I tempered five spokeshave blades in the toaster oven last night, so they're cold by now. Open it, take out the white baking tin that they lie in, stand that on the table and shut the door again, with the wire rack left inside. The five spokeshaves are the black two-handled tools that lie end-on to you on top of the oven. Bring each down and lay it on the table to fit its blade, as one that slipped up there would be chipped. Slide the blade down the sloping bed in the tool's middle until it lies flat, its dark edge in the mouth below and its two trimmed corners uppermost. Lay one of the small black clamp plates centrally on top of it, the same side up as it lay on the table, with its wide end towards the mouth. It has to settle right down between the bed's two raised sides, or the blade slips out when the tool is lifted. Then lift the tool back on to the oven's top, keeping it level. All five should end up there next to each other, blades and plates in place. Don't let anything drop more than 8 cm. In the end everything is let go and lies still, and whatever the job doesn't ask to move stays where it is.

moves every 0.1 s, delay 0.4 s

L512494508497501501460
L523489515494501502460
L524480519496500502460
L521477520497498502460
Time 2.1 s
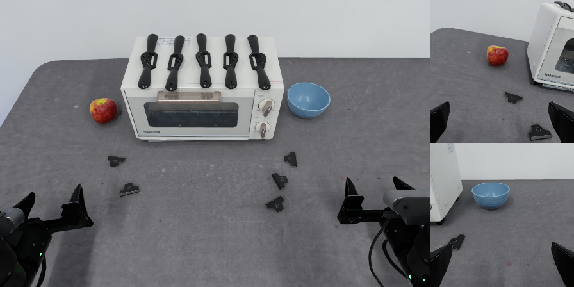C551 R575627329500520598600502500092 L424626323494520598599486509091

L524480520495499501460
L525481520495499501469
L525483519494499501486
L526483520494499502500
L525485518493500502500
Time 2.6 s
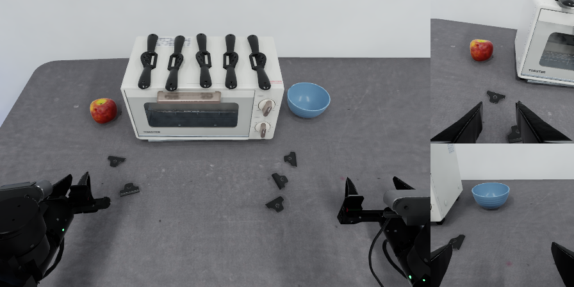C551 R575627329500520598600502500092 L437621332498532595599491505014

L524487518493500502500
L525487518492500502500
L525487518492500502500
L525488517492500503500
L526488518492501503500
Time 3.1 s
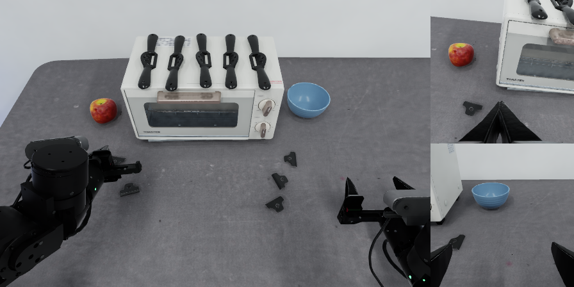C551 R575627329500520598600502500092 L450614341499542591600494504000

L525488517492501503500
L526488518492501503500
L527489518492501503500
L526491517492501503500
L524491515492501503500
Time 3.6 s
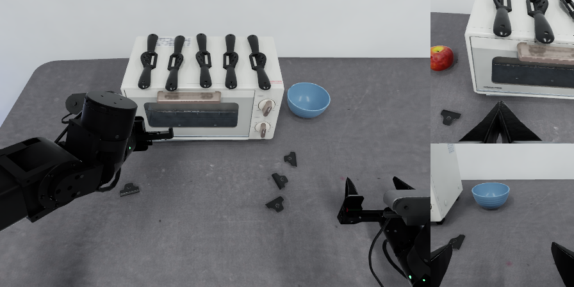C551 R575627329500520598600502500092 L465606352499554584600498502000

L522492513492501503500
L518494511493501503500
L514497509494501502500
L511499507495500502500
L510501506496500502500
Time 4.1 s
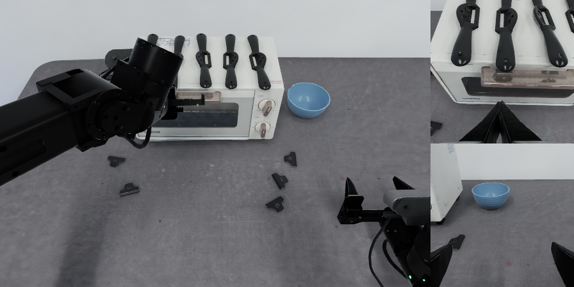C551 R575627329500520598600502500092 L477600361499563578600501500000

L509503505497500502500
L507504504497500501500
L506503504497500501500
L506503505
L506503505497501501500
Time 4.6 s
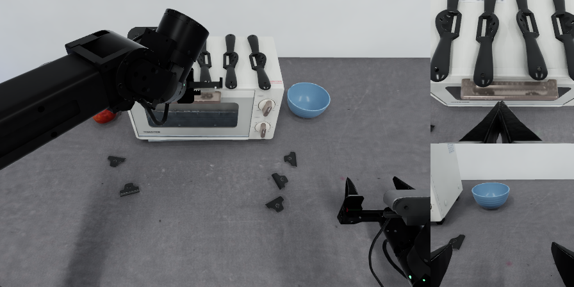C551 R575627329500520598600502500092 L482599364499567574600503499000

L506504504
L503504502
L501503501
L500502501
L500502501
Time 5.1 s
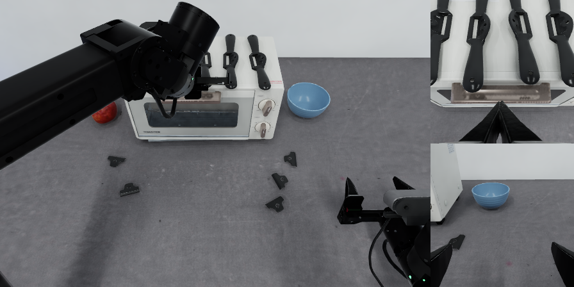C551 R575627329500520598600502500092 L485599366499569572600503498000

L500503501
L500503501
L501503501
L501503501
L500503501
L500503501
L500503501
L500503501
L500503501
L500502501
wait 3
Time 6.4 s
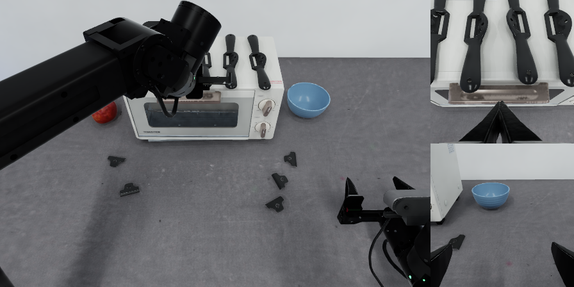C551 R575627329500520598600502500092 L485600366499569572600503498000

hold
L501511508493499501500
L502520513487499501500
L500523510486500501500
L500520504490501501500
L501515503494501500500
L501514503496500500500
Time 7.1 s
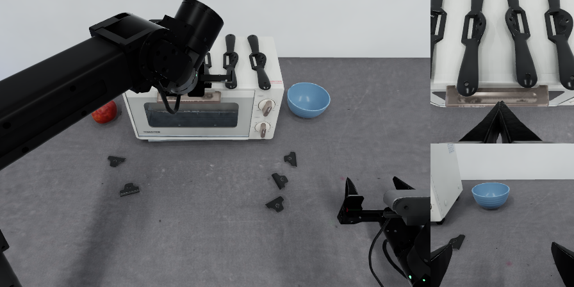C551 R575627329500520598600502500092 L485603370498574567600503499000

L500510502
L501508502
L501508502499500500500
L500510502
L500510501
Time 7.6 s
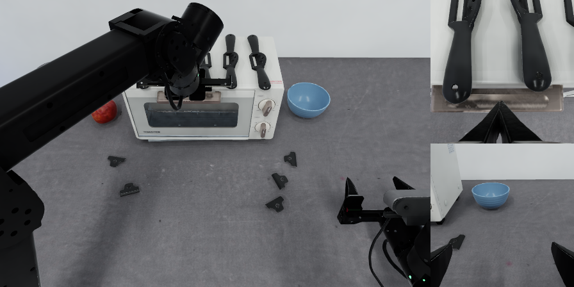C551 R575627329500520598600502500092 L485610371498581559600504498000

L500510502
L500510500
L499509499
L499508498497501501500
L499509497497501502500
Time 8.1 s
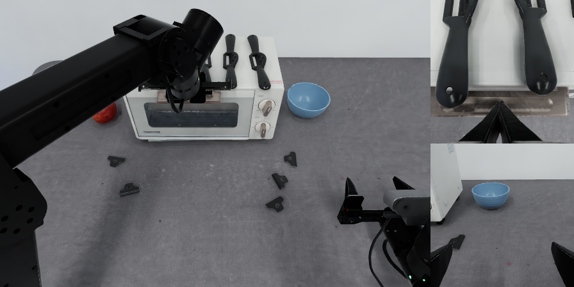C551 R575627329500520598600502500092 L485613372499581559600503499000

L499509497497501502500
L499508497497501502500
L499508497497501502500
L499509497497501502500
L499508497497501502500
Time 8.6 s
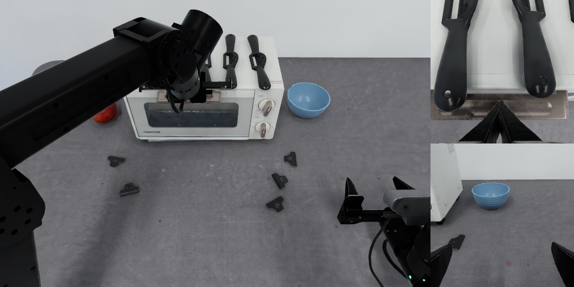C551 R575627329500520598600502500092 L486613373499580560600502499000

L499508497497501502500
L499508497497501502500
L499508497497501502500
L499509497497501502500
L499509497497501501500
L498512484499501501500
L498516471501501501500
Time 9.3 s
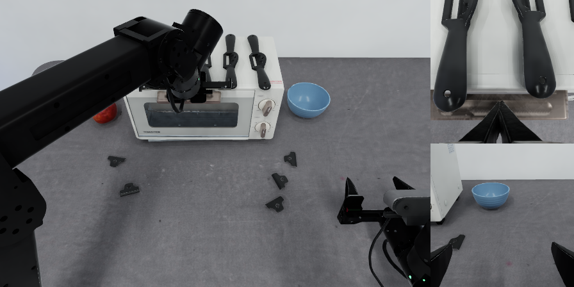C551 R575627329500520598600502500092 L486613373499581559600502499000

L497520462501500502500
L498523461501500502500
L498526463501501501500
L498528464501501501500
L498530467501501501500
L498531471502500501500
L498533475502500500500
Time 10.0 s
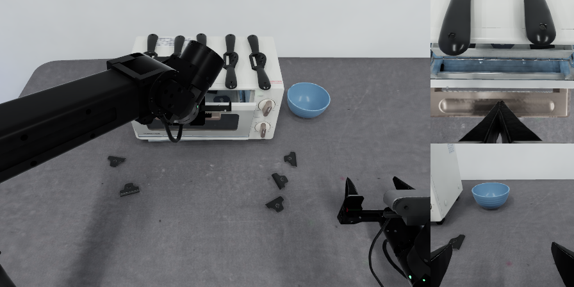C551 R575627329500520598600502500092 L485618357499575567600503499000

L498534479503499500500
L498533485505498499500
L497529490508497499500
L498521497510497498500
L498517500509497499500
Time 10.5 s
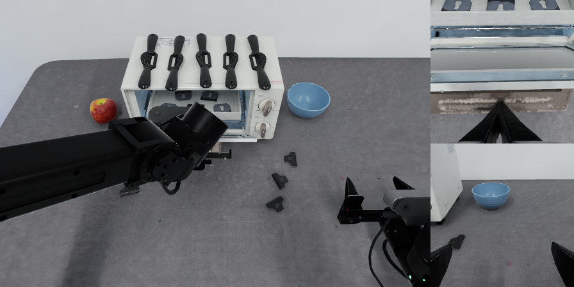C551 R575627329500520598600502500092 L485631343500574567600505496000

L498514502508497499500
L498512503508497499500
L498511504508497499500
L498510504507497499500
L498503498506497499500
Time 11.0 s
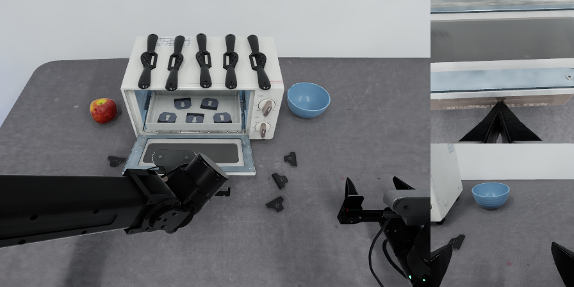C551 R575627329500520598600502500092 L485646338500570571600505495000

L498497492505497499500
L498485491504497499500
L497476492503498499500
L497470493
L497466494
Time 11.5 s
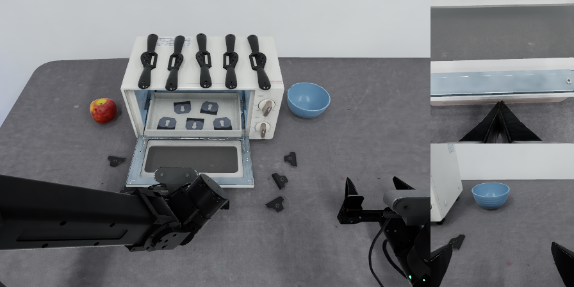C551 R575627329500520598600502500092 L485652335499567574600505497000

L497478496
L496492497
L496501498
L497500499
L497499500
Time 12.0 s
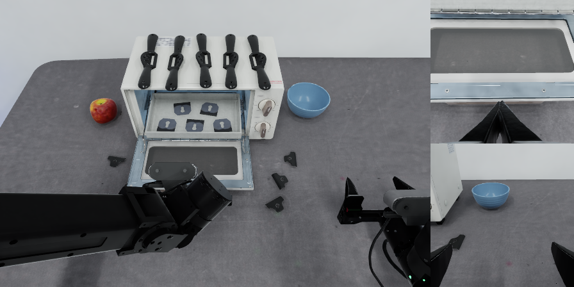C551 R575627329500520598600502500092 L486639333500565576600502498000

L498499500
L498499500
L497499500
L497499500
L498499500
L497499500
L497499500
L498499500
R487500508497500500460 L490493509500499501526
R475499516493500500460 L482487519499499501526
R473491520494503501460 L479483524498500501518
R474482524498505502467 L480483523498502501500
R472485524497504503479 L480484523497502502500
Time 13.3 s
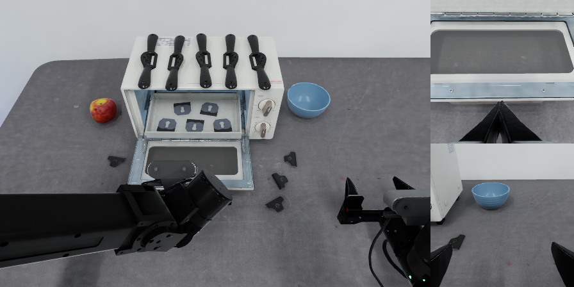C551 R573629329498524597600501502078 L484639333499566576600503499007

R472488523496503503492 L481485523497502501500
R472489523495503503500 L481487523497502501500
R470491523494503502500 L481488524498502501500
R471493522493503502500 L482488524498502501500
R471496521492503502500 L483492526498502501500
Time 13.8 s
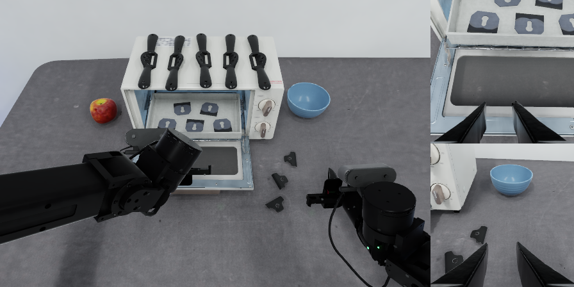C551 R556629339499539592600499502026 L473630346498569573600503501025

R470496521492503501500 L483495527499502501500
R470497521492502501500 L483497527
R471497521492502501500 L487500523
R470498520491502500500 L491503519
R469498519491502500500 L493505516
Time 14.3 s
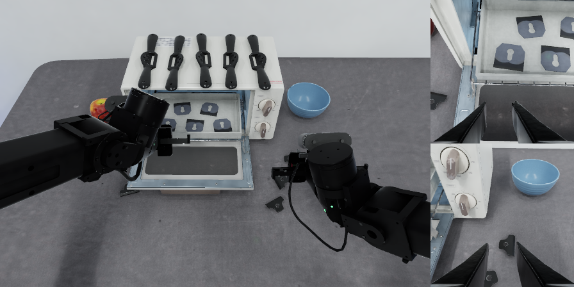C551 R542627347499550587600500501026 L464627358497571570600503501025

R471499519491502501500 L496501510
R474499517492502501500 L500498505
R477500514493501500500 L502497502
R481500511494501500500 L502498501
R487500508496501500500 L502498501
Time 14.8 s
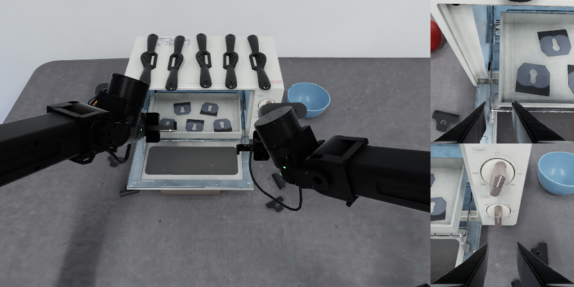C551 R528626357501561579600500499026 L458629366498571570600503500025

R490502507497501500500 L502498501
R491503507497501500500 L502498501
R491504506 L501498501
R492503505498501501500 L501498501
R492502505 L501498501
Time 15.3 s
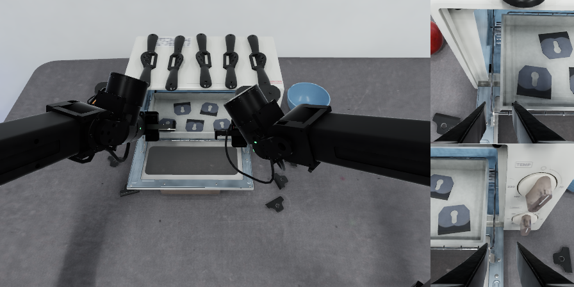C551 R519627362502567574600499499026 L458629366498571570600503500025

R493502506498501500500 L501498501
R493502506
R494502504
R496501502
R498500502
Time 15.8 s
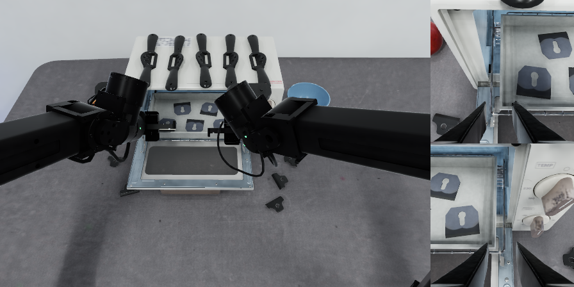C551 R516628364502570572600499498026 L458629366498571570600503499025

R499500502
R499499502
R499499502
R499499502
R499500502
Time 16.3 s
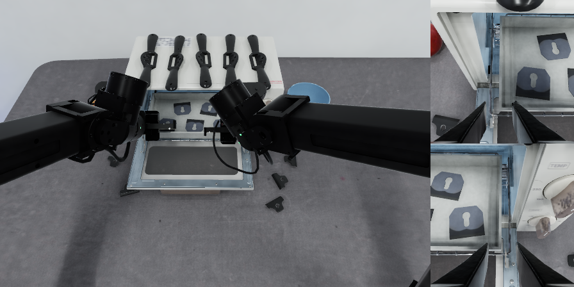C551 R515629364502570571600499498026 L458628366498571571600503499025

R499499502
R499500502
R499500502
hold
hold
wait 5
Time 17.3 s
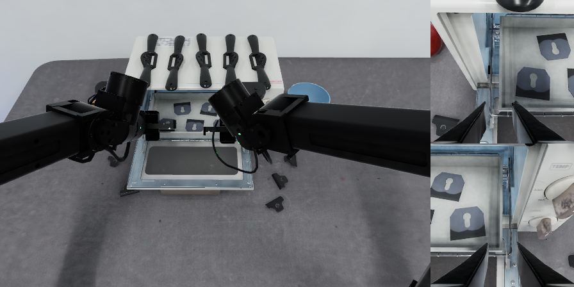C551 R514629364502570571600499498026 L458628366498571571600503499025

R500503507 L501505509
R499505513 L502509517
R500506515 L502511519499501500500
R499503510 L501507511
R498504508 L500508507
R497505508 L499511505
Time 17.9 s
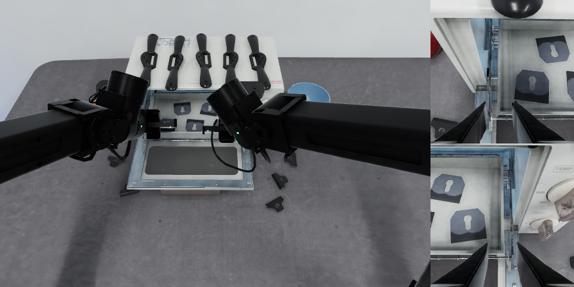C551 R514630366503570571600499497026 L459629369499570571600503499025

R498506508 L499513505
R498505507 L499512504
R498505505 L499509501
R498506505 L498506500
R498507504 L498504499
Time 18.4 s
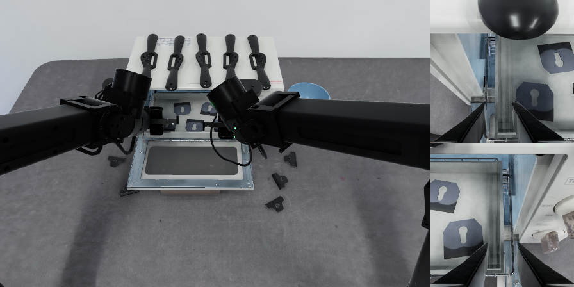C551 R514632370504570571600498497026 L459633373500570571600503498025

R499507503 L498504499
R499505502 L498504499
R500503501 L498504499
R500502500 L498505499
R500502500 L498504499
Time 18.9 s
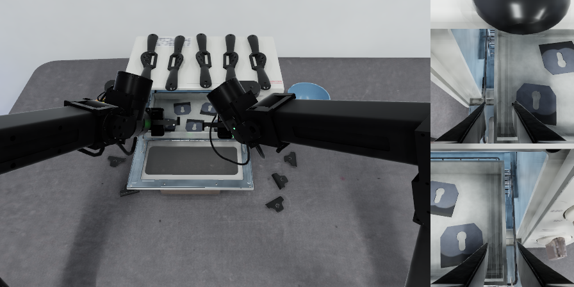C551 R514635372503570572600499497026 L459634374500570571600503498025

R500502500 L499503499
R500502500 L500502500
R499502500 L500502500
hold
hold
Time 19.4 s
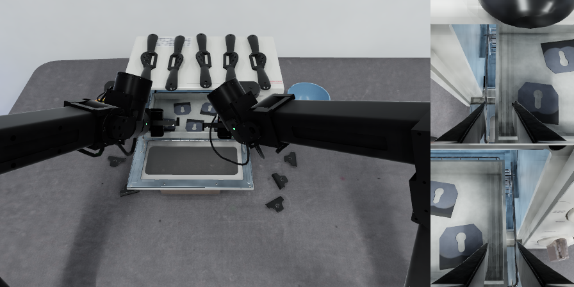C551 R514635373503570572600499497026 L459634374500571571600503498025

hold
R500501500499500500474 L500501500500500501475
R500501500499500500474 L500501500500500501475
R500501500499500500487 L500501500500499500487
hold
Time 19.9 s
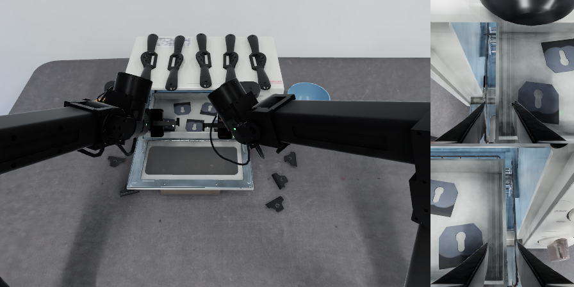C551 R514635373502570571600499497019 L459635374499571570600503498019

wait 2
R500489499498500500498 L501490499498500500498
R500479498497500500498 L500480498497500500498
R499478485497500501498 L500479485497500500498
R499481472498500501498 L499482472498500500498
R499490463498501500498 L498490464498500501498
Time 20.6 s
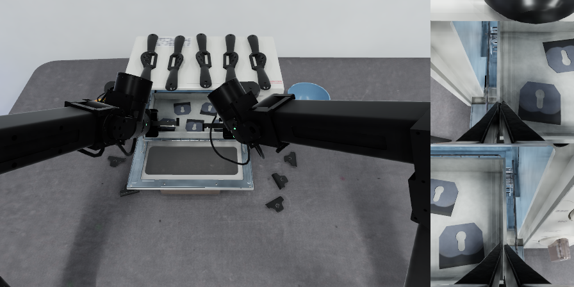C551 R514635372502572570600499498003 L459634374499572569600503499003

R499496461498501500498 L498495462498500501498
R499497469 L498496470
R502497470500501500498 L500497471500500500498
R503498467500501500498 L502498468500500500498
R503498470 L503498471
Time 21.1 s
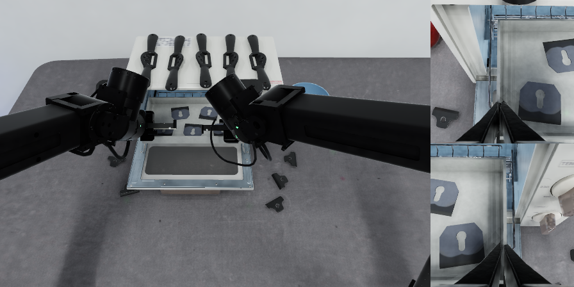C551 R513629360502576565600499498003 L458629361499576565600503499003

R505500471 L504499471
R508502469501500500498 L507502468501499500498
R508502471 L507502470
R509503471 L508503470
R510504469503500500498 L509504468502498500498
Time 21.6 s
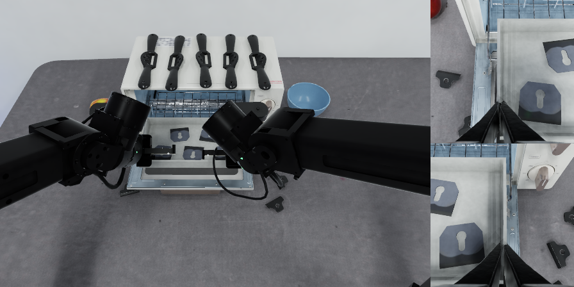C551 R515630345502577563600499498003 L460630346498577563600503498003

R511505471 L509504469
R511504471 L509504469
R511504470503500500498 L509504468
R511504471 L509504469
R511505471502499500498 L509505469502498499498
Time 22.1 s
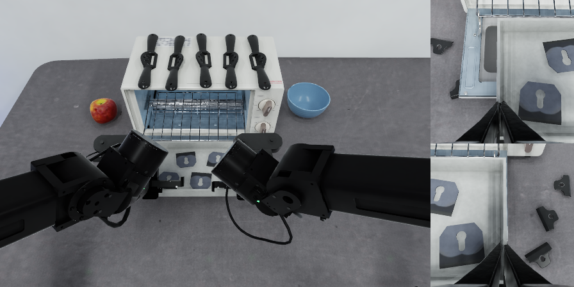C551 R520634328501578563600500500003 L465634329497578563600504499003

R511506470 L509506468502498499498
R511506472 L508506470
R509512474 L507511473502498500498
R509518475 L506516475502498500498
R506514482 L504513482502498500498
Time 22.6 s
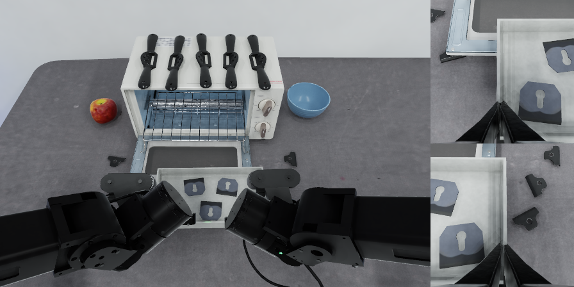C551 R526638313500577563600499501003 L471638313496577564600504500003

R503514491503500500498 L501513491503498499498
R502516497504500500498 L500515496504499499498
R502516498504500500498 L500515498504499499498
R502512499504501500498 L500511499504499500498
R502506501504501500498 L500506501504499500498
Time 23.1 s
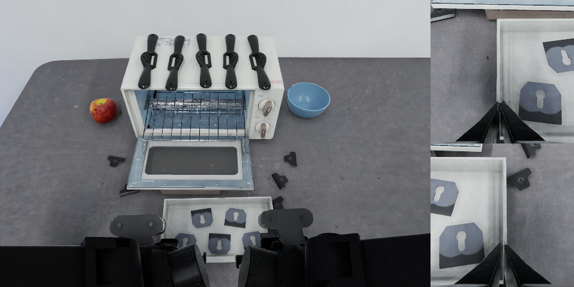C551 R528646303500578562600499502003 L473646303495578562600505501003

R502505503504501500498 L500504503504499499498
R502504504504501500498 L499503505504500499498
R502504504504501500498 L500503505504500500498
R502503504504501500498 L500502504504500500498
R502503504504500500498 L499503504503500500498
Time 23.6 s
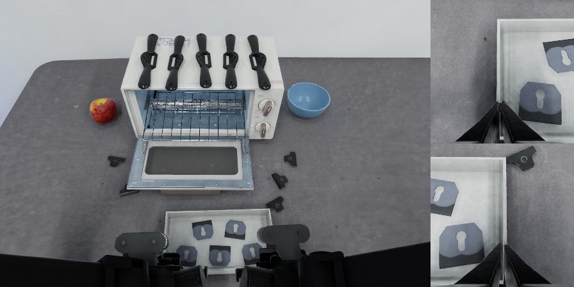C551 R529653301500578562600499502003 L473653300495578563600504502003

R502505502 L500504502
R502504501 L500504501
R501504501 L500503500
R501504499 L500503499
R501504498 L500504499
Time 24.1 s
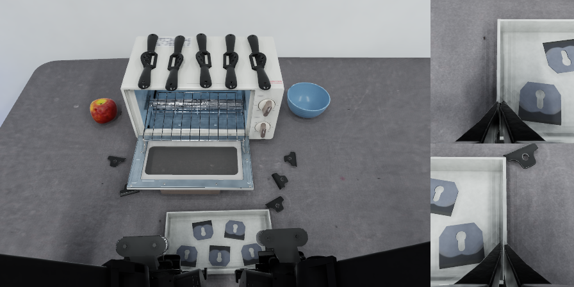C551 R528656302500576565600499502003 L473655302495576565600504502003

R502504498 L500504498
R502504498 L500503498
R501504498 L500503498
R501504498 L500503498
R501504498 L500503498
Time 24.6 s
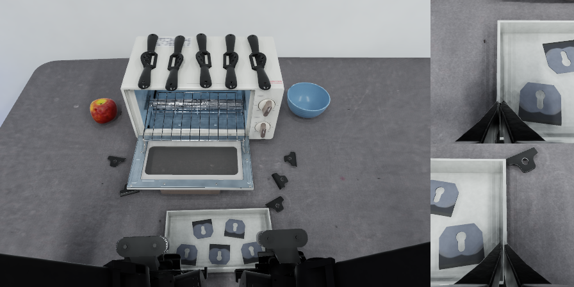C551 R528656303500575566600499502003 L473655302495575567600504502003

R501504498 L500503498
R501504498 L500503498
R501504497 L500503498
R501504497 L500503498
R502504497 L500503498
R501504497498500501540 L500503498498500500517
R501504497498500500540 L500503498498500500517
R502502498498500500540 L499501499499500500513
R503502498498500500525 L496499501
R503502498499500499512 L496499501
R503501498 L496498502
R503501498 L496498502
R503501498 L496498502
R503501498 L496498501
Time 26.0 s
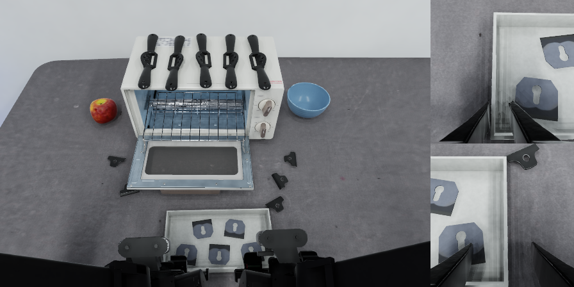C551 R528656303499576565600500501057 L474656301497577564600503502019

R502486497 L495482501
R501471496 L495466501
R500475498494499499500 L487472515506500502500
R501489499489498498500 L478487528511501503500
R500496498486496497500 L476494534513502504500
R497498498486495498500 L482495536513502502500
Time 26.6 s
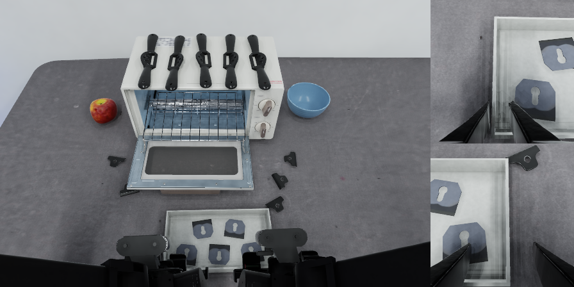C551 R527651302498576565600501502057 L475651301498577564600501502019

R496499499486495498500 L484499537512502502500
R496500499486496498500 L485501538512502502500
R496500499486496498500 L489504538510503502500
R496501498486495498500 L494507537508503501500
R495500498486495498500 L496508535506503500500
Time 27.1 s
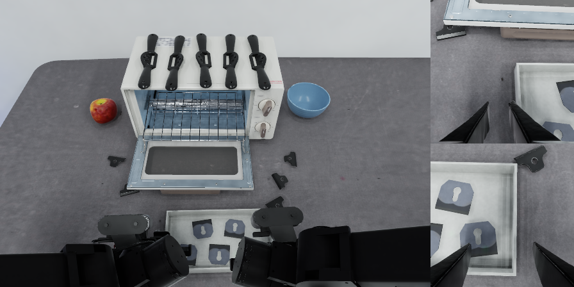C551 R525648302497588548600500505057 L465649315497567574600502502019

R494500499483495497500 L499505537506502500500
R493500499481495497500 L501502538505502500500
R493500498479494497500 L503490534505501500500
R493500496478494496500 L503481528504501500500
R498500496486495497500 L501473521504501500500
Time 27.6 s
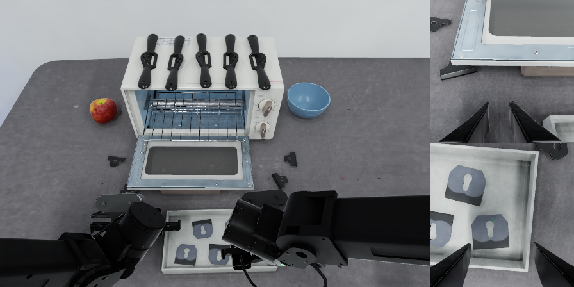C551 R521649303498597525599500510057 L460655331498560580600504500019

R503500495494497498500 L500463521506499500500
R504499496 L500455522509498499500
R503499498 L499455520509498500500
R502498499 L498459520508499501500
R503499499 L498462522507499501500
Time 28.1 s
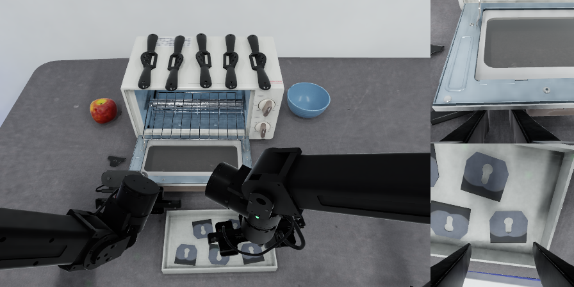C551 R517649303500600501599500516057 L461649342500558582600503497019

R503499498 L498465525507499501500
R503499498 L498467527507499500500
R503499498 L499472528507499500500
R503499498 L499477525506499500500
R503499498 L499481522506499500500
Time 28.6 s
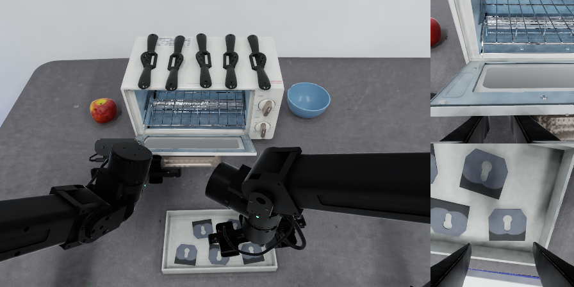C551 R517649303500600501599500516057 L462632352500549587600503498019

R503499498 L499487513504499500500
R502499499 L500490512503499500500
L500492512503500501500
L499492512503500501500
L499492510
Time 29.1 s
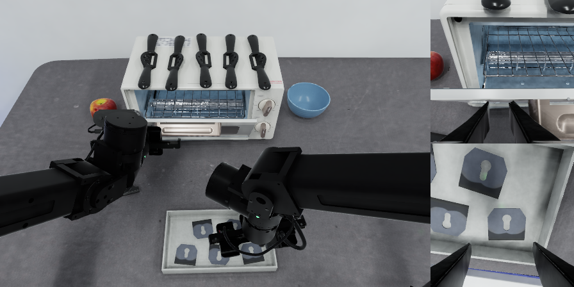C551 R517649302501600501599499516057 L461624362500542591600503499019

L499493509502499500500
L499494509
L499494509502500500500
L499494508
L499496505
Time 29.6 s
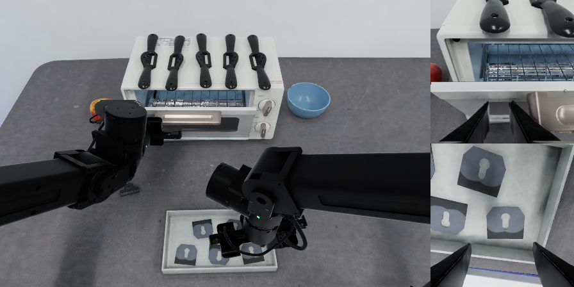C551 R517649302501600500599499517057 L462622366500540592600503499019

L499496503
L499497502
L499497502
L499497501
L498497501
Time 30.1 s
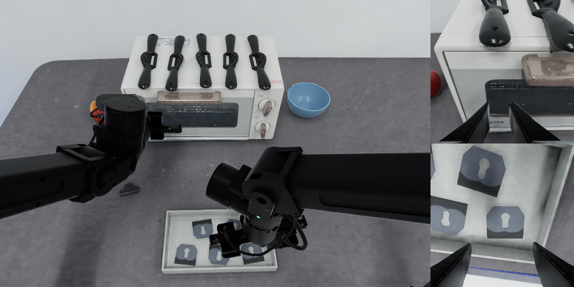C551 R517649302501600500599499517057 L462621369500539592600503499019

L498497501
L498497501
L499497501
L499497501
L499497501
L499498501
L499498500
L499498500
L500490488501499500517
L501481476501499500517
L500485480500499500510
L506485491496498501500
L515480497493497501500
L516477498494497501500
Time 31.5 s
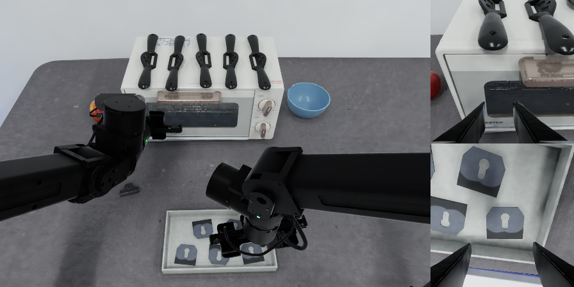C551 R517649302501600501599499517057 L463616365501537593600503498035

L515480500493496501500
L517480502491496502500
L516479502492497501500
R500510504 L518483505491497501500
R499519507 L521486509490496502500
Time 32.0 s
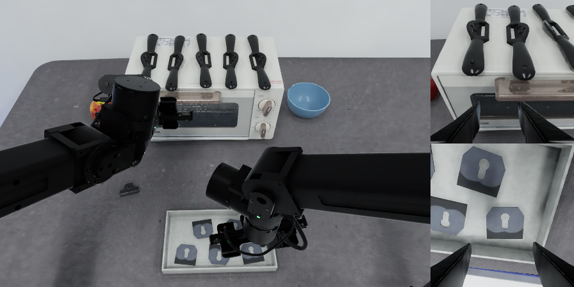C551 R517649302501600501599499517057 L470606364499543590600503499036

R499518508 L517491507492497502500
R498514506 L517498511492496502500
R498512505 L519501516492496501500
R499512503 L519503515492497501500
R499509503 L515504512493497501500
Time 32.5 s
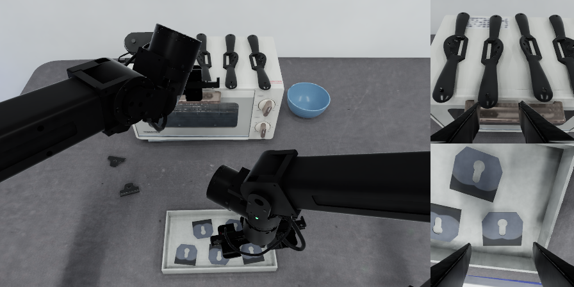C551 R518653303502600500599498517057 L481596369497554584600503501036

R500506502 L513504510494498501500
R500505501 L510506508495498501500
R500505501 L507505506496499501500
R500504501 L506504504496499501500
R500504501 L505503504497499501500
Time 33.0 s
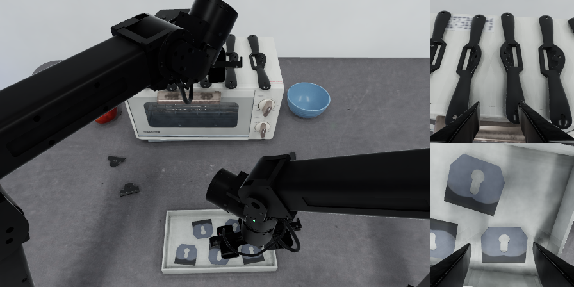C551 R518657305501600500599498517057 L491596377494562578600503505036

R500504501 L504504504497499501500
R500504501 L504504503
R500503501 L504504503497499501500
R500503501 L503503503
R500503501 L501504501
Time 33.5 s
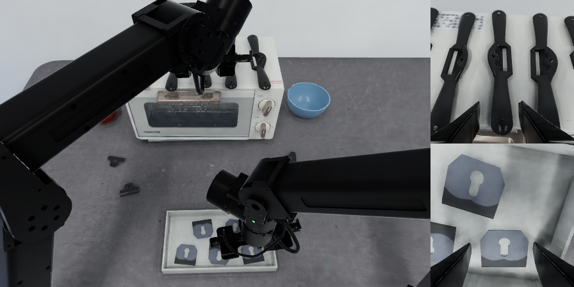C551 R517658305501600500599499517057 L494597380494565576600504505036

R500503501 L499503499
R500503501 L499502499
R500503501 L499502499
R500503501 L499502499
R500503501 L499502499
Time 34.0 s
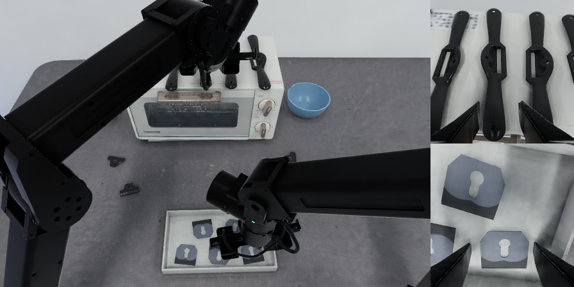C551 R517659305501600500599499517057 L495598381493567574600504505036

R500502501 L499502499
R500502501
R500502501
R500502501
R500502501
R500502501
R500502501
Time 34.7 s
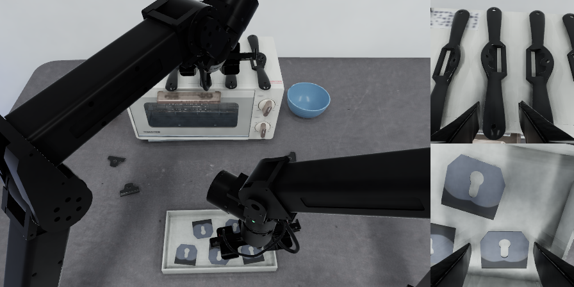C551 R517659305501600500599499517057 L495598381493567574600504506036

R500502501
R500502501
R500502501501501500460
R500502501501501500460
R501502500500501499460
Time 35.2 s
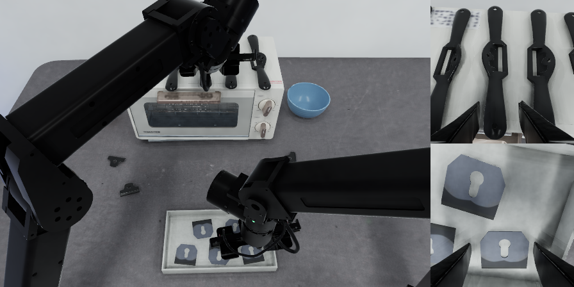C551 R517659305501600500599499517057 L495598381493567574600504506036

R502502499500501499460
R502502499500501499460
R502502499500501499460
R502487500
R502472500
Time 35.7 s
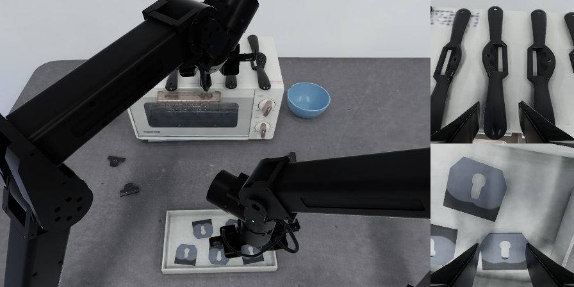C551 R517659305500600501599499517042 L495598381493567574600504506036

R502474500
R512480506504498501490
R524484511508495501490
R531484518512492503490
R532489520514490503490
R522493516511492503490
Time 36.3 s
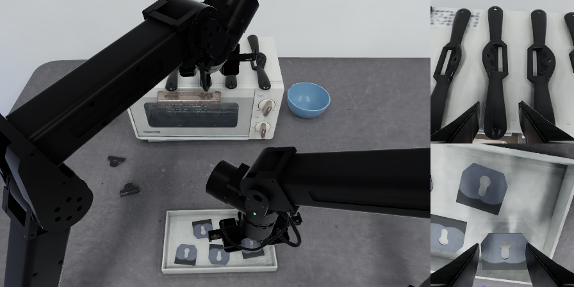C551 R519651307499600504598500518042 L495598381493567574600504506036

R520492517511491503490
R524491520512490504490
R521492517511492503490
R520492517511491503490
R523491519513490505490
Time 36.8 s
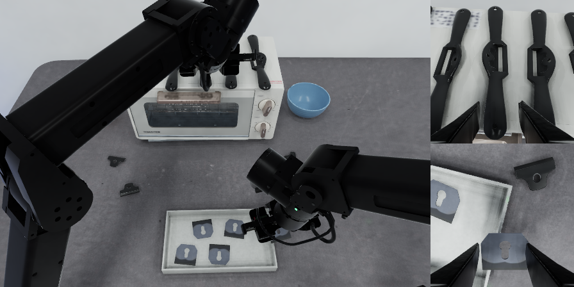C551 R533647315493598521596500529043 L495598381493567574600504506036

R519491517511492505490
R517491517511490506490 L498506512
R520491519512489508490 L497512522
R516491516510491506490 L497512521
R514490516510490506490 L499511516500500499500
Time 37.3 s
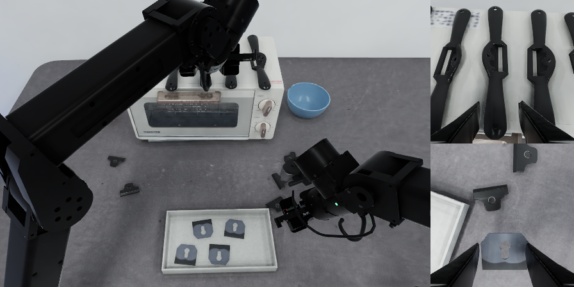C551 R545645322487593536593498537043 L495598381493567574600504506036

R516489517511489507490 L502508511
R516489517511490507490 L502509510
R505491511508491505490 L501507507
R503492509507492505490 L501507504
R505492508507494505490 L502507502
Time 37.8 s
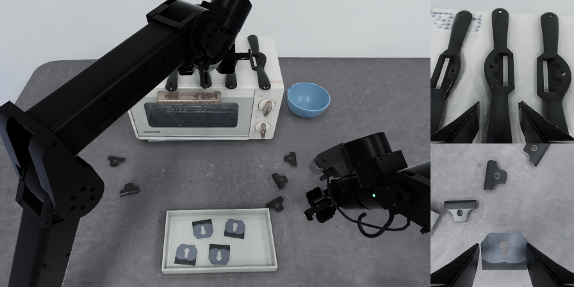C551 R556643330476586546589500546042 L494603389491567574600504508036

R505492509507494505490 L501507502
R502492508506494504490 L501504502
R501492507505495504490 L501503502
R501491507505495504490 L501502502
R501491507506495504490 L501503502
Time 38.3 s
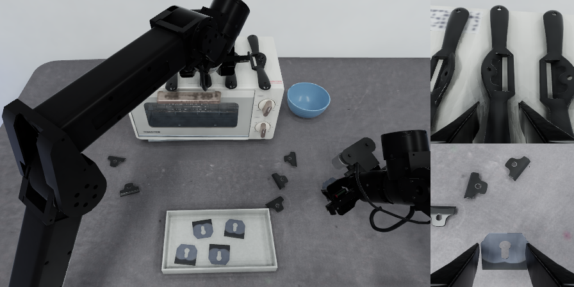C551 R562642334468580551585501553042 L494607391491567574600504508036

R500490507506495504490 L500503501
R500491507506496503490 L500503501
R497492505504497503490
R496492504503497503490
R495492503503498503490
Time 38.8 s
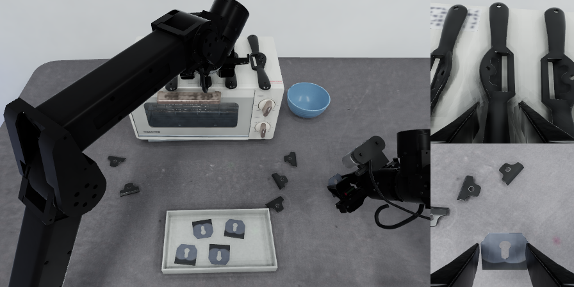C551 R565642336463577553583501556042 L493609391491567574600504508036

R495492503503498502490
R495492503503498502490
R495493502502498502490
R496493502502498502490
R495493502502498502490
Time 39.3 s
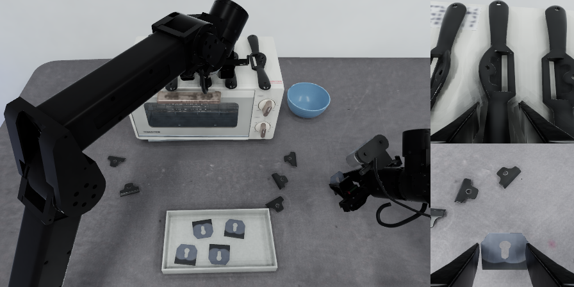C551 R565641337462576553582500557042 L493609392492567574600504508036

R495493502502498502490
R496493502502498502490
R496493502502498502490
R496493502502498502490
R495493502502499502490
R495493502502499502490
R496495502502499502490
R497495502
R497495502
R497496501
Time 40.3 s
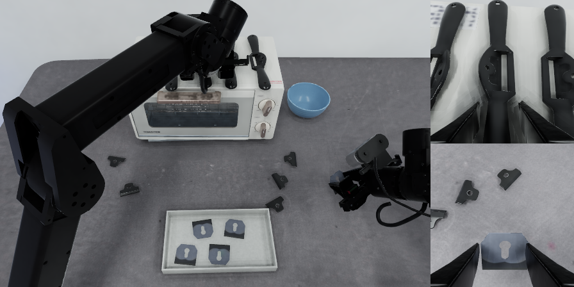C551 R565641337462575554582500558042 L493609391492567574600504507036

R497496501
R497496502
R497496502
R497496501
R497496501
R497496501
R497496501
R496496501 L500500500500500500463
R496496501 L500500500500500500463
R497496501 L501500500500500500477
R497496501 L501500500500500500481
R497496501 L500500500500500500481
R496496501 L500500500500500500481
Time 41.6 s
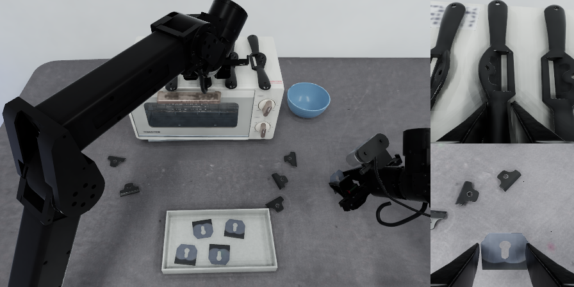C551 R565641337462575554582500558042 L493609391492567574600504507020

R496496501 L501482494
R497497501 L501464488
R498497501 L501464477501503500490
R497497501 L499477468501505500490
R498498501 L499488470501505501490
R499498501 L501487472503507499490
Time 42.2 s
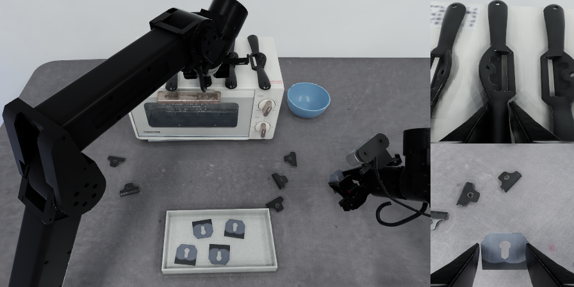C551 R565640337462575554581500558042 L494603390493568573600504506020

R499498501 L502488469504508498490
R499498501 L502488466503509498490
R499498501 L503488480503505498490
R499498501 L503489479503505498490
R499498501 L501492472503506499490
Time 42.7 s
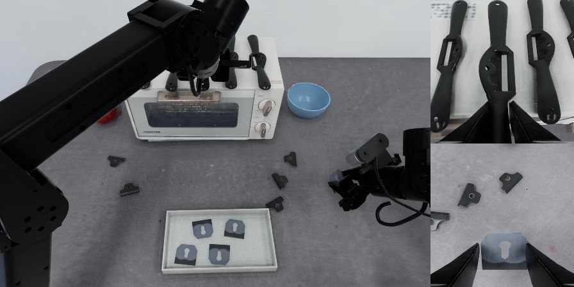C551 R564640337461574554581500558042 L494598371501569572600505494020

R499498501 L501489464503509499490
L503488479504506497490
L502490480503506498490
L501493473503507498490
L502492466502509498490
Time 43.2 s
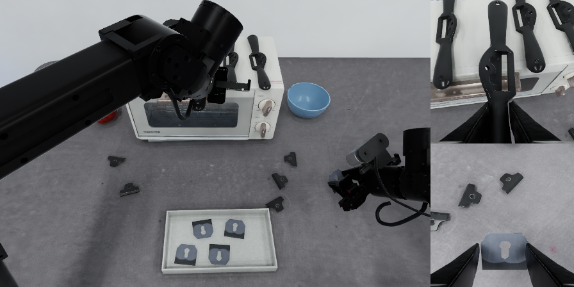C551 R564640337460574554581500558042 L494597358508569571598505483020

L503492466503510497490
L502496466503510498490
L502497474502508498490
L503502477502509498490
L501508476503511498490
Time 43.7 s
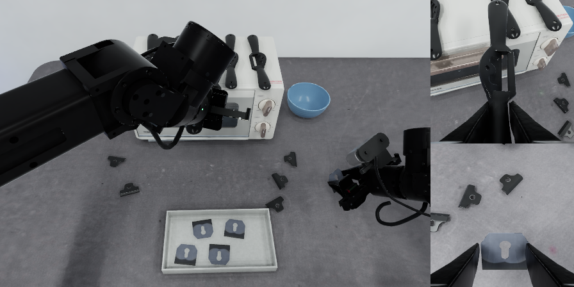C551 R564640337460574554581500558042 L494596343519569570595504470020

L502518480502514498490
L503524490502514497490
L504515499503509497490
L505513506503507496490
L505517512504507495490
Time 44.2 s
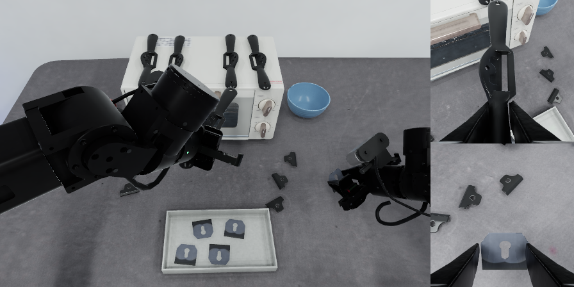C551 R564640337460574554581500558042 L494604329531570564588505452020

L504527513503509496490
L505513509503507497490
L507511511504507496490
L507517514504509496490
L505527516503510497490
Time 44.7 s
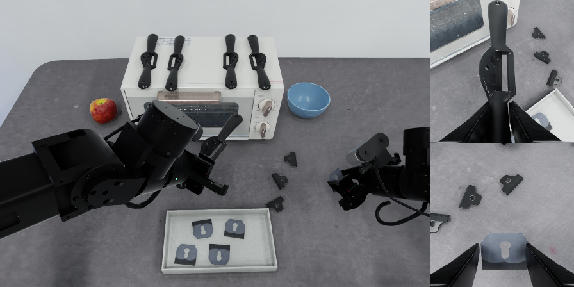C551 R564640337460574554581500558042 L493618330539570560582504443020

L505514511503507497490
L507510513504508496490
L507516517503510496490
L505526519502511497490
L506513512503508497490
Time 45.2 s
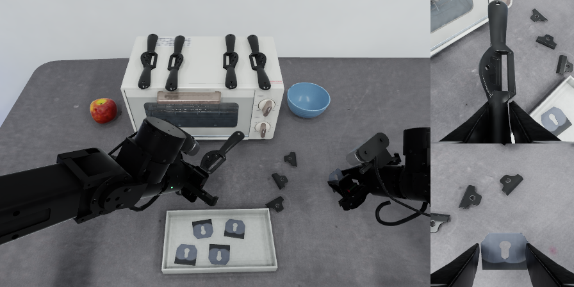C551 R564640337460574554581500558042 L492631334545571555575503434020

L508511512504509496490
L508516516504511495490
L505523517503511497490
L506511510503508497490
L508506506503505496490
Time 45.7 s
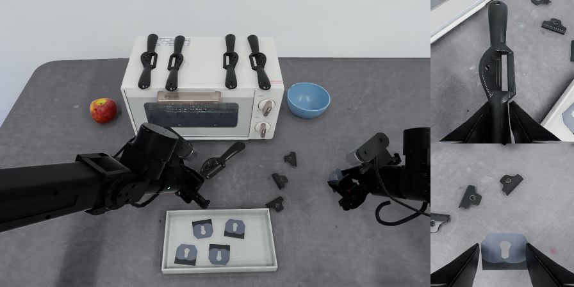C551 R564640337460574554581500558042 L492641340552570549567502426020

L508507505503503496490
L505511503502501497490
L505505503502501497490
L506502504503501497490
L506502504503501497490
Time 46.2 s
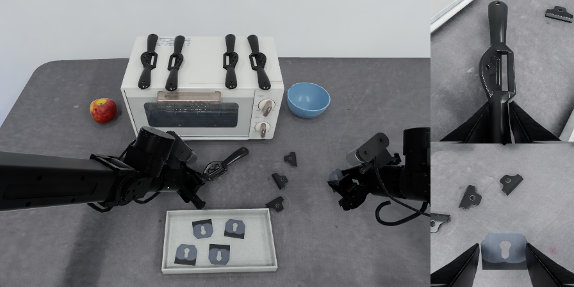C551 R564640337460574554581500558042 L492652344556570544560502420020

L505503503502501497490
L504502503502501497490
L505501503502501497490
L505502502502501497490
L505501502502502497490
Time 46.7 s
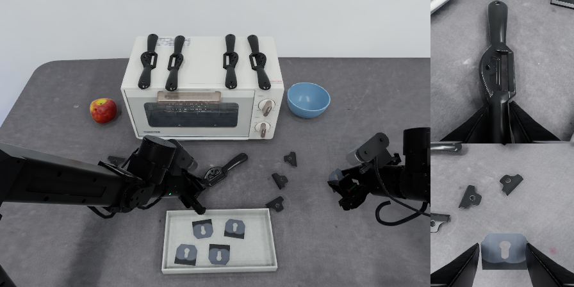C551 R564640337460574554581500558043 L492657344556570545560502420020

L504500501
L503500500
L503499499
L503499499
L502499499
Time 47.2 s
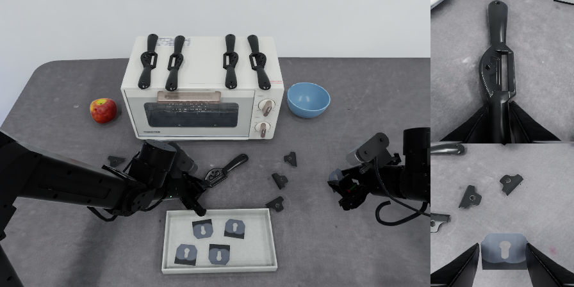C551 R564640337460574554581500558043 L493659345558568546560503420020

L502499499
L503499499
L503499499
L502499499
L503499499
L503499499
L502499499
L502499499
L503499499500501499518
L503499499500501499518
L502499499500501499514
L502500498
L502500498
L502500498
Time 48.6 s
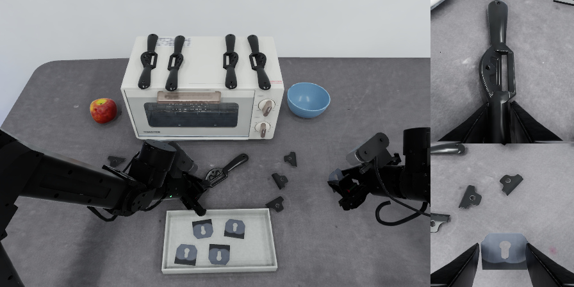C551 R564640337460574554581500558043 L493659345558567546560503420034

L502500498
L494488494
L486476489
L487479491
L485490493496495503500
L481496494492490505500
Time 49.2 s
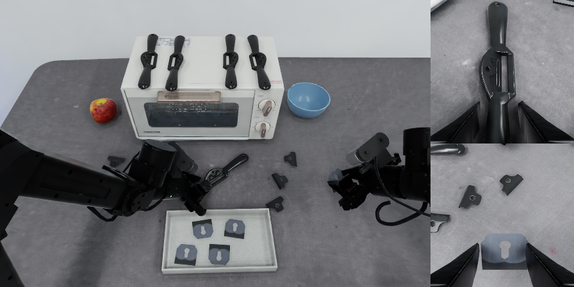C551 R564640337460574554581500558043 L492658344558567546560503420036

R485500503 L481497498492487506500
R471500506 L483500500492487505500
R465501509 L485501501492487505500
R480502506 L490500501495491503500
R480501507500503500490 L490499501495492503500
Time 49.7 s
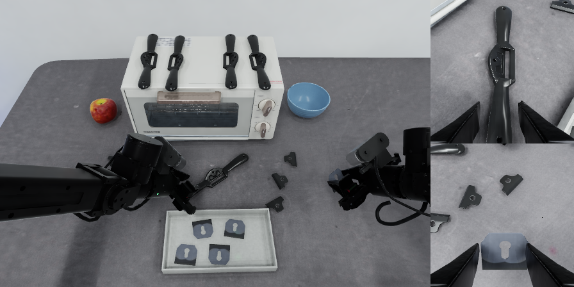C551 R562639338459574554580501559043 L485650341552571547566501425036

R473501509 L489499501495490504500
R466500510 L487499501494488505500
R480499509500503499490 L490500501496491504500
R480499509501503499490 L490500500495492504500
R473501509501503499490 L488499501494490504500
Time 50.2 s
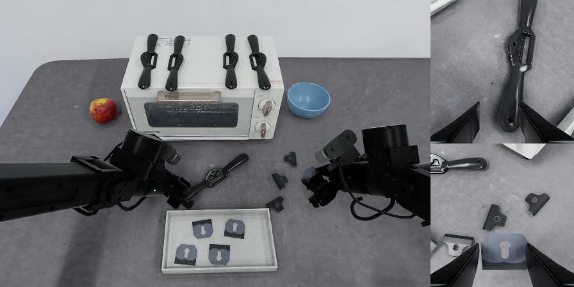C551 R546640339458574553579501561043 L480651341541578547576499435036

R466501510 L486499501494488505500
R479499509501503499490 L489500501496491504500
R479499509 L489501501495491504500
R473501509 L488500501494490504500
R466501509 L485500501494488505500
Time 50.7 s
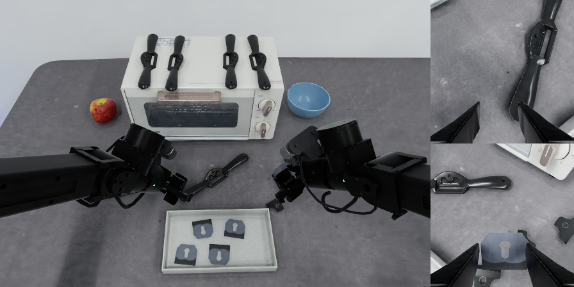C551 R531640342459574552579501561043 L475650341529584545585499447036

R480500508 L489501500495491504500
R480500509 L488501500495491504500
R474502510 L487500500494489503500
R466502510 L485500501493487504500
R479501508 L489500500495491503500
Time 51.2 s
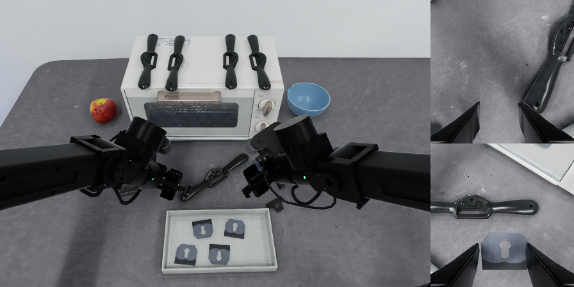C551 R518640344458574552579501561043 L471651341518589542591501458036

R481507508 L485501500493489503500
R477513509 L482500500490486502500
R483511506 L485500500492488501500
R495504504 L485501498491488501500
R503500505 L484500498489486501500
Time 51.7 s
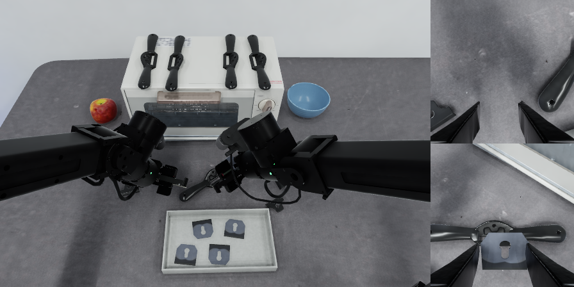C551 R505641347459574553580501560043 L466651342510593535596501472036

R503501504 L480500498488483502500
R503502503 L479500497487482502500
R503502503 L480501497487483501500
R503501503 L483500496489485501500
R503502503 L486500496491488501500
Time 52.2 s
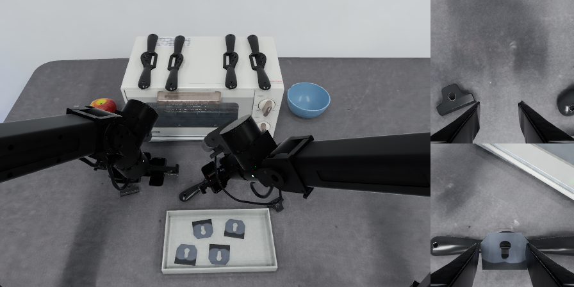C551 R500643348459575553580501560043 L459650342503597523600499493036

R503502503 L492500496494493501500
R503502503 L492500497495493501500
R503502503 L492500497494493501500
R503502503 L490500498493492501500
R502501502 L490500498493492502500
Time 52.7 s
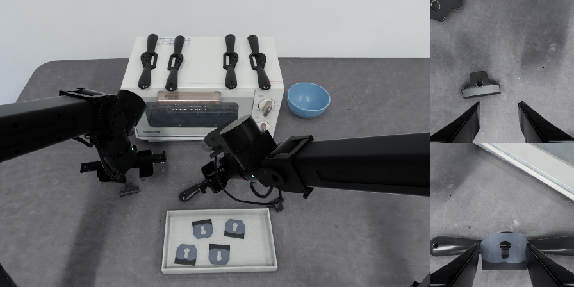C551 R500643348459574553580501560043 L452650342499600509599500513036

L491500497494493502500
L493500497496495501500
L496499497497497501500
L498499498
L498500498
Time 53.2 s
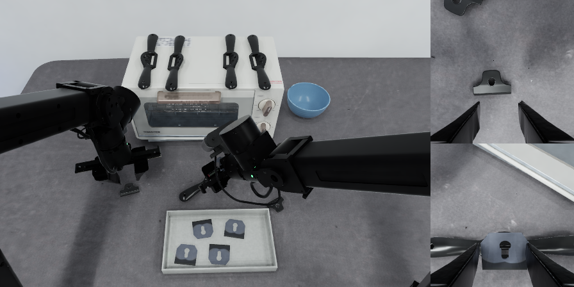C551 R500644349461574554581500559043 L449651342498600502597501523036

L498500497
L498500497
L498500498
L498500498
L498500497
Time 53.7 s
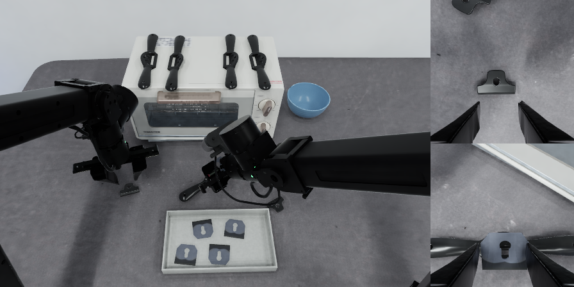C551 R500644349461574554581500559043 L448650342498600500597502525036

L498500497
L498500498
L498500498
L498500497
R497506504499499501490 L498500497
R494510508 L498500497
R493511508 L498500497
R493508507 L498500497
R495507505 L498500498
R497507503
R497506502500498500490
R497507502
R497507502
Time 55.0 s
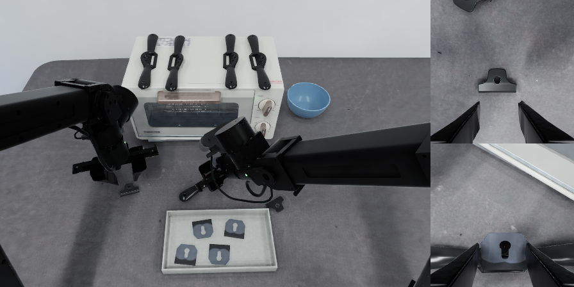C551 R498649352461575554581500559043 L448650341498600499597502525036

R498505502
R498502501
hold
hold
hold
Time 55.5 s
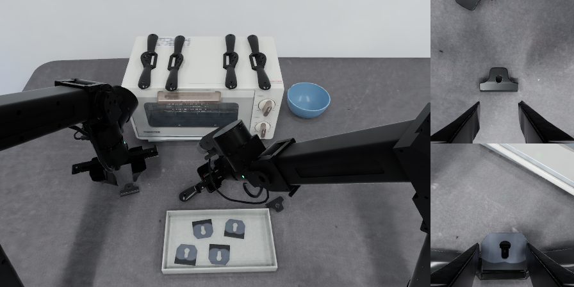C551 R497652353461575553581500559043 L448650341497600499597503525036

R498501500 L499507505
R498501501 L499514509
L499516511
L500510508
R499503500 L500508506
R499504500 L500508504
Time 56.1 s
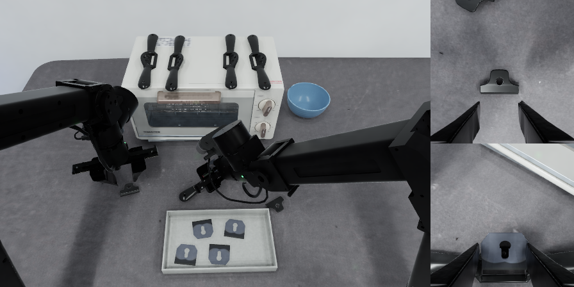C551 R497652353460575553580500560043 L447654342497600498596503526036

R500505500 L500509503
R500503499 L500507501
R501504498498499499490 L500507500
R502505497497499498490 L500508500
R503506497497499498490 L500509499
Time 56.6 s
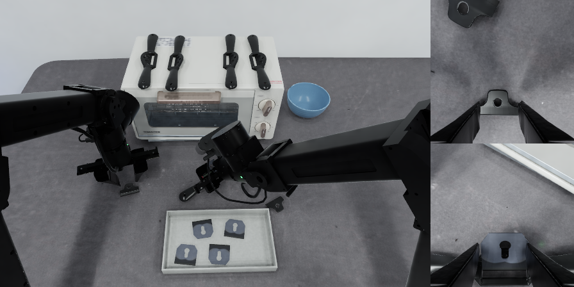C551 R496653353460575553580500560043 L447657345497600499596503526036

R503504497498500498490 L500508499
R502503498 L500504500
R501502498 L500503500
R501502498 L500503500
R501502498 L500503500
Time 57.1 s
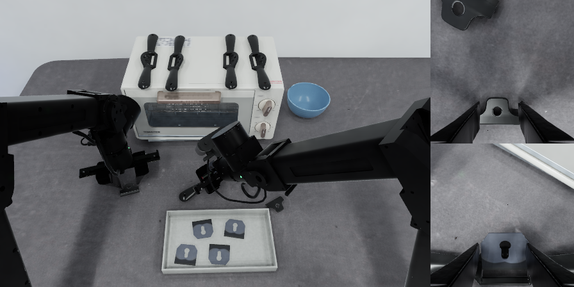C551 R496654353460576551580501560043 L447660345497600499596503526036

R501502498 L500503500
R501502498 L500503500
R501502498 L500502500
R501501498 L500502500
L500502500
L500502500
L500502500
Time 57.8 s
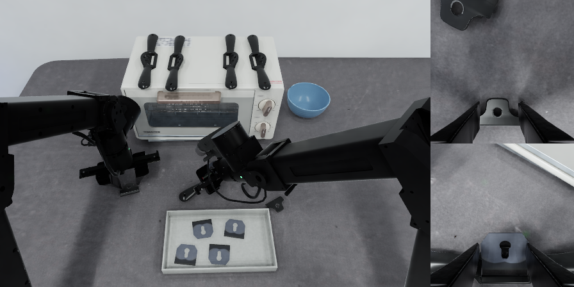C551 R497655353461577551580501560043 L447660345497600499597503526036

L500502500
L500502500
R500500500500500500514 L500502500500501500464
R500500500500500500510 L500502500500501500464
R500500500500500500508 L498502499500501501477
L498502498500500501478
L498502498499500501478
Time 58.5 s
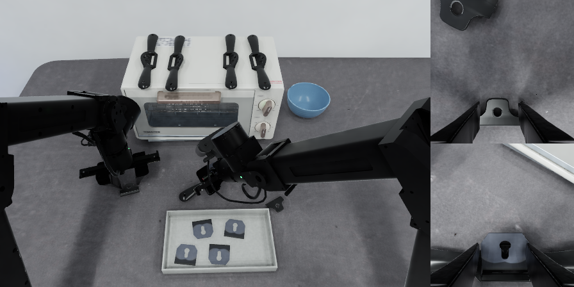C551 R497655353461577551580501561043 L447660345498600500597502525022

L498502498499500501478
R504487495 L498502498
R507475491 L498502498
R518477485497504499500 L498502498
R528490480493508497500 L498502498
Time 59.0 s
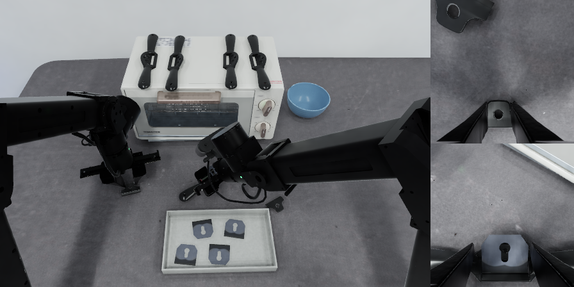C551 R497655353461577551580501561052 L447660345498600500597502525022

R529499480492509496500 L499502498
R530500481492510496500 L502492499500499501490
R532500481492511496500 L506483499502499502490
R535501480491511495500 L509476499503498502490
R535501479491512495500 L521477501508496502490
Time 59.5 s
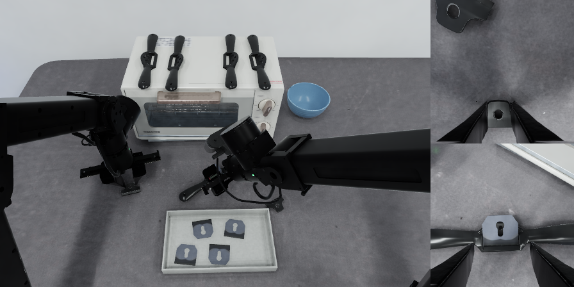C551 R505647346466580549583502556052 L447660345498600500597502525022

R536500478491512495500 L529483502511493503490
R535500478491512496500 L534487502512493503490
R535500478491512496500 L534488503513492503490
R536501477491512495500 L532487504514491503490
R535501478492511495500 L532487504514491503490
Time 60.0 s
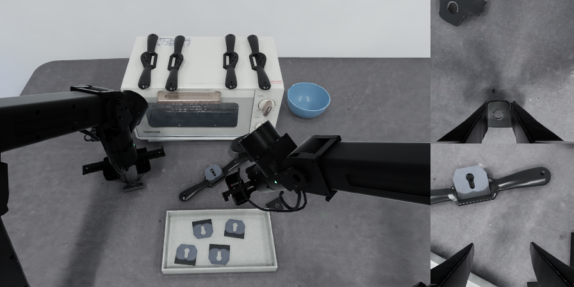C551 R521646336480589542592502540052 L455654345492599508596505529022

R535500478491511496500 L532486504514491503490
R535500477491511497500 L533487504514491503490
R534500476490511499500 L532488503513491504490
R534500475490511499500 L532487503513491505490
R533500475489511499500 L531487503513491505490
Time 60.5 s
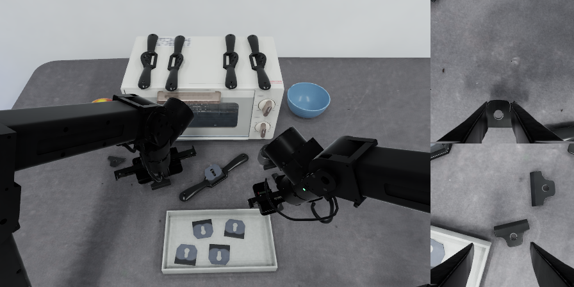C551 R537646326492594532597501523052 L470651346483595526592506539022

R532500475489511499500 L530488502512491506490
R532500475490510500500 L529488501512491506490
R533499475490510500500 L528487500512492506490
R530499476490509499500 L526488500511492506490
R519500483493505499500 L515490500508494504490
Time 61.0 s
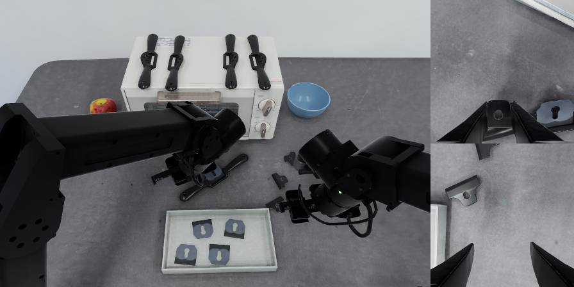C551 R551645318497598520600501507052 L485647348472587540587506549022

R516500485494504500500 L508495499505495503490
R516500486495504500500 L506496500504497502490
R515500486494504500500 L508498500504498502490
R512500488495503500500 L507497499503498502490
R510499490496502500500 L505496499503498502490
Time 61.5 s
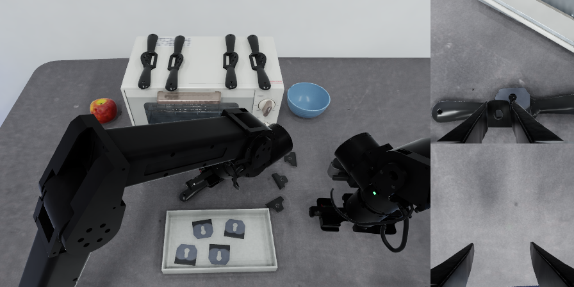C551 R563645310500600510600501493052 L496645349461578548582505557022

R508499491497501500500 L503496499503498502490
R507500492497501500500 L503496499502499501490
R507500492497501500500 L503497500502499501490
R507499492497502500500 L504496500
R506499492497501500500 L503496499502499501490
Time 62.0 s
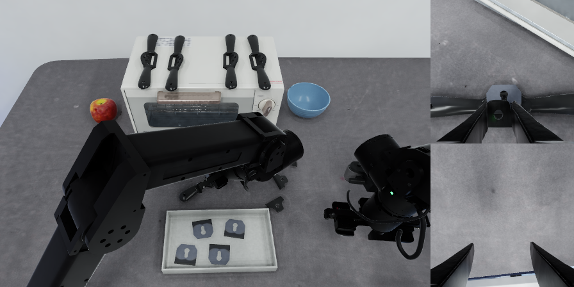C551 R568645307500600504599500487052 L499646349458575551580505560022

R504500494 L502496499
R502500496 L500495499
R501500496 L500495499
R500500496 L500495499
R500500497 L500495499
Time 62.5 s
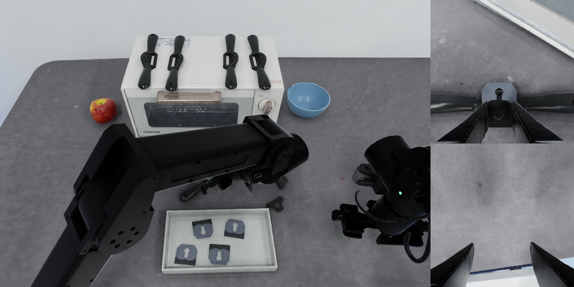C551 R571645305501600502599499484052 L500646349457574551580505560022

R500500497 L500495499
R500500497 L500495499
R500499497 L500496500
R500499497 L500497500
R500500497
hold
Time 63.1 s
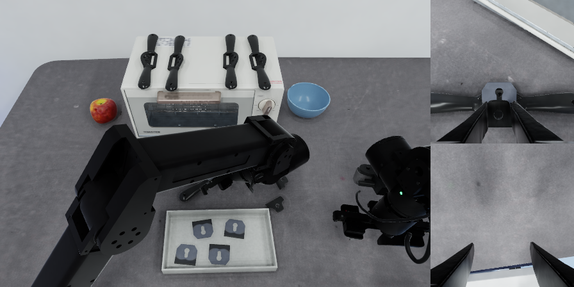C551 R571645305501600501599499484052 L500646349456574552579505561022

hold
hold
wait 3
L498505504
L496509507
L495511509500500499490
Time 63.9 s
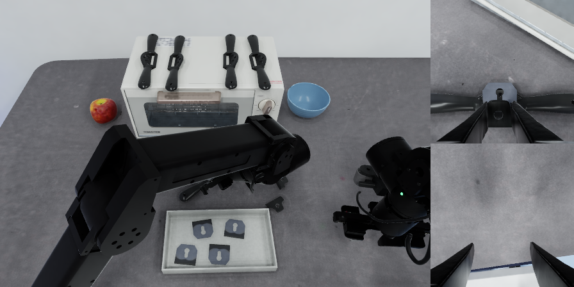C551 R571645304501600501599499485052 L500646349456573552579505561022

L495510508
L498507505
L499506503499501499490
L499507502
L498509502
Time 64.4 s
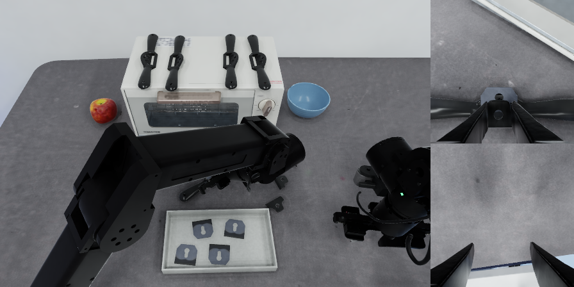C551 R571645304501600501599499485052 L499649351456573552579504561022

L499509502
L500509502
L500507501
L500506500
L499506499
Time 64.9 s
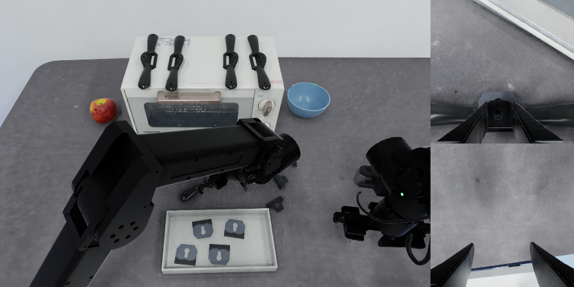C551 R571645304501600501599499485052 L498651352457574552579503561022

L499506499
L499506499
L500505499
L500505499
L500505499
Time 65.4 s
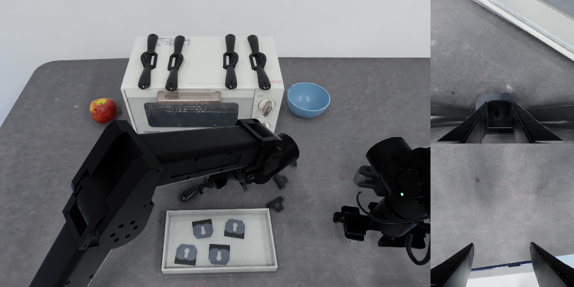C551 R571645304501600501599499485052 L498651353457574553579503561022

L500505499
L500505499
L500504500
L500502500
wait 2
L499502500501501499490
L498503501
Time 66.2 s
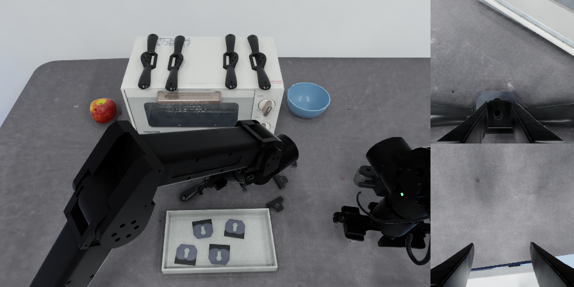C551 R571645304501600501599499485052 L498652353457574552579503561022

L499504502
L501503502500500498490
L501502501
hold
hold
hold
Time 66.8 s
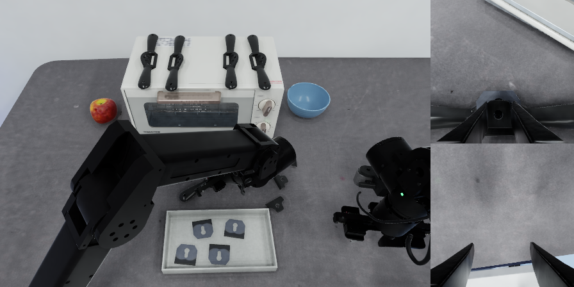C551 R571645304501600501599499485052 L498655353458574552580503560022

hold
L500500500500500500515
L500500500500500500515
L500500500500500500513
hold
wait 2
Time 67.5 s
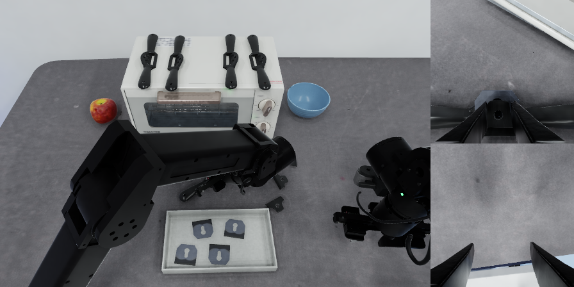C551 R571645304501600501599499485052 L498655353459575552580502560034

hold
L502488496
L505477491
L503477490500506500500
L499484492501512500500
L496493495501517501500
L497496497502520500500
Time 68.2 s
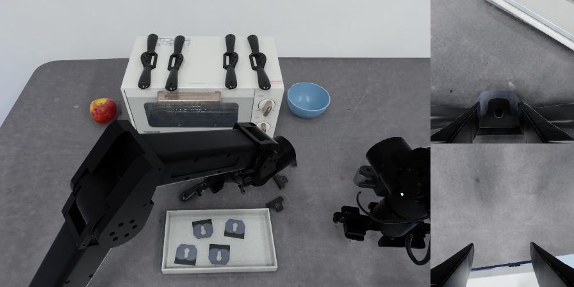C551 R571645304501600501599499485052 L499651351459575552581503559036

L498497498503521499500
L499497500503521499500
L499498500503521499500
L498497499503522499500
L499496499503522499500
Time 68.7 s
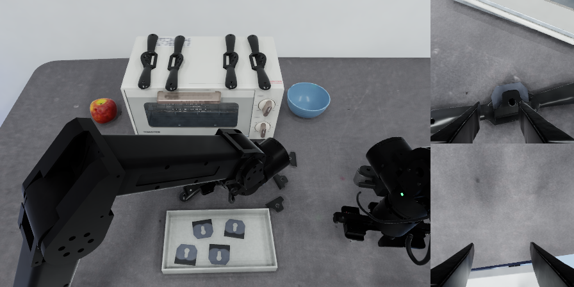C551 R571645304501600501599499485052 L496648348472574561592504538036

L500496500503522499500
L500496499503522499500
L499496499503522499500
L500495499503522498500
L500495498503522497500
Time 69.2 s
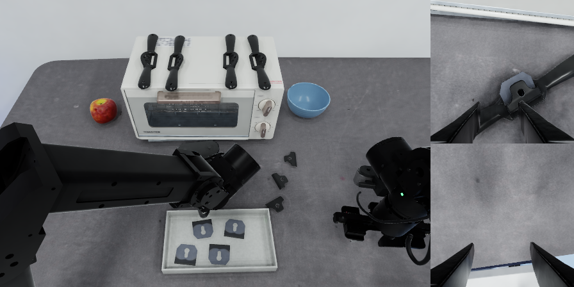C551 R571645304501600501599499485052 L493649346493573568600504506036

L500495498503522497500
L500495498503522497500
L500495498503522497500
L500494497504523497500
L500494496504523497500
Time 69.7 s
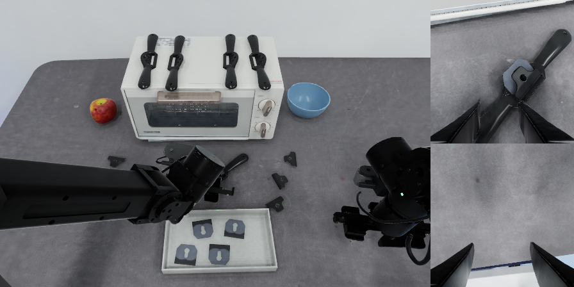C551 R571645304501600501599499485052 L489650343516572567596504474036

L500494496504523497500
L500494497504522497500
L500494497504521497500
L502494497503516497500
L502494496503516497500
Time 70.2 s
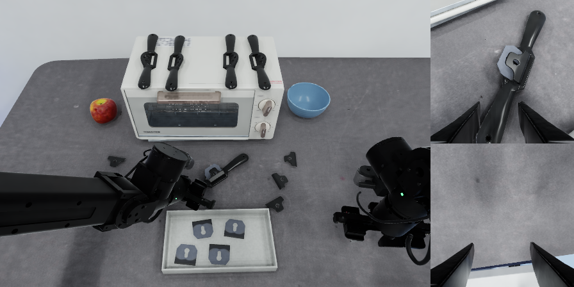C551 R571645304501600501599499485052 L486650341540571558581502442036

L500494496503517497500
L500495496503514497500
L502495497502509498500
L504495498502504498500
L504494500501502498500
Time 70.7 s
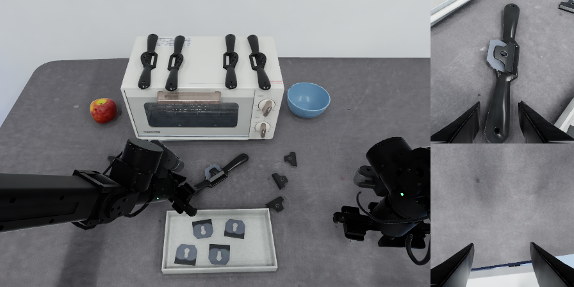C551 R571645304501600501599499485052 L485650340553569549566502425036

L504494501502502498500
L504494501502502498500
L504494501502501497500
L504494501501501497500
L504494501501501497500
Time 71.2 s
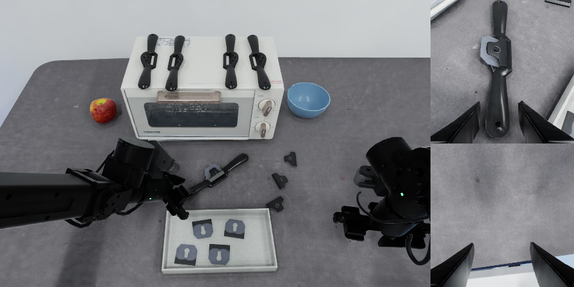C551 R571645304501600501599499485052 L484650339556569545561502421036

L504494501501501497500
L503494501
L504494501
L504494501
L504494501
L512500507
L518505512
L519506514
L515505512
L512505509
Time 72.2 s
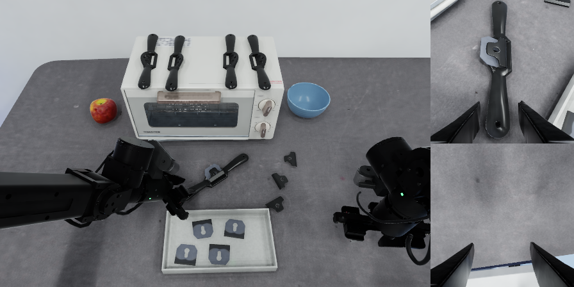C551 R571645304501600501599499485052 L486651340557569545560502420036

L509506507
L507503506
L506502505
L505503504
L504504504
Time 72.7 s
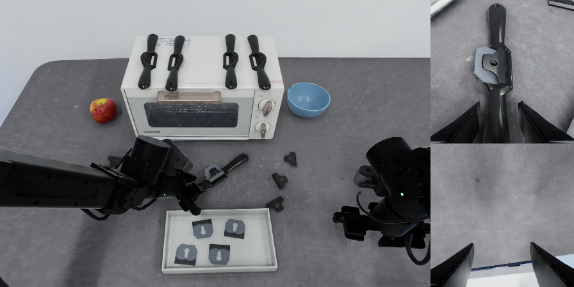C551 R571645304501600501599499485052 L491656343558568545560502420036

L504503504
L504502503
L504499503
L502499502
L502499501
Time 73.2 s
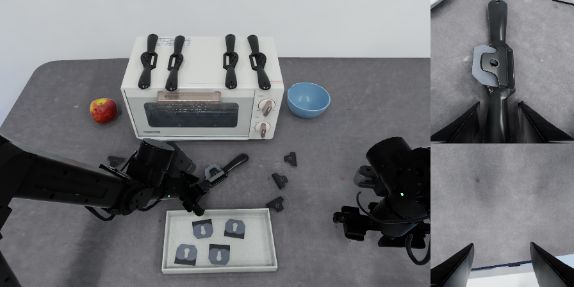C551 R571645304501600501599499485052 L492659344558568545560502420036

hold
hold
hold
hold
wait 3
L500499500500500500464
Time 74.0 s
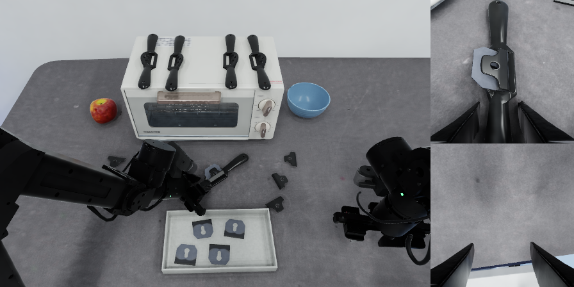C551 R571645304501600501599499485052 L493659345558567546560502420036

L500499500500500500464
L500499500500500500478
L500499500500500500481
L500499500500500500481
L500499500500500500481
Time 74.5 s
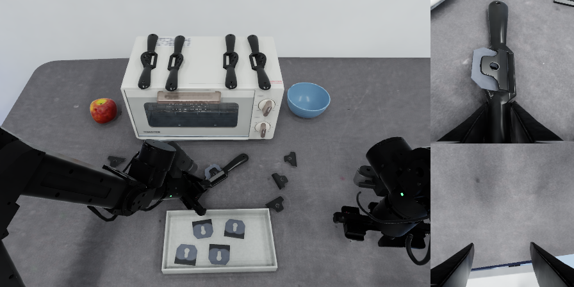C551 R571645304501600501599499485052 L493659345558567546560502420019

L500480500
L500461499
L503446493
L505442487503501498490
L504445478
L503446476
L504442478501498498490
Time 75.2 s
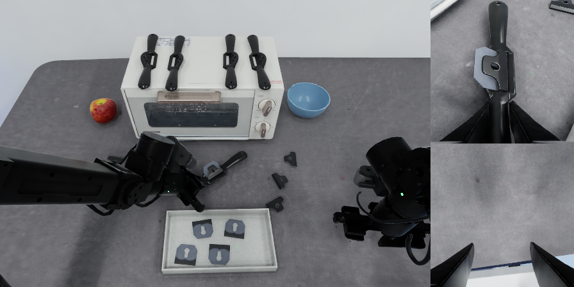C551 R571645304501600501599499485052 L492646343557568545561502420019

L504441480501495498490
L503440483501489498490
L502439486501483499490
L501444495501480498490
L499449503501478498490
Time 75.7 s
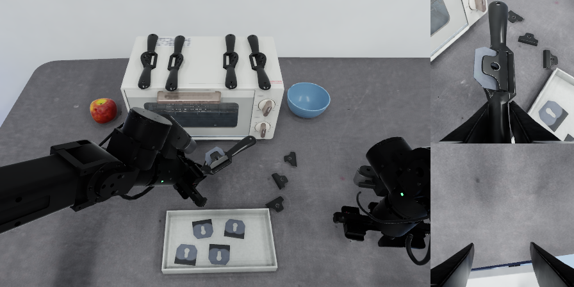C551 R571645304501600501599499485052 L494623332556568546562503421019

L498461518501478499490
L499470528501479499490
L499481537502480499490
L499485541503481498490
L499488533503486498490
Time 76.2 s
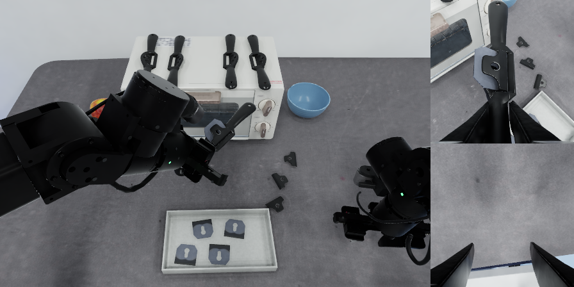C551 R571645304501600501599499485052 L496600330541569560580503440019

L499490533503487498490
L500491538503487498490
L499493542504486498490
L498494541503486499490
L499494542503486499490
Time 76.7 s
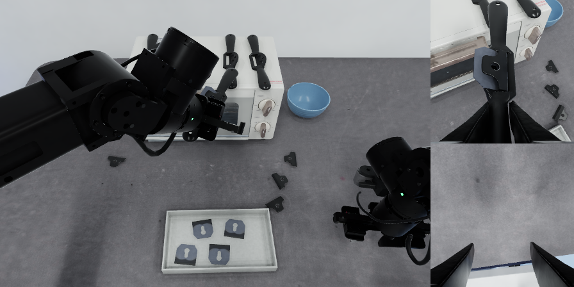C551 R571645304501600501599499485052 L495596345525570567592504461019

L498496544504486499490
L497496529504490499490
L497495529503490499490
L499493535503489499490
L497496544504486499490
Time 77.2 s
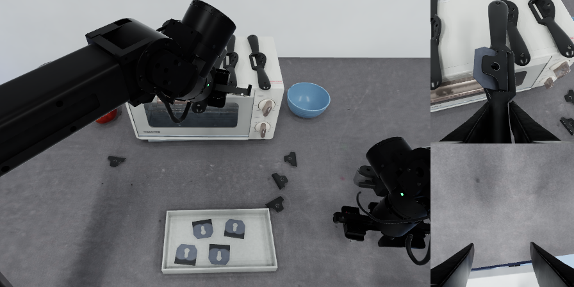C551 R571645304501600501599499485052 L495597363512569571598504480019

L494498529503490501490
L496499528503490500490
L498498532503489500490
L497501535504487500490
L493509524502491501490
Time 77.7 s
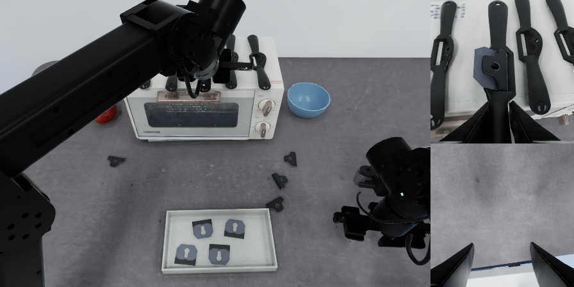C551 R571645304501600501599499485052 L495599377501569572600504494019

L494511515502495501490
L496509513503498500490
L498504511504498500490
L499502509504499500490
L500501508504499500490
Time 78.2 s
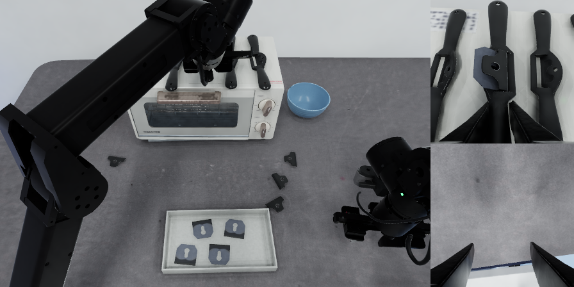C551 R571645304501600501599499485052 L494603387493570571600504505020

L499502508504499500490
L498500508504499500490
L497499508504499500490
L497501507503499500490
L497502506
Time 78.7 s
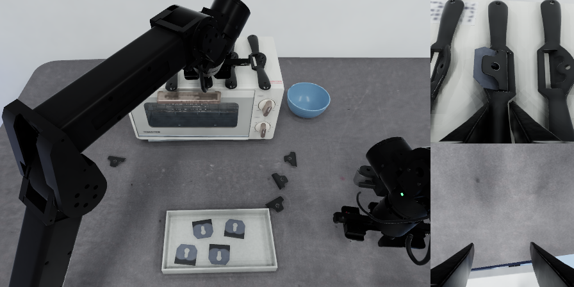C551 R571645304501600501599499485052 L494608389493570571600505506020

L497502505
L496501503
L496501503
L496501503
L496501502
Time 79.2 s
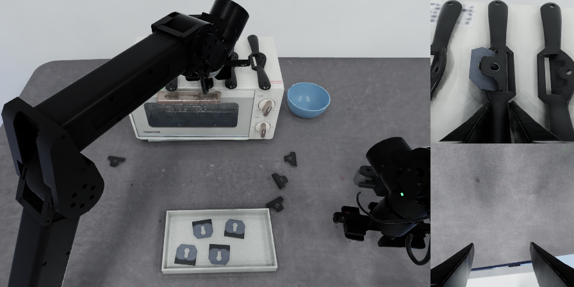C551 R571645304501600501599499485052 L494609391493567574600503506020

L496501502
L496501502
L496501502
L496501502
L496501502
L497501502
L497501502
L497501502
L497501502
R500500500500500500506 L497501502500499501518
R500500500500500500506 L497501502500499501518
L498501501500499501514
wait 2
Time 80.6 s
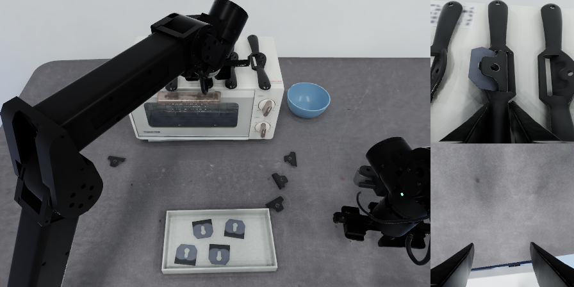C551 R571645304501600501599499485054 L494609391493567574600503506022

hold
hold
R486501504 L502493494
R471501507 L502485488
R465501510 L503480485
R464501511501503500500 L495480487500501500500
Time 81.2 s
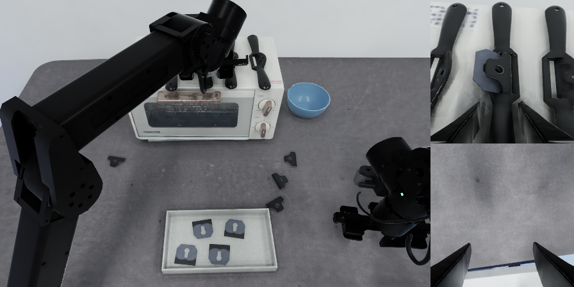C551 R571645304501600501599499485057 L493608391492567574600504507036

R464502510501504500500 L487481489
R465501510502504500500 L483483491
R465501510502503500500 L476488494498501500500
R464502511 L471491496
R465502511 L468492498
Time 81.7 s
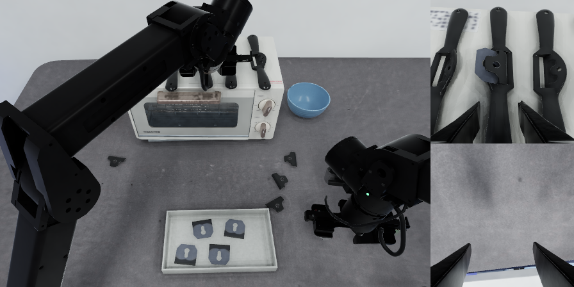C551 R554646306501600499599499487057 L492600386492567574600504507036

R465502511 L469494498498502499500
R464502510 L470497497497503498500
R466502510 L470498497497503499500
R466502510 L470502497496503499500
R466502510 L472505496496504499500
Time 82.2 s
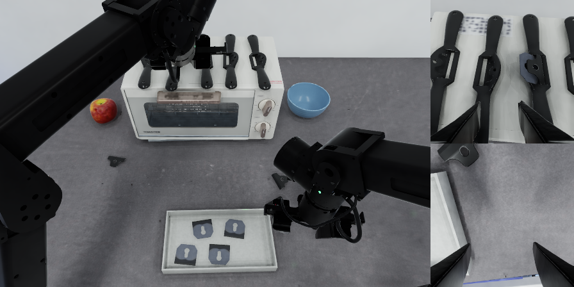C551 R538647309501600499599499486057 L479597384492569572600505507036

R468503509 L473507495496504499500
R480502506 L484503497498503499500
R485502505 L495499499
R485501506 L502498499
R486502505 L502498499
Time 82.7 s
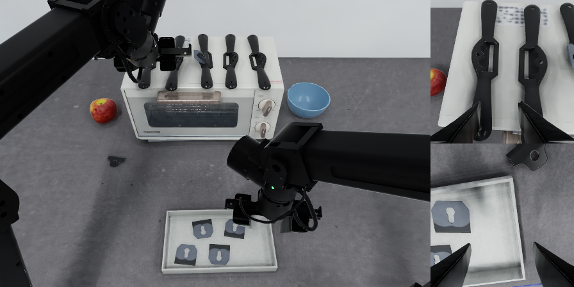C551 R521648313501600500599499486057 L463599381494574567600504504036

R489502504 L502498499
R492502503 L502498499
R493502503 L502498500
R494502503 L502497500
R495502503 L502497500
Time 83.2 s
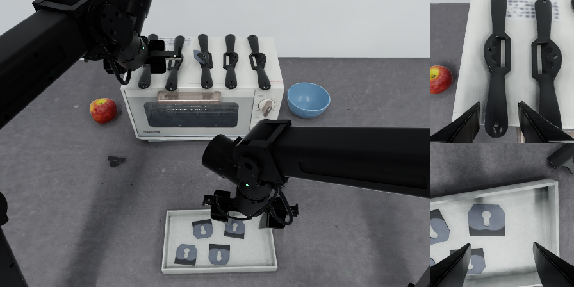C551 R513648314500600500599500485057 L462600381495575566600504503036

R495502503 L502497500
R496502503 L502498499
R498501502 L502498500
R501501501 L502497500
R502502501 L502497500
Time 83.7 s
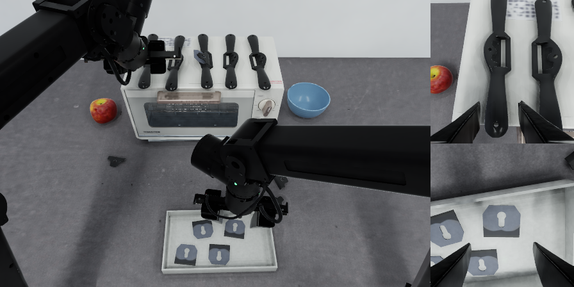C551 R509648315500600500599500485057 L462600381495575566600504503036

R502502501 L502497500
R502502502 L502497499
R502502501 L502497500
R502502501 L502497500
R502502502 L502497500
R502502502 L502498499
R502502502 L502498499
R502501502 L501498500
R502501502 L501498500
R502501501 L501498500
R501501501
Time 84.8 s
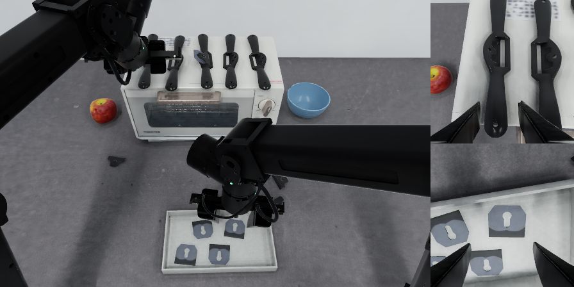C551 R508648315500600500599500485057 L462599381495575566600504503036

R501501501
R501501501
R502501501
R502501501
hold
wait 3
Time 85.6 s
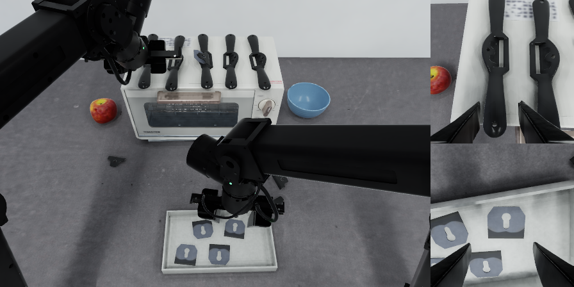C551 R508648315501600501599500485057 L462599381496575566600504502036

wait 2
R501509503 L499505510
R502516506 L498509519
R502518508 L498513521
R500514507 L500515516
R499511504 L501513511
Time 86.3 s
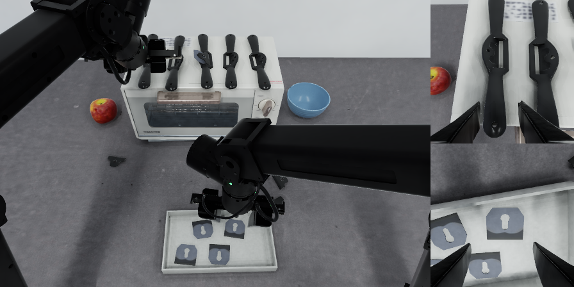C551 R509649315502600500599498484057 L462598382496574567600503502036

R499509503 L501512509
R499507503 L500510507
R500506502 L500512505
R500506501 L500512503
R500506501 L501513502
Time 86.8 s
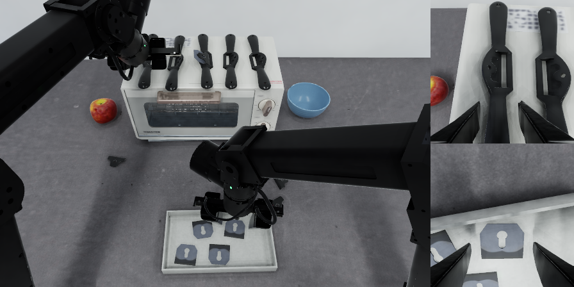C551 R510656317502600500599498484057 L461603389496574568600503502036

R500507501 L501514502
R500505501 L501512502
R500503501 L500509502
R500503501 L500507501
R500503501 L500506500
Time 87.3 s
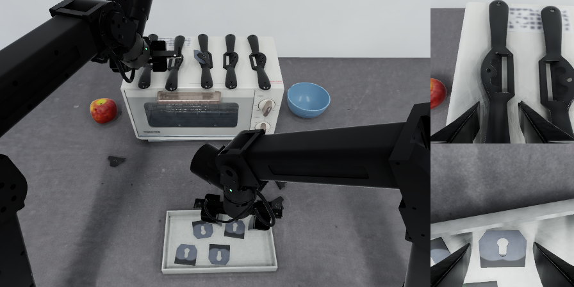C551 R510659318502600500599498484057 L461606391496574568600503502036

R499503501 L501506500
R499502501 L501506500
R500502501 L500506500
R500503501 L500506499
R499503501 L501506499
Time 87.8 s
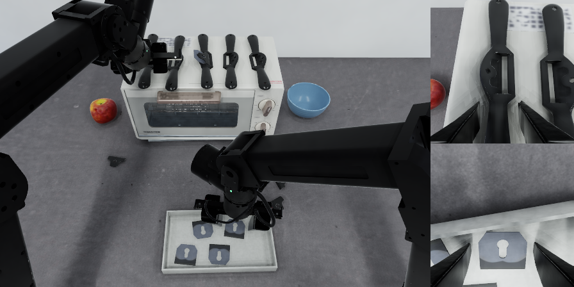C551 R510659318502600500599498484057 L461607391496574568600503502036

R499502501 L501506500
R499502501 L501505500
R499502501 L500505500
R500503501 L500505500
R500502501 L501504500
R499502501 L501505500
R499503501 L500505500
R499503501 L501505500
R499502501 L501505500
R499502501500500500460 L501505500
R500502501500500500460 L501505500
R502502499499500499460 L500505500
R502502499499500499460 L500503499
R502502499499500499460 L500502499
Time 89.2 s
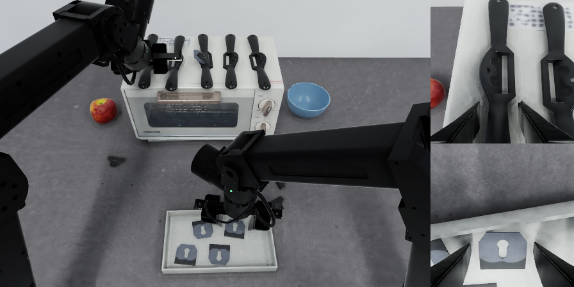C551 R509659318501600501599499484044 L461607391496574568600503502036

R502502499499500499460 L500502499
R503487499 L500502499
R503472500 L500502499
R502472500 L500502499
R512478503505495501490
R524483506509490500490
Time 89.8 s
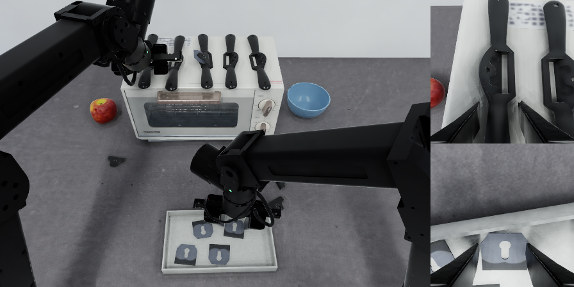C551 R509658318501600500599499484043 L461608391496574567600503502036

R532485511513487500490
R533488514515485501490
R520492510510489501490
R518491512511488501490
R525491512513486502490
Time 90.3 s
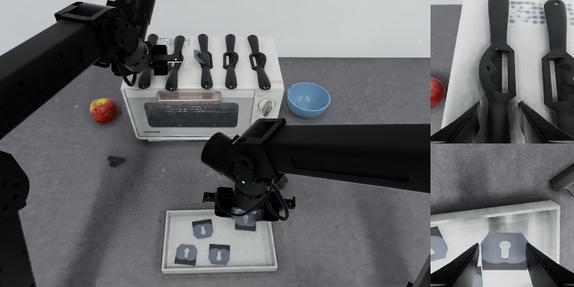C551 R518649320502600508600499493043 L461608391496574567600503502036

R520492510510490501490
R519491512511489501490
R523491512513486502490
R518491511510490502490
R518490513511489503490
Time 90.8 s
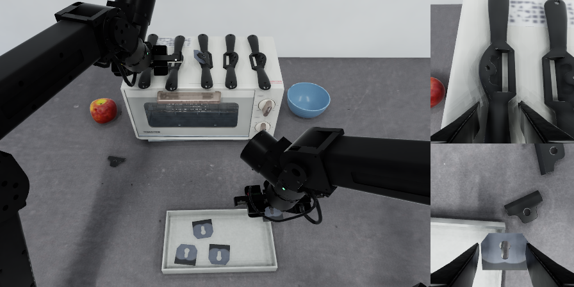C551 R531647324498597525599499512042 L461608391496574567600503502036

R523490513512486506490
R516491510510489505490
R515490511511487506490
R521489512512484507490
R515489510510488505490
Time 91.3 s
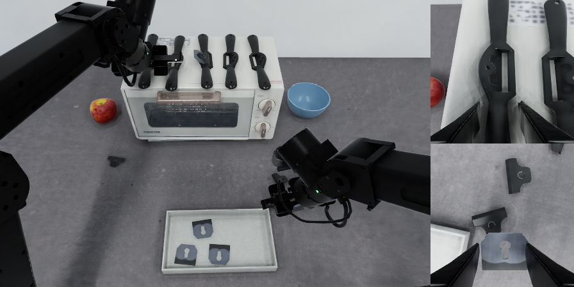C551 R543645329491592537597499526042 L461608391496574567600503502036

R510489510510487505490
R513490510511487507490
R516489511511488506490
R505489508509490504490
R502490507508491504490 L500501500
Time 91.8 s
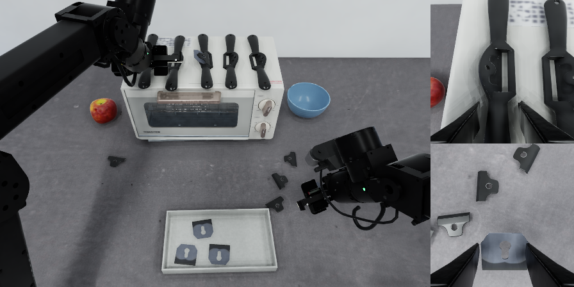C551 R555644333478586547591501541042 L461608391496574567600503502036

R504490506507492504490
R504490507507492504490 L500501501
R502490506507492504490
R501491506507493504490
R501491506507494504490 L500501500
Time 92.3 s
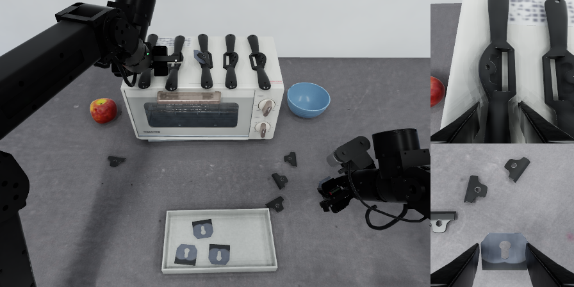C551 R561643335470581551587501549042 L461609391496575566600503502036

R501491506506494503490
R501490506506494503490 L500502500
R499490505506495503490
R496490504505496503490
R495490504504497502490
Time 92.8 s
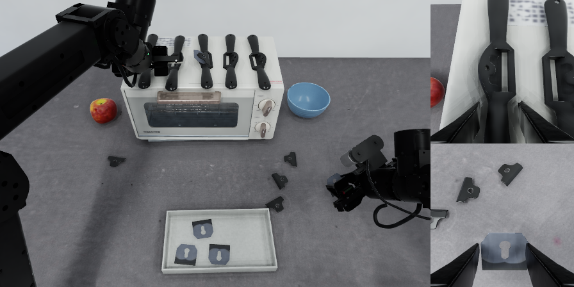C551 R564642336465577552584501555042 L461609391496574567600503502036

R495491504504497502490
R495491504504498502490
R495491504504498502490
R495491504503498502490
R495492503503498503490
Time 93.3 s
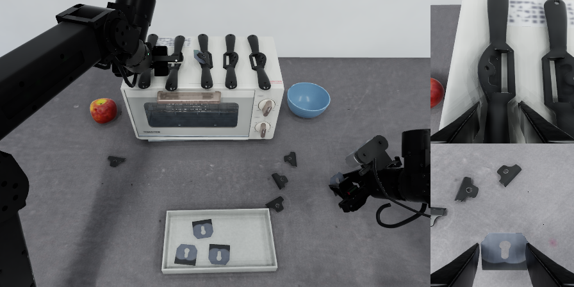C551 R565642337463576553582501557042 L461609391496574567600503502036

R495492503503498503490
R495491503503498502490
R495491503503498502490
R495492503503498502490
R495492504504498502490
R496491504504498502490
R496491504503498502490 L500501499499501500464
R495492503503498502490 L500501499499501500464
R495492503503498502490 L499501500499500501478
R495492503503498502490 L499501500499500501481
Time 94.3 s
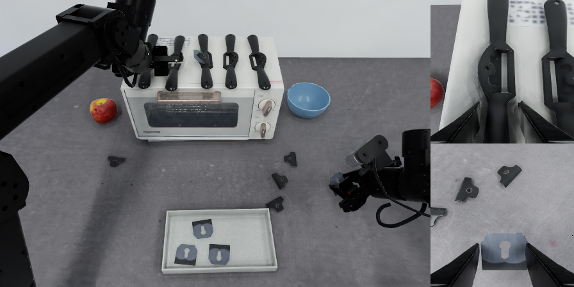C551 R565642337462576553582501557042 L461609391497574567600503502029

R495492503503498502490 L499501500499500500481
R495492503503498502490 L499501500500500500481
R495492503503498502490 L499483494
R495492503503498502490 L499464489
R496493503503498502490 L502461479501504500490
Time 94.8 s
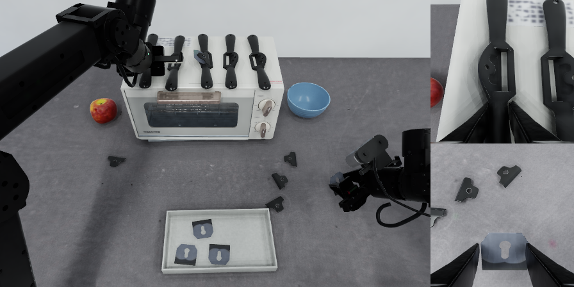C551 R565642337462576553582501557042 L461609391497574567600503502019

R498495502 L505464474504508499490
R499497501 L506474477504508498490
R500498501 L507479476505509498490
R500498501 L507482473506510498490
R499498501 L509480469506512498490
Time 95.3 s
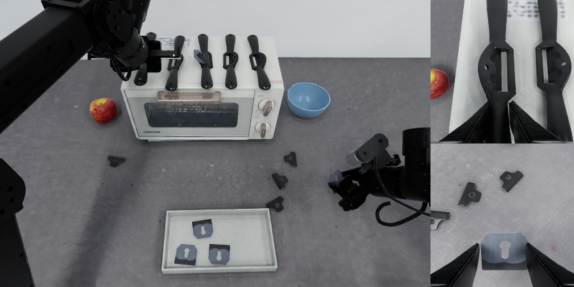C551 R564640337460575553581501559042 L462602382499578563600504497019

R499498501 L508479484508508497490
R500498501 L508481484507509497490
R500498501 L508482477507510497490
R499498501 L510480468506512497490
R499498501 L508480483507508497490
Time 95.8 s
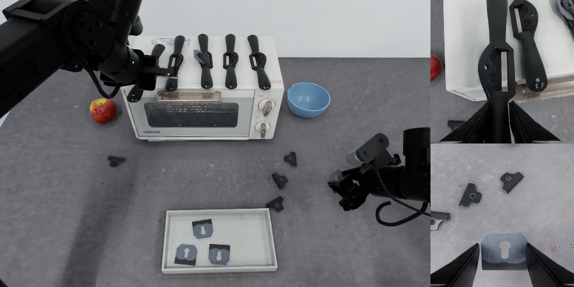C551 R564640337460574554581501559042 L464599367508579561598504482019

R499498501 L507484483506509497490
R500499501 L508487476505511498490
L511484471506513497490
L513487470506514496490
L513491470506515497490
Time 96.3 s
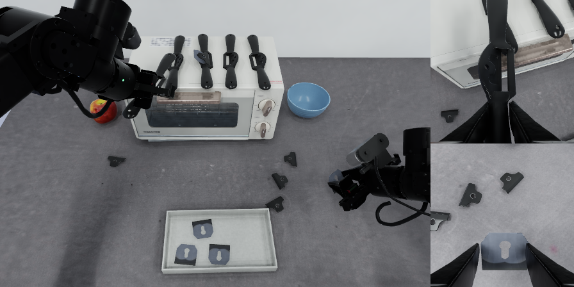C551 R564640337460574554581501559042 L467598353518578559594504467019

L511490480506512497490
L514495484506513496490
L516503483506515496490
L521512488505518495490
L523515498506517495490
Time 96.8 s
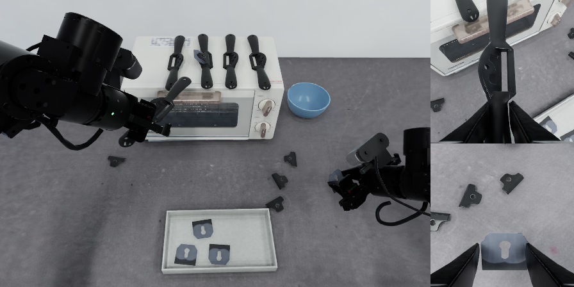C551 R564640337460574554581501559042 L471599337530578554585503448019

L519508506507512495490
L518508511507511495490
L520512514507512494490
L521519515506512495490
L516506513507508495490
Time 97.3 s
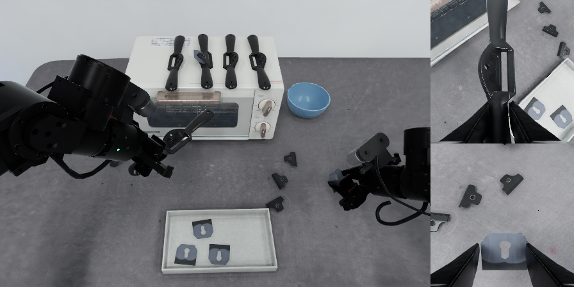C551 R564640337460574554581501559042 L477612332541579545572501431019

L517504514507506494490
L519510517507506494490
L521519517506507495490
L516507514506505495490
L517504515507503494490
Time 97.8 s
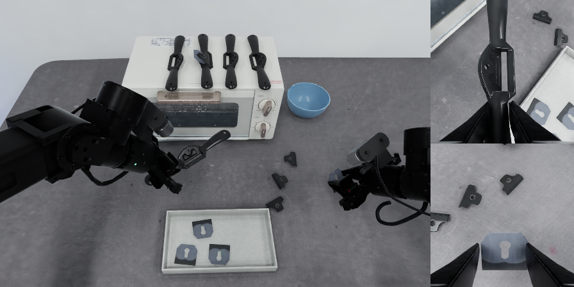C551 R564640337460574554581501559042 L482623334547579540564501423019

L519510517507502494490
L521520518505501495490
L516507515505501495490
L516505517506500494490
L518511518507500494490
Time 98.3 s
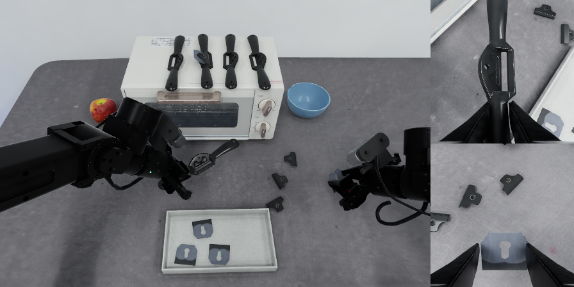C551 R564640337460574554581501559042 L486637338549579537560501420019

L518517517505500495490
L514504514505500495490
L511499514506500495490
L510501512506501495490
L509505510505501495490
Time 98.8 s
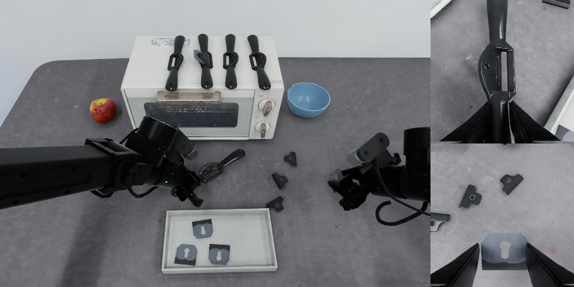C551 R564640337460574554581501559042 L490651341549579536559500420019

L509499510505501495490
L509495511506501495490
L509494510506501495490
L508495509505501495490
L507497508504501496490
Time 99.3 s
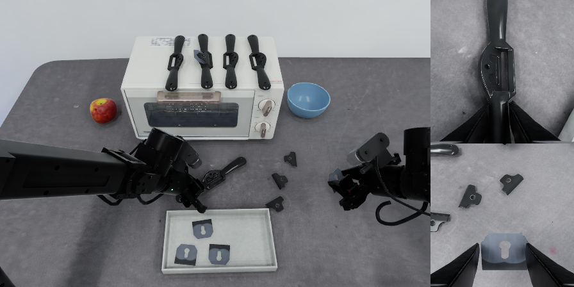C551 R564640337460574554581501559042 L491658342549579537560500420019

L506499506504500497490
L504501505503500498490
L503502504
L502501503
L501500502
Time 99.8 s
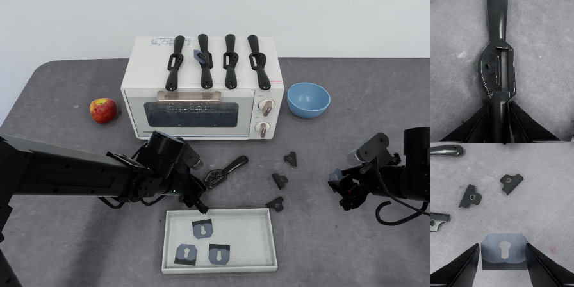C551 R564640337460574554581501559042 L493659344552576540559501420019

hold
hold
L500501501500500500518
L500501501500500500518
L500500501500500500514
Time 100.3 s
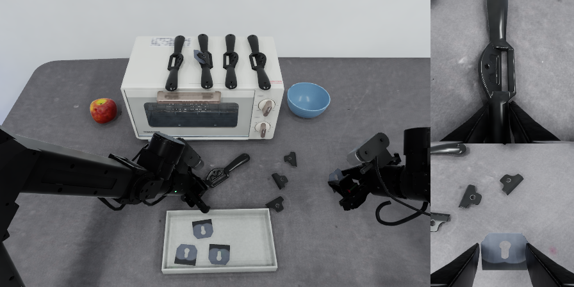C551 R564640337460574554581501559042 L494659345553575541559502420019

L498501501
L498501501
L498501501
L498501501
L491488496
L484476491
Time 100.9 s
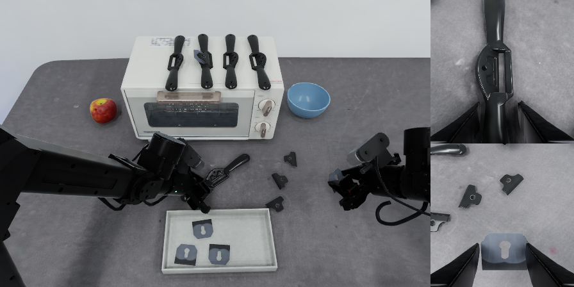C551 R564640337460574554581501559042 L494659344554574540559501419035

L488474493
L493478498501496497500
L493484498498490496500
L492487501497484495500
L493489503496481494500
L493491503496479494500
L494491504496479494500
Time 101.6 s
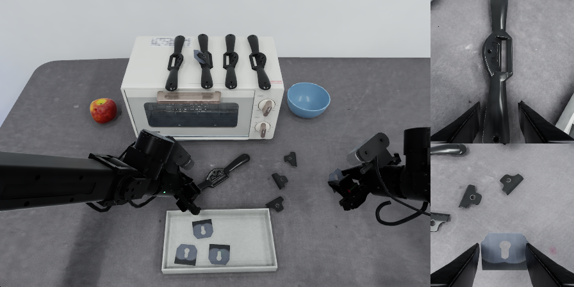C551 R564640337460574554581501559042 L487653340549577541564500423035

L494491504496479494500
L494491504496479493500
L493492503496479494500
L493492504496478494500
R485500503 L494492504497481494500
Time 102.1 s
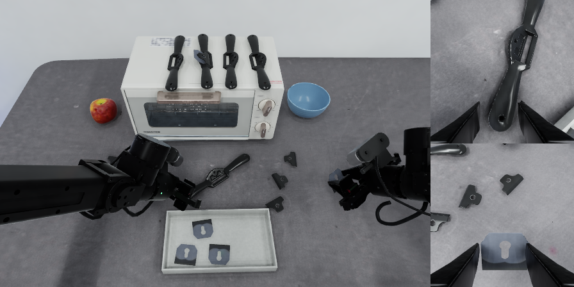C551 R564640337460574554581501559042 L482652340538579548585491447035

R470500506 L496492504498484494500
R464500509 L497491504498486495500
R480500508500504500490 L500491504499490496500
R480500508500504500490 L500491505500490496500
R473499510500503499490 L499491506500489496500
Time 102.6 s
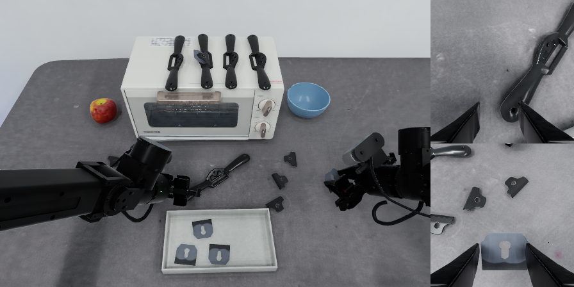C551 R558640338458574553579501561042 L477652339527582551596483476035

R465498511 L497490506499487495500
R479497510502504500490 L500490506501491496500
R479497509502504500490 L500491505501490496500
R472498510501503500490 L499491506500488496500
R464498512 L497491506499486495500
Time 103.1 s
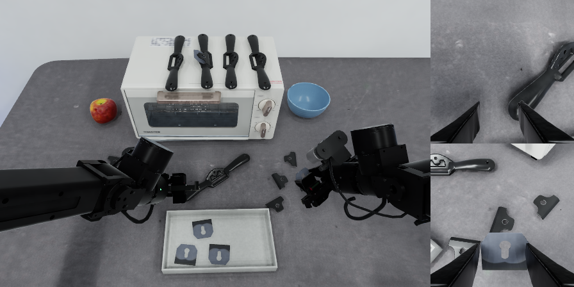C551 R543641340459575552579501561042 L474653339520584551598481495035

R478497510501503500490 L499491506500490496500
R479497510502504500490 L499492505500490497500
R472498511501503499490 L498491505500488496500
R464498511 L497492505499487496500
R478498509502503500490 L499493505500491497500
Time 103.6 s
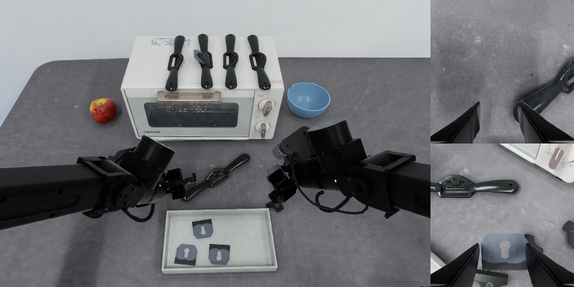C551 R529641342459575552580501561042 L472652338513586550597478513035

R479499509502503500490 L498493505500490497500
R472499511501503500490 L497493505499488496500
R463498511 L496492505499486496500
R477498509501503500490 L498493506500490497500
R480505508501503499490 L496493505499487497500
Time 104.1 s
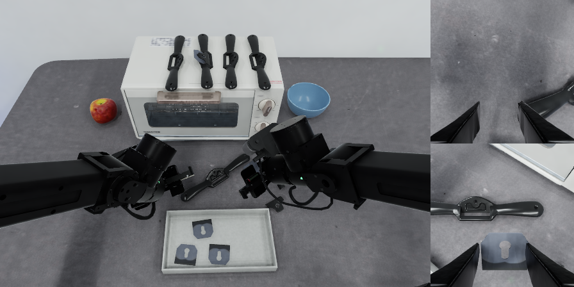C551 R517641344460575552580501560042 L470652338508588548593477527035

R475511510501503499490 L494493505498483496500
R481509507 L491493505497479495500
R494502505502503500490 L491494504496478495500
R501497505502503500490 L491494504496478496500
R501498504502502500490 L491494504496478496500
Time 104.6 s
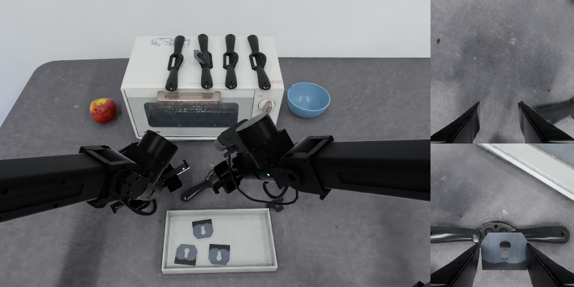C551 R503644347460575552580501561042 L467652338501590544585476547035

R501498504 L490495504496478496500
R500498504 L490495503496478496500
R501499503 L491495503496479496500
R501499503 L492495503496479495500
R501499503 L492495503495478495500
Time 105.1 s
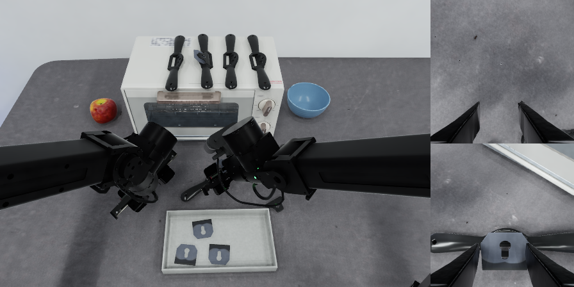C551 R501644347460575552580501560042 L461652338492594533561479577035

R501499503 L492495503495478495500
R501499503 L492496503495479495500
R501499503 L492496503495479495500
R501499502 L493496504495479495500
R501499502 L493496504495478496500
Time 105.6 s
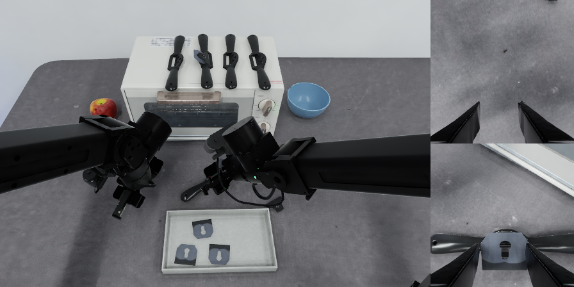C551 R501644347460575553580501560042 L457651338487597522534484593035

R501499502 L492496504495478496500
R501500502 L492496504495479496500
R501500502 L492496504495479495500
L492496504494479495500
L492496505494478496500
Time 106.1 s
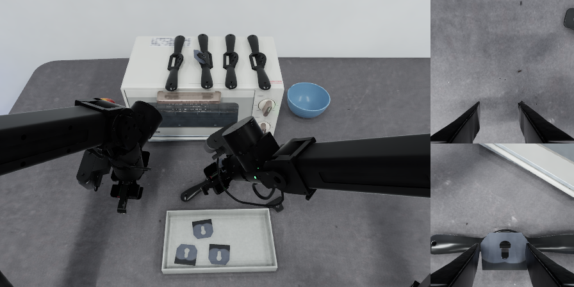C551 R501644348460575553580501560042 L452651339488599507498493600035

L492497505494478496500
L493497506498479496500
L492496507502479496500
L493496510505478496500
L493496512506478495500
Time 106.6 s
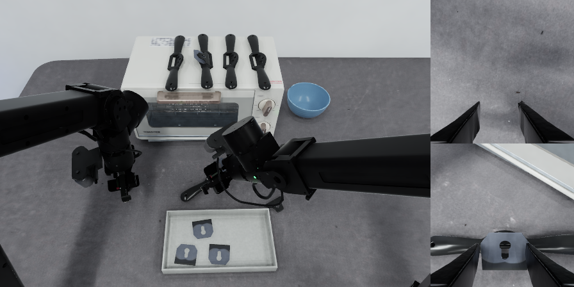C551 R501644348460574554581500559042 L448651340492600495468502595035

L493495514505478495500
L492495516505478495500
L493495519506478495500
L493496521506478495500
L493496523505478496500
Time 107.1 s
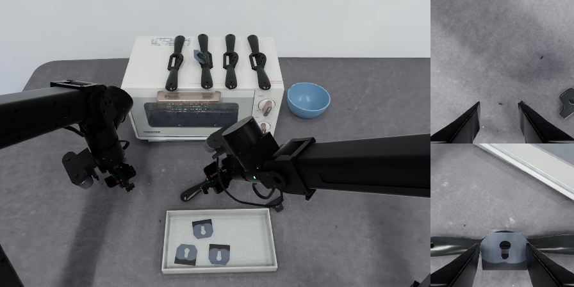C551 R501644348460574554581500559042 L443651344499600498436501577035

L493496523505477496500
L497496515504485497500
L497496514504487496500
L497496515504487496500
L495496516504487497500
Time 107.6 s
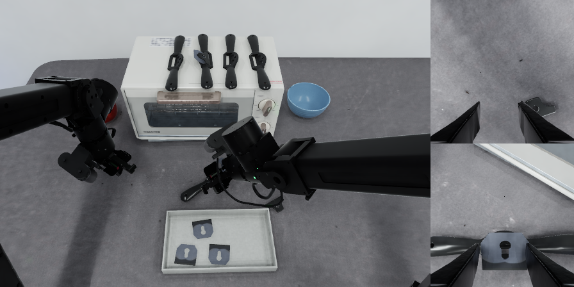C551 R501644348460574554581500559042 L438651351502600505415499552035

L499496511503492498500
L499496509502493498500
L498496510503492497500
L498496511503491497500
L498496511503491497500
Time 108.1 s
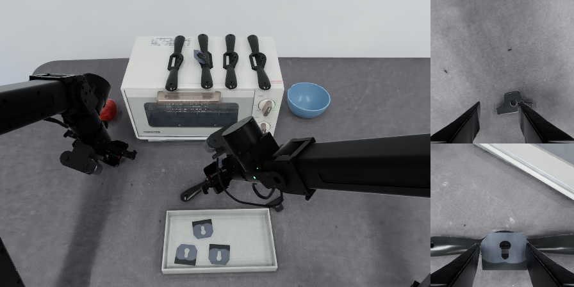C551 R501644348460574554581500559042 L436651356503600509407500538035

L499496511503492497500
L499495509503494498500
L501496506502497498500
L502496504
L502496504
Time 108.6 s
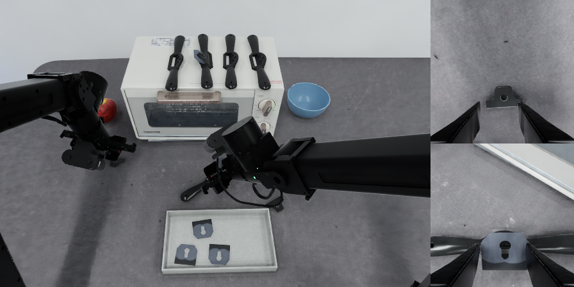C551 R501644348460574554581500559042 L434651359504599512404500526035

L502496504
L502496504
L502496503
L501497502
L500498502
L500498501
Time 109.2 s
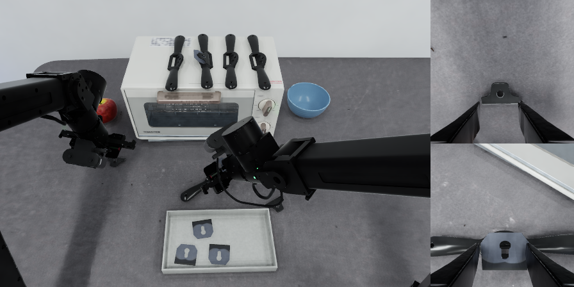C551 R501644348460574554581500559043 L434651360504599513403501524035

L501498501
L501498501
L501498501
L501498501
L501498501
L501498501
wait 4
R497505505
R494510509499499500490
R494511510
R494508509
R495506506
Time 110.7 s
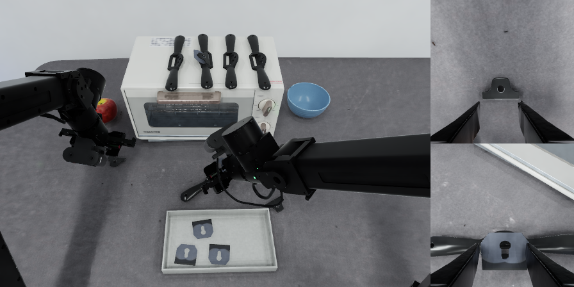C551 R501645348461574554581500559043 L434651360505599513403502524036

R496506504
R497506503500498501490
R497506503
R497506504
R497505503
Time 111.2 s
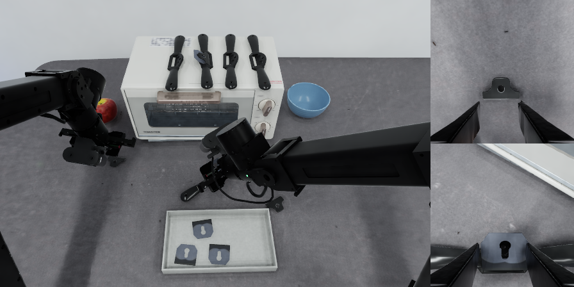C551 R499650352461575553581500559043 L435650360505599513403502524036

R498502502
hold
hold
hold
hold
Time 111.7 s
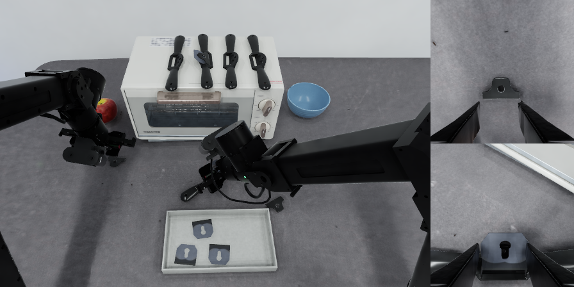C551 R498652353460575553580501559043 L435650360505599513403502524036

hold
hold
R499501500 L499508501
R499501500 L499515502500499500500
R498501501 L499518503
R499501501 L498514501
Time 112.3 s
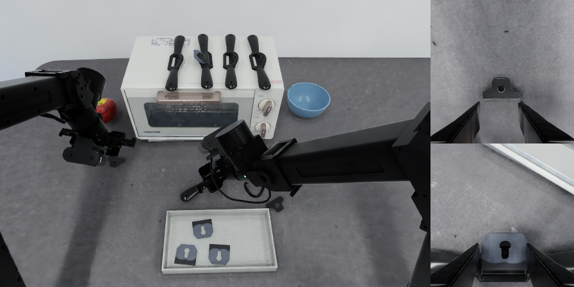C551 R498652353460575553580501560043 L435650360505599514403502524036

R499503500 L498511501
R500504499 L498511500
R500506499 L499512500
R501505499 L499509500
R501505497498500499490 L499509500
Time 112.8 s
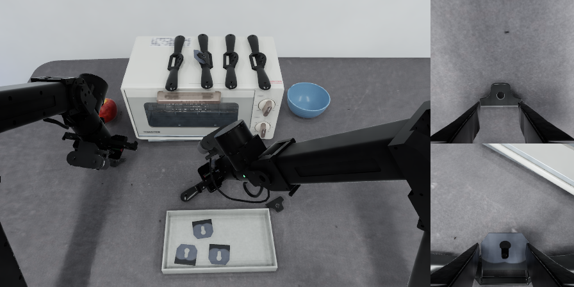C551 R497653353459575553580501560043 L434655361505599514403502523036

R502504496497500498490 L498510499
R503505496496500497490 L498512499
R502504497497500498490 L499509499
R502504497 L499506499
R501503498 L499504499
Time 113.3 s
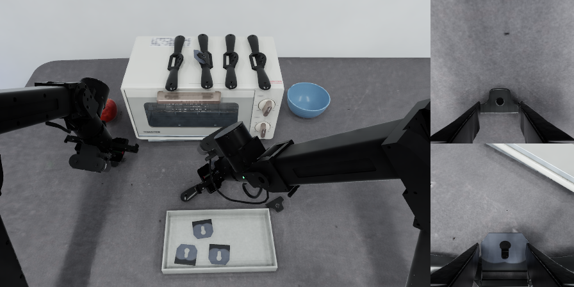C551 R497654353460575552580501560043 L434658361505599514403502523036

R501502498 L499504499
R501502498 L499504499
R501501498 L499504499
R501501498 L499504499
R501501498 L499503499
R501502498 L499502499
R501502499 L499502499
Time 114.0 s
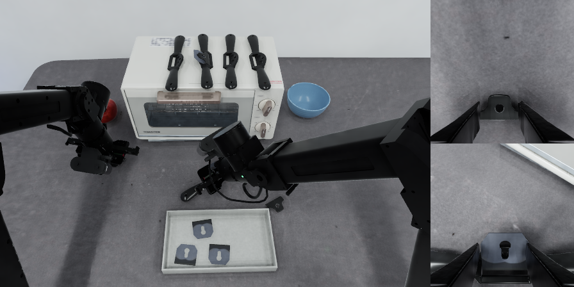C551 R497655353461577551580501560043 L434660361505599514403502523036

R501501499 L499502499
L499502499
L499502499
L499502499
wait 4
R500500500500500500514 L500502499499500500464
R500500500500500500510 L500501499500500500464
R500500500500500500508 L502501498499500500477
L502501498499500500477
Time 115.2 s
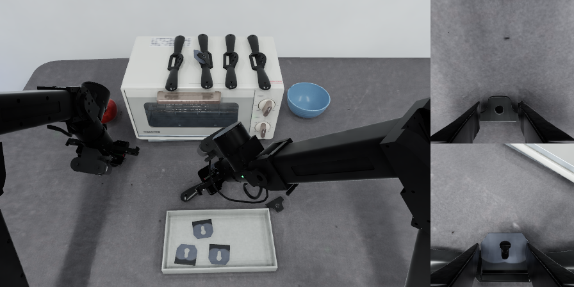C551 R498655353461577550580501560043 L434660361505599514403502523036

L502502498499500500477
L502502498
R504486496 L503487494498503500490
R507473492 L504472491498505501490
R510464498501503500500 L506469484497510501490
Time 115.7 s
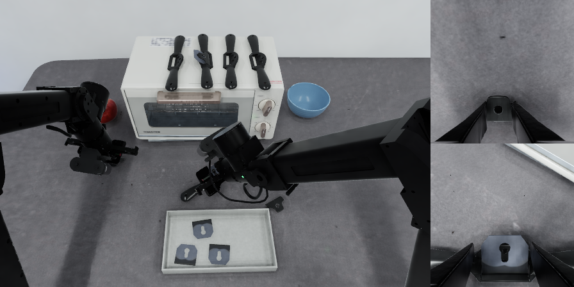C551 R498655352461577550580501560052 L434660361504599514403501522023

R511467505500507500500 L508474483497514502490
R512470510500509499500 L507483480496515502490
R514469512500510499500 L507484480497515502490
R514467513500510499500 L507482481497515502490
R515465513500511499500 L508483480496515502490
R510479508500507499500 L505488487498510502490
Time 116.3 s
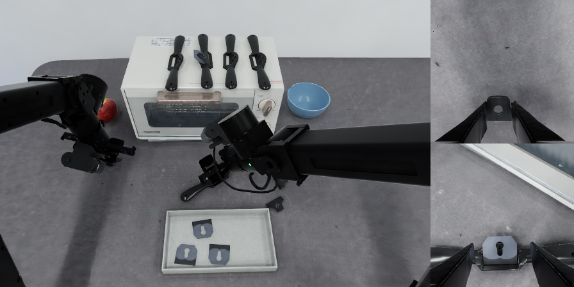C551 R501639354464576553584502555052 L436651354504600507407501537023

R511479505500507499500 L506488490499510502490
R513473505500508499500 L507488489498512502490
R515463509501510499500 L509487486497514503490
R511475506501507499500 L505489491498510502490
R512479502500506499500 L507489494499510502490
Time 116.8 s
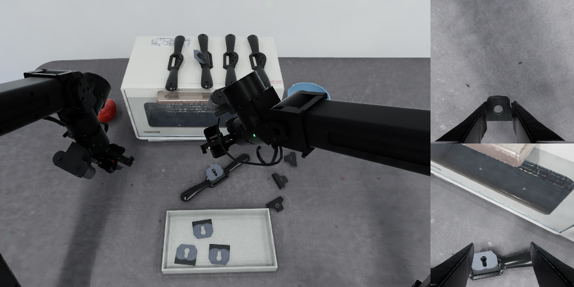C551 R505628358470577557589502545052 L438647348503600502414502551023

R514473501500507499500 L508490494498512503490
R516462503501508499500 L512489493498515503490
R511474502501506499500 L507492495498510502490
R513479502500506498500 L508493496500511504490
R516475504500508498500 L511493496501513506490
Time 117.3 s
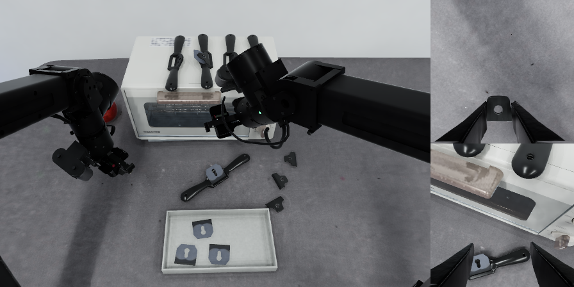C551 R510614361476576560594501535052 L442644344501600497424503565023

R517472506501509499500 L512492496501514506490
R520480515501512499500 L514493496501516506490
R523487523500515498500 L515493497501518507490
R518493518500512498500 L511494498501513505490
R516501520500511498500 L509494499501511505490
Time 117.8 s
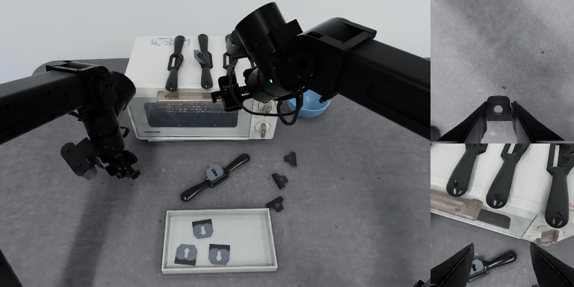C551 R516598364483575564597502524052 L448642341495600495440500580023

R515507527500512499500 L509494500502512506490
R519511534501515499500 L513494500502515506490
R514507522501510499500 L509494500501510504490
R507501509501505499500 L511495501501512506490
R500497502 L516495501502517507490
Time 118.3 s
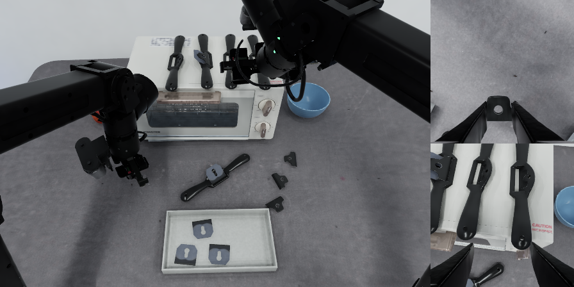C551 R521597374495575566600501507052 L454642341487599497456497590023

L522495501502521508490
L523495502502521508490
L521496504502521509490
L522496504502521509490
L522496504502522509490
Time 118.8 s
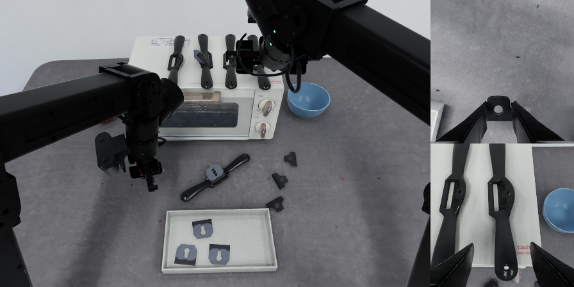C551 R525598380500575566600501498052 L462641341480598502478494597023

L522496504502522509490
L522496505502522509490
L523495506502521509490
L523495505502521510490
L522496505502522510490
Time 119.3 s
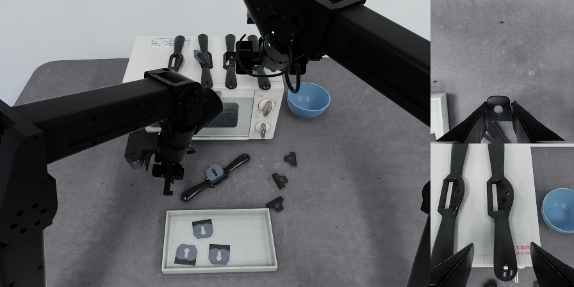C551 R525599380502575567600500498052 L473642343471595511511492599023

L523496505502522509490
L523495506502522509490
L524495506502522509490
L523496505502521509490
L514495504502514506490
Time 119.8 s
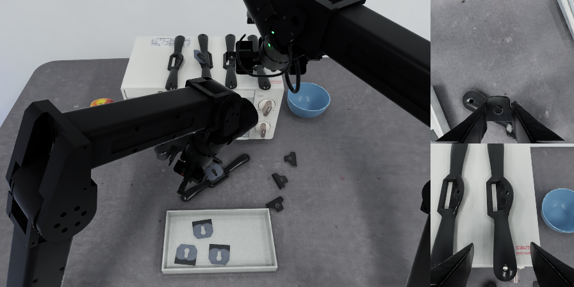C551 R525599380502575567600500498052 L485643345465591522544495590023

L512494504502513506490
L513494505503513506490
L514495504503513506490
L511495503502509504490
L508496504503507503490
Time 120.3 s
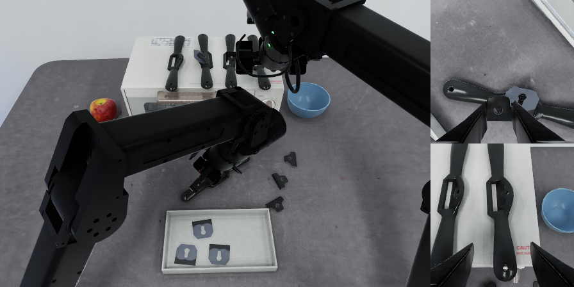C551 R525599380502575567600500498052 L494644347464588531566500575023

L505499504503506503490
L506500504503506502490
L506501503502505502490
L506501503502505502490
L506500503502505502490
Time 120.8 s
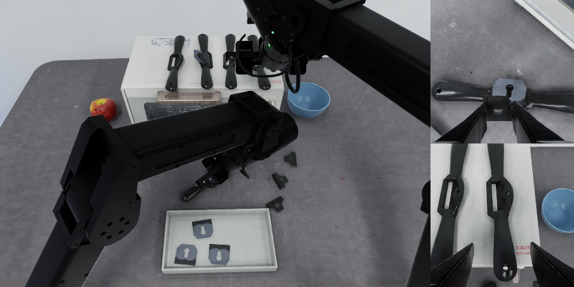C551 R525599380502575567600500498052 L499644347464586537575504566023

L505497503503504502490
L502495503503502501490
L502494503503501501490
L501494503
L501494503
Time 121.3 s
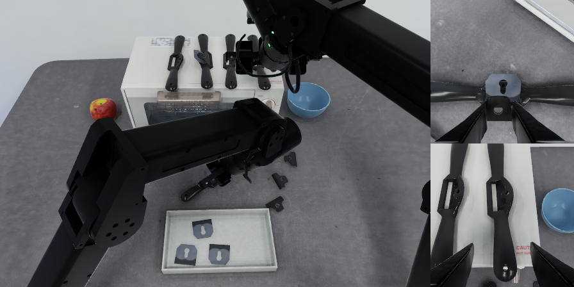C551 R525599380502575567600500498052 L501647348464585538579506561023

L501494502
L501494502
L501494502
L501494502
L501494502
L501495502
L500497501
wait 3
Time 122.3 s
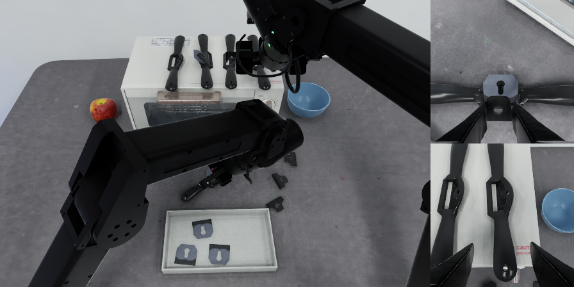C551 R525599380502575567600500498052 L501646348464584540579505561023

L498505504
L497509506500501499490
L496511508
L498509507501501498490
L501503504
L502502503
L501503503
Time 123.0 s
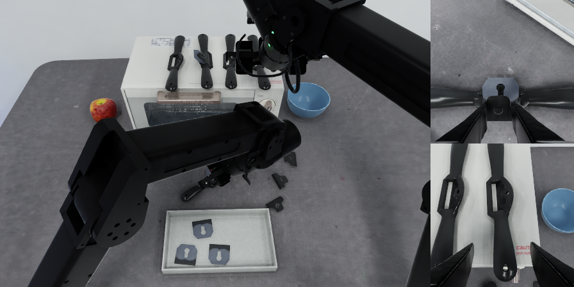C551 R525599380502575567600500498052 L500649350463584541580506560023

L499506503
L499507503
L500506503
L501504502
L500503501
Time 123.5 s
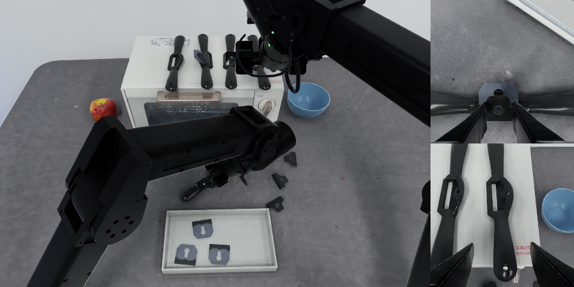C551 R525599380502575567600500498052 L500652351465584542580504560023

L500502500
hold
hold
hold
L500502500
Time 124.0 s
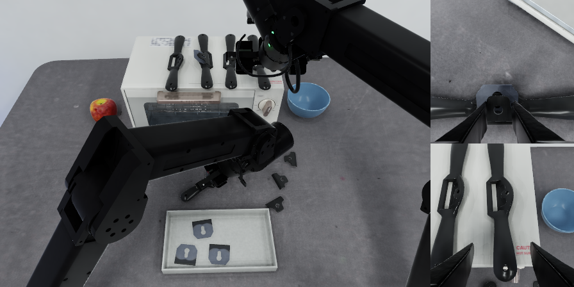C551 R525599380502575567600500498052 L500653351465584542580503560023

hold
hold
L499503501
L498504502
L499506501499500498490
L500507500
L502505500
L502501500
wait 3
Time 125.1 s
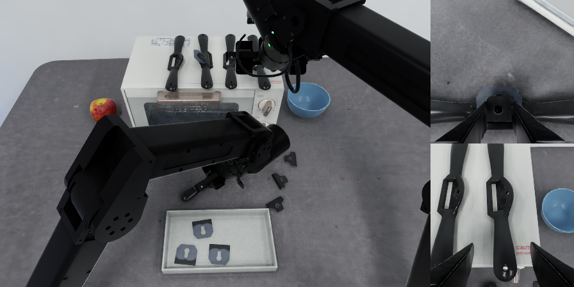C551 R525599380502575567600500498052 L499656352466584542580503560023

L501500499498500499514
L501499500499500499514
L500499500499500500511
hold
hold
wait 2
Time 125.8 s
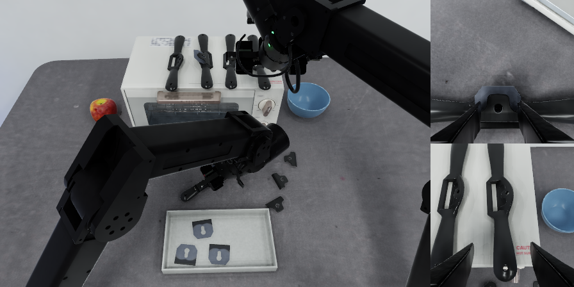C551 R525599380502575567600500498052 L499656352467585541580503560036

L503488496
L505475493
L502477492501506500500
L498483492502512500500
L495492496503517500500
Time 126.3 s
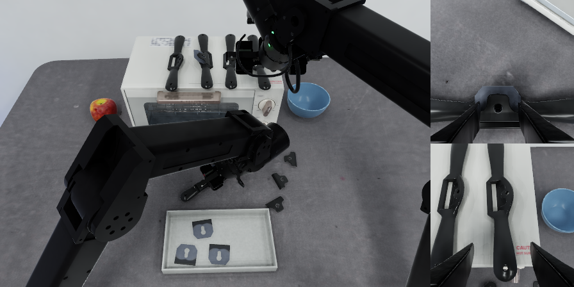C551 R525599380502575567600500498052 L499655352466585540580504560036

L496495498504520500500
L497496499504521500500
L498496500504521500500
L498497500504521499500
L498497500504522498500
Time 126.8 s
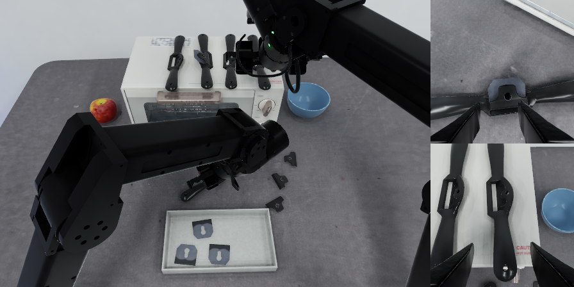C551 R525599380502575567600500498052 L497649347475584547591504541036

L498496500504522498500
L499496500504522498500
L499496499504522497500
L499496499504522497500
L499495499505522497500
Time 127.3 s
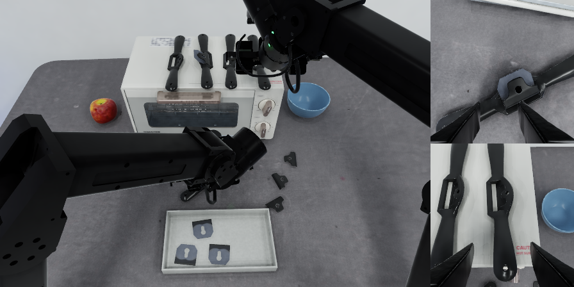C551 R525599380502575567600500498052 L494649346490583555599504512036

L500495499505522497500
L500495499505522497500
L500495499504522496500
L499495498504522496500
L499494498505523496500
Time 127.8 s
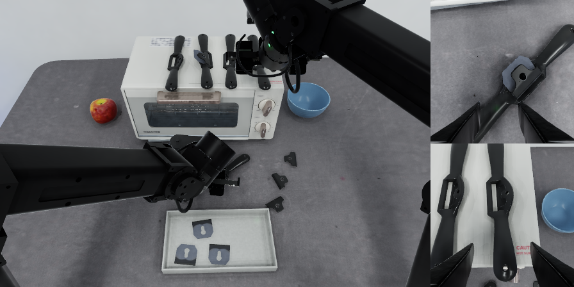C551 R525599380502575567600500498052 L491650344510581557598503479036

L500494497505523497500
L500494497505523497500
L502494499504515497500
L502494499504514497500
L501494498504516496500
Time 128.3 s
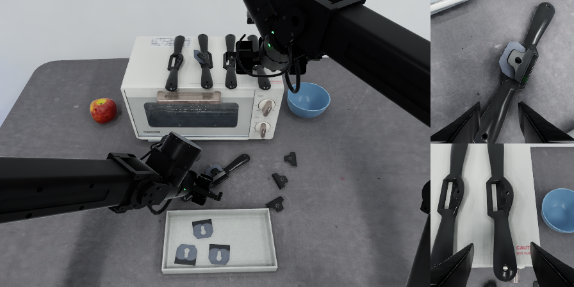C551 R525599380502575567600500498052 L488650341530579553586501449036

L501494498504514497500
L501494497504515497500
L500494497504517497500
L500494498504515496500
L503494498503509497500
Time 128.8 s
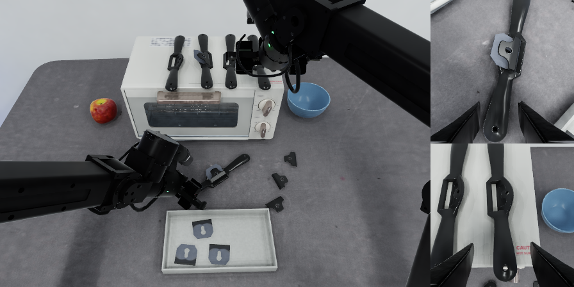C551 R525599380502575567600500498052 L486651340543578546572501431036

L505494499502504497500
L504494500502502498500
L504494500502502498500
L504494500502501497500
L504494500501501497500
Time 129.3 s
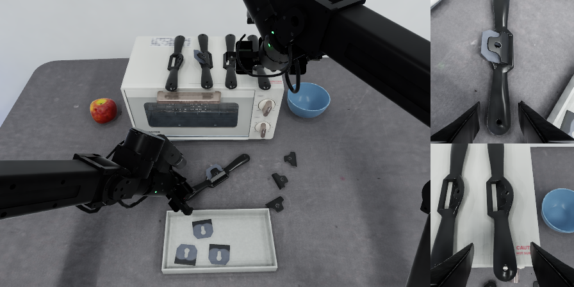C551 R525599380502575567600500498052 L485650339550576540561502421036

L504494501501501497500
L504494501501501497500
L504494501502501497500
L505494501502501497500
L505494501502501497500
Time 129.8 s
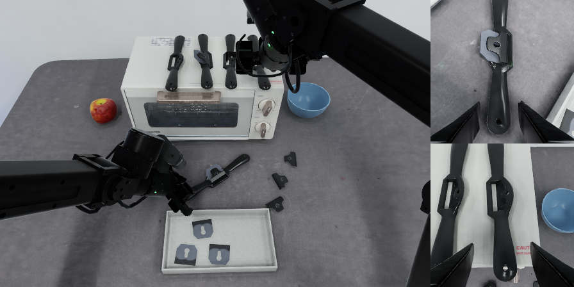C551 R525599380502575567600500498052 L485650339551576540560502420036

L504494501502501498500
L504494501
R500505510500497500484 L512500507
R499510518500495500484 L519505512
R498512521500494500491 L520506514502501497500
R498511516500495500500 L516504512502500497500
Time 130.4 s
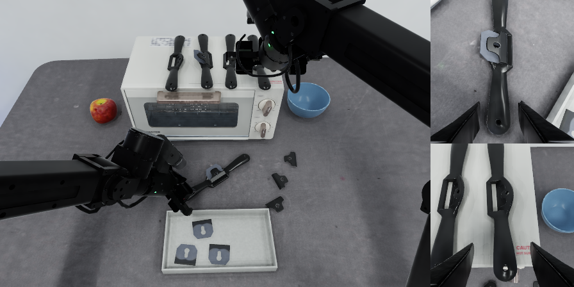C551 R525599380502575567600500498052 L485650339551576540560502420036

R497508512501495500500 L513503510502500497500
R497508509501496501500 L512502507502500497500
R498508507 L510500506502500497500
R498508505 L508500505502500497500
R499509503 L507501505502500497500
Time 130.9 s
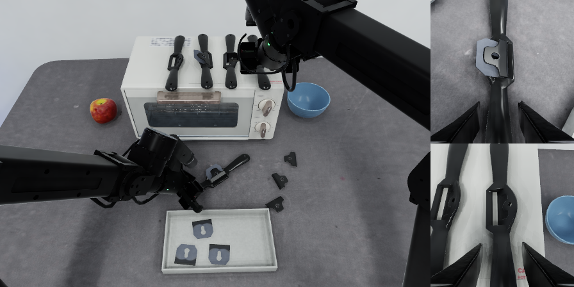C551 R525603387498574567600499504037 L491656343551577539559502419036

R499509503 L506501504502500497500
R499509503 L506501504502500497500
R499507503 L506500503
R499505502 L505499501
R499503501 L504498500
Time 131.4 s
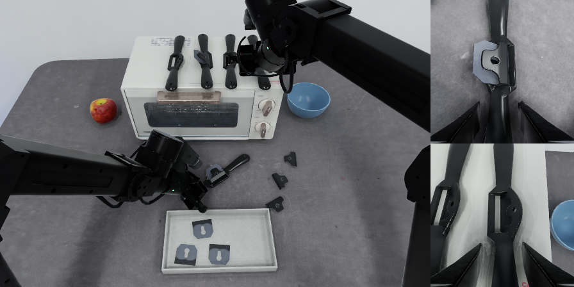C551 R524607389497574567600500505037 L492659344551576540559502419036

R499502501 L503498500
L503498500
L503498500
L502498500
L502498499
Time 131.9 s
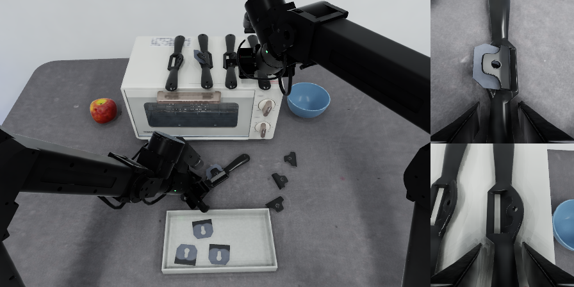C551 R524608389497574567600500505037 L493659345552575541559503419036

L502498499
L503498499
L503498499
L502498500
L502498500
L502498500
R500500500500500500463 L502498500500500499464
R500500500500500500463 L502498500500500499464
R501500500500500500478 L502498500500500499478
R500500499500500500481 L502498500500500499481
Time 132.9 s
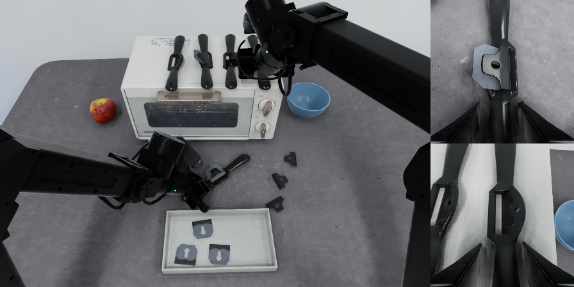C551 R524608389496574567600500506037 L493659345552575541559503419036

R500500499500500500481 L502498500500500499481
R500500499500500499481 L502498499500500499481
L501483499
L501468499
L503462501
L502457499503497496490
L498458492503494497490
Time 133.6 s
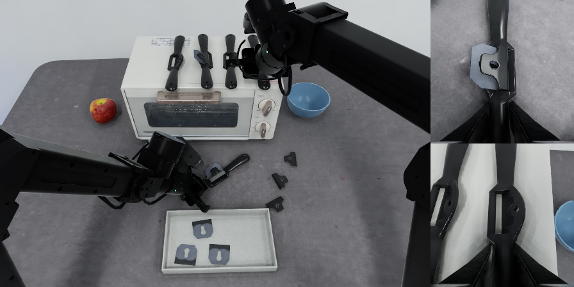C551 R524608390496574567600500506019 L493659344551576540559502420019

L495457489502493497490
R501483494 L490452485502490497490
R501465488 L486445481502487498490
R499464480501497501490 L487446484503488497490
R498472476502495502490 L489453489503489497490
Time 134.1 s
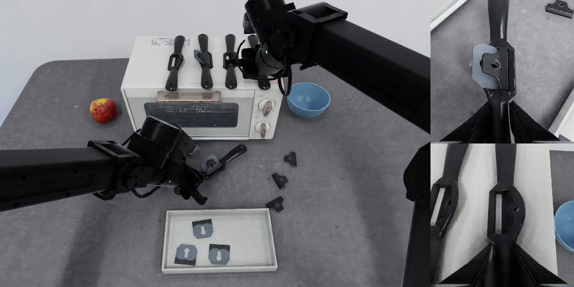C551 R524608389497574567600500506019 L490643341548577542564502423019

R498481472502493502490 L489458491502490497490
R497487483502495502490 L494469495502493497490
R495487481503493502490 L494467496503493497490
R495488474503491502490 L492462495503493497490
R493486466503489503490 L490454495504492497490
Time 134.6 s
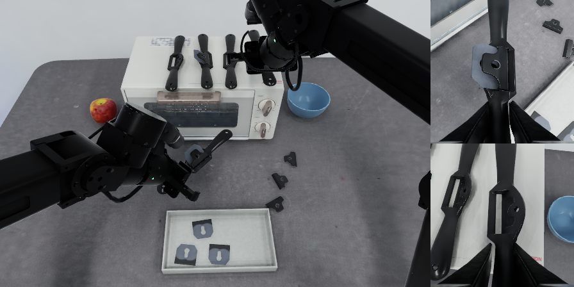C551 R524600379494577564599498512019 L483624332540577550576503435019

R494485480505492503490 L494464499504494496490
R494486480505493503490 L493469501503493497490
R494488474504491503490 L491467503503492497490
R493486465503489503490 L489460505504491497490
R494487480503493503490 L494471504504494497490
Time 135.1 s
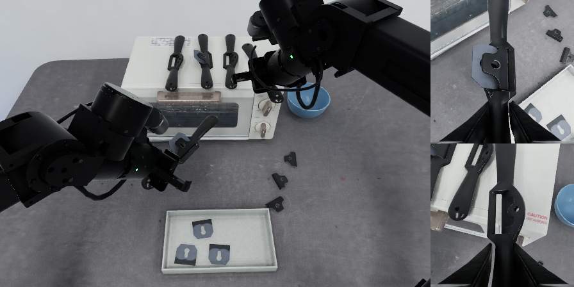C551 R523598365485577562597498525019 L479611329535577554582503443019

R495490479503492503490 L493478511504493497490
R494493472503490503490 L492479519503491498490
R492489468503488503490 L492474523505490497490
R491491469503488504490 L492477530505489497490
R492497468502487503490 L491481536504489497490
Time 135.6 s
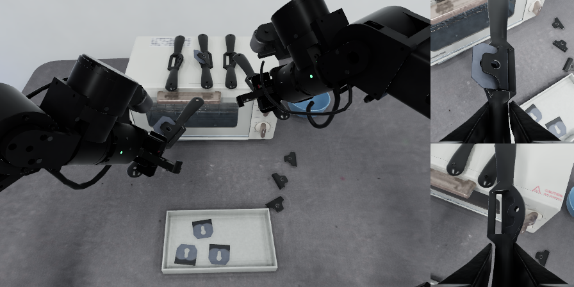C551 R523597353478577560593498537019 L475602329529578556587503451019

R492496475502489503490 L493484532504491497490
R491498482503489504490 L495486532505491498490
R491502484503489504490 L496487537505491497490
R490504483503488504490 L494489541505490498490
R488507491503488504490 L494489542506490498490
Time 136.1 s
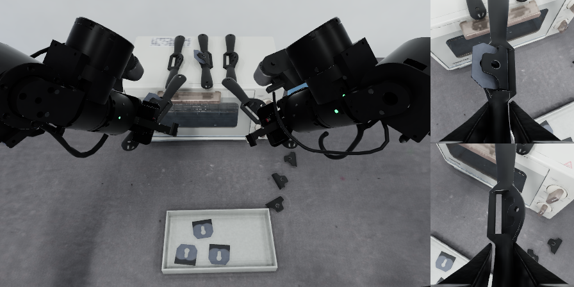C551 R521598336466577554584499555019 L470597341519578560594504465019

R487511498503488504490 L496489543506491497490
R487514501504489505490 L496490545506491497490
R489506502504492505490 L497489532506493498490
R489508507504492505490 L497489531506493498490
R487514512504490505490 L497489537506492498490
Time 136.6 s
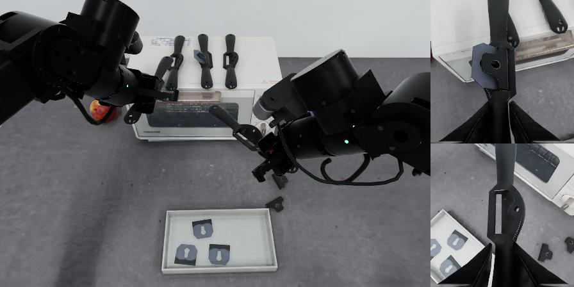C551 R519606329458578546573499568019 L466598357510578561597504478019

R486523513503488505490 L494491544505490498490
R488512509503491505490 L495491531505493498490
R487510512504493506490 L495491528505493499490
R486515516504494506490 L496492533505492499490
R486524517503494505490 L495495539505490499490
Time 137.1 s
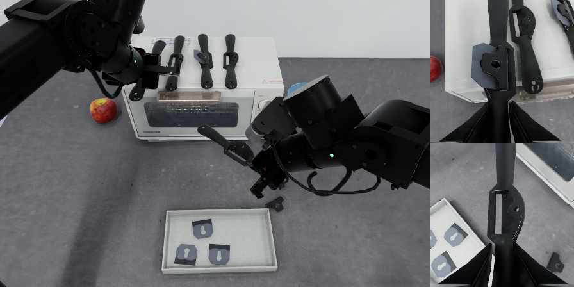C551 R516619331452578539563500578019 L464599373504578563599504489019

R486523518503496505490 L495501529504493499490
R485521520504497505490 L497504518505496499490
R485520522504499506490 L499504515506498499490
R488508515504499506490 L500498513506499499490
R488509515503499505490 L500500512506499499490
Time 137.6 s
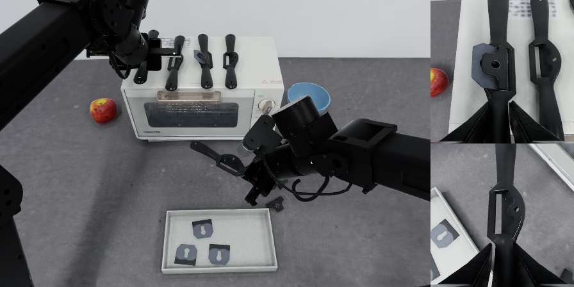C551 R513633336449578535557501582019 L461602386497578563600504500019

R487514517503498505490 L500505512505499499490
R488519518503499505490 L501507512505499499490
R490514513504499505490 L500501510505500499490
R491510510504499506490 L500499506503500500490
R492507507503499505490 L499499503
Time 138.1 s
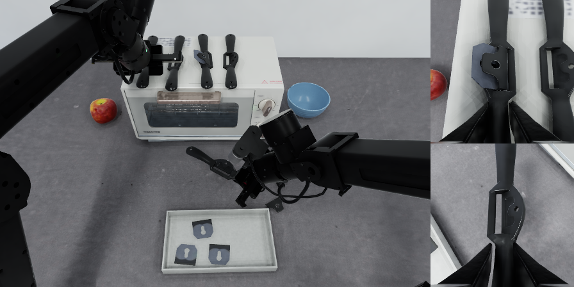C551 R510646342448578535557500582019 L461608388496577563600504501019

R492501506503499505490 L499499502
R493498505503498505490 L499499502
R493499505503498505490 L499498502
R493500504502499504490 L499499502
R494499504502499504490 L499499502
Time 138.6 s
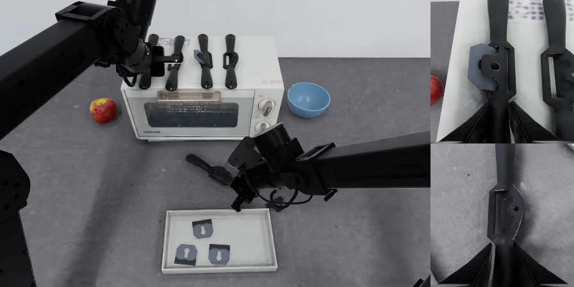C551 R509655344448577536557500582019 L461609391497575566600503501019

R494499504502499504490 L499498502
R494500503502499504490 L499499502
R495501502501499504490 L499499502
R497500501 L499499502
R498499500 L499498502
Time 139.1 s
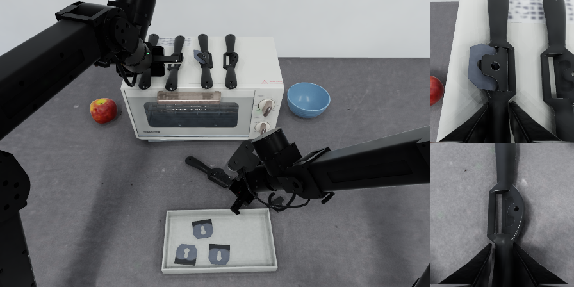C551 R508658345447576537557500582019 L461609391497575566600503501019

L499499502
L499499502
L499499502
R498499499 L499499502
R498499500 L499499502
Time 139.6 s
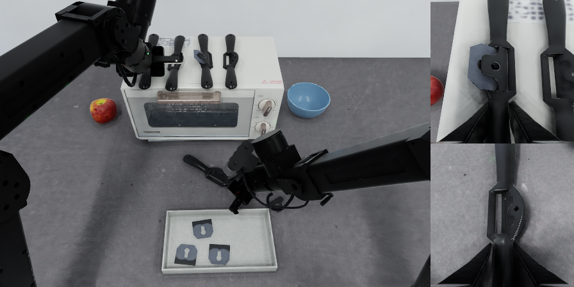C551 R507659346445575537556500583019 L461609391497575566600503501019

L499498502
R499499500 L499499502
R499499499 L499499501
R498499499 L499499502
R498499500 L499498501
R499499500
R499499500500500500518 L499499501501500500539
R499499500500500500518 L499499501501500500539
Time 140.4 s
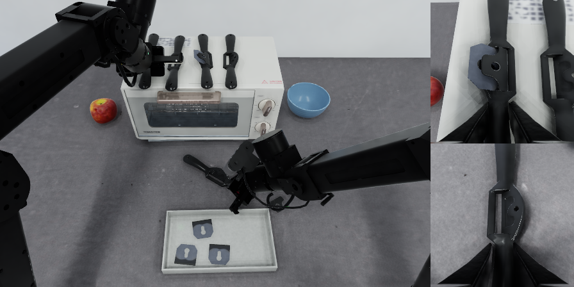C551 R507659346445574537556500583019 L461609391497575566600503501019

R499499500500500500515 L500499500500500500531
L501499499500500500512
L501499499
L502499499
L502499499
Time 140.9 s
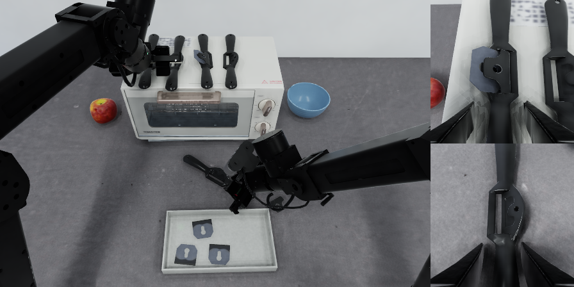C551 R507659346445574537556500583036 L461609391496574567600504502055

hold
R507487495
R515475490
R515478491
R513489492498506500500
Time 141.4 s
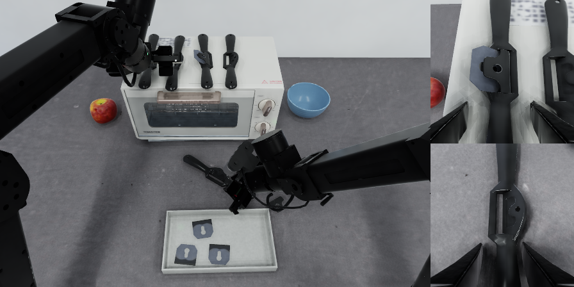C551 R507659345445575537556500583036 L461609391496574567600504501057

R513496492496512499500
R513496495496518499500
R513498496496521500500
R513500497496522500500
R512500498496523500500
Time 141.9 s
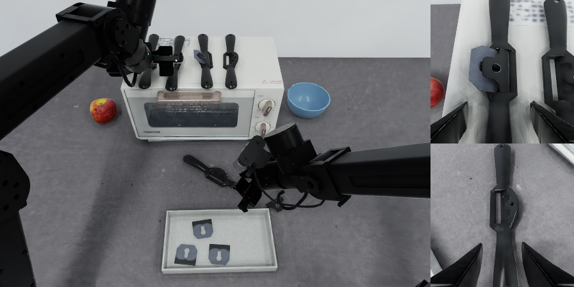C551 R512650342447575540562501579036 L461609391496574567600504501057

R512500498496523500500
R513501498496523500500
R513500498496524499500
R513499498496524499500
R513498499497524500500
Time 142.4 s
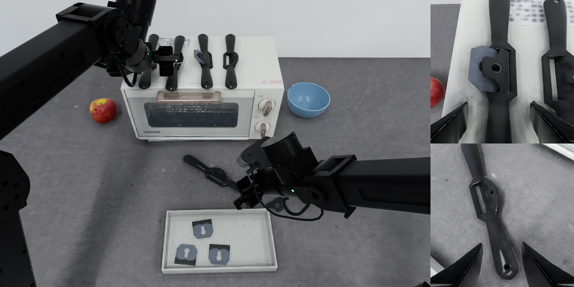C551 R517649340464578551585505552036 L461609391496574567600504501057

R514499498497524500500
R513499498497523499500
R513499498496523499500
R514500498496524499500
R515500497497524499500
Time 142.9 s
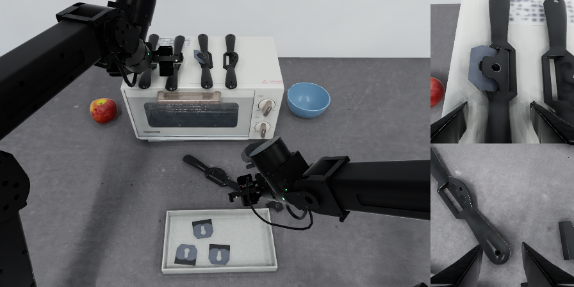C551 R522649339483582555598507520036 L461609391496575567600504501057

R515500497497524498500
R515499497497523498500
R515499497497522498500 L500487492
R515500496497521498500 L500475483
R512500497498516498500 L500474484
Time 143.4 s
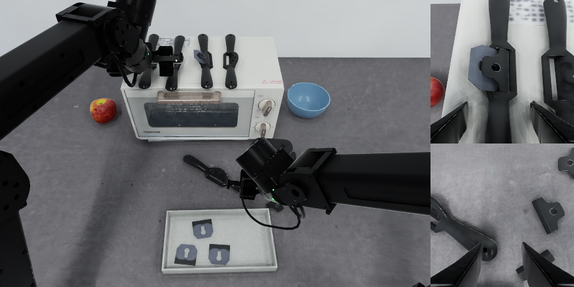C551 R526649338501585553599507488036 L461609391496575567600504501057

R511499497498515498500 L500483477499500500500
R511499498499515498500 L500493469496500501500
R512499498499515497500 L502494464496500501500
R513499497498515497500 L502499465496500501500
R513498497498516497500 L503506464495500501500
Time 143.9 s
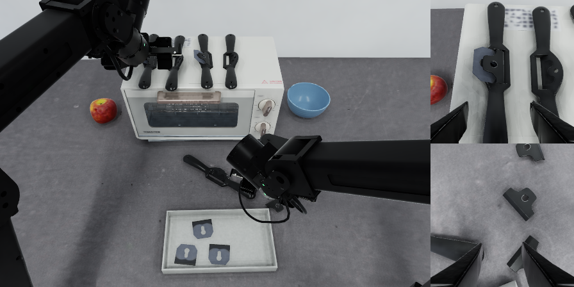C551 R529649337514588546592505461036 L462600385498574567600503500057

R513499497498516497500 L503509464495499501500
R513499497498516497500 L504513465494499502500
R513499497498515497500 L504517467492500502500
R513499496497515497500 L505520468491500502500
R513499496498515498500 L506522468491500501500
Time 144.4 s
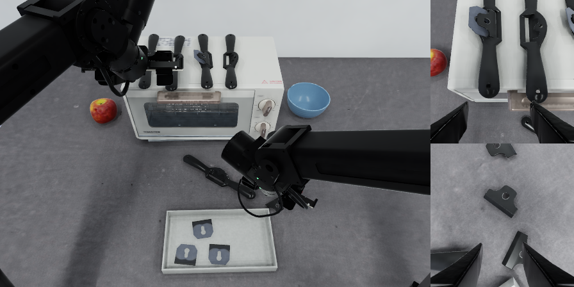C551 R532648336525589537579503439036 L465600365499580561600503498057

R512499495499515499500 L507523468491501501500
R511500495499515500500 L507524468490501501500
R509500496499510499500 L504515480493500501500
R509500496499510499500 L504516480494500501500
R510499496499512500500 L505520476493500501500
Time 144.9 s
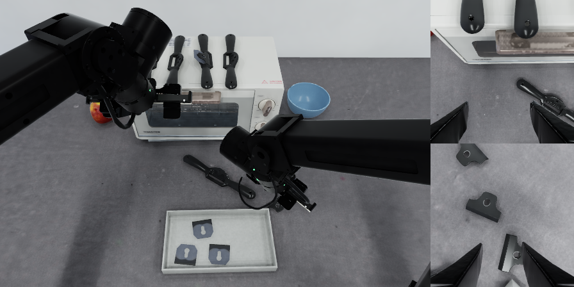C551 R535648335532590529565502424036 L469608351499586550600504496057

R511499496500514500500 L507525470491501501500
R509499496500510499500 L504517480494500501500
R509500496499510499500 L504517480494500501500
R510500496499512500500 L505521476493500501500
R511500495499514500500 L507525470491501501500
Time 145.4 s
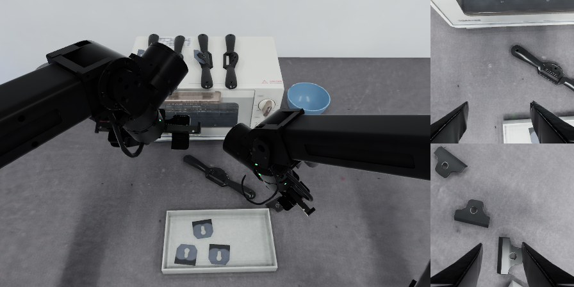C551 R537648334534591523550504413036 L473618340499592539600504494057

R509499495499510499500 L505517480494500501500
R509499495499510499500 L505516480494500500500
R510499495499512500500 L506521476493500501500
R511499495499514500500 L507526470491501501500
R509499496499510499500 L505517481494500501500
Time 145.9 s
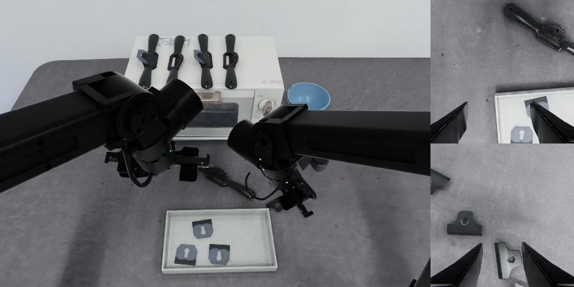C551 R539648333535592518535505406036 L476627329498596528600504492057

R509499495499510499500 L505518481494500501500
R510500494499512500500 L506522476493501501500
R511499494498514500500 L507527470491501502500
R510499495498510499500 L504518480494500501500
R509499495499510499500 L504517480494500501500
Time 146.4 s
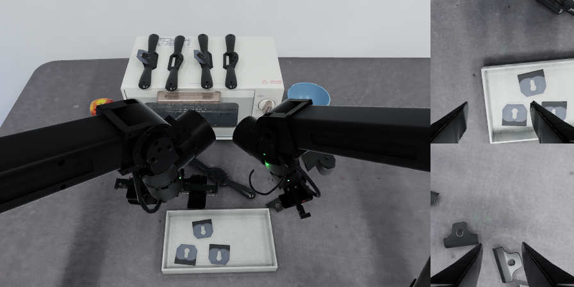C551 R541648333534593512516507402036 L480636317499599517599503490057

R510499494499511500500 L505521476492500501500
R511499494498513500500 L507525471491501502500
R510499494498510499500 L504518480494500502500
R510499493498513500500 L501508491497500501500
R512499492499518501500 L498503498
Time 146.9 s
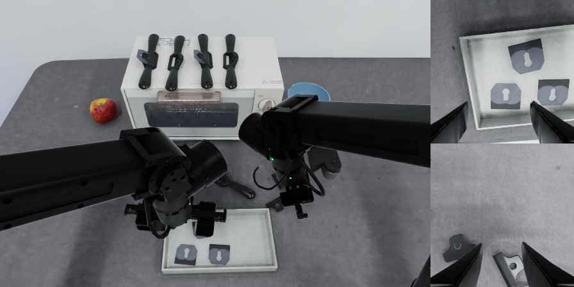C551 R543647332533594507500507400036 L483645307498600506599502488057

R514498491499521501500 L497502499
R514498491498522501500 L496502500
R514499490498522502500 L496502500
R513499490498522502500 L497502500
R512498490498522502500 L497502499
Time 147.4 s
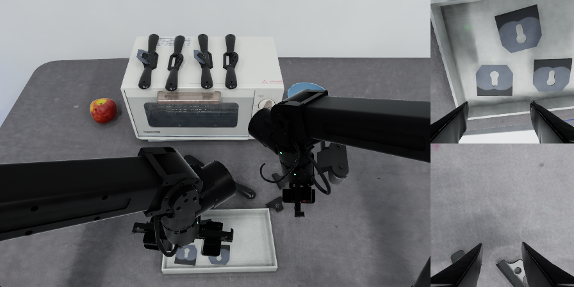C551 R546647331529596500476507403036 L485649302498600501599502487057

R513499490498522502500 L497502499
R513498489498522502500 L497502499
R513499490498522502500 L497502499
R509499491497514500500 L497502499
R508499491497513500500 L497501499
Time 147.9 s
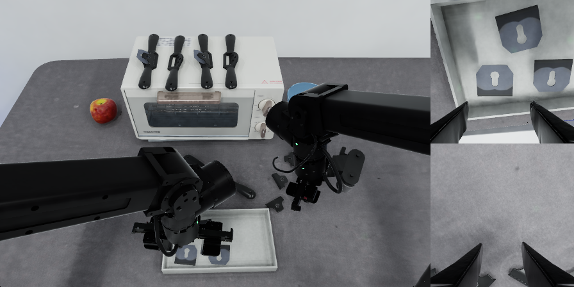C551 R550647330521597491444505417036 L485649302498600501599502487057

R509499490498515501500 L498500500
R510499491498514501500
R509499492498514501500
R508500492498516502500
R508500492498514501500
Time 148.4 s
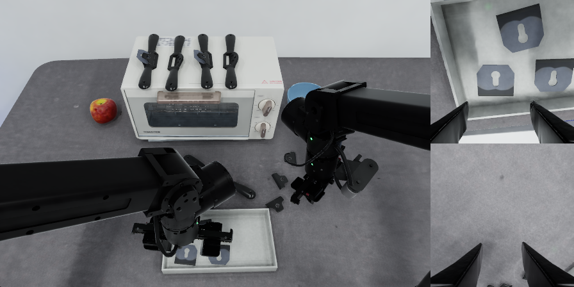C551 R553646329514598487424502434036 L485649302498600501599502487057

R505500493497508500500
R503500494497503499500
R503499494
R503499494
R503500493
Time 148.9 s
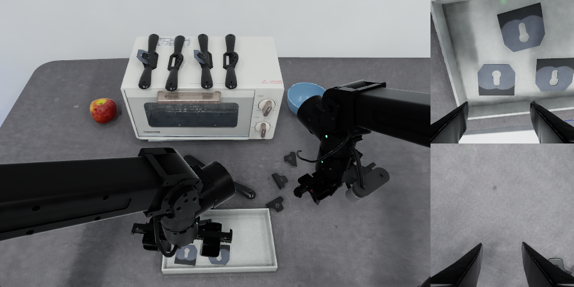C551 R556646328508599485413499450036 L484649301497600500599503487057

R503500493
R503500493
R503500493
R503500493
R503500493
R503500493
R503500494
R502500496
R501500498
hold
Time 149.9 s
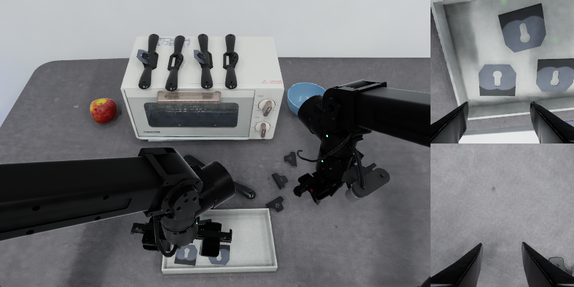C551 R556646327508598484413499451036 L484649302497600501599503487057

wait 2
L500509504
L500515507
L500518508
L501511505
L501510503
L500510502
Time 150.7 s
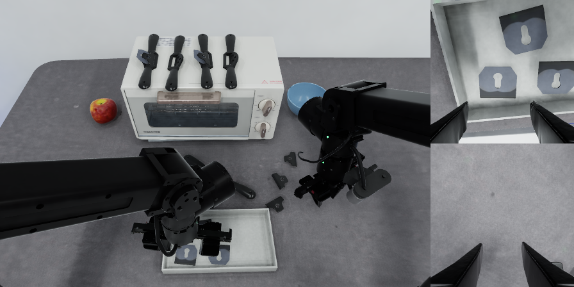C551 R556646326509598483413499451036 L484652303497600500599503488057

L500510501
L500508501
L500508500
L500508500
L500509500
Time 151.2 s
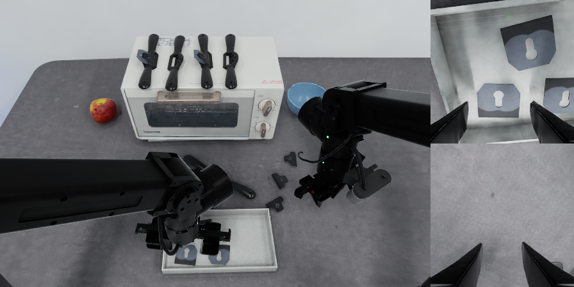C551 R556646326509598483413499451036 L484657305497600500599503488057

L500507500
L499504499
L499503499
L500503499
L500503499
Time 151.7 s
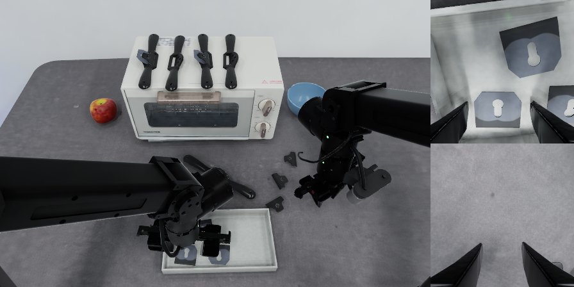C551 R556646326509598483413499451036 L484660305497600500599503488057

L499503499
L499503499
L500503500
L500503499
L499503499
L499503499
L500503499
L500503499
L500503499
L499503499500501500460
L500503500500501500460
L497503499500501501460
L497502499500501501460
L497503499500501501460
L497503499500501501460
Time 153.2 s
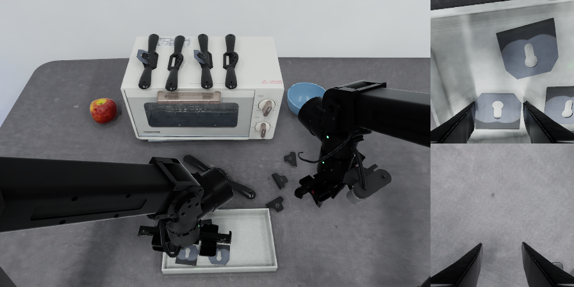C551 R556646326509598483413499451036 L485660305498600501599502487043

L497486500
L498470500
L503468511505504499490
L506477521510507498490
L508487529514510497490
L512489535517511496490
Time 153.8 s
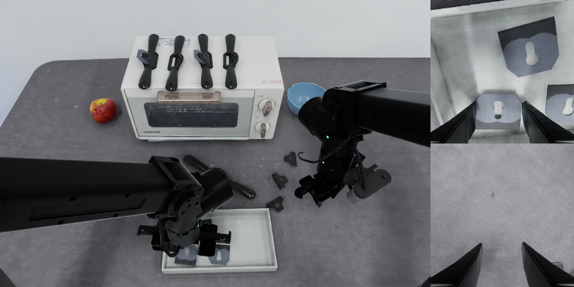C551 R556646326509598483413499451036 L485655305498600501599502487043

L515490538518512495490
L516489539518512494490
L517489539518512493490
L517489539517513493490
L517490538517513492490
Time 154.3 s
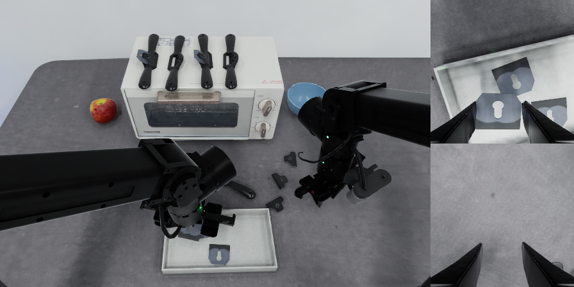C551 R556646326509598483413499451036 L488649318503598521596503474043

L516490536516512491490
L512493524511508494490
L512493520509508494490
L512494518509508494490
L511494519509507494490
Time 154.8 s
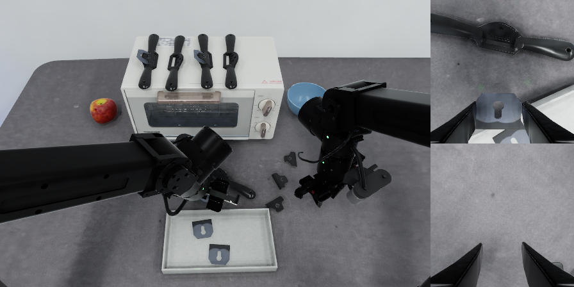C551 R556646326509598483413499451036 L494645335518588544591503458043

L511494516507506495490
L508496510504505496490
L507499508503504496490
L507500507504504496490
L507501507504504497490
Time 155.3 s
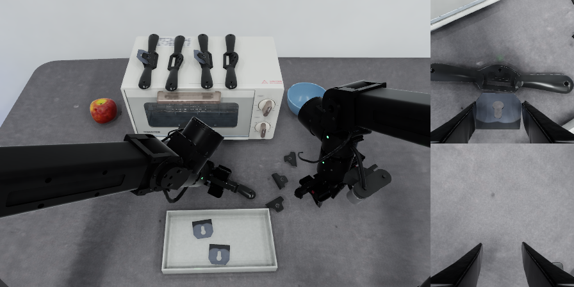C551 R556646326509598483413499451036 L497643344527581553587504450043

L507501507504504497490
L507501507503504496490
L507501507503503496490
L506499505503503497490
L505498502502502498490
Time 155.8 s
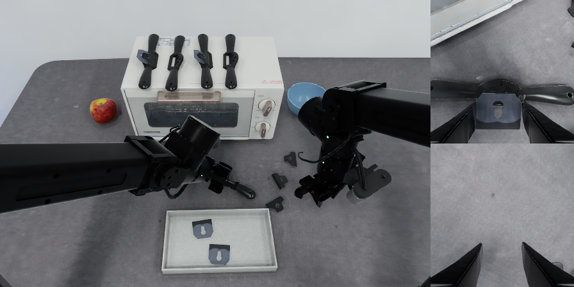C551 R556646326509598483413499451036 L498644347531577555585504447043

L504498501
L504498501
L504498501
L504497501
L504497501
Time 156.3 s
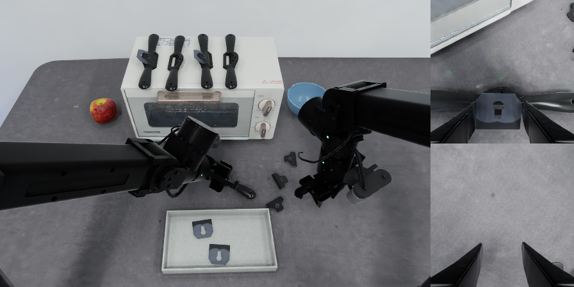C551 R556646326509598483413499451036 L499645349533576557584504445043

L504497501
L504497501
L504497501
L504497500
L502498500
L501499500
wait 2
L505504504
L508508508
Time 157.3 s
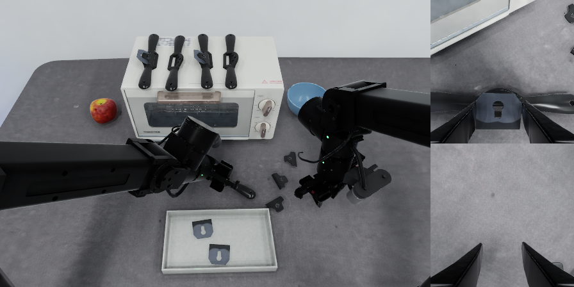C551 R556646326509598483413499451036 L500645349534575557583504445043

L508510510
L507507509
L504503506
L503503503500501499490
L503504503
L503506504
L503506504
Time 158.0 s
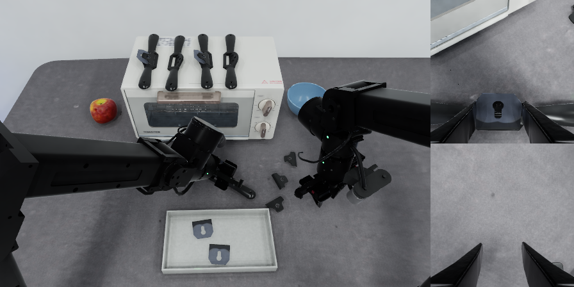C551 R556646326509598483413499451036 L502649352534575556583504445043

L503506504
L502504503
L502502502
hold
hold
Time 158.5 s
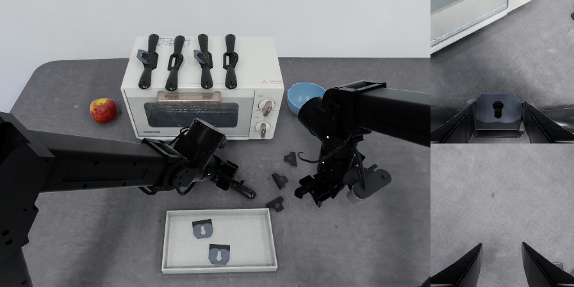C551 R556646326509598483413499451036 L503652353535575556583503444043

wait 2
L500500501
L500501502
L500504502
L500507501
L500505500
L498505498498500501490
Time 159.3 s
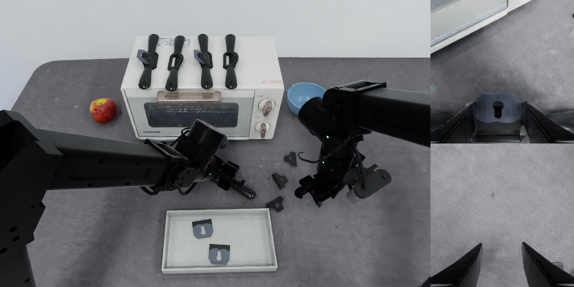C551 R556646326509598483413499451036 L503653354535575556583503444043

L497506497496500502490
L497506497496500502490
L498503498
L499502499
L499501499
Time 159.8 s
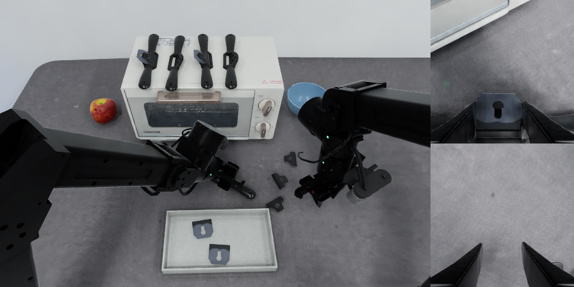C551 R556646326509598483413499451036 L503655354535576555583503444043

hold
hold
hold
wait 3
R500500500500500500511 L499500500500500500514
R500500500500500500511 L500500500500500500510
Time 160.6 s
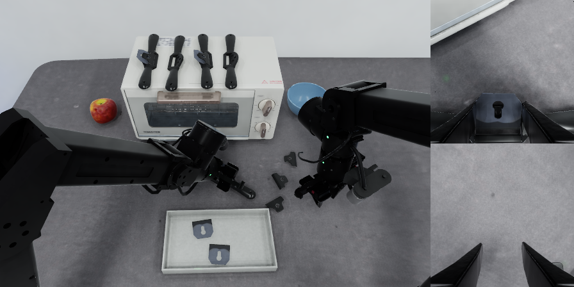C551 R556646326509598483413499451036 L503655354534577554583503444043

R500500500500500500506 L500500500500500500508
hold
hold
hold
R496500500500493500500 L496487495
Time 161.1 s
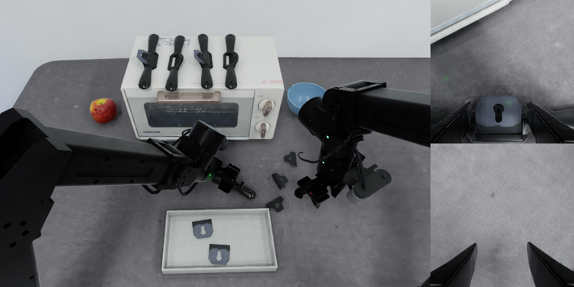C551 R556646326509598483413499451047 L503655354534577553583502444052

R491501501499485499500 L493475491
R488501501499480499500 L487477488500507502500
R487501502499479498500 L483489485498513505500
R488500502499479498500 L479500483497519507500
R488501502499478498500 L479501483497521507500
R489501502499478498500 L479501484498522507500
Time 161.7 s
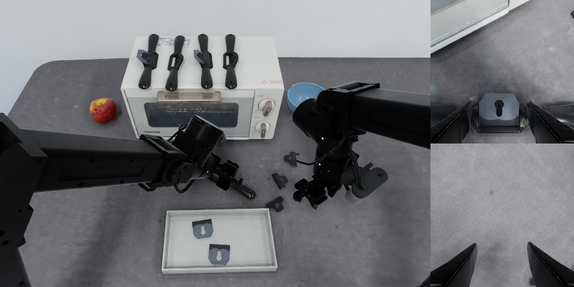C551 R553647326513598483422499437047 L500647351536577552580503440052

R488501502499478498500 L479501484498523507500
R488501503499479498500 L480502483498523507500
R488500503499479498500 L480501482498523507500
R488500502498479498500 L480501481498523507500
R489500502498478498500 L479501482497523506500
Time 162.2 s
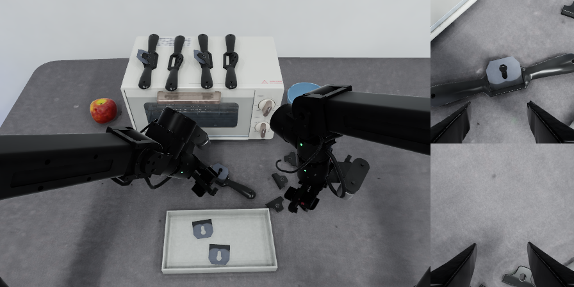C551 R547648326520597487447500415047 L490647345542583536558506419052

R489501502499478498500 L479500483497523506500
R488501503501478497500 L480499483498523505500
R487501504501478497500 L480499482498524505500
R487501505501479498500 L480498482498523505500
R487501505502479498500 L480498482497523506500
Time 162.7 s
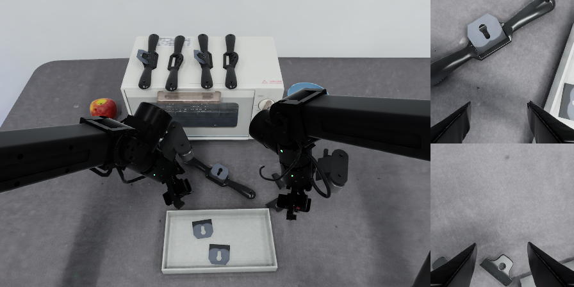C551 R542648326526596491473498404047 L481648338543588520531506405052

R487501505502478498500 L479498481497523506500
R486501505502478498500 L479499481496523505500
R487501506501479497500 L479500480496523505500
R486501506502478497500 L479500481499523505500
R486501506502478498500 L478500482501523505500
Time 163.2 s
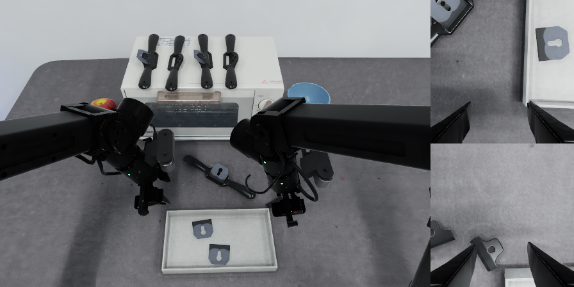C551 R536649326531595502509499400047 L471647331538593502495504400052

R486501505502478498500 L477500482503523505500
R487502505501479497500 L477500481503523505500
R492501504501486498500 L477500481503523504500
R496500505502493499500 L476499482503522504500
R498499505502497500500 L477499482503522505500
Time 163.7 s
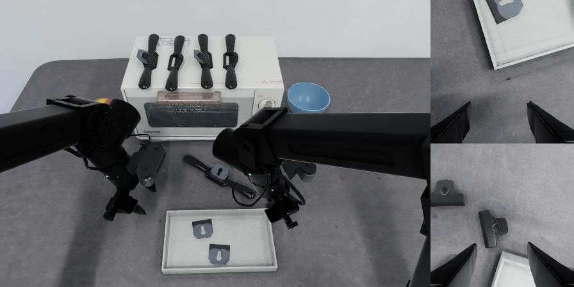C551 R531649327531594511538499407047 L462646325530595493465504406052

R499499504 L477500481503523505500
R499499504 L477500481502523505500
R499499504 L476500481502522505500
R499499504 L477500481502522505500
R498499504 L477500481502523505500
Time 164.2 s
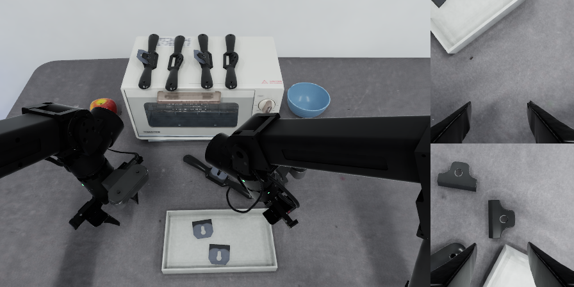C551 R529650327532594514548497412047 L452646318521597492436507424052

R498499504 L477500481502523505500
R499499503 L477500481502523505500
R499499503 L485500486501515503500
R498499504 L487500487500513503500
R498499504 L486500486500514503500
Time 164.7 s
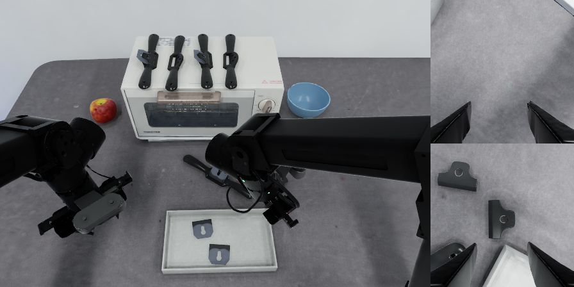C551 R529650327532594514548497413047 L442646312511599494414506449052

R498498504 L485500486500514503500
R498498504 L490500488499510502500
R498499504 L492500489499508502500
R498499504 L492500489499508502500
R498499504 L491501489499508502500
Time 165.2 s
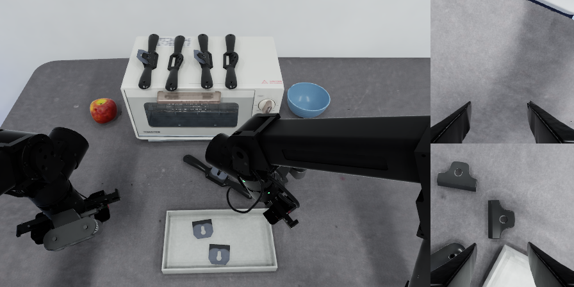C551 R529650327532594514548497413047 L435645308506600497405504469052

R498498504 L492501489498508502500
R498498504 L492501489498508502500
R499499503 L491500489499508502500
R499499503 L494500490498505502500
R499499503 L497501492498503502500
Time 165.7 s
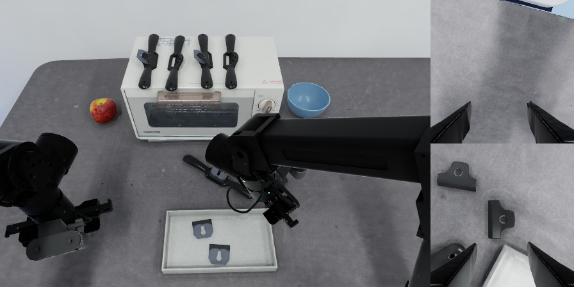C551 R529650327532594514548497413047 L432645306504600499402503480052

R499499503 L498501493497501501500
R499499503 L499501493497501501500
R499499503 L499501493
R499499503 L499500493
R499499503 L499500493
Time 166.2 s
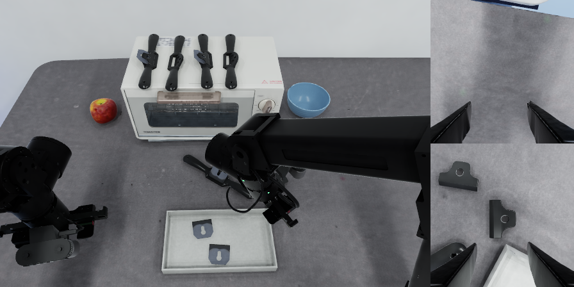C551 R529650327531594515548497413047 L430645305502600500401502486052

R499499502 L499500493
L499500494
L498500494
L498500494
L499500494
L499500494
R506506503 L499500494
R512512506 L499500494
R514514506 L499500494
R509509504 L499500494
R505508503 L499500495
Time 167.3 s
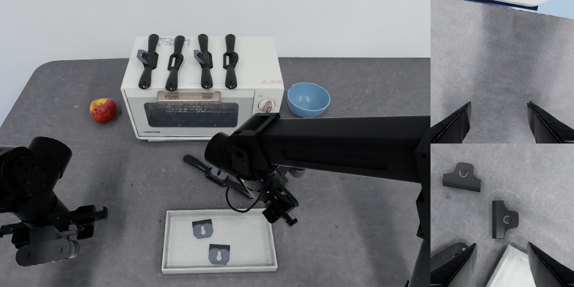C551 R529650328531594516549499413047 L430645305502600499401502486052

R505509502 L499500497
R506509502 L499500498
R505509501500499500500
R504509500
R502509500
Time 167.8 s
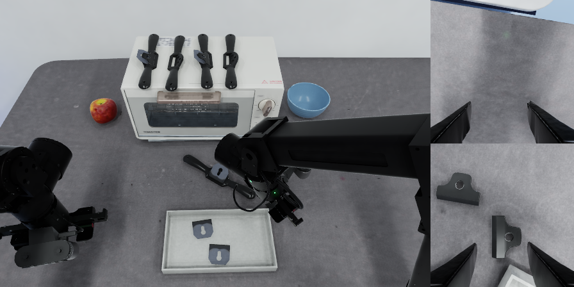C551 R533655331531594517549499413047 L430645304502600497401501486052

R501509500
R502508500
R502505499
R502503499
R502502499
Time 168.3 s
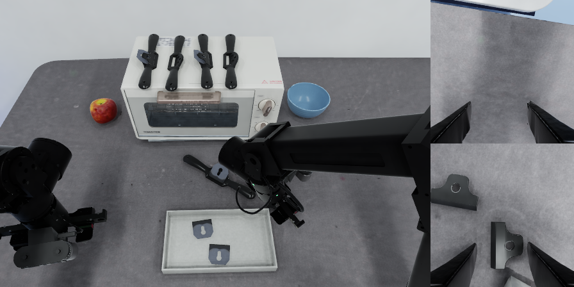C551 R533658331530594517550500413047 L430645304501600497401501486052

R502502499
R502503499
R502502499
R502502499
R502502499
R502502499
R502502499
R502502499
R502501499
R501501499
R501501499
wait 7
R501501499499500499460
R500501499499500500460
R499501499500500500467
R498501499500500501471
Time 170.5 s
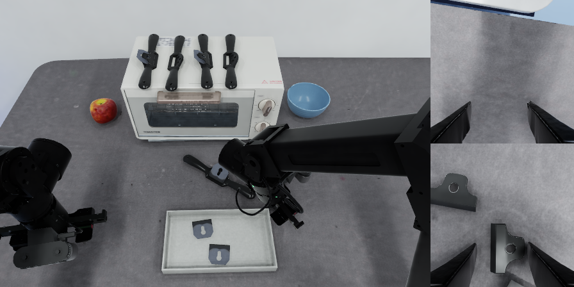C551 R534659331531594517550500413040 L430645303501600497401501486052

R498501499499500501471
R498501499499500501471
R502496497499492501490
R505490495499484501490
R507489495499480501490
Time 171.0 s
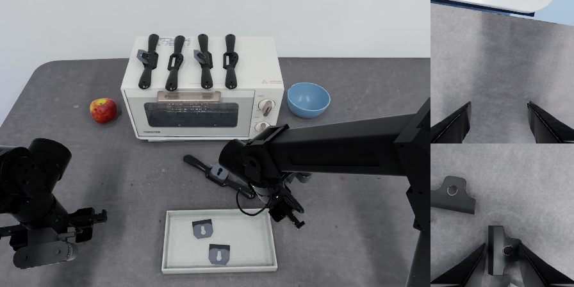C551 R534659331532593518550499413030 L430645303501600497401501486052

R504490498501478501490
R504494498501477501490
R504495499501477501490
R504496500502477502490
R504497500502477502490
R503498500502477502490
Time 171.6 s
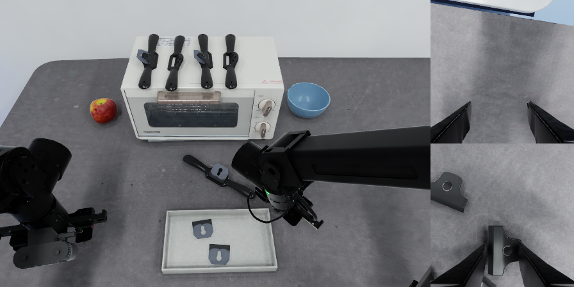C551 R539657328526594523572497431030 L430645303501600497401501486052

R502498500501477502490
R498497502501485502490
R497497503502486502490
R499497502502485503490
R499497502502485503490
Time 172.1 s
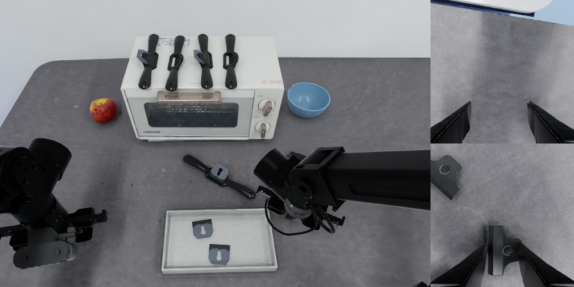C551 R545657325517594530591496459030 L430645303501600497401501486052

R497499503502489502490
R495501503502492502490
R496502504502494503490
R495499505503496503490
R494499503501498503490
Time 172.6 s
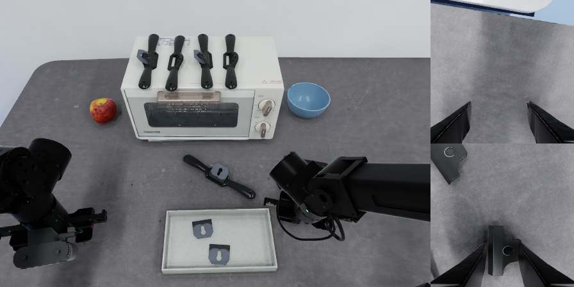C551 R547658324511594532597496478030 L430645303501600497401501486052

R494499501
R494499501
R494499501
R494499501
R494499501
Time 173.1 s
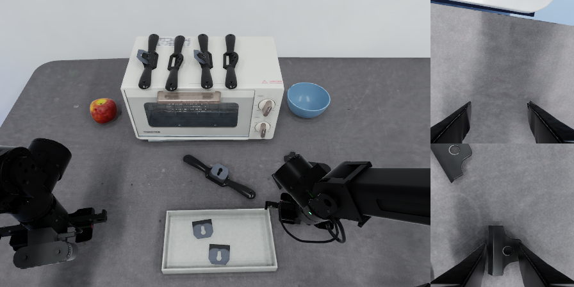C551 R547659325509594534598497481030 L430645303501600497401501486052

R495499501
R496499501
R497499500
R498499500
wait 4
R499499500501500500515
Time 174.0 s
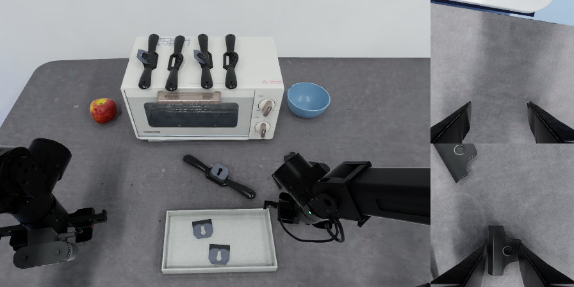C551 R546659325507594533598499482030 L430645303501600497401501486052

R500499500501500500515
R501499501501500499513
R502499502
R503499502
R503499502
R503499502
R503488502501503499500
R503477502500506500500
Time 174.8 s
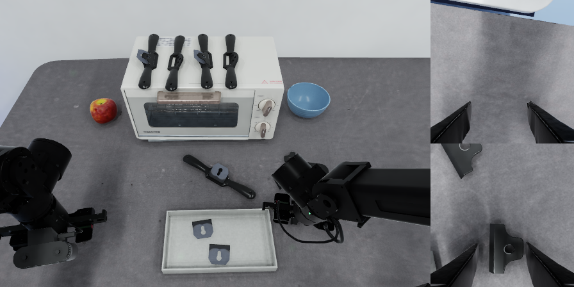C551 R545659324506594533599500483043 L430645303501600497401501486052

R502479503499513501500
R503488502497519501500
R503495500496523501500
R503496500497524502500
R503497500497524502500
R502497501497524502500
R502497501497524502500
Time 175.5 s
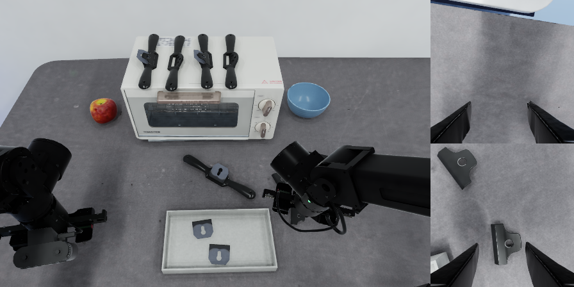C551 R545652325511596527592500462043 L430645303501600497401501486052

R503497500496524502500
R503497500496524502500
R503497500496523502500
R502497500497523502500
R502497500498523502500
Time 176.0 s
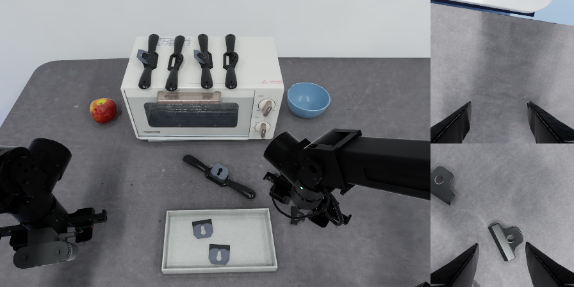C551 R544651325514597518576501435043 L430645303501600497401501486052

R502497499498524503500
R503497500499524503500
R503498500499524503500
R502498500499523503500
R502497500499523503500
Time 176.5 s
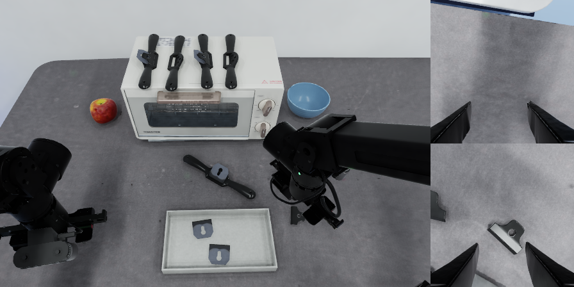C551 R544650325513599508550500413043 L430645303501600497401501486052

R502497500499523503500
R502497500499524504500
R502497500499524504500
R502497500499524504500
R502497500498523503500
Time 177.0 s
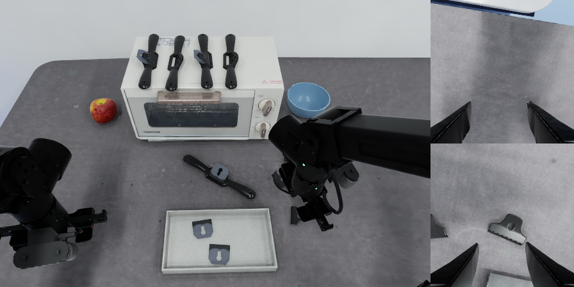C551 R543650325507600502517501401043 L430645303501600497401501486052

R502498500499515502500
R502499499499507500500
R502499499500503499500
R503499499
R503500499
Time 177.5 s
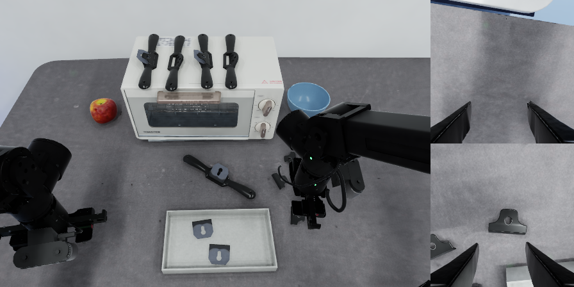C551 R543649325500600499485499401043 L430645303501600497401501486052

R503500499
R503500499
R503500499
R503500500
R503500499
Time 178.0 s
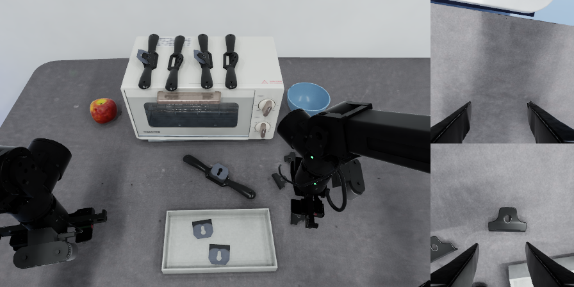C551 R543649325500600499483499401043 L430645303501600497401501486052

R503500499
R503500500
R503500500
R507508498500501498492
R510515497500501498492
R511517498500501499495
R507511501
R505509501
R504509500
R504510500
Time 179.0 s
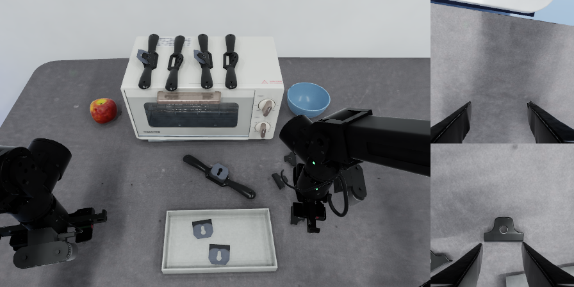C551 R545653324501600498482498402036 L430645303501600497401501486052

R503508500
R502507501
R501508501
R501508501
R502507500
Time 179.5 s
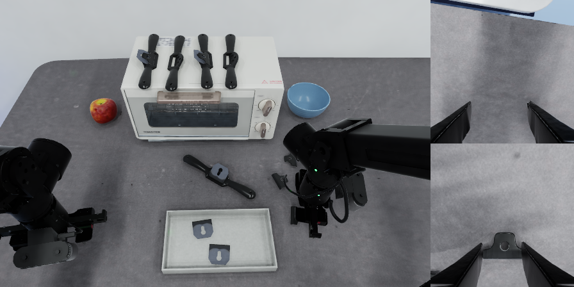C551 R547657324500600498482498402036 L430645303501600497401501486052

R502504500
R502501500
R502501500
R502502500
R502501500
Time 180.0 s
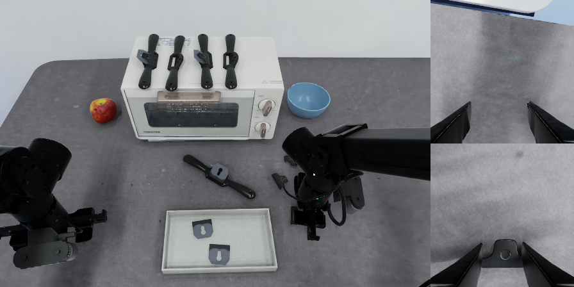C551 R547659324500600499482499402036 L430645303501600497401501486052

R501501500
R501501500
R502501500
R502502500
R502501500
R502501500
R502502500
R501501500
R501501501500500499464
R502501500500500499464
R502501500500500499477
R502502500500500499477
R502501500500500499477
R500488500500498498490
R498475501500496497490
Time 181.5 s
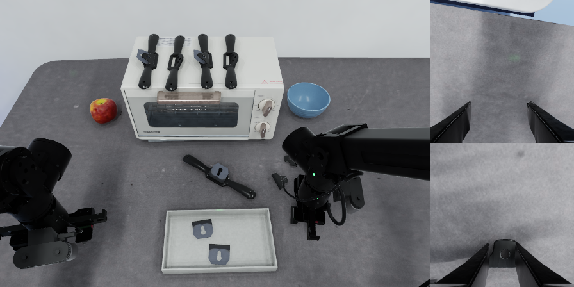C551 R546659324500600499482499402023 L430645303501600497401501486052

R494474504500490492490
R492482504500485488490
R491488503500483487490
R492488504500483487490
R491488506500482486490
R490488506500481486490
R488489508501481486490
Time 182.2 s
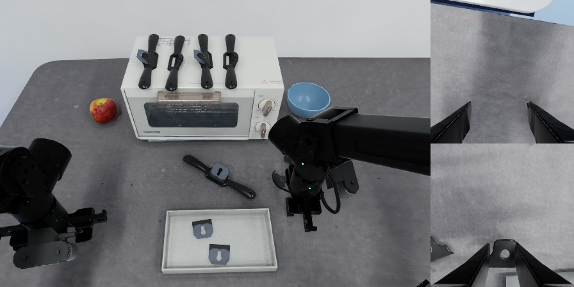C551 R541651326510599501498501400023 L430645303501600497401501486052

R486489509501482486490
R484491511502482486490
R483491512502482486490
R480492515504482487490
R478493516506482487490
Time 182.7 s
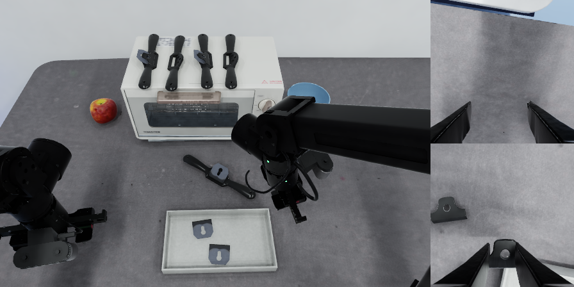C551 R532645330528595510529501404023 L430645303501600497401501486052

R475495518507482488490
R473495520507482488490
R472496521507482488490
R472496521507482488490
R482497514505488491490
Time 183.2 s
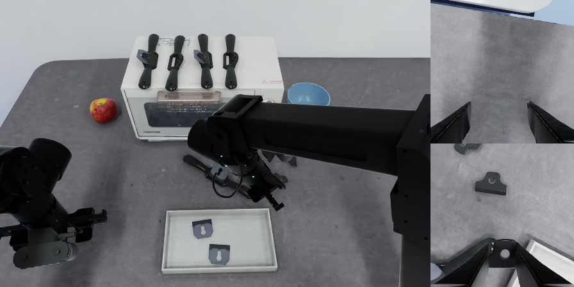C551 R521643335538589525552502415023 L430645303501600497401501486052

R486498513504489491490
R486498513504490492490
R485498513504490492490
R487498511504491493490
R494498508503495495490
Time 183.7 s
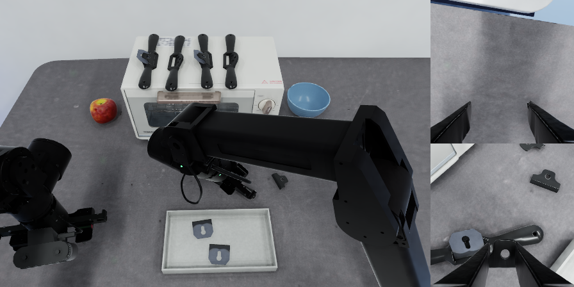C551 R508642342540582541570502429023 L430645303501600497401501486052

R496501506502496496490
R496503506502496496490
R495504506502496496490
R494504506503496496490
R495503507503496496490
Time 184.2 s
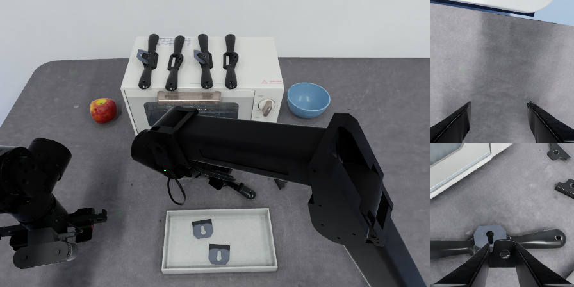C551 R502642346540578549577500437023 L430645303501600497401501486052

R495503507503496497490
R495503507503497497490
R497502505502498498490
R499501503501499498490
R501499503
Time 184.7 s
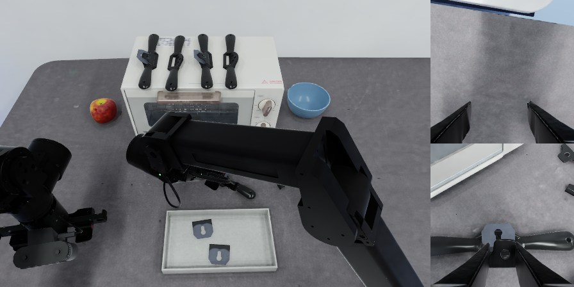C551 R499644347540576552581499441023 L430645303501600497401501486052

R501500502
R502500502
R502500502
R502500502
R502500502
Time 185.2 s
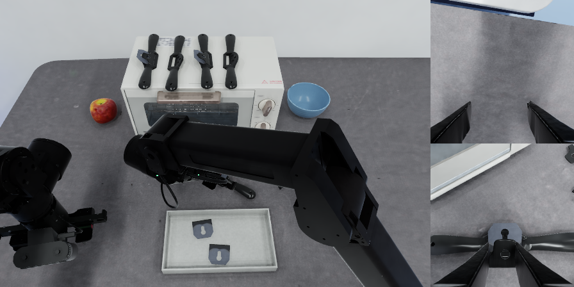C551 R498644348539575553581499442023 L430645303501600497401501486052

R502500502
R502500502
hold
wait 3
R502506504501499500490
R504512506
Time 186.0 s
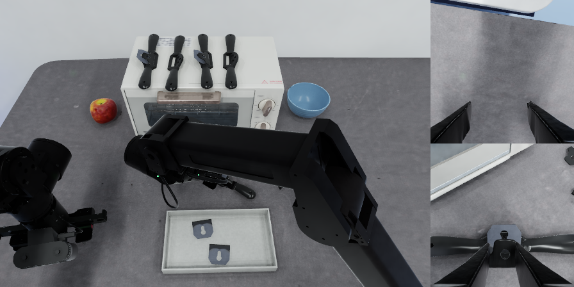C551 R498644348540574554581498442023 L430645303501600497401501486052

R505513507
R503509506
R501507504502499502490
R500506503
R499505503
R500505503
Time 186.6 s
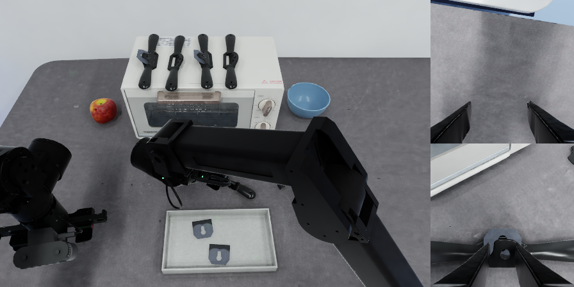C551 R501649350540574554582498443023 L430645303501600497401501486052

R500506502
R500504502
R500502501
hold
hold
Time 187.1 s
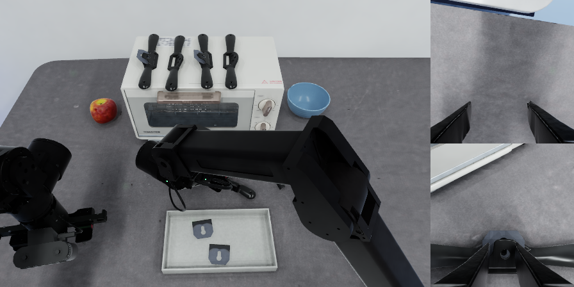C551 R501652351539574555582499443023 L430645303501600497401501486052

hold
hold
R500501501
R500501502
R500504502499500501490
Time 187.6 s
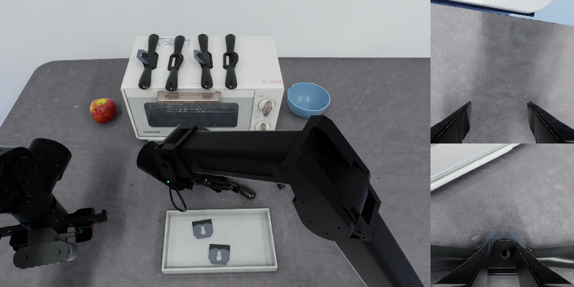C551 R501653351539574556582500443023 L430645303501600497401501486052

R499507501498500501490
R499506500
R499505498
R498502498
R498502498
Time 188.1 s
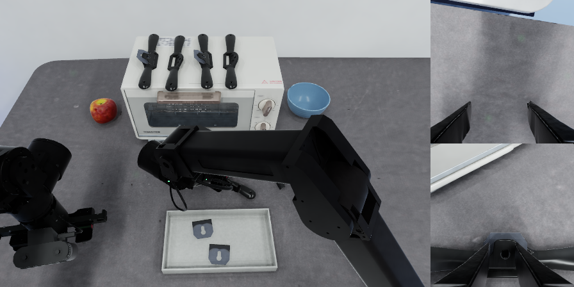C551 R501653352538574556582500443023 L430645303501600497401501486052

R499502498
R499502498
R499502499
R498502499
R498502498
R498502498
R498502498
R498502498
R498502498
R499501499
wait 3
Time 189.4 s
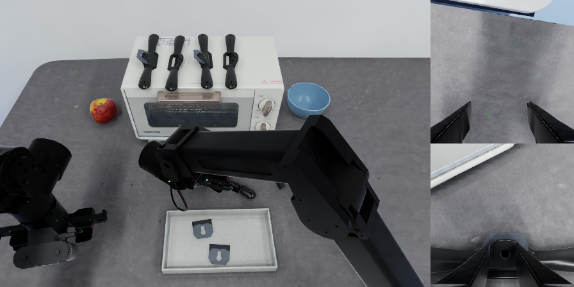C551 R501654352538574555582499443023 L430645303501600497401501486052

R499500500500500501514
R499500500500500500514
R500500500500500500512
hold
hold
hold
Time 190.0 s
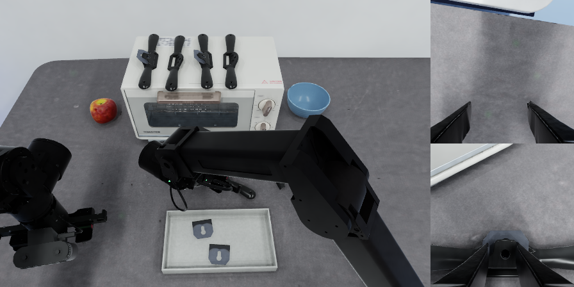C551 R501655352538575555582500443035 L430645303501600497401501486052

hold
R498488495
R495477491
R496477490500494500500
R500484492500488501500
R505493496500483500500
R503497498501480501500
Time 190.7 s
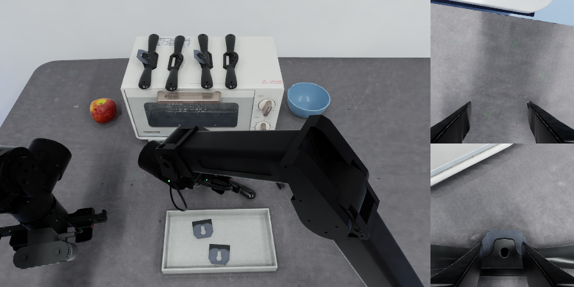C551 R500652351538575554582499443036 L430645303501600497401501486052

R502498500501479501500
R501497500501478501500
R502497500501478501500
R501497500501478502500
R501497500501478502500
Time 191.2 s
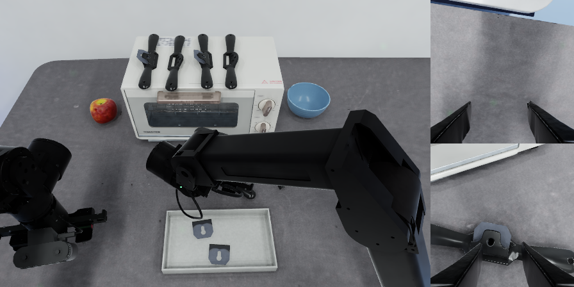C551 R503648347524575561594498466036 L430645303501600497401501486052

R500497500501478502500
R500497500502478502500
R500496500502478502500
R500495500502478502500
R500495499502478502500
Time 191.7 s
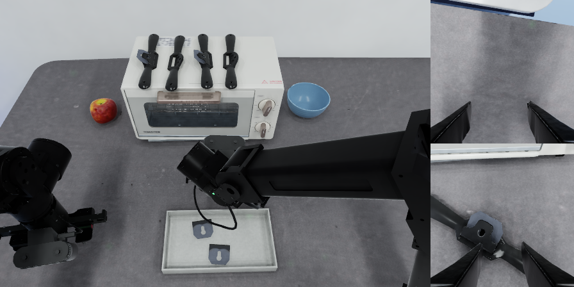C551 R507649345503576565600498498036 L430645303501600497401501486052

R500496499502478502500
R500495499502478502500
R500494498502478503500
R500494498502477503500
R500495498502477503500
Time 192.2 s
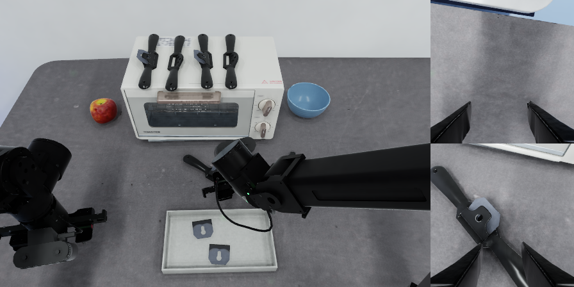C551 R510649344481576562595498531036 L430645303501600497401501486052

R500495498503477503500
R500494497503478502500
R500494497503479502500
R498494498502484503500
R499496497501484502500
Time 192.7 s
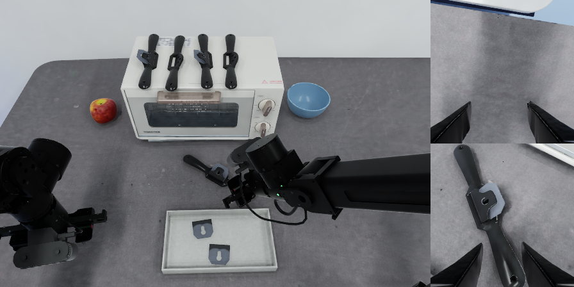C551 R514650342462576552580500560036 L430645303501600497401501486052

R500495496502483502500
R500495497502485502500
R497494499502491503500
R496495500501496503500
R495495501501498502500
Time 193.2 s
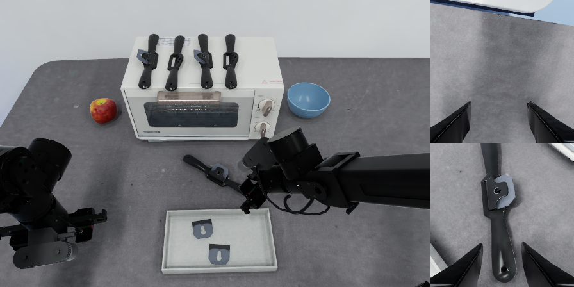C551 R516650340448576540561500579036 L430645303501600497401501486052

R496495501501498502500
R496495501501498502500
R495494501502499503500
R495494502502499503500
R495494502502499503500
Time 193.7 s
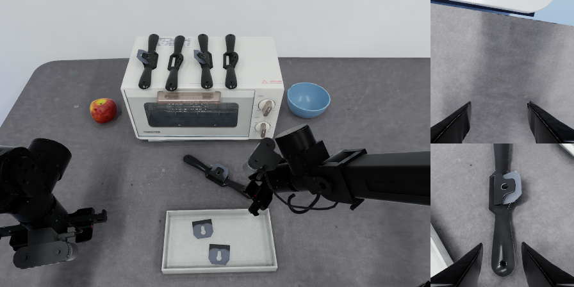C551 R517650340447576537558500582036 L430645303501600497401501486052

R496494502502499503500
R496494502501499503500
R495494502501499503500
R495494502501499503500
R495494502501499503500
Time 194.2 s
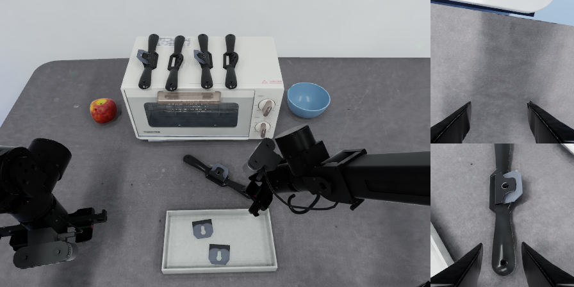C551 R517650340446576537557500582036 L430645303501600497401501486052

R487500508502499503500
R480505512501499503500
R480507513
R485506512
R488506510
R490505508
R492502507
R494501506
R495502505
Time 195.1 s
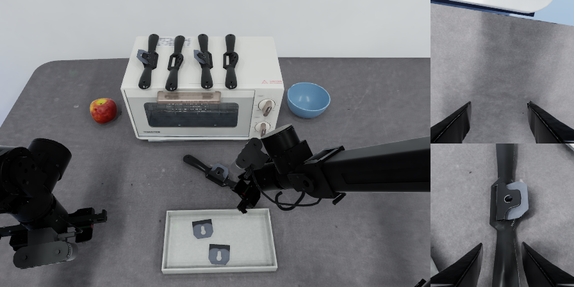C551 R510655344445576536556502583036 L430645303501600497401501486052

R495503504
R495504504
R496502504
R497500503
hold
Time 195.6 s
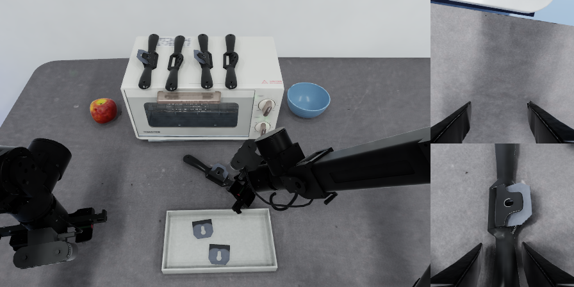C551 R508658345445575536556501583036 L430645303501600497401501486052

hold
hold
R499500500501500500463
R499500500501500500463
R499500500500500500478
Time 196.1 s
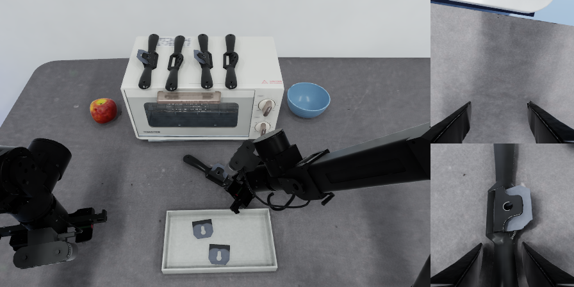C551 R507659346444574537556501583036 L430645303501600497401501486052

R500500500500500500481
R500500500500500500481
R500500500500500500481
R500481499
R500462499
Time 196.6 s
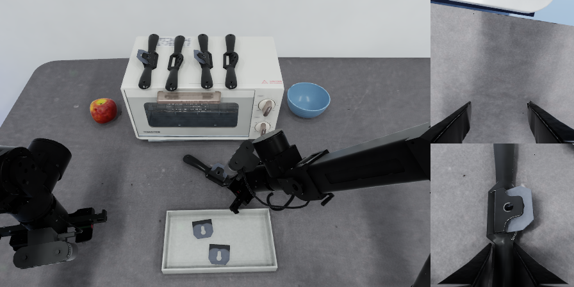C551 R508658345445575537557501582019 L430645303501600497401501486052

R501446493
R501440489503499503490
R504441481502499503490
R507443478
R508441479501501502490
R508440481502503502490
R509440483502509502490
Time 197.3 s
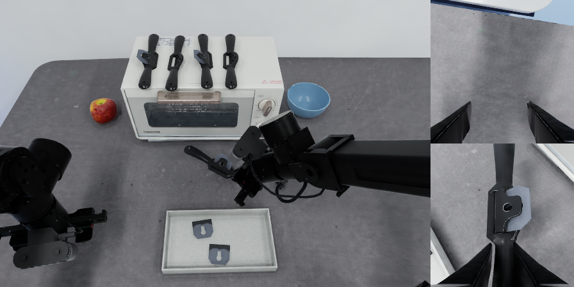C551 R510639340446576537556501583019 L430645303501600497401501486052

R510440485501514502490
R511443493501518502490
R512446499502519502490
R512457512502519502490
R511465523502519502490
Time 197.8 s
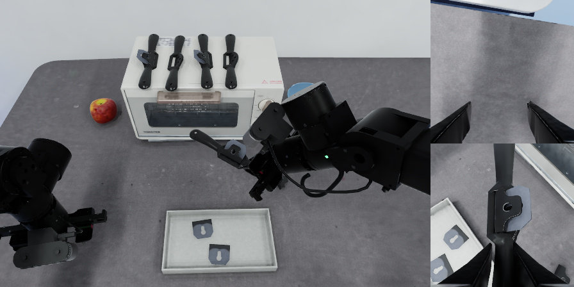C551 R515614330450576541564500577019 L430645303501600497401501486052

R509476534502518502490
R508481538503518502490
R506485529504513502490
R505487531504511502490
R504488537504512503490
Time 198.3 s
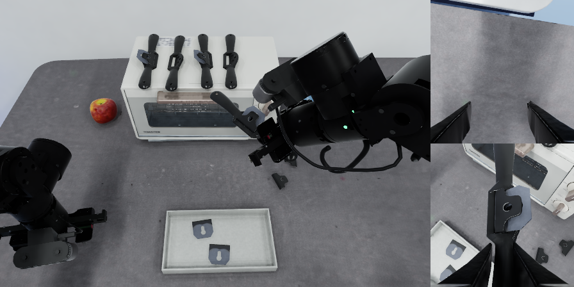C551 R520598336464577553582500557019 L430645303501600497401501486052

R504489540505512503490
R504489540505512502490
R503488542505512503490
R504490544505513502490
R504491529505509502490
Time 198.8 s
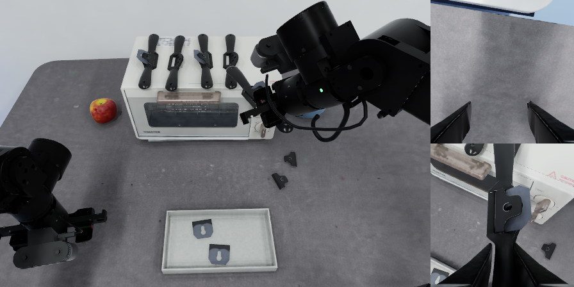C551 R522598351475578558592499540019 L430645303501600497401501486052

R504491529505509502490
R504490536505510502490
R505492544505513501490
R505492529504509501490
R505493528504509501490
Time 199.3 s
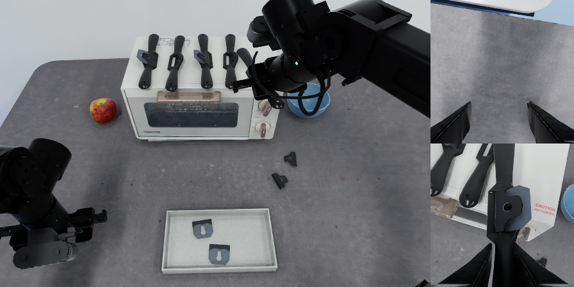C551 R523598365484577561596500526019 L430645303501600497401501486052

R505494532504510501490
R506496534505511501490
R505503523504507500490
R503505516504504500490
R502504514505502501490
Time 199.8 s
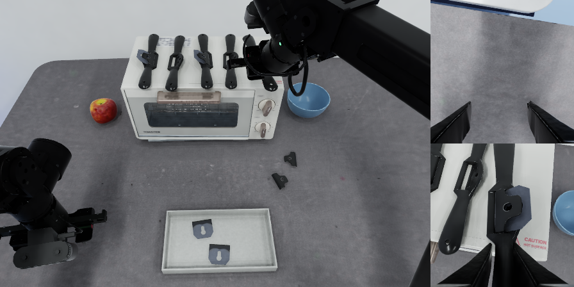C551 R523600382494577564599500511019 L430645303501600497401501486052

R502499511505502501490
R501497510505501501490
R500497510505501501490
R500499509505501501490
R501499509505501501490
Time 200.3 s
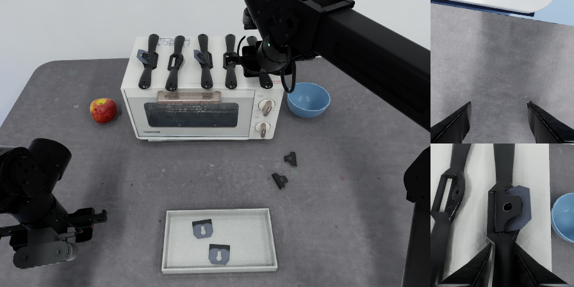C551 R524606386497578563600499507019 L430645303501600497401501486052

R501499509504501501490
R502500507503501500490
R502501506
R502501505
R502500503
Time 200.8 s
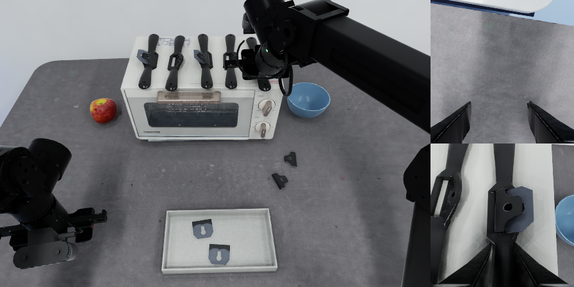C551 R524608388496576565600500506019 L430645303501600497401501486052

R502500502
R502499502
R502500502
R502500502
R502500502
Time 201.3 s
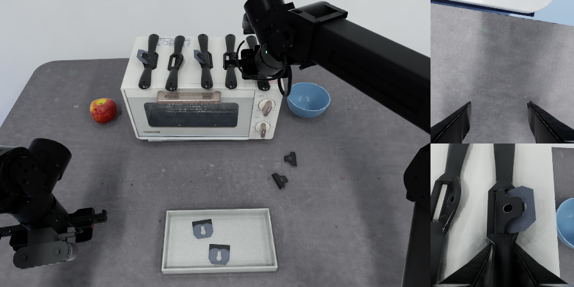C551 R524608388496575566600500506019 L430645303501600497401501486052

R502500502
R502500502
R502500502
R502499502
R502499502
R502500501
R502499501
R502499501
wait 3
R501500501500500500518 L500500500500500500506
R501500501500500500518 L500500500500500500506
R500500500500500500515
hold
R497500499
R497500499
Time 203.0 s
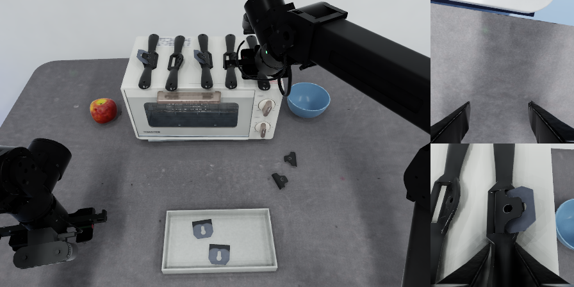C551 R525608389497575567600500505035 L430645303501600497401501486057

R497500499
R498491493 L515501503
R498482487 L530502506
R499475483 L536502508
R490476485502502501500 L536501509501498499500
R482483487502504500500 L537501509501497499500
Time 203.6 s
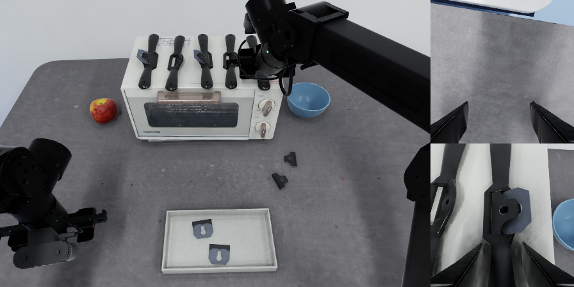C551 R524608389497575566600499505036 L431646303501600496401500488057

R477489488502505500500 L537501509501497499500
R473493490502507500500 L537502509
R469495492502508500500 L538502509
R468496492502508500500 L537502509
R483498494501506500500 L537502509
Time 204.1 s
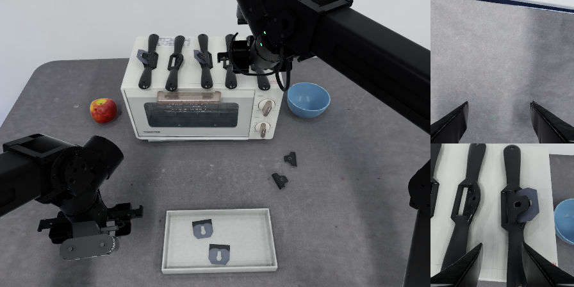C551 R518599382498573569600499504036 L448647307500600497401500488057

R498499497500504500500 L538502508
R504499500 L537502508
R504499501 L537502508
R502500500 L537502508
L535502506
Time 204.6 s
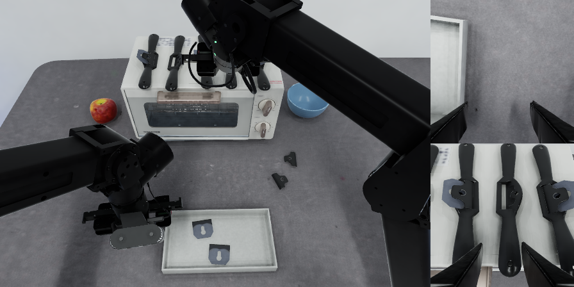C551 R506598379503571570600499497036 L465648312500600497401500488057

L523502504
L518502503
L517501503
L518501502
L515502501
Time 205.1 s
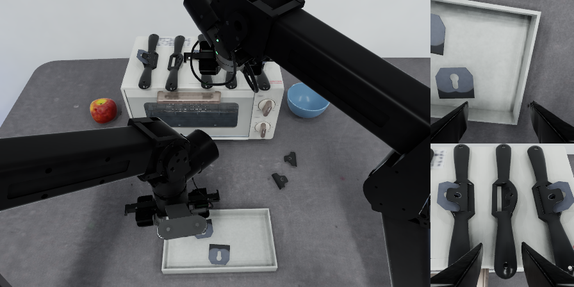C551 R507597379504571570600499496036 L481649316500600498401500487057

L512502501
L510502501
L509501501
L509501500
L509501500
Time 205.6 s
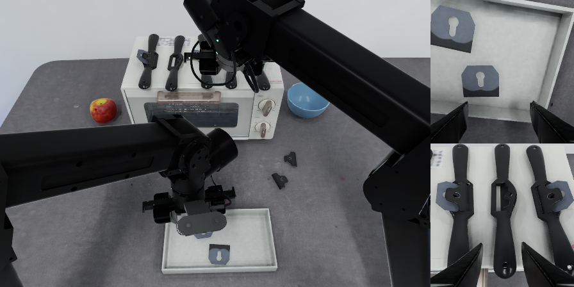C551 R507597379504571570600499495036 L488649317500600498401500487057

L508502500
L505502500
L503501500
L502501500
L502501499
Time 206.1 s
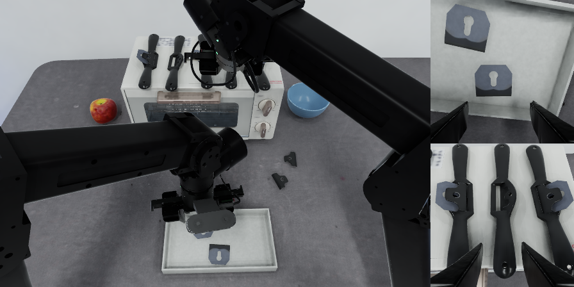C551 R507597379504571570600499495036 L491649318500600498401500487057

L502502499
L502502499
L502501499
L502501499
L502501499
L502501500
L502501499
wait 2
R501505510
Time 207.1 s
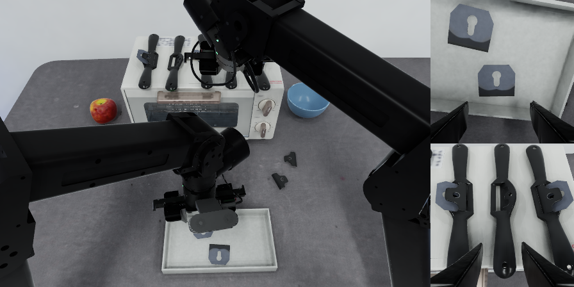C551 R507597379504571570600499495036 L491649318500600498401500486057

R501511519500499500500
R500514522 L502510496
R498512518500497501500 L502517494
R497508513501496501500 L502518493
R496504508501497501500 L503510497
R497507505 L503508499
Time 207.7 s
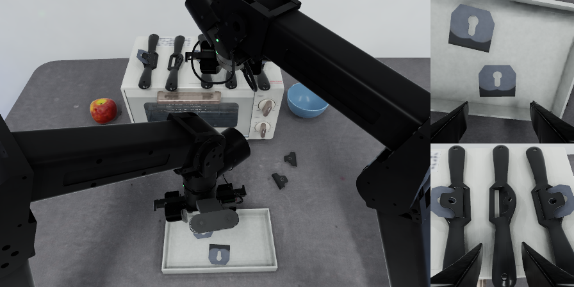C551 R508601385506571570600498494036 L491650318500600498401500486057

R497508504 L502510499
R497509504 L501511498
R497507503 L501508498
R497508503 L501506499
R497508503 L501507499
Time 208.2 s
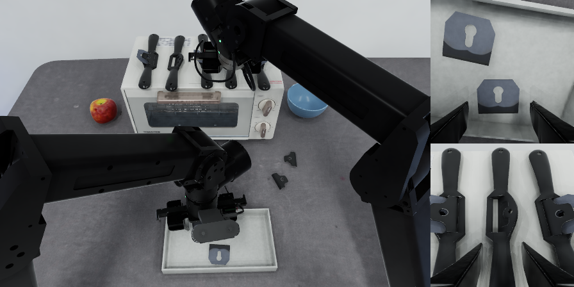C551 R508604388504570571600499495036 L492656316500600498401500486057

R497509503 L501508499
R497508502 L501507499
R497506501 L501504500
R497503501 L501503500
R497501501 L501503500
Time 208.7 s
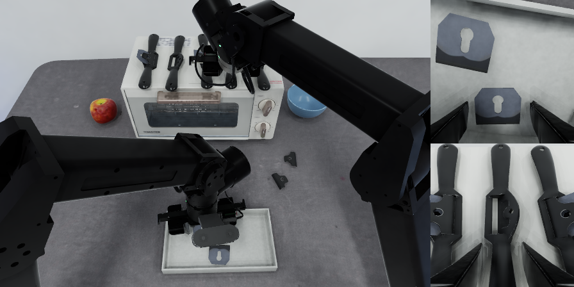C551 R508607390504570571600499495036 L492659315500600498401500486057

R498501501 L501503499
R498501500 L501503500
R497501500 L501503500
R497501500 L501503499
R497501500 L501503500
R497501500 L501503500
R497501500 L501503500
R497501500 L501503500
R497501500 L501503500
R497501500 L501503499
R497501500499498501463 L501503499500500499460
R498501500499498500463 L501503500500500499460
R499500500500499500478 L498502499500500501460
R499500500500500500481 L498502499500500501460
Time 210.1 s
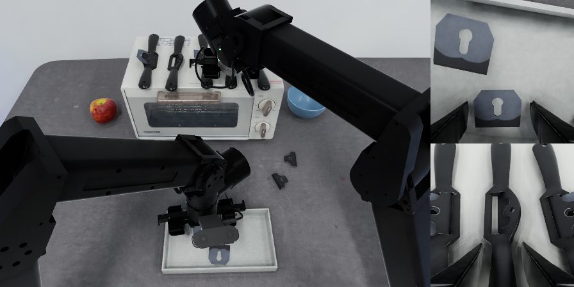C551 R508608390504570571600499495036 L492659315500600498401500486057

R499500500500500500481 L498502499500500501460
R499500500500500500481 L498502499500500501460
L497487499
L497472500
L497473500
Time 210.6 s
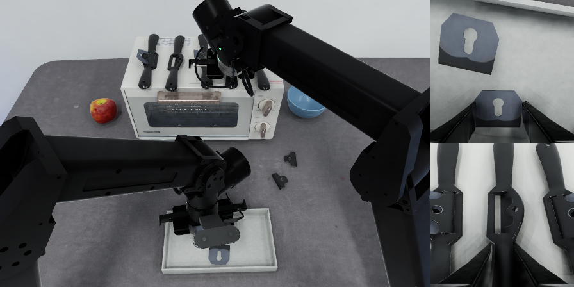C551 R508608390503571571600499497019 L493660316502600498401501486043

L494479502498493499490
L488486502496487499490
L485487504495482498490
L485489505495480497490
L484492504494479497490
L484493503494479497490
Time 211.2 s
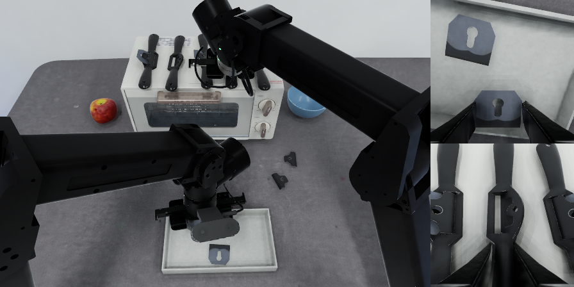C551 R507608390503571571600499497019 L490652316501600496402500479043

L484493503494479497490
L485493504494479496490
R500486495 L486493504495481496490
R500472490 L487494503496482496490
R500468490 L491494502497486496490
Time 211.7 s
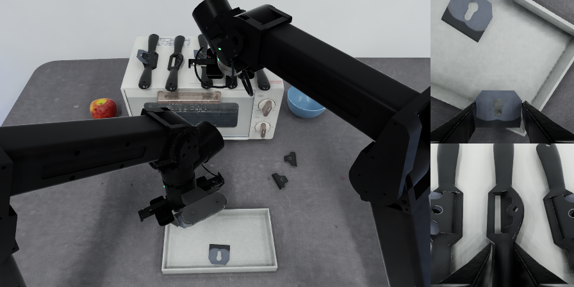C551 R507608390503571571600499496019 L483650318507599489414501449043

R501473483502496501490 L492494503499487495490
R503482473501493500490 L491493504500486494490
R501483473502492500490 L492494504501487494490
R498480473504490502490 L493494505501487494490
R498485470504489502490 L493494505501487494490
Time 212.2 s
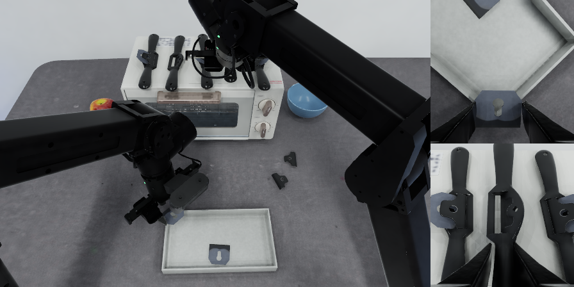C551 R507601385502572569600499499019 L476649319515598487431501428043

R498487466504488502490 L492493505501486493490
R497486466504487502490 L492493505501486493490
R497485467504487502490 L492493506501487493490
R498486466504488502490 L492494506501487494490
R498488465504487502490 L492494506501486494490
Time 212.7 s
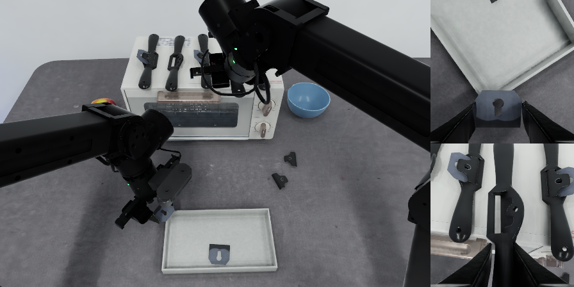C551 R508598366490574567598498517019 L471648321526596492450506414043

R498489465504487503490 L492493506501485493490
R497489469503488503490 L492493506502486493490
R497492469503486503490 L491493506502485493490
R497495467503485502490 L490493507502484493490
R497495475503488502490 L493493507501487494490
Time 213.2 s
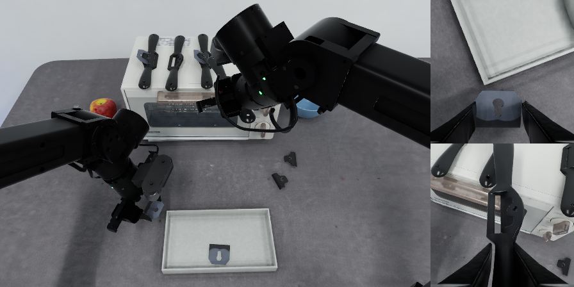C551 R508597349477573564594499535019 L466647322533594499469509405043

R496500478504486503490 L492493507502486493490
R497506477504484503490 L489493508502483492490
R496516482503481503490 L486492509502481491490
R494523491503480504490 L487491510502480491490
R495513499504486504490 L493492507502487494490
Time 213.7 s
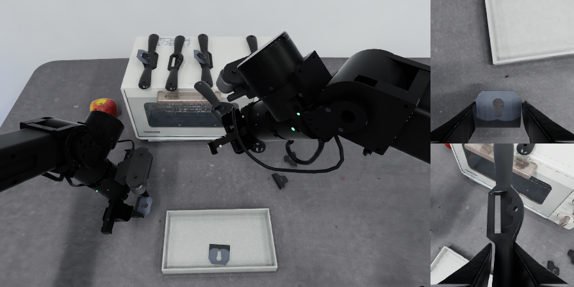C551 R508598335464573558585499553019 L461646324539592508492512401043

R495512506504488504490 L495493507502489495490
R494515512505488505490 L493493507502489494490
R494525514504486504490 L491492507503487494490
R494526514504488504490 L491492508503487494490
R493523516504490505490 L491492508503486494490
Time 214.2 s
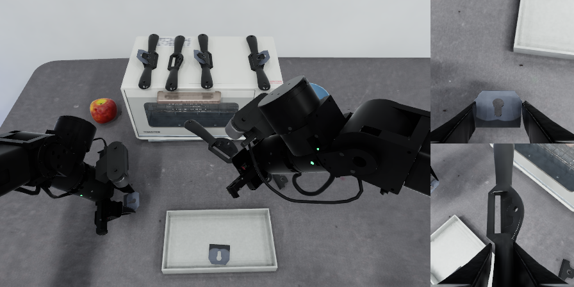C551 R508611329452574546569500572019 L455645326544588519518512402043

R493522517505492505490 L491492508503486494490
R493523519505494505490 L491492508502486494490
R493523519505496505490 L490492509502487494490
R494522520505497505490 L490492508503487494490
R494522520504498505490 L490492508503486494490
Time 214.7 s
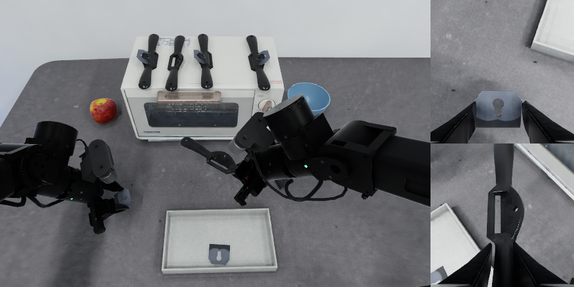C551 R509629335446575539559501581019 L450644328544585530540511409043

R494522520504498504490 L490492509503485494490
R494519518504498504490 L490492509503486494490
R494514513504498504490 L489491509504486494490
R494510509504498505490 L489491509504487494490
R495507506504497505490 L491491509503488495490
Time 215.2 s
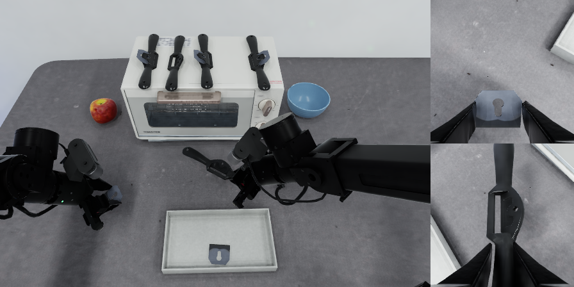C551 R508645342445574538558501582019 L445644330543581540560508420043

R495502505504498504490 L494492507503492496490
R495499504504498504490 L495492506503493497490
R495499504504498504490 L495493506503493498490
R496500503503498503490 L494493507504493498490
R495500503503498503490 L493493507504494498490
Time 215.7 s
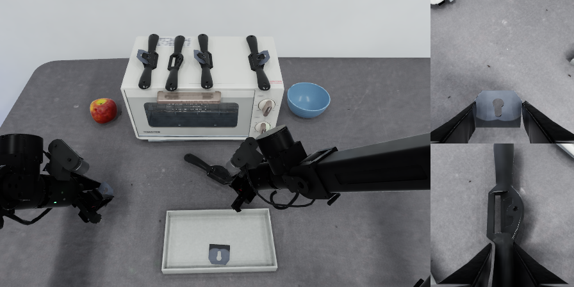C551 R508655344444574538558501582019 L440643332540578548574503433043

R495499504503498504490 L493493507503494498490
R496499503503498504490 L494492507503494498490
R497500502502498503490 L495492506503495499490
R498499501502499502490 L497493505503497499490
R499498500 L498494505503498500490
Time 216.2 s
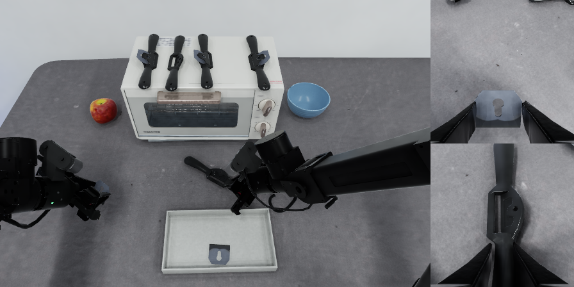C551 R508658345443573539557501582019 L438642332538576552581501441043

R500498500 L498494504504499501490
R500498500 L498494504504499501490
R500498500 L498494505503500501490
R500498500 L498494505503500501490
R500498500 L499493505503500501490
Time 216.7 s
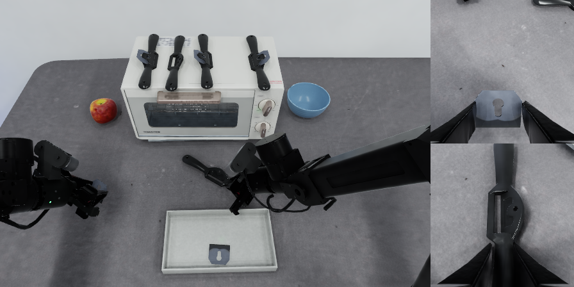C551 R507658346442571539557501582019 L437642333537576554583499444043

R500498500 L499492505504500501490
R499498500 L498492505504500501490
R499498500 L498493505504500501490
R499498500 L498493505503500501490
R499498500 L499493505503500501490
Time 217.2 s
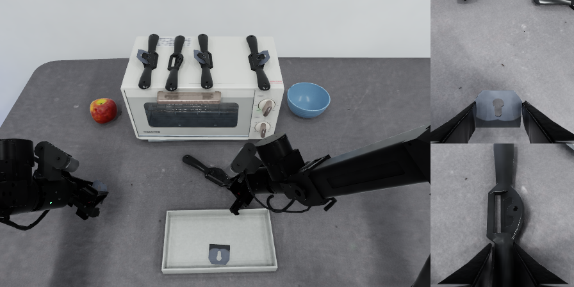C551 R507658346442571540557501582019 L437642333537576554583499444043

L499493505503500501490
R499498500500499500518 L498493505504500501490
R499499500500499500518 L498493505504500501490
R499499500500499500514 L498493505504500501490
L499493505504500501490
L499493505503500501490
L499495504
L499496503
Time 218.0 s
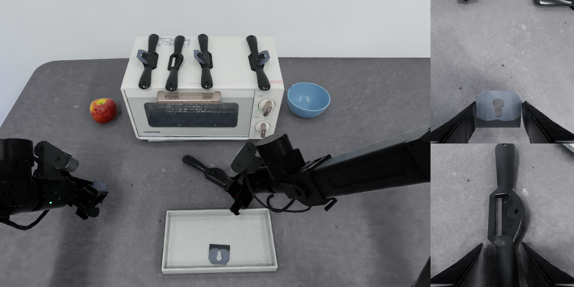C551 R507658345441570539556501583036 L437642333537576554583499445043

R509489495 L499496503
R516477490500501500500 L499496503
R514480490 L499496503
R513491491497507499500 L499496503
R515497492494514497500 L499496503
R516498496493520497500 L499496502
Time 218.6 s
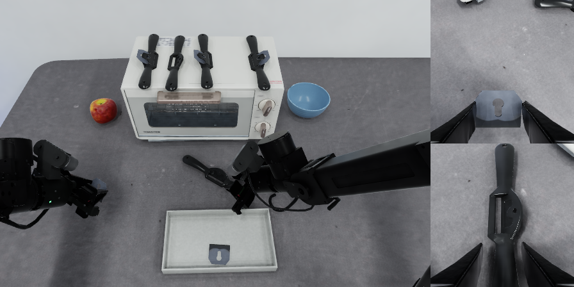C551 R509653345441570540556500583036 L437642333537575555583500445043

R516501499493522497500 L499497502
R516503499493523497500
R515501499493523497500
R515499500494524497500
R515499501494524497500
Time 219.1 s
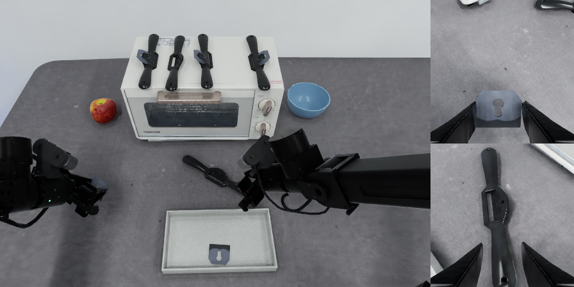C551 R516649342453575547573503568036 L437641334536575556583501445043

R516500500494524497500
R516500500494524497500
R515501500495521497500 L515500503
R513501500496518498500 L529500506
R512501499496516498500 L537500508
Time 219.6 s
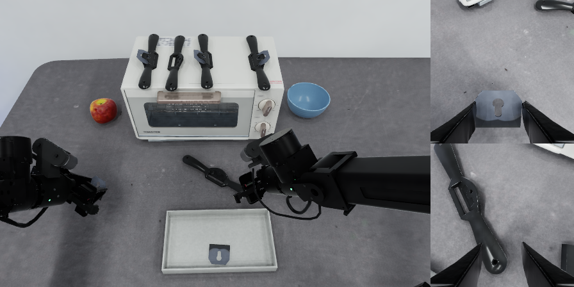C551 R521648342471580552590505542036 L437641334536575556583501444043

R509500499497512498500 L523501506
R509500499497512497500 L523500507500497499490
R510501500497513497500 L530500508
R512501500497515497500 L537499509
R510501499498511497500 L523498507
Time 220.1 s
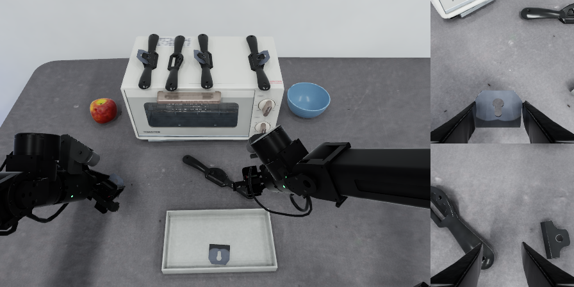C551 R525648342486585552598505518036 L448641336537575555582502443043

R510500499498511497500 L523499507501497499490
R510499500498513497500 L530500508
R512499500497515496500 L537499510
R510500499498511497500 L523498508
R510501498498511498500 L523499507
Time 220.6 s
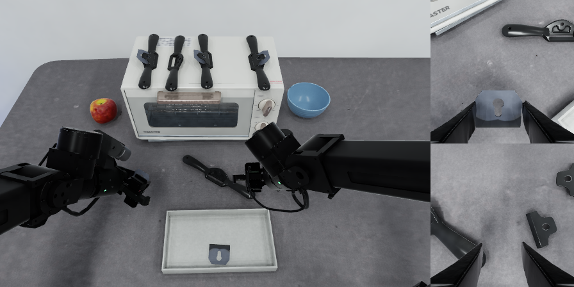C551 R528648342496587549600503502036 L461642339536575555582503443043

R511500499498514499500 L530500508
R513499500498516500500 L538499509
R511499500499511499500 L524499507
R511500500498511499500 L523500506
R511500500498513499500 L530501508
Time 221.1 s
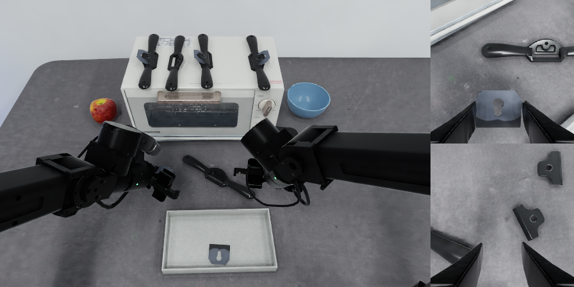C551 R531648342505590544599502485036 L476642343536575555582503443043

R512500499497515500500 L538500508
R510500498498511500500 L523500506
R511500498497514500500 L521507506
R512500498496517501500 L524512507
R511500498497514500500 L521510505
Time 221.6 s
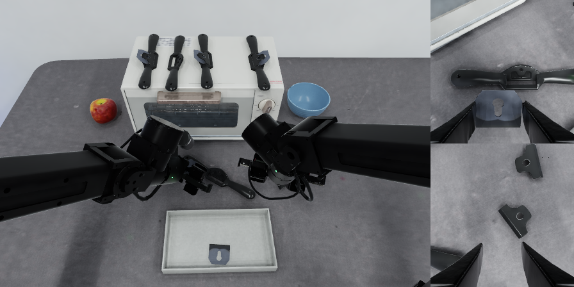C551 R534647342511591539594503467036 L491642346536575555582503443043

R512500497496515501500 L509503503
R514500497495519502500 L501500503
R516500497495522502500
R516500496495523501500
R516500495494523502500
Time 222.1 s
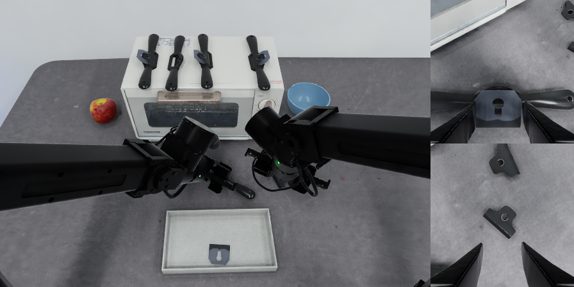C551 R537647342515594532586504449036 L499645348536575555582503443043

R516500495494523502500
R515500495494521501500
R513500495495518501500
R512500495495515500500
R511500496496514500500
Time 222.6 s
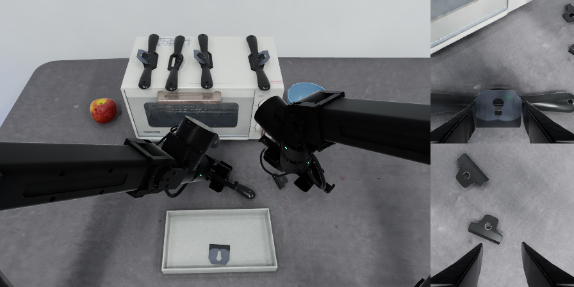C551 R543646342517597520563505422036 L499645349535575556583503444043

R512500495495515500500
R512500495495515500500
R509501495496510499500
R506501495498505498500
R504501496498502498500
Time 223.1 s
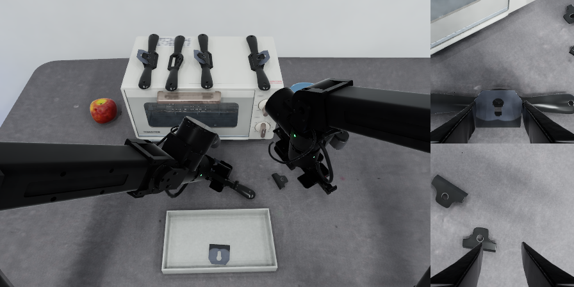C551 R546645342516598510542502409036 L499645349535575556583503445043

R504501497498501497500
R505500497499501497500
R505500496499501497500
R505501496499501497500
R505501496499501497500
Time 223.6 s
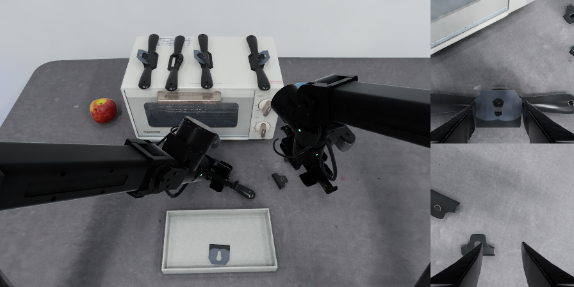C551 R547645342515599506535501406036 L499645349535575556583503444043

R505501496499501497500
R505501497499501497500
R505500497499500497500
R505500497
R505500497
R504500498 L503505504
R504500498 L506510508
R504500498 L507510510
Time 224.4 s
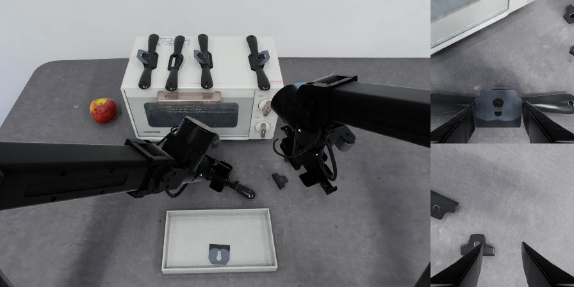C551 R547646341515599506534501406036 L499645349535575556583503444043

R504500498 L507505510501501499490
R505500498 L504501507
R505500498 L503502504
R503500498 L503503504
R503500498 L504505504
R503500499 L504505504
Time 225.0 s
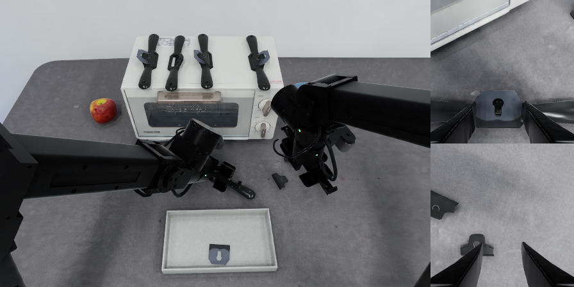C551 R548646341516599506534500406036 L501650352535575556583503445043

R503500499 L504504504
R503500499 L503503503
R503500499 L502500503
R503500499 L502498502
R502500499 L501498502
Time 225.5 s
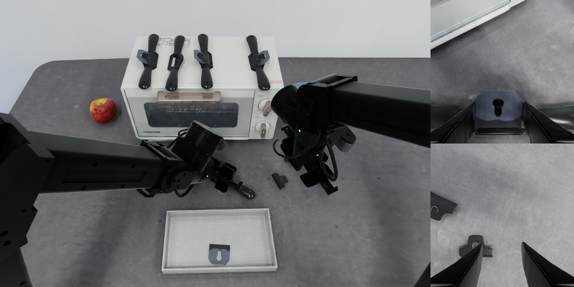C551 R548646341516599506534500406036 L502653353535575556583503445043

L501498501
L501498501
L501499501
L502499501
L501498501
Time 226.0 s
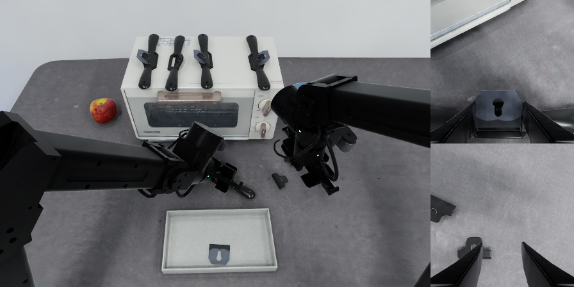C551 R549645341518598506534499406036 L502653353535575556583503444043

L501498501
L501498501
L501498501
L501498501
L501498501
hold
L501501501
L501502501500500499490
L501505501
L501507500
L499509498498500501490
L498508497496500502490
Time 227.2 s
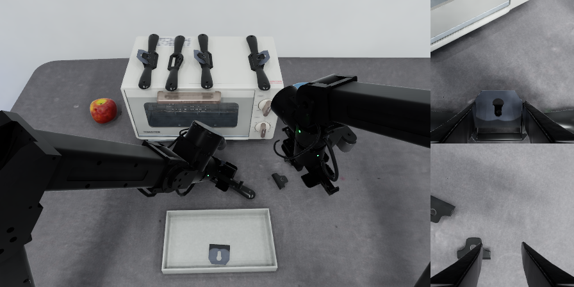C551 R549645341518598506534499406036 L503653354536575556583503444043

L498505497497500502490
L499503498
L499502499
hold
L500502499
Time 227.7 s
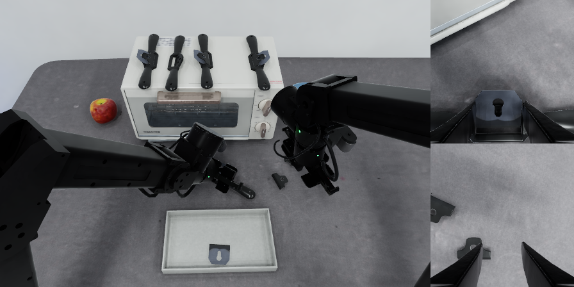C551 R549645341518598506534499406036 L502655354535576555583502444043

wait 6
R500500500500500500524 L500500499499500500514
R500500500500500500524 L500500499499500500509
R500501500500500500513 L500500500500500500507
hold
hold
hold
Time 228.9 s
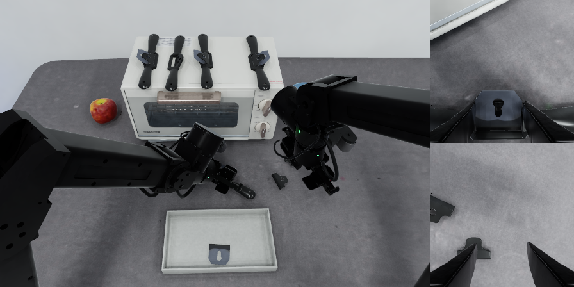C551 R549645341518598506534499406058 L502656353535577554582502444052

hold
L497487495
L493474490
L488476486499507502500
L485488484498514504500
L481500481497519507500
L482500481498521507500
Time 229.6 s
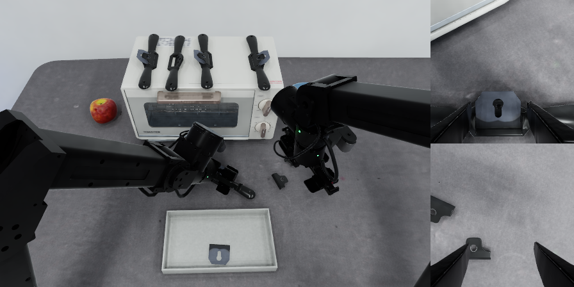C551 R549646341518598506534499406059 L502651352535576554582502443052

L483500481498523507500
L483500480498523507500
L483500479498523507500
L483500479498523506500
L482500480498524506500
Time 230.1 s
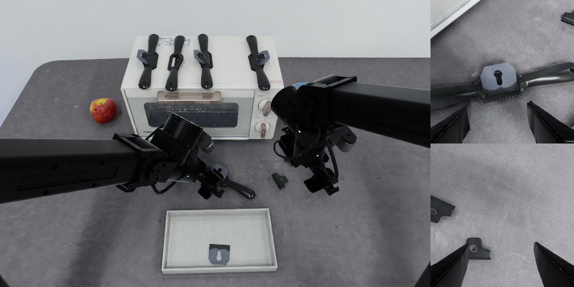C551 R549646341518598506534499406059 L494648345542581542565505424052

L482500479498524506500
R492501503502500493500 L483499479498524506500
R483503505505500486500 L484497480498524505500
R478503506506501482500 L483497480498523505500
R481502506507503481500 L483498479498523505500
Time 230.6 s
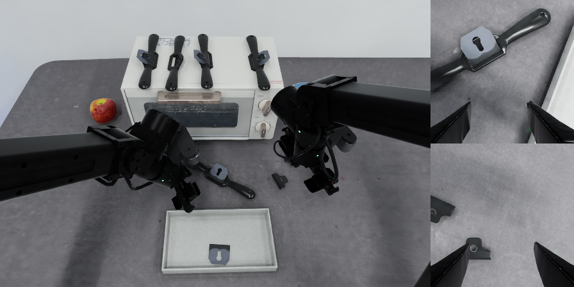C551 R549646341518598506534499406059 L486648336545586523535507407052

R483502507507503480500 L483498479498524506500
R483502506507502480500 L483497478498524505500
R483502505507502481500 L482497478497523505500
R483501504507502480500 L482497478497523505500
R491500502504502487500 L482497479498523505500
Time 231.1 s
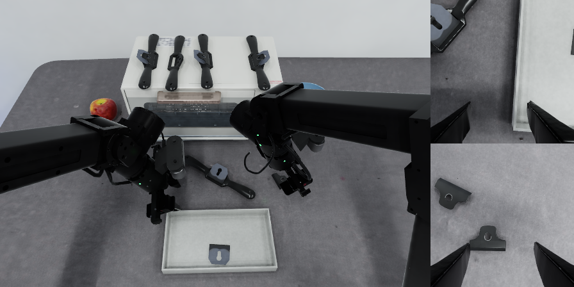C551 R538648344542589515535499407059 L478648328542591505501506400052

R500498499501502494500 L481498479499523505500
R504496499 L480498479501523505500
R504498499 L480498479503523504500
R503498499 L480498478504523504500
R502498498 L480498479504523504500
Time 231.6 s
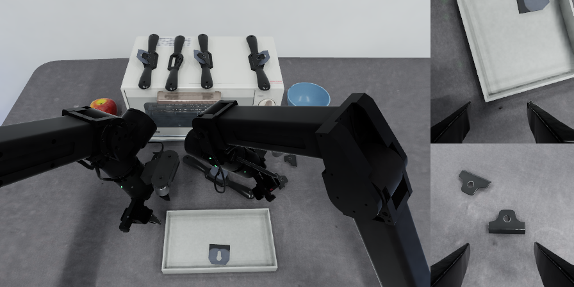C551 R530650345560576522535500406059 L470647320533594490467502406052

R502498498 L480498479503523504500
R502498498 L480499479503523504500
R502498498 L479499478503523504500
R502498498 L479499478503523504500
L479499479503523504500
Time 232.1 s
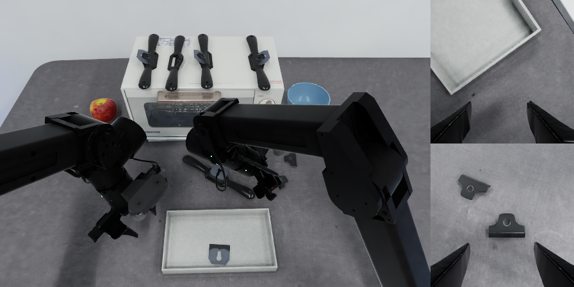C551 R531649346561576522534500406059 L462647312524596488436506423052

L479499479503522504500
L479499478503522504500
L479498478503523504500
L479498478503523504500
L479499478503523504500
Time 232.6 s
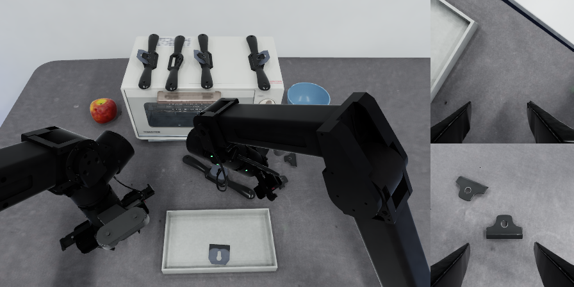C551 R532649345562576521534499406059 L454646304515598490414508450052

L480500479502521505500
L483499482501518504500
L486499484501515504500
L490500488499510503500
L491500489499508503500
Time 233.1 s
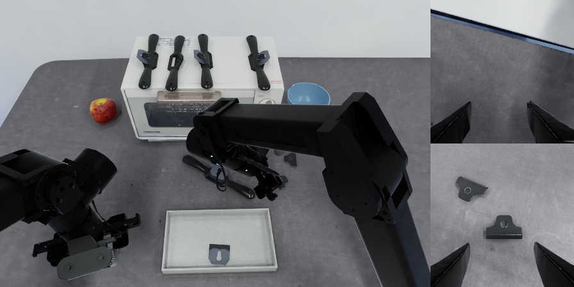C551 R532649345562576521534499406059 L446646297507600495402506482052

L491500489499508502500
L490500488499508502500
L490500488499508503500
L490500488499508503500
L491500488499508503500
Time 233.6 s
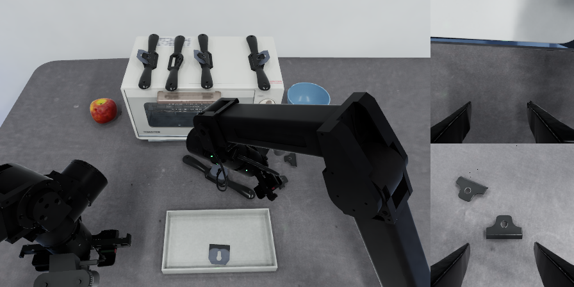C551 R532649345562576521534499406059 L442646294504600498400504498052

L493500490499505502500
L495500492498502502500
L496500493498501501500
L496500493497501501500
L496500493497501501500
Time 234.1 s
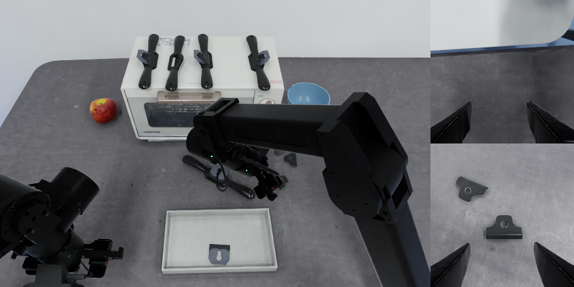C551 R532649345562576521534499406059 L440645292502600500400502508052

L497500493497501501500
L497500493
L498500493
L498500493
L498500493
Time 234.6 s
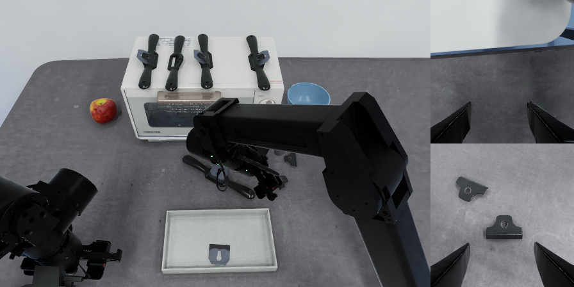C551 R532649345562576521534499406059 L439645292502600500400502509052

L497500494
L497500493
L498500495
L499500495
L499500496
L498500496
L498500496
L499500496
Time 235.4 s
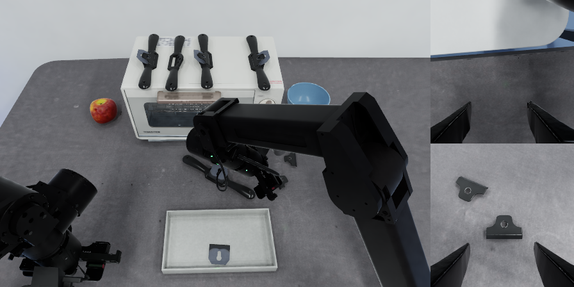C551 R532649345562576521534499406059 L439645291502600499400502509052

L499500496
L499500496
L499500496
L499500496
R506508502 L499500496
R511514504 L499500496
R513516506 L499500497
R508509505
R504508504
R503509503
R505510503
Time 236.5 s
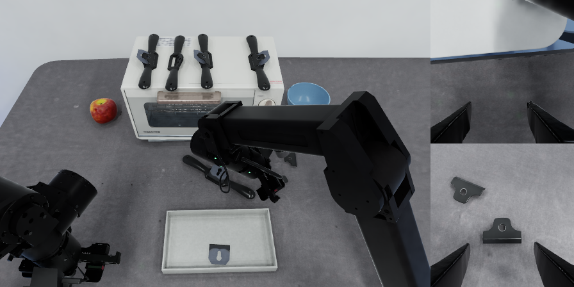C551 R535653346562576520533499405059 L439645290501600498400502509052

R504509503
R503509502
R502510502
R502511501
R502509501
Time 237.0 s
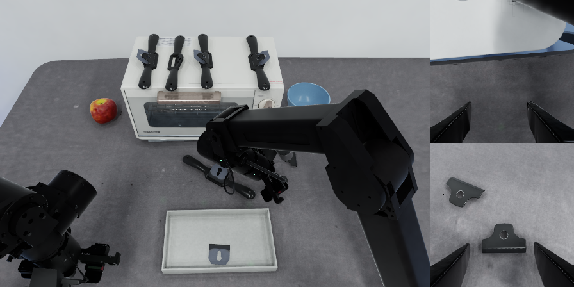C551 R536656347561576521533500406059 L439645290501600498400502509052

R501506501
R501504501
R501503501
R501502501
R501502501
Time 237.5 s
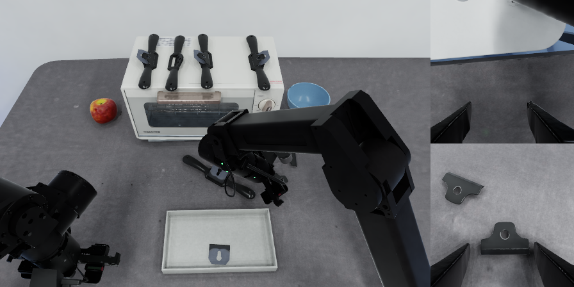C551 R536658347561576521533500406059 L439645290501600498400502509052

R501502501
R501502501
R501502501
R501502501
R501502501
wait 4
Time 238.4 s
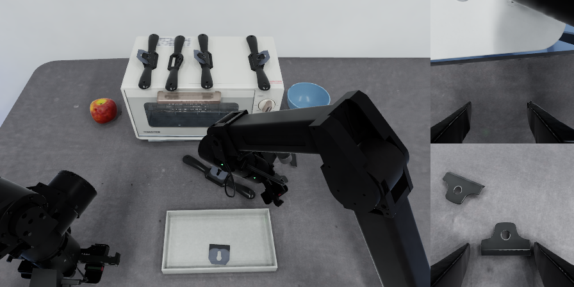C551 R537659347561576522534500406059 L439645290501600498400502509052

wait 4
R500501499500500500460
R500501499500500500460
R499501499499501501460
R498501498499501501460
R498501498499501501460
R498501498500501501460
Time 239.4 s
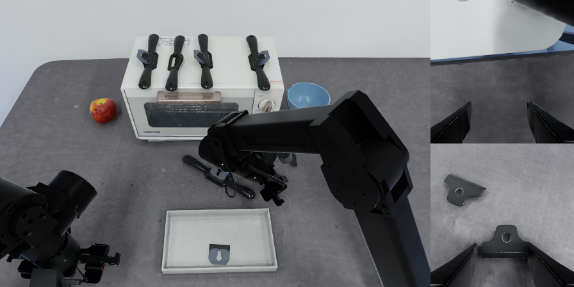C551 R537659348562575522534500406042 L439645290501600498400502509052

R501496495500493501490
R503491492499485501490
R503490493499479501490
R502489496501478501490
R503492498503477500490
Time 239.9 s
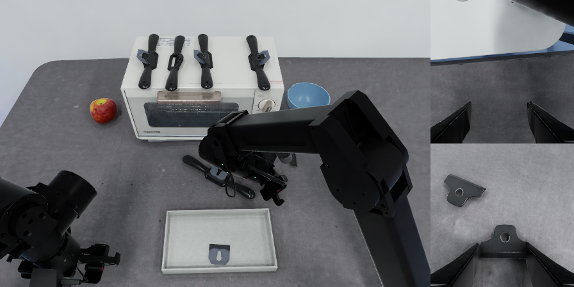C551 R538659347562575524536500407042 L439645290501600498400502509052

R503493499503477500490
R502494500503477500490
R502495500503477501490
R502495500503478500490
R501495500503478501490
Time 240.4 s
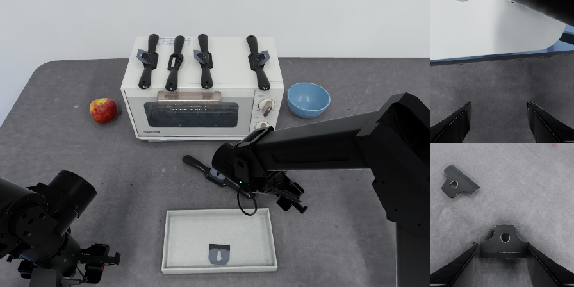C551 R542657341549577541567497426043 L439645290501600498400502509052

R498495502503486501490
R497496503503487502490
R499497501503486502490
R499497501502486502490
R497498503503490502490
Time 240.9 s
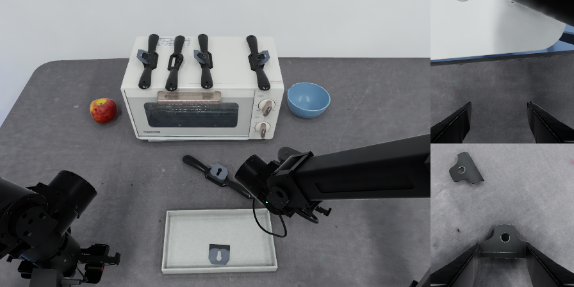C551 R545657339536577553585497448043 L439645290501600498400502509052

R496500503503493502490
R497501503503495502490
R496499503502497502490
R496499502
R497499500
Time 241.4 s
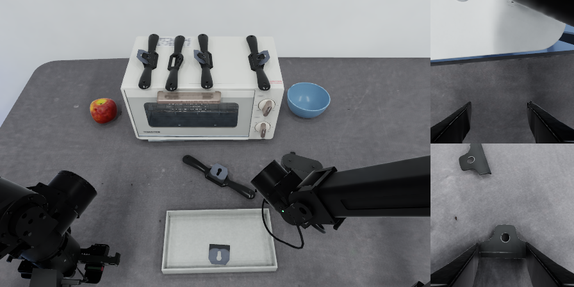C551 R546659338526577559593497463042 L439645290501600498400502509052

R496499500
R496499501
R497499501
R497499500
R496499500
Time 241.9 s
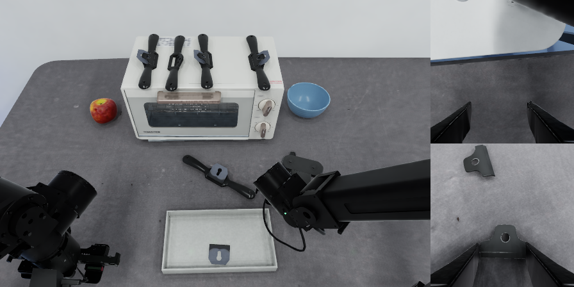C551 R546659338524576560594498465042 L439645290501600498400502509052

R496499500
R496499500
R496499500
R496499500
R497499500
R497499500500499502514
R498499501500500501514
R499499501500500501512
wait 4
R500487501499500501500
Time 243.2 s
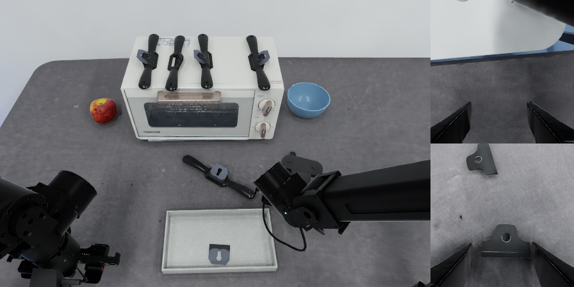C551 R545659338523576560594499465055 L439645290501600498400502509052

R500475501497500501500
R501477503492500503500
R502487502486500504500
R503495499481500505500
R502496499481500506500
R502497499481499506500
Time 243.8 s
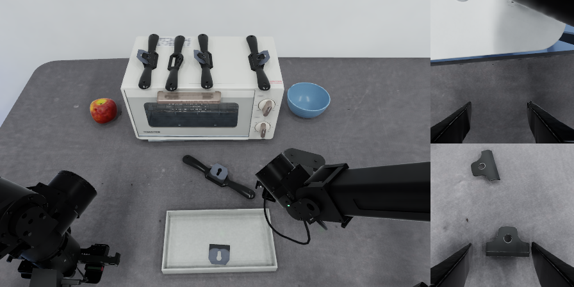C551 R544652339520580556594501466055 L439645290501600498400502509052

R501497500481499506500
R501496500481499506500
R502496499481499506500
R502495499482499507500
R502495498482499507500
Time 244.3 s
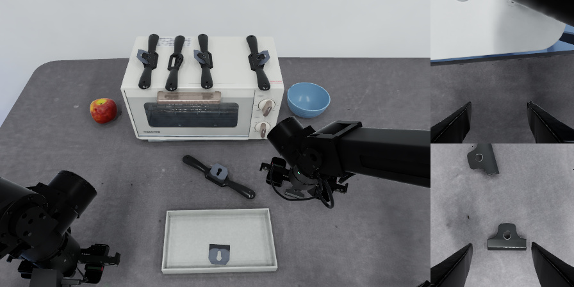C551 R545650339510596525594500465055 L439645290501600498400502509052

R501497498488499504500
R501499498495499500500
hold
R501499501
R502499502
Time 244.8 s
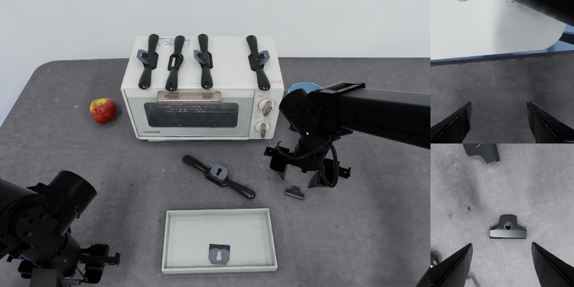C551 R545649340500600501594500465055 L439645290501600498400502509052

R502499502
R502499502
R502499502
R502499502
R502499502
R501500502
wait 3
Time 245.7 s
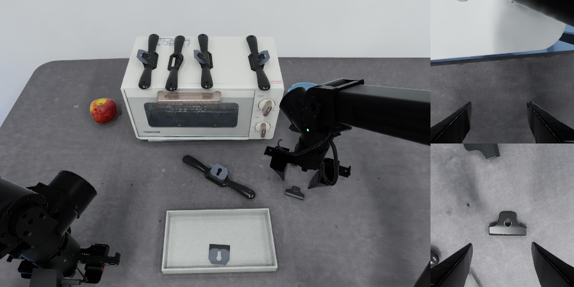C551 R545649339501600500594500465055 L439645290501600498400502509052

R502509503500500500481
R504516505500500500481
R505518505500501500489
R503512504
R502510503
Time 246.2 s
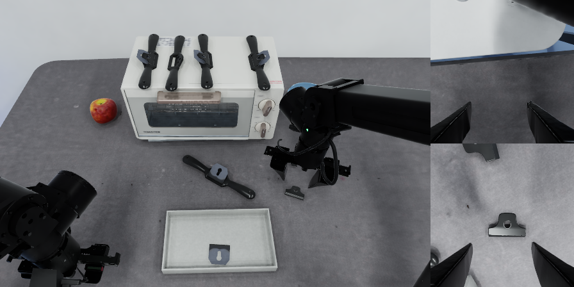C551 R545650340501600500594499466047 L439645290501600498400502509052

R502510502
R502510501
R501508501
R501508501
R501509501
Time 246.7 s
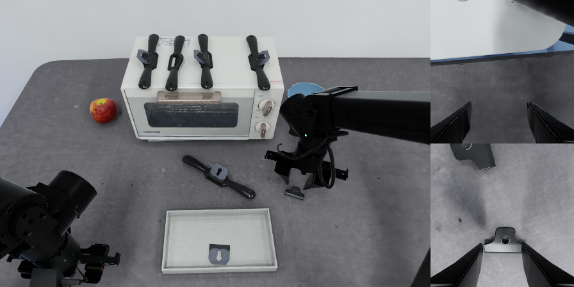C551 R547656341501600500594499465036 L439645290501600498400502509052

R501509500
R501507500
R501504500
R501503501
R501503501
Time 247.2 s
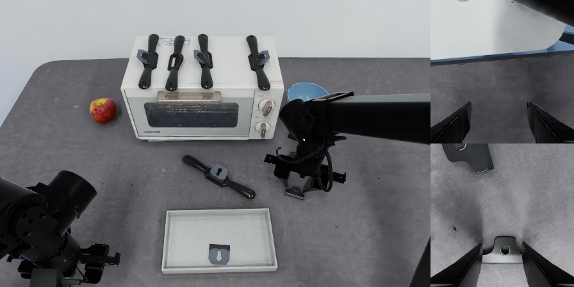C551 R547659341501600500594499465036 L439645290501600498400502509052

R501503501
R501503501
R501503500
R501502501
R501502500
R501502500
R501502500
R501502500
R501502500
R501502500
R501502500500500500464
R501502500500500500464
R500502499499500500477
R500502499499500500477
R500502499499500500477
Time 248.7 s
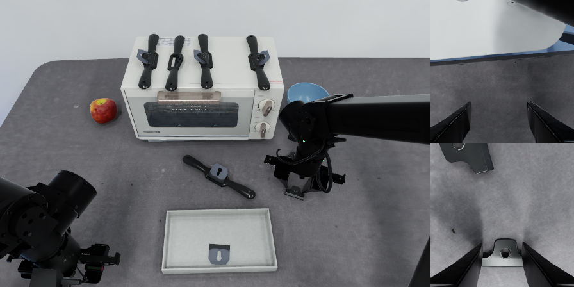C551 R547660342501600501594499465023 L439645290501600498400502509052

R496488500501500499490
R492475500503501499490
R478474502508503496490
R468480504512505494490
R472490503510505495490
R473489506512507495490
R470488508513508494490
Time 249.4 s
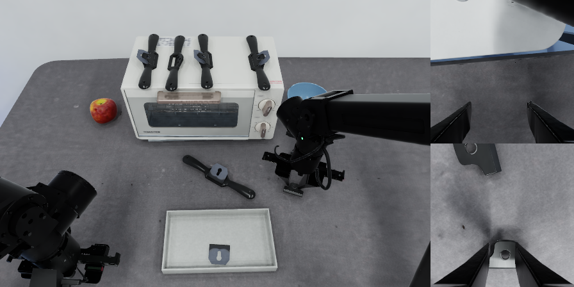C551 R542654342505600507593498465023 L439645290501600498400502509052

R473490506512506495490
R474490506512507495490
R471489507513508493490
R474489505511506494490
R475489503511506494490
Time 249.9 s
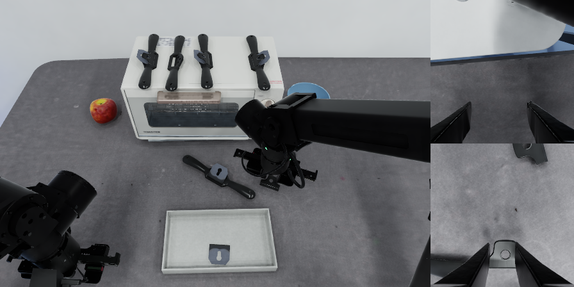C551 R528650343512597523591498459023 L439645290501600498400502509052

R473488505513507492490
R477490504511506493490
R480490502509505493490
R484490503509506493490
R484491503509505493490
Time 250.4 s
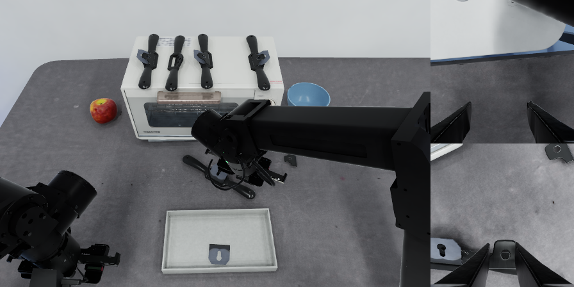C551 R514647346524589540587498452023 L439645290501600498400502509052

R486492500507504494490
R493493501505503496490
R496496501504502496490
R495498501503502497490
R494499500503502497490
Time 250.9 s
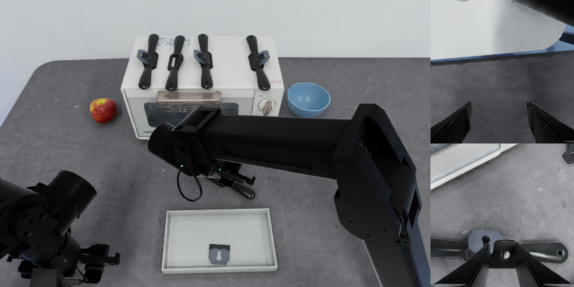C551 R503644348533580550584499446023 L439645290501600498400502509052

R495499499503502497490
R496499499503502496490
R496499500503502496490
R497499500503501497490
R500497499
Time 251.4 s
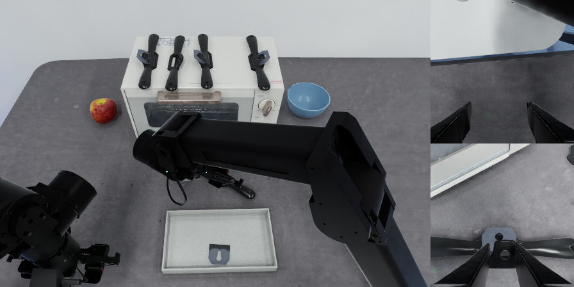C551 R500644348536577553583499444023 L439645290501600498400502509052

R502496499
R502496499
R502497499
R502497499
R502496499
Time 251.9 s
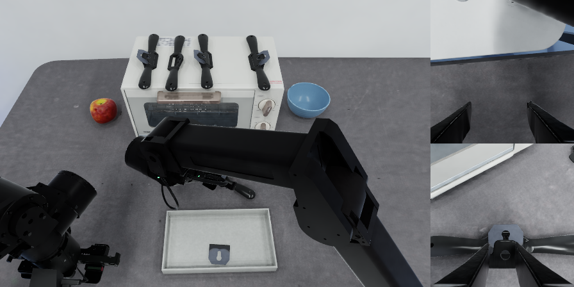C551 R498645349538574555582499443023 L439645290501600498400502509052

R502496499
R502497499
R502497499
R502497499
R502496499
R502496499
R501497499
R501497499
R501497499
R503503502
R505508505
R506510507501499500490
R506508506
R502503504
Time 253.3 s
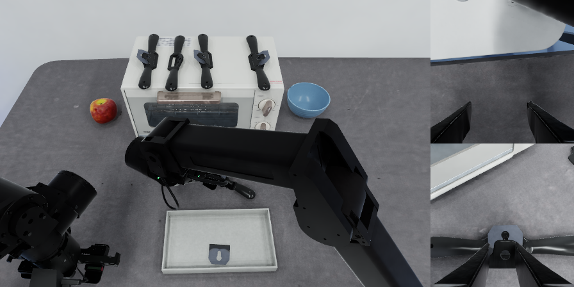C551 R498646349539574555582499443023 L439645290501600498400502509052

R501500503
R502501502
R502503502
R502504503
R502505503
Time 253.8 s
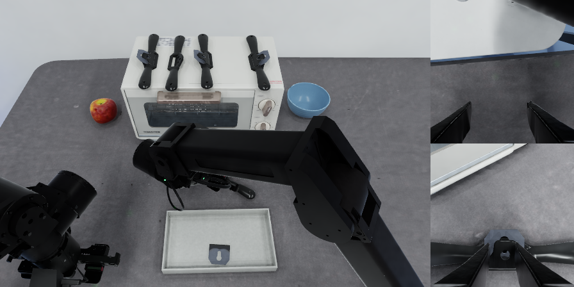C551 R500650351538574556582500443023 L439645290501600498400502509052

R503503502
R502501500
hold
hold
hold
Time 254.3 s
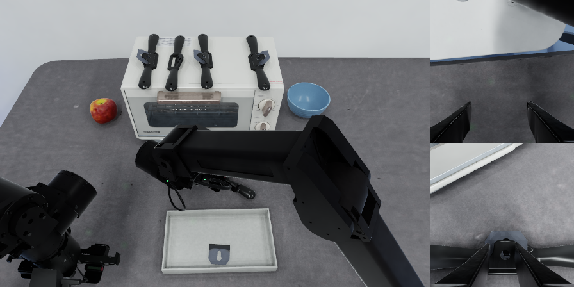C551 R500652352538574556582501443023 L439645290501600498400502509052

R502500501
R502501501499499500490
R502505501
R501506501498500501490
R499503500
R498502499
R498502499
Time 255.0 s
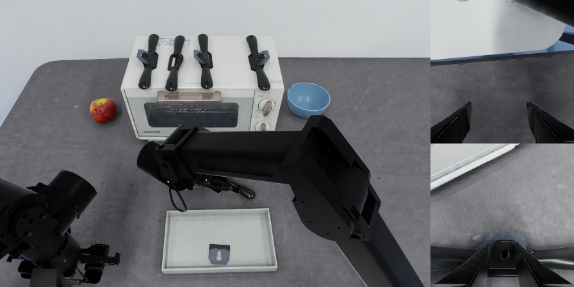C551 R501654352538574556583499444023 L439645290501600498400502509052

R499502499
R499501499
R499501499
R499501499
R499501499
R499501499
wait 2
R500500500499500500514
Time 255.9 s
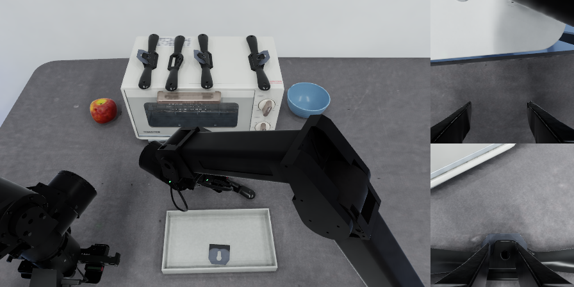C551 R501654352538574555583500444023 L439645290501600498400502509052

R500500500499500500514
R500501500499500500512
hold
hold
hold
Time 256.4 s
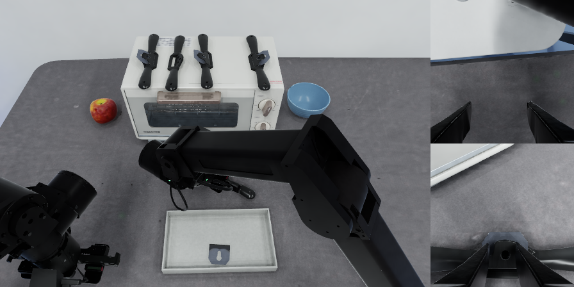C551 R501654352537575554583500444034 L439645290501600498400502509052

hold
R498489495
R495477491
R497477490501494501500
R500484491502488501500
R503493496502483500500
R503496498502480500500
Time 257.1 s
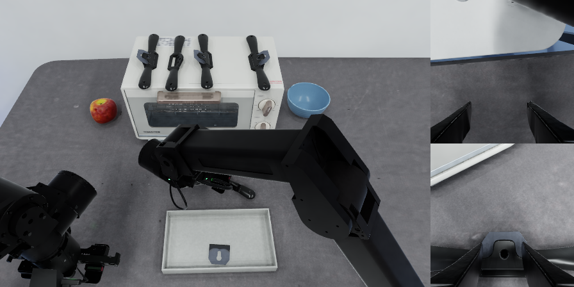C551 R500652351538576553583498444036 L439645290501600498400502509052

R502496499503478501500
R501496500503478502500
R500497500502479502500
R500497500502479502500
R501497500502479502500
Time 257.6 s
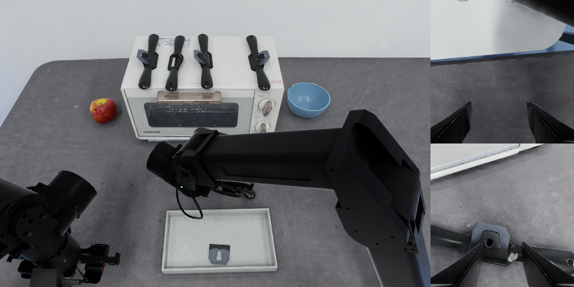C551 R504648347522575563595497470036 L439645290501600498400502509052

R501496500503478502500
R500496500503478502500
R500495499503478502500
R500495499503478502500
R500495499503478503500
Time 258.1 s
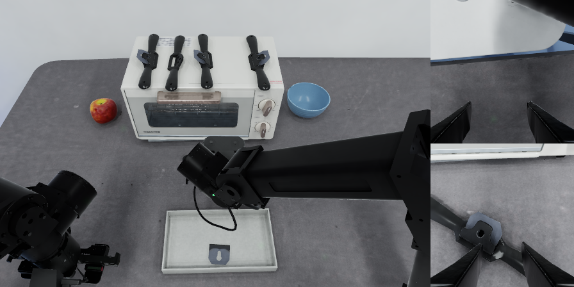C551 R507649345502575566600498499036 L439645290501600498400502509052

R500495499503478503500
R500494498503478503500
R499494498503478504500
R499494497503478504500
R500494497503477504500
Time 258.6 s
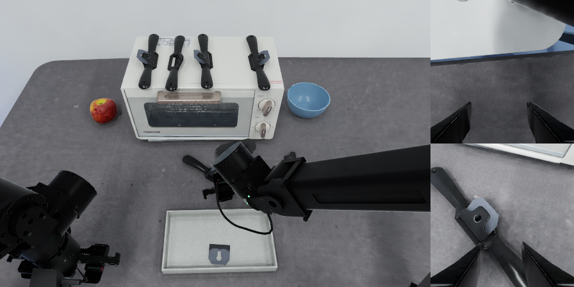C551 R511650344480575563595498531036 L439645290501600498400502509052

R500493497504477503500
R500493497504478503500
R499493497503479503500
R498493498503484503500
R499494496503485503500
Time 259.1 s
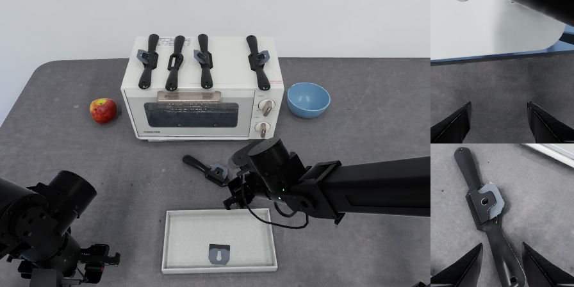C551 R514650342460574554580500560036 L439645290501600498400502509052

R501496495503483503500
R500495496502485503500
R497495497502491503500
R495494499502496502500
R495494501502498502500
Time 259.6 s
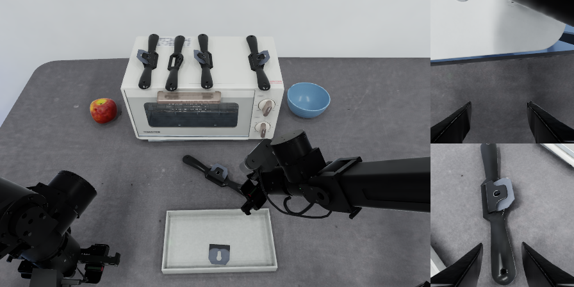C551 R516650341445573542561500579036 L439645290501600498400502509052

R496494501502498503500
R496494501502499503500
R496494501502499503500
R495494501502499503500
R496494501502499503500
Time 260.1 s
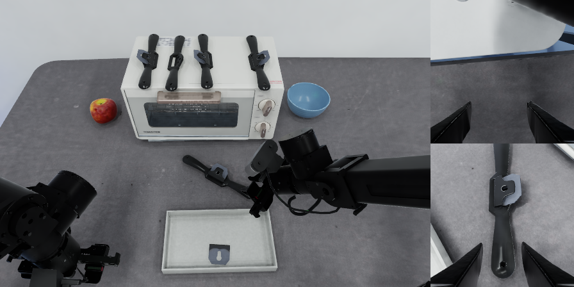C551 R516650340443573539557501582036 L439645290501600498400502509052

R495494501502499503500
R496494501502499503500
R496494501502499503500
R495494501502499503500
R495494501502499503500
R487500507502499503500
R481505511502499503500
R479505513502499503500
R483503513503500503500
R486503510503500503500
R489502508503500503500
R490499507502500503500
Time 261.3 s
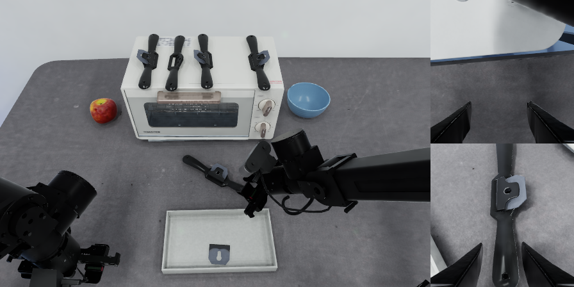C551 R512654342443573537556501583036 L439645290501600498400502509052

R492499506502500503500
R493500505502500503500
R493501504502500503500
R493500504502500503500
R494500503502500502500
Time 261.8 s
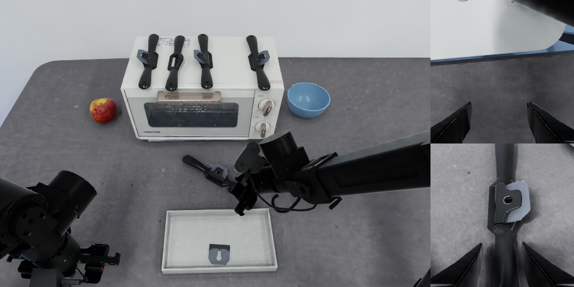C551 R509657344443573538556501583036 L439645290501600498400502509052

R496500501
R498500499
hold
hold
hold
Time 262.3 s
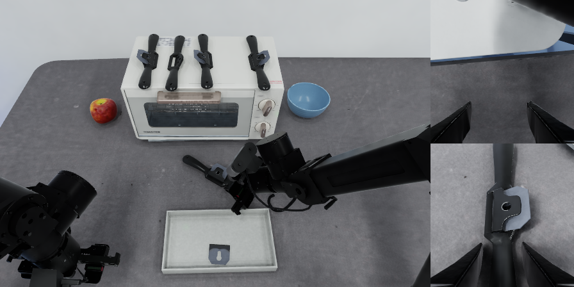C551 R507659346442571539556500583036 L439645290501600498400502509052

hold
hold
hold
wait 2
R500500499500500501463
R500500499500500501463
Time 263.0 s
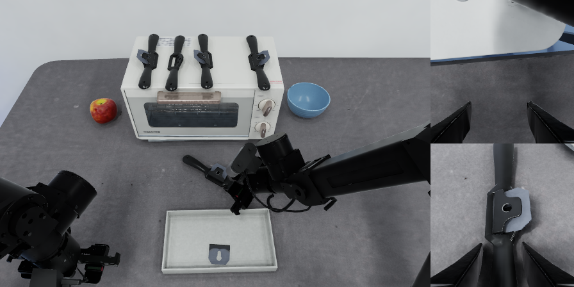C551 R507659346441571539556500583036 L439645290501600498400502509052

R500500500499500500477
R500500500499500500481
R500500500499500500481
R500500500500500500481
R500481499
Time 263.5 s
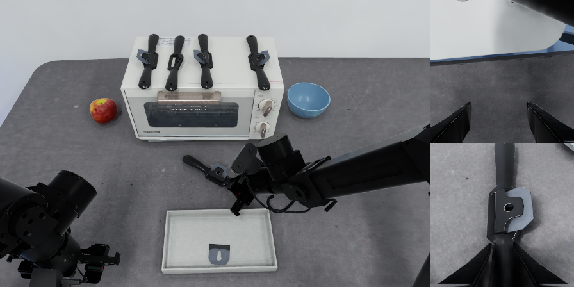C551 R507659346441570540556500583019 L439645290501600498400502509052

R500462499
R498446494
R494436492503500503490
R494436485503499503490
R496439481502500503490
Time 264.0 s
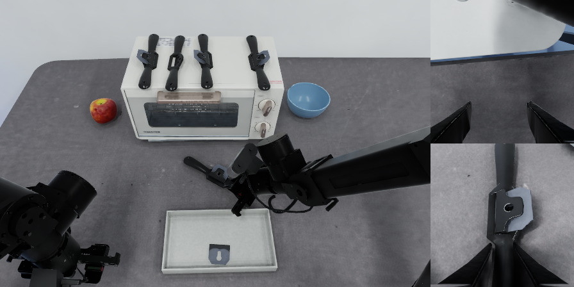C551 R509653343443574537556501583019 L439645290501600498400502509052

R497438482502503503490
R497435484503505503490
R497434488503511503490
R498433489503517503490
R500438497503521503490
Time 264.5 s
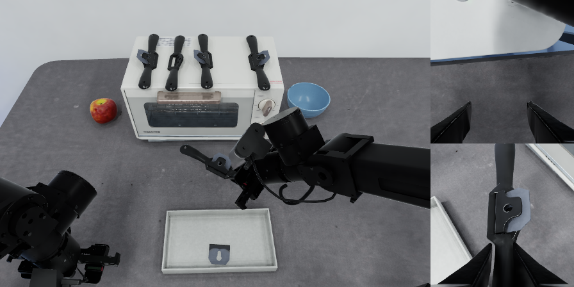C551 R508627333444573538557501582019 L439645290501600498400502509052

R501443504503522503490
R502455519503522503490
R502463529503522503490
R502473538503521503490
R503477543504520503490
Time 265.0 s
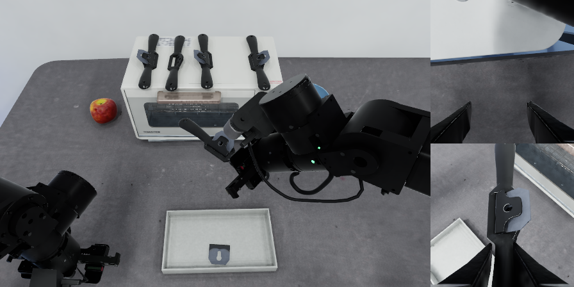C551 R507605329454573550573499569019 L439645290501600498400502509052

R502481534505515503490
R502484534505513504490
R501485538505513504490
R501486542505514503490
R503486543505515503490
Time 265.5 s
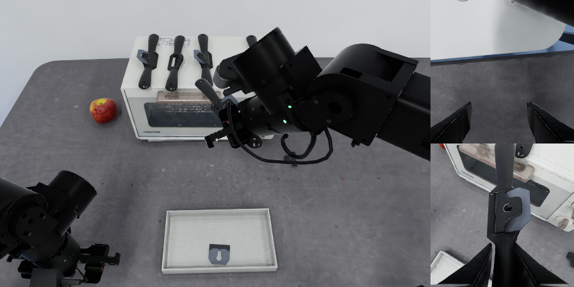C551 R508598342471574560589498545019 L439645290501600498400502509052

R502487543505514503490
R503489545506515502490
R503489531506510502490
R504488531505510502490
R502486538505512503490
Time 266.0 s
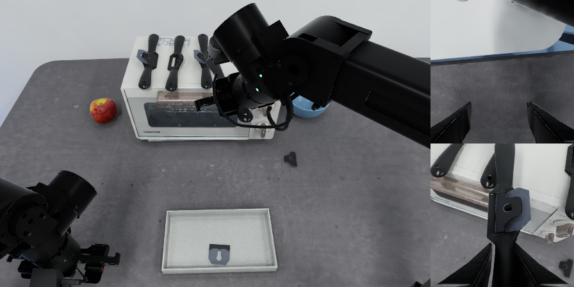C551 R507598358482574564596499528019 L439645290501600498400502509052

R503489545506515502490
R505491530505511501490
R505492529505511501490
R504491534505512501490
R506494536506513501490
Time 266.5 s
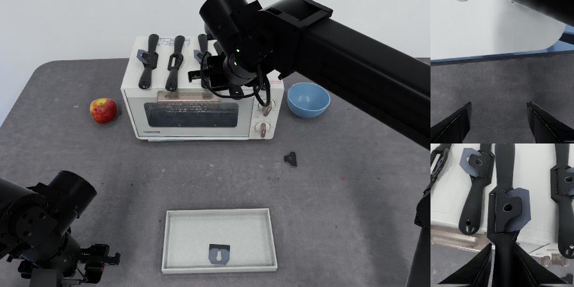C551 R506599374493574567599499512019 L439645290501600498400502509052

R508502524504509500490
R506503516504504501490
R504501515505502501490
R502496513506502502490
R500494511506501502490
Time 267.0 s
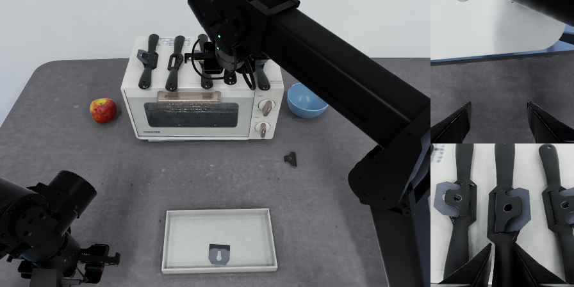C551 R507603385502574567600498499019 L439645290501600498400502509052

R500495510506501501490
R501494510505501501490
R502496509504501501490
R503498508504501501490
R503501508504501501490
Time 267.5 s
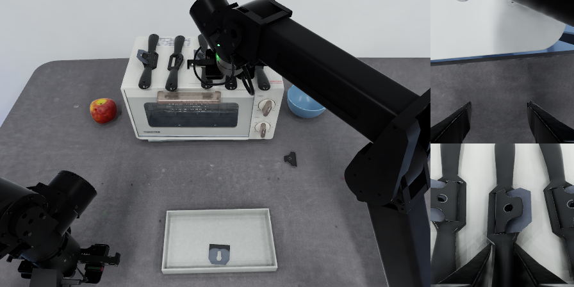C551 R507607388503573568600498498019 L439645290501600498400502509052

R503501506
R503500505
R503500504
R503499504
R503500504
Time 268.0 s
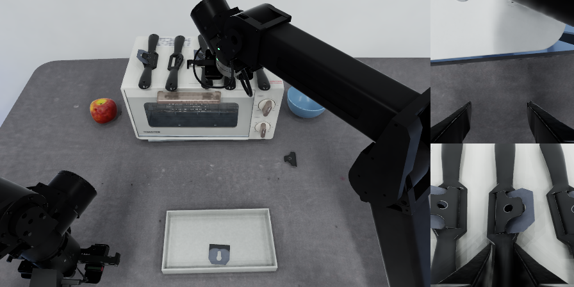C551 R507608389502571570600500497019 L439645290501600498400502509052

R503500504
R503499504
R503499504
R503500504
R503500504
R503500504
R503499504
R503499504
R503500504
R503500504 L515501503500500500506
R503499504 L529502506500500500506
R503499504 L535501509
R503500504 L537501510502497500500
R503500504 L538501510502497500500
R503499504 L537501510501497499500
R503499504 L537501509
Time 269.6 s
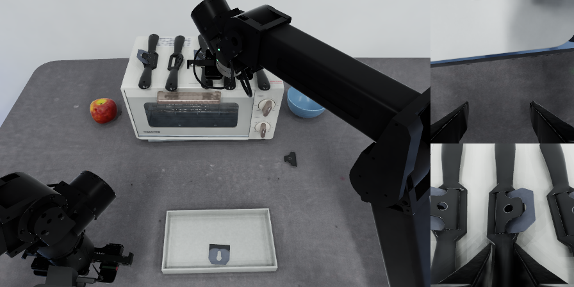C551 R507608389502571570600500497019 L449646292500600496401501512057

R503499504 L538502508
R503500504 L537502507
R503499504 L538502508
R502499503 L539502508
R502500503 L538502507
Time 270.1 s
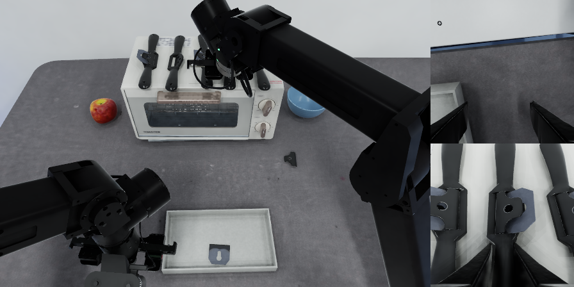C551 R507608389502571570600500497019 L466647296499600497401500511057

R502500503 L537502507
R502499503 L537502507
R502500503 L534503506
R502500503 L522502503
R502499503 L518502502
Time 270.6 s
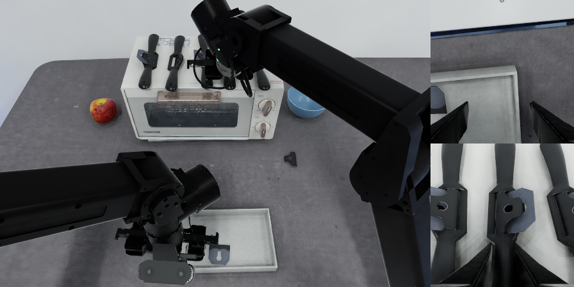C551 R507608389502571570600500497019 L481648300500600498401500510057

R502500503 L518502502
R502499503 L518502502
R502500503 L514502501
R502500502 L511501501
R502499503 L510502500
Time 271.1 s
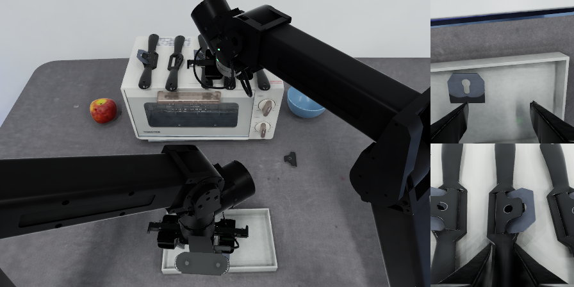C551 R507608389502571570600500497019 L493649303500600498400500510057

R502500503 L509502500
R502500502 L508502500
R502500502 L508501501
R502500502 L508502500
R502500503 L505502499
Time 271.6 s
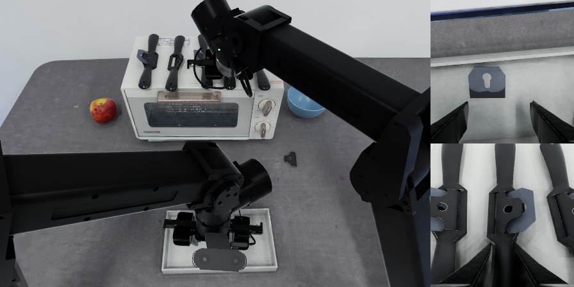C551 R507608389502571571600500497019 L498649304500600498400501509057

R502500503 L502502499
R502499502 L501501499
R502499502 L501501499
R503500503 L501501499
R503500503 L501502499
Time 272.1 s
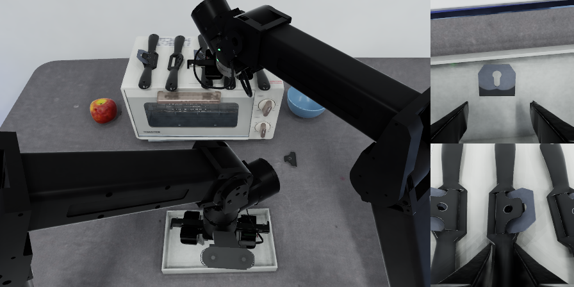C551 R507608389502571571600500497019 L500649305500600498400500509057

R502500502 L501502499
R502499502 L502501499
R502499503 L501501499
R502500503 L501501499
R502500502
R502499502
R502499503 L501501499
R503500503500501499518
R502500502500501499518
R503500502500501499515
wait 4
R499488491
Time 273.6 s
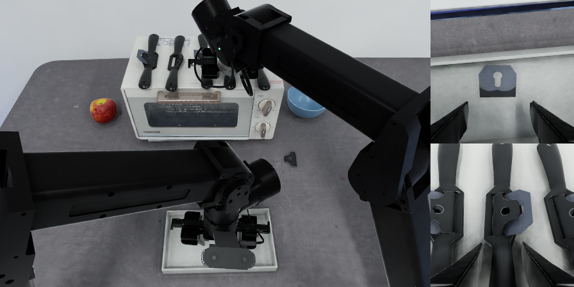C551 R507608390503571570600499497036 L500650305500600497400500509057

R497477481
R496477483
R485478487505499502500 L500510496
R476482489507498501500 L500519492
R476486491507498501500 L500518493
R472488495508498501500 L501512497
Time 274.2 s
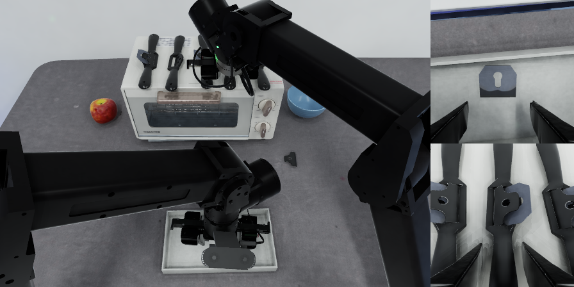C551 R506604385503572569600498498036 L501650305500600497400500509057

R470492499509499501500 L501510499
R467493498509498501500 L500511498
R475494498507499501500 L500508499
R481492500507500502500 L501505500
R484492501507500502500 L500505500
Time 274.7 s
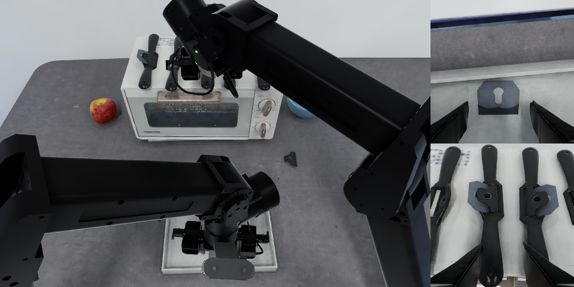C551 R495600381500566575600498502036 L501656302500600497400500509057

R482493500506499502500 L499505500
R484493499505499501500 L499504500
R488494500504500501500 L500503500
R491494500504500501500 L500503500
R492495500504500501500 L499503500
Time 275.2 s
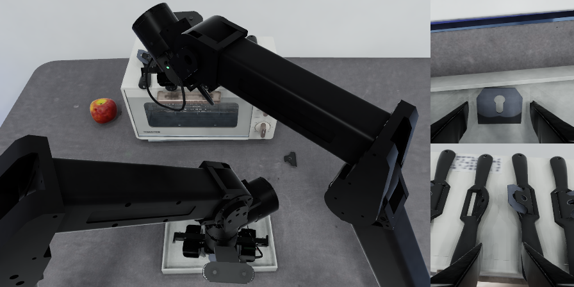C551 R484600379497560580600499505036 L501659302500600497400500509057

R491495501504499501500 L499503500
R491496500503499500500 L499503500
R492496500 L499503500
R495495500 L499503500
R498496500 L499503500
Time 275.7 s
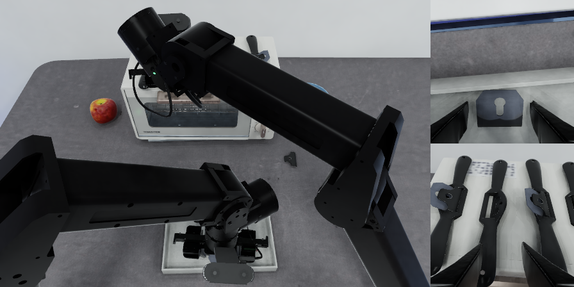C551 R480599379495556582600499506036 L501660302500600497400500509057

R500497500 L499503500
R500497500 L499503500
R500496500 L499503500
R500496500 L499502500
R500497500 L499502500
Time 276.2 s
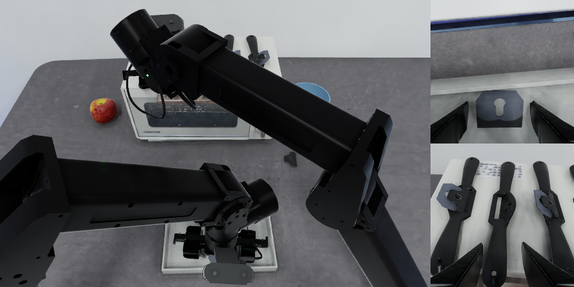C551 R478599379495556583600499507036 L501660302500600497400500509057

R500497500 L499502500
R500496500 L499502500
R500495500 L499502500
R500496500 L499502500
R500496500 L499502500
R499495500 L499502500
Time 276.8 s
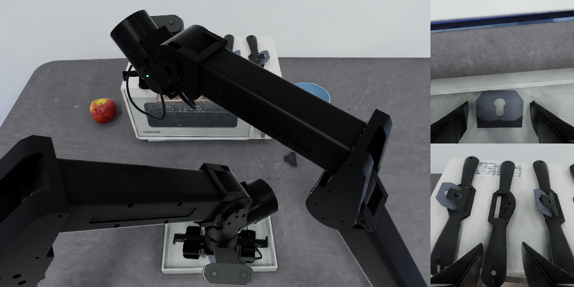C551 R478599378495556583600499507036 L501660302501600498400501509057

R499494501 L499502500
R500495500 L499502500
R500497500 L499502500
R500496500 L499502500
R500494500 L499502500
R499494500 L499502500
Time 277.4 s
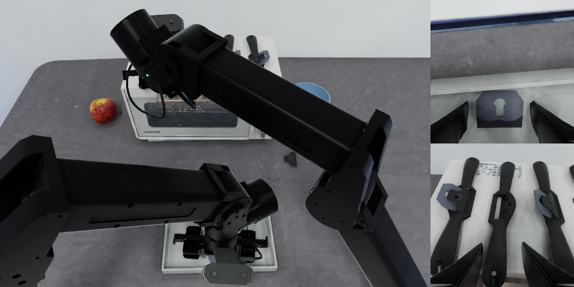C551 R478599379495556583600499507036 L501660302501600498400501509057

R498499511 L499502500
R497504519 L499502500
R498509521501499500500 L499502500
R499510516 L499502500
R497506512 L499502500
R495503509 L499502500
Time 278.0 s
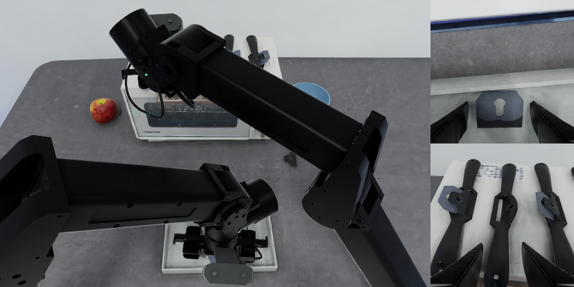C551 R477601383495555583600499506036 L501660302501600498400501509057

R497503507 L499502500
R498502506 L499502500
R498503504 L499502500
R498504504 L499502500
R498504503 L499502500
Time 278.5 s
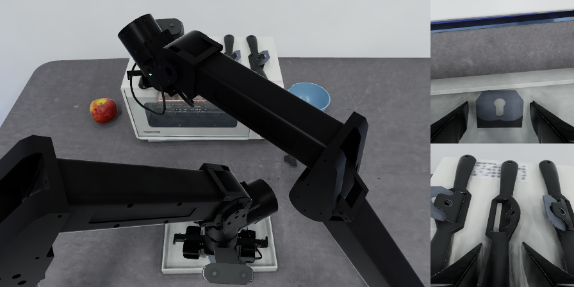C551 R477606387495556583600498507036 L501660302501600498400501509057

R499500503 L499502500
L499502500
L499502500
L499502500
L499502500
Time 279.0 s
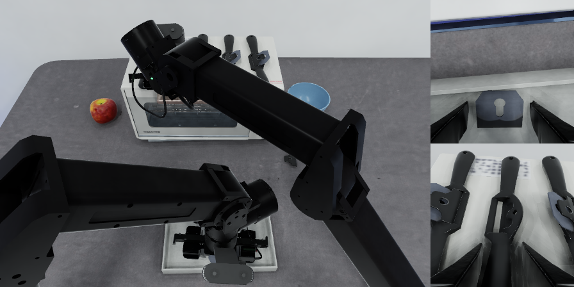C551 R476608388495555583600499507036 L501660302501600498400501509057

L499502500
L499502500
L499502500
L499502500
L499502500
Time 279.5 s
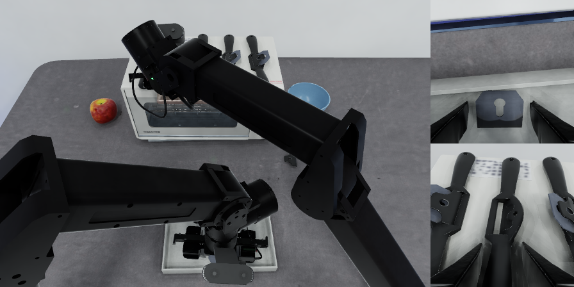C551 R476608389494555583600499507036 L501660302501600498400501509057

L499502500
L499502500
L499502500
L499502500
R499500500500500500463 L499502500500500501460
R499500500500500500463 L499502500500500501460
R501500500501500500478 L498502500500500501460
R500500500501501500481 L498502500500500501460
R500500500501501500481 L498502500500500501460
R500500500500501500481 L498502500500500501460
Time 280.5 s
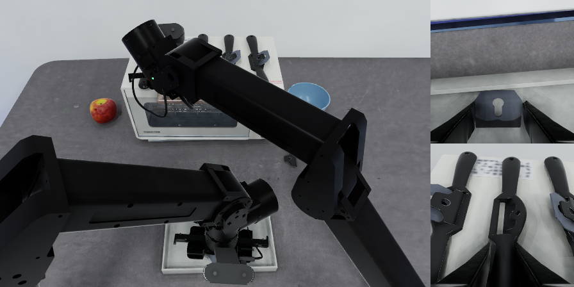C551 R476608389494555583600499508020 L501660302501600498400501509043

L487491500500498501490
L477481500499496501490
L479481501499496501490
L478483501499493500490
L470485500497490500490
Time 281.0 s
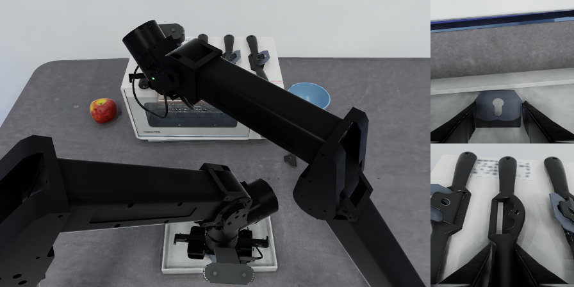C551 R476608388494555583600499508020 L500660302501600497400501509043

L465483500497488500490
L469486502496486498490
L473488503495483497490
L478490505495480496490
L482490505495480496490
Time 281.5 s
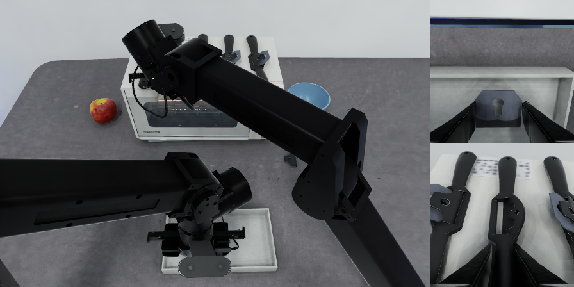C551 R476608388494555583600500508020 L486652302500600495400500495043

L486491505495479496490
L487492506495479495490
L489493506496479495490
L490493507496479495490
R501488491 L492493507496481495490
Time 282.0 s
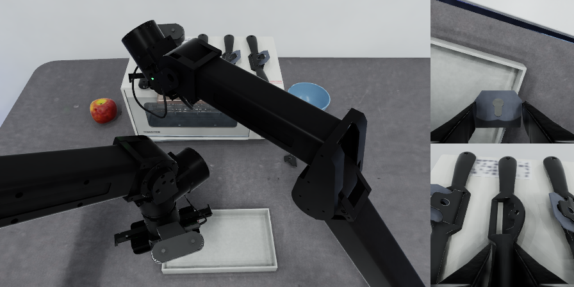C551 R476608388494555583600500507020 L476649304507599488406503466043

R501476482 L493494507496482495490
R501472479 L496494505497486496490
R503468474502497501490 L497494505498486496490
R509467472503496501490 L496494506498484495490
R508469476504496502490 L496494506498486495490
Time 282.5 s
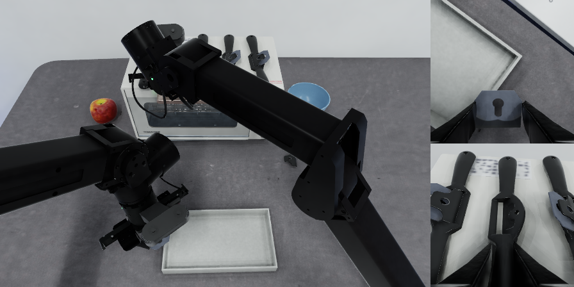C551 R476608386495557582600498508020 L470648307517597485422504437043

R505475474504492503490 L497494506498487496490
R507483469503489502490 L497494506498487496490
R507484465503487502490 L496494507498486496490
R502482479504491504490 L499495505499491496490
R502482479504491504490 L499495505499491496490
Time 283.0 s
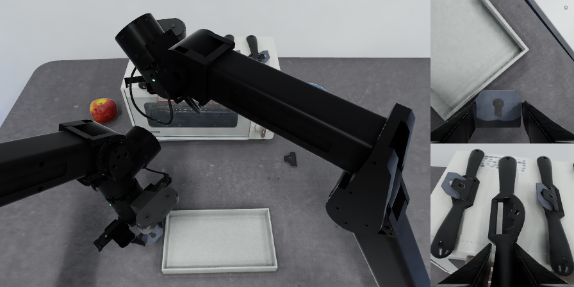C551 R480599371488558581599497517020 L467647309525596486440504420043

R506485473503489503490 L498494506498488496490
R508484464503486502490 L497494508498486496490
R507482464503485504490 L497494508498485496490
R508485465503485504490 L497493508498484495490
R507488470503486503490 L497493508499486495490
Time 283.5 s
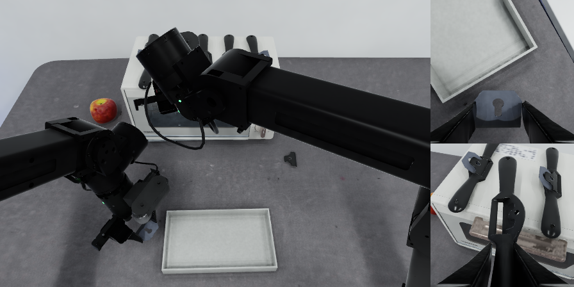C551 R484598358476558578595497531020 L465647311530594487453502412043

R508492472503484503490 L497493509500485495490
R511496471503482504490 L497494511501482494490
R508494480503487504490 L498494509502487495490
R510499487504488504490 L498493510503486494490
R515507488504486504490 L497493511503483493490
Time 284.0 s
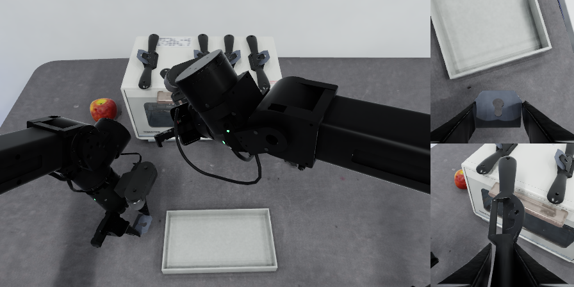C551 R489598342459558570586498552020 L462646314537592491475500403043

R510502491503489503490 L499493510503487495490
R507503499503490504490 L500493510503488495490
R510509504504489506490 L499493510503487495490
R514515504504489504490 L498493511503486495490
R513515506504488504490 L498493512504486495490
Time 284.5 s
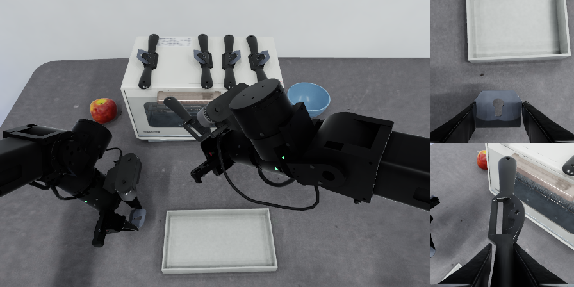C551 R497605334447559560574499567020 L460645317543590502499502400043

R510513506505487506490 L498493512504486494490
R512515508505487505490 L498492512504486494490
R504503505505490504490 L500492510504491496490
R503503505505492505490 L500492510504491496490
R507509507505493505490 L499493511504488496490
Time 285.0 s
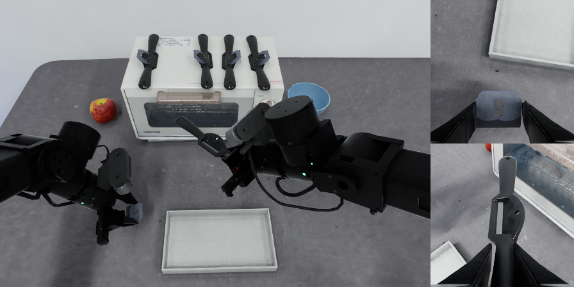C551 R507620337438559551564501577020 L458645320547587514523504403043

R513519508504494504490 L497493513504486495490
R506507506505496503490 L498493511504491496490
R503505506506496504490 L498492511504490497490
R506509509506496505490 L498492511504488496490
R512520510504497504490 L497492513504486496490
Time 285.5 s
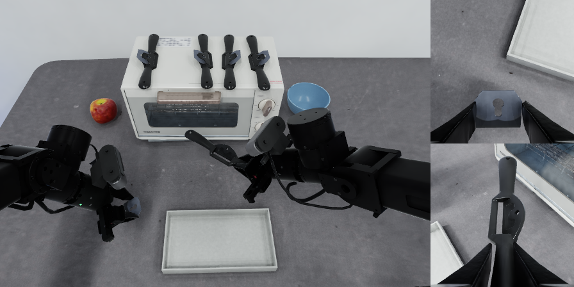C551 R513631340434559547559502580020 L457644323547585523538504408043

R506507507505497504490 L497493511504490497490
R503505507506496504490 L497492512505489497490
R504510509506495505490 L496492514505487496490
R508517509505496504490 L496491515505486496490
R503513505505496503490 L495491515505485496490
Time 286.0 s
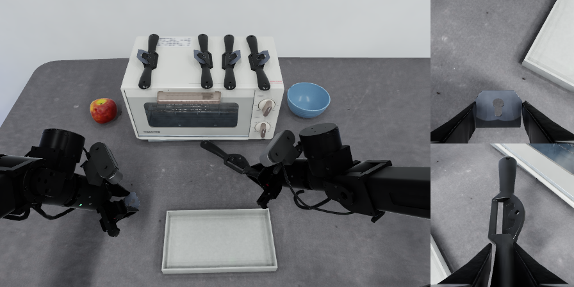C551 R519642343435560547560503580020 L456644326547582532552504415043

R497506504506496504490 L495491515505485496490
R495503503505496504490 L495491514505486497490
R495498502505496504490 L497491512505490498490
R495497502505496504490 L498491511505492498490
R494497501505496504490 L498491511505492498490
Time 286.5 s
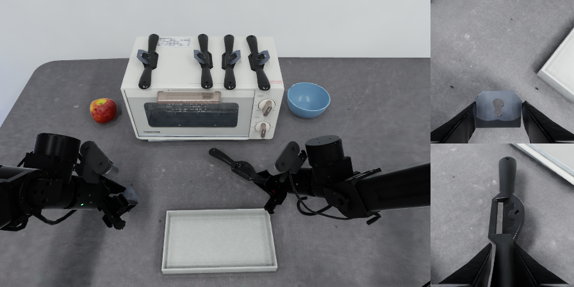C551 R523653345433558546559502581020 L454643329543579543569502427043

R495498501504497503490 L498491511505492498490
R495497501504497503490 L498491510505493498490
R495496501504497503490 L498491510505493498490
R495498500503497503490 L498491510505493498490
R496499499503497502490 L498491510505494498490
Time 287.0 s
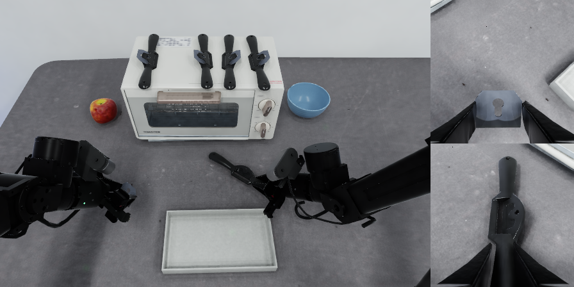C551 R523658346433558547558502581020 L453643331539578550578501437043

R497499498502498502490 L498491508504496499490
R498498497 L499491507504498500490
R498498496 L499491506504499500490
R499498496 L500491506504500500490
R499498496 L500491506504500500490
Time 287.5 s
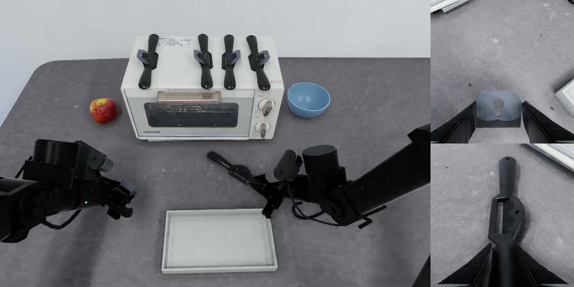C551 R522658347431554548558501582020 L452643333536576553583500444043

R498498496 L500491506504499500490
R498498496 L500491507504500500490
R499498496 L500491507504499500490
R499498496 L500491506504499500490
R498498496 L500490507505499500490
R498498496 L499490507505500500490
R499498496 L499491507504500500490
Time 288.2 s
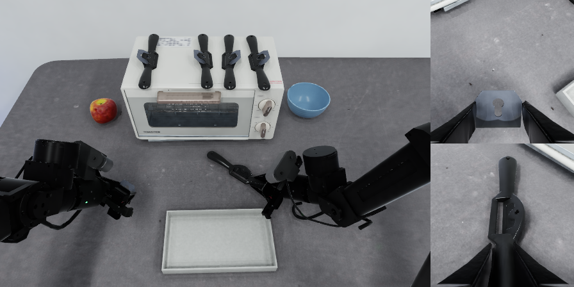C551 R522659347431554548558500582020 L452643333536577553583500444043

R499498496 L500491506504500500490
R498498496 L501491506505500500490
R498498496 L501490506505500500490
R499498496 L500491506505500500490
R499498496 L500491506504500500490
R498498496500498501540 L500491506504500500490
R498498496500498501540 L500491506504500500490
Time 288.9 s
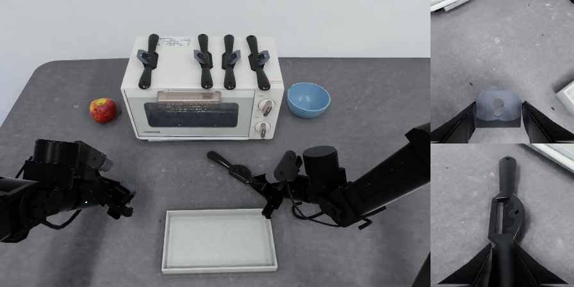C551 R522659347431554548558500582020 L452643333536576554583500444043

R498498496500498501533 L500491507504500500490
R498498496500498501513 L500491507504500500490
R498498496 L499493505504500500490
R499498497 L499494505504500500490
R499498498 L500494505503500500490
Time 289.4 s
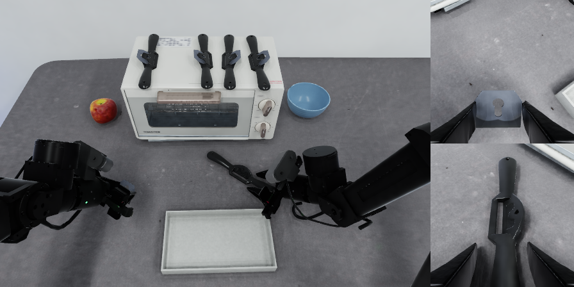C551 R522658347431554548558500582058 L452642333536576554583500444043

R499498499 L500495504
R505490496 L515495507
R510482494500500500500 L530494510503500500490
R514478493 L537493513504499499490
R510488494499501499500 L523492513504497499490
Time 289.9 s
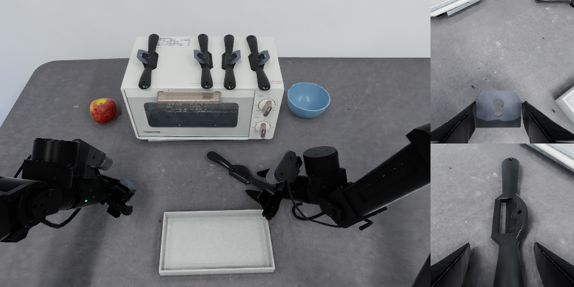C551 R521658346430554547557501582059 L452642333536576554583501445043

R512495499498498498500 L523493513503497499490
R516496504497495496500 L530493513503498499490
R518493507498492496500 L537493514504499499490
R511495503499494497500 L524492512504498499490
R512499504498492497500 L524493512503498499490
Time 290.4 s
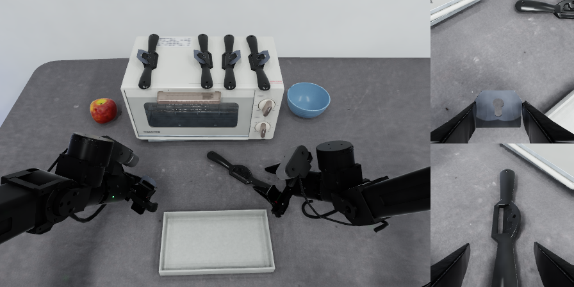C551 R526651344430555547557501582059 L464643336536577554582502443043

R516498509498490496500 L531493513503498499490
R520498512497488495500 L538493513503499498490
R512500505497491496500 L525493511503498498490
R512501503497491496500 L525493511503498499490
R516500507498489496500 L531494513503498499490
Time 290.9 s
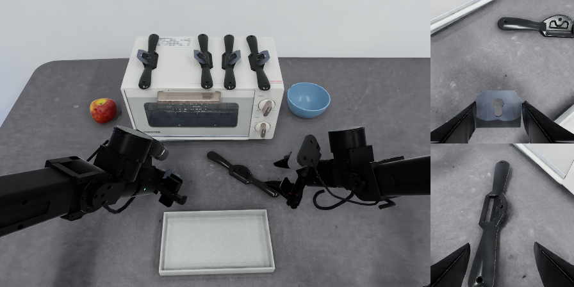C551 R534649350430559539549500587059 L479643340536577553581502442043

R520499511498488495500 L538494513503499499490
R513500504498491497500 L524494510503498499490
R511500503497491497500 L525494510502498499490
R513499506497490497500 L528495511502498499490
R515498507498490496500 L530495510
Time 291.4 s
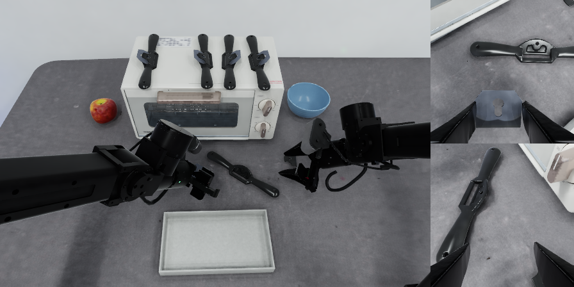C551 R542649356430566527536500593059 L494643344536576554581502442043

R513499503498491497500 L524496509
R508500500498494498500 L514495507502498500490
R509500501498495498500 L511498506
R510500503498495497500 L511499507
R511500504498494497500 L512500506
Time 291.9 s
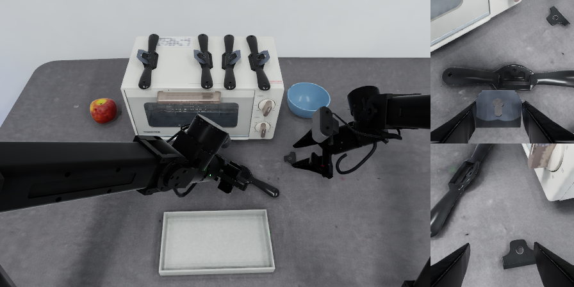C551 R548649360431571515522500598059 L507643347537576554581502442043

R509500502498495497500 L510499506502499499490
R508501500498496498500 L509498506503499498490
R508500501498496498500 L508497506503498498490
R508500501498496498500 L509496506503498498490
R507500501498496498500 L509497507503499499490
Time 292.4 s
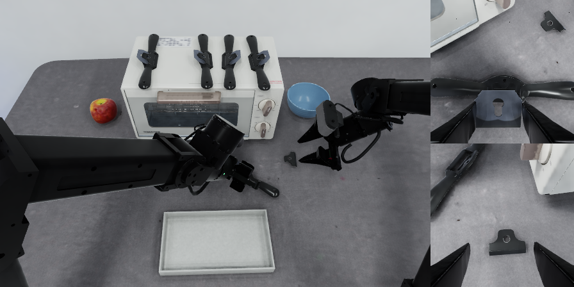C551 R551648363433574510514499599059 L511645348536577553581503442043

R505500499498497499500 L507496506
R503501498 L504495505
R502500497 L503494505502498499490
R501500497 L502494505502498499490
R501500497 L502495504
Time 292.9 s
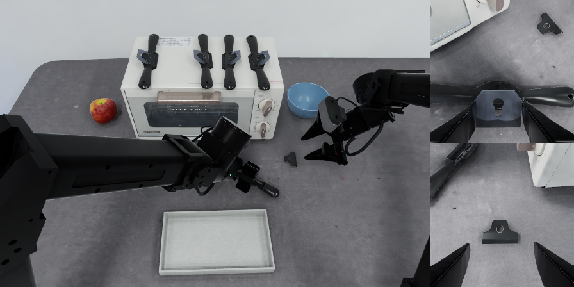C551 R554648365435575507509499600059 L514647349536576554581503442043

R501500498 L501495504
R501500498 L501495504
R501500498 L501495504
R501500498 L501495504
R501500498 L501495504
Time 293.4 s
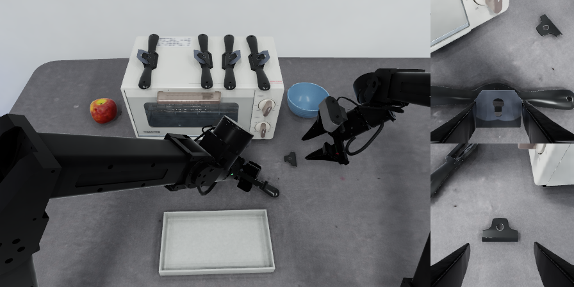C551 R554648365435575506509499600059 L514646349536576554581503442043

R501500498 L501496504
L502497503
L501498502
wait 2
R494508499 L505505507501501499490
R489515499 L508511512500503499490
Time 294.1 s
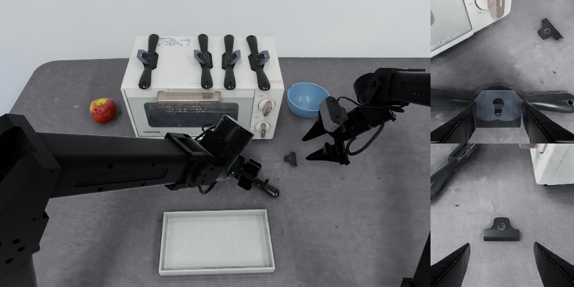C551 R554648364435576506509500600059 L514646350536575555582503443043

R486518499 L508513513500503500490
R490514501 L507511509500503500490
R494511502 L506509505
R496510501 L504508504
R496509500 L503507504
R497506500 L503504503500502500490
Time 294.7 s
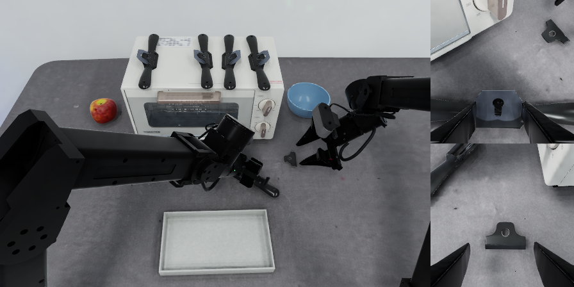C551 R550654364435576505508501600059 L517650354537575555581503441043

R498506500 L502502501
R499507500
R499508500
R499507500
R499504500
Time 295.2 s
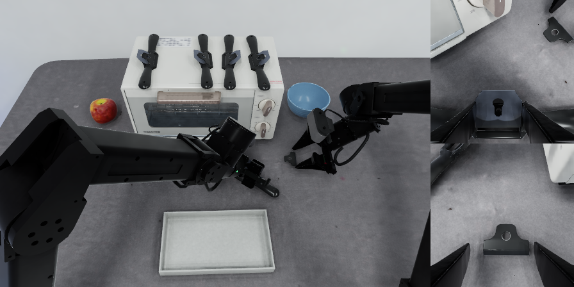C551 R549657364435576505509501600059 L518653355538575554580503440043

R499502500
R499502499
R499502499
R499502499
R499502499
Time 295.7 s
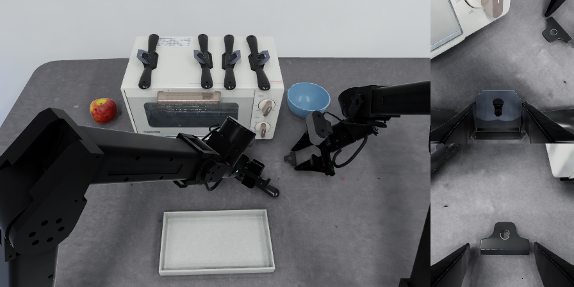C551 R549659364435576505509501600059 L518653355538575554580503440043

R499502499
R499502499
R499502499
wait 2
R501501499
R501501499
R501501499499500499460
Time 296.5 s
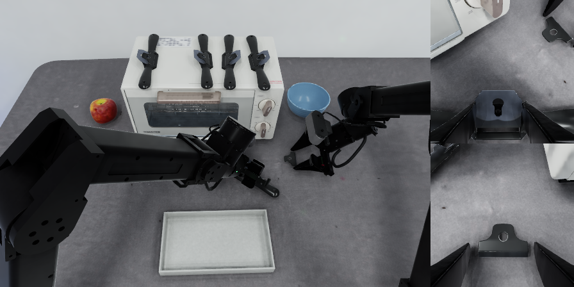C551 R549659364434575506509500600059 L518653355538575554580503440043

R501501499499500499460
R501502498499500499460
R501502498499500499460
R501501498499500499460
R501501498499500499460
R505495493
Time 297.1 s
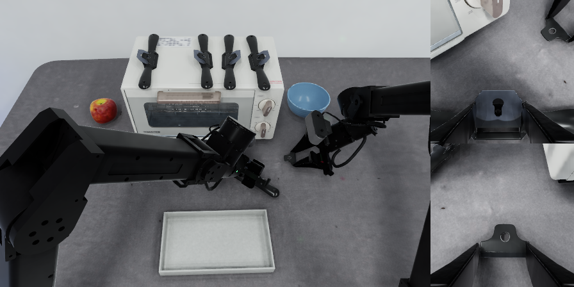C551 R549659364434575506509500600042 L518653355538575554580503440043

R509489488
R515489482 L500501501
R516491483 L500502501
R511494489 L500501501
R507496492 L501502501
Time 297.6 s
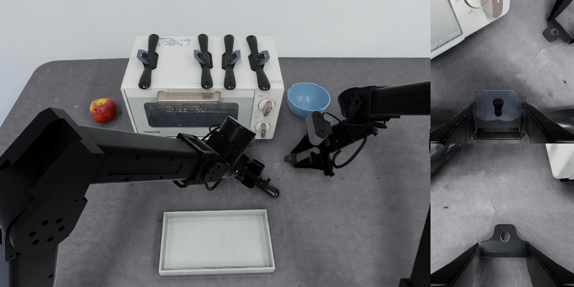C551 R550658362435576505509502600042 L518653355538575554580503440043

R507497492 L501503501
R508497492 L500503500
R507497494 L500502500
R505496495 L500502500
R503496496
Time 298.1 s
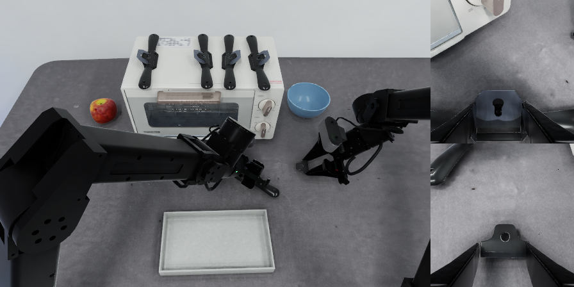C551 R556657356436576504510503599042 L518654356538575553580503440043

R502498498 L499503499
R502500498 L498504498498500501490
R503502499 L498505498497500502490
R502501500 L498504498497500502490
R501499501
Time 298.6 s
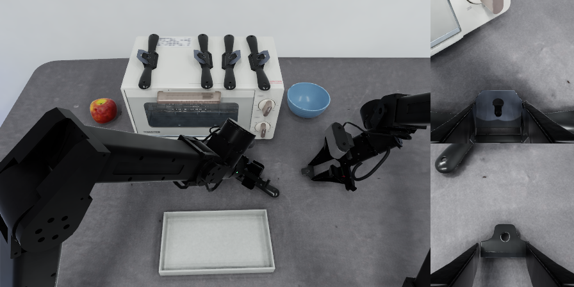C551 R558658353436576504509502600042 L518655356538575554580503440043

hold
hold
hold
hold
hold
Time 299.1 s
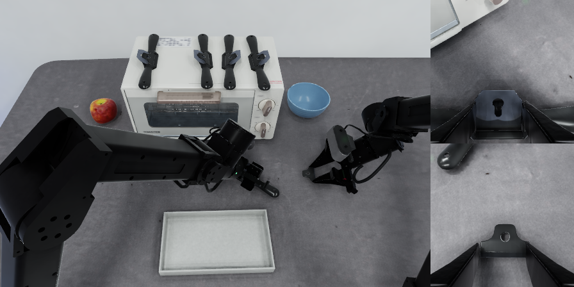C551 R559659353435576505509502600042 L517656355537577552579502439043

hold
hold
hold
R501500501500500500514 L500500500500500500514
R500500501500500500514 L500500500500500500510
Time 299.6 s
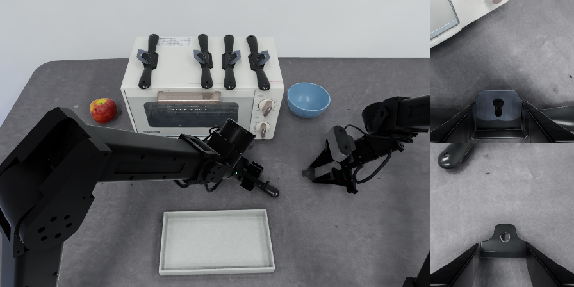C551 R559659353435576505509501600042 L517656355537577551579502439043

R500499501500500500512 L500500500500500500507
R500499501
hold
hold
hold
R499488500500500498500 L496487495
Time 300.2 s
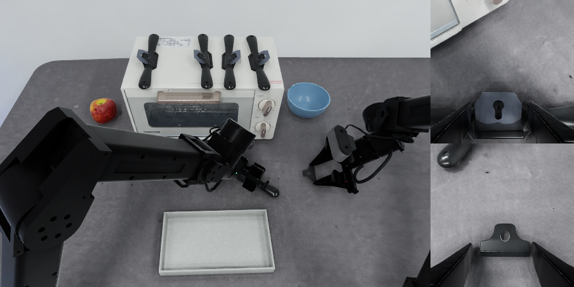C551 R559659353435576505509501600055 L517656355537577551579502439052

R499476500500500497500 L492474491
R498478500499500492500 L479474490
R498488499498501489500 L468485490
R498496497497501488500 L465495492
R499496499497501488500 L466495494
R499496500497501487500 L466494493
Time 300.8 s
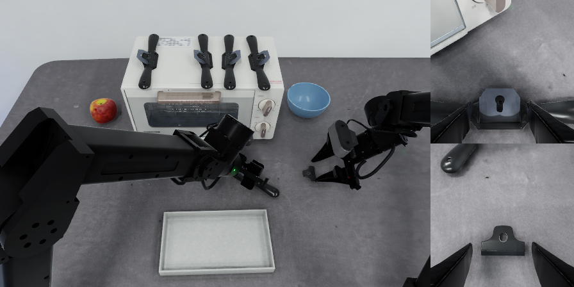C551 R559653353439579506508499600055 L515649353538577552580502440052

R499496500498501487500 L463494494
R499497500499501492500 L477495497
R499497500499501492500 L478495496
R499497500498501490500 L472495494
R498495500498501488500 L463494494
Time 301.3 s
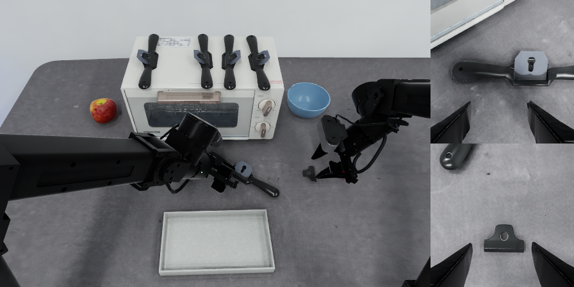C551 R559652353457590503508500600055 L496647349536578551581502441052

R499496500499502492500 L476496495
R500497500499502491500 L476497494
R500496501499501489500 L471497493
R498496501499500488500 L463496493
R499498500499501492500 L477497494
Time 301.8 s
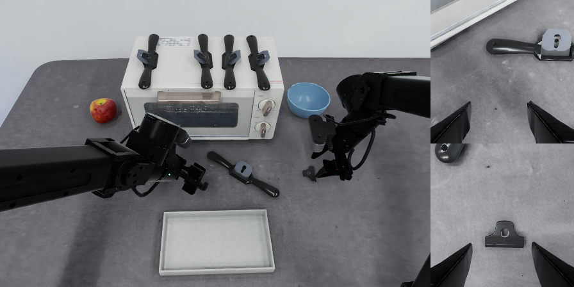C551 R558651353472596502508500600055 L483645347536577552581502441052

R500499499498502492500 L477497493
R499498500498502490500 L471496492
R498497500499501488500 L465496492
R499498499499501491500 L477497493
R500499500499501496500 L482498493
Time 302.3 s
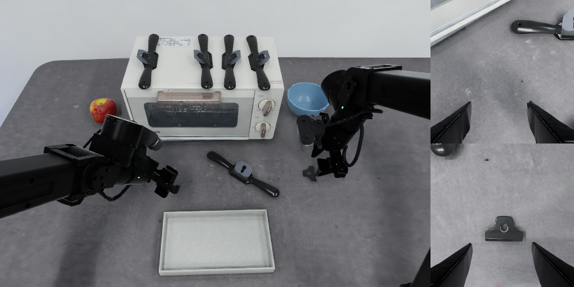C551 R559650353487599501508500600055 L470644344537577552581501441052

L483498494
L483498495
L487499495
L490499495
L492499495
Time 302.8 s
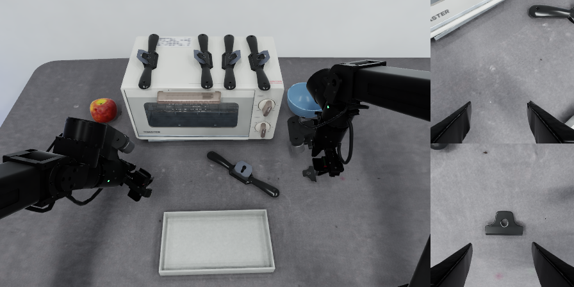C551 R558649353499600500508500600055 L457642342537577552581501441052

L493498496
L494498496
L494499496
L494499496
L497499497
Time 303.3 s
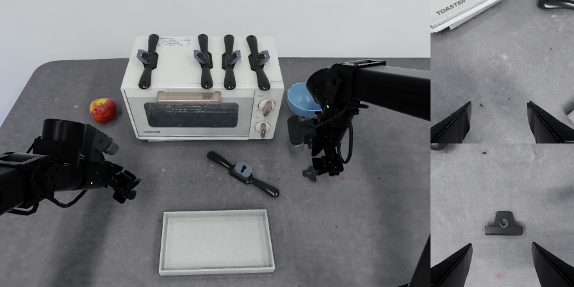C551 R558649353499600500509500600055 L452642341537577552581501441052

L500499497
L501499498
L501499498
L501499498
L501499498
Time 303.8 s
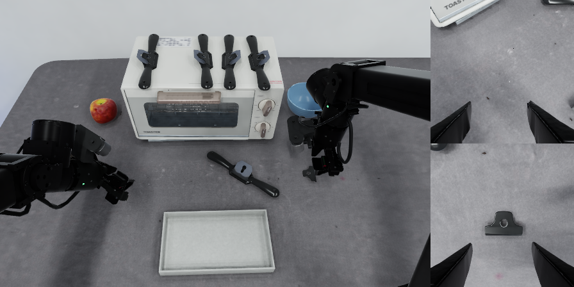C551 R558649353499600500509500600055 L449642340537577551580501441052

L501499498
L502499498
L501499498
hold
hold
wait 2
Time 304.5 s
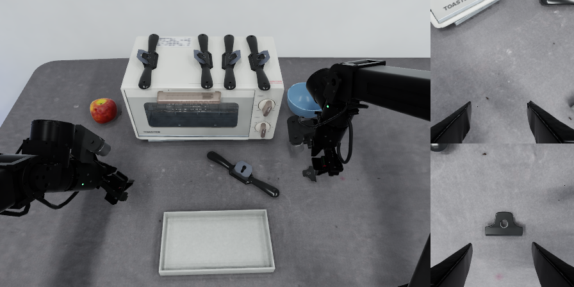C551 R558649353499600500509500600055 L449641340537577551580501440052

R497508500500500500480
R494516500500500500480
R493519500500500500489
R495512502
R497509502
R498509501
R499510500
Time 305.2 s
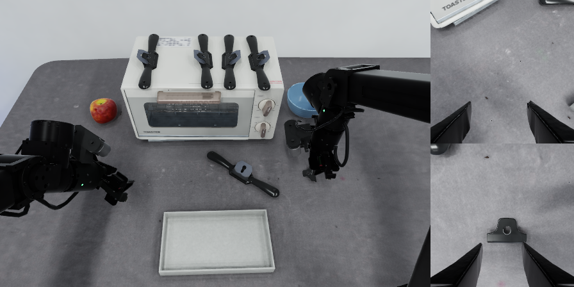C551 R556654352499600499508501600036 L449641340538577551580501440052

R499508500
R500508501
R500509500
R500510500
R500507500
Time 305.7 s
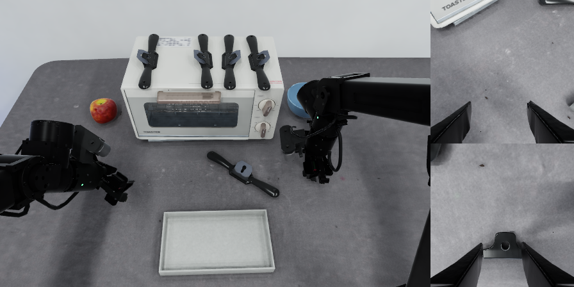C551 R555657353499600499509501600036 L449641340538577551580501440052

R500504501
R500502500
R500502500
R500502500
R500502500
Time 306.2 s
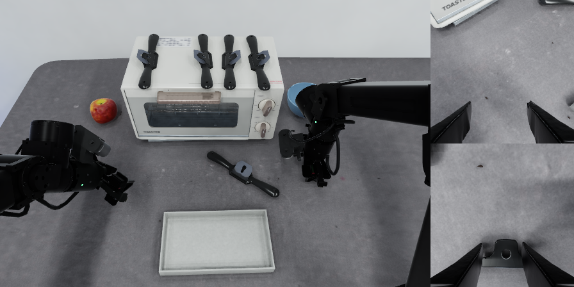C551 R555659353499600499509501600036 L449641340538577551580501440052

R500502500
R500502500
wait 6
R500502500500500500464
R500502500500500500464
R501501497499500500478
R501501497499500500478
R501501497499500500478
R499489497499503500490
R498477496500505501490
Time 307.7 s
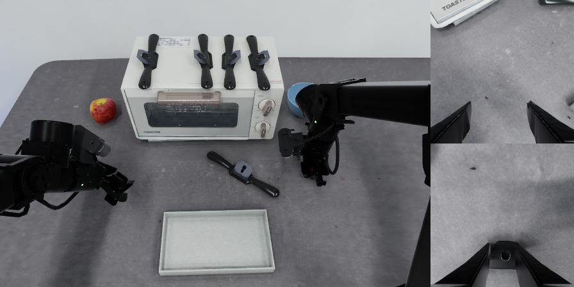C551 R555660354498600501509499600023 L449641340538577551580501440052

R494476498503511502490
R491481502507517504490
R490489502507520505490
R490491503507521505490
R489490505508521505490
R488490505509522505490
R489490505509522505490
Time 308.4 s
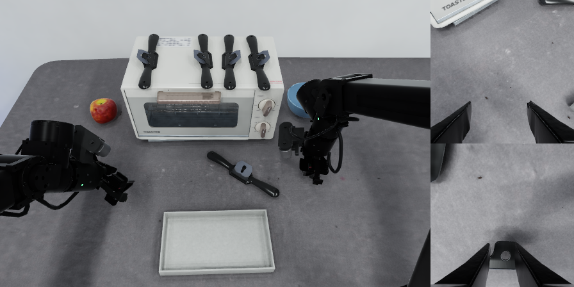C551 R553654351496600504527497596023 L449641340538577551580501440052

R489489506509522505490
R490489506509522505490
R491489506509522505490
R492490507510522504490
R492489507510522504490
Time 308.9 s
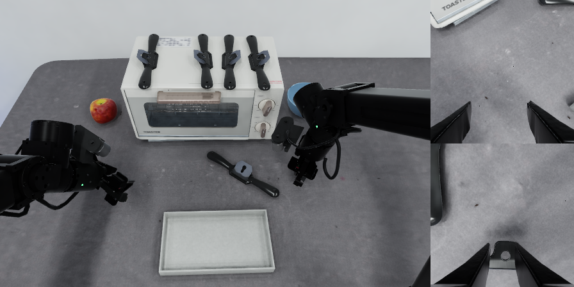C551 R547652351491598516556492582023 L449641340538577551580501440052

R491488508510523504490
R491488508510523504490
R491488508510523504490
R491488507510523505490
R491488508510523505490
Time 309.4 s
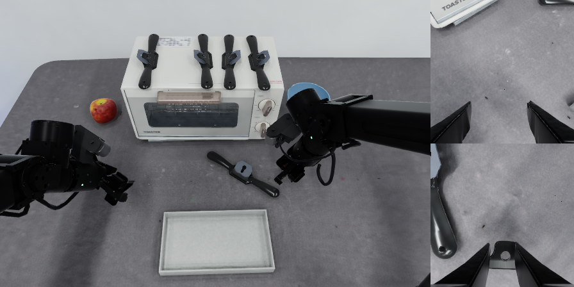C551 R543650350491596528580490559023 L449641340538577551580501440052

R491488508511523504490
R490487508511523504490
R490487508511523504490
R490487508511523505490
R489487508511524505490
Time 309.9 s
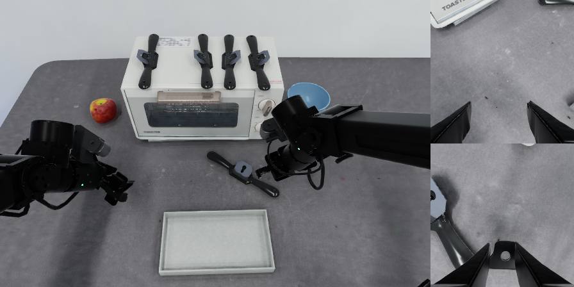C551 R537649350496592539595492529023 L449641340538577551580501440052

R488486508511524503490
R488485508511524502490
R488486507511523499490
R487487506511524497490
R484487505511524496490
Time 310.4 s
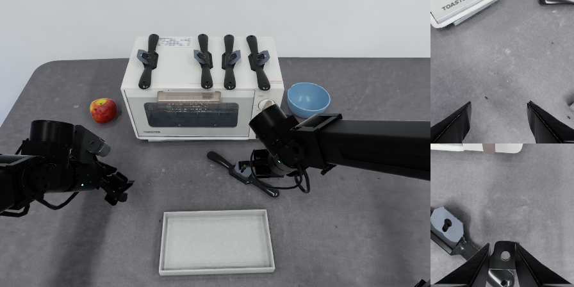C551 R531647350505588548600497496023 L449641340538577551580501440052

R483487504510524496490
R492488504508516497490
R495489504508514497490
R494488505508513497490
R491488504508512497490
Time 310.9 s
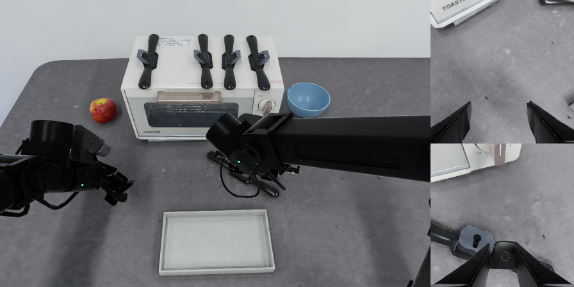C551 R521645350524582553593497464023 L449641340538577551580501440052

R494489504507510497490
R498492504506509497490
R499494504505507497490
R499495504505506497490
R498495505506505497490
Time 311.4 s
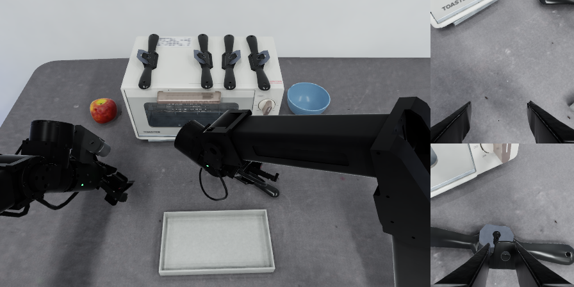C551 R515644350534578552585498448023 L449641340538577551580501440052

R497495505506505497490
R499494505505504497490
R502492505504502497490
R504490505504501497490
R503490505504500497490
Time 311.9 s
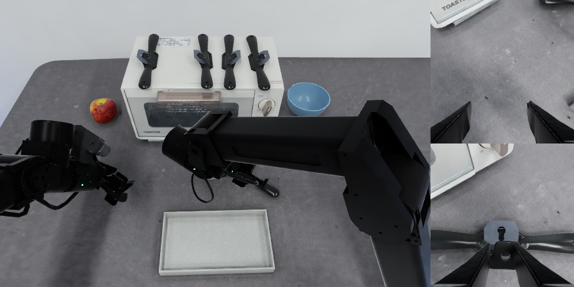C551 R513646349539577551580498440023 L449641340538577551580501440052

R503491505504500497490
R503491505504500498490
R503491505504500498490
R502491505504500498490
R502491506504500498490
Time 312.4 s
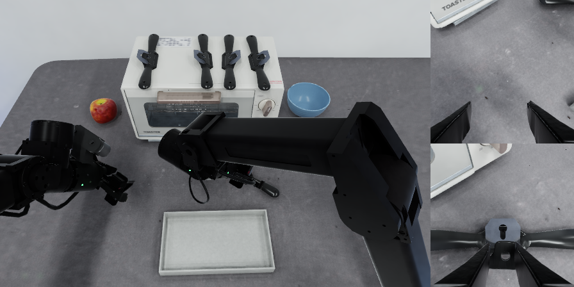C551 R512646349541576550579498439023 L449641340538577551580501440052

R503491506504500498490
R503491505504500498490
R502491505504500498490
R502491505504500498490
R503491505504500498490
R505496509505500498490
R507501511505499498490
R508502513505499499490
R507500513504499499490
R505494510504499499490
R504494508504499498490
R503496507504499498490
R504498507504499498490
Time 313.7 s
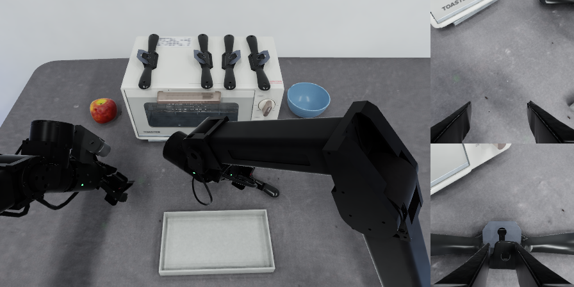C551 R514650351540576551579499439023 L449641340538577551580501440052

R504499508504499498490
R504498508504500498490
R504495507503500498490
R504494506503500498490
R503493506503500497490
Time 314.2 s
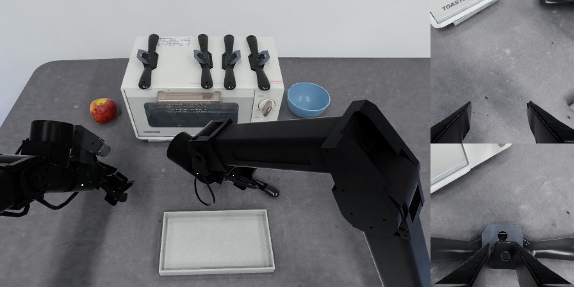C551 R515652352539576552580499440023 L449641340538577551580501440052

R502493505503499498490
R502492505503499498490
R503491505503500498490
R502491505504500498490
R502491506504500498490
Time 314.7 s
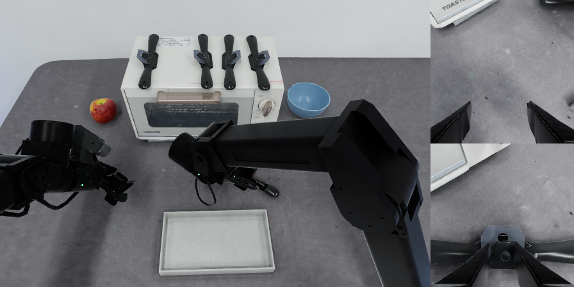C551 R515654352539576552580500440023 L449641340538577551580501440052

R502491506504500498490
R502490505504500498490
R502490506504500498490
R502491506504500498490
R502491506504500498490
R500477503503500498490
R497464499503500498490
R496468497503500499490
R497481497
R499491498
R500492501
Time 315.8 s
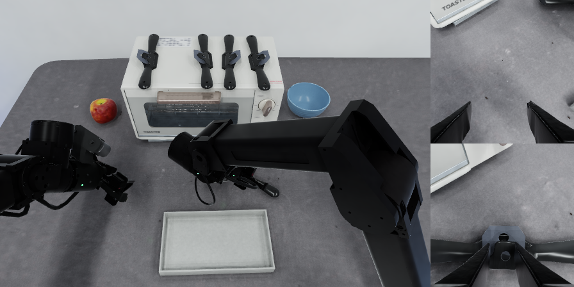C551 R514650352539576552580499440023 L449641340538577551580501440052

R500492503
R502492504
R502492503
R502492503
R502492504
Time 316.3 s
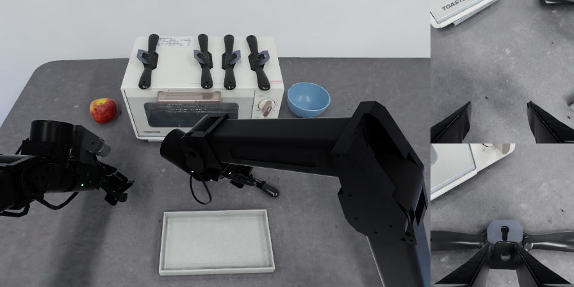C551 R512647350539576552580500440023 L449641340538577551580501440052

R502492504
R502492504
R502492504
R502492504
R502493503
R502495503
R501496502
R500496502
R500496502
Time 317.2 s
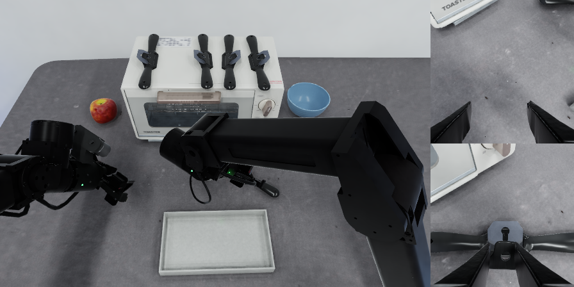C551 R513646350540575553580500440022 L449641340538577551580501440052

R501497501
R501497501
R501497501
R501497501
R501497501
R501497501
R501497501
R501498501
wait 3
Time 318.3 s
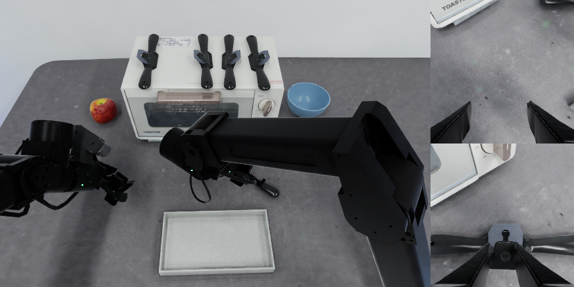C551 R513645351540575553580500440022 L449641340538577551580501440052

R503506503
R505510506
R505512507
R504511507
R502508504
R501507503
R501509502
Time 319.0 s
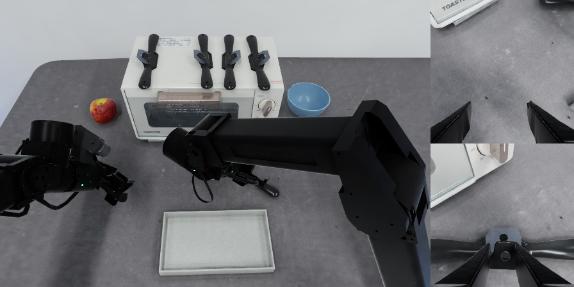C551 R515647352540574553580500439022 L449641340538577551580501440052

R501511502
R501511503
R501509503
R501507502
R500505501
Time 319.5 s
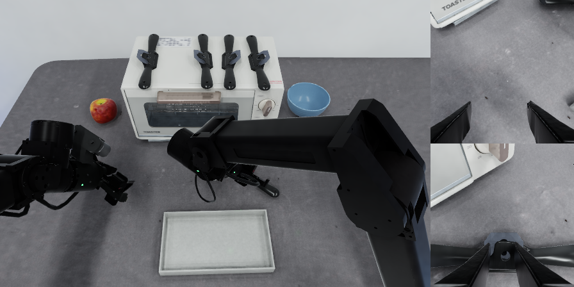C551 R516650353540574553580500440022 L449641340538577551580501440052

R500503500
R500503500
R500503500
R500503500
R500503500
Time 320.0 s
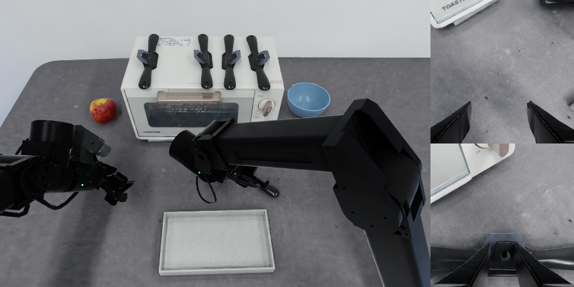C551 R516652353540574553580500440022 L449641340538577551580501440052

R500502501
R499502501
R499502501
R499502501
R499502501
R499502501
R499503502499499500490
R500504503
R500506502498500501490
R499508501497500502490
R498507499497500502490
R497504499
R498503499
R498502499
R498502499
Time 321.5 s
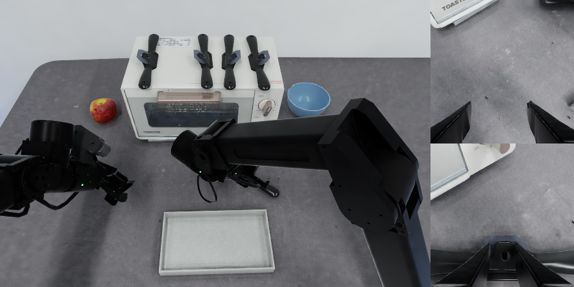C551 R516654354540575552580499440022 L449641340538577551580501440052

R498502499
R498502499
R498503499
R498503499
R499502499
R499502499
R499502499
R498502499
R498502499
R499502499
R499502499
R499501499499500501515
R499501499499500501515
R499502499499500501512
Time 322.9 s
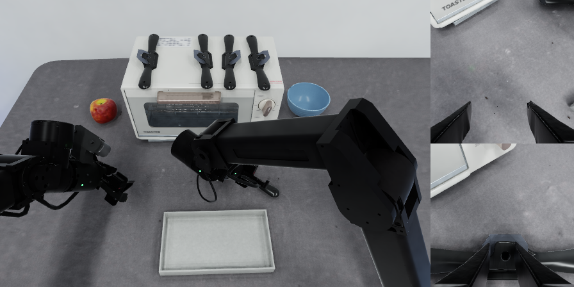C551 R516654354540576552580499440023 L449641340538577551580501440052

hold
hold
hold
hold
R497489495
R494477491
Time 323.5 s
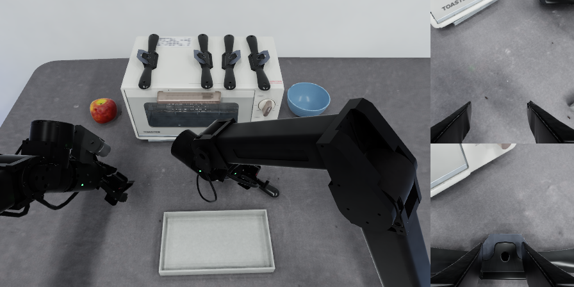C551 R516654354540576552580499440036 L449641340538577551580501440052

R496477491502493500500
R501485492503487499500
R505494495504483498500
R504495498505481498500
R503495500506479499500
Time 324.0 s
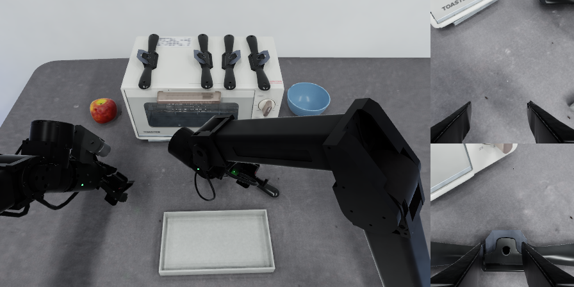C551 R514649352537577553582501442036 L449641340538577551580501440052

R502496501506478499500
R502497501506479499500
R501497500505479500500
R501497500505478500500
R501496500505478501500
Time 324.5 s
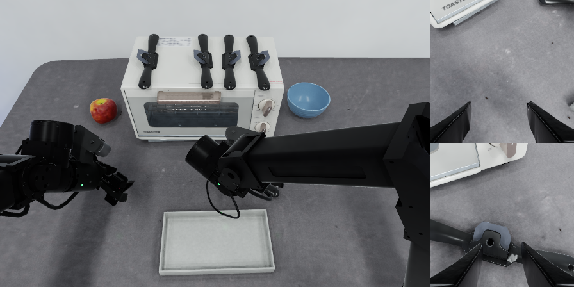C551 R519648349520572566596499472036 L449641340538577551580501440052

R500496499506478501500
R500495499506478501500
R500495499506478501500
R499495499506478503500
R499495499505478504500
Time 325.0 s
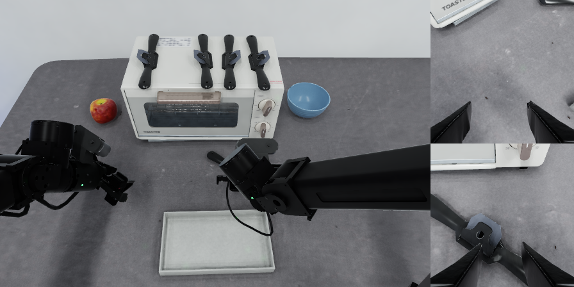C551 R523649347498569573600499504036 L449641340538577551580501440052

R499494498505478504500
R499494498506477504500
R499494497506477504500
R499493497507477504500
R499493497507477504500
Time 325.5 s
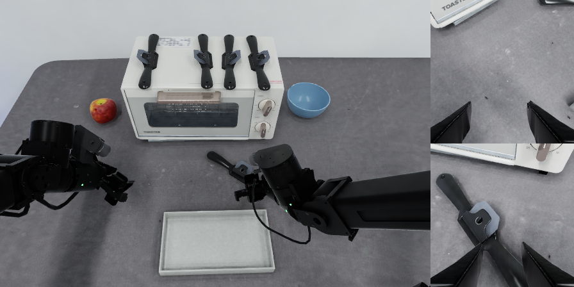C551 R526650345475565571595501532036 L449641340538577551580501440052

R499493496506478504500
R498493496506479504500
R497493497506483503500
R498494496505484503500
R500494495505482503500
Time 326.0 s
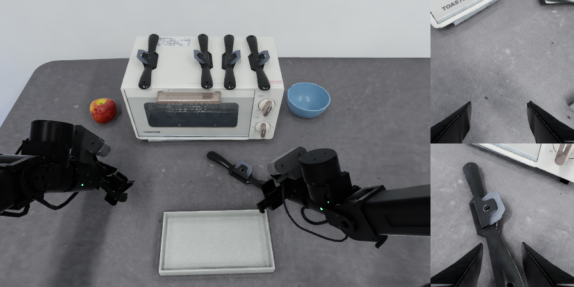C551 R529650344451561563580502560036 L449641340538577551580501440052

R499495495504485503500
R496496496503490502500
R495495499503495502500
R497495500502497502500
R497494501502498502500
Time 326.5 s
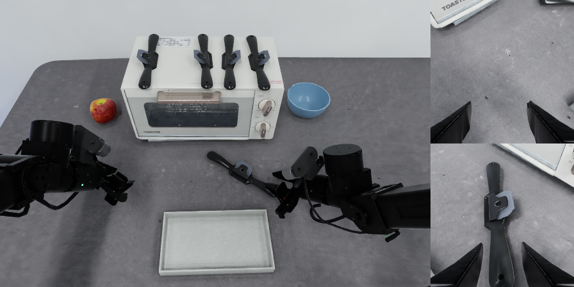C551 R530650342436556552564502577036 L449641340538577551580501440052

R496494501502498502500
R496494501502498501500
R496494501502498501500
R496495500
R497495500
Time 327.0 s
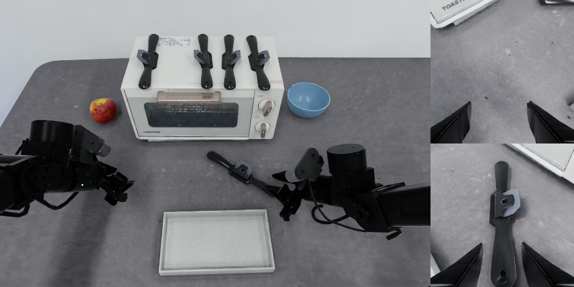C551 R530650342434556550561501579036 L449641340538577551580501440052

R497495501
R497495501
R497495501
R497495501
R489502506
R483507511
R483509513
R489507512
R492507509
R494506506
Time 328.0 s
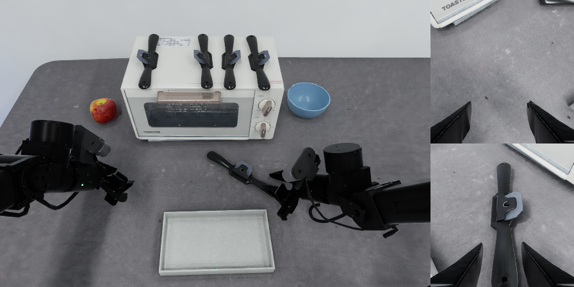C551 R527652343433556549559501581036 L449641340538577551580501440052

R495504505
R496504504
R497504504
R497505503
R497505503
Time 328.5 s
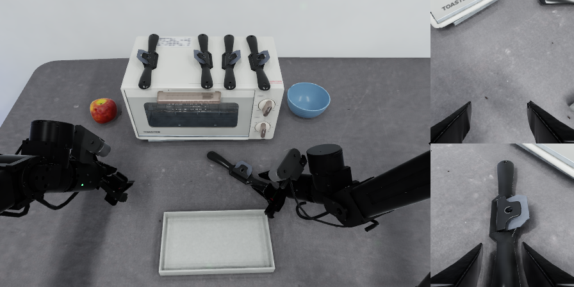C551 R523656346433555549559501580036 L449641340538577551580501440052

R498504503
R499501502
hold
hold
hold
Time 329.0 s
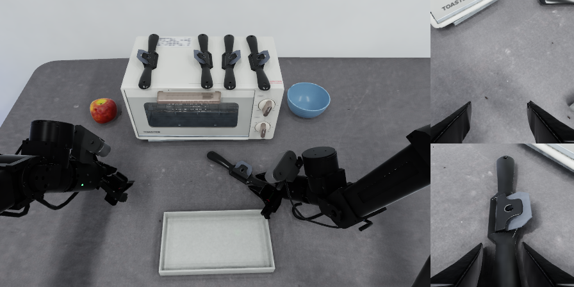C551 R522659347432554550559500580036 L449641340538577551580501440052

hold
R500501499500501501464
R500501499500501500464
R500501499499500500478
R500501499499500500481
R500501499499500500481
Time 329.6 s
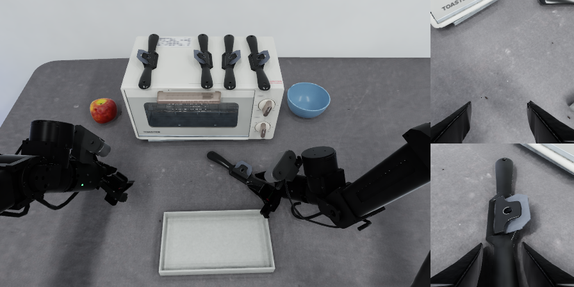C551 R522659348432554551560500580021 L449641340538577551580501440052

R500501499499500500481
R500482498
R499462498
R490448491
R481444485503499502490
R475448477
R474448475
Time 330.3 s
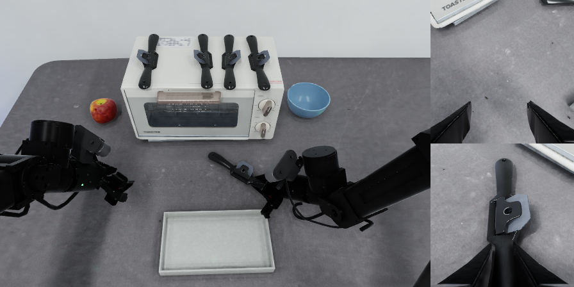C551 R522654346434557550561502579019 L449641340538577551580501440052

R473446479
R473444483
R473443490501507502490
R472441493502512502490
R472440500502516503490
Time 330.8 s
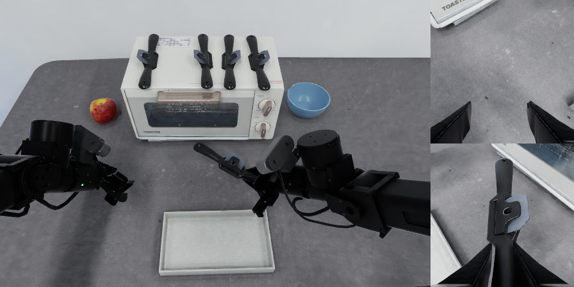C551 R512631335433556549559500581019 L449641340538577551580501440052

R472440505502517503490
R475448515502518503490
R478456522502517503490
R481467530503518503490
R483473534503518503490
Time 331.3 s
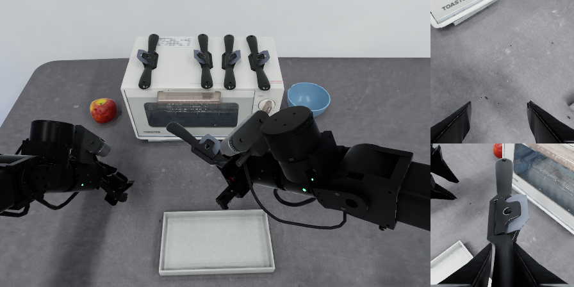C551 R498607330442557558570500571019 L449641340538577551580501440052

R489480528503515503490
R491484530503514503490
R490485536503515503490
R490486538504515503490
R493489539504515503490
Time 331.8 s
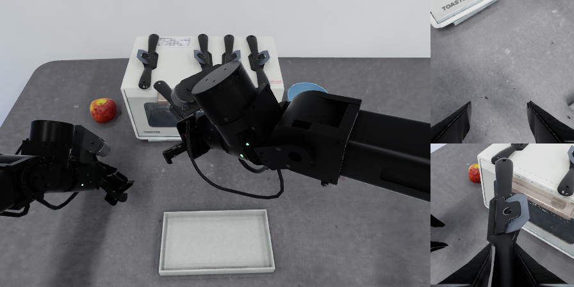C551 R488597341458558570585499552019 L449641340538577551580501440052

R494490540504515503490
R494492542504515503490
R497491529503511502490
R497492529503511502490
R495491535504513502490
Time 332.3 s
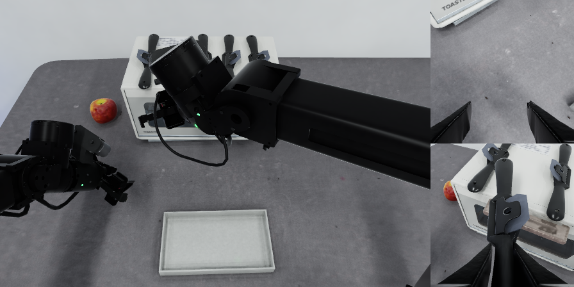C551 R482597358474557578594498533019 L449641340538577551580501440052

R494494542504515502490
R499495529503511501490
R501499526503509500490
R499500530504509501490
R501500527504509501490
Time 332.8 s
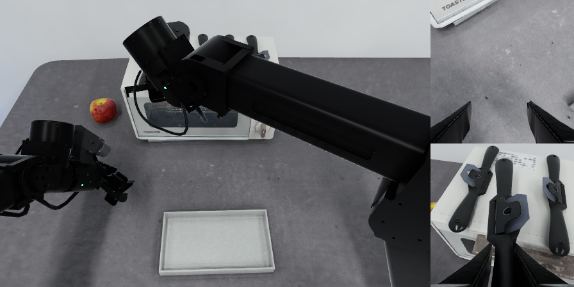C551 R477597372485557581598499519019 L449641340538577551580501440052

R504506520503506500490
R504504515503503500490
R502502516504503502490
R501500513504502502490
R499499510504501501490
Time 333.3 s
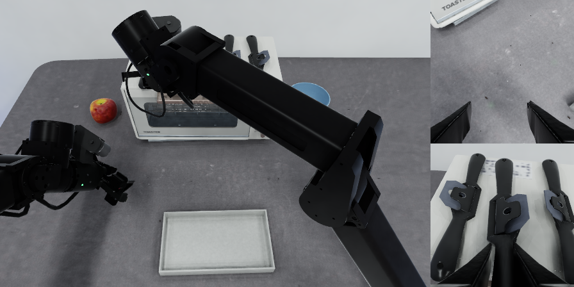C551 R476603381493558581600498510019 L449641340538577551580501440052

R498497510504501502490
R499497511504501502490
R500499511504501501490
R500497510504501501490
R500500510503501501490
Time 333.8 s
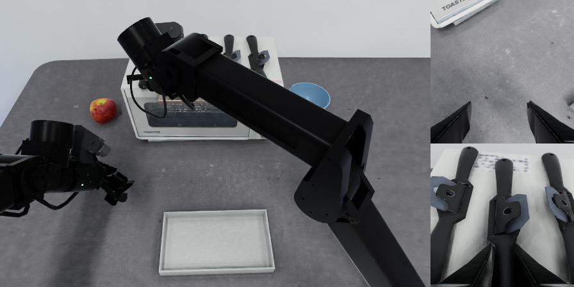C551 R476606385494557582600498508019 L449641340538577551580501440052

R501501509
R501500507
R501500505
R500499504
R500499504
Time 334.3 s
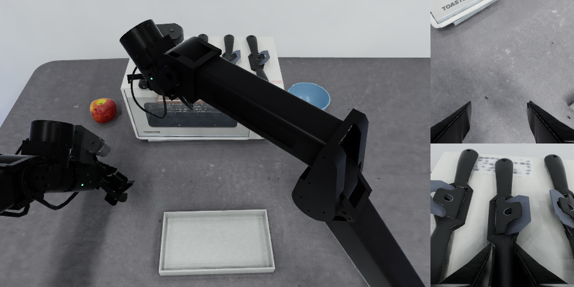C551 R476608387494556583600499508019 L449641340538577551580501440052

R501500504
R501500503
R501500503
R501499503
R501499503
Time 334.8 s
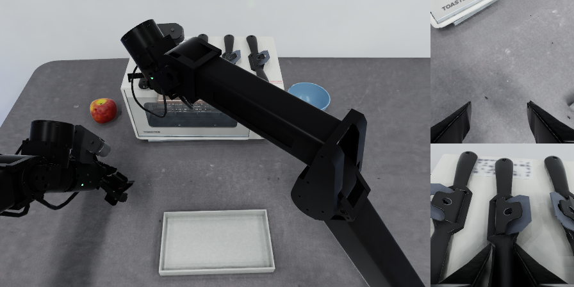C551 R476608388494555583600500508019 L449641340538577551580501440052

R501499503
R501500503
R501499503
R501499503
R501500503501500499518
R501499503501500499518
R501500503501500500515
R501500503
R501500502
R501498502
R501499502
R502487492501499499500
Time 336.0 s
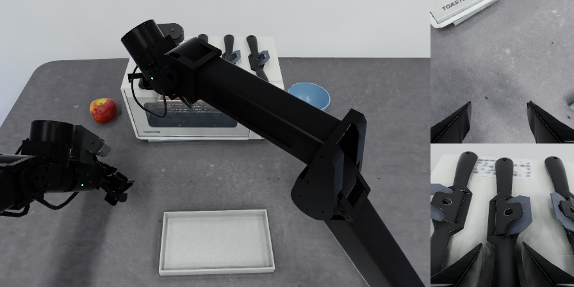C551 R476608388494555583600500508036 L449641340538577551580501440052

R502476481501497499500
R507473471
R512478468
R511488478
R514493479
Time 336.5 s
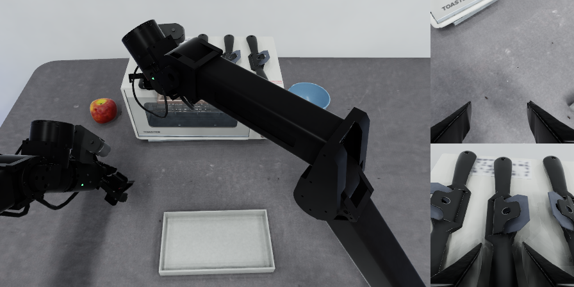C551 R477603384492555583600499510036 L449641340538577551580501440052

R517495476501503501500
R517493475502503501500
R510493485502502502500
R509495488
R510496488
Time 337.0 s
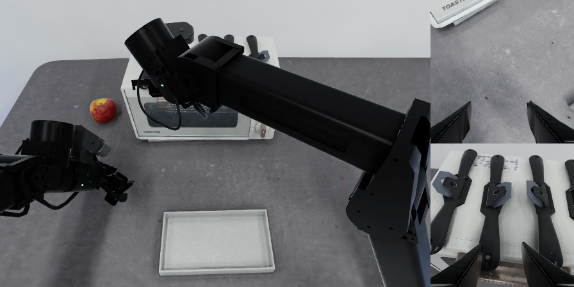C551 R483600372492556582599498511036 L449641340538577551580501440052

R509495487502502500500
R507494490502502501500
R506496493
R506496495
R505496495
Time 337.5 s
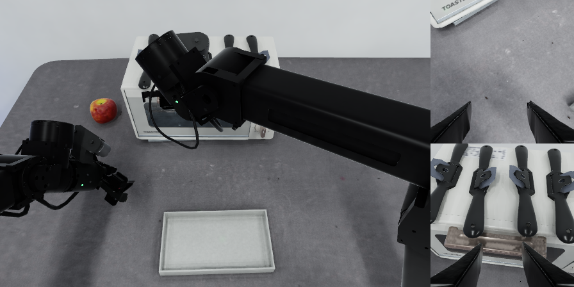C551 R488598364493555583600499510036 L449641340538577551580501440052

R504496494
R504496494
R504496496502502500500
R503496499
R502497500
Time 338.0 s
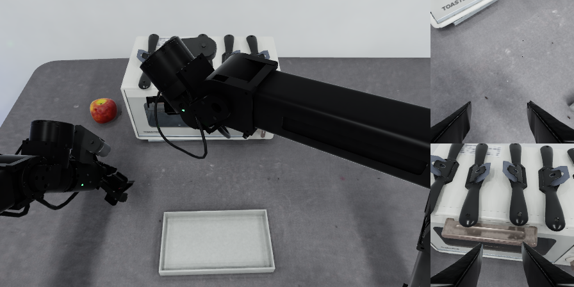C551 R491598360493555583600499509036 L449641340538577551580501440052

R502497501
R502497501
R502497501
R502497501
R502497501
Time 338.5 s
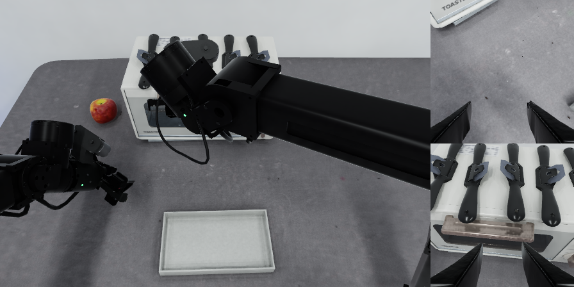C551 R491598359494555583600499508036 L449641340538577551580501440052

R502498501
hold
hold
hold
hold
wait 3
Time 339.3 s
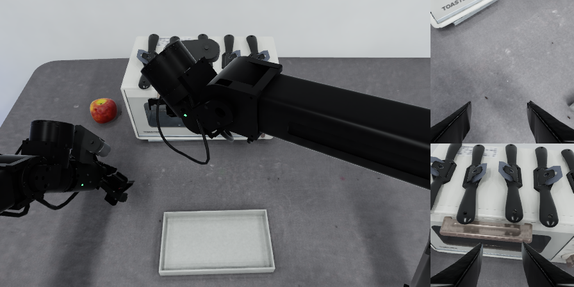C551 R492597359494554584600499508036 L449641340538577551580501440052

hold
hold
hold
hold
hold
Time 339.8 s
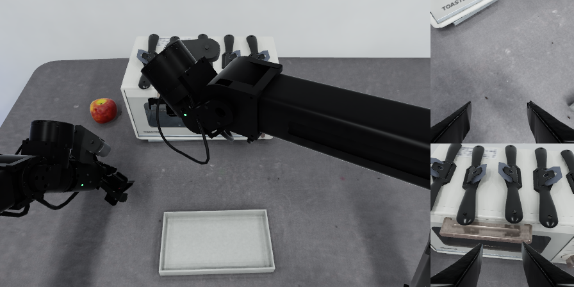C551 R492597359494554584600499507036 L449641340538577551580501440052

hold
hold
hold
hold
hold
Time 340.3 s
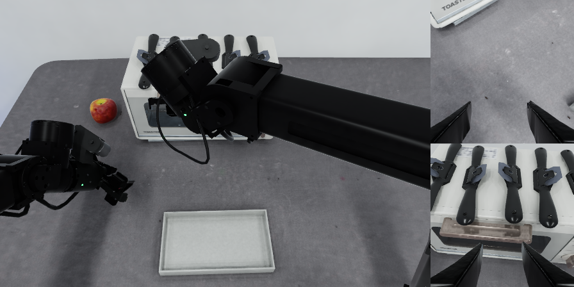C551 R492597359494554584600499507036 L449641340538577551580501440052

done
